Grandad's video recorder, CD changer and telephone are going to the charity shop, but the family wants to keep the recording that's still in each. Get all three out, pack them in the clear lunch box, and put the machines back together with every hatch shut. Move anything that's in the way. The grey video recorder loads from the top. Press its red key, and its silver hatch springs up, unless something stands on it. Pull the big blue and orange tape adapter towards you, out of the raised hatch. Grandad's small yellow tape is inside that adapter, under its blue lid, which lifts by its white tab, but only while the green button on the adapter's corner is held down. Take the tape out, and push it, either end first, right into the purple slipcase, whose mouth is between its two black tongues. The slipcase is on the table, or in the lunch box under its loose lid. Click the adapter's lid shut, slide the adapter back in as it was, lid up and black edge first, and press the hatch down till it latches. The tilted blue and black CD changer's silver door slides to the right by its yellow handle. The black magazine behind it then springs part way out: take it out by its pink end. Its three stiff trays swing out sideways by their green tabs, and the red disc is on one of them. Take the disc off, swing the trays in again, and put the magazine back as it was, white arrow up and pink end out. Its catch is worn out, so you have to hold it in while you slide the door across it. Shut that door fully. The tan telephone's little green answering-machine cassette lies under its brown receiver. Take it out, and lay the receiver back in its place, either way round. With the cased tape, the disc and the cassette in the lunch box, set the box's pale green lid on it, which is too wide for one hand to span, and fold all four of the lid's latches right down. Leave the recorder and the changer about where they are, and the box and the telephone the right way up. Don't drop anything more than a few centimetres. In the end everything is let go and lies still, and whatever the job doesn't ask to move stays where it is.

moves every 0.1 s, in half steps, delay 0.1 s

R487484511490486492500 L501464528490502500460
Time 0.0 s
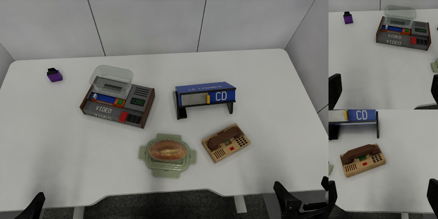C559 R575624273492557582600501509100 L429617267509549587600499490100

R475468525481470483500 L499428554482504501460
R462456538475458477500 L500406586476506501460
R454454546475454477500 L501402604476506501473
R445460553477452477500 L502420618476508501486
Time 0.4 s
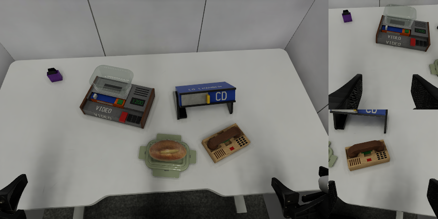C559 R572620277487566574597494523100 L429607275510559580599498489049

R439464557477452477500 L504436626478508501500
R433474563479450477500 L505458634478506501500
R427480566481450477500 L507472639478506501500
R419492568481448477500 L507490643480504501500
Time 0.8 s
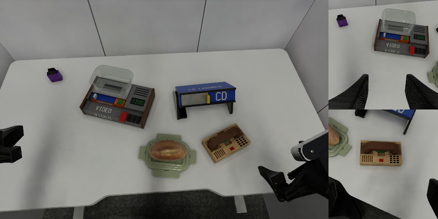C559 R562616286479579558586487549100 L429597295513570571599497485041

R411498568481448479500 L509502643480504501500
R407510565481450479500 L511520641482506501500
R403520561483450481500 L511530639482506501500
R401530555485452481500 L513548637482506501500
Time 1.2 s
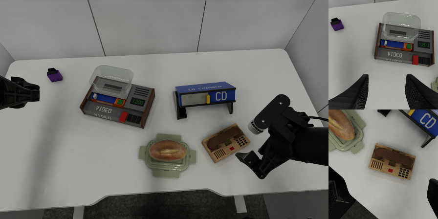C559 R549617296476588541567485572100 L430599318514579560599496483041

R399538551485454483500 L517550631484506501500
R400544543485456483500 L520564623484506501500
R400550537487456485500 L520572619484506501500
R402556529487458485500 L518582613486506503500
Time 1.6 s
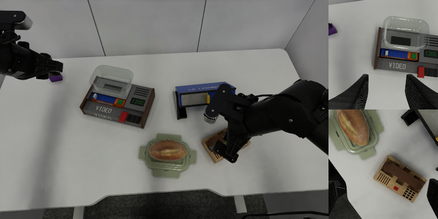C559 R534624304479595524546488588100 L432608339515585550598494481041

R405562523487458487500 L519588609486506503500
R407568517487460487500 L519596599486506503500
R407570511487460487500 L521604593486506503500
R414574506489464489500 L522606585488506503500
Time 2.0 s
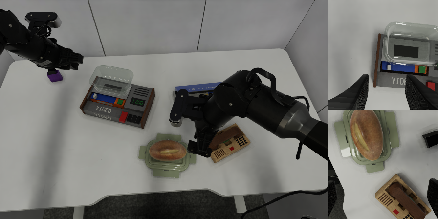C559 R519635308484598511524493597100 L434624355515590541598493480041

R420576502489466489500 L522606581488506503500
R442572499492476494500 L519590563492504502500
R458564500496484498500 L516572547
R476540503500492502500 L511542527
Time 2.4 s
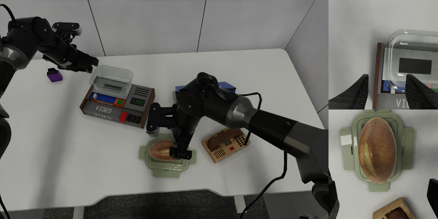C559 R509648308489599503507498600100 L437641366515593533597492478041

R486522501 L507516518
R492510498 L505502512
R494508496 L506498508
R494508496 L506498508
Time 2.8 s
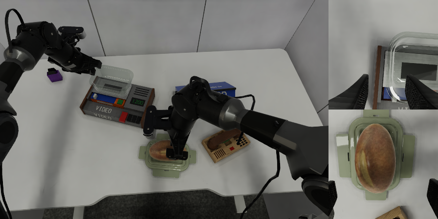C559 R507651309488599503506497600100 L437645368515593533597492478041

R494508496 L506500506
R494508496 L506500506
R494508496 L506500506
R494508496 L506500506
R496506496 L506500506
R498504496 L506500506
L506500506
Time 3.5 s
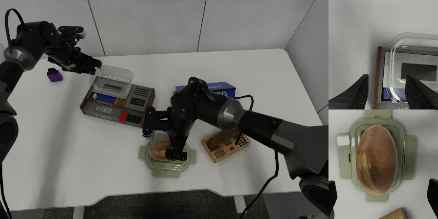C559 R506651308488599503505498600100 L438645368515593533597492478041

L504502506
L502502504
hold
hold
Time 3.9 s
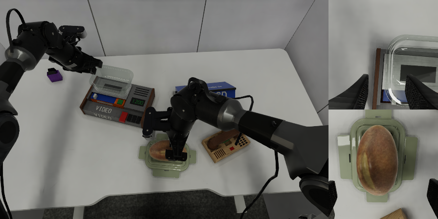C559 R506652308488599502505498600100 L438645369515593534597493478041

hold
R494524498 L504516504500504500500
R488548495 L508532506500508500500
R490544496 L508528504500508500500
R490544496500502500500 L510530502
R490540496 L508526500
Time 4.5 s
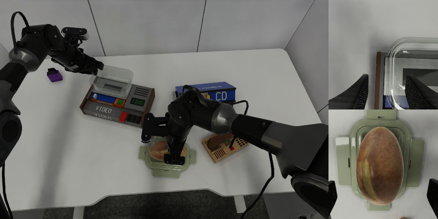C559 R505658307488599502504498600100 L438648370515593534596494474041

R488540497 L508526500
R492528498 L506520498
R494524500 L506520498
R496520500 L506522498
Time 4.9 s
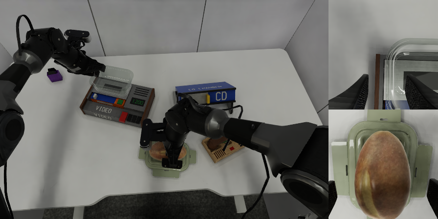C559 R504663306488599502503498600100 L439651371515593534596494474041

R496522500 L506522498
R498516500 L506518498
R498514502 L506518498
R498514502 L506518498
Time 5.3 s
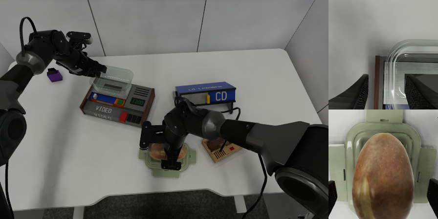C559 R503667306488599503503498600100 L439653372515593534596494473041

R498518502 L506518500
R498518500 L506518500
R500514500498504500495 L506514498498500498495
R500506500498504500495 L504508498498500498495
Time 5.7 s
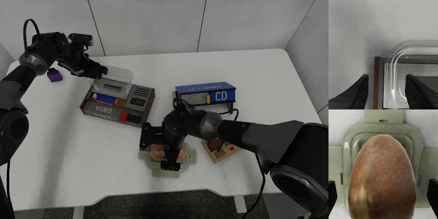C559 R503669307488599502504498600099 L440655372515593534596494473040

R500502500500504500491 L504504496498500498491
R500500500500504500491 L504504496498500498491
R500500500500504500491 L504504496498500498491
R500500500500502500491 L504504496498500498491
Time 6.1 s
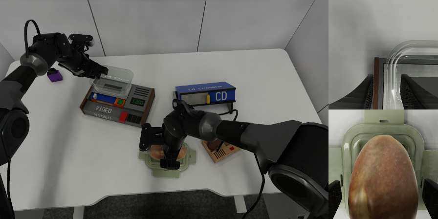C559 R503670306488599502505498600088 L440656372515593534596494473028

R500500502500502500491 L504504496498500498491
R502500502500502500491 L504504496498500498491
R502500502500502500491 L502502496498500498491
R502500502500502500491 L502502496498500498492
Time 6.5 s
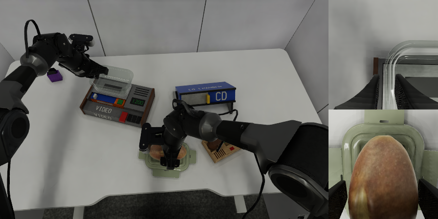C559 R503670306488599502505498600073 L440656372516593534596493473014

R502500502500502500491 L500502496498500500494
R502500500500502500491 L498502496500500500495
R502500500500502500491 L498504496498500500495
R502500502500502500491 L498504496498500500495
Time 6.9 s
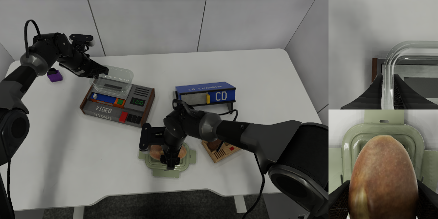C559 R503670306488599502505498600062 L441656372516593534596493473010

R500500502500502500491 L498502496498500502506
R500498502500502500491 L498502496
R500498502500502500491 L498502496
R500500502500502500491 L498504496
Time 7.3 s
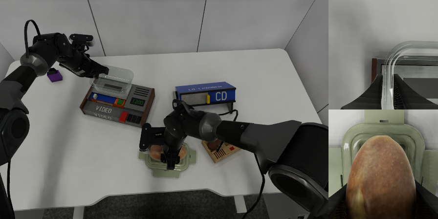C559 R503670306488599502505498600057 L441656372517593534596493473010

R500500502500502500495 L498502496
R502498502500502500495 L498502496
R502500502500502500495 L498502496
R500500500500502500506 L498502496
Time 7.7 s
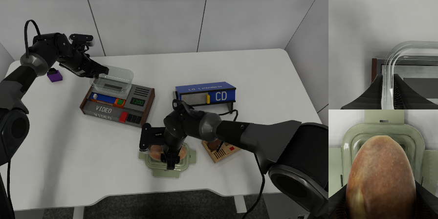C559 R503670306488599502505498600056 L441656372517593534596493473010

R500498502 L498502496
R500498502 L498502496
R500498502 L498502496
R500498502 L498502496
R502498502 L498502496
R500498502 L498502496
R500500500 L500502496
R500500502 L500502496
R500498502 L500502496
R500498502 L500502496
L500502496
R504476500 L498486492
R504454500 L499470488
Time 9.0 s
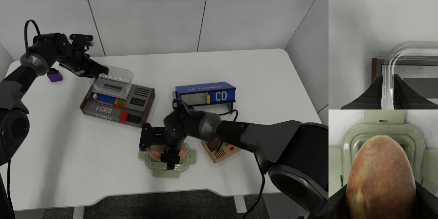C559 R503670306488599502505498600056 L441656372516593534596493474010

R506434500 L497456486
R506420504 L497442486
R504440504 L498448494
R502464504 L500454506508498496500
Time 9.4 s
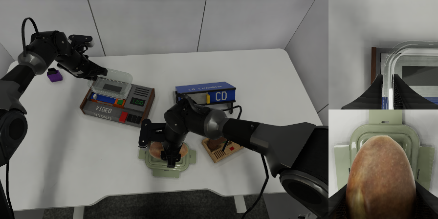C559 R503661306488599501506499600056 L440654368515595528596493473010

R502482504 L501458514512498497500
R502486506 L501458516512498495500
R502486508 L501458516512498495500
R502486508 L503458516512498495500
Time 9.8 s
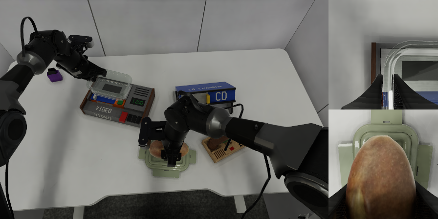C559 R503660305488599501506500600056 L440654367514595527596494472010

R500486506 L503458518512496495500
R500488504 L503458518514496495500
R502490504 L503458518514496495500
R502490504 L503458518514496495500
R502490504 L503458518514496495500
R502490504 L503458520514496495500
R502490504 L503458520514496495500
R502490504 L503458520514496495500
R500492504 L503458520514496495500
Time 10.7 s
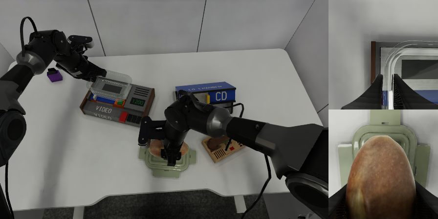C559 R503659306487599502505499600056 L439654367514595527596494472010

R500494502 L503458520514496495500
L503458520514496495500
L503462518512496495500
L501472516510496497500
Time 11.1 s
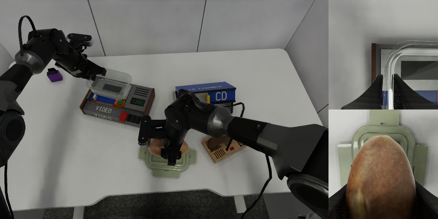C559 R503659306487599502505498600056 L440652368515594529596494472010

L501484510506498496500
L500492506
L500494506
L502494504
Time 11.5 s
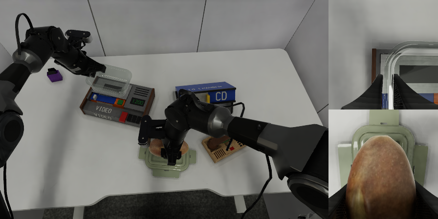C559 R503659306487599502505498600056 L440649369515594532596494472010

L502494504
L502494504
L500494504
L500494504
L500496504
L502496504
L502496504
L500496504
L500496504
L500496504
L502496504
L502496504
L500496502
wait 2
R528490507500506500500 L499498478500498500500
R555480515500512500500 L498500454
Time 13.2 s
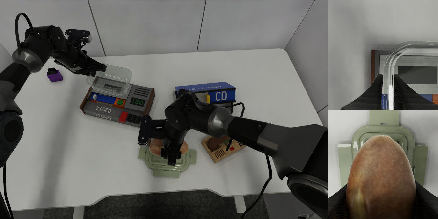C559 R503658306487599503506498600056 L440649369516593533596493472010

R579476520498516498500 L497502436500496498500
R564488511498512496500 L496504452
R566492509496510496500 L496504452500494498500
R572490512498512498500 L497506446500494498500
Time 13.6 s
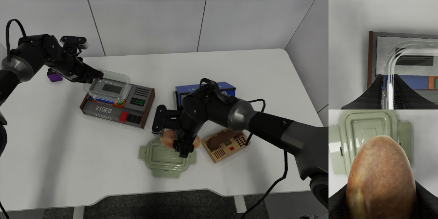C559 R513653310487599504515498599056 L439648360516593533596493474010

R583486514498514498500 L497506434498494498500
R564492509496510498500 L500506452
R564498507496510498500 L500508450498496498500
R572500510496512498500 L501512444498494498500
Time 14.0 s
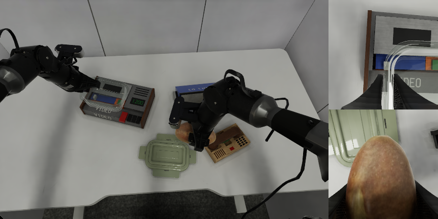C559 R524650313488599506523497597056 L438648351515593534597493476010

R585498512496516498500 L499516432498494498500
R564500509496512498500 L502514450
R564504507496510498500 L500516450498496498500
R572506510496512500500 L501520446500494498500
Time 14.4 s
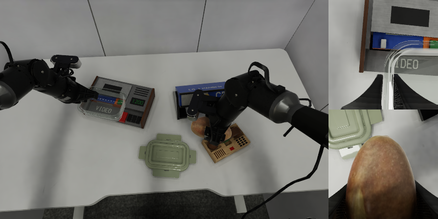C559 R535649317489599507531497595056 L438648342515593534597492478010

R583506512496514500500 L499524434498494498500
R564506507498512500500 L502520450
R560508505496512500500 L500522450498496498500
R566510507496512500500 L501524446498494498500
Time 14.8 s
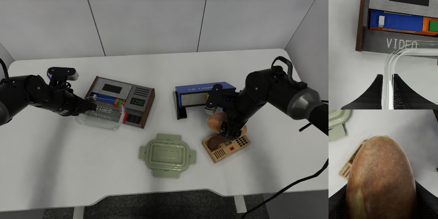C559 R548648320490599508539496592056 L438650332515593534598492481010

R580512512496514500500 L499530436498494498500
R560510507496512502500 L500526450
R558514505496512502500 L500528452498496500500
R566516507496514502500 L500530450498494500500
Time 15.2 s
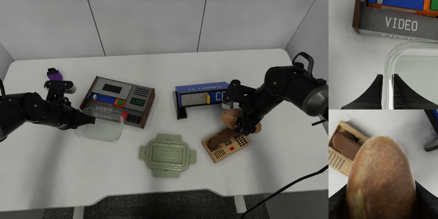C559 R559649323491599509547496588056 L437653324515593535598491483010

R576520512496516502500 L499534440498494498500
R558520507496510502500 L498530454
R556524509496510502500 L498532456
R561528513496512502500 L500536454498498500500
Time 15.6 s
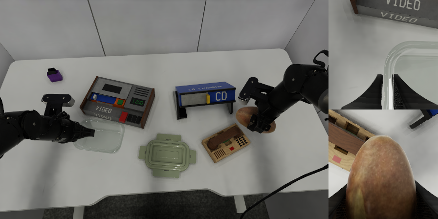C559 R570649324492599509554496584056 L437656316514592535598490486010

R573530520498516502500 L499542446
R555524519498512502500 L500536458496498500500
R555526523500512502500 L500536468
R561530523500514502500 L499538476
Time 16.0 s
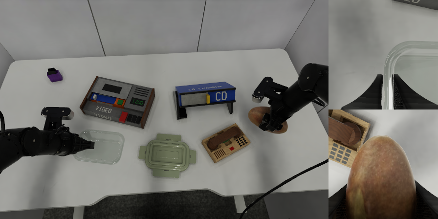C559 R581652326493599508560498580056 L437661309514593535599490487010

R573536526500516502500 L499544476500498500500
R553528521500512502500 L499536480
R553532521502510502500 L501534484
R559538523502512502500 L500534490
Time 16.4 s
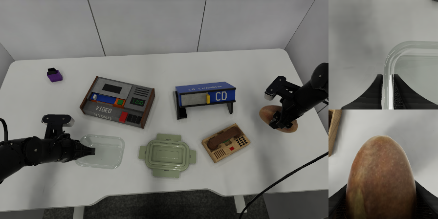C559 R592656329494599509567498574056 L437665307515591538599489488010

R565542523502514502500 L500536490494502502500
R553536521500512502500 L500532490492502502500
R539536516500508502500 L499526488492502502500
R529538513500506504500 L499522488492500502500
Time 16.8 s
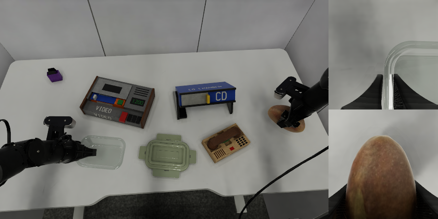C559 R601660332495599509572498570056 L437667307515591538599489488010

R525540513 L499520488494500502500
R523536511502504502500 L499520488494500502500
R518530509502504502500 L499520488494502502500
R512524509 L499520488492502502500
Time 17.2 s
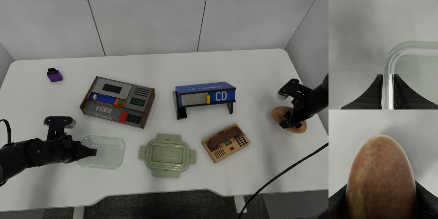C559 R605665333494599509574498568056 L437667308515591538599489488010

R506526506 L499520486492502504500
R502526506 L499520486492500502500
R500528504 L499520488492500502500
R498530502 L499520488492502502500
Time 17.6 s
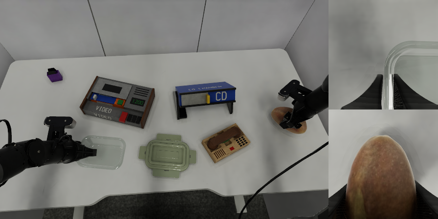C559 R606667334494599510574498567056 L437667308515591538599489488010

R498528500 L499520488492502502500
R496524498 L499518488494502502500
R496522494 L499518488494500502500
R496520494 L499518488492500502500
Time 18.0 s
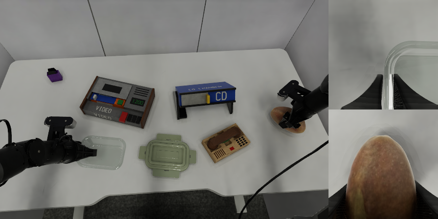C559 R606668335495599511574497567056 L437667308515591538599489488010

R496518494 L497518488492500502500
R494518494 L499518488492500502500
R494518494 L499518488494502504500
R494518494 L499518488492502504500
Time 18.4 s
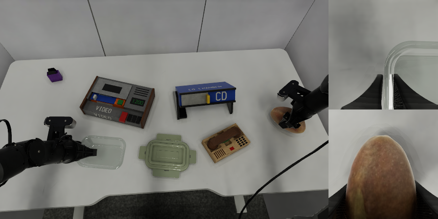C559 R607668335495599511574497567056 L437667308515591538599489489010

R494518494 L499518488494502502500
R494518494 L499518488494502502500
R494518494 L499518488494502502500
R496514494 L497518488492500502500
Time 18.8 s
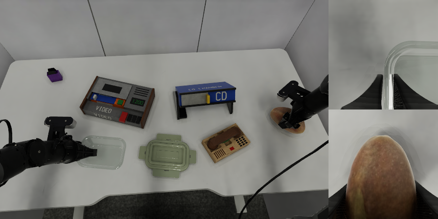C559 R606669335494599511574497567056 L437667307515591538599489488010

R498508496 L497518488492500502500
R500504498 L497518488492500502500
L497518488492500502500
L499518488492500502500
L499518488492500502500
L497518488492500502500
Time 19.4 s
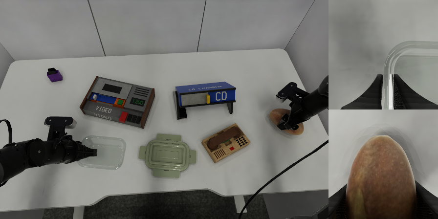C559 R606670334493599510574498567056 L437667307515591538599489488010

L497518488492502502500
L497518488494502502500
L499518488494502502500
L499518486492502502500
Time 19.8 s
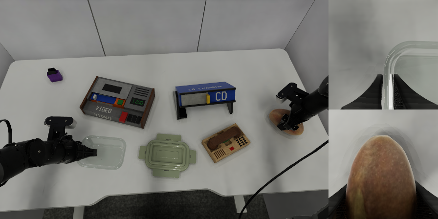C559 R606671334493599510574498567056 L437667308515591538599489487010

L499518488492500502500
L497518488492500502500
L497518488492500502500
L497518488492500504500
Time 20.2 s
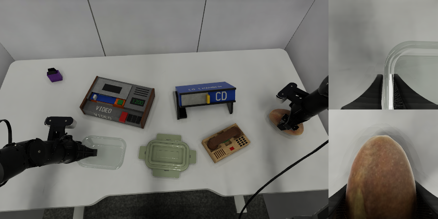C559 R606671334493599510574498567056 L438667307515591538599489488010

L499518486492502504500
L497518488492502502500
L499518488494502502500
L499518488494502502500
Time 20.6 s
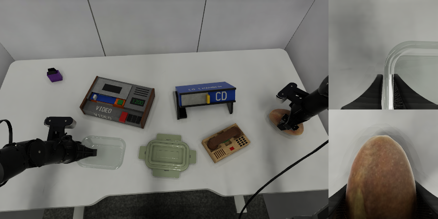C559 R606671334493599510574498567056 L437667307515591538599489488010

L499518488492500502500
L497518488492500502500
L497518488492500502500
L497518488492502502500
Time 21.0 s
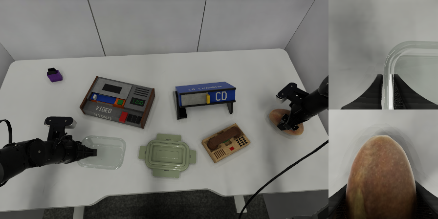C559 R606671334493599510574498567056 L437667307515591538599489488010

L497518488492502502500
L499518488492502502500
L499518488492500502500
L499518486492500502500
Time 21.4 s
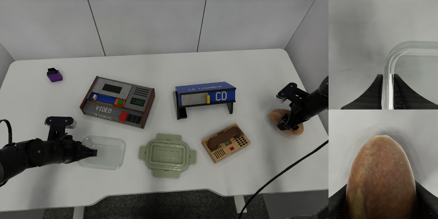C559 R606671334493599510574498567056 L437667307515591538599489487010

L499518488492500502500
L497518488492500502500
L497518488492500502500
L497518488492500502500
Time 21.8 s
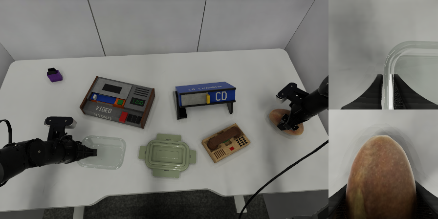C559 R606671334493599510574498567056 L437667307515591538599489488010

L499518488492502502500
L499518488492502502500
L499518488492502502500
L499518488492500502500
L499518488492500502500
L497518488492500502500
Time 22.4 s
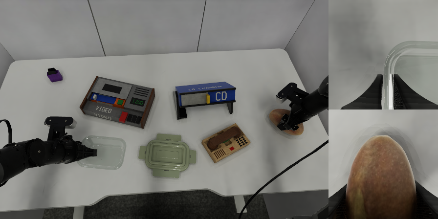C559 R606671334493599510574498567056 L437667307515591538599489488010

L497518488492502502500
L497518488492502504500
L499518488492502504500
R500500500500500500534 L499512490492500502529
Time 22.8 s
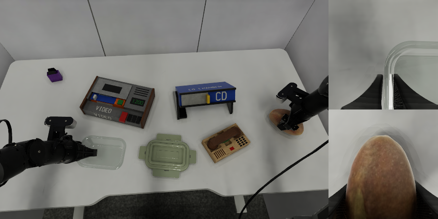C559 R606671334493599510574498567056 L437667307515591538599489488010

R500500500500500500534 L498506494492500502529
R500500500500500500522 L498508492492502502518
L497512484492504504500
R502472496 L493496472490504503500
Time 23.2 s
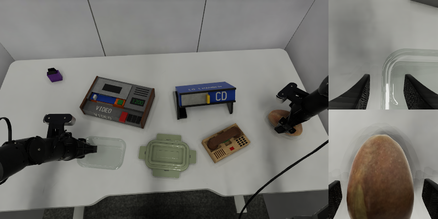C559 R606671334493599510574498567089 L437666309515591540599489490038

R504446494 L490476461490504503500
R504422492 L466456462488500505500
R504404492 L445448469488494509500
R469420486500476492495 L419446480487488511500
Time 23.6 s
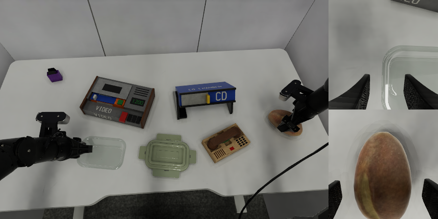C559 R606663333492599510574499567089 L434656307514590541599489491038

R433442479499452488495 L403448487487484513500
R403464471497434486491 L394448493489482513500
R390478466495426486491 L394448495489482513500
R388484464495424484491 L394448495487482513500
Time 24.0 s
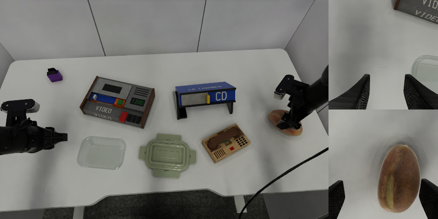C559 R593656330495600508552496585078 L418643309504590542600494504038

R390484466495424484491 L394448495487482513500
R392484467497424482491 L428474490488490509500
R392484465497424484491 L465502486486498505500
R394484465497424484491 L489524483484502501500
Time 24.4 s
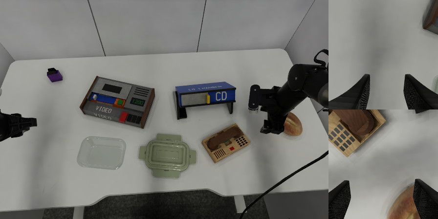C559 R576655326500600505518495598067 L405634311495590544599499513038

R394484465497424484491 L495528484484502501500
R394482465497424482491 L497528486486502501500
R396482465497426482491 L497528488486502501500
R425504474499444486493 L497528488486504501500
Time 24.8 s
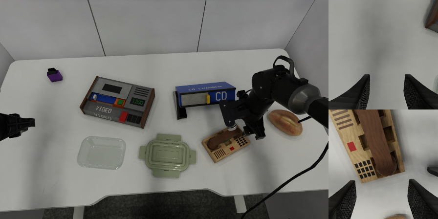C559 R558654320505600504475497597055 L405634310495590543599499513038

R454524490500462490500 L497526488486502501500
R482524499502480494500 L497528488486502501500
R496516502500490496500 L497528488486502499500
R500504500500494498500 L499528488486502499500
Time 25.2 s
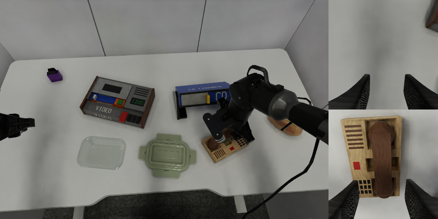C559 R550656318508600505457499590050 L405634310494590543599500513038

R500500500 L499528488486502499500
L499528488486502499500
L499528488486502499500
L499528488486502499500
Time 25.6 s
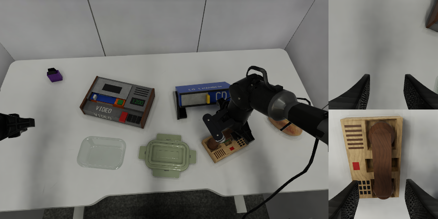C559 R550656318508600505455499589050 L405634310494590543599500513038

L499528488486502499500
L499528488486502499500
L499528488486502499500
L499522490488502499500
L498516492492502500500
L500508494
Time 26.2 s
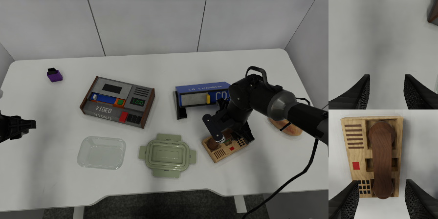C559 R550656318509599505455499589050 L405636309495592539599500512038

L500506496
L500506496
L500506496
L500506498
L500506498
L500506496
L500504496
L500504498
L500506498
L500504498
R500518502 L500504498
R502532502 L500504498
R504540500 L500504498
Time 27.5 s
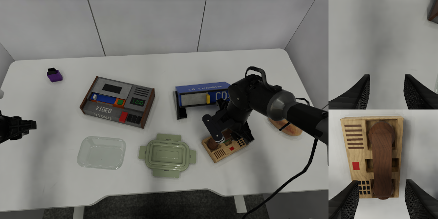C559 R550658318509599505454500589050 L405636309496592538599500512038

R504530498 L500504498
R506526500 L500504498
R506522500 L500504498
R506524500
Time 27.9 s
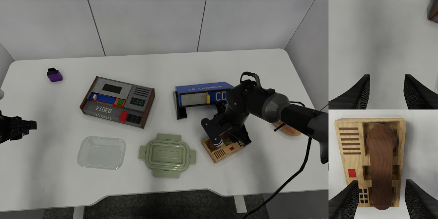C559 R550663318509599505453499588050 L405637309496593538599500512038

R506516498
R506516498
R506516498
R508520498
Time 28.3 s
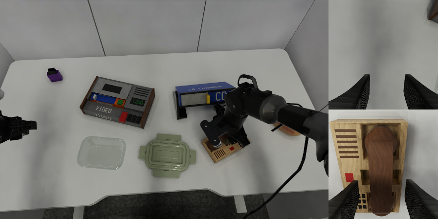C559 R550665318509599505453499588050 L405637309496593538599500512038

R508520498
R508514500500502498494
R508508500500504498494
R508504498500504500488
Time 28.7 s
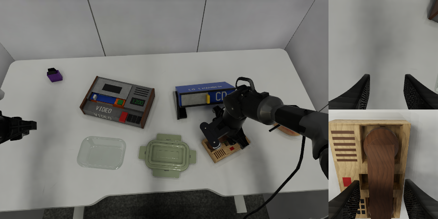C559 R550667318509599506452500588045 L405637309496593537599500512038

R506504498500504500488
R506504498500504500488
R506502498500504500488
R506502498500504500488
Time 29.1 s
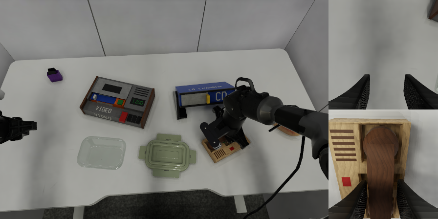C559 R550667318509599506452499588027 L405637309496593537599500512038

R506502496500504500488
R506502496500504500488
R506502498500504500494
R506502496500504500494
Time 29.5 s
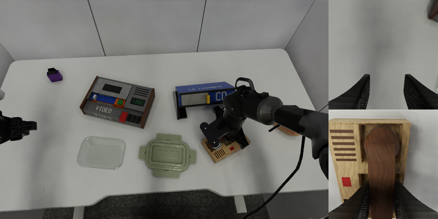C559 R550667318509599506452499588024 L405637309496593537599500512038

R506502498500504500494
R506502498500504500504
R506502496
R506502498
R506502496
R506502496
R506502496
R506502498
R506502498
R506502498
R506502496
R506502498
R506502498
R506482498
R506462496
R517452473
R528446453
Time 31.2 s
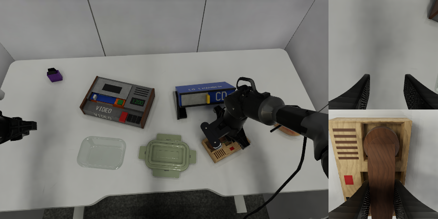C559 R551664317509599506453499588024 L405637309496593537599500512038

R528458453
R533486442
R535506434
R538514430
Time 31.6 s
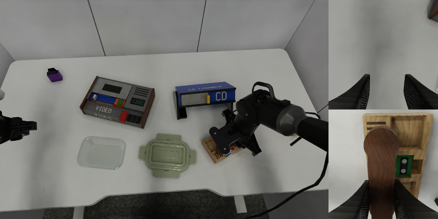C559 R556661307510599505454501589024 L405637309496593537599500512038

R526510453
R520516467
R517520477
R515524477
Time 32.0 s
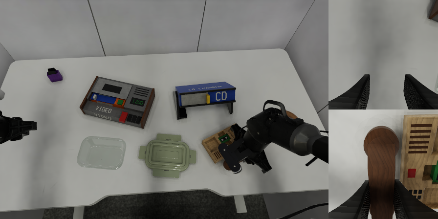C559 R560664300510599504454501589024 L405637309496593537599500512038

R513520483
R511514487
R508510490
R506504496
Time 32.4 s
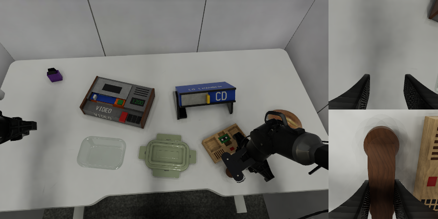C559 R562669296510599504453501588024 L405637309496593537599500512038

R504506502
R502508504
R500512504
R502516502
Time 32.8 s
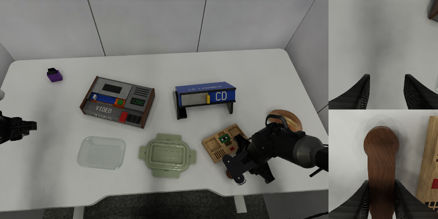C559 R563670296509599506453499588024 L405637309496593537599500512038

R502514500
R502508500
R502504500
hold
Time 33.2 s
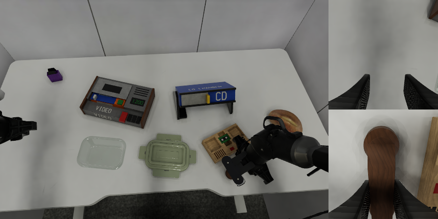C559 R563671296509599506453499588024 L405637309496593537599500512038

hold
R502502500498502498526
R502502500498502498526
R502500500498502500517
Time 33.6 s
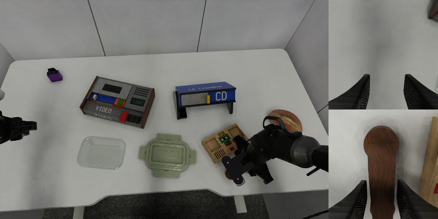C559 R563672296509599506453499588040 L405637309496593537599500512038

hold
hold
hold
hold
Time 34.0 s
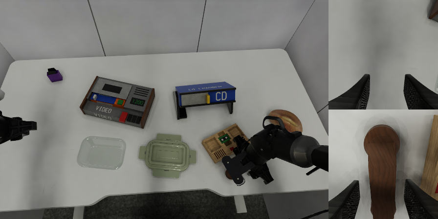C559 R563672296509599506453499588049 L405637309496593537599500512038

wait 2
R494472502
R492446500
R481446523502500498494
R470460549502500494494
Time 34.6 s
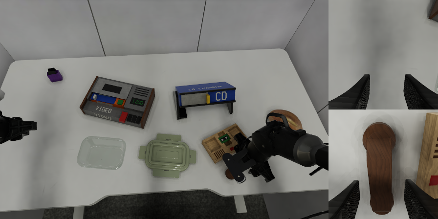C559 R563668297509599506454499589048 L405637309496593537599500512038

R463476562504500494488
R463490564504500492488
R469498559502500492490
R473502551502500492500
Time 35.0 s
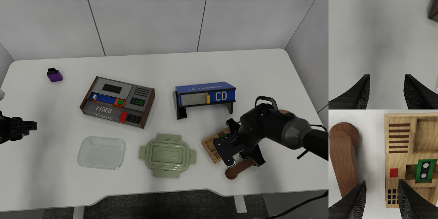C559 R557664307511599508454498589033 L405637309496593537599500512038

R480502543502500492500
R482500535502500492500
R487500525502500494500
R491504518
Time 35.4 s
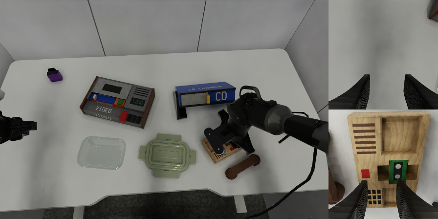C559 R553665315514599509454498589031 L405637309496593537599500512038

R493508514
R493510512
R493510514
R491510516502498496500
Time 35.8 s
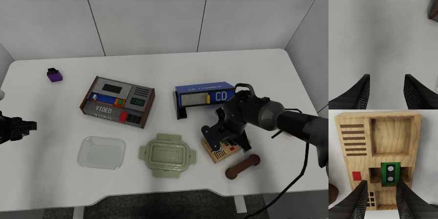C559 R552666316515598508455500589031 L405637309496593537599500512038

R491510516
R491506512
R494500508
R494498506
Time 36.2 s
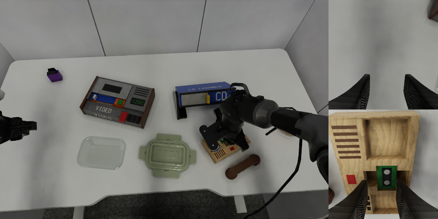C559 R552668317517598507454501589031 L405637309496593537599500512038

R496498506
R496498506
R496498506
R496498506
R496498506
R496498506
R496498504
hold
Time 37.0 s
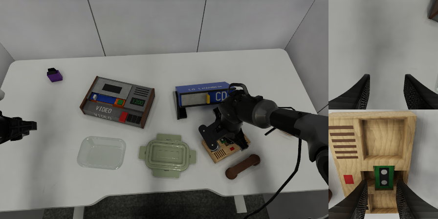C559 R551668318517598509454500589031 L405637309496593537599500512038

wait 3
R502506500
R502514502
R502520502
R502522500
R500520494
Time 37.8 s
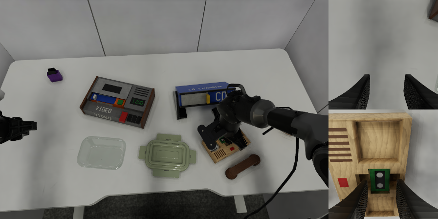C559 R551670319517598510453499588031 L405637309496593537599500512038

R497516488
R497514486
R500516490
R506518492
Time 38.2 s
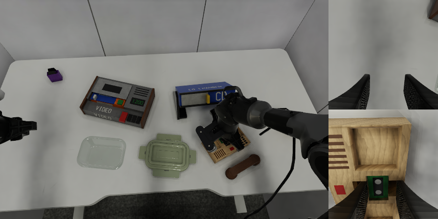C559 R550671319517598510454499589031 L405637309496593537599500512038

R508520492
R508514492
R508510492
R506508492
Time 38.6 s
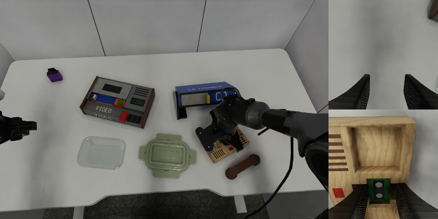C559 R550673319517598510453499588030 L405637309496593537599500512038

R506508492
R506508492
R506506492
R506506492
R506506492
R506506492
R506506492
R504504492
R504504492
R504504494
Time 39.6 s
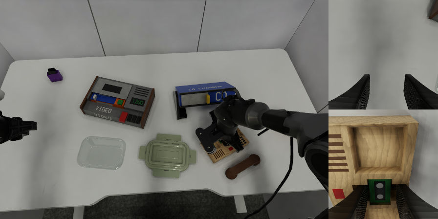C559 R550673319517598510453499588030 L405637309496593537599500512038

R504504494
R504504494
R504502494
R504502494
R504502494
R504502494
R504502496
R504502494
R504502494
R504502494
R504502496498502500495
R504502496498502500495
R502502496500502500492
R502502498500502500492
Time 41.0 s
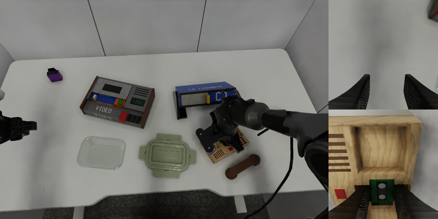C559 R550673318517598509453500588024 L405637309496593537599500512038

R502502498500502500492
R502502498500500500492
R502502498500500500495
R502502498500500500495
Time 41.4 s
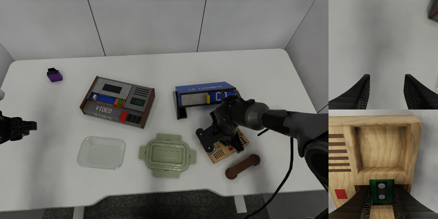C559 R550673318517598510453500588021 L405637309496593537599500512038

R502502498500500500506
hold
hold
hold
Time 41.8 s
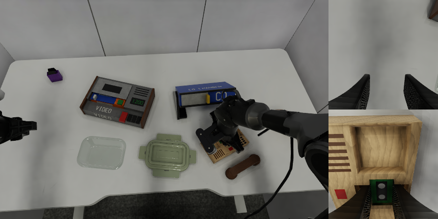C559 R550673318517598510453499588021 L405637309496593537599500512038

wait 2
R500474498
R500446498
R472438495498506506500
R444434491498512510500
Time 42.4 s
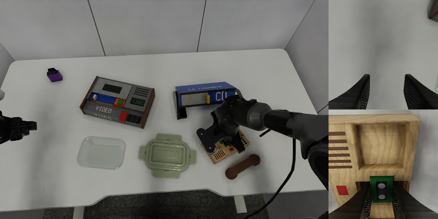C559 R551670318518598509454500589021 L405637309496593537599500512038

R432446493499512512500
R418458490501514514500
R411468488501516516500
R401470487499520518500
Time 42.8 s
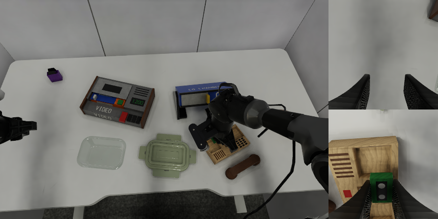C559 R542665316514599507459499591021 L405637309496593537599500512038

R420476490499516516500
R420480488497516514500
R417482486497516514500
R403480483497518516500
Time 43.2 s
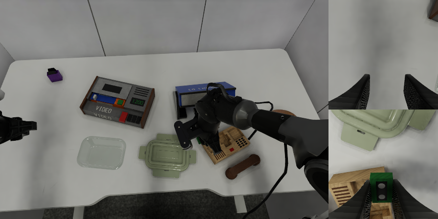C559 R529663314506600506469497595021 L405637309496593537599500512038

R421482486497514514500
R419480486497514514500
R415480486495516516500
R403478483495518518500
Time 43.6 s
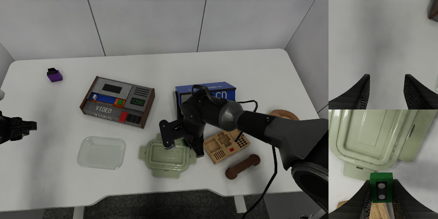C559 R518663312501600505476496597021 L405637309496593537599500512038

R421480484497514514500
R419480484497514514500
R413478484497514516500
R401476481497516518500
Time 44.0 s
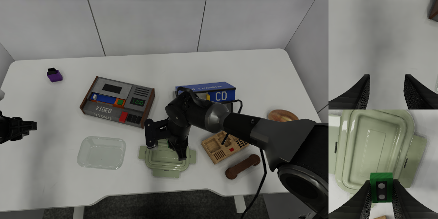C559 R505662310494600503486496599021 L405637309496593537599500512038

R419478484497514516500
R417478484497514516500
R413478484497514516500
R399474479495516518500
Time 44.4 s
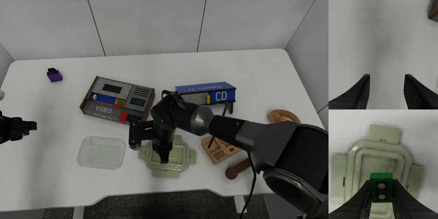C559 R495661308489599503493497600021 L405637309496593537599500512038

R419476482497512516500
R417476482497514516500
R417476482497514516500
R415474484497514516500
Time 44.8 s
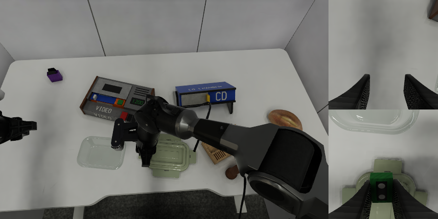C559 R484661306483599502502498600021 L405637309496593537599500512038

R423474482497512516500
R439474487497508514500
R448480491500506510500
R452482496500504510500
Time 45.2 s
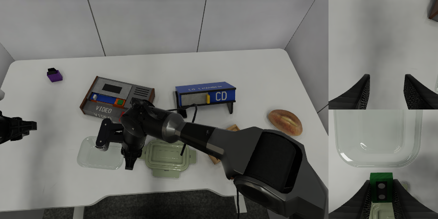C559 R474660304478598503509499600021 L405637309496593537599500512038

R456484496500502508500
R460484496500500508500
R462484494500500506500
R464484494500500506500
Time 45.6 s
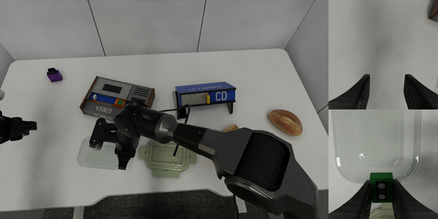C559 R470661304477597503510499599021 L405637309496593537599500512038

R466484492
R468482492
R474482493
R480480493
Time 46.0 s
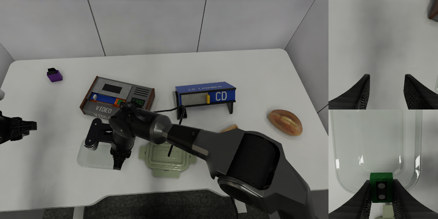C559 R467662304476597503511500599021 L405637309496593537599500512038

R484478493
R484478493
R484478493
R484478493
R484478493
R484478493
R488482493
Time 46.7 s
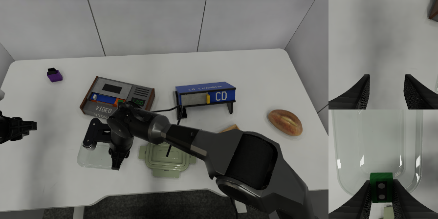C559 R466662304476597503511500599021 L405637309496593537599500512038

R490486496
R492486496
R492486496
R490486496
R492486496
R492486496
R490486496
R492486496
R492486496
R490486496
R490486496
R490486496
R492486496
R492486496
R492488496
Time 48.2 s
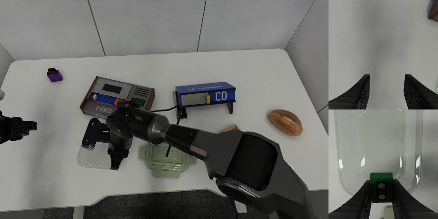C559 R466661304476597503511500599021 L405637309496593537599500512038

R492488496
R492488496
R494490496
R494490496
R494490498
R494490498
R494490498
R494490498
R494490498
R494492498
R496494498
R498496498
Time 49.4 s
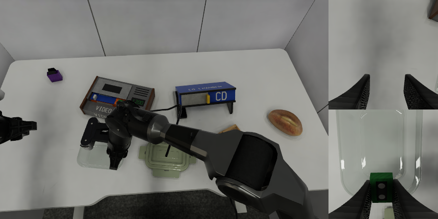C559 R465660304475597503511500599021 L405637309496593537599500512038

R498496498
R498496498
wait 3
R492512500
R484524501
R480538503
R480544503
R486532503
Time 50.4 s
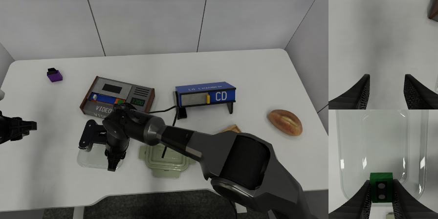C559 R463663304476597502510500600021 L405637309496593537599500512038

R488528503
R490524503
R490524503
R494524504
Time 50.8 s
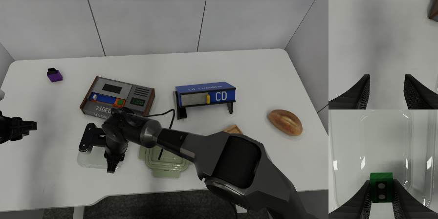C559 R462668304475597502510500600021 L405637309496593537599500512038

R496524504
R496524502
R496526502
R498522500
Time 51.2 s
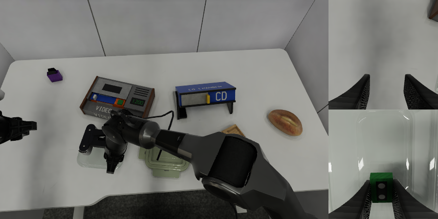C559 R461670304475597503510500599021 L405637309496593537599500512038

R500518500
R502514500
R502512500
R502512500
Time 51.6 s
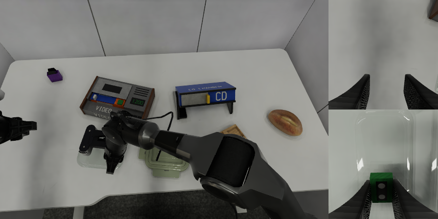C559 R460671304475597503510500599021 L405637309496593537599500512038

R502512500
R502512500
R502512500
R502510500
R502510500
R502510500
R502510500
R502510500
R502510500
R502508500
R502504500
hold
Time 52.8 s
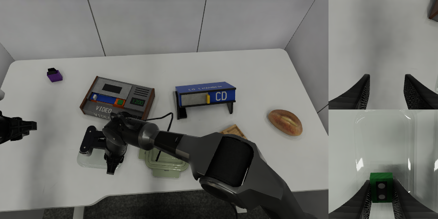C559 R460672304474597503511500599021 L405637309496593537599500512038

hold
R502502500500502500514
R502502500500502500507
hold
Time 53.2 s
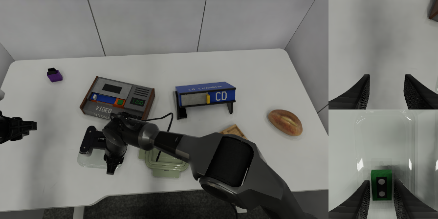C559 R460672304474597503511500599028 L405637309496593537599500512038

R504500500
hold
hold
hold
hold
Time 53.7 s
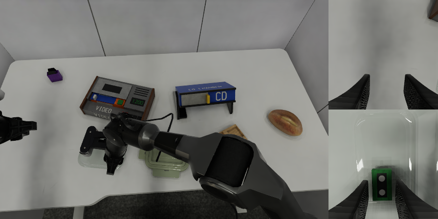C559 R460673304474597503511500599029 L405637309496593537599500512038

hold
R506472500
R512446501
R524424507502498500521
R533412514504496500521
R564422537510490497512
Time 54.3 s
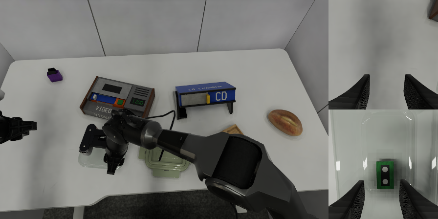C559 R463666303475597502511501599043 L405637309496593537599500512038

R595436557514484493500
R619450564519480489500
R627456562519478489500
R632460551519478487500
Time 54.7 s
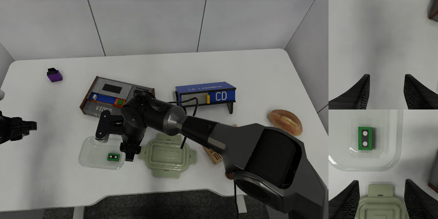C559 R480655311479598507503494600049 L405637309496593537599500512038

R632464543517476487500
R635470531515476485500
R637474525515476485500
R638482513511476485500
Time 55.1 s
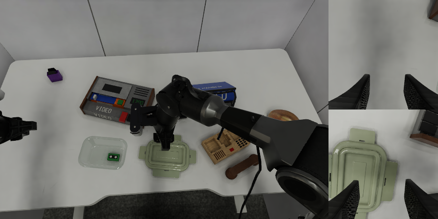C559 R500651315485598510493489599049 L405637309496593537599500512038

R638486505511474483500
R637492493509474482500
R635496485507474482500
R633502475505474482500
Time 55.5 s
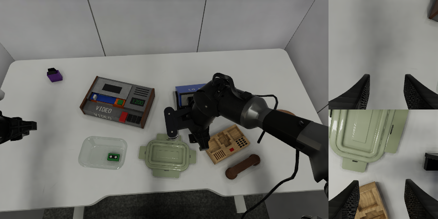C559 R523650314493599511480487597049 L405637309496593537599500512038

R630506466503474482500
R624512454499474482500
R621518448497474482500
R615524440493474482500
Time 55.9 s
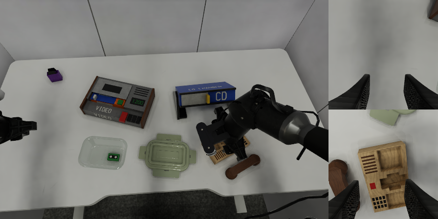C559 R544652306502600509467492594049 L405637309496593537599500512038

R609528435491474484500
R576540456495480488500
R547548478498486494500
R520534501504492498500
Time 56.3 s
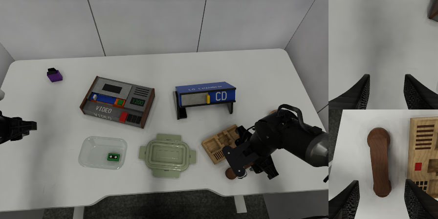C559 R560658295509600504457501590049 L405637309496593537599500512038

R508516508504494500500
R503506510
R502502506
R502502504
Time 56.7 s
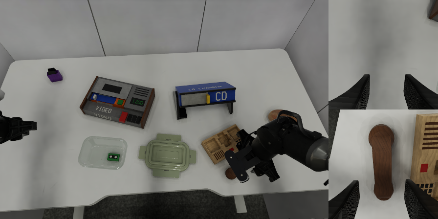C559 R562660295508599506455498589049 L405637309496593537599500512038

R504502504
R502502504
R502502504
R502502504
R502502504
R502502504
R502502504
R502500504
R502500504
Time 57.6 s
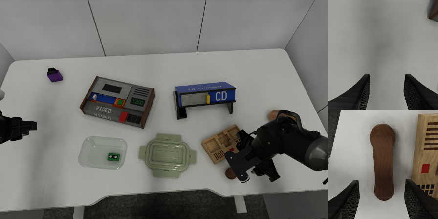C559 R562661295509599505454499589049 L405637309496593537599500512038

R500500504
R500500504
R502516504
R502530506
R504538504
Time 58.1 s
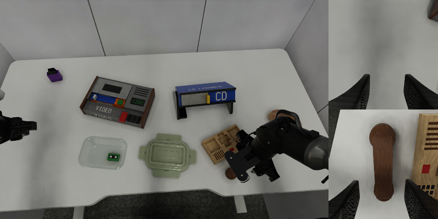C559 R562662295509599505454500589049 L405637309496593537599500512038

R504528502
R504524502
R502522504
R502522502
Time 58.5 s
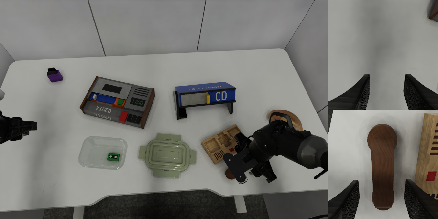C559 R563667296509599505453500588049 L405637309496593537599500512038

R502514502
R502514500
R504516500
R504520500
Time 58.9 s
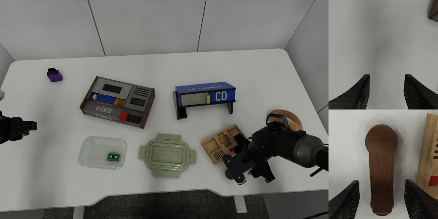C559 R563669296509599505452499588049 L405637309496593537599500512038

R504518502
R502512502500502498494
R502506500500502498494
R500504498500502500488
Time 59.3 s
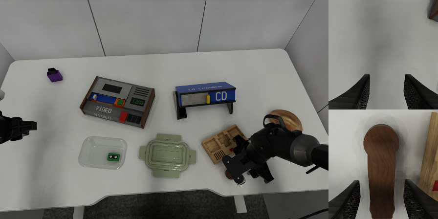C559 R563672296509599505452500588046 L405637309496593537599500512038

R500502498500502500488
R500502498500502500488
R500502498500502500488
R500502498500502500488
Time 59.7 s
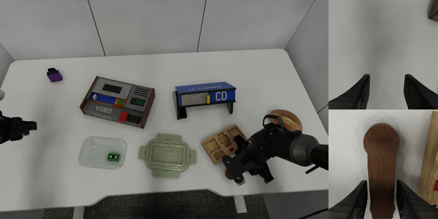C559 R563672296509599505453500588027 L405637309496593537599500512038

R500502498500502500488
R500502498500502500488
R500502498500502500494
R500502498500502500494
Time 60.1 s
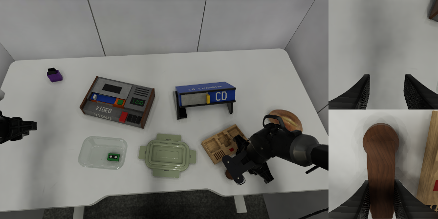C559 R563672296509599506453500588024 L405637309496593537599500512038

R500502498500502500494
R500502500500502500504
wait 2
R500482498
R500464498
R489452517504502502500
R478444537508500504500
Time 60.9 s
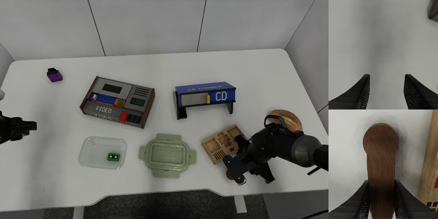C559 R564669296511599505454500589024 L405637309496593537599500512038

R463452562512500509500
R454462572514498509500
R461474562512498509500
R463482554510498506500
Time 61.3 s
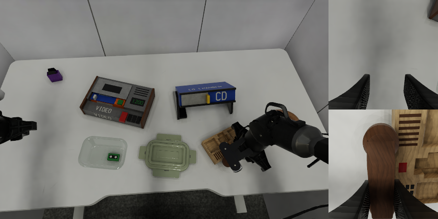C559 R560664305508599511454494589024 L405637309496593537599500512038

R466484548510498506500
R466484546510500506500
R470484545510500506500
R474484539508500506500
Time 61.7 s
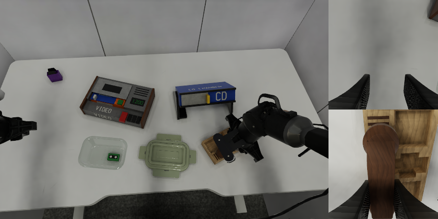C559 R555663312506599515455490588024 L405637309496593537599500512038

R479486529506498506500
R481490525506498504500
R481496523506498504500
R481498523506498504500
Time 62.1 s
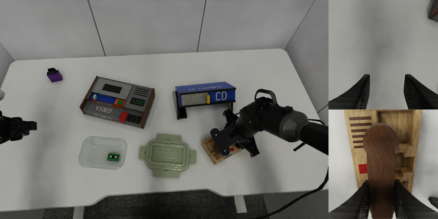C559 R554663314505599516455488588024 L405637309496593537599500512038

R481496525508498504500
R481496527508498504500
R483494525506498504500
R485492519506498504500
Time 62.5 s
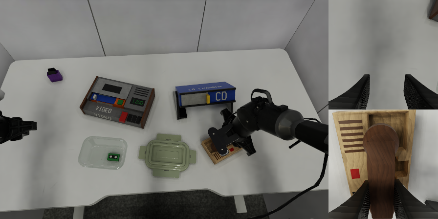C559 R553665316504598517455487588024 L405637309496593537599500512038

R487490515506498504500
R489490513
R489490513
R492492510
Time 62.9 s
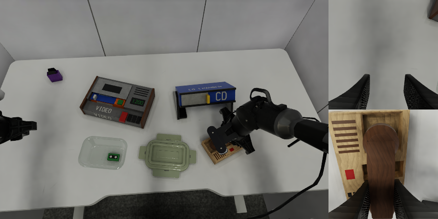C559 R552665317503598518455485588024 L405637309496593537599500512038

R492492510
R492490510
R492490510
R492490510
R492490510
R492490510
R492490510
R494492508
R494494506
R496496502
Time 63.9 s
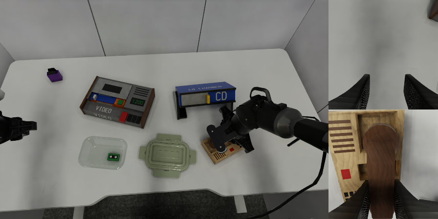C559 R552664318503598519455484588024 L405637309496593537599500512038

R496496502
R496496502
R498496502
R498496502
R498496500
R498496502
R498496502
R498496502
R498496500
R498498500
hold
R498502500
R496508498
R496512496
R498516492
R505514484
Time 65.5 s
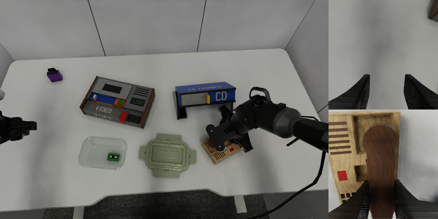C559 R551664319502598520455483587024 L405637309496593537599500512038

R509512480
R509510482
R509508486496500498500
R509508486492500496500
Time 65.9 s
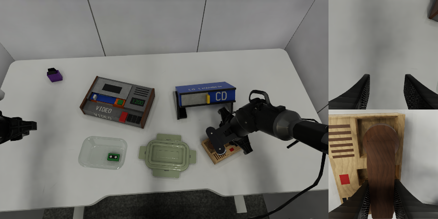C559 R551666318501598521454482587024 L405637309496593537599500512038

R507512488486500491500
R504514492481500489500
R504516494475500487500
R504516496473500485500
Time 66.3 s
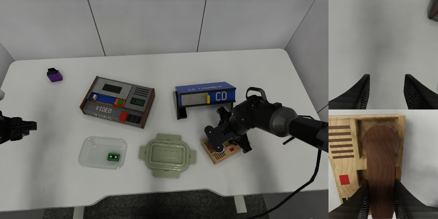C559 R551666318504599516454488588024 L405637309496593537599500512038

R504514494481500489522
R504514492488500493522
R504510492494500496514
R504502496
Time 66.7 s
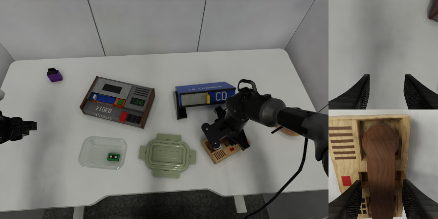C559 R551668318508599507454498589045 L405637309496593537599500512038

R502502496
R502502496
R502502496
R504502496
R504502496
R504502496
R504502496
R504500496
R502500496
R502500496
R502500496
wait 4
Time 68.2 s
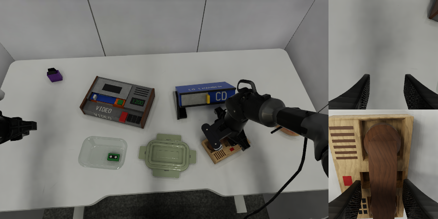C559 R551668318509599506453499589045 L405637309496593537599500512038

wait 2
R498472498 L539512516498506500495
R494444496 L576524534496510500495
R486432501504522508494 L606532547494514500491
R476432509509546514494 L610534552496514500491
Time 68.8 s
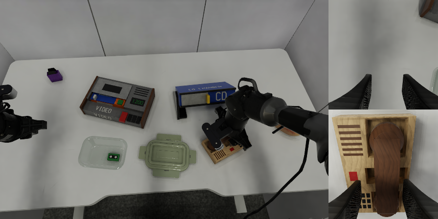C559 R551664317511599505454500589044 L412640311498594535600500507032

R467448510511566519488 L611530556496514500491
R465456512511574521488 L613526558498514500491
R465460510511576523492 L613526558498514500491
R465460512511576525500 L613526556498514500491
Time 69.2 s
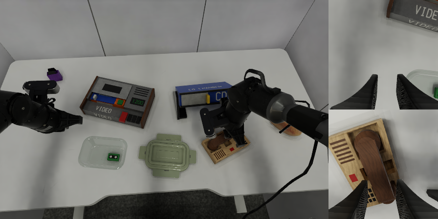C559 R548657319506600508486493599030 L430646319500595530600500498019

R463458512509576526500 L615528556498514500492
R463456512509576526500 L617528556496514500493
R463456512507576528500 L617528556496514500495
R465456510507576528500 L616526552496514500495
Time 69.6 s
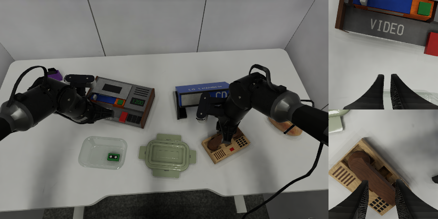C559 R543652320499599511528490595029 L449652328503596527599500489006

R465454510505576528500 L598532543494512500500
R463452510502574530500 L582538536494510500500
R463450510501574530500 L549526522496506500500
R464450508500574532500 L524512509
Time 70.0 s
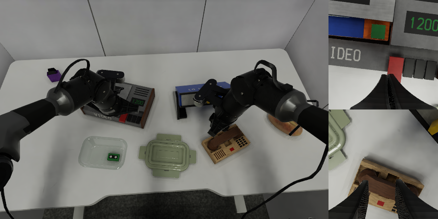C559 R539646321492599514565495576029 L464659336504597525598500482000

R466450506498574532500 L510498502
R466450506498574534500 L506494500
R464448506496572534500 L506494500
R464446506494572536500 L506494498
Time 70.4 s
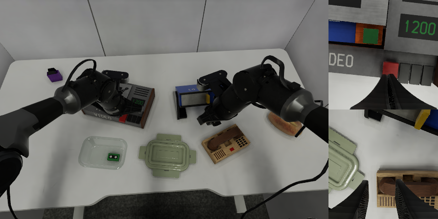C559 R535640321483597518592509538029 L466660336504597524598500481000

R464444506494572538500 L506494498
R466444504492572538500 L506494498
R466444502490570538500 L506494498
R466442502490570538500 L506494498
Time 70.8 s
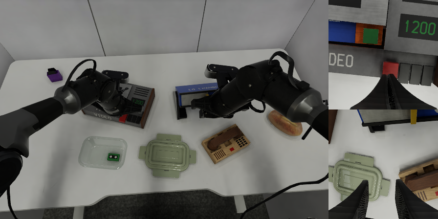C559 R531635321476595520597524504029 L466660336504597524598500481000

R466442500488568539500 L506494498
R468440498486568539500 L506494498
R468440498484566541500 L504496500
R468438498484566541500 L502496500
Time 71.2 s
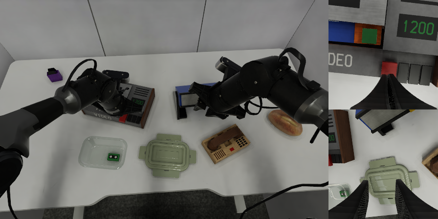C559 R527628321468592524585539465029 L466660336504597524598500481000

R468438496480564543500
R468438494480564543500
R470436495478564543500
R470436495478562543500
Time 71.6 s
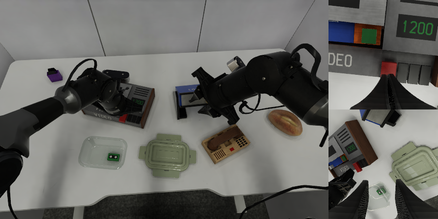C559 R522621320460587527557547433029 L466660336504597524598500481000

R478450497486542531500
R486466497495522520500
R492478502501508510500
R494482504504502506500
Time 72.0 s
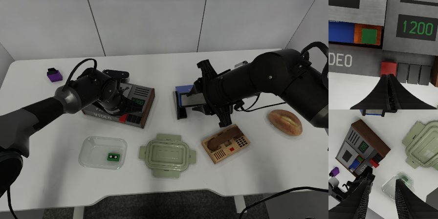C559 R520617319455584529534546418029 L466660336504597524598500481000

R494482504506502506500
R496482504506500506500
R496482504506500506500
R496482504506500506500
R496482504506500504500
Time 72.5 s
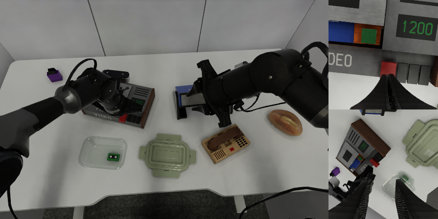C559 R519617318454584529533546418029 L466660336504597524598500481000

R496482504506500504500
R496482504506500504500
R496482504506500504500
R498482504506502504500
R498482504506502504500 L500518498
R498484504506500504500 L500534498500498500500
R498486506506500504500 L500546498
R498486506506500504500 L500554498
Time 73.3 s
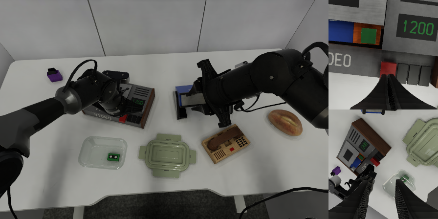C559 R519616318454584529533546418029 L467661336505597524598500482000

R498486506 L500554498
R498486506 L500552500
R498488506 L500538500
R498486506506500504500 L498530498
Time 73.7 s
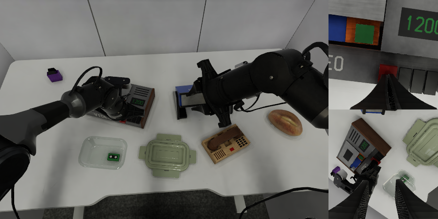C559 R519616318454584529533546418029 L467667336506597525599499483000

R498490504 L498524496
R498490504 L496524496
R500492504 L496524494
R500492504 L496524494
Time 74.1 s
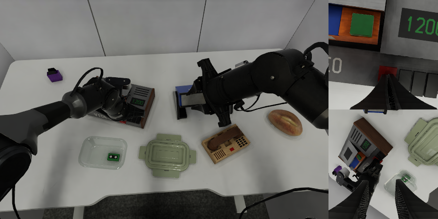C559 R519615318454583530532547418029 L467668337506597525599498483000

R500492504 L496524494
R498492504 L496522494
R498492504 L496502494
R500492504 L496480494
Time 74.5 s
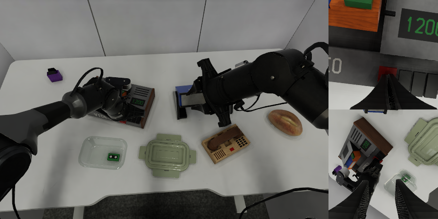C559 R519615318453583530532547418029 L467668337506597525599498483000

R500492504 L494460492
R500492504 L496444494
R500492504 L494460496
R500492504 L498476498
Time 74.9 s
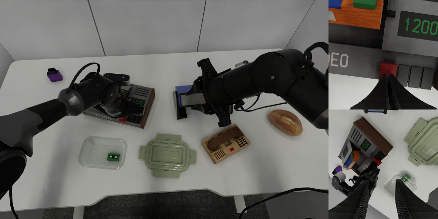C559 R519615318453583530532548418029 L467661336504597524599500484000

R498494502 L500490498
R498496502 L500496498
L500496500
L500496500
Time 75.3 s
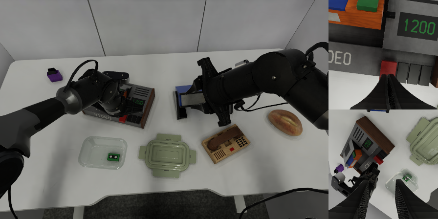C559 R519615319453582531532549419029 L466661336504597523599500483000

L500496500
L500496500
L500496500
L500496500
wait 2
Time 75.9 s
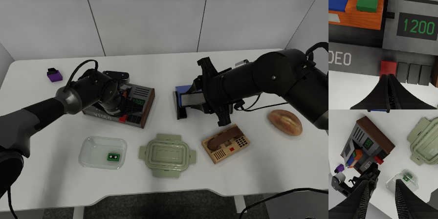C559 R519614319452582531532549419029 L466660336504597524598500483000

hold
L512492507510522499540
L521488511520542497540
L529486517530558498531
L533486522534564498511
L529486521536564502500
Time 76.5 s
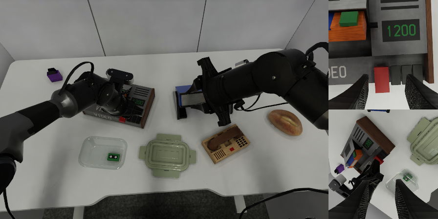C559 R519614319452582531532549419029 L470658338513594533590502457042

L525486521538564506500
L517484521542560510500
L511484521543558512500
L503484520545554516500
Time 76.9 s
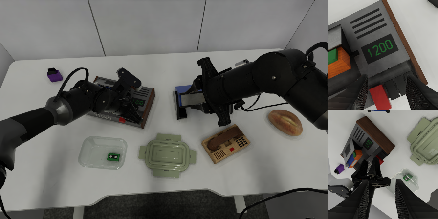C559 R519614319452582531532549419029 L475656340523587543572514432042

L499484520547552520500
L491488518549548524500
L487492515549546526500
L479492519550542533500
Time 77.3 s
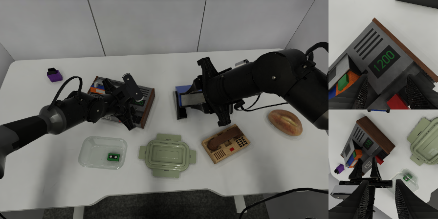C559 R519614319452582531532549419029 L475654342530578555545539420042

L475486523554538535500
L465490516550534541500
L460498508546532548500
L448500503543528554500
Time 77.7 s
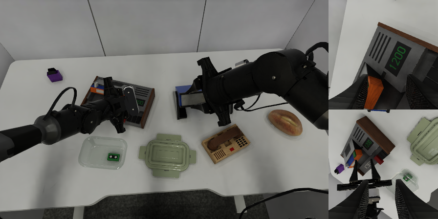C559 R519614319452582531532549419029 L471652345530567568511569428042

L440498505543522556500
L455506522534516542500
L474518537525508529500
L486518531511502513500
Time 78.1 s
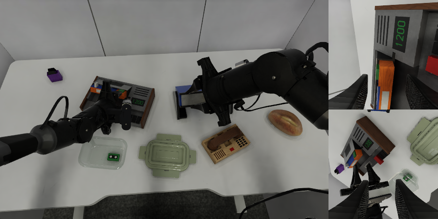C559 R519614319452582531532549419029 L464652347523559577486581443042

L493516520506500506500
L496508510
L496504508
L496504508
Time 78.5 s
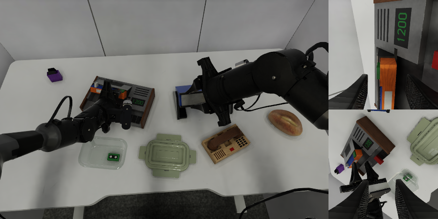C559 R519614319452582531532549419029 L464654348522558578483581444042

L498506506
L496506506
L496506506
L498506506
L496506506
L496506506
L498506506
L496506506
L497518520
L499526530502502502500
L498530534
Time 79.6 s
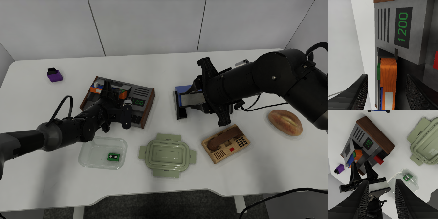C559 R519614319452582531532549419029 L464655349522558578483581444042

L498526532
L501522528
L501518524
L499512518
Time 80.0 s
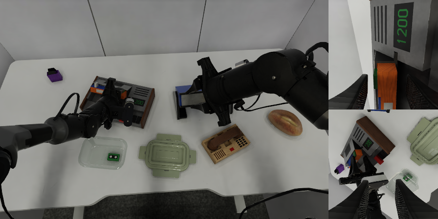C559 R519614319452582531532549419029 L465658353523559578481581445042

L499512516
L499512518
L499516520
L499516518
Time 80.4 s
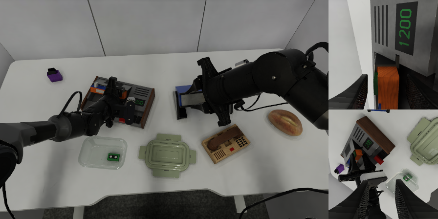C559 R519614319452582531532549419029 L465660356523558578481581445042

L497512514500498498460
L498508510500498498460
L496506508500498498472
L496508506500498500478
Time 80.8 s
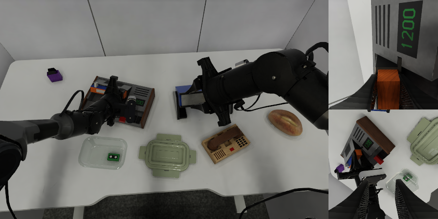C559 R519614319452582531532549419029 L466660357523558578482581445022

L496510506500498500478
L496510506500498500478
L496508506
L496508506
L496510506
L496508506
L496508506
L496508506
L496508506
L496508506
L496508504
L496508504
L496508504
L496508504
L496506504
R472498503 L492498494
R442496507 L489492481
R429498508 L487488475
R423504512 L486478461
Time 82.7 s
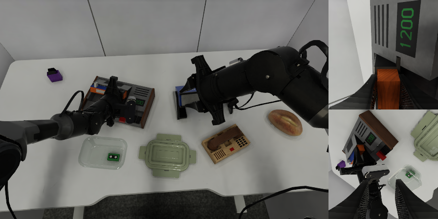C559 R512613319451581531532550420028 L465660356523558578481581445022

R421506512 L482472451
R427506512 L482472453
R425506512 L487468445502504500490
R421506514 L489462435504506502490
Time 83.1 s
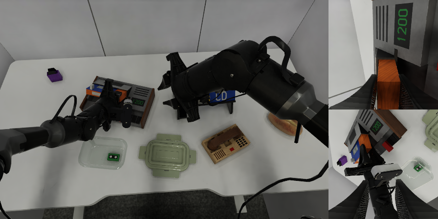C559 R501612321451582531532550419028 L464656350523558579482582445022

R429508510 L491464437504508502490
R443526511 L509470442510520504490
R457544514496502496500 L531470447518532507490
R475540511496502496500 L545468448526540507490
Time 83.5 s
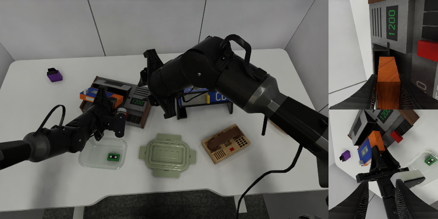C559 R489614323451582531532550419028 L462652340527557578476582448022

R486526509 L553464451530544505490
R494512506 L552462453532544506490
R496506504 L554462453532544504490
R496506502 L555462451532544504490
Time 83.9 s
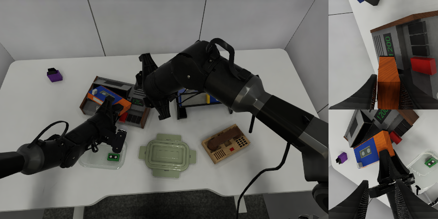C559 R487616324452582531531549419028 L470650333542549576461586467022

R498506502 L555464449530544503490
R498508502 L553464447530544503490
R498508502 L553464447532544506490
R498508502 L553464447532546506490
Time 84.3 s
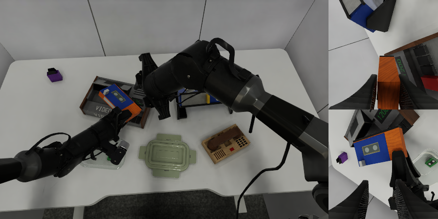C559 R487616324452582531531549419028 L476647327556542572454587485022

R498508502 L551464446532546506490
R498508502 L547466448530542505490
R498506502 L540468452526538503490
L534472460522530501490
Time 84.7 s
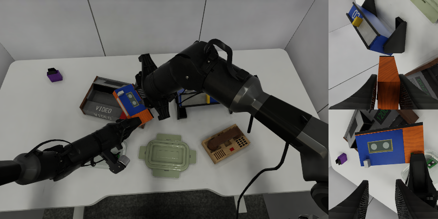C559 R487617324452582531531549418028 L484644320570535562449585509022

L524476469516522499490
L517478475514518499490
L515480477512516499490
L517480477512516501490
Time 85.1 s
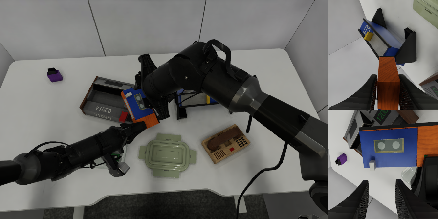C559 R487617324453582531532549418028 L488643316577532555449584521022

L517480477512514499490
L517478479512514499490
L517476479512514499490
L515478481510514499490
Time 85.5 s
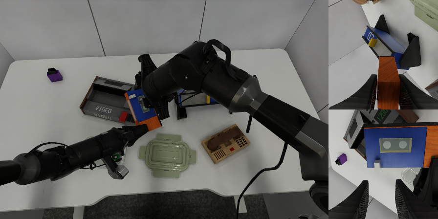C559 R487617324452582531532549419028 L489642314579532552449582527022

L513478485510510497490
L510476491508506494490
L506476494508504494490
L506478494506504494490
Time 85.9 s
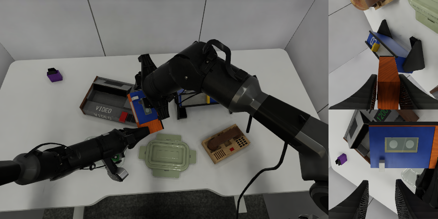C559 R487617324452582531532549419028 L490642312581532549449581531022

L506478494506504494490
L506478494504504494490
L506478494504502494490
L506478494504502494490
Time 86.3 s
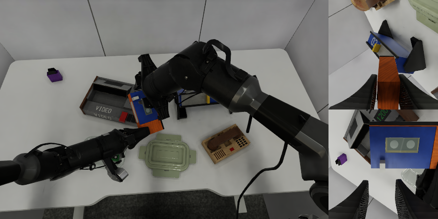C559 R487617324452582531532549419028 L490642312581532549450581531022

L504478496504502494490
L504480496504502494490
L504478496504502494490
L506478496504502494490
L506480496504502494490
L504478496504502494490
L504478496504502494490
L504480496504502494490
L506478496504502494490
L506478496504502494490
L504480496504502494490
L504480496504502494490
L504478496504502494490
L506478496504502494490
L506480496504502494490
L504480496504502494490
L504480496504502494490
L504478496504502494490
L506478496504502494490
L506480496504502494490
L504480496504502494490
L504480496504502494490
L504478496504502494490
L504478496504502494490
L506480496504502494490
L506480496504502494490
L506480496504502494490
L504480498504502494490
L504480498504502494490
L504480498504502494490
L504482496504502496490
L504484496
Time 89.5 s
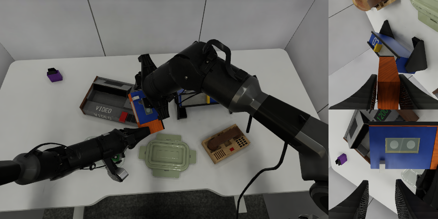C559 R487617324452582531532549419028 L491641312582531549450581532022

L504484496
L502484498
L502486498
L502486498
L504486498
L504486496
L502486496
L502486498
L502486498
L502486498
L502486498
R496514508498500500500 L502486496
R491526514496500502500 L502486496
R491528516 L502488496
R489528513 L502488498
R493526514 L502488498
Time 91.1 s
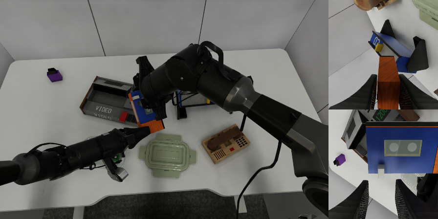C559 R485620325452583530532548418028 L491641312582531549450581532022

R495524514498500502500 L502488496
R497524512 L504488496
R498524510 L504488496
R498524508 L502488498
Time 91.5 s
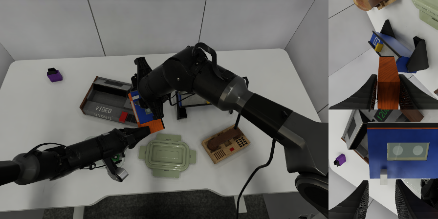C559 R483623327451582530531549418028 L491641312582531549450581532022

R496524506 L502488498
R498524506 L502488498
R500518504498500500495 L502488498
R502514502498500500495 L502488498
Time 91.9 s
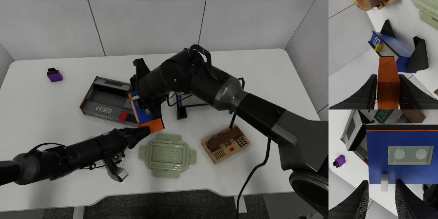C559 R482625328451582530531549418027 L491641312582531549450581532022

R504512500496500500492 L502488498
R504512498496500500492 L502490498
R504512498496500500492 L502494498
R506512500498500498492 L502496498
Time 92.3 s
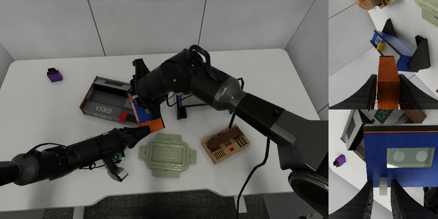C559 R482625328451582530531548418016 L491640312582530549451581533022

R506512500498500498493
R506512500498500498494
R506510500498500498495
R504510500498500500495
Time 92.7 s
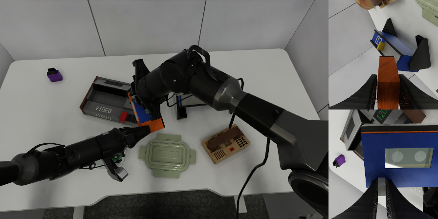C559 R482625328451582530531548418008 L491640312582530549451581533022

R504510500498500500495
R506510500498500500495
R506510502498500498506
R506510502
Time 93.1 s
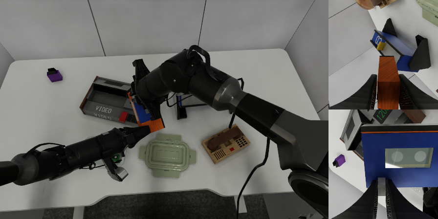C559 R482625328451582530531548418008 L491640312582530549451581533022

R506510500
R506510500
R506510500
R504510500
R504510500
R506510500
R506510500
R506510500
R506510502
R506510502
R506508502
R510504500494494510490
R512500499491486520492
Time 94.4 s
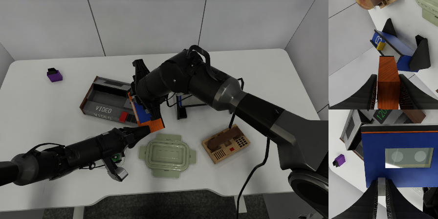C559 R482625328450582529531548418008 L491640312582530549451581532022

R516494499489482527492
R518492499488480531492
R518492501488480531492
R520492501488480531492
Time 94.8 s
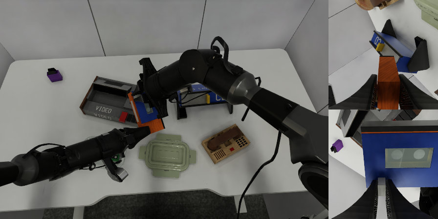C559 R484624327436575518531547417008 L491640311582530549451581531022

R520492501488480531492 L500496502
R522494501488480531492
R522494503488480533492
R522498503488480533492
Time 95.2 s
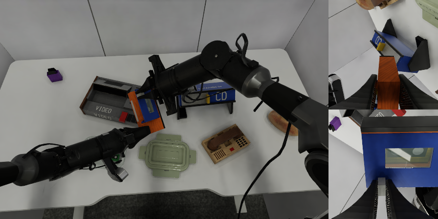C559 R486621327422562506531547418008 L491640311582530549452582532022

R516502505491486522526
R510506504496494510526
R504510502498498502520
R500502498 L496510502
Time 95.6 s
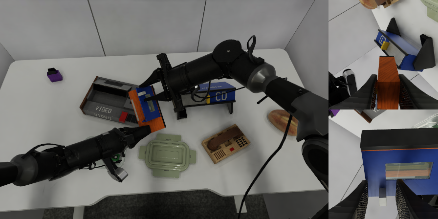C559 R489622328415553499531548418031 L492638311583527548453581535022

L496512502494496502490
R500500496 L496512504496496502490
R498502496 L496512502
R487492485502506490500 L496512502494498502490
R475484475507514478500 L496512502494498502490
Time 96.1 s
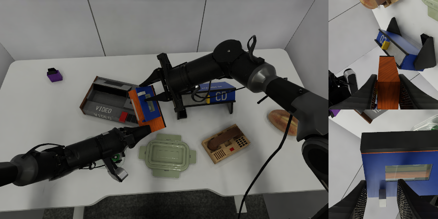C559 R489622328416554499531548418033 L492638311583527549453581536022

R469486472510520468500 L496512502494496502490
R469488474514522465500 L496512504494496502490
R475498485516524465500 L496512504494496502490
R478508491516526465500 L496512504494496502490
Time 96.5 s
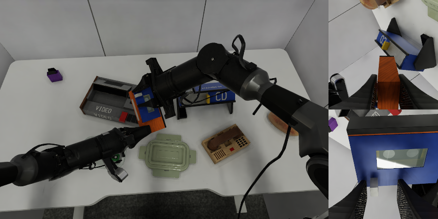C559 R484622324427568509533546418033 L492638311583527548453581536022

R480512495516526465500 L496512504494496502490
R478514493516526465500 L496512504494496502490
R496516500513520473500 L496512504494496502490
R515520511509514480500 L496512504496496502490
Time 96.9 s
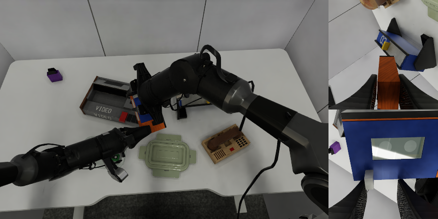C559 R481624323446580527531548418033 L492638311583527548453581536022

R539514516503506488500 L496510504
R553508517500504494500 L496508504
R565508519 L496508502
R567504519 L496506502
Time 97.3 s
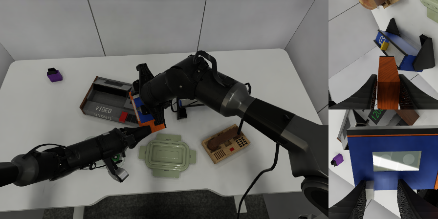C559 R486626325450582530531548418033 L492639311583528549453581535022

R563502517 L496506502
R559500517 L496506502
R557498519 L496506500
R553498519 L496506500
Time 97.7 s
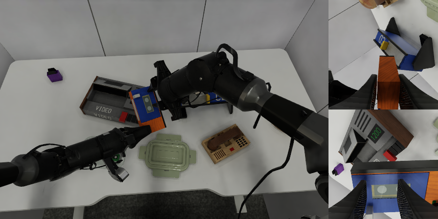C559 R497628330451582529531547417033 L492638311583528549453581534022

R536496510 L496506500
R520494501 L496508500
R489490479 L496508500
R470488466 L496506500
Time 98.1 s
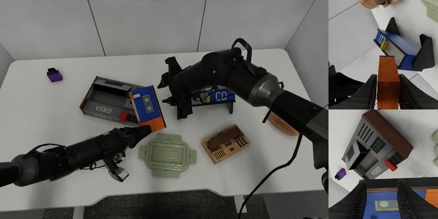C559 R501628332451582530530548418033 L492638311583528549453581534022

R460488458 L496506500
R472488469 L498506500
R477496483500500500529 L498506498
R480500491502500500529 L498506498
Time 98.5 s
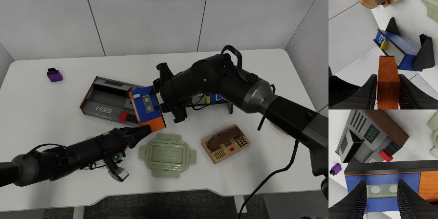C559 R496628327451583528531546417045 L492638311583528549453581534022

R478504493502500502517 L496508500
R480506497 L496506500
R484510499 L496506500
R488514499 L496506500
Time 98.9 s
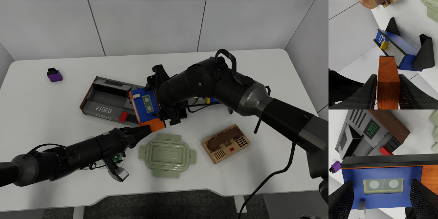C559 R493628326451582528531547417061 L492638311583528549453581534022

R490518500 L496506500
R490520500 L498506500
R490520500 L498508498
R492516498 L498506498
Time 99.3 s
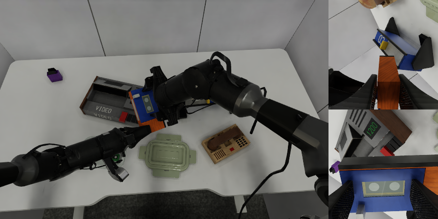C559 R492630327450582529530548418061 L491639312582528550452581534022

R496514496 L498504498
R496512494 L500504496
R498512494 L500504496
R498512494 L500504496
R498512494 L500504496
R498512494 L500504496
R498512494 L500504496
R498510494 L500502496
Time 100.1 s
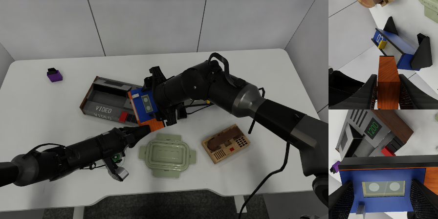C559 R491631327450581530530548418062 L491639312582529550452581533022

R498508496
R498506496
R500504498
R500504498
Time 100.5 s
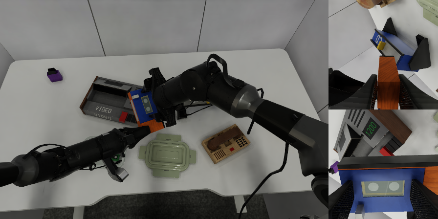C559 R491632326450582529530548417062 L491640312582529550451581532022

R500504498
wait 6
R504484494502500498495
R506466490502500496495
R494454492502500496492
R480442497502500498492
R468440506504502502492
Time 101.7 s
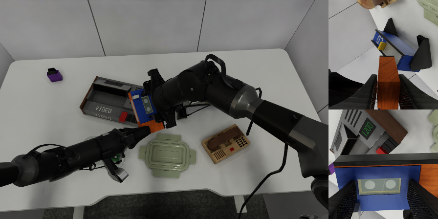C559 R490629325453584528533546417052 L491639311583528549452581534022

R465452510504502504492 L498504502
R473464511502502502492 L498504504
R479478511502500502492 L498504502
R485486511504500502492 L498504502
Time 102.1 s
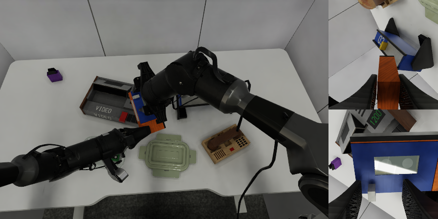C559 R485626326453584528532546417041 L491639311583528549452581534022

R487490511504502502492 L498504502
R491486512504502504492 L498504502
R491488512504502504492 L498502502
R489492511504500504495
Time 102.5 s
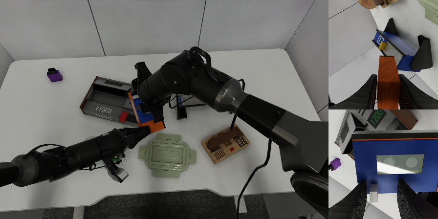C559 R484627326453584528532546417030 L491639311582528549452581533022

R487496513
R489496511
R492492510504500504495
R494490508504500504495 L502496500
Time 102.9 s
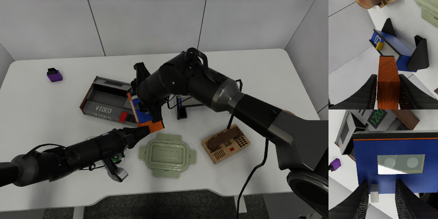C559 R483628327453584529532546417027 L491640312582530550451582531022

R494490508504500504492 L504496500
R496490506502500502492 L504496500
R496492506502500502492 L502496500
R496492504502500502492 L502496500
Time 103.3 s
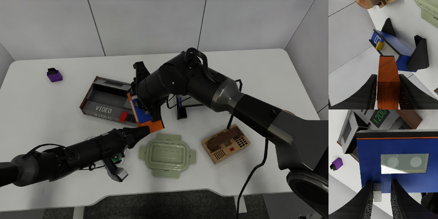C559 R483627328453583529531547418018 L491640312582530550451581531022

R498494504502500502493 L504496500
R498494502500500502494 L504496500
R498496502500500500495 L504494500
R500496500500500500495 L502494500
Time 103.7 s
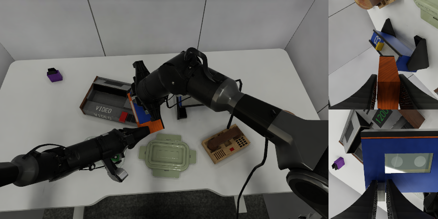C559 R482627328452582530531548418009 L491640311582530549451581532022

R500496500500500500495 L502494500
R500496500500500500495 L502494500
R500496500500500500495 L504494500
R500496500500500500506 L504494500
L502494500
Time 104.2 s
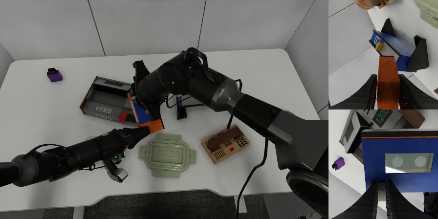C559 R482627328452582530531548418008 L491640311582530549451581532022

L502494500
L502494500
L502494500
L502494500
L502496500
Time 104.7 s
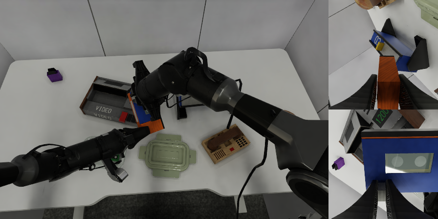C559 R482627328452582530531548418008 L491640311582530549451581532022

L502496500
L502496500
L502496500
L502496500
L502496500
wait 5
R502496498496494510490
R506492496493488520492
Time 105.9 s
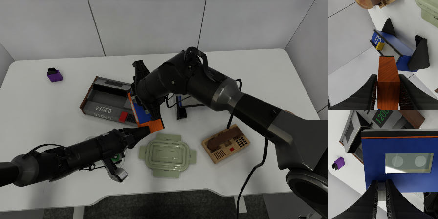C559 R482627328452582530531548418008 L491640312582530550451581532022

R508488496491482528492
R510486495489480529492
R512488495488482531492
R514488495488482531492
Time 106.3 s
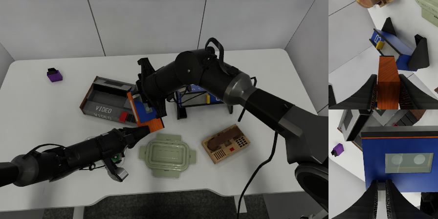C559 R483625328439576521532548418008 L490640312581529550451581531022

R514488495488482531492
R514488495488482531492
R516490497488482531492
R516490497487482529492
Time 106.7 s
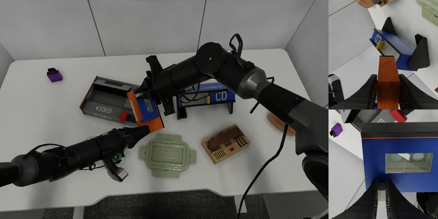C559 R486622327424564508532549419008 L491640312582529550451581532022

R516492499487482529492
R516494499487482529492
R512498499491488522492
R506502498493494512492
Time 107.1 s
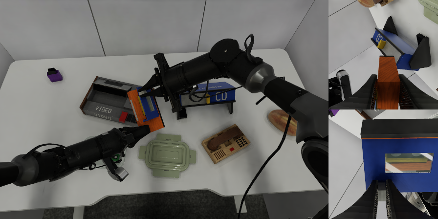C559 R487621327415553498532548419008 L491639312582528550452581532022

R504504500496498506492
R502504500
R502506500
R502506500
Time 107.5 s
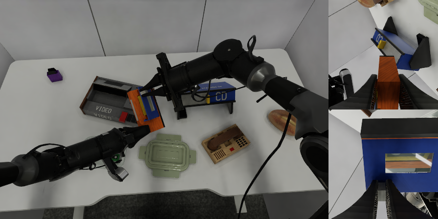C559 R488620327414550496532548419008 L491639312582528550452581532022

R502506500
R502506500
R502506500
R500504500
hold
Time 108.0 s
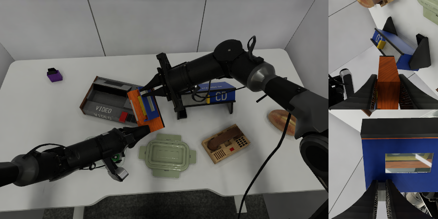C559 R488621327413550496532548419008 L491640312582529550452581532022

hold
hold
R500502500500502500526
R500502500500502500526
R500502500500502500520
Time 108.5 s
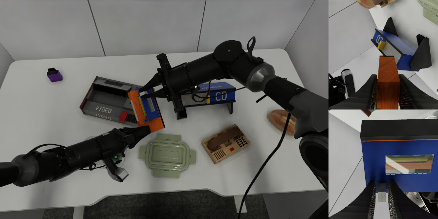C559 R488621327413550495532548418022 L491639311583528549452581534022

R500494502 L492506508494496500490
R500492504 L492508510494496500490
R500492504 L492508510496496502490
R500490504 L494508508496496502490
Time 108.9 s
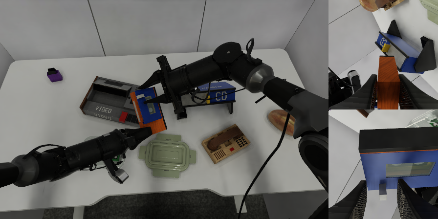C559 R488622327413550495532546417033 L492639310584528547453581536022

R500490504 L492508508496496502490
R500492504 L492508508496494502490
R500492504 L492508510494494502490
R500490504 L492508510496494502490
R500492504 L490508509494494502490
R500492504 L490508509494494502490
R500492504 L489508511494494502490
R500492504 L489508511496494502490
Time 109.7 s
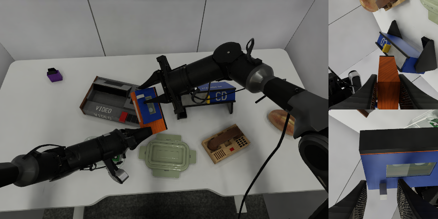C559 R488622327413550495532546417033 L492638310584527547453581536022

R500492504 L489508511496494502490
R500492502 L490510509496494502490
R500492502 L490510509496494502490
R500492502 L490510509496494502490
R502492500 L490510509494494502490
R502492500 L490510509494494500490
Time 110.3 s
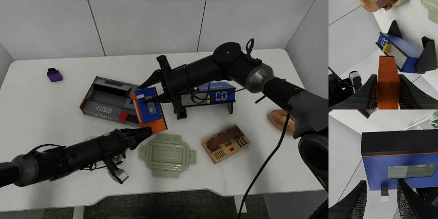C559 R488622327413550496531547417033 L493638310584527547453580537022

R498484494509508488500 L492508508494494500490
R495478486513516477500 L492508508494494502490
R493470480516524469500 L492508508494494502490
R495468478518528465500 L492510508494494500490
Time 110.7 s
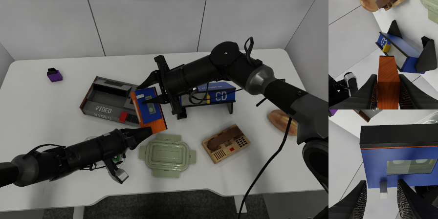C559 R487621326417556501532548418033 L492638310584527547453580536022

R497468482518530465500 L492510508494494500490
R499466486520530465500 L492510508494494502490
R492466496520530465517 L492508508496496502490
R488466505522530465517 L492510508494496502490
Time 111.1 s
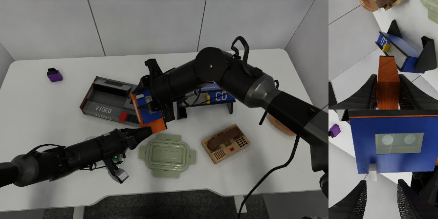C559 R485619321435574518531547418040 L492638310584527547453580536022

R483468513520530465509 L492510508494494500490
R481478517518528465500 L494510506494496500490
R481500525514526465513 L494510506496496502490
R480514531514526467513 L494510506496496502490
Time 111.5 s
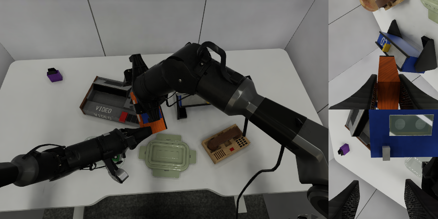C559 R481615321450581532529550418052 L492638310584527547453581536022

R482526537511522473508 L494510506496496502490
R482530541509518476500 L492510508496496502490
R494526540509514484500 L492510508494496502490
R504520536507510488500 L494508506496496502490
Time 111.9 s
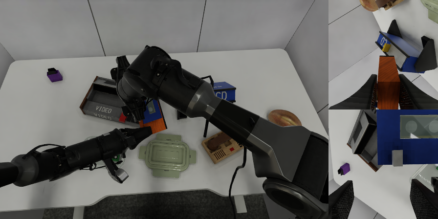C559 R476620326466586539529549418062 L492638310584527548453581536022

R516508531506508494500 L496508504496496500490
R523498527506506496500 L496510504
R527488519504504498500 L494508506
R529482515 L494510504496496502490
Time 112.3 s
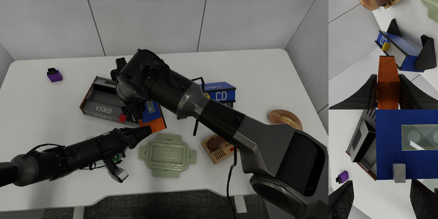C559 R477624328471587541529549418062 L492638311583527548453581536022

R531474514 L496510504494496502490
R532466510506502502500 L496510504494498502490
R540466508 L494510504494496502490
R544468510504500502500 L494510504494496502490
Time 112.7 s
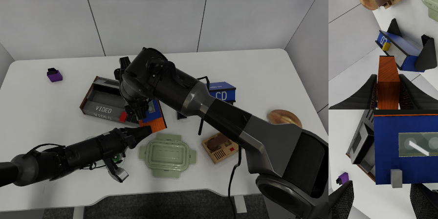C559 R479622328470586541529549418062 L492638311584527548453581536022

R553474513501494510500 L494512504494496502490
R559480515497490518500 L494510504494496502490
R569490517497488522500 L494508504496496500490
R575500522497486522500 L496506502
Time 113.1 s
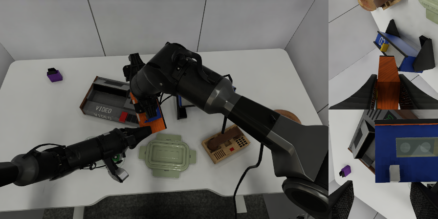C559 R486619327460584536528549418062 L492639311583529548452580535022

R573504524499490514500 L496504502
R565496521503494510500 L496506502
R559492521506498506500 L494506502
R557490521506500504500 L494506502
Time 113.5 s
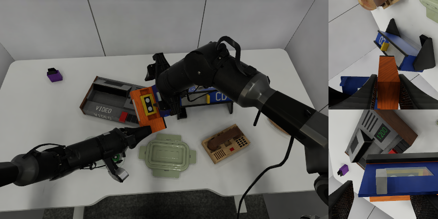C559 R497622330454583532530548418062 L492638311583528548452580536022

R539488518506502502500 L496508502
R523486513 L496508500
R502488492 L496508500
R491492476 L494508502
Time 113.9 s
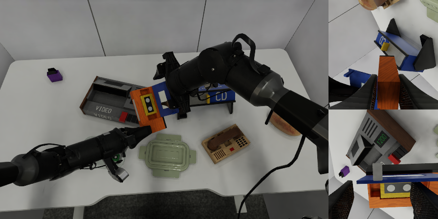C559 R500622331453582532528549417062 L492638311583528548452580536022

R493492478 L494508502
R487492473 L494508502
R487490477 L496508500
R487490479 L496508500
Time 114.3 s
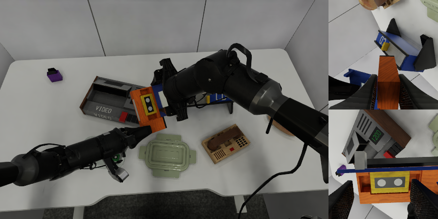C559 R498624326453583532529548417062 L492638311583528548452580536022

R491490484 L496508502
R494494492 L494508502
R496496496 L494508502
R496500500 L494508502
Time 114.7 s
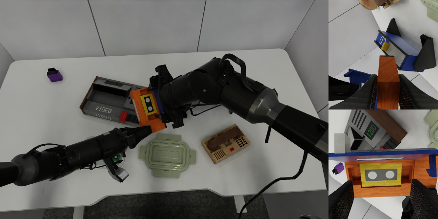C559 R496625323454583532529548417062 L492638311583528548452580536022

R496500500 L496508500
R496500500 L496508500
L496508502
R502494504 L494508502
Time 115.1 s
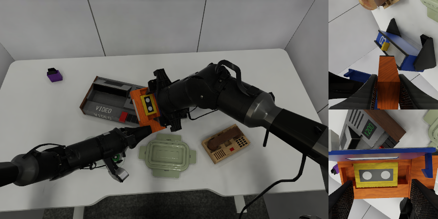C559 R495627322453582532529549418062 L492638311583528548452580536022

R504490506 L494508502
R504490506 L494508502
R504488506 L496508502
R504488506 L496508500
R504488506 L496508500
R504488506 L494508502
R504488506 L494508502
R504488506 L494508502
R502490504 L496508500
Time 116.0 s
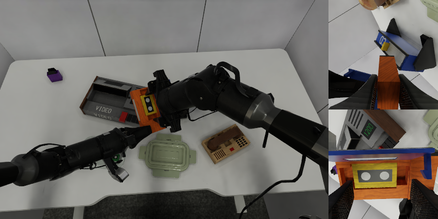C559 R495627322454582533529549418062 L492638311583528548452580536022

R502490504 L496508500
R500494502 L496508500
R500496500 L494508502
R500496500 L494508502494498500490
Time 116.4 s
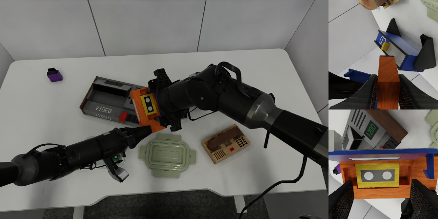C559 R495626322453582534528550418062 L492638311583528548452580536022

R500496500 L494508502
L496508500
L496508500
L496508500
L496508502
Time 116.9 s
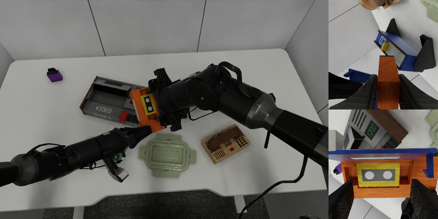C559 R495626322453581534528550418062 L492638311583528548452580536022

L496508500
L496508500
R494506506 L496508500
R490512509 L496508500
R487516511 L496508500
R490516509 L496508500
R487516511 L496508500
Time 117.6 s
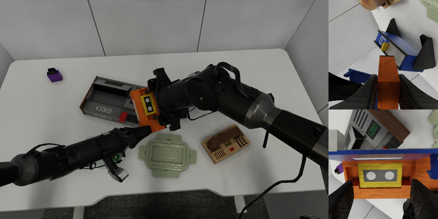C559 R494626323453581535528551419062 L492638311583528548452581535022

R487516511 L498508500
R485516513498498500500 L498506500
R483516513 L500506498
R485514511 L500506498
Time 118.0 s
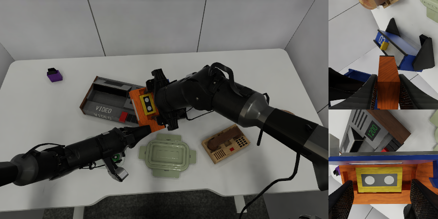C559 R493629324453581535528551419062 L492638311583528548453581534022

R490510509 L498506500
R492506506 L498506500
R494504506 L500506498
R494504506 L500506498
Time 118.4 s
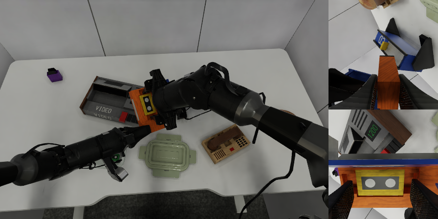C559 R492629325453581535528551419062 L491639311583528548453581534022

R494504506 L500506498
R494504506 L500506500
R494504506 L500506500
R496504504 L498506500
R496506504 L500504500
R496504504 L500504498
R498504504 L500504498
R498504504 L500504500
R498504504 L498504500
R498504504 L498504500
R498504504 L500504500
L500504498
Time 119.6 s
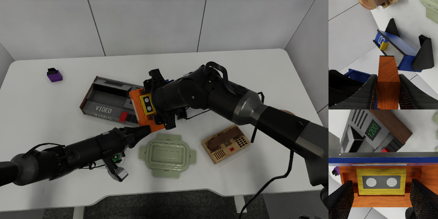C559 R491630325453582534529550419062 L491639311583528548452581534022

L500504498
L500504500
L500504500
L500504500
R498502502 L498504500
R498506506498500498500 L498504500
R496512508
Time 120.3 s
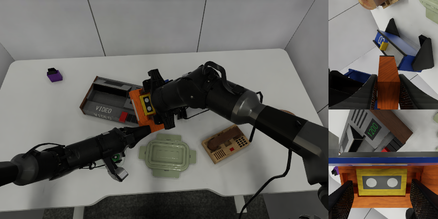C559 R491630325453582534529550419062 L491639311583528548452581534022

R494514506
R498514504 L500504498
R496514504
R494512506
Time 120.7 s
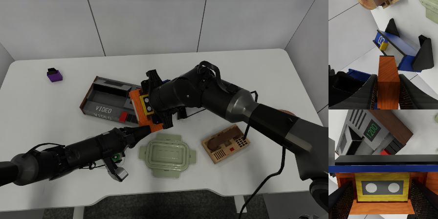C559 R490633326454582533530549418062 L491639311583528548452581534022

R494512506
R496508504498500500495
R498502502498500500495
R500500500500500500490
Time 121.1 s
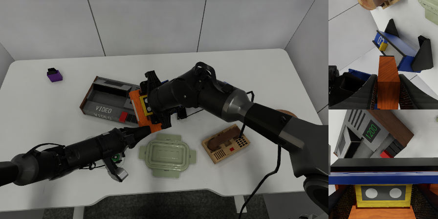C559 R489634327453582533529549418058 L491639311583529548452581534022

R502500500500500500490
R502500500500500500490
R502500500500500500495
R502500500500502500495
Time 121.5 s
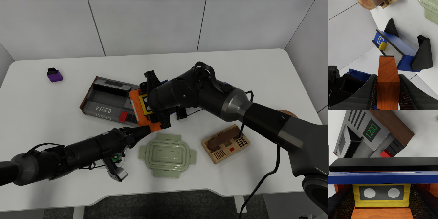C559 R489634327453582533530549418056 L491639311583529549452581533022

R502500500500502500495
R502500500500502500505
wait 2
R510486493
R519474485
R537454472498500500500
R554436461
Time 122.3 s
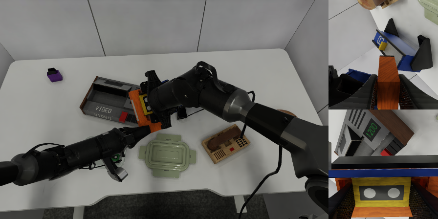C559 R490632326453582533529549418056 L491639311583529549452581533022

R570430455
R578430454
R585466478
R586498500
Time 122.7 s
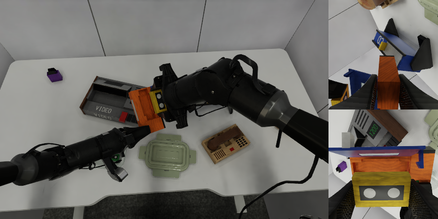C559 R499620321452581534528550418056 L491639311583529549452581533022

R574518512
R563536519
R555542525
R517540517
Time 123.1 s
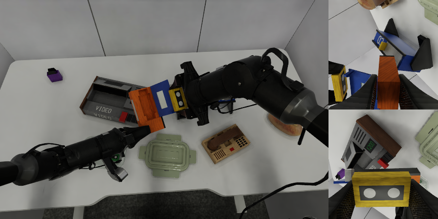C559 R511623324454582532528548417056 L491639311583529549452581533022

R478534505
R449518487
R439506471
R431504469 L504492500
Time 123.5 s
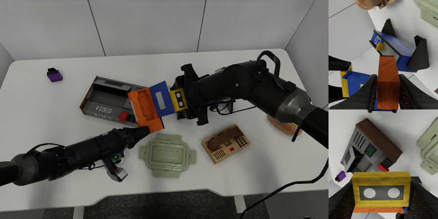C559 R509627325453582533528549418056 L490641312582531549451581532022

R427506472 L506484500504502496490
R433522485 L508484498506502496490
R440536495 L508482498506502494490
R454544504 L510482499506504494490
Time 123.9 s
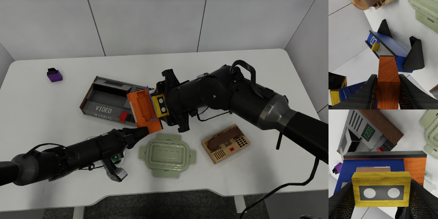C559 R498627321452581532528549417056 L490642312581532550450581530022

R466542506 L508484498504504496490
R468528504 L504490500
R470522504 L502492500
R480514503 L502492500
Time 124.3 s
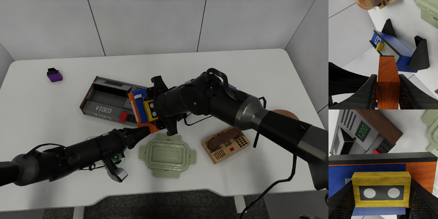C559 R492634322453583532528548417056 L491641311582530549451581532022

R488506501 L502492500
R502486494 L504490500
R511468487 L504488500
R521456479 L504490500
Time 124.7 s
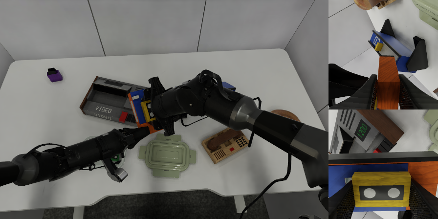C559 R491634322453583532528548417056 L491641312582530549451581532022

R527444475 L504490500
R521458481 L502492500
R515476489 L502492502
R508488494 L500492502
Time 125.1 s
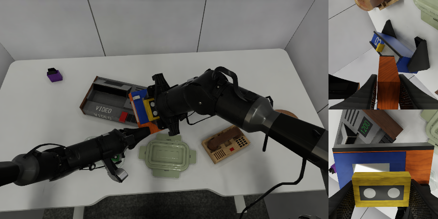C559 R494628320453582532528549417056 L491641311582530549451581532022

R508492496 L500492502
R506492496 L500492502
R506490496 L500492502
R506492496 L500492502
R506492496 L500492502
R506492496 L500494502
R506492496 L500496502
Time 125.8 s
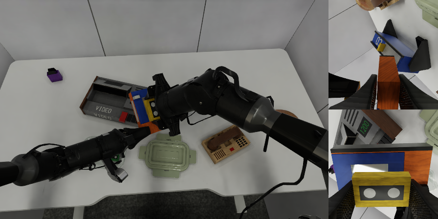C559 R494628319453582532528548417056 L491640311582529548452581533022

R506492496
R506492496
R506492496
R504496498
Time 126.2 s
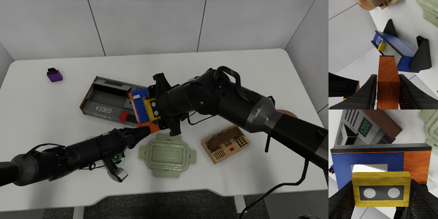C559 R495627319453582532528548417056 L491640311582529548452581533022

hold
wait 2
R490510509
R477520517
R471530523
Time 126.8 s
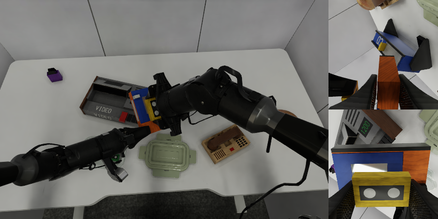C559 R494627319453582532528549417056 L491640311582529549452581533022

R471538523
R473536519
R475532515
R475530513
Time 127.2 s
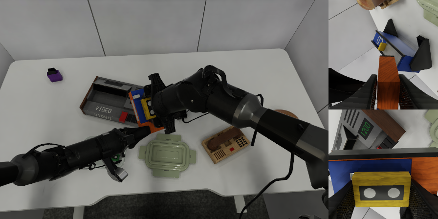C559 R491632323454583532528548417056 L491640311582529549452581533022

R475530513
R480524509
R484520507 L504494498
R500500496 L508492496
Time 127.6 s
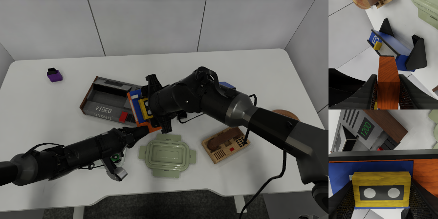C559 R490634324454583532528548417056 L490641312581531550450581531022

R511482489 L508492496
R523466481 L508490496
R533456474 L504494496
R527472479
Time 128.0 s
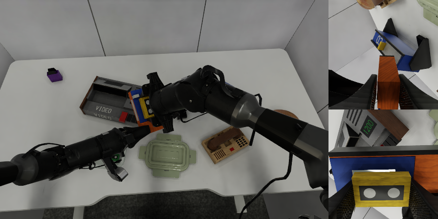C559 R491629322453582533528549418056 L491639312582529549452581533022

R515492487
R508508494
R506512496 L500504500
R506512496 L500504500
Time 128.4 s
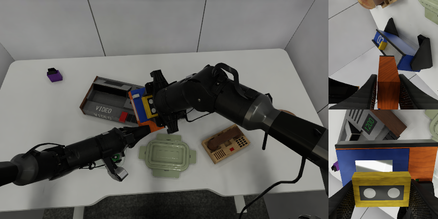C559 R493626320452582533528549418056 L491639312582529549452581533022

R504510496
R504508498
R504508498
R504508498
R504508498
R504508498
R504508498
R504508498
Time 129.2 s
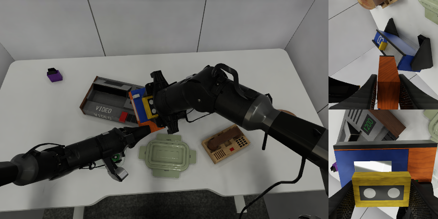C559 R493626320453582532529549418056 L491639312583529549452581534022

R502506498
R502502500
hold
hold
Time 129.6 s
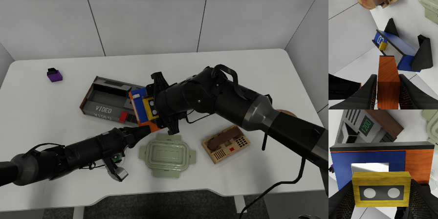C559 R493627320453582532529548417056 L491639312583529549452581533022

R526490491 L487506513494486498490
R553480481498500502500 L477510527490474494490
R553480481 L475510529488474493490
R559494485491498516500 L466514534484468491490
R563510491487498525500 L462518538482464491490
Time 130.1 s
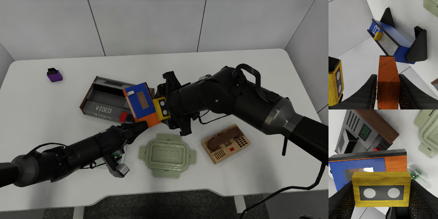C559 R502624318452582531528548417056 L488639316577528557451584525022

R562524499482498535500 L456522544479458489490
R552528507484498539500 L454524546477456489490
R543530512484498541500 L454526546477454489490
R541530514486498541500 L454524546477454487490
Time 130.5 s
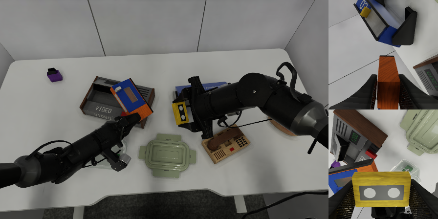C559 R512629317440576523521543412056 L482641323566530569452588508022

R524518509491498530500 L452522546479454487490
R506512502493496518500 L453518550481454487490
R494506500496498508500 L455516550481456487490
R492506498496498504500 L455516550481456489490
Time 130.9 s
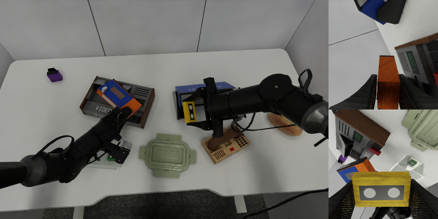C559 R517631319429567521514543411056 L475644330549534580459590486022

R494506498 L454518548481456489490
R494508498 L454518546481456489490
R494508498 L456518544481456487490
R494508498 L460516540483460489490
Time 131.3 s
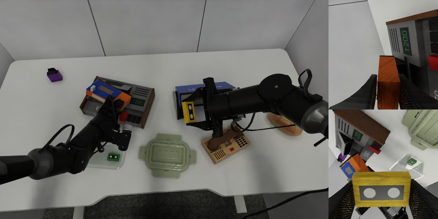C559 R517631319429567520515543411056 L468646338530540586470590468022

R494508498 L468514530486470491490
R494508498 L479516525490478494490
R496506498 L485520519494486496490
R498504498 L489520517496490498490
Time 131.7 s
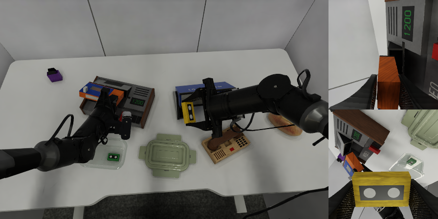C559 R517632319428567520514542410056 L463649343518545587481589458022

L491516516498490498490
L491510516500492496490
L493508516502494496490
L495508514504496498490
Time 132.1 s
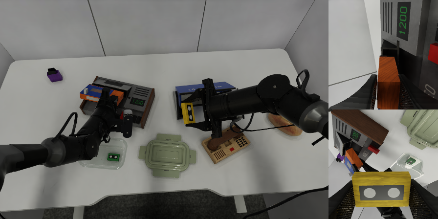C559 R517632319428567519514541410056 L462652344515547587483588455022

L497508514506498498490
L497504512506498498490
L498498510506498498490
L498496508
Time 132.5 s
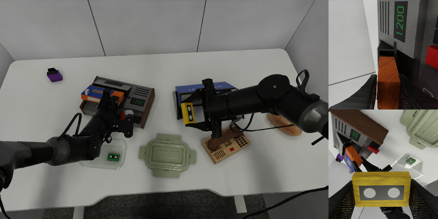C559 R517632319428567519515541410056 L462654345515546587483588456022

L498494506
L496496506
L496496506
L496496506
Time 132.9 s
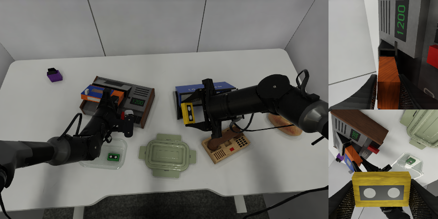C559 R517632319428567519515541410056 L462654346514546588484589457022

L496496506
L496496506
L496496506
L498496506
L496496506
L498496504
L498496504
L498498504
L498498504
L498496504
L498496502
L498496502
L498496504
L498498504
L498496502
L500498506504500498490
L500502508506500498490
L501504510508500496490
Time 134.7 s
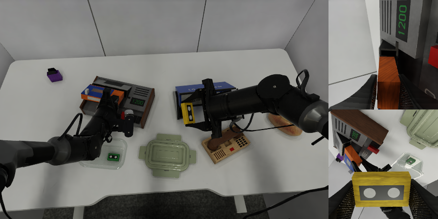C559 R517632319428567519515541410056 L463654346515545588484589458022

L499504512510500497490
L498504508514500497490
L498506504518500497490
L496506500514500497490
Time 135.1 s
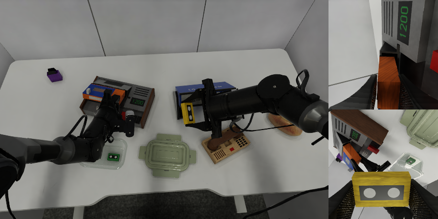C559 R517632319428567519515541410056 L463655347516540590485591462022

L496502502508500496490
L498504500
L498508500
L498512498
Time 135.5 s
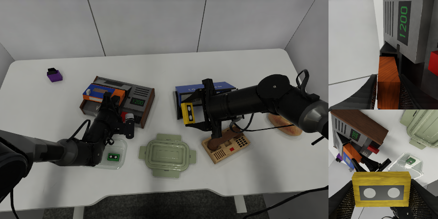C559 R517632319428567519515541410056 L463655347516535592486593467022

L498516496
L498514498
L496514498
L496512498
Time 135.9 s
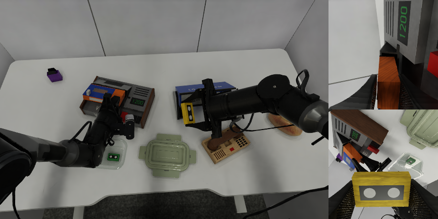C559 R517632319428567519515541410056 L463656347516534593486594468022

L498512498
L498512498
L498512498
L496512498
L496512498
L498512498
L498512498
L498512498
L498512498
L498512498
L502514494
L506516492
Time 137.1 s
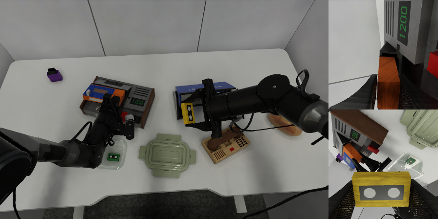C559 R517632319428567519515541410056 L463656347516533593487594469022

L510518491
L513518489
L512516493490500503490
L510510497484500505490
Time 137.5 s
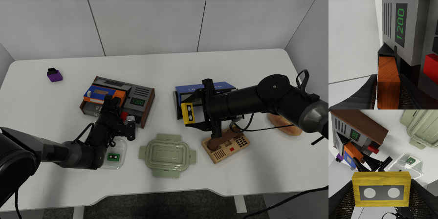C559 R517632319428567519515541410056 L464657347516533593487594469022

L506508498478500505490
L504506498474502507490
L504506498474502507490
L504506496474502507490
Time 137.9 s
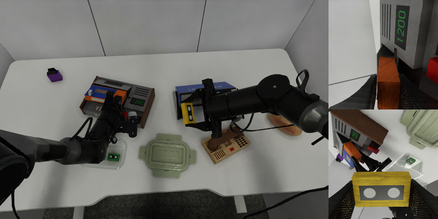C559 R517632319428567519515541410056 L464656348514541590486591461022

L504504496474502505490
L504504494474502505490
L502506496478506501490
L502506496484510499490
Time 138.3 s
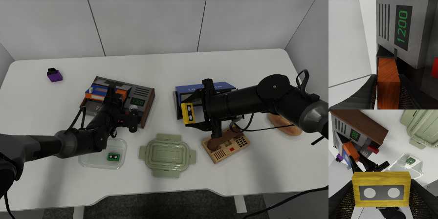C559 R517632319428567519515541410056 L465656349513552585484585450022

L500508498486512495490
L502508498488514495490
L502508500490512496490
L500506502492510496490
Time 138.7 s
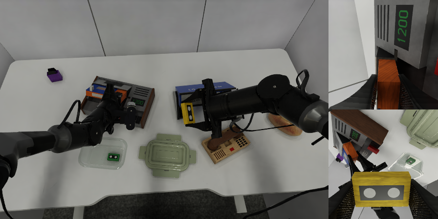C559 R517632319428567519515541410056 L464656351519555582484584448022

L500506500494508498490
L500506498494504500490
L500504496
L500504496
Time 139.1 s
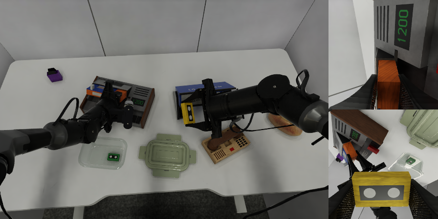C559 R517632319428567519515541410056 L464656351522556580483583447022

L500504496
L500504496
L500504496
L500504496
L500504496
L500504496
L500504496
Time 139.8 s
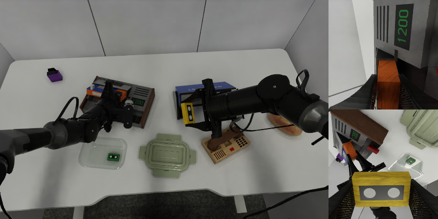C559 R517632319428567519515541410056 L464657351521556580483583446022

L500504496
L500504496
L498504496
L502508506
L503512514
L503514520
L503516520
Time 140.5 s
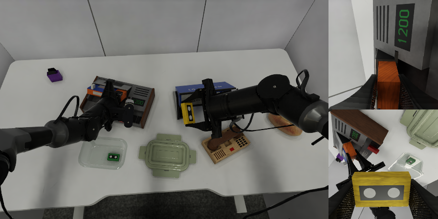C559 R517632319428567519515541410056 L465658353521557580483582446022

L503514518498502500490
L503512518
L503512516
L503510516
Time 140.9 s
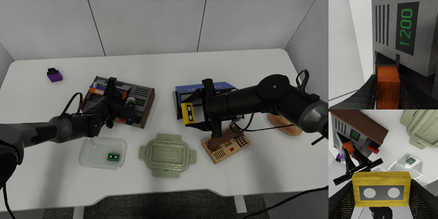C559 R517632319428567519515541410056 L465659355522557579483582445022

L503510514
L501506510
L502504508
L502504508500500500521
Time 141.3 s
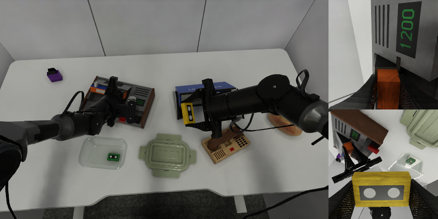C559 R517632319428567519515541410056 L466660356522558578482582445022

L500504506500500500521
L500504506500500500518
L498506502
hold
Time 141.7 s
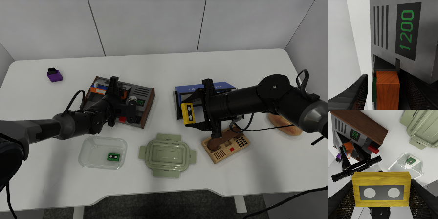C559 R517632319428567519515541410056 L466661357522559578482581444042

L500498504
L500498504
L500498504
L500498504
L498498504
L498498504
L500498504
L500498504
L500498504
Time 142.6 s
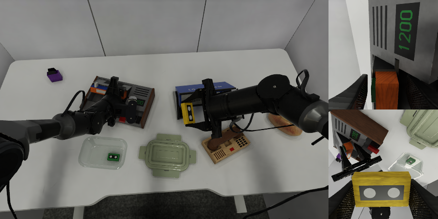C559 R517632319428567519515541410056 L466661357522559578482581444042

L500498504
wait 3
L493484480
L486468457
L482452457500500498460
L480440469502500500460
L500470496476500495472
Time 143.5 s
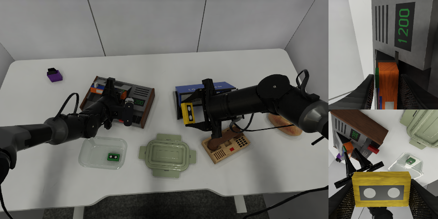C559 R517632319428567519515541410056 L464655352523558578482582445009

L519504515452504494492
L520500543448500489500
L513486559454496490500
L492496548448486495500
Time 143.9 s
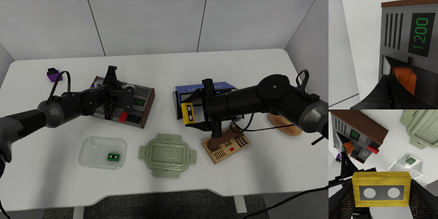C559 R517632319428567519515541410056 L467653357526571565485570430000

L478510533436480503500
L456518508429472508500
L436518491427466514500
L431522481439466517500
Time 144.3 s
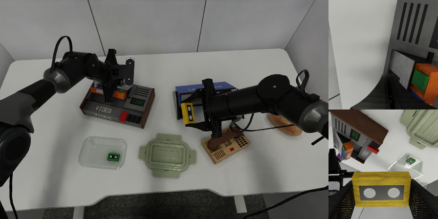C559 R517632319428567519515541410056 L462654365517591539494540409000

L433524477449466517500
L454536468469478512500
L474546463484488507500
L486550463494496504500
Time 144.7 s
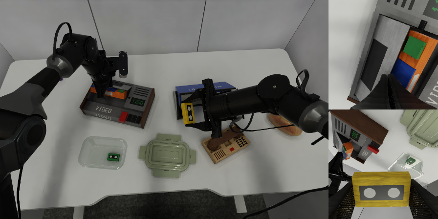C559 R517632319428567519515541410056 L453659361505598520506520402000

L490550463
L488556461
L490566461
L490574459
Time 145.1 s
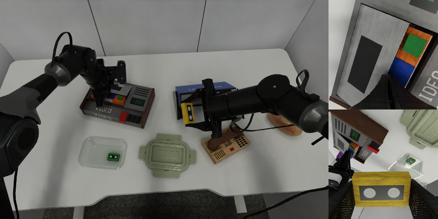C559 R517632319428567519515541410056 L453661358506597524507523403000

L486588451490500501500
L485602443486500503500
L485612437482502503500
L489592449484502503500
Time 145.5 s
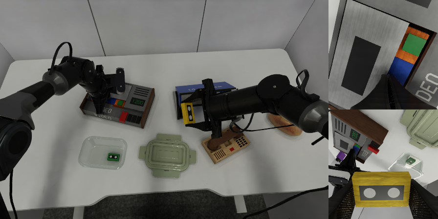C559 R517632319428567519515541410056 L452665355507596528507528404000

L488584455482502505500
L488582455480500505500
L490582455478500505500
L490582455478502505500
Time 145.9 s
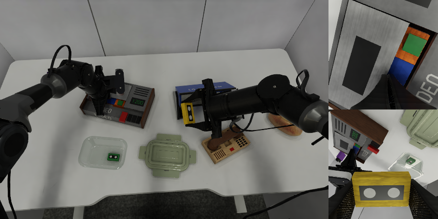C559 R517632319428567519515541410056 L452665355508595531507530405000

L490582455478502505500
L494558470478502505500
L497532484478500505500
L498512492476500505500
L502490504480500505500
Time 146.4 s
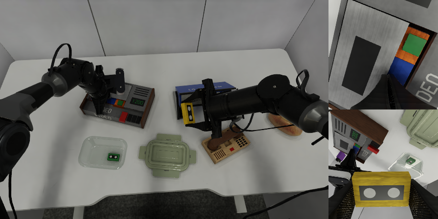C559 R517632319428567519515541410056 L452665355507596526507525404000

L504472508486502503500
L505454510492502502500
L505440512
L503434510
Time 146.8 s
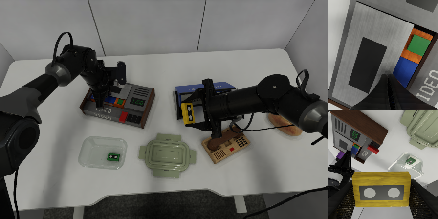C559 R517632319428567519515541410056 L453659358505598521506521402000

L502458502
L500482494
L500500492
L500502494
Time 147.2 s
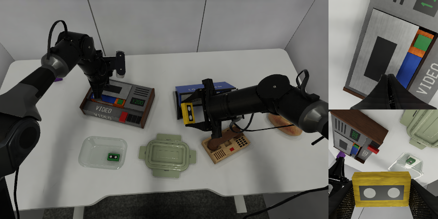C559 R517632319428567519515541410056 L453654359505598520506520402000

L500500494
L500500496
L500500496
L500500496
L500500496
L500500494
L500500494
L500500494
L500500494
R462502502 L513488473493484486532
R426504502 L526474453488468469532
R396504505 L537462438484454457522
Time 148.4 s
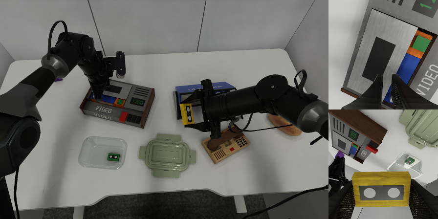C559 R512634318428568517516540410056 L454654356509598518513517402028

R387500512502502504500 L543452434482448451500
R387498514504504504500 L545450434482446451500
R387498514504504504500 L545450436484446451500
R423494514504504504500 L545450438484446451500
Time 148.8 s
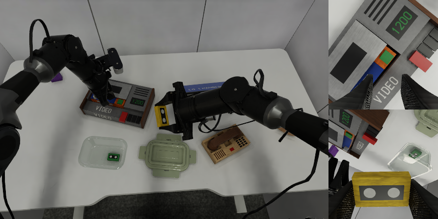C559 R497635318428567516517540410056 L460648346525596513539502408031

R459490512 L545450442486446451500
R486490509 L545450442487444449500
R494488510 L545450444487444449500
R495490512 L543448444487444449500
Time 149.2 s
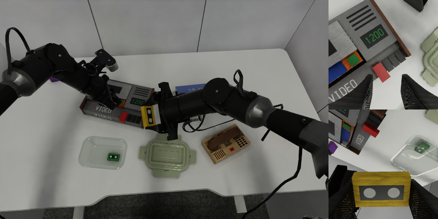C559 R490636318427567516516540410056 L468640335546587516565479427031

R496490510 L543448446484446451500
R496490510 L541448446484446451500
R498490510 L541448446484444451500
R498490510 L543448444484444451500
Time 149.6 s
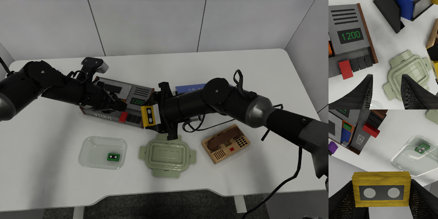C559 R490636318427567516516540410056 L473634327559577524575458449031

R496490510 L543448442485446449500
R496490510 L546470464490456459500
R498490510 L551492487494468470500
R498490510 L536500502497482484500
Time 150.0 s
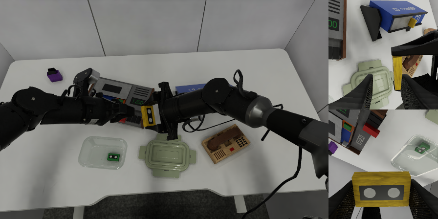C559 R490636318427567516516540410056 L480628318568565535573438473031

R496490510 L518500503498490492500
R496490510 L504502500498494496500
R498490510 L502504498
R498490510 L502504498
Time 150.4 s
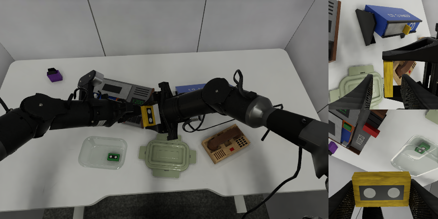C559 R490636318427567516516540410056 L483628319569561539572434477031

R496490510
R496490510
R498490510
R498490510
R496490510
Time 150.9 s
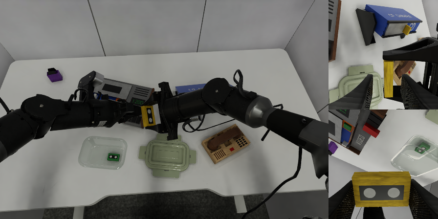C559 R490636318427567516516540410056 L484628319569561539572434478031

R496490510
R496490510
R496490510
R498490510
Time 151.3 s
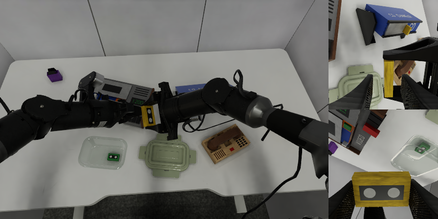C559 R490636319427566517516540410056 L484628319569561539572434478031

R498490508
R498494504
R498494502
R498496502
R498496502
R498496502
R498496502
R498496502
R498496502
hold
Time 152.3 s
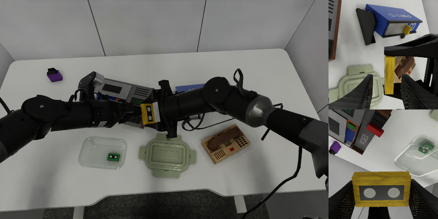C559 R489635320427566518515541410056 L484628319569561539572434478031

hold
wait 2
L512506507
L523510513500500502500
L525512517
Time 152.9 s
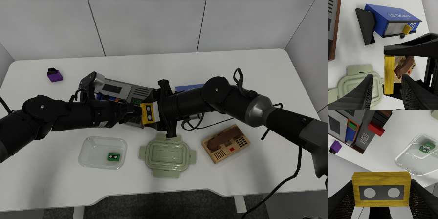C559 R489635320427566518515541410056 L485629319569561539572434478031

L523510519
L519508519
L517508517
L513504515
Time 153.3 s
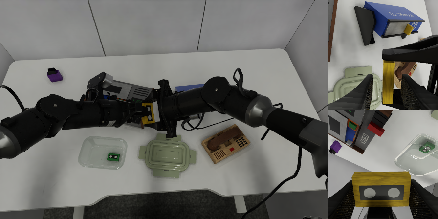C559 R489635320427566518515541410056 L488631320568562539572434480031

L513504513
L513504513
L515506515
L511504513
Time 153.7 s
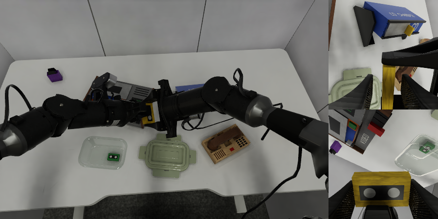C559 R489635320427566518515541410056 L490633322568562539572434480031

L507500510504500500492
L504498508504500500492
L504498508504500500485
L504498506502500502485
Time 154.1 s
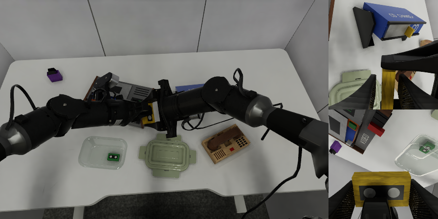C559 R489635320427566518515541410056 L491633322568562540572434480022

L502498506502502502488
L504498504502502500492
L504498502502502500495
L504498504500502500495
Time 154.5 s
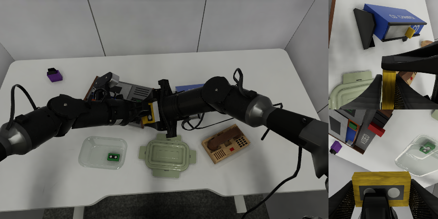C559 R489635320427566519515541410056 L491633323567562540573434480012

L504498502
L504498502
L504498504
L502498504
L502498504
L504498504
L502498504
L502498504
L502498504
L502498504
L502498504
L502498504
L502498504
R500500500500500500516 L502498504
R500500498500500500516 L502498504
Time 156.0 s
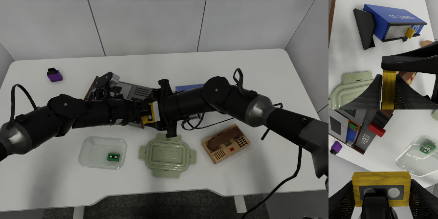C559 R489635320427566519514542410058 L491633323567562540573434479012

R500500500500500500511
hold
hold
hold
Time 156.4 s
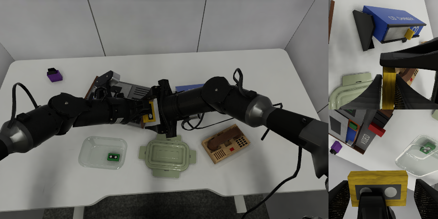C559 R489635320427566519514542410071 L491633323567562540573434479012

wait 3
R516484495
R534470492
R543462490520482495500
R546464492539466488500
R542474496553454483495 L500500500483484489490
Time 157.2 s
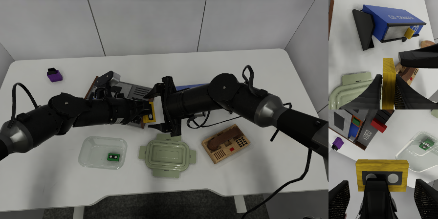C559 R492630319426565519518546413071 L491633323568562540573434479012

R536478496557448481495 L500500500465466478490
R528484499559448481490 L500500500451454470490
R518488503561446483490 L498500500446450467490
R512488507563446483490 L500500498446450467490
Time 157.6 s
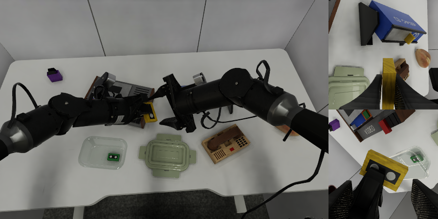C559 R497627319427566517544564437062 L491633323568562540566425505012

R512486509565446483490 L500498498444450467490
R510486508563446483493 L500498500446448465490
R512488509563446483500 L502496500446448465490
R510488508563446483500 L502496502446448465490
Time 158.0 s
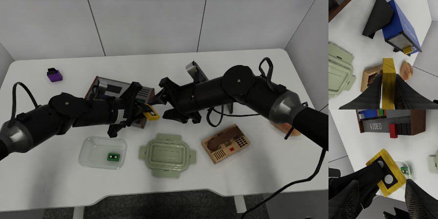C559 R498626320428567517563574477050 L491634323567563540544423546012

R509490510565446483500 L502496500446448465490
R509490510565446483500 L502494500446450465490
R511492511563446483500 L502496500446450465490
R510494508545464488500 L502494500446450465490
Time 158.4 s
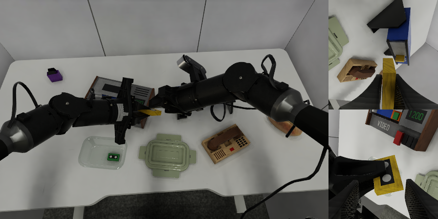C559 R498624322428567517569568526050 L491633323567562540508440579012

R508496506524480493500 L502496502446450467490
R506498504510492497500 L502496500446450465490
R506498504506496498500 L502498500446450465490
R506500504 L502500500461466476490
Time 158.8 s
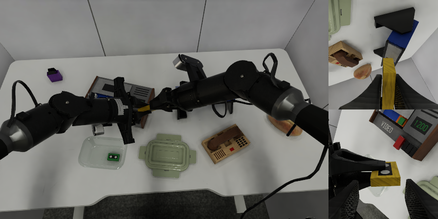C559 R498624322428567517567563538050 L491633323567562541475467591012

R508500506 L502500500479480487490
R508500506 L502500500492492496490
R506500504
R506500504
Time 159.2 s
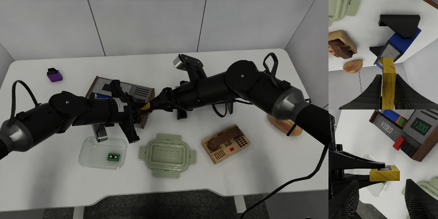C559 R498624322428567517567563539050 L491633323567563541466477591012

R506500504
R506500504
R506500504
R506500504
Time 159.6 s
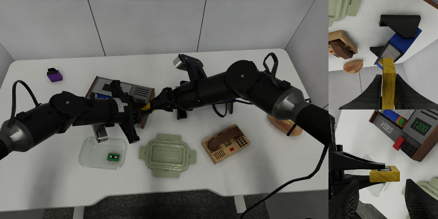C559 R498624322428567517567563539050 L492633323567563540466478591012

R504500502
hold
hold
hold
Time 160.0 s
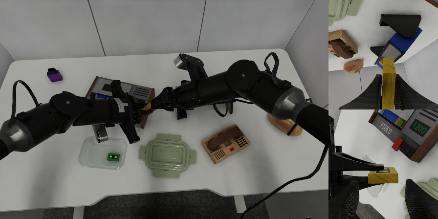C559 R499624323428567518567562540050 L492632323567563540466477591012

R494508502
R488514505502502500500
R486516505
R486518507
R484518505
R484518503
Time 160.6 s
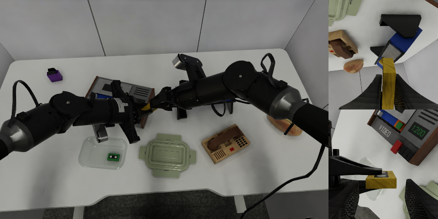C559 R498625324428567519568562540050 L492633323567563540466477591012

R482518503
R482516503
R484514503
R488508503500502502460
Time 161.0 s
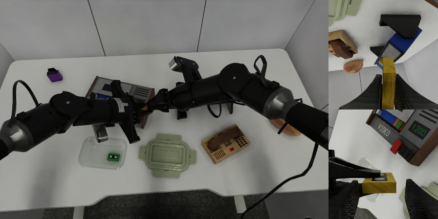C559 R496627324428567519568562540050 L492633323567563541466477591012

R490504501500502502460
R494504502500504500463
R496504504500504500465
R496504504500504500465
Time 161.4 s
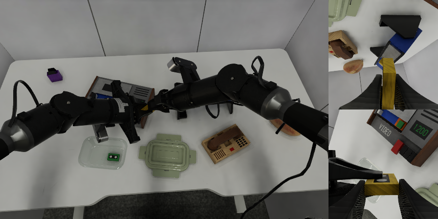C559 R495628324428567519568562540035 L492633323566563541466477591012

R496504504500504500465
R496504502
R496504504
R496504504
R496504502
R496504504
R496504504
R496504504
R496504504
R496504502
R496504502
R496506502
R496506502
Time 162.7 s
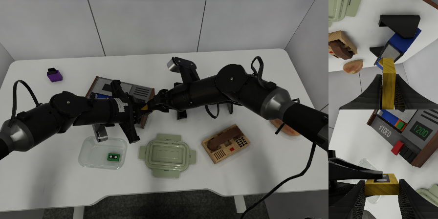C559 R495628324428567519568562540035 L492633323566563541466477591012

R498504502
R498504502
R498504502500502500514
R498504502498502500510
R498504502500502500508
R498506498
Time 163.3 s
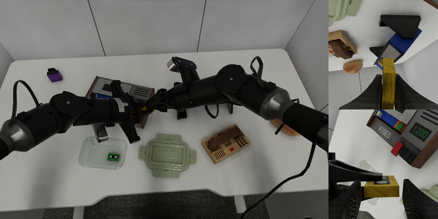C559 R495628325428567520568562539045 L492633323566563541465478591012

R498504498
R498504496
R496506496
R494510496
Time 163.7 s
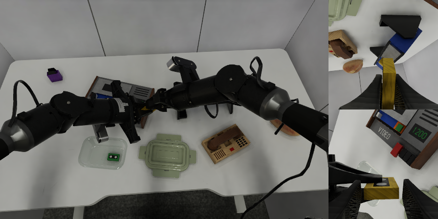C559 R495628325428566521568562539045 L492633323566563541465478591012

R492512498
R492512498
R494508496498498500460
R496506496498498500460
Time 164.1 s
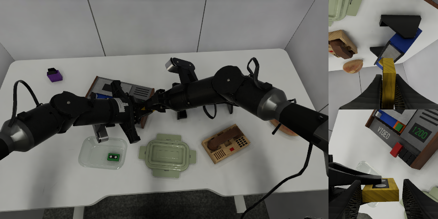C559 R494629325428567521569561539040 L492633323566563541465478591012

R498504498498498500465
R498504498498498500465
R498504496498498500465
R498504496
R498504496
R498504498
R498504498
R498504498
R498504496
R498504496
R498504496
R498504496
R498504496
R500504498
R500504498
hold
L500498500500500500517
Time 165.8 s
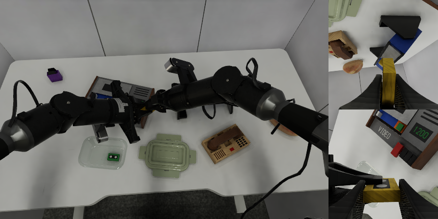C559 R494629325428566520568562539035 L492633323566563541465478591012

L500498500500500500517
L500498500500500500513
R500496500
R502494500
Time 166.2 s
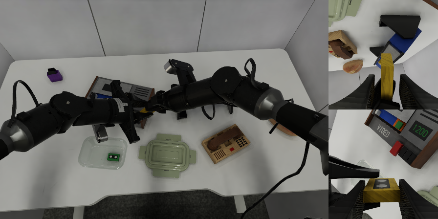C559 R493630325428567519568562539035 L492633323566563541465477591027

R502494500
R502494500
R500494500
R500494500 L483484489
R500494500 L463468478
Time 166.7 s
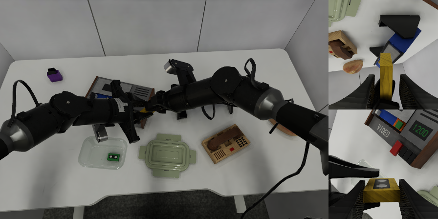C559 R493630325428567519568562539035 L491632323566563541466477591027

R502494500 L442472501509500510537
R502494500 L426488528521496521537
R500494500 L418512570534494536523
R500494500 L415522598544492544500
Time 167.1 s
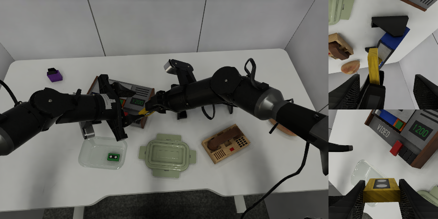C559 R493630325428567519568562539035 L483627324563563546467469589061

R524504507512504491490 L408528616549494553500
R547514514523504479490 L402534619549494557500
R565520519532506470490 L396542611545496562500
R573520526538508466490 L393548603543496564500
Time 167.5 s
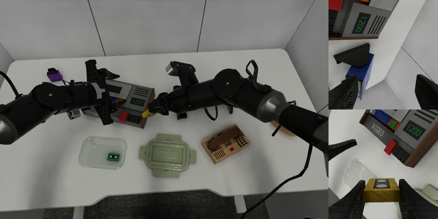C559 R497632325433570523572555542035 L469631341544563564477439576063

R571512528540506466490 L385540598543494568500
R567504527542506468490 L377530598544492572500
R561494525543502472490 L384536580534496572500
R557488523545500474490 L395546565526504573500
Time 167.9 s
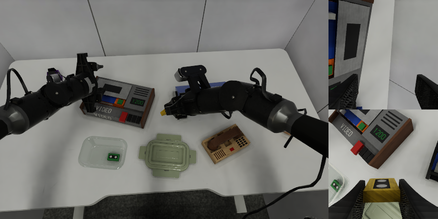C559 R510635329449576540582528551035 L448638359517557580506418557063

R549482522547496476490 L399544555520506575500
R543476520547492478490 L397538553520504577500
R535468516549490480490 L396536547518504577500
R531464512549488482490 L396538541518502577500
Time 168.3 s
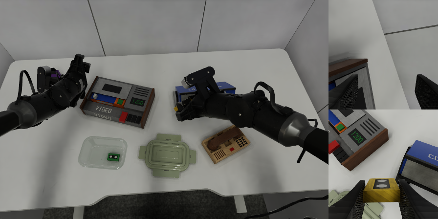C559 R518634331457572555581504558035 L432645367499552586540422548063

R522460507549484484490 L402542535514504579500
R514458501547480486490 L406546529512506579500
R513468489541478484490 L411552520508508580500
R513478479535476482490 L415554514504508580500
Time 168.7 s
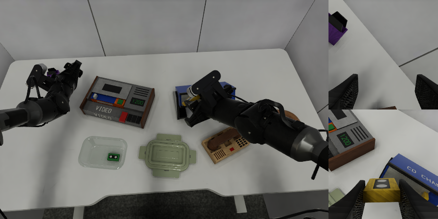C559 R521630331459563565576484563035 L419650372484542589568439541063

R495466474539470488490 L421560508502508580500
R473450471546464496490 L426566504500508578500
R464448462546458500490 L430572501498510578500
R462456452540456500490 L434574499498510578500
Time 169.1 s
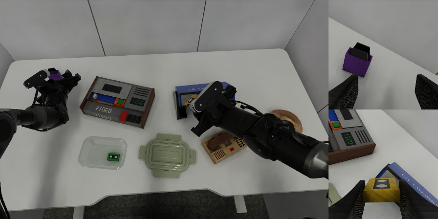C559 R521626327453554570563465569035 L406660374474532591589472536063

R463472436532454498490 L449556515499508556500
R466484426526452495490 L462536534500506534500
R468492418522452495490 L478514531501502516500
R468498412520450495490 L489504515502500508500
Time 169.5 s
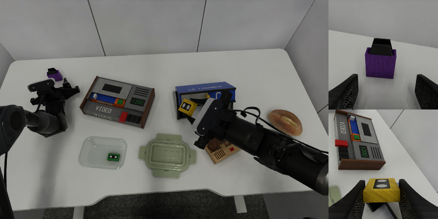C559 R516623317437544564541449576035 L398668378470524592595500531063

R471504408518450495490 L496510502
R471506406516450495490 L496512498
R479502433510466497490 L496512498
R488498461504482500490 L496512496
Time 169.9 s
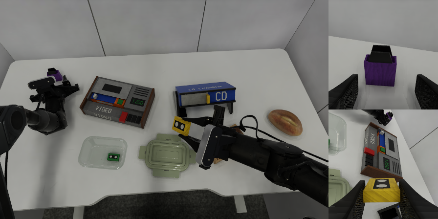C559 R512625306425542552521441578035 L397668379470524592595501531063

R493494482500492502490 L496512496
R495494486498496504490 L496512496
R495494488498496504490 L496512496
R495494488500496504490 L496512496
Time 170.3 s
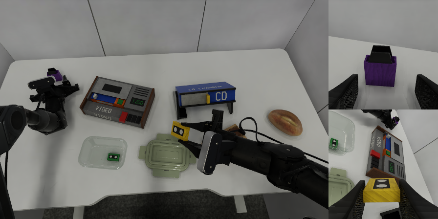C559 R512625303424542549517440578035 L397668379470524592595501531063

R495494490 L496510496
R495494490 L496506498
R495494490
R495494490
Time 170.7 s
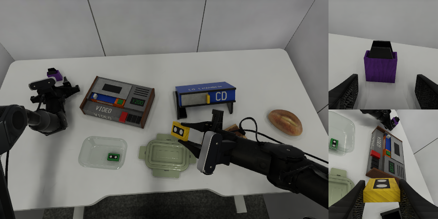C559 R512625303424542549517440578035 L397669378470525592595501531063

R495494490
R495494490
R495494490
R497494490
R498496494
R498498496
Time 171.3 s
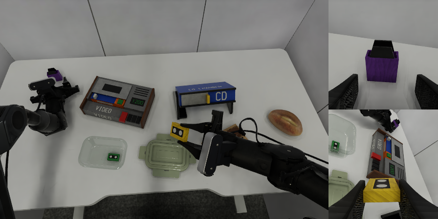C559 R511624302423541548517440578035 L397669378470525592595502531063

hold
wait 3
L489502511500508500500
L481502523500514500500
L483502521500514500500
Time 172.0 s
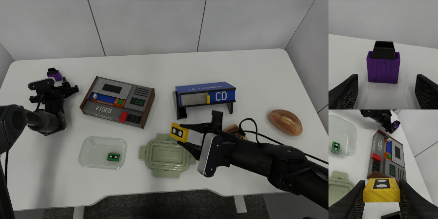C559 R511624302422541548516440578035 L395669380472524593596503528063

L489504523498510498500
L495508524498508498500
L499508520498506498500
L501508518
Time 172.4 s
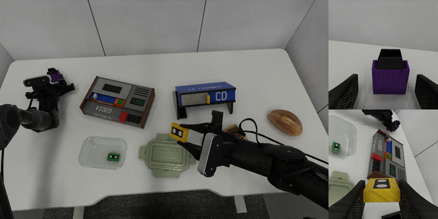C559 R511624302422541548517440578035 L393669383476523594597503524063

L499508518
L499508518
L499508518
L497508518
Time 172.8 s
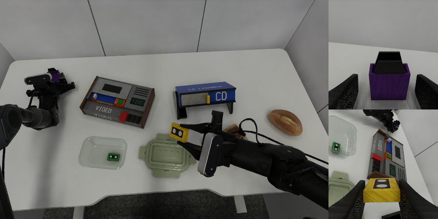C559 R511624302422541548517440578035 L393670386477523595597503523063

L497506518
L499506512
L502504508498500498460
L502504504498500498460
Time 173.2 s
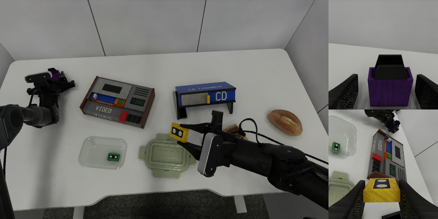C559 R511624302422541548517440578035 L392671388477523594597503523050

L502504502498500498460
L504504502498500498460
L504502502498500498460
L504502502498500498460
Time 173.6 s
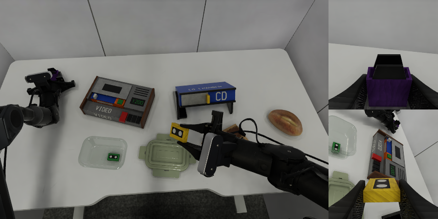C559 R511624302422541548517440578035 L392671388477523594597503523042

L504504502
L504502502
L504502502
L504504502
L504504502
L504504502
L504502502
L504502502
L502504502
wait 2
L504502500
L504502500
hold
R484506507 L500474500
R467510514498500500490 L500448500
R471510515 L534428498494508504490
R485504517 L566416497493518512490
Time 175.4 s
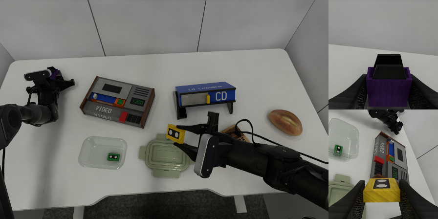C559 R508625302421541546516441579036 L392668388477525594597502523042

R495502514 L604426495489528517490
R499502512 L634438495485536523490
R499502512 L645450487483540527490
R499502512 L645454479483542529490
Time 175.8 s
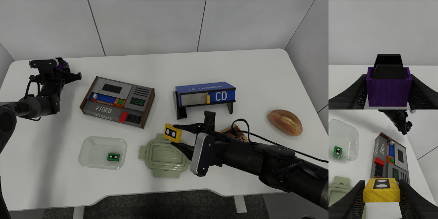C559 R507625302421541546516441579036 L407656388488529595599511509042

R499500512 L640456471485540529490
R499500512 L634458465484540531490
R499502512 L628462458486540531490
R499502512 L625464452488540531490
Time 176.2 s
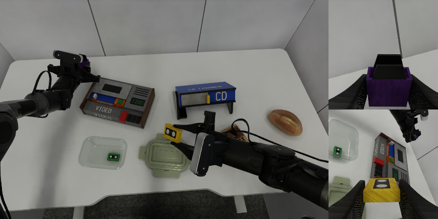C559 R507625302421541546516441579036 L430650384504538593595526485042

R499502512 L619466444488540531490
R499502512 L615468440490540532490
R499502512 L605474433490540534490
R499502512 L598478429490540534490
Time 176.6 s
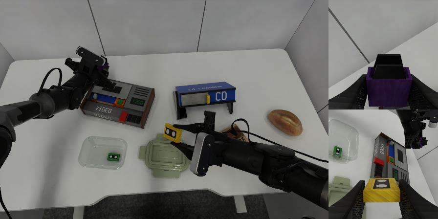C559 R507625302421541546516441579036 L450645376518545587584539462042

R499502512 L590482424490540534490
R499502512 L586484420492538534490
R499500512 L584474422498538532490
R499502512 L582466424505540528490
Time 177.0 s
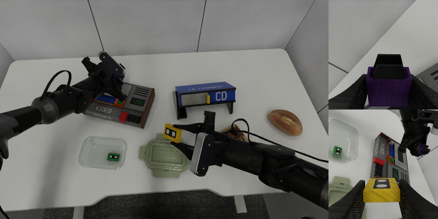C559 R507625302421541546516441579036 L465642365528554579565550443042

R499502512 L570478415499538530490
R499502512 L559496403490538534490
R500502510 L549502398488538537490
R499502512 L547498398492540536490
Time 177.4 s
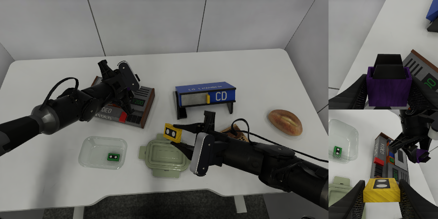C559 R507625302421541546516441579036 L478640349535563570539558428042

R499502512 L541490402496540534490
R499502512 L539488402498540532490
R500502510 L529492401499538530490
R500500510 L521498401498540532490
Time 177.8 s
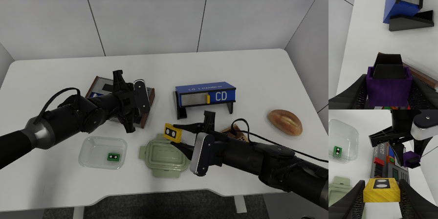C559 R507625302421541546516441579036 L484638336538569561514561422042

R499502512 L515504403498540534490
R499502512 L513506403498538534490
R491502514 L505504432499526524490
R483502517 L498502464499514514490
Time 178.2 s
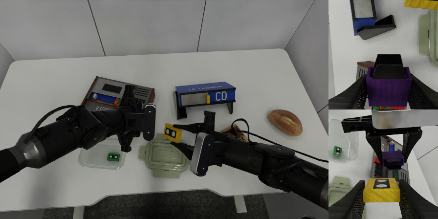C559 R507625302421541546516441579036 L488638321538577552487560421042

R477504519 L495498486502506506490
R475504521 L496498492
R475504521 L498498494
R475506521 L498498494
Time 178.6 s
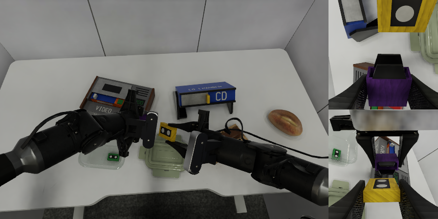C559 R503626304421541546516441579036 L488638318537578550481559422042

R483504517 L498498496
R491504514 L498498496
R498502510 L498498494
R498502510 L498498496
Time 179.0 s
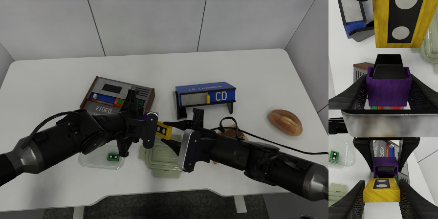C559 R501626304422541547516441579036 L488638318537578550481559422042

R498502510 L498498496
R500502510 L498498494
R500502510 L498498496
R500502510 L498498496
R500502510 L498498494
R500502510 L498498496
R500502510 L498498496
R500502510 L498498496
R500502508 L498498496
R500502506 L498496496
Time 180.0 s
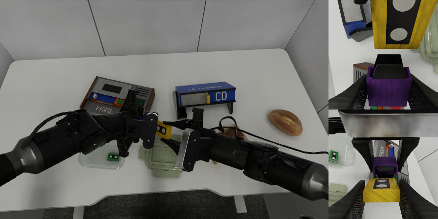C559 R501626305422541547516441579036 L488639318537578550481559422042

R500500504 L498496496
L498498496
hold
hold
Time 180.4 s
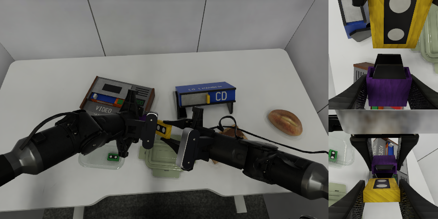C559 R501626305422542547516441579036 L488638318537578550481559422042

hold
hold
hold
hold
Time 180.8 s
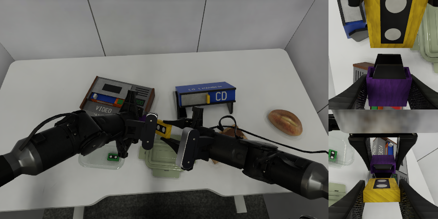C559 R501626306422542547516441579036 L488638318537578550481559422042

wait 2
R496502504
R492504506
R488504507
R486502505
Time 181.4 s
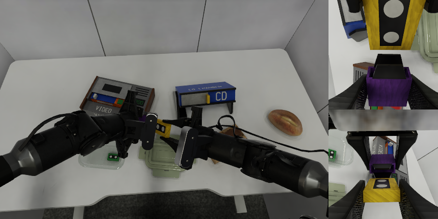C559 R500627306423542548517441579036 L488638318537578550481559422042

R484502505
R484502505
R488502503
R490498501
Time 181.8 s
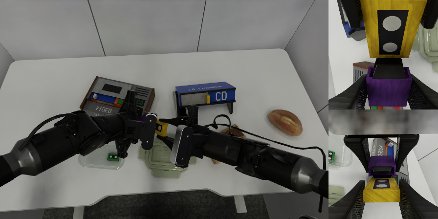C559 R498628308423542548517441579036 L487639318536578551481559422042

R490494498 L504496500
R488490495 L506496498
R486486493 L506496500
R486484491 L506496500
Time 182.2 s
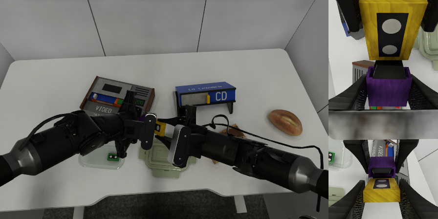C559 R497627307423542548517441579036 L487639318536579551481559422042

R486484491 L506496500
R488482491 L506496500
R488482491 L506496500
R487478489 L504496502
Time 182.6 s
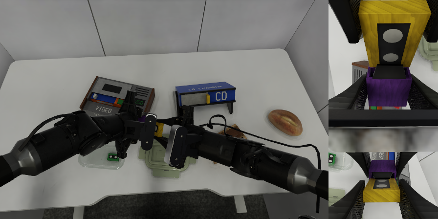C559 R496627307424544548516441579036 L487639318536579550480559422042

R490482492503492510490 L504496502502502500490
R494486492505488516490 L504496502506506502490
R494488492507484522490 L504496502508508502490
R495490490509482524490 L506496502508510504490
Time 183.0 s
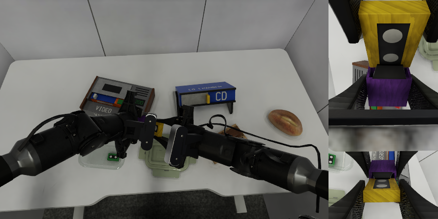C559 R496627307422542547517442580036 L487638318536578551480559422042

R497494490509482522490 L506498500508512504490
R496496492509482522490 L506498500510512504490
R498498492507480520490 L506498500512512507490
R498502492507480520490 L506498500512512507490
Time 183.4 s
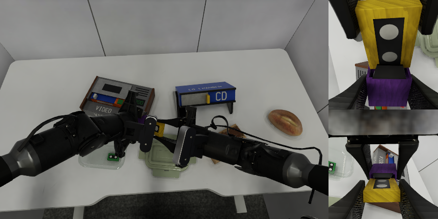C559 R497628307415531542518442580036 L486638318536578552473562426042

R500504492507480520490 L506498498512514505490
R500506492507482520490 L508498498512514505490
R502508492507484520490 L508498498512516505490
R504510492507484520490 L506496500512516507490
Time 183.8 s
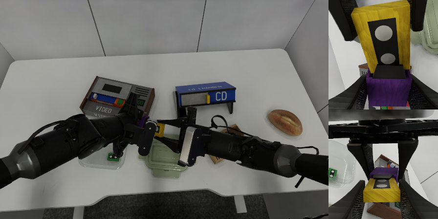C559 R497630308409522535517442579036 L487638318537576553467564431042

R502508492505488514490 L504498502510510504490
R498504492504492508490 L498500502506504504490
R498504494502494502490 L496502502
R496506496 L496502502
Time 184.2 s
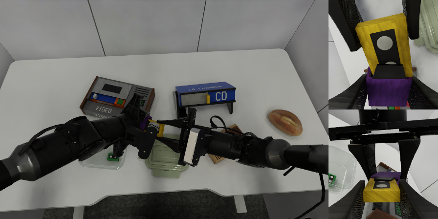C559 R496631308407516532517441579036 L488638318538575554462566435042

R500498502 L496502502
R504490506 L496502502
R505486510
R507484512
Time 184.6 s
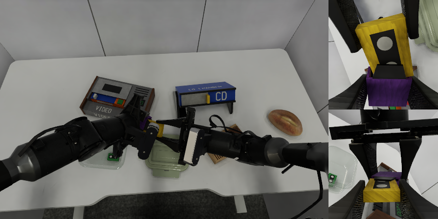C559 R496631308406516531516440579036 L488638318538575555461567436042

R509482514
R509480514
R507484514 L496502500496496498490
R503486514 L496502500492492496490
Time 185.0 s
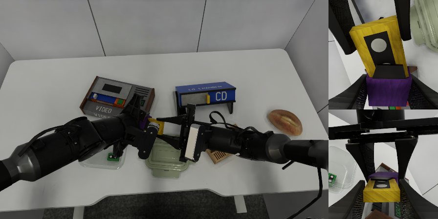C559 R496630309406517529514441580036 L488638318538574555462567436042

R499488514 L496504500488488493490
R497492512 L496504500486486493490
R496496510 L496506498486486493490
R494500510 L496508498486486495490
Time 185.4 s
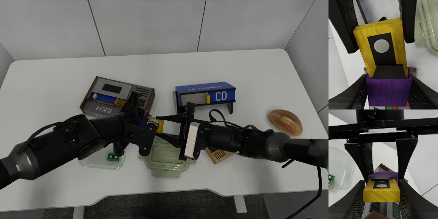C559 R496629310406516529514441579036 L488637318538575554469565431042

R494502510 L498508498486486493490
R494504508 L500506498486486493490
R494504506 L500506498486488493490
R494506504 L500506500486488493490
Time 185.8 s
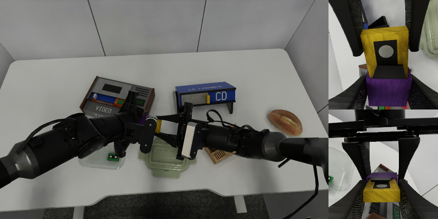C559 R494630311406516529515441579036 L487637318538576553476563426042

R496506504 L500506502490490496490
R500504504 L500506502494494500490
R502502502 L500506502496496500490
L500504504
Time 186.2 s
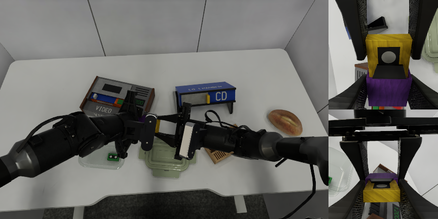C559 R494630311406515530515441579036 L488637317537577551481560423042

L500504502
L500504502
L500504502
L500504502
L500506502
L498506502
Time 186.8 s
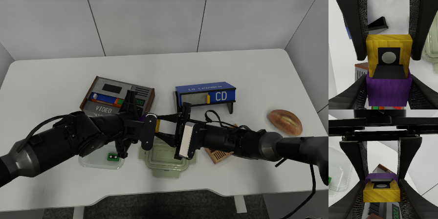C559 R494630311406515530516440579036 L488637318537577551481560423042

L498506502
L498504502
L498506500
R494506502 L498506500
R488508505 L498506500
R482510509 L498504502
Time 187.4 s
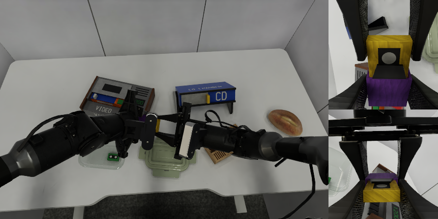C559 R493631312406515530516441579036 L488638318537578551481560422042

R479510513
R477510515
R477510515
R477510515
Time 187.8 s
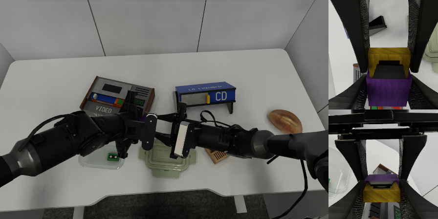C559 R491633313406515530516441579036 L488638317537578551481560422042

R477510513
R484506509
R490504507 L506496498
R494502506502500498517 L510496497
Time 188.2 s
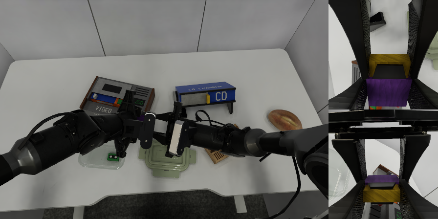C559 R488634314406515531517442579036 L486639318535579550481559421042

R494502506502500498517 L510494497
R494502506500500498515 L510494497
R496498508 L508496496
R494498506 L508496496
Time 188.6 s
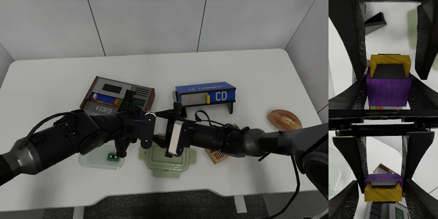C559 R488634314406515531517442579051 L486639318535579550481559421042

R494496506 L508498496
R494496506 L508498496
R494496506 L508496496
R494496506 L508496496
R508494500 L508498496
R520494495 L508496496
R529492489 L508496496
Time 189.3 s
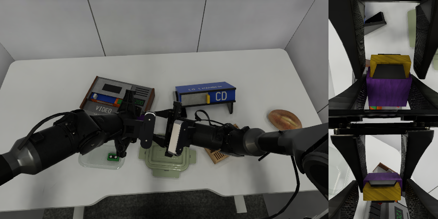C559 R488635315406516531516441579051 L486639318535579550481559421042

R525492487 L508496498
R523490485
R521488485
R521488483
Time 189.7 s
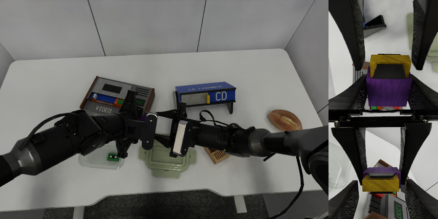C559 R491635314407517531516441579051 L487638318536579550481559422042

R521486483
R521486483
R521488483
R517488485
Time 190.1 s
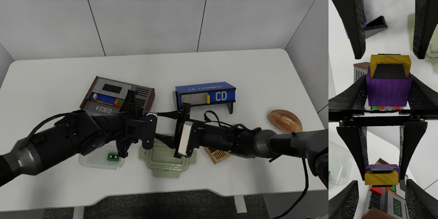C559 R494634314407517532516441579051 L488638318537578551481560422042

R511490487
R507490486
R505490488
R505490488
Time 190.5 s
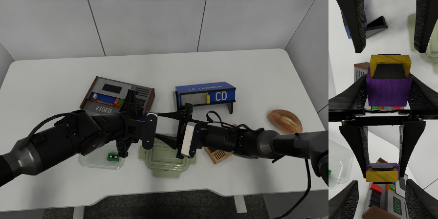C559 R495634313407517531516441579051 L488638318537578551481560422042

R505490488
R505490488
R505490488
R502492490
R502494494
hold
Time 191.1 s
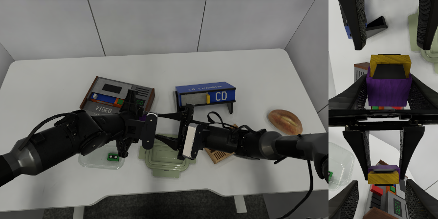C559 R496633312406516530516441579051 L488638318537578551481560422042

hold
hold
hold
R523500519500512496472 L488508497494486500490
R546502540498522494472 L478514493488474497490
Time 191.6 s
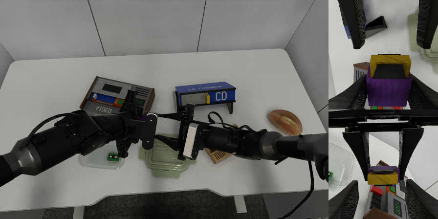C559 R496633312406515531516441579045 L488638318537578551482559422042

R544504540498522492483 L478512493490474500490
R543508556497528490500 L476514491488472501490
R543510568497534488500 L475514489488470499490
R539510566497534490500 L476512491488472499490
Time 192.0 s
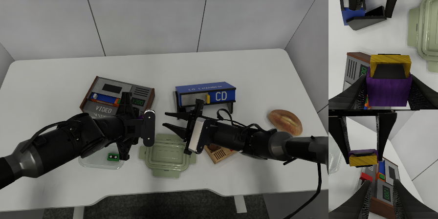C559 R503633318411519541523441577023 L485640317530580551495555417042

R542508572497536490500 L473514489488470499490
R548504578497540490500 L471514489486468499490
R543500568499534490500 L474512491488472501490
R549500569497536490500 L472512491488470501490
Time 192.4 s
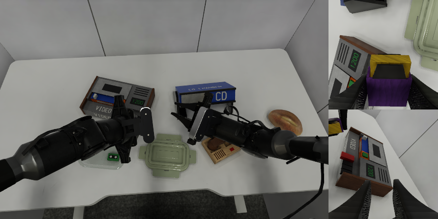C559 R510635329423526558536442573023 L480643316522584550513549414042

R557502569493538490500 L471514489486468501490
R547502558494532492500 L476512491488472499490
R555502559490534492500 L474514491488470499490
R561504559488538491500 L472516491486466501490
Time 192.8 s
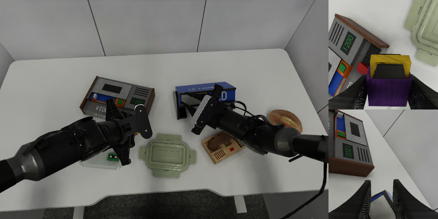C559 R518636337435532569546444569023 L476644314515586548527543414042

R552500549490530494500 L476514493488472501490
R558504545488534495500 L474516491486470501490
R564504543484536495500 L472516493486466501490
R574508542478542497500 L466518490484458499490
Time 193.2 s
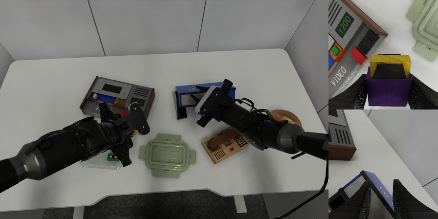C559 R526637343448538576555446564023 L473646313509589545540538417042

R580510538474544499500 L462520490482454499490
R575512528470542502500 L465520488480452499490
R569512519468540504500 L463520488480452499490
R564512509466538506500 L463520488480452499490
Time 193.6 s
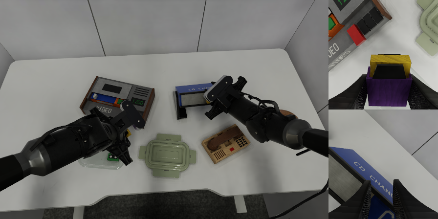C559 R538640348466550580569455557023 L468649311500592538559531425042

R560512503465536510500 L463520488480452499490
R547512490463532514500 L465518486480452499490
R537512484461528518500 L465518486480454499490
R519504477461524524500 L465520486480454497490
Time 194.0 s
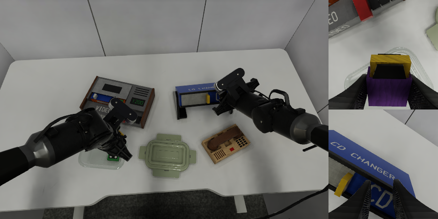C559 R549643348480565573583471548023 L462653309492596528578523442042

R505498474463520528500 L465520486480454497490
R489490471464514532500 L465520484480454499490
R480486467464510534500 L465518484480454499490
R472480465466506536500 L465518484480454499490
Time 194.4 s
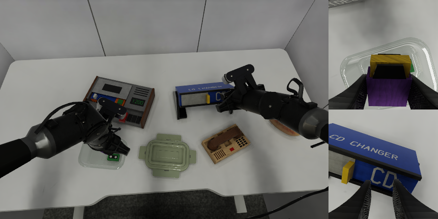C559 R550643343477576561591495541023 L456656307488598516591517462042

R464474462466504538500 L465518484480454499490
R455490478474502533500 L469532484482460499490
R454506494481500527500 L475544487484468499490
R464510504489498517500 L483538489488480499490
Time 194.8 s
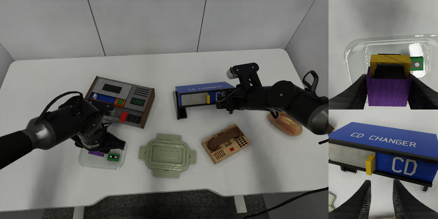C559 R546641339466579552592515536023 L452659305487599507597514480042

R476510505494496510500 L488540491492488500490
R484506501496494504500 L494536494494496500490
R488502501498494502500 L496536496
R488502501498494502500 L496532496
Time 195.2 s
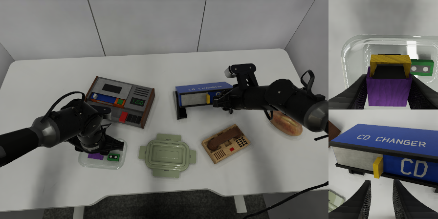C559 R543642339463578550591521535023 L450665305487599503598513486042

R488502501 L496526494
R490502501 L496522494
R490502501 L494522496
R490502501 L494522496
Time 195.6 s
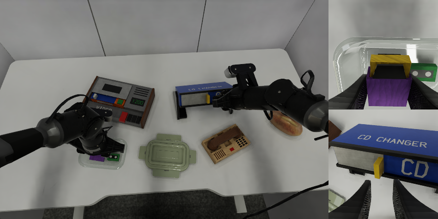C559 R543642339462578550591521535023 L450669304488599502598513486042

R490502501 L494524496
R490502500 L494520494
R490502500 L494514496
R492502500 L494508496
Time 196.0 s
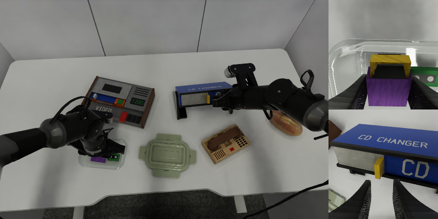C559 R543643339462578549591522536023 L450671304488599502598512487042

R494502502 L494504496
R494502502 L494504496
R494500500 L494504496
R494500500 L494504494
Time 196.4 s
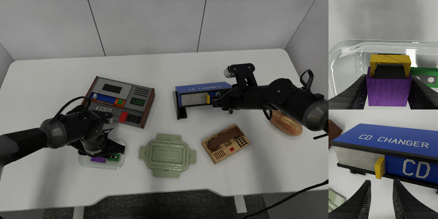C559 R543643339462578549591522536023 L450671304488599502598512487042

R494500500 L494504494
R494500500 L496504496
R494500500 L496504496
R496500502 L496504496
R496502500 L496504496
L496504496
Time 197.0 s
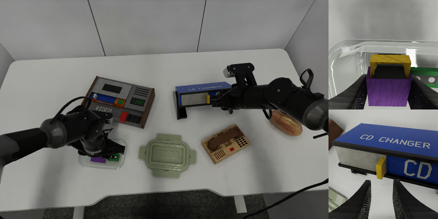C559 R542643340461578548590522537023 L450671304488599502598512487042

L496502496
L496502496
R489518511 L496502496498500502514
R479534525 L496502496498500502508
R478538531 L496502496498500502506
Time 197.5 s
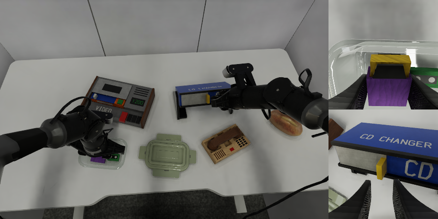C559 R542644340461579547590523537023 L450672304488599502598512487047

R478534531 L496502496
R483526527504502498500 L498472496
R483522525 L502440496
R509512520 L524422503502510496493
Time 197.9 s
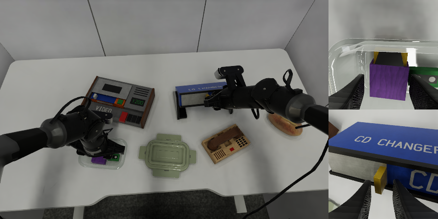C559 R539651344461579547590523536023 L449670304487599501598513487050

R535504516 L544416510507520488493
R551498513 L577442518511540477500
R564498511 L601464523514554469500
R572498512 L617476528520564465500
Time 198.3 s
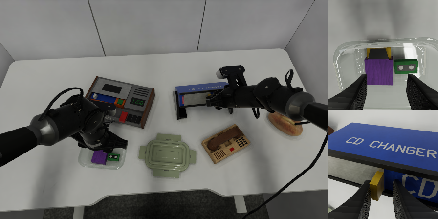C559 R542652346460579547590523538023 L456660306494600505597508476044

R574498512 L626476536526566461500
R574498512 L628474538532566464500
R574498512 L628472538534564466500
R568498511 L624468536540564470500
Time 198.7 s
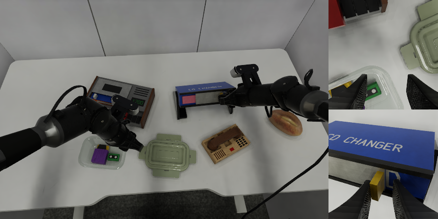C559 R552652347460579547590523538023 L474658311517597516583495444044

R562498511 L622466536543562472500
R554498511 L616460538549560474500
R550498510 L612456540553556477500
R532500508 L606454541557552483500
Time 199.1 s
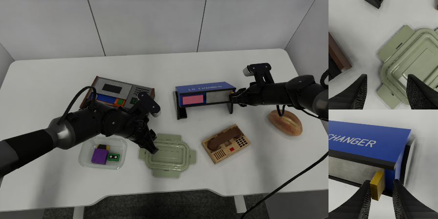C559 R560652348460579547590523537023 L493654317538588527558500419044

R518500507 L600452541561548487500
R516498507 L592454541566544493500
R516498507 L586456542570542497500
R504498504 L570458548574532506500
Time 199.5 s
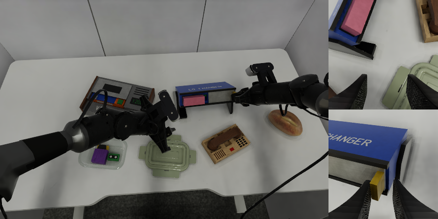C559 R561652348459579547589523538023 L509649324554573542532529410044

R494498504 L553458555578524512500
R498484494 L536468548569516519500
R504484494500506496500 L522478533549510518500
R509472482 L515488529545508526500
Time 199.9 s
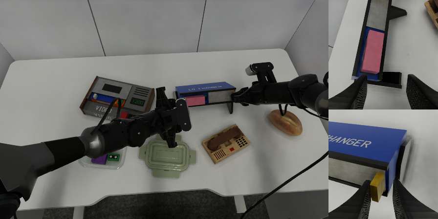C559 R561651348461579548590523537023 L516645331555559559515563423044

R513462473 L520502537537504522500
R516452467 L530512550533504520500
R511468471 L524508537521502511500
R507486478 L517498521512502505500
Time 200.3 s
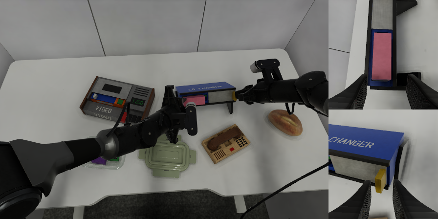C559 R563644346462578549591521536023 L519648337550555567506575434044

R503498486 L510488506506502500500
R503500488 L510484502
R502500490 L510486502
R502498490 L510486502
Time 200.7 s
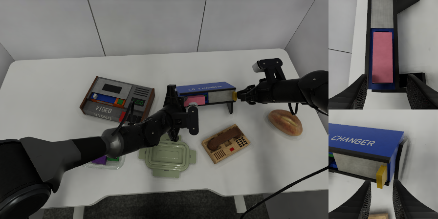C559 R563644345462579549591521536023 L519649337549555567505576435044

R502498490 L510486502
R502498490 L508486502
R502498490 L508488502
R502498492 L506490500
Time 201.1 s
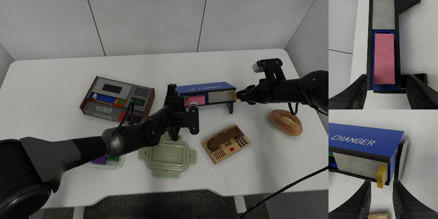C559 R563644345462579548591521536023 L519648338550554568505576435044

R502500492 L506492500
R502500496 L506492500
L506492500
L506492500
L506492500
L504494500
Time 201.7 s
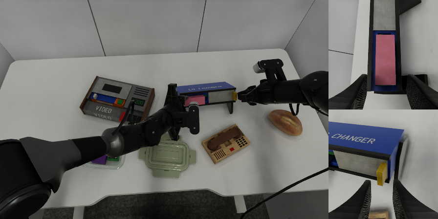C559 R563644344462579548591521536023 L520647338550554568505576436044

L502496500
L502496500
L502496500
L502496500
L502496500
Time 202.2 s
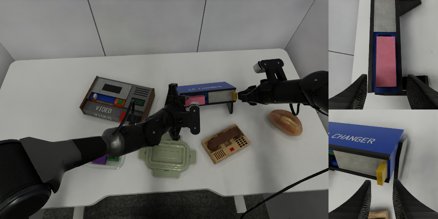C559 R563644344462579548591521536023 L520647337550554568505577436044

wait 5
L509508512
L517514521500496500500
L521520523
L517522521
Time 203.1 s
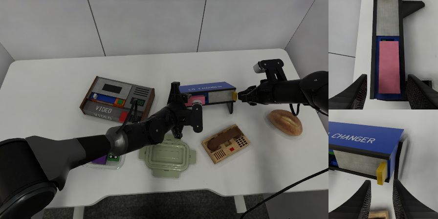C559 R563644344462579548591521536023 L522647340550553569505577437044

L513520517
L511516515
L505512510
L503512510
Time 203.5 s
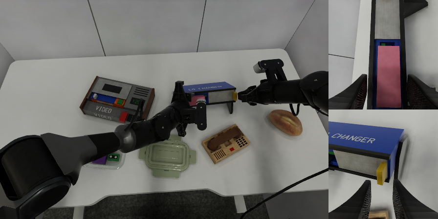C559 R563644344462579548591521536023 L525650342550553569506577437044

L503512512
L505514514
L503514512
L500512508498500500460
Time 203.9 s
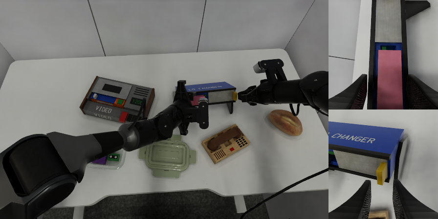C559 R563644344462579548591521536023 L527651344550552569506578437044

L498510504498500500460
L498510502498500500471
L496508502498500502475
L496508502498500502475
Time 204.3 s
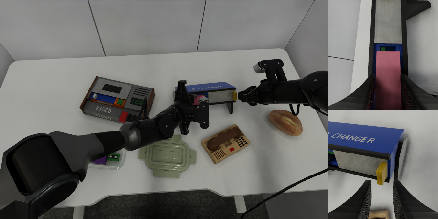C559 R563644344462579548591521536023 L527651344550552569506578437026

L496508504498500502475
L496508504
L496508504
L496508504
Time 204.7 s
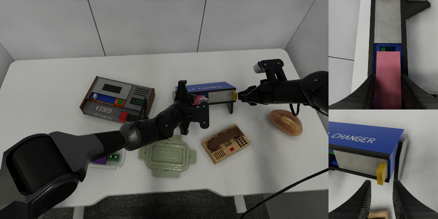C559 R563644344462579548591521536023 L527651344550552569505578437026

L496508504
L496508502
L498508500
L498508500
L498508500
L498506500
L498508500
L498508500
L498506500
L498508500
L498508500498500500514
L498508500498500500512
L498508500496500500510
L498504500
hold
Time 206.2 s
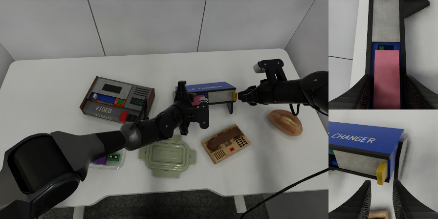C559 R563644344462579548591521536023 L526652344549553569506577437037

hold
L500502498500506496500
L502500498500510492500
L502502498501514488500
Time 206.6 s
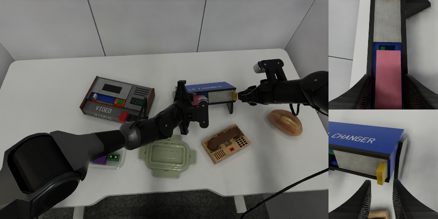C559 R563644344462579548591521536023 L527652345551552569507577437037

L500506494501518488500
L500508494498512492463
L498506494498508496463
L496502498500502498475
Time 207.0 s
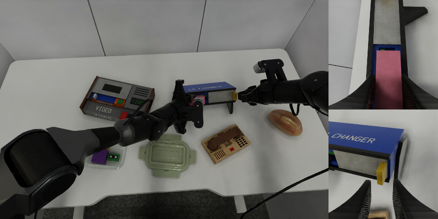C559 R563644344462579548591521536023 L527652345558549565505577437026

L496502498500500498475
L496502498500500500475
L496502498
L496502498
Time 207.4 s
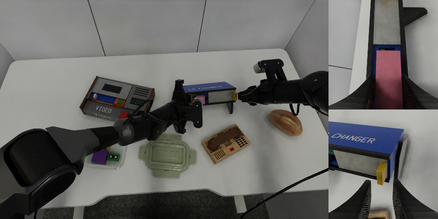C559 R563644344462579548591521536023 L527652345559549564505577437026

L496502498
L496502498
L496502498
L496502498
L496502498
L496502498
L496502498
L496502498
L496502498
L496502498
L496502498
R524514505498524496500 L499492484
R548528510496548492500 L501482472
R565532521500568492500 L502470458
R569528529506574492500 L503462448
R558508537520572499500 L505452438
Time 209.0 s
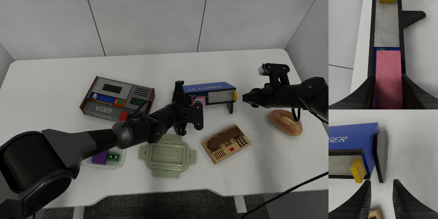C559 R571648344478582553597519511023 L527649342559549565506577437026

R550494543530570505500 L503446432
R518474547539558520500 L482442459508496500490
R494462548543548526500 L458442490516494501490
R482466539537526524500 L462458506514494501490
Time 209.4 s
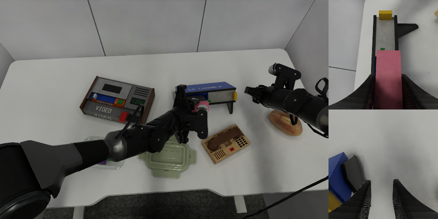C559 R578648349498573568594524477023 L526642333558548565505578438026

R460464530534514536500 L450454532522492499490
R451470520526500535500 L467462528518496499490
R413462520531494552500 L452458540524494499490
R385456508531488566500 L440448545530496498490
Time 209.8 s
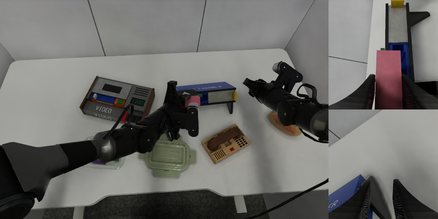C559 R574644353495561579586543472023 L520639336556544570505582444026

R374452500528484574500 L421438554536496496490
R373456484516478575500 L405428555542500492490
R371458470508472575500 L400424547545504490490
R370464453498468572500 L420430504539522490490
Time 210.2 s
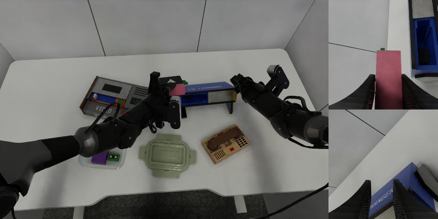C559 R554638352467542584560578484023 L504632345555530578506592460026

R373468442493464570500 L435436473535536490490
R379470430485462567500 L451456439523546489490
R386470422479460565500 L462472416512550491490
R394474411471458561500 L473490401498550492490
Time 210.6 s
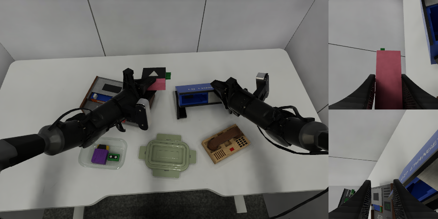C559 R536635343440531573530594485023 L493626339571519568502596472026

R401476403465456556500 L477502395490550494490
R407478397461454554500 L481512391484548495490
R409480393459454554500 L484518389482546497490
R412484424468464542500 L490508423488530497490
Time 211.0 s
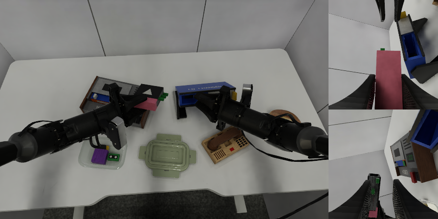C559 R523632330420524555509595472023 L490628325584521550497594465026

R412492454476474531500 L496498456494516496490
R439500479487484517500 L501490482498506496490
R466496496496492510500 L502488492
R486492503500498508500 L502488494
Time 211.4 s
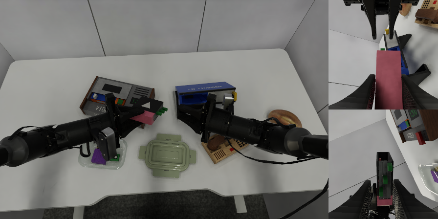C559 R511632321410518541500591460023 L489630318588523541494592461026

R492492506 L502488494
R490492503 L502488494
R490494501 L502488496
R490494501 L502488496
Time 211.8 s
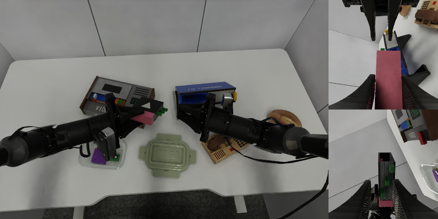C559 R511632322410517541499591459023 L489630318588523541494592461026

R492494502 L502488494
R492494502 L502488494
R492494502 L502488496
R492494502 L502488496
R492494502 L502488496
R492494502 L502488496
R494496502 L502488494
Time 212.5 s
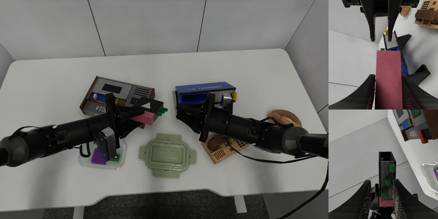C559 R510632322410516541498591459023 L489630318589523540494592461026

L502490496
L502492496
L500494498
L500496498
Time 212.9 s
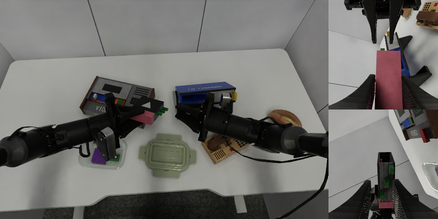C559 R510631322410515540497591459023 L489629318589522540495592462026

L500496498
L500496498
L500496498
L502496498
L502496498
hold
L500496498
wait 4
R485492487500502498500
R469486476500504498500
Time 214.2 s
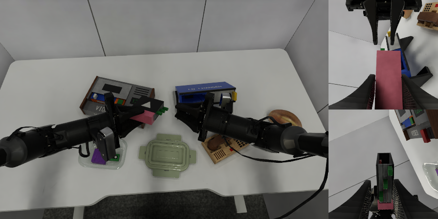C559 R510631322410515540497591460023 L489628317589522540495592462026

R473488479
R477492481498506498500
R479496481498506498500
R479496479498506498500
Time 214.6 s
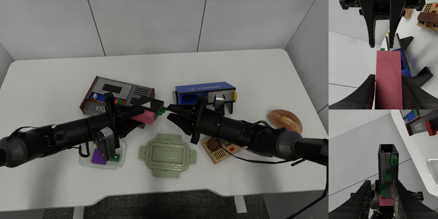C559 R504629319410514541496592460023 L489628317589521540495592462026

R489498483498506496500
R490500494498504496500
R490504500
R488504501
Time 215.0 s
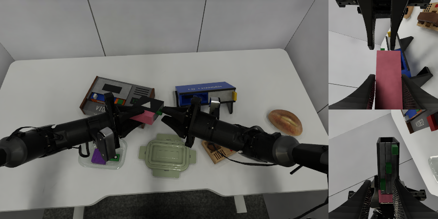C559 R500628317411515543496591459023 L489628317589521540495592462026

R492502504
R492504506
R490508507
R488510509
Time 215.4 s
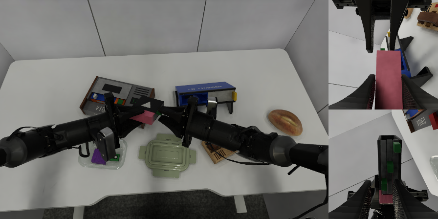C559 R498628317411515543496592460023 L489628317589521540495592462026

R492508508
R498508506500502498476
R500506504500502498476
R502506502498502498490
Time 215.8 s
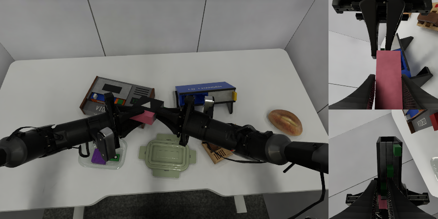C559 R497628318411515543496592460008 L489628317589521540495592462026

R504502502500502498494
R504502502500502498494
R504504502498502498494
R504504502
R504502502
R504502502
R504504502
R504504502
R504502502
R504502502
R504502502
R504502502
R504502502
R504504502
R504504502
R502502502
R504502502498510496495 L500500498502494502490
R504502500498518492494 L500500498502488504490
R506500498499524490495 L500498498502482506490
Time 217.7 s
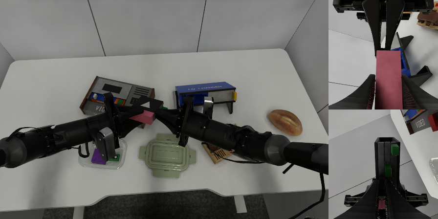C559 R497629318412517545497592460006 L488628317588522542495592461026

R508500498499526490495 L500496496502482508490
R508500496499528490495 L500496496502482508490
R508500496499528490495 L500496496502480508490
R508500496499526490495 L502498494502480508490
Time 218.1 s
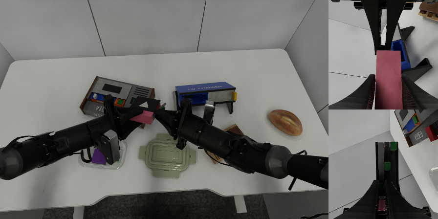C559 R497629318421522557497592460006 L488628317583525550495592461026

R508500496499526490495 L500496494502480508490
R508498494499526490495 L500496496502482508490
R508498496499526490495 L500494496502482508490
R506496498499526488495 L500494498502480508490
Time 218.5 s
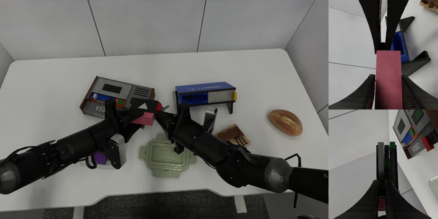C559 R498629316432528568496591459006 L488628316575530560495592461026

R506496498499526488494 L498494498504480508490
R504496496499526488495 L498494498504480508490
R506496496499526490494 L498492498504480508490
R504496496499528490495 L498492500504480508490
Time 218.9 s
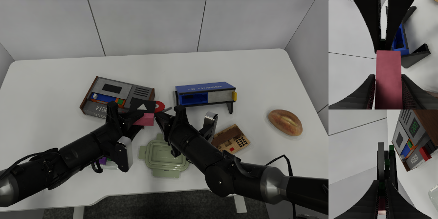C559 R498629316443532576497591459006 L488628315568532566496592460026

R504496498499528490494 L496492500503480510490
R502498498499528490494 L496494500501480510490
R502498498499528490495 L496496500501480510490
R504496500500520494518 L498494502502486508490
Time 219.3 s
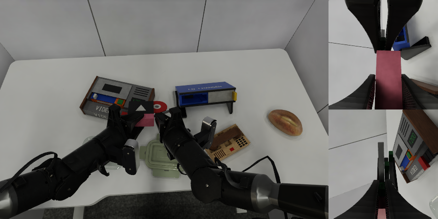C559 R498628315456536582498591459006 L488627314559534573496592460026

R504496502500512498518 L498494504504492506490
R504496502502506500514 L502494504
R502498504 L504490502
L506490502
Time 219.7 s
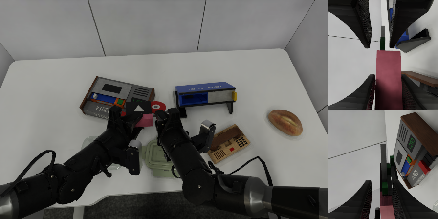C559 R498628315462537585495590458022 L487628314554536576495592460026

L506490502
L506490502
L506488502
L506488502
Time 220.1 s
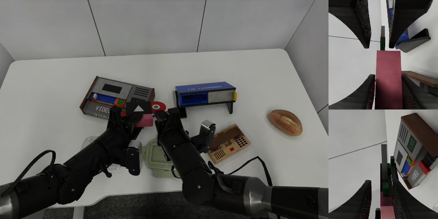C559 R499628315463537585495591458022 L487628314553536576494592460026

R506498504504490500500 L506490504502508496490
R510500504504482504500 L506490504502514494490
R516504505502476508500 L508492504502518492490
R520504505499476512500 L508498500500522494490
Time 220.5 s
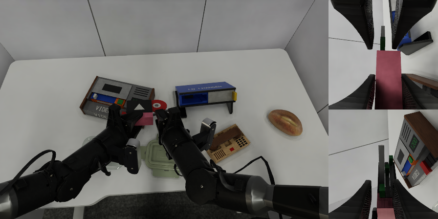C559 R499628316458535584497592460022 L487627315557534575496592461026

R522504503499474512500 L506502500500522494490
R522504503499474512500 L506504500500522494490
R524504503499472512500 L506506500498522494490
R524506503499474512500 L506508500498520492490
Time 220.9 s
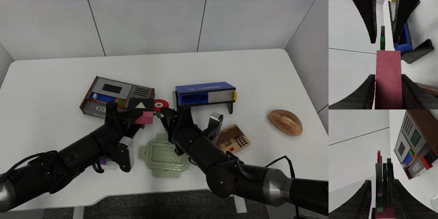C559 R503628318444531577496592460022 L487626316567531567495592462026

R524506501500474510500 L506508500498520492490
R522508501500474510500 L508506502498522492490
R524504503500474510500 L508504502498522492490
R522502503499474512500 L508502502500520494490
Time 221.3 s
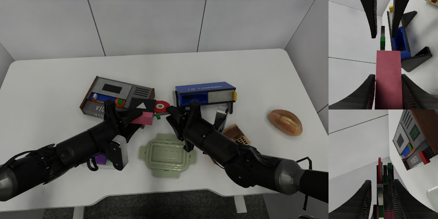C559 R505630319433528569497592460022 L487628316574529561495592462026

R514504501500482508500 L508498502500514494490
R512508499498484508500 L506498504500514494490
R514512501498484506500 L506498506500514494490
R516512503498486506500 L506498508500514494490
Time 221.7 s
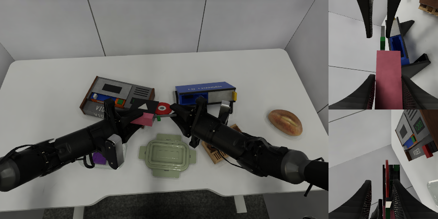C559 R508629321424523561496592461022 L488628316580527554495592462026

R516512501498482506500 L506498506500514494490
R516510501498480508500 L506500506500516494490
R514506501498484508500 L504500506500512494490
R506500498498490506500 L504498504500508496490
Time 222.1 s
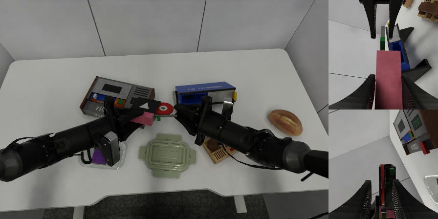C559 R510631321418521554498592460022 L488628316584525548495592462026

R504496502 L504498504
R504498504 L504498504
R504498504 L502500506
R504500504 L502500506
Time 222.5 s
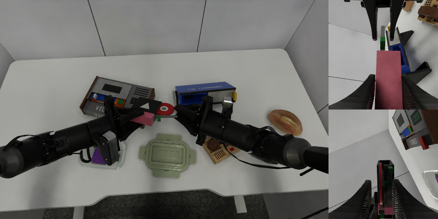C559 R510631320416520550498592460022 L489628316585524546495592462026

R506498504 L502500506
R506498504 L502500506
R506498504 L502500506
R504498504 L502498504
R504498504
R504498502
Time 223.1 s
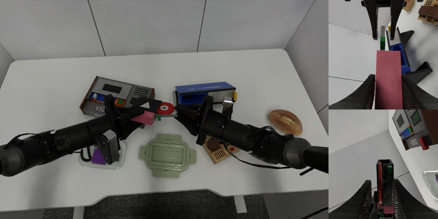C559 R510631321416520551497591460022 L489628317585524546495592462026

hold
hold
hold
hold
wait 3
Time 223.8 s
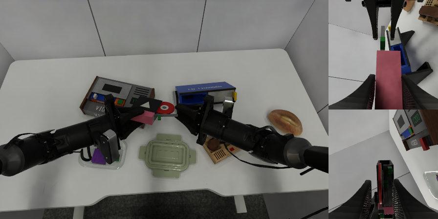C559 R510631321416520551497591459022 L489628317586523546495592462026

hold
R496500504
R490500507
R490500507
R490502509
R486504509500498500500
R488506509
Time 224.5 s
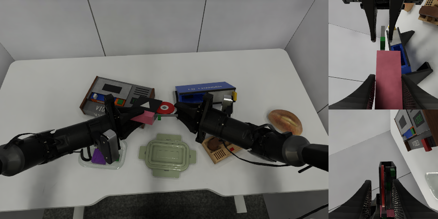C559 R509630322416519551496591460022 L489628317586523546495592462026

R492504506500500498495
R494502502500500498495
R494502500500500500495
R496502502500500500495
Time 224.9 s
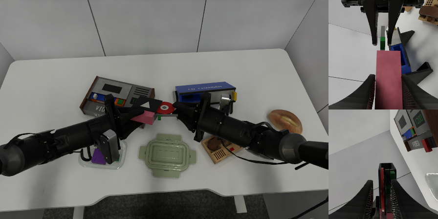C559 R509631323416519551497591460018 L489628317586523546495592462026

R496502502500500498495
R496502502500500498495
R496502500500500500495
R496504500500500498495
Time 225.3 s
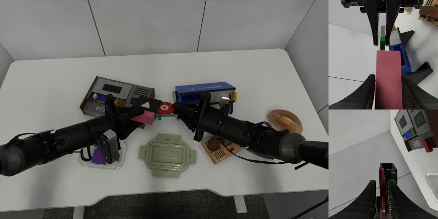C559 R508630323416519551497591460011 L489628317586523546495592462026

R496504500500500498495
R496504500500500498495
R496504500500500498495
R496504500
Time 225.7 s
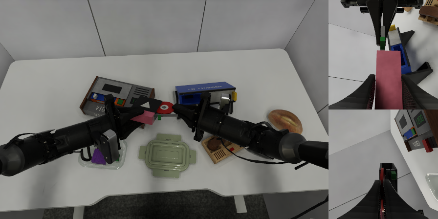C559 R508630323416519550497591460002 L489628317586523546495592462026

hold
hold
R500504502500500498508
R500502502
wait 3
R504502494
R510500491
R513498485
R517496481
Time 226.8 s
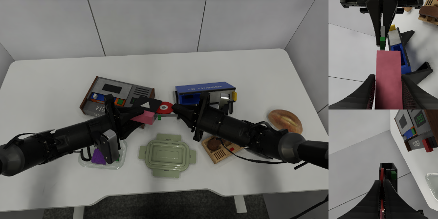C559 R508630323416519550497592460002 L489628317586523546495592462026

R515496477
R515494475
R513494473 L498502504
R511494471 L498502502
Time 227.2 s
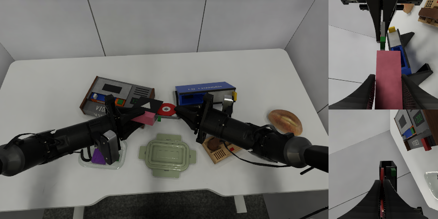C559 R510630321416520551497592460002 L489628316586523545495592462026

R509492470 L498502502
R507492470 L498502502
R505492470 L498502502
R503492470 L498502502
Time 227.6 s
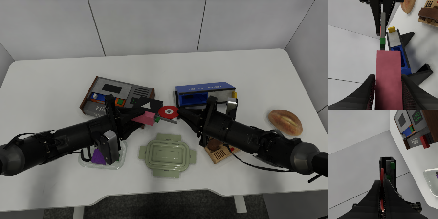C559 R512628318417520552497592460002 L489628316586523545495592462026

R500490468 L498502502
R496490468 L498502502
R494490466 L498502502
R490490465 L498502502
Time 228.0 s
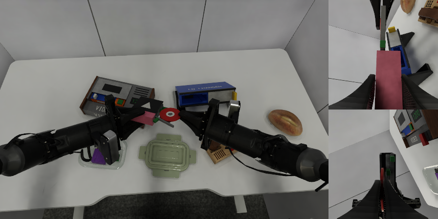C559 R512627316417521552498592460002 L489628316586523545495592462026

R490492469
R491494474498494504500
R493496482500494504500 L498502502
R493498488500494504500 L498502502
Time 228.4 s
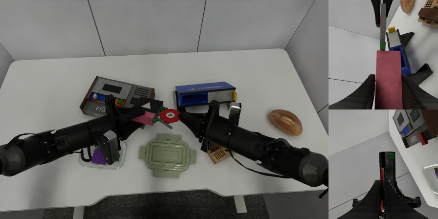C559 R512627315418521553497591459002 L489628316586523545495592462026

R494500494502492504500
R496502498502492504500
R496502502502494504500
R498502502
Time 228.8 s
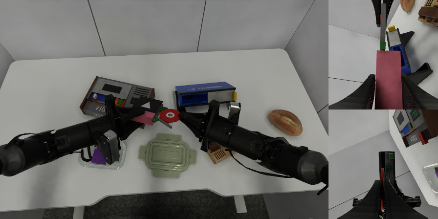C559 R512628316417521552497591459002 L489628317586523546495592462026

hold
hold
R498498496
R498498496
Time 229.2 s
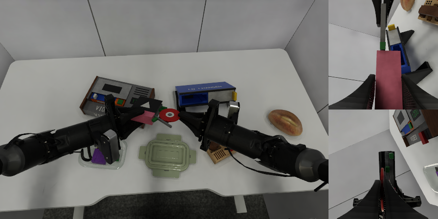C559 R512628316417520552496591459002 L489628317585524546495592462026

R496498496
R498498496
hold
L500498500506504506506
L500498500509506510500
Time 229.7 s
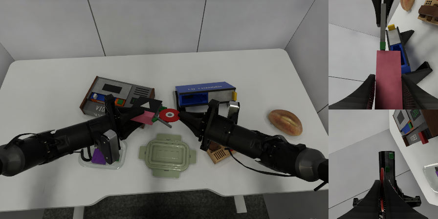C559 R512628316417520551496591459002 L489628317585524546495592462026

R498498498 L500496502513508517500
R498496498 L502494504515508521500
R498496498 L500494506517508523500
R498496498 L500496506517510523500
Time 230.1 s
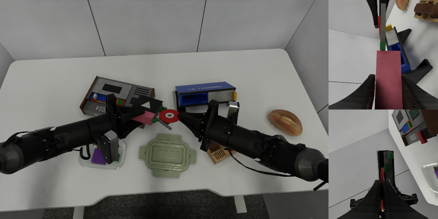C559 R512628316416520551497591459002 L489628317586527544487594467026

R500496500 L500498504511506517500
L498496502507504510500
L500494500504500506500
L500490500
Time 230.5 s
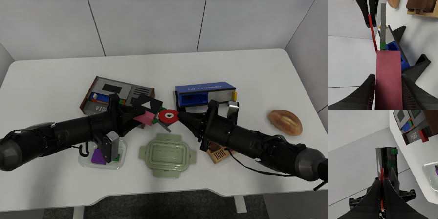C559 R512628315416519550497591460002 L489629317585532543479594472026

R506498496 L500490502
R514498493 L500490502
R521496487 L502492502
R523494485 L502490502
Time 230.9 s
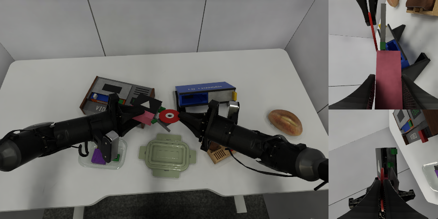C559 R513628315416520550498592460002 L488629318584532543479594472026

R521494485 L502490502
R519494487 L500492502
R519494487 L500492500
R519494487 L502492500
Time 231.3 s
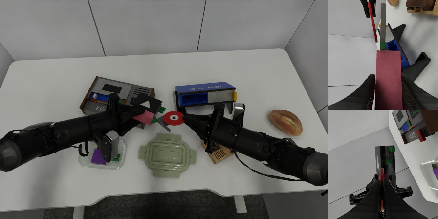C559 R515627313416520550498592460002 L488628318584532543479594472026

R519494487 L502492500
R515496489 L500492500
R508496492 L500492500
R506498494 L500492500
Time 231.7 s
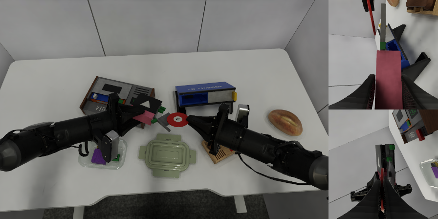C559 R517627312416520550498592460002 L488628318584532543479594472026

R504498496 L502492500
R504498496 L502492500
R504498496 L502492500
R504498496 L500494500
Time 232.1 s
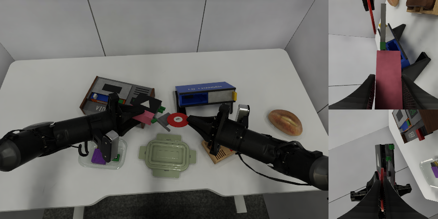C559 R517627312416520550498592460002 L488628318584532544478594472026

R504498496 L502494500
R504498496 L502494500
R504498498 L502494500
L502494500
L502494500
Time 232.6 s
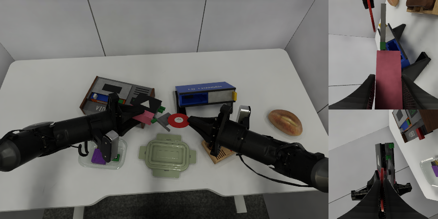C559 R518626311416519550497591460002 L488628318584532544478594472026

L502494500
L502494500
hold
hold
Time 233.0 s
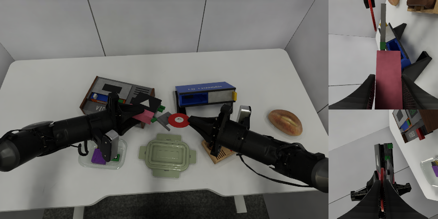C559 R518626311416519550497591459002 L488628318584532544478594473026

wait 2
L475500517502492500500
L450500536502484500500
L436500547500480500500
R474512497500496492500 L425502548500476500500
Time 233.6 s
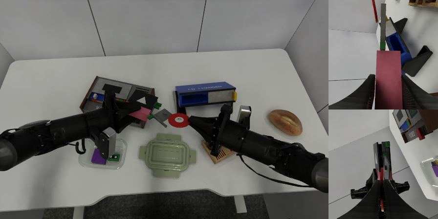C559 R518626312416519550497591459002 L484627321582532548479594472026

R448524493503492484500 L424500544500476498500
R434532495503490480500 L426500542500478498500
R430536501503492478500 L424500538500478498500
R428538502503492476500 L422498536500476498500
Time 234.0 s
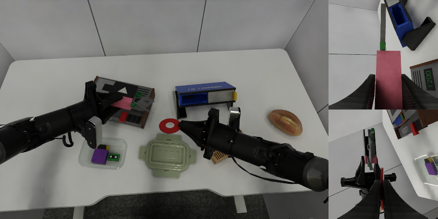C559 R509630309415526546506592460002 L470628330573533560483594470026

R430538503505492476500 L424498534500478498500
R428540500505492476500 L422500530500476498500
R426540500503492476500 L418498530500476498500
R428538498503492476500 L421498528500478498500
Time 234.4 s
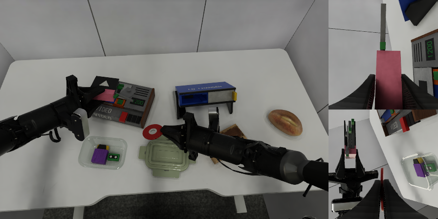C559 R499635308416534542518591463002 L459628335565533568486594468026

R424540498503490476500 L447498517500484496500
R420542496505490476500 L476498507502494496500
R428540496503490476500 L492500502
R426540494503490476500
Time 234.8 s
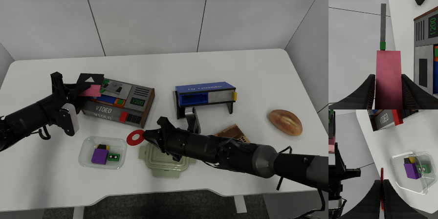C559 R488641308418543537531589466002 L450627338559533574489594467026

R424542492503490474500
R428542492503490476500
R426542492503490476500
R424544492503490476500 L500504500
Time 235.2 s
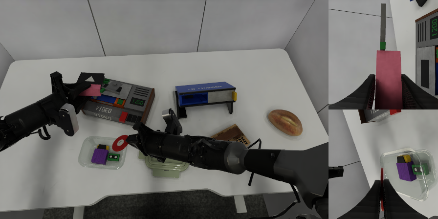C559 R476646307421552534543585470002 L450627338560532574489594468026

R432540491505490478500 L500506500
R442544493503490482500 L500504500
R452544496503492484500 L500506498
R460540498503494488500 L500504498
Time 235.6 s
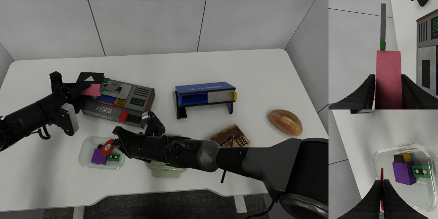C559 R465653306425559530553580473002 L450627338560531574490594468026

R468536498502496490500 L500504498
R476532501502498494500 L500506498
R480528503 L500506498
R484522501 L500506498
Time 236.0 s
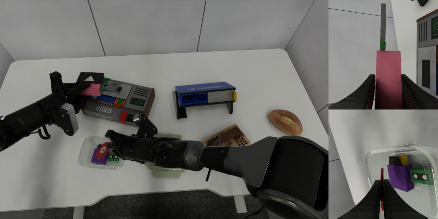C559 R462658307427562530556579474002 L450627338560531574490594469026

R484518499 L500506498
R482516499 L500506498
R482516499 L500504498
R480516499
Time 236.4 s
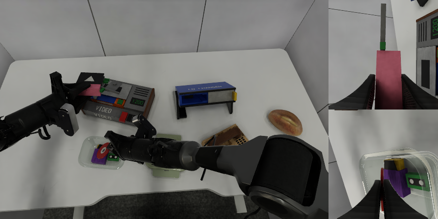C559 R461660307428562530557578474002 L450627338560531574490594468026

R482514497
R484510497
R486506495
R488502495
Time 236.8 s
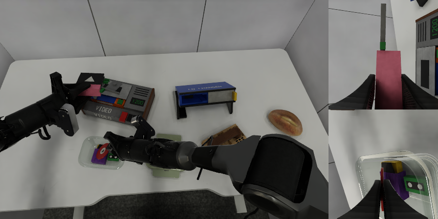C559 R460662308428563530557578474002 L450627338560531574490594468026

R488500495
R488500495
R488502495
R488502495
R488500495
R488500495
R488502495
R488502495
R488502495
R488502495
R488502495502496500514 L500500500500500500490
R490502496502498500513
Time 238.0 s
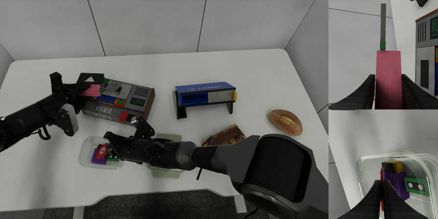C559 R460662308428562530557578474007 L450627338560531574490594468026

R488502495500498500508
R490502496
R490502496
R490504496
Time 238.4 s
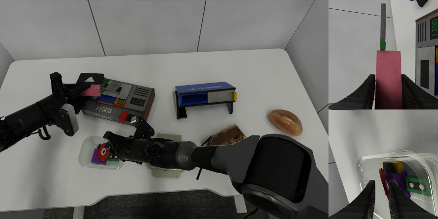C559 R460662308428562530556578474014 L450627338560531574490594468026

R490504496
R490504496
R511488489
R529472479
R541448474
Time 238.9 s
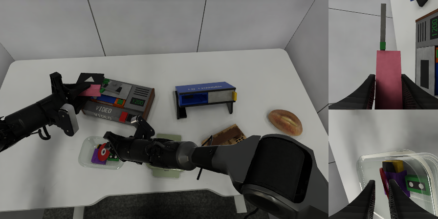C559 R462661306428562530557578474014 L450627338560531574490594468026

R545428476502498500500
R553416483518490499485
R565414487534482496485
R576418494552476495500 L531502484498506498490
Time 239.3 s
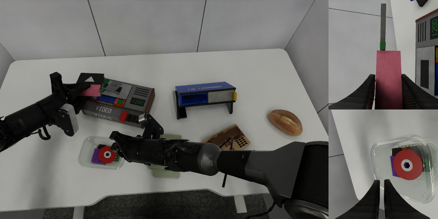C559 R469647302425559530556581482000 L450627338560531574490594468026

R580422496560474493500 L562502467496512494490
R580428496566474493500 L584500454495516490490
R580428496568476495500 L593494449497518490490
R580434494570480494500 L591492450497518490490
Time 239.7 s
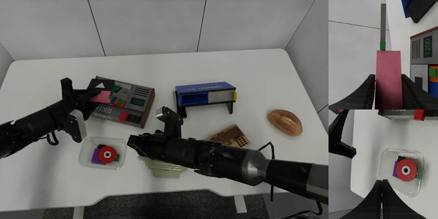C559 R481635302422551537559580514000 L460629333566531568492593465026

R582438494571484492500 L591492450497518490490
R582444494571488490500 L589494450497516490490
R584450494571492488500 L589494450497516490490
R584456494571496486500 L589492450498516492490
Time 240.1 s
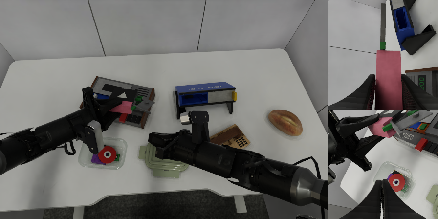C559 R497624300420537547559562552000 L477629323576528558494592462026

R584460494571500484500 L588492452498518492490
R552474507557500487500 L558494469500512494490
R517486521543502488500 L527498485
R499494520524502495500 L508502496
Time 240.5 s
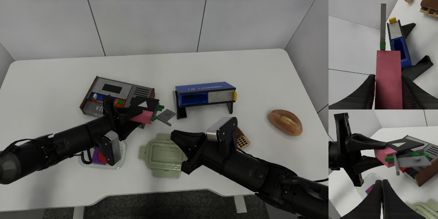C559 R507620300422527556562539568000 L488627317582526552495592462026

R495498514512502497500
R496504506
R496508504
R496508502
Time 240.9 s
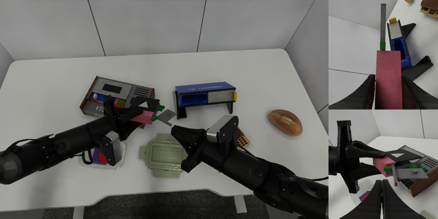C559 R507618302422523559563533570000 L488628317581525552495592462026

R496508502
R496506502
R496506502
R496506502
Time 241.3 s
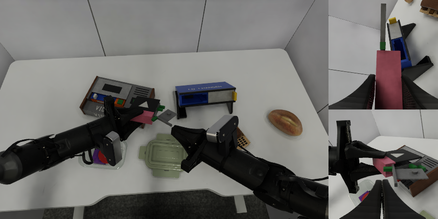C559 R507618302422523559563533570000 L488628317581525552495593462026

R496506502
R496506502
R496506502
R496506502
R496506502
R498504502
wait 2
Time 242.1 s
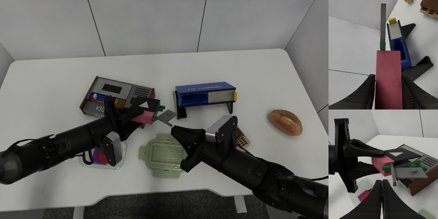C559 R507619302423524559563533570000 L488628317581525552495593463026

hold
R483506513
R471512527502502500500
R472512537
R480506541506502502500
R496504538
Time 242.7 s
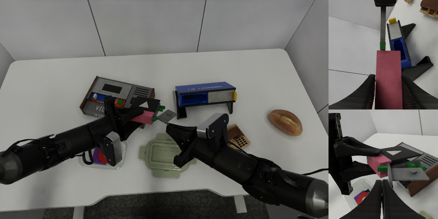C559 R504622306424525559564533569000 L488628317581525552495593462026

R510504537
R516506537
R516508539
R512508543
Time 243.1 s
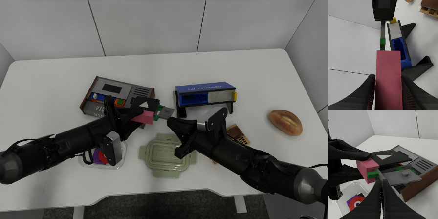C559 R505624311423523560564531570000 L488628317581525552495593462026

R508510544
R502510546
R498510546
R490510544
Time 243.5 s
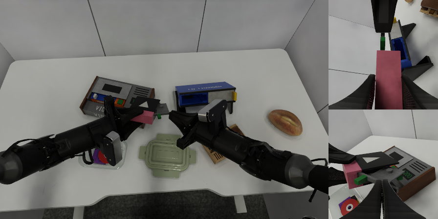C559 R506627318423523559564531570000 L488628317581525552495593462026

R486508543
R480508541
R476506541
R470504535
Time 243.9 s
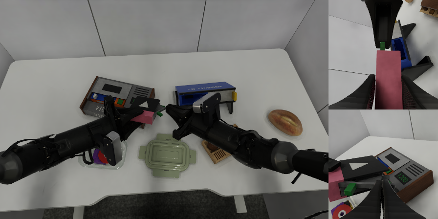C559 R503630325423524559564532570000 L488628317581525552495593462026

R466502530
R465498524
R463496516
R474496509
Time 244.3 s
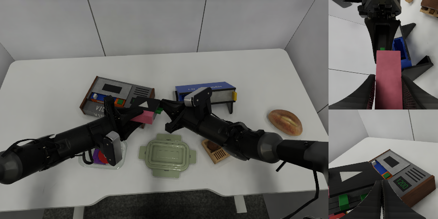C559 R499631329423523560564532569000 L488628317581525553495592462026

R484494505 L502498496
R488492501 L506496494
R488492501 L506496494
R506490496 L506496494
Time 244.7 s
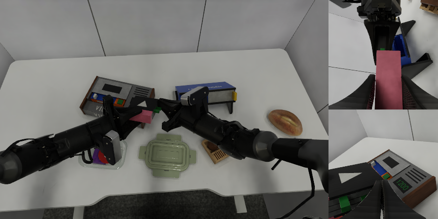C559 R498631330424524560565533569000 L487628318580526553495592462026

R520488491 L506496494
R531488490 L506496494
R525488489 L504496496
R523488487
R521486485 L496502504
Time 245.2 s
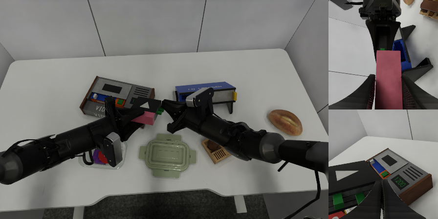C559 R502631328424524560565532569000 L489628316582525551495593463026

R521486485 L496502504
R519486487 L496502504
R517486487 L496502504
R517488487 L496502504
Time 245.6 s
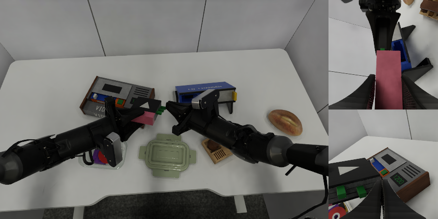C559 R504630327424524560564532570000 L489628316582525551495593463026

R517488487 L496502504
R512488491 L496502504
R506490494 L496502504
R504490496 L496500504
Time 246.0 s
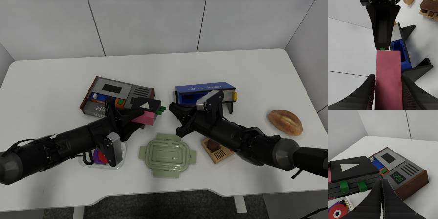C559 R506630325424524560564532570000 L489628316582525551495593463026

R502492496 L496500504
R502492496
R502492496
R502492496
R502492496
R502492496
R502492496
R502492496
R502494498
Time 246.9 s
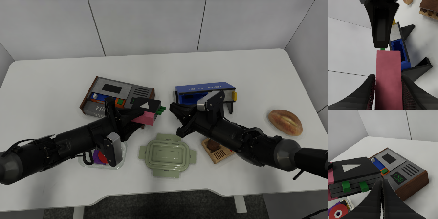C559 R507629325423523560564532570000 L489628316582525552495593462026

hold
hold
hold
R534508532501516488523
R571518562501530476523
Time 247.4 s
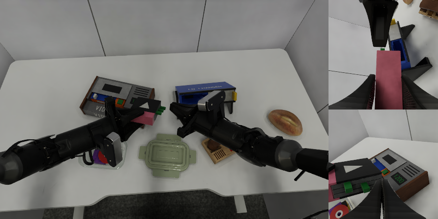C559 R507629325423523560564532570003 L489628316582526552495592462026

R600528585500542464516
R611530594500546460500
R618528586496546460500 L532508508498494500490
R622530578492544462500 L563516515498490498490
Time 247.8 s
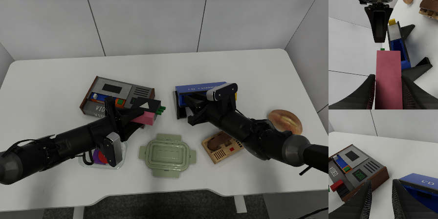C559 R522633336443535574582519554022 L489628316582526552495592462026

R627534564484540461500 L587522524498486498490
R630536553478538463500 L593528531498484496490
R645558521456536460500 L593530531498484496490
R659576494436534461500 L593530531498484496490
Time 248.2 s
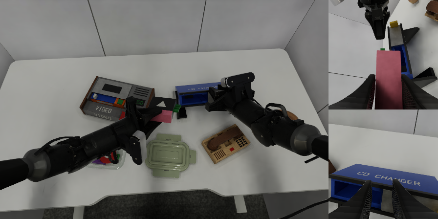C559 R543639346470551580594504533022 L502631319578525557500592461026

R631562483443526471500 L595528529498484498490
R581530484461506488500 L563520521498490500490
R553504491470496504500 L563522519498490500490
R527478485471480523500 L571524520498490498490
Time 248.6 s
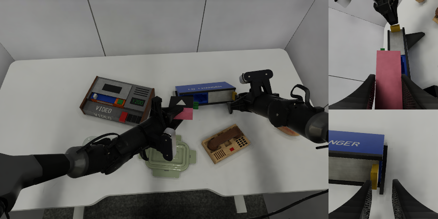C559 R564647344490575566598497519022 L515635323574524562504591459026

R511462475468468536500 L587528522498486498490
R479474483476464537500 L569534521502490498490
R460488500488466531500 L543536520506492500490
R464502506495478520500 L521534519510496500490
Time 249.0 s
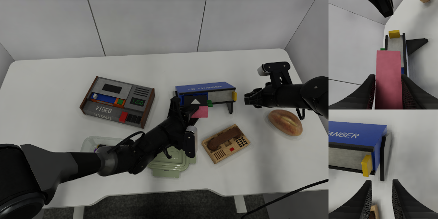C559 R568643342471580552594515530022 L526640327571524566508591459026

R476506505497488512500 L511526517512498501490
R486502503498494506500 L507512510510500499490
R490502503498496504500 L506502506508500498490
R490502503498496504500 L506496506506500498490
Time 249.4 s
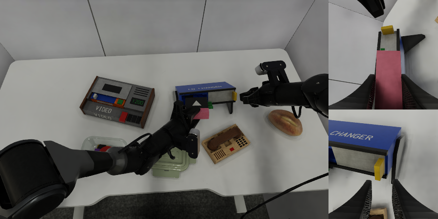C559 R565644343464579550591520535022 L528645329570523568507592461026

R490502501498496504500 L506496504
R490502501498496504500 L504496504
R492500502 L504498504
R492500502 L504498502
R492502504 L504498502
R492500504 L504498502
R492500504 L504498504
R492500504 L504498504
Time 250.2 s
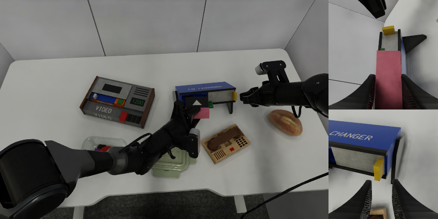C559 R565644343464579550591520535022 L528644329570522568508592462026

R492502502 L502498502
R490502501
R492502502
R494500502
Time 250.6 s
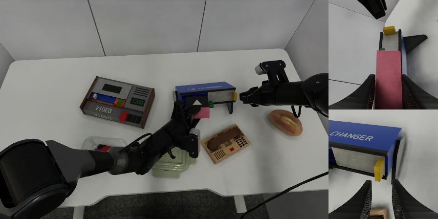C559 R564644343463579549591520535022 L528644329570522568508592463026

R494500502
R494500502
R494500500
R494502500
R494502500
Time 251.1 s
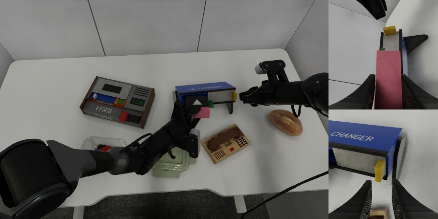C559 R564644343463579549591521536022 L528644329570521568508593463026

R496502500
R496500500
R496500500
R496502500
R496502500
R496500500
R496502500
R496502500
R496500500
R496500500 L500504506
R496502500 L497508512
R496502500 L498508510
R496500500 L495508512
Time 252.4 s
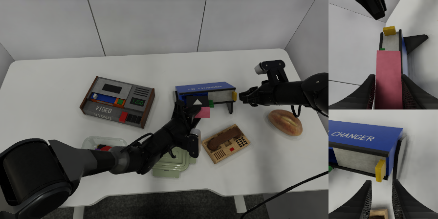C559 R564644343463579549591521536022 L528645330570521568507593464026

R496500500 L497506512
R496502500 L498506510
R496502500 L500504506
R496500500
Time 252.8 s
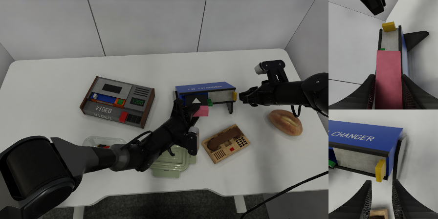C559 R564644343463579549591521536022 L528646332570521568507593464026

R496500500 L498502500
R496502500 L498506498
R496500500 L498508496
R496502500 L496512496
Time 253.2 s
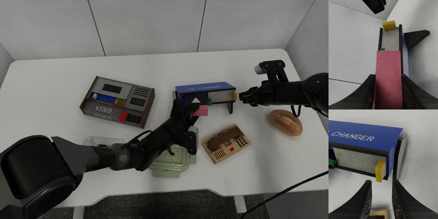C559 R564644343463579549591521536022 L528646332570520569508593464026

R496502500 L496512496
R496500500 L496512496
R496500500 L496510496
R496500500 L494512496
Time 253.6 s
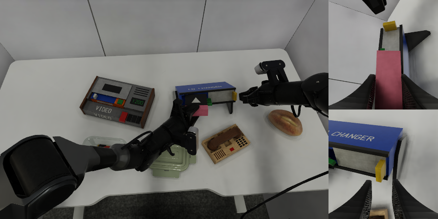C559 R564644343463579549591521536022 L528646332570519569508593465026

R496500500 L494512496
R496502500 L494510496
L496510496
L496510498
L494510498
L494510496
L496510496
L496510496
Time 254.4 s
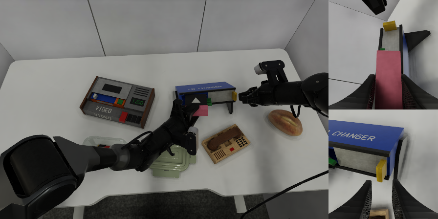C559 R564644343462579548591522536022 L528646332570519569508593465026

L496510496
L490512496
L484512493
L480514493
L480512491
L480510491
L478512491
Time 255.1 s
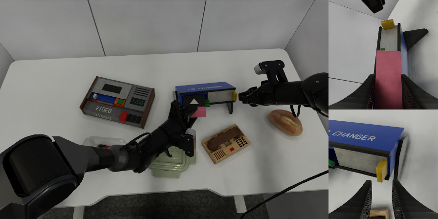C559 R564644343462579548591522536022 L526647331570519569508594466026

L482508495486500501490
L488506497478500503490
L490504500472502503490
L492504502470502504490
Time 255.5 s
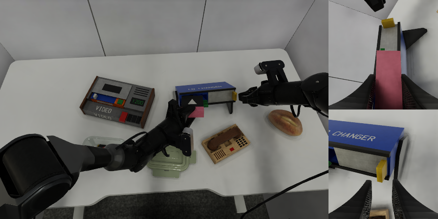C559 R564644343462579548591522536022 L525646331571522567508592461026

L492504504468502504490
L492506506468500504490
L492506506466500504490
L492506504468500504490
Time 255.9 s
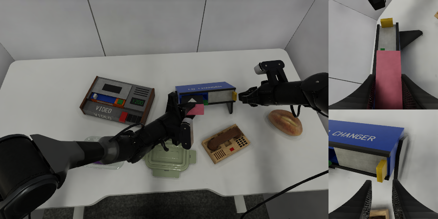C559 R564644343462579548591522536022 L525645333572530563507586450026

L494510506474494509490
L498514506479488513490
L500516510485482515490
L499516512487480515490
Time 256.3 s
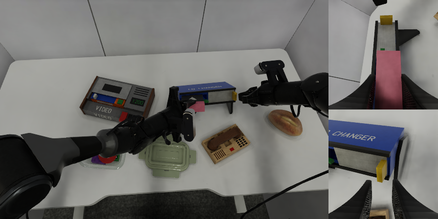C559 R564644343462579548591522536022 L525645335568540562506581441026

L496516508489486511490
L498516508492490510490
L500516510492492508490
L500516510494494506490
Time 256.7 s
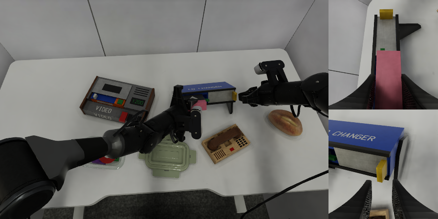C559 R564644343462579548591522536022 L526645336563544564505580440026

L498514504494496504490
L498512500494498502490
L498510498494498502490
L496510498
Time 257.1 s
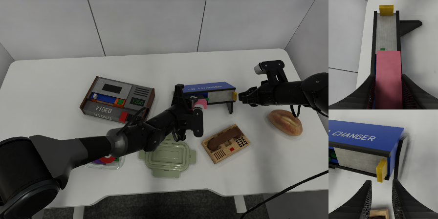C559 R564644343462579548591522536022 L527646337561545565505580440026

L496510498
L496510498
L496510498
L496508496
L496510496
L496510496
L496510498
L496508498
L496510498
R494508508 L498514508
R487518513 L499520518494498502490
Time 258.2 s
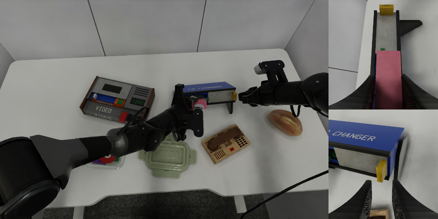C559 R564644343462579548591522536022 L527646337561545565506579440026

R485524517 L499526526494498502490
R483526519 L499526530494498502490
R487522519 L501524530494498502490
R489520519 L501524530494498502490
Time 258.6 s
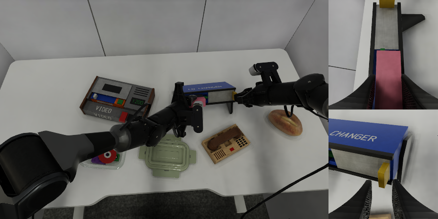C559 R561648345461579547590523536022 L526649341559547565506579438026

R491518518 L501516520494500500514
R491518518 L500508508496500500512
R493512514 L500502500496500500508
R498506510 L498508498
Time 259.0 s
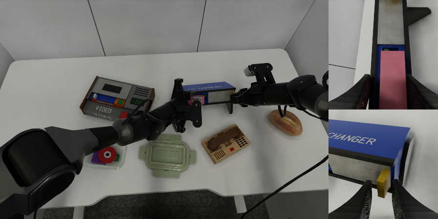C559 R559652347461579547590523536022 L526651346559547566506578438037

R500500506 L501500486
R500498504 L501490474
L498486466
L494482460496500502500
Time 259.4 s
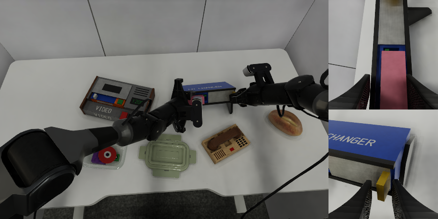C559 R559652347461579547590523536022 L526650345559547566506578438037

L486488459496498504500
L480492463494496506500
L483498473494498504463
L491500482496498502463
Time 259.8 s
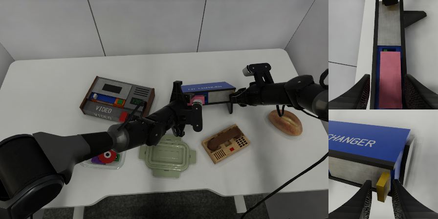C559 R559652348461579548590522536022 L524647340557548567506578438030

L497502486496500502477
L499504486
L499502486
L501502486
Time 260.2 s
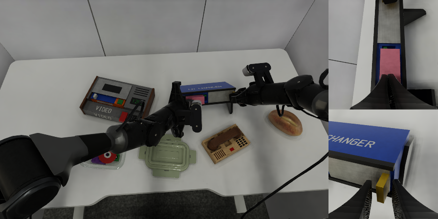C559 R559652348462579548591522536022 L524647340556549567506578438000

L501502486
L501502488
L499502488
L498508494
L498514502
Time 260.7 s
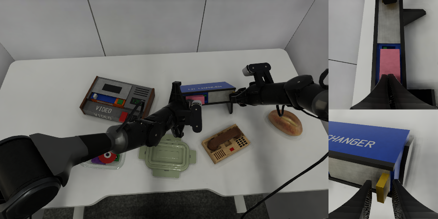C559 R559652348462579548591522536022 L524647340556549567506578438000

L498520510
L497524514
L495526518
L495524516
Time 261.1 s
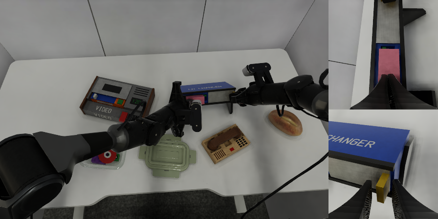C559 R559652348462579548591522536022 L524649341557549566506578438000

L495522514
L493526516
L491528518
L489530517
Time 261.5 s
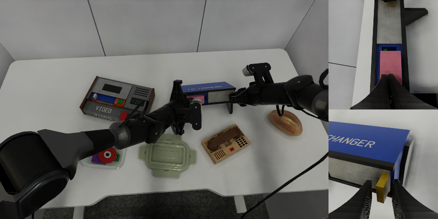C559 R559652348462579548591522536022 L525649343558548566505579438000

L487530515494498502500
L485528511494498502500
L486524507494496502500
L486524505494496502500
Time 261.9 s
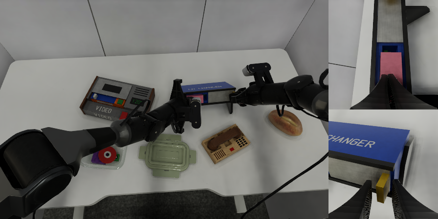C559 R559652348462579548591522536022 L525651345559548566505579438000

L488522505494496502500
L488522505494496502500
L488522503494496502500
L488522503494496502500
L488520503494498502500
L488520503494498502500
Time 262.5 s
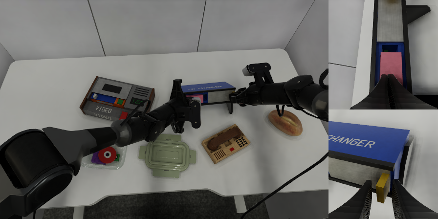C559 R559652348462579548591522536022 L525651345558547566505579439000

L488522503494496502500
L486522503494496504500
L486520503494496504500
L488520501494496504500
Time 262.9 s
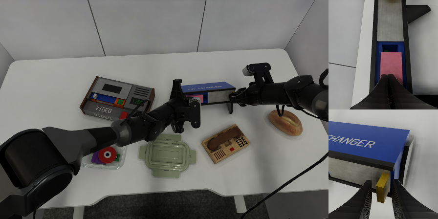C559 R559652348462579548591522536022 L525651345559547566505579439000

L488520501494498502500
L488520501494498502500
L490520501494498502500
L488520501494496504500
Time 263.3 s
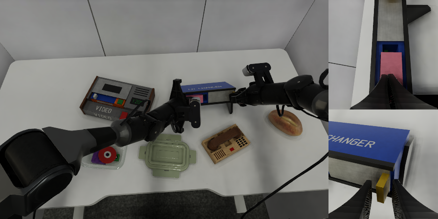C559 R559652348462579548591522536022 L525651345559547566505579439000

L488520501494496504500
L488520501494496504500
R484500499 L490520501494498502500
R466500496 L490520501494498502500
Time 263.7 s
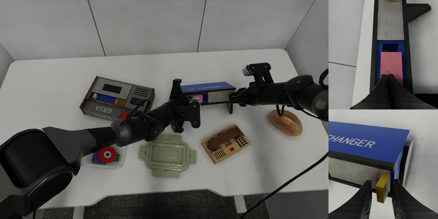C559 R559652348462579548591522536022 L525651345558547566505579439000

R454500494 L490520500494498502500
R448502491 L488520501494498502500
R446502489 L488520501494498502500
R446502489 L488520501494496502500
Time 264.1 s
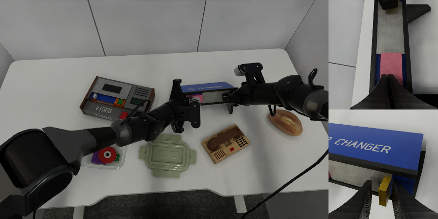C559 R553651348463579549591521535022 L525651345558547566506579439000

R448502489 L488520501494496504500
R448502489498494504500 L488520501494498504500
R449502487498490504500 L475508481494498504500
R447502485496488504500 L460496462494498502500
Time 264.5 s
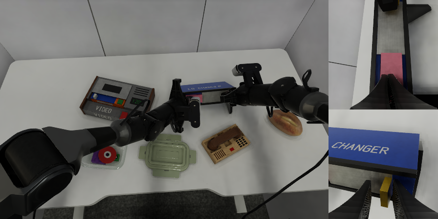C559 R553651349467579552593519530023 L525651345558547566506579439000

R427502480496486506500 L441484447494498502500
R407502477496486506500 L435468445
R409502477494484506500 L452472460
R403504473494482506500 L448474461
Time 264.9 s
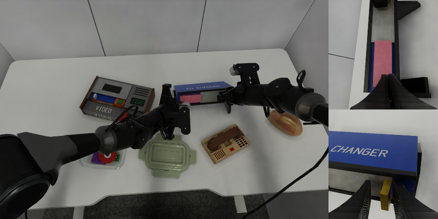C559 R551651349469578555594518528023 L516648338557549566505578437000

R401504469492480506500 L440476459
R407504469492480506500 L446482463
R410504467492480506500 L467490476
R410506467492478504500 L485498487
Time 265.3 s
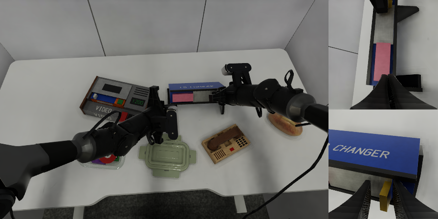C559 R545651349469577555594519527024 L508644333557549566505578438000

R419506470492480504500 L490502492
R429504470492480504500 L492504492
R437506473492480504500 L494504492
R443506473492480502500 L494504492
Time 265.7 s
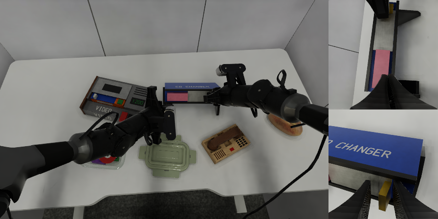C559 R541651349468577555594519528024 L508644333557549566506578438000

R455504476494480502500 L494502494
R467504476494480504500 L494504494
R476492469492480502500 L494504494
R480484463492482504500 L494502492
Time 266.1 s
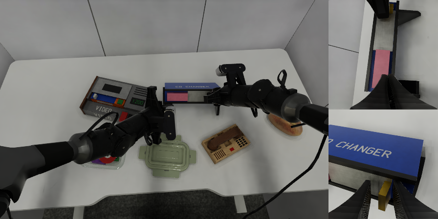C559 R541651349467578554594519529024 L508644333557549566506578438000

R482478459492486504500 L494502492
R484482465494488504500 L494502494
R488486469494490502500 L494504494
R491490472494492502500 L494504494
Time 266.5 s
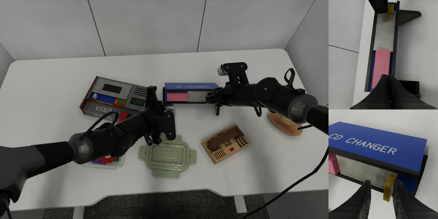C559 R541647346464578552592520533024 L508644333557548566506578438000

R493490472494494502500 L494504492
R497492474494496502500 L494504492
R505494480 L494504492
R509494482 L494504494
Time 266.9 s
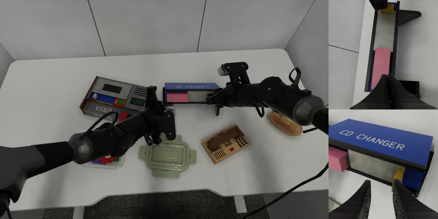C559 R540645343462578550591522535023 L508644333557548566506578438000

R509496484 L494504494
R507502486 L494504494
R506506490 L494504494
R506508492 L494504492
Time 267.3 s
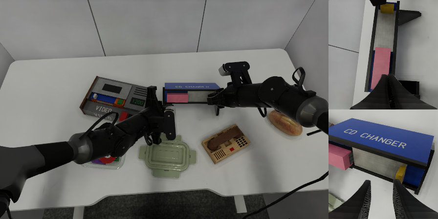C559 R540643341461578549591522536023 L508644333557548566506578438000

R506506492 L494504492
R506506492 L494504494
R506506492 L494504494
R506508494 L494504494
R506508494 L494504492
R504506494 L494504492
R504506496 L494502494
R504506496 L496502496
R504504496 L496502496
R504506496 L496502494
R504504496 L496502494
R504504496 L496502494
R504504496 L496504496
R504504496 L496504496
R504504496 L496502496
R504504496 L496502496
R502504498 L496504494
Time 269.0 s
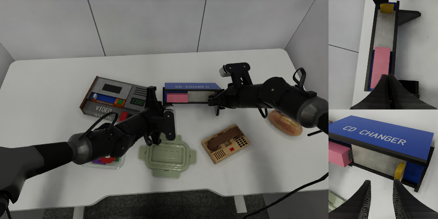C559 R540644341462579548591522536023 L507644333557549566506578438000

L496504494
L496504494
L496504496
R511514513 L496504496
R523528523500504500500 L496504496
R519536529 L496504494
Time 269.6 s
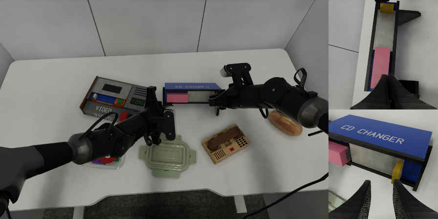C559 R542644341462579548591522536023 L507644333557549566506578438000

R509538528 L496504494
R497532526 L496504496
R493528526 L496502496
R475518521 L496504496
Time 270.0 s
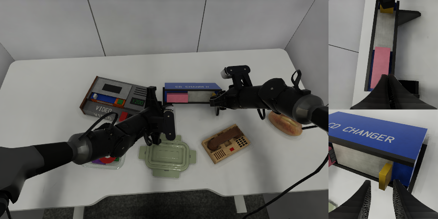C559 R543650344462579548591523534023 L507644333557549566506578438000

R461506516 L496504496
R453500510 L496504494
R456498508 L496504494
R458498504 L496504494
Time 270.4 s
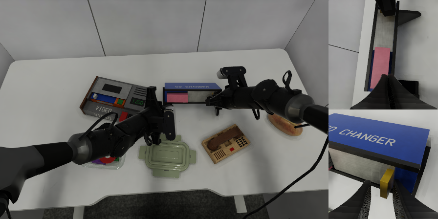C559 R541652345464579549592522531023 L507644333557549566506578438000

R460498502502494500500 L496504496
R460498500502492502500 L494504496
R460498500502490502500 L496502496
R472496501502490502500 L496504494
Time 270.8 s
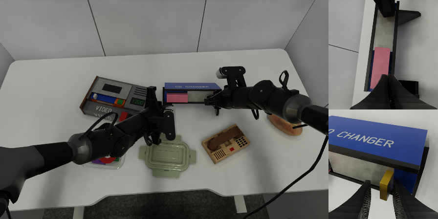C559 R541652346466579550593521529023 L507644333557549566506578438000

R484496501502490502500 L496504494
R492482492502490502500 L496504496
R501466482502492502500 L496502496
R509454474 L496504496
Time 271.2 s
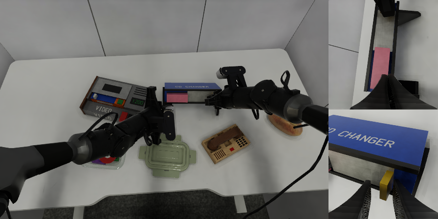C559 R541651345465579550592522531023 L507644333557549566506578438000

R517450471 L496504496
R513468477 L496504494
R509486488 L496502494
R502498494 L496504496
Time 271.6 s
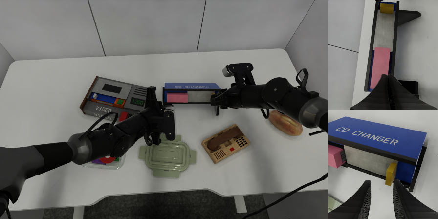C559 R543644341463578550591522534023 L507644333557549566506578438000

L496504496
L496504496
L496502494
L496504494
L496504496
L496502496
L496502496
L496502496
L496502496
L496504496
R495514514500510500500 L498504496
R493530526500520500500 L498504496
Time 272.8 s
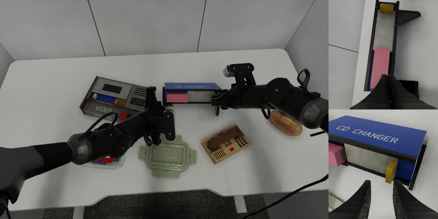C559 R543644341463578550592523533023 L507644333557549566506578437000

R492536532500520500500 L496502496
R491538530500514498500 L496502496
R489534523500506498500 L496504496
R487528523 L498504496
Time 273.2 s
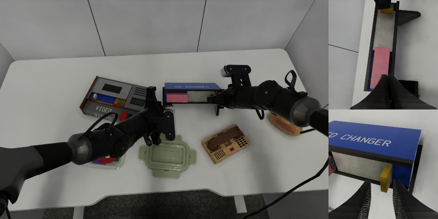C559 R542649344468579552594523524023 L507644333557549566506578437000

R489518519502502500476 L498504496
R491506518504500500476 L496504496
R491500516504500500489 L496504496
R489500513504500500489 L496502496
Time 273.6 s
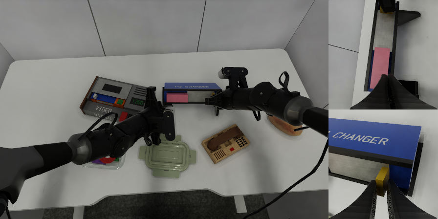C559 R542652345468580551595522524011 L507644333557549566506578437000

R491498516504500500489 L498502496
R503500514 L498502496
R517500515 L496502496
R529500513 L496502496
R537500512 L496504496
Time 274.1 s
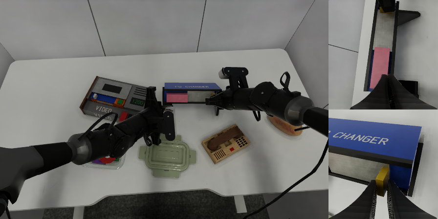C559 R543652345467579551594523524011 L507644333557549566506578437000

R541500514504500498490 L498504496
R539500516504498498490 L498504496
R537500516504496498490 L496502498
R537500518504494496490 L496502498
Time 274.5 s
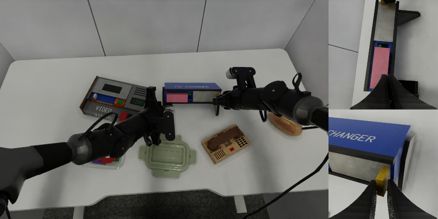C559 R547652345466579550594524526011 L507644333557549566506578437000

R543500518504496496490 L498504496
R549500520504498496490 L498504496
R553500521504500498490 L498502496
R557500523504502496490 L496502496
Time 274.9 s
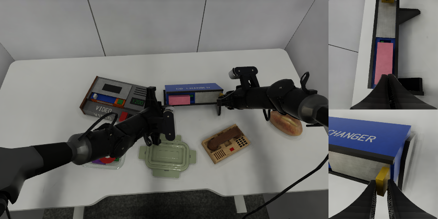C559 R549652345462579548591524533011 L507644333557549566506578437000

R561500525504502496490 L498504496
R565500525504504496490 L498504496
R569500527504506496490 L496504496
R573500530504508496490 L496502498
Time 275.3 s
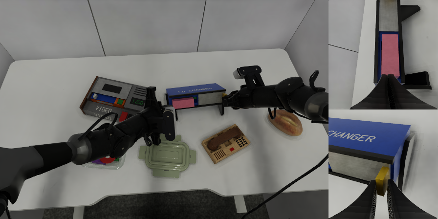C559 R552652345458579545589524539011 L507644333557549566506578437000

R575500530504510496490 L496502498
R575500532506510496490 L498504496
R569500531506512494490 L498504496
R563500531506516494490 L498502496
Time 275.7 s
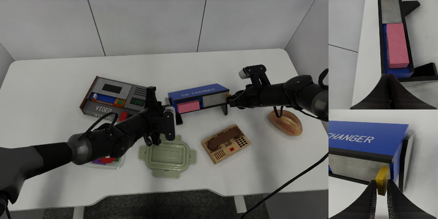C559 R555652344455579542586526543011 L507644333557549566506578437000

R557500531506518494490 L496502498
R551500531506518494490 L496502498
R545502530506518494490 L498504496
R543500530506518494490 L498504496
R537500530506518494490 L498502496
R531502528506518494490 L498502496
R531500528506518494490 L498502496
R531500528506518494490 L496502498
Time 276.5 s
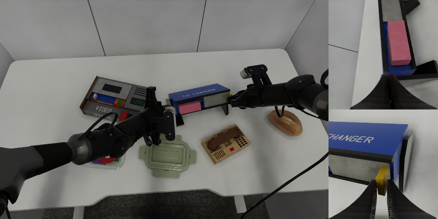C559 R556652344455579542586526544011 L507644333557549566506578437000

R531502528506518494490 L496502498
R531502528506518494490 L496504498
R531500528506518494490 L498504496
R531500530506518494490 L498502496
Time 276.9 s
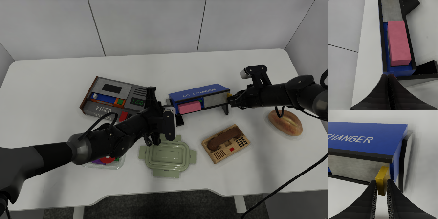C559 R556652344455579542586526543011 L507644333557549566506578437000

R531500530506516494490 L498502496
R531500530506516494490 L498504496
R531500528506516494490 L498502498
R531500528506516494490 L496502498
R531502530506516494490 L496504498
R531502528506516494490 L498502496
R531500528506516494490 L498502496
R531500530506516494490 L498504496
R500500500500500500490 L498504496
L498502496
L496502498
R504500502 L496504498
R504500504500502500514 L519506489498498498500
R504500502500502500512 L537508482496494496500
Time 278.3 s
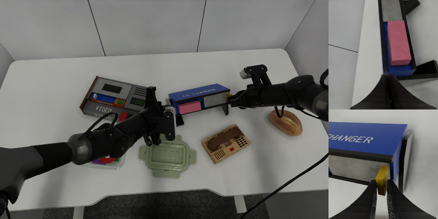C559 R556652344456579542587525543011 L507644333557549566506578437000

R504500502500502500510 L537508484498494496500
R500500506502498498500 L539510486498496496500
R500500508 L534512492498496496500
R498500510504496496500 L536512492498496496500
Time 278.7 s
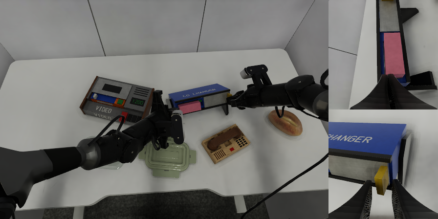C559 R556652344456579542587525543021 L513644330557547567510577437000

R497500512504496496500 L530510494
R497500512504496496500 L524512499
R499500514504496496500 L518514503
R497502514504494496500 L516514507
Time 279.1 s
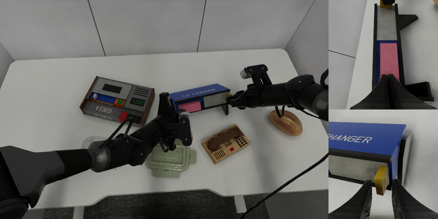C559 R556651345456579542587525544021 L517645330556547568512577437000

R497502514504494496500 L516516507
R495504514504494496500 L518516507
R495504512504496498500 L514514505500500498500
R495504512 L510510502
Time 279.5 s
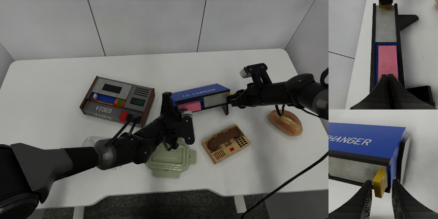C559 R556651346456579543586523545021 L518647331556547568512577437000

R496504510 L506506498
R496502510 L506504496
R496502510 L506506496
R496502510 L506506496
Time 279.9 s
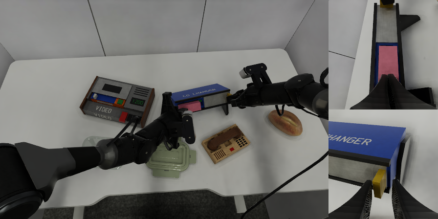C559 R556652346456579543586522546021 L519647332556546569514577438000

R496502510 L506506496
R496502510 L506506496
R496502508 L506506496
R496500506 L506506496
R496500504 L504506496
R498500504 L504504498
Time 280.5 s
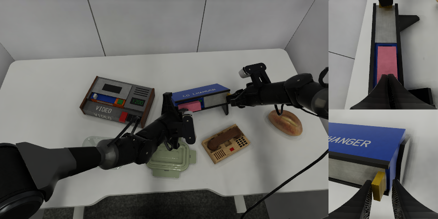C559 R556652346456579543586522546021 L519648332556546569514577437000

R498500504
R498500504
R498500504
R498500504
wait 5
R498500500 L500508506
R496500502500498500500 L501516514
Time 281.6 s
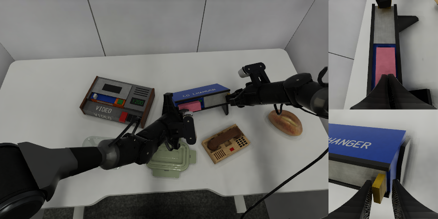C559 R556652347456579543586522547021 L520648332557546568513577437000

R496500502 L495522520
L489524523
L483522527
L483520527
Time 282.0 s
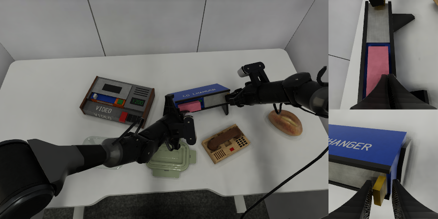C559 R555652347456579543585522547021 L521652333558546567512577437000

L477526529
L472532531
R506500500500502498500 L476528533498496504500
R510500502500504498500 L482522533496496506500
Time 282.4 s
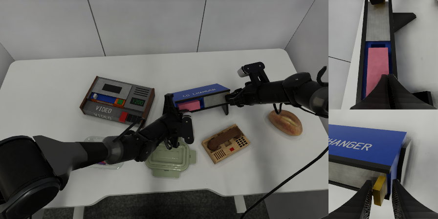C559 R555652347456579543585522547021 L520654335559545567511578438000

R514500503500508500500 L486518533496496506500
R518500505500510500500 L486516533496496506500
R522500505500510500500 L486514533496498508500
R522500503498512500500 L488514533496498508500
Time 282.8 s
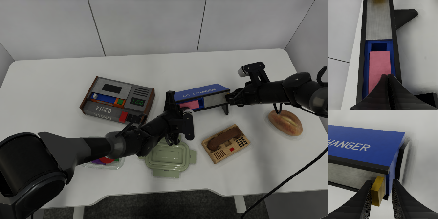C559 R556652348457579544586521547021 L521654338559546566509577437000

R526500505498514500500 L488512533496496508500
R530500505500514500500 L488514533496496508500
R536500508500514498500 L486514533498498508500
R540500510500516498500 L484516533496496508500
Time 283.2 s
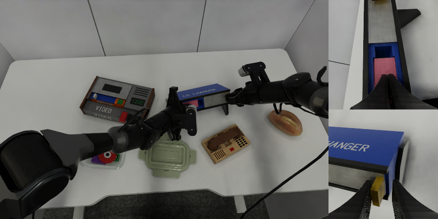C559 R556652348457579544587523545022 L523654341559548565506577437000

R544500510500518498500 L484518535496496508500
R549500512502520498500 L482518537496496508500
R547500512502518496500 L476522533496494508500
R547500512502518496500 L471524529496494508500
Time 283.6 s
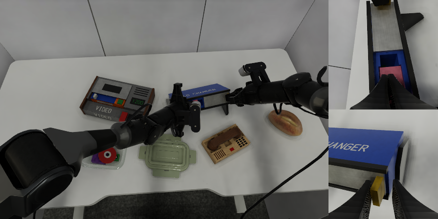C559 R556652348457579544587524543022 L526653343560549563503578437000

R542500510502518496500 L467526524496492506500
R536500510502516496500 L465526520496492504500
R530500509504516496500 L463526518496492504500
R524500509504516494500 L461526516496492504500
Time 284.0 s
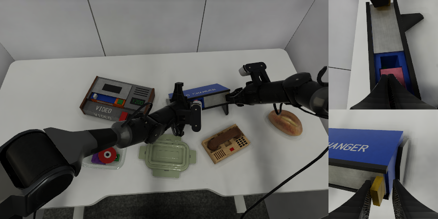C559 R556652348457579544587525542022 L526653343560549563503578437000

R522500509504516494500 L461526516496492504500
R522500509502514494500 L461526516494490504500
R524498507502512496500 L461526516494490506500
R524498505502510496500 L461526516494492506500
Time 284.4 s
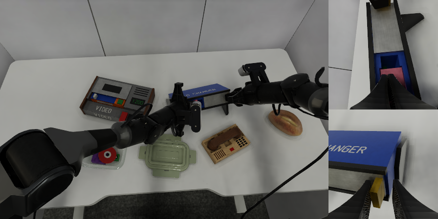C559 R556652348458579545589524539022 L526653343560548564503578438000

R524498507504508496500 L461528516494492506500
R524498505504508496500 L461526516494492506500
R524498505504508496500 L461526516494492506500
R524498505504508496500 L463528516494492506500
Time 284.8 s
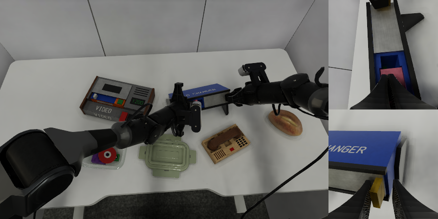C559 R556652348458579546589524539022 L526653343560548564503578438000

R524498505502508496500 L461526516494492506500
R524498505502508496500 L461526516494492506500
R524498505502510496500 L461526516494492506500
R524498505502508496500 L461526516494492506500
R524498505504508496500 L461528516494492506500
R524498505504508496500 L465526514494492504500
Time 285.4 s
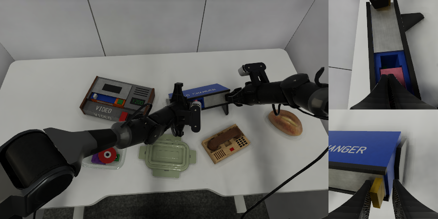C559 R556652348459579546589524539022 L526653343560548564503578438000

R524498505502508496500 L467524514494492504500
R524498505502508496500 L467524514494492504500
R524498505502510496500 L467524514494492506500
R524498505502508496500 L469524514494492506500
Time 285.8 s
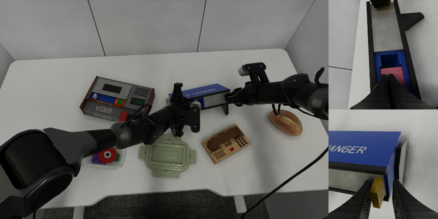C559 R556652348458579546589524539022 L526653342560548564503579438000

R524498505502508496500 L469524514494492506500
R524498505502508496500 L469524514492492504500
R524498505502508496500 L469524514492492504500
R524498505504508496500 L469524514492492504500
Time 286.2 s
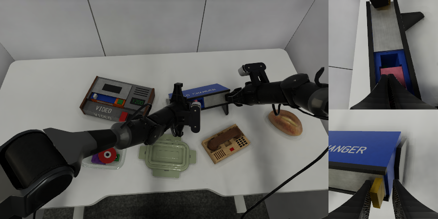C559 R556652348459579546589524539022 L526653342560548564503579438000

R522498505504508496500 L469524514492492504500
R522498505502508496500 L469524514492492504500
R500500500500500500500 L500500500500500500500
hold
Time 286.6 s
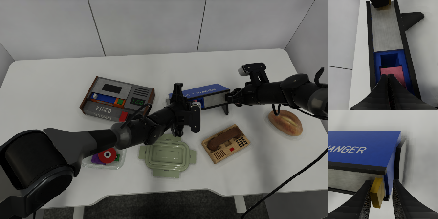C559 R556652348459579546589524539022 L526653342560548564503579438000

L498502502
L496502502
R494500494500490498500 L496504502
R487498487502482496500 L496502502
R477498485502480496500 L496502502
R469498484502482498500 L496504502
R461498482500486500500 L496504502
R459498482498490502500 L496502502
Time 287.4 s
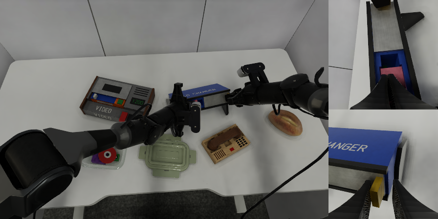C559 R555652348459579545588521543022 L526653342560548564503579438000

R459498482498492502500 L496502502
R467500482498494502500 L496502502
R463500482496492504500 L496504502
R459500480496492504500 L496502502
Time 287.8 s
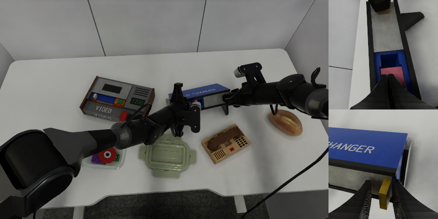C559 R554652347459579546588519544022 L526653342560548564503579438000

R455500480496492504500 L498502502
R451500480496490504500 L496502502
R461502480496492504500 L496502502
R471502483496494504500 L498502502
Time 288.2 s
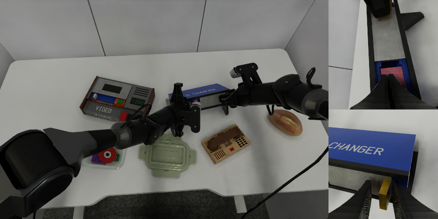C559 R550652347458579545587520545022 L526653342560548564503579438000

R479502485496494504500 L496502502
R479502485496494504500 L496502502
R479502485496494504500 L498502502
R479502485496494504500 L498502502
R479502485496494504500 L496502502
R479502485496494504500 L496502502
R479502485496494504500 L496502502
R479502485496494504500 L496502502
R481502487498496502500 L498502502
R485502487 L498502502
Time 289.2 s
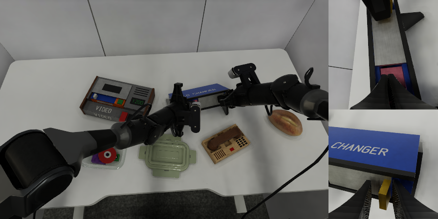C559 R549652346458579545587520546022 L526653342560548564503579438000

R492502492 L498502502
R496500496 L498502502
L498502502
L498502502
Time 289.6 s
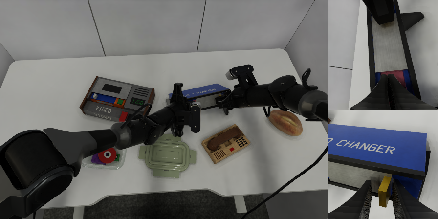C559 R547652345457579544586521547022 L526653342560548564503579438000

hold
R496498496 L481490483
R494498496498498502500 L466478464
R492498496 L444464467500496500500
R492498496 L439450477500492498500
R492498496 L455446488504494496500
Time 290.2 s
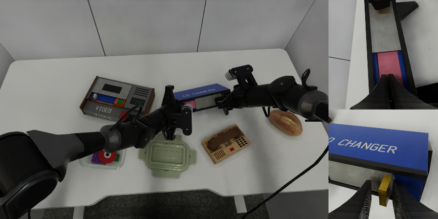C559 R547652345457579544586521547022 L517652340556551565503577436000

R490500496 L464474496504494494500
R490498496 L468504502506494494500
R488498493 L466520508506492492500
R490500496 L486510503508498494500
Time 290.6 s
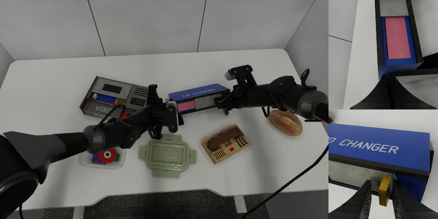C559 R546652345457579543586521547022 L504654341550553569509576435000

R490500496 L502526502506500494500
R488498495 L512542505506502494500
R490500496 L518534501506504494500
R490500496 L528526501506506494500
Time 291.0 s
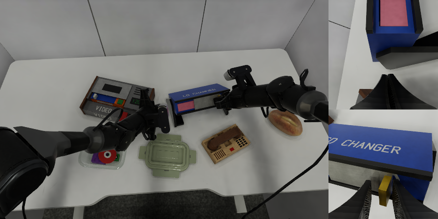C559 R546652345457579543586521547022 L500661344547553570512576436000

R490500496 L536516506508506494500
R472500491 L540502504508508494500
R455498486 L538486500508508494500
R441498481 L536474498508508492500
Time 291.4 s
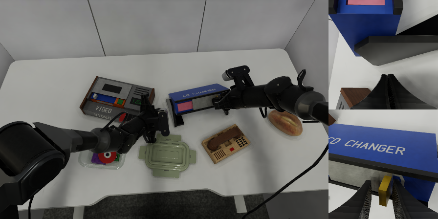C559 R543652344457579543586521547022 L500668345547554570511575435000

R439498481 L536472496510508493500
R445500483 L534472496508508494500
R453500486 L534474494508508494500
R461498488 L534474494508508494500
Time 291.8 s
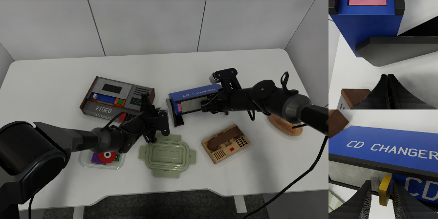C559 R535652342456579543586522546022 L500668345547553570512575435000

R467498488 L534474494508508494500
R476500491 L534474494508508494500
R480498491500494500500 L534474494508508494500
R480498491500492500500 L534474494508508494500
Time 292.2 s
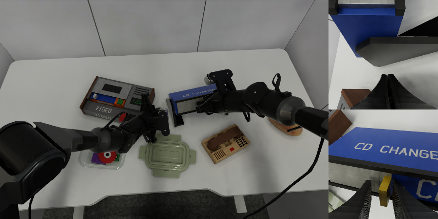C559 R532652341458579545587521544022 L500668345547553570512575435000

R480498491500492500500 L528478495506506494500
R492498494500492500500 L522484495504504496500
R504496496500492500500 L512490495
R512486491500492500500 L508492496
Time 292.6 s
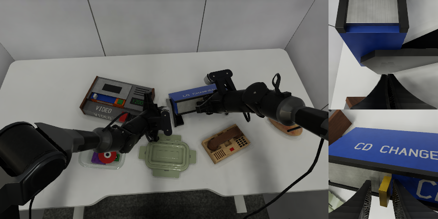C559 R532652341458579545587521545022 L503666345549551571512577437000

R517476485498494502500 L506492496
R521472485 L506494496
R517480489 L506494496
R518484491 L506492496
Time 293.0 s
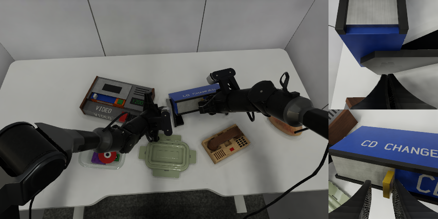C559 R533649339455579543585522548023 L503666345550551571512577437000

R518486493 L506494496
R520486495 L506494496
R520486495 L506492496
R520488495 L506494496
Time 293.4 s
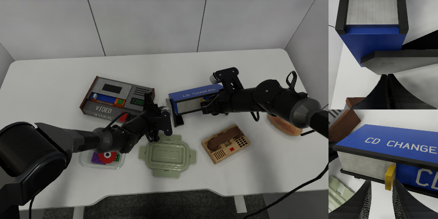C559 R534646337455579542584523549023 L503666345550550571512577437000

R520486495 L506494496
R518490497 L506494496
R516494499 L506494496
R514498501 L506494496
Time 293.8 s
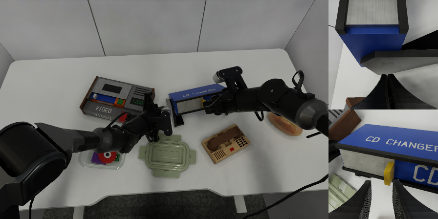C559 R535644336455579542584523549023 L503666345550550571512577437000

R512500503 L506494498
R512500503 L504494498
R512500503 L502496500
R512500503 L500496502
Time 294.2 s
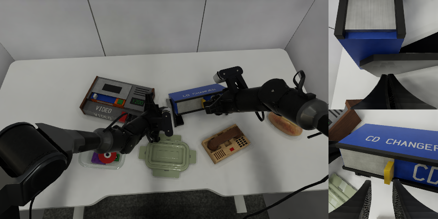C559 R536644336455579542584523549023 L504665344550550570511577437000

R512500503 L500496502
R510500502 L500496502
R510500502 L500496502
R510500502 L500496502
R510500502 L500496502
R512500503 L500496502
R510500502 L500496502
R506498502 L500496502
R504500502
hold
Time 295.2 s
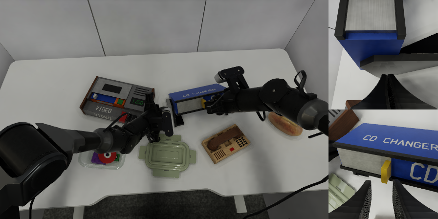C559 R537644336455579542585522548023 L504665344550550570511577437000

hold
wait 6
L506500508
L513500519
L517502525
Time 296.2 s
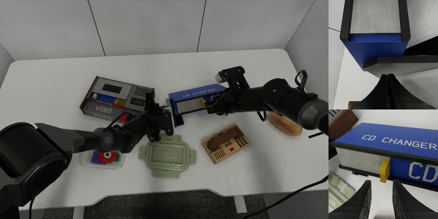C559 R537644336455579542585522548023 L505663346551548571512578439000

L515512523
L519512521
L525508519
L529504517
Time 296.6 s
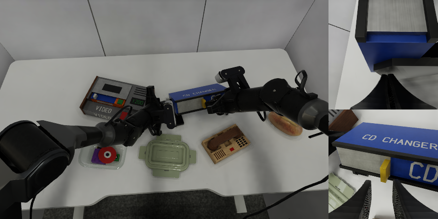C559 R537644336455579542585522548023 L504664350549550572513577437000

L535502518502506500500
L539498516504506500500
L543496516504508498500
L547494514506508498500
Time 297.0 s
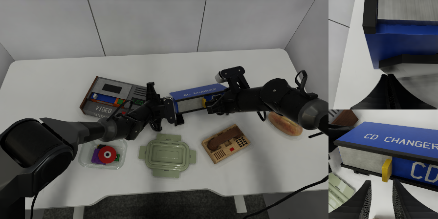C559 R537644336455579542585522548023 L504665355547552572514576436000

L549490512506508498500
L552488511506508498500
L554488511506510498500
L552488505506510498500
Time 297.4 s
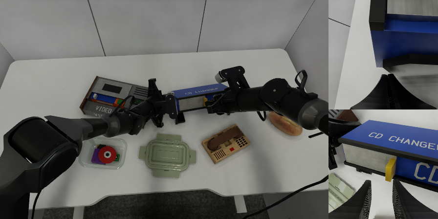C559 R537644336455579542585522548023 L505666358546552572514576436000

L548488496506510496500
L537488482506510498500
L529488473506510496500
L524488469506510498500
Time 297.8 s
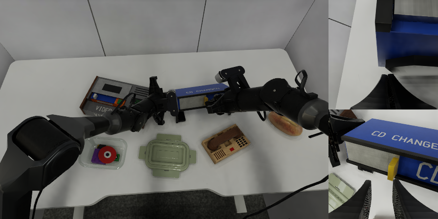C559 R537644336455579542585522548023 L506666360546552572514576436000

L525488471504510498500
L519490473504508498500
L515492475502506498500
L509494472502506498500
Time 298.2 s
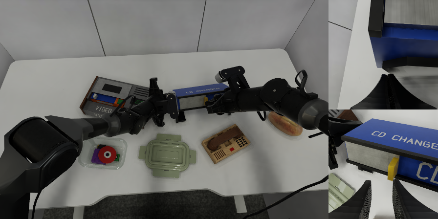C559 R537644336455579542585522548023 L506664358548551572513577437000

L505496474502506498500
L503498478
L503502484
L503504488
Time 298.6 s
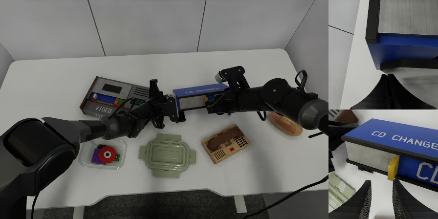C559 R537644336455579542585522548023 L507663355550549572512578438000

L502506490
L502506490
L502506490
L502506490
L502506490
L502506490
L502506492
L502508492
L502506492
L500506494
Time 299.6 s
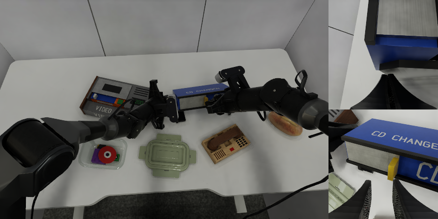C559 R537644336455579542585522548023 L507663355550549571512578438000

L500506494
L500506494
L500504494
L500504494
L502504496
L502504496
L502504496
L502504496
L502504496
L500504496
L500504496
L500504498
L500504498
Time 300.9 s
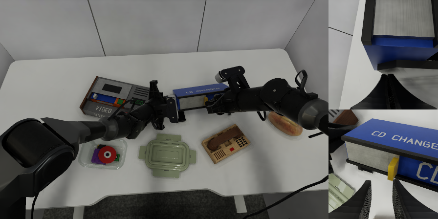C559 R537644336455579542585522548023 L507663354550549571512577438000

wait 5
R495512476502478490540 L491482486
R488526451503458482540 L481460471
R484538429503440476532 L468444460494500504500
R484546417501432472512 L462440456488498507500
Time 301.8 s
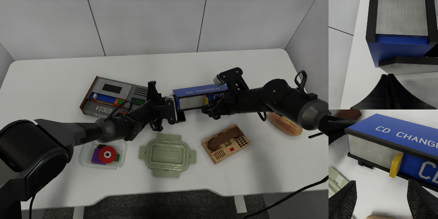C559 R537646334455581538580517557059 L505660351550549571512577438000

R480544415501430472500 L445488441461498522540
R480542415501430472500 L431536428438498535540
R482544415501430472500 L428548420428498536540
R484544413501430472500 L432534421432500531538
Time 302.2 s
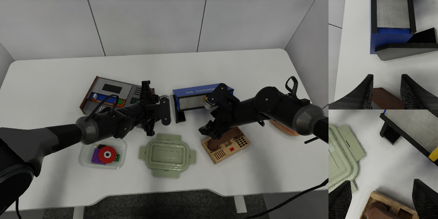C559 R534652322456587522556507583067 L498657341544567559504565424037

R484546413501430474500 L438516411435502525524
R484548413501432474500 L443514397433506523510
R483556433499448480500 L442516379429508522500
R480566451499464484500 L441516367427512522500
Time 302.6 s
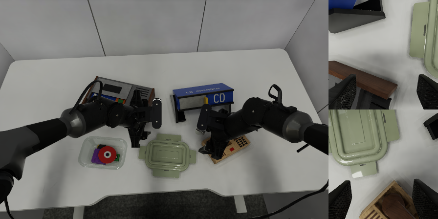C559 R530658310463592509523499597067 L488661326532590530495533406067

R487552471499480490500 L459526392441510517500
R495532484500490496500 L480538421457508510500
R500516492 L494530460478504505500
R500512492 L497524478486504503500
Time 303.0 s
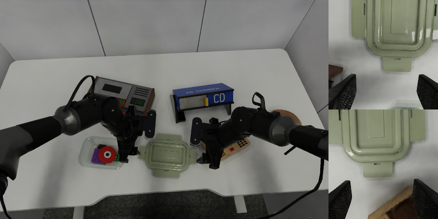C559 R528664306467594504511499599067 L482665311525597502490504401067

R500510492 L495516486490502501500
R500510492 L495510488492502502500
R500510492 L497508490492502502500
R500510492 L497508490492502502500
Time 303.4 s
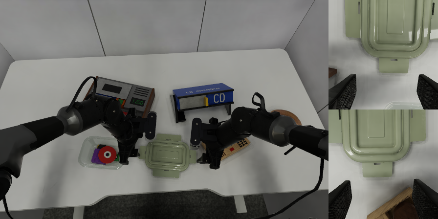C559 R528664306467594504510499599067 L482665310524597501490503401067

R500510492 L497508490492502502500
R500508492 L497508490494502502500
R498506494 L497508490494502502500
R498502496 L496508492494500502500
L496508492494500502500
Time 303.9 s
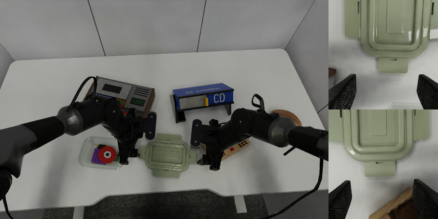C559 R528665305467594504510500599067 L482665310524597501490503401067

L494508492494502502500
L495508490494502502500
L495508490494502502500
L495508490492502502500
L495508490492502502500
L496508492494502502500
L496508492494502502500
R492516500 L501524488494502500500
R486530499 L505538484494502500500
R484538499 L507546482494502502500
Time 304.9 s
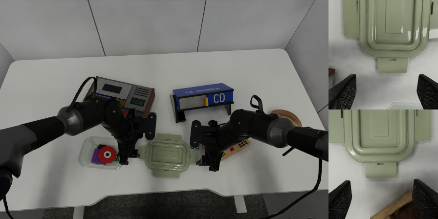C559 R528667305467594504510500599067 L482666310524597500490503401068

R490526501 L507536486494502502500
R492522502 L507532488
R492520502 L506528490
R492520502 L506530490
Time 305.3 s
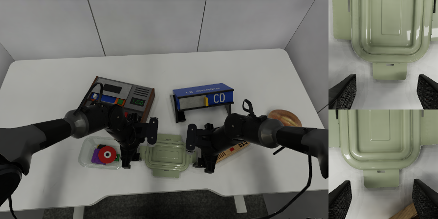C559 R526671305467594504510500599067 L483671309524597499490502401068

R494516500 L504526490
R496514500 L504524490
R494516500 L504524490
R494518500 L505526488
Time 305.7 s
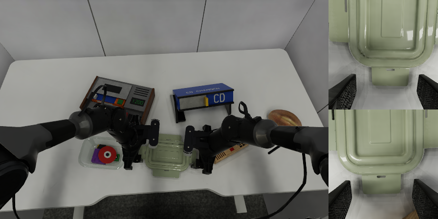C559 R525674305467594504510500599067 L484674309524597499490502401068

R496514500 L503524488
R498508500500500498495 L500518490494502500495
R500504500500500498495 L500514490494502500495
R500502500500500500492 L500510490496502500492
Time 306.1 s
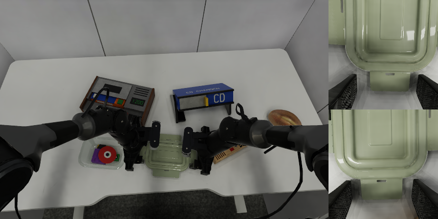C559 R524676305467594504510500599064 L484676308524597499490502401065

R502502502500500500492 L498510492496500500492
R502502500500500498492 L498510492496500502492
R502502500498500498492 L498508492494502502492
R502502500498500500492 L498508492494502502492
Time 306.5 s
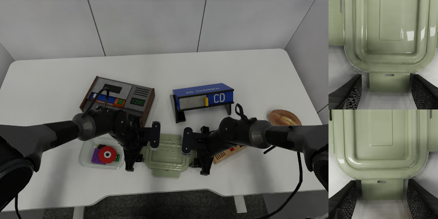C559 R524676305467594504510499599053 L484676308524597499490502401054

R502502500500500500492 L498508492496502500492
R502500502500500500492 L498508492496502500492
R502502502500500500492 L498508494496502500492
R502502500500500500492 L498508494496502502492
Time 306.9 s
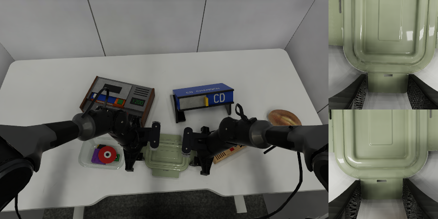C559 R524676305467594504510500599045 L484676308524597499490502401045

R502502502500500498495 L498508492496502502495
R502502502500500498495 L498508492496500500495
R502502502500500500506 L500508494496502500506
L498508492
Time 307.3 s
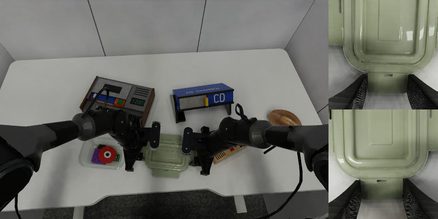C559 R524676305467594504510500599045 L484676308524597499490502401045

L498508492
L498508494
L498508494
L498508492
L500508492
L500508492
L498508494
L498508494
L498508492
L498508492
L498508492
L498508492
L500508494
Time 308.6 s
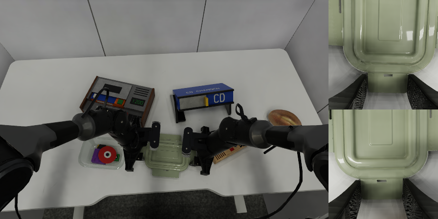C559 R524676305467594504510500599045 L484676308524597499490502401045

L498508494
L500506494
L500506494
R498472500 L496476496
R494444500 L492444500500498500500
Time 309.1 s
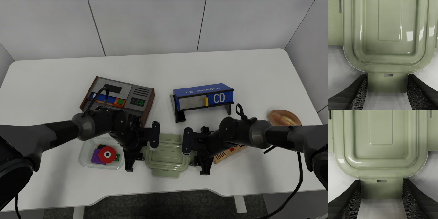C559 R524676305467594504510499599045 L484676308525597499489502401045

R490418501 L488420499
R486398499 L482404499
R462406498 L460416500
R440420495 L438430499
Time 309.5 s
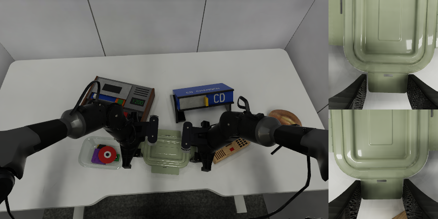C559 R522665305468595503508499600045 L482664308525597500491502400045

R442440495500506504500 L440450499
R432456495500506504500 L432472497500504502500
R424470492500506502500 L422486496
R416478492 L416494494
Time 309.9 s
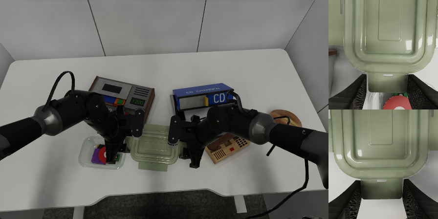C559 R511659305467594504509499600045 L472659308525597500490502401045

R414484492 L412494494498504502500
R414486494 L412494494
R416486494 L416494494
R416484494 L416494494
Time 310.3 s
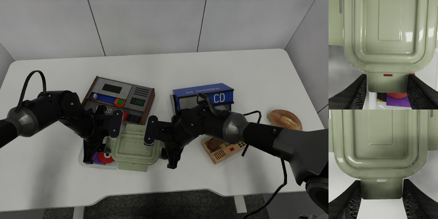C559 R497659305467594505510499599045 L457659309524597500489502401045

R418482492498504502500 L418494492
R424482492 L422494492
R446484491 L444492493
R456488492 L456496494
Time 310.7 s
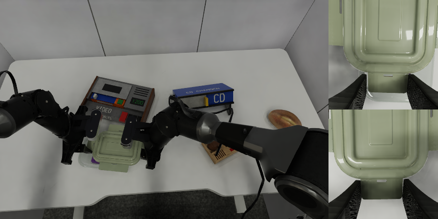C559 R484659305467594504510499599045 L445659308524597499489502401045

R464490494 L462500494
R464490494 L464502494498502500500
R470490493 L468502494
R476488493 L474500495
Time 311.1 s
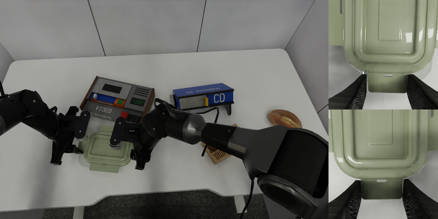C559 R479661305467594504510499599045 L439660308524597499489502401045

R478488493 L478500495
R482488493 L480502495
R482486493 L480502495
R488488493 L486504495
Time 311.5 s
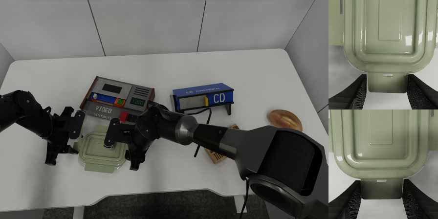C559 R476662304467594504510499599045 L436660308524597500489502401045

R494492494 L492508496
R498490496 L498506496
R498488496 L498506496
R498484496 L498504496
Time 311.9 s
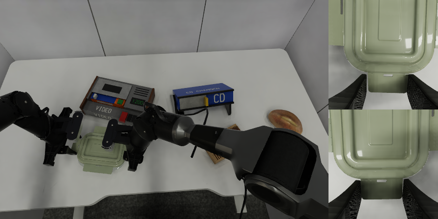C559 R475663304467594504510499599045 L435660308524597499489502401045

R498484496 L496502498
R498482496 L496502498
R498482496
R498482496
R498482496
R498482496
R500484498
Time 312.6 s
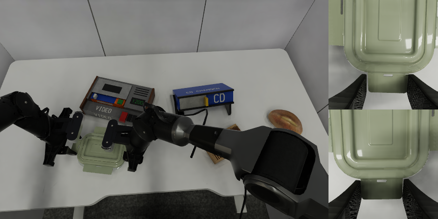C559 R475663304468594504511499599045 L435661308524597499489502401045

R500484500
R500486500
R500488500
R500488502
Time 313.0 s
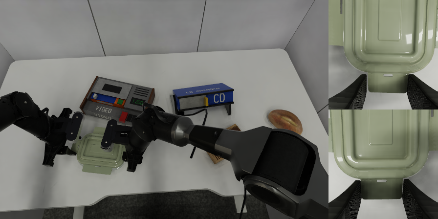C559 R474662303468595504511500599045 L435661307525597498488501401045

R502488502
R502488502
R502488502
R502488502
R502488502
R502492502
R502496502
hold
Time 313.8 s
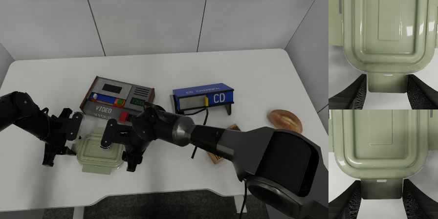C559 R474661303467594504511500599045 L435661307525597498488501401045

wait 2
R500504500 L498504496
R498508498 L496508494
R498512498 L496512494
R500518500 L496518494
R500524500 L496522496
R500528500 L498524496
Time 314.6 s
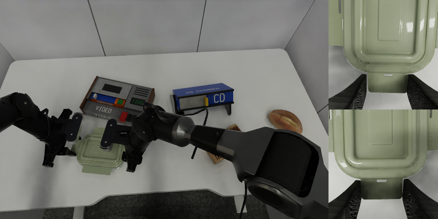C559 R474661303467594504511500599045 L435662307525597498488501401045

R500526500500500498514 L498518496500498500514
R500522500500500498511 L496514496498498500512
R500518500500500500506 L498508496498498500507
R500518502 L500506498
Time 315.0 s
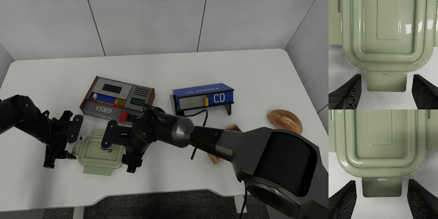C559 R474662303467594504511500599056 L434664307525597498488501401056

R500516502 L500504498
R500516502 L500504498
R498516500 L500504498
R498514500 L500504498
R498504500 L500494498
R498492500 L500482498
R498482500 L502472498
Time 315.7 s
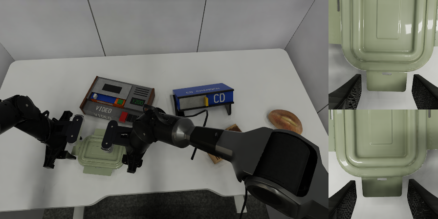C559 R475663303467594504511500599056 L434664307525597498488501401056

R498470502 L500462500
R496474504 L500468502
R496484504 L500478502
R496494504 L500486502
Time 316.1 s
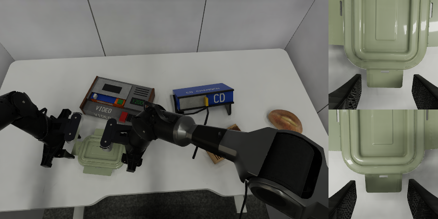C559 R475659303468595503511500599056 L435661306525597497488500401056

R498498504 L500490502
R496498504 L500490502
R496498504 L500490502
R496498504 L500490502
R496498504 L500490502
R496498504 L500490502
R496498504 L500492502
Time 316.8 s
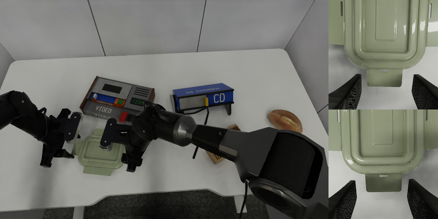C559 R475659303468595503511500599056 L434660306525597497488500401056

R498498502 L500494502
hold
hold
hold
R498500502500500500460 L500500502502500500460
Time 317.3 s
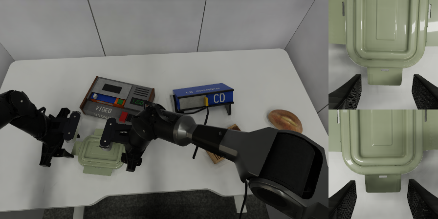C559 R475659303467594504511500599056 L434659306525597497489500401056

R498500502500500500460 L500500500502500500460
R498500502500500500460 L500500500502500500460
R500502500500500500477 L500500500500500500477
R500502500500500500493 L500502500500500500494
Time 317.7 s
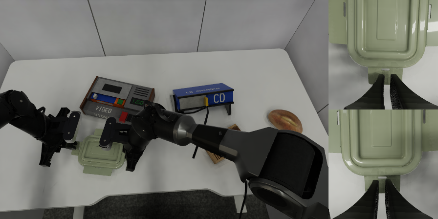C559 R474659303467594504511500599003 L434659306525597498489501401003

hold
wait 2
R514506501 L486510501500502508500
R530508499 L472518505499502516500
R526522499 L476528505499502514500
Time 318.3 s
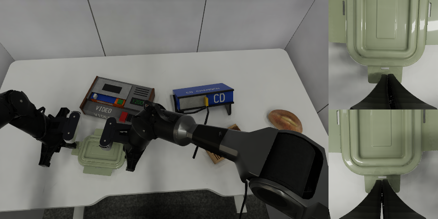C559 R475659303467594504511500599000 L433659306523597498488501401000

R516532501 L486536507500500508500
R504540500 L496542506
R500544498 L500544500
R496544500 L508540496
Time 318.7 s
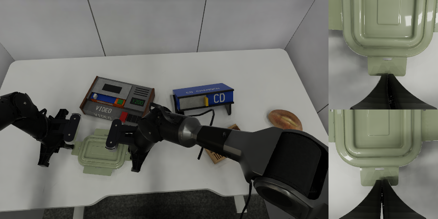C559 R477662304466594505511498599000 L430663307518598498488500401000

R492542498 L514534497
R486532497 L524526495
R478522499 L528520495
R472512503 L532516494
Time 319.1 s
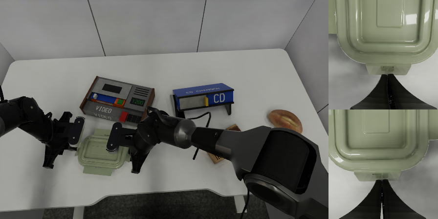C559 R476667304467594505511499599000 L432667307518598498487501401000

R468508500 L532514494
R478508495 L524514493
R478504497 L522512491
R482500493502504504500 L527512489496504496500
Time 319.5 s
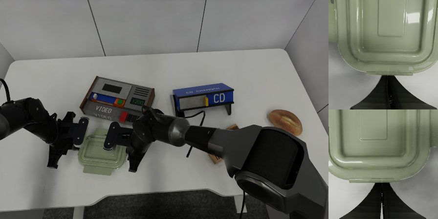C559 R475668305470595503512500599000 L434667308516599500488502401000

R487500489502506506500 L533512490496506496500
R501500482502514506500 L547512490496514496500
R511498475502520506500 L559510491494520496500
R519494471504526508500 L568510493494526496500
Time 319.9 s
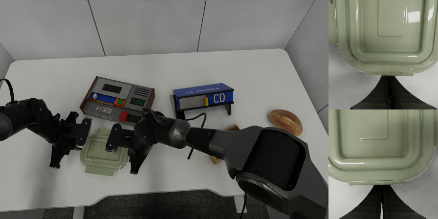C559 R478670303472596504516501599000 L436667308516599500484502401000

R523490471504528508500 L574508496494530496500
R521488473505528510500 L573508492494530496500
R519486477505526510500 L569506489494528498500
R509486484505520510500 L555506489494522498500
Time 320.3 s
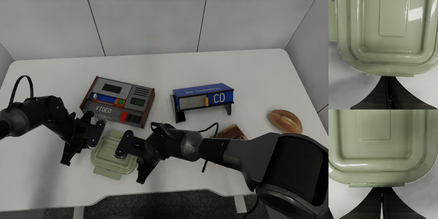C559 R485670297474596508531501595000 L445668309516599498470503405000

R500484492505514510500 L545506488492518498500
R498484496505508510500 L520508491492512498500
R500484498507504510500 L504508494492506498500
R502486498505502510500 L494508496494504498500
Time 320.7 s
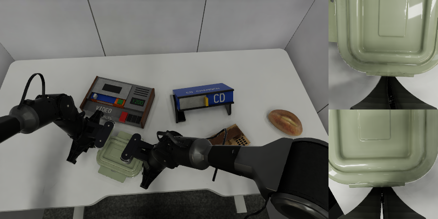C559 R489670295474596510538501592000 L450668309516599495463502407000

R500492498504500508500 L496506496
R506498494 L494506498
R512500493 L490506501
R517502489 L486506503
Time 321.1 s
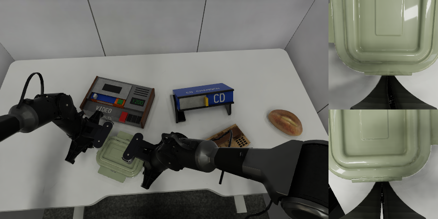C559 R489668295470594513539500592000 L449668309517598494461501408000

R519504489 L486508503
R516504491 L488508501
R510504493 L494506500
R506502494 L500506500
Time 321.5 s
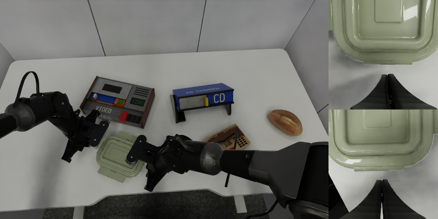C559 R491668294470594513538500592000 L446668310517598494461501408000

R504502496 L502506498
R504504496 L502506498
R504504496 L502506498
R504504496 L502506498
R504504496 L502506498
R504504496 L502508496
R504504496 L502508496
R504504498 L502506498
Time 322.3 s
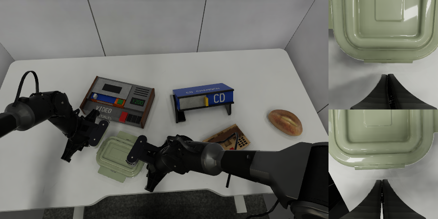C559 R491668293469594513538500592000 L446668310517598494461501408000

L502504498
L500504498
L502504498
L502504498
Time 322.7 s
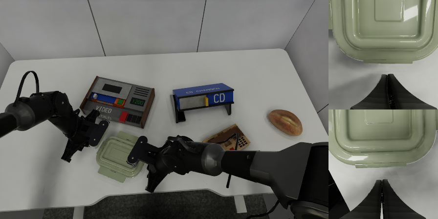C559 R492668293469594512538500592000 L446668310517598493461501408000

L502504498
L502504498
L502504498
L500504498
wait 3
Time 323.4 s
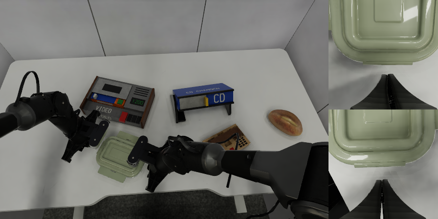C559 R492668293469594512538500592000 L447668310517598493461500408000

R500466500500502500500
R498434500498504500500
R489428515482520505500
R480436533467538510500
R476458543455550516500
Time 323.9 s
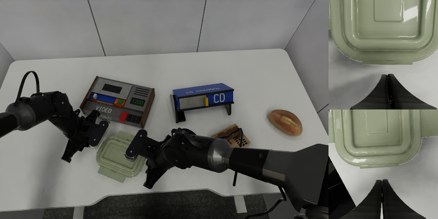C559 R491660295468594511543504590000 L447669310517598493461500408000

R472474543449554517500
R470488541447554515500
R470494539445554515500
R470496539445556517500
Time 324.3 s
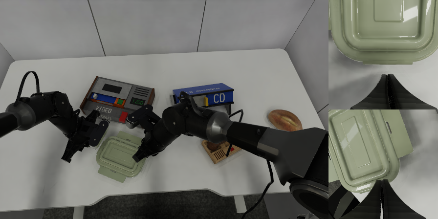C559 R487654303459591499566530569000 L447669310517598493461500408000

R470498541445556517500
R468502540447554517500 L502468498502502500500
R466504540447554517500 L502436494502504502500
R466508540447554519500 L515436475516524507500
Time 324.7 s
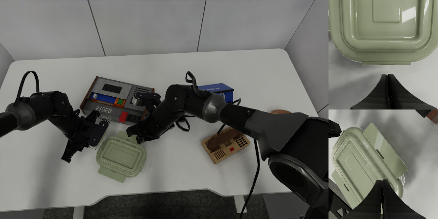C559 R482654312446584490579554529000 L447666309518598492460499408000

R468512540445554519500 L526450455529542511500
R470524537451546518500 L535474440537556514500
R474534531457540514500 L537490436541560514500
R481526515472524509500 L537492440545562512500
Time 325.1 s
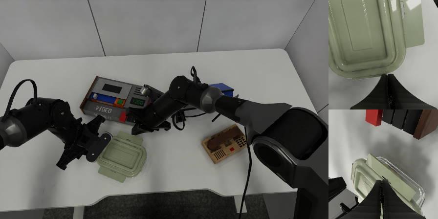C559 R478657318436576487577564495000 L451660301512599500442507419000

R488514505486512505500 L539492442547564512500
R492504502494504502500 L541490444547564512500
R494502502 L543490444548562510500
R496504500 L538500452542552508500
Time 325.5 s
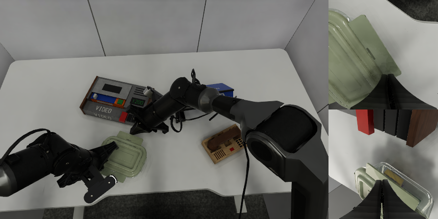C559 R477659319433573486574565484000 L457659290508598519416517449000

R496504502 L534510460536544506500
R496520500 L525522479524526501500
R494536500 L518528495514514497500
R494550500 L514532503508506494500
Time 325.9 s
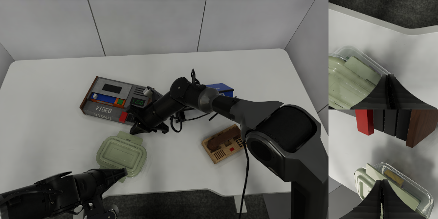C559 R477660319433572486574565483000 L461662283508594534406518473000

R496558498 L510538502502504494500
R497550488 L512534507
R495540482 L513526513
R491526474 L515516521
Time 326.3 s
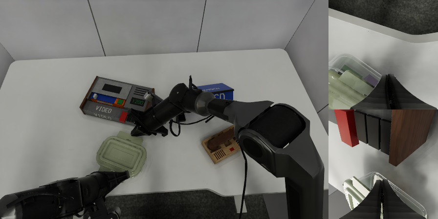C559 R477667320433573487574565483000 L462667284510594534405519474000

R488520465 L517508527
R482516455496494500500 L522502533
R479512449496494500500 L526496537504504496500
R482506461498494500500 L523496527504504496500
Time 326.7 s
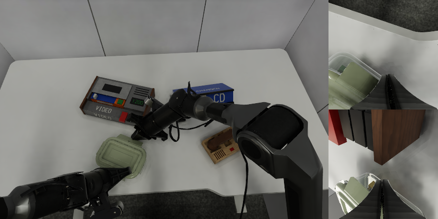C559 R476670317433573488574565482000 L463670287509594533406518473000

R487502473 L517494517504504496500
R491498482 L515494511504504494500
R491498480498494502500 L515492511504504494500
R493498480496494502500 L515492511504502494500
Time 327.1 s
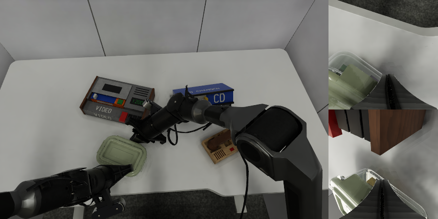C559 R475670316433573488574565482000 L463670288508594533405518473000

R493498482496494502500 L515492511504502494500
R498498494496494502500 L510494497504502494500
R504498508496494502500 L505494482504504494500
R509496522496494502500 L499494470504504494500
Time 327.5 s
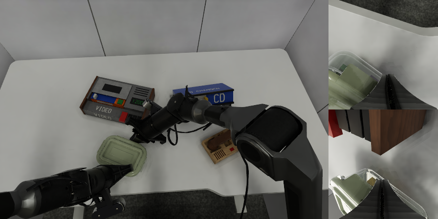C559 R475670315433573487574565482000 L463670288508594534406518472000

R512500533 L494494462502504494500
R513504527 L497494472502502494500
R509508514 L501496486
R504508502 L504496494
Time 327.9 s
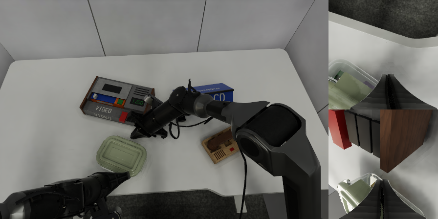C559 R476669320432572487573566483000 L462670283510594534406519473000

R500508498 L504496498
R500508498 L504496498
R500506498 L504496498
R500506498 L504496498
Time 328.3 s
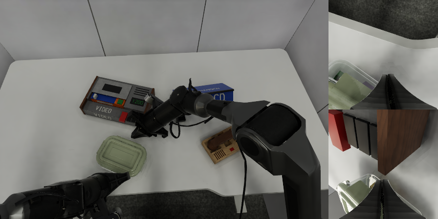C559 R477669320432572487573566483000 L462670283510594534406520473000

R500506498 L504496498
R500506498 L504496498
R500506498 L504496498
R500506498 L504496498
R500504500 L504496500
L504498500
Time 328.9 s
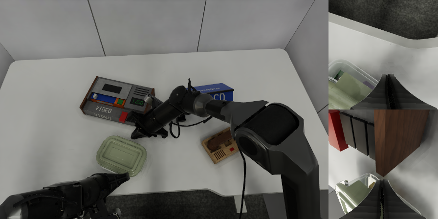C559 R476670320433572485574565483000 L462669283510593535406520474000

L504498500
L504498500
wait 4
R502470500 L502474500
R502440500 L500448500
R521412517506506502500 L475432513500488502500
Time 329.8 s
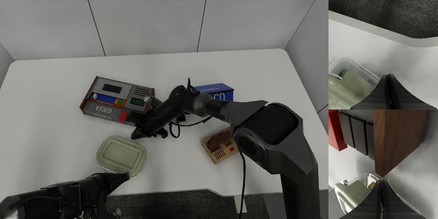C559 R477668319433573484575564483000 L463666283513593536406523475000

R540392536514510507500 L447430523498472504500
R562390551518516509500 L420436536498458504500
R577398554518518509500 L406442541498450502500
R590412549516520509500 L400446543498448502500
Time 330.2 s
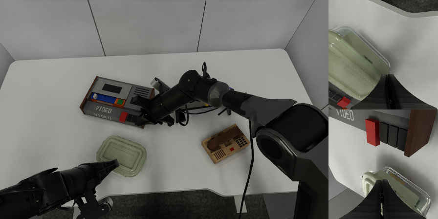C559 R483653326430571493571568483000 L455656288507592538410522462000

R598420543514520507500 L398448543498448502500
R608430533514520505500 L398448543498448502500
R613436528512522503500 L400446543498446500500
R621452514510522500500 L433462527498464500500
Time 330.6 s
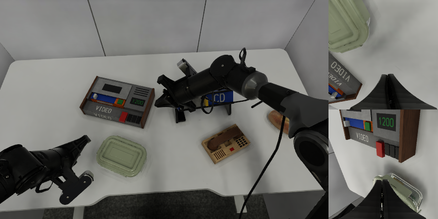C559 R499640334427568507566572479000 L438648295494592538426521437000

R626462506506522500500 L467480512496482500500
R629482488502524498500 L490494501496494500500
R629496476498524498500 L496498500
R620520456490524496500
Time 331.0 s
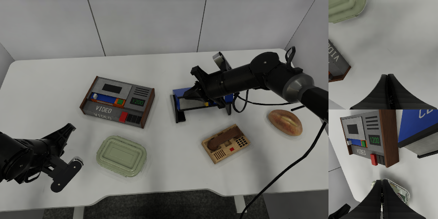C559 R520634335429568519562573470000 L432644298491593537433521429000

R613536444486524497500
R598552429480522497500
R588564422476520499500
R553544445482512499500
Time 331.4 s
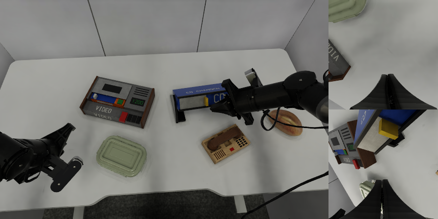C559 R540642325434572522556567452000 L432644298491593537434522429000

R524520469492504500500
R505502488
R498498492
R498498492
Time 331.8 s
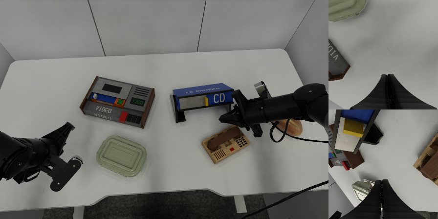C559 R544644322434573521555565447000 L431644298490593536434521428000

R498498492
R498498492
R498500492
R498498492
R498500494
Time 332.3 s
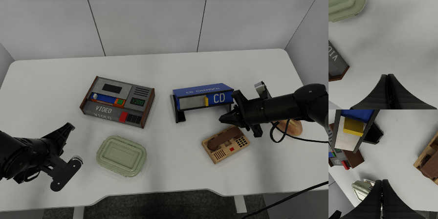C559 R544644321434573521555565448000 L431644298490593536434521428000

R498500494
R498500494
R498500494
R498500496
R498500496
R498500496
R498500496
R498500496
R498500496
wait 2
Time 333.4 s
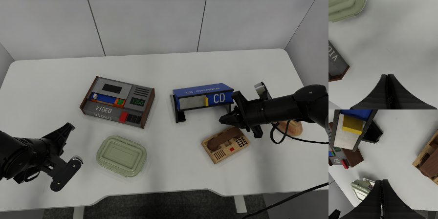C559 R544644321434573521556565448000 L431644298490593536434521428000

hold
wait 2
R500500502500502500540 L500500500500500500540
R500500502500502500540 L500500500500500500540
R500500502500502500540 L500500500500500500540
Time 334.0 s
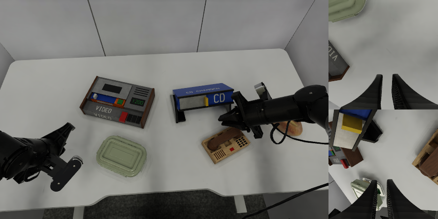C559 R544644321434573520556565449020 L431644298490593536434521428021

R502500502500502500530 L500500500500500500529
R502500502500502500516 L500500500500500500516
R502500502500502500506 L500500500500500500506
hold
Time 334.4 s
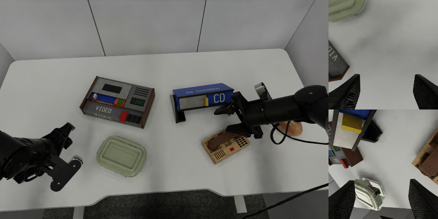C559 R544644320434573520556565449058 L431644298490593536434521428059

hold
hold
hold
hold
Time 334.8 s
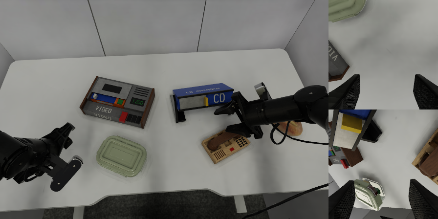C559 R544644320434573521556565448059 L431644298490593536434521428059

hold
hold
hold
hold
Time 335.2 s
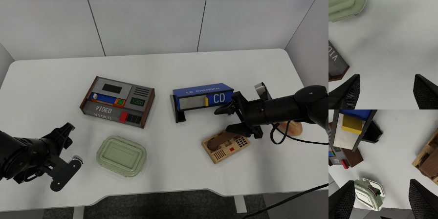C559 R544644321435573521556565448059 L431644298490593536434521428059

hold
hold
hold
hold
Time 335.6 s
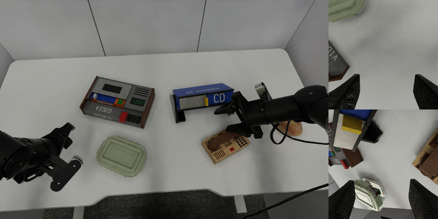C559 R544644321435573521556565448059 L431644298490593536434521428059

done
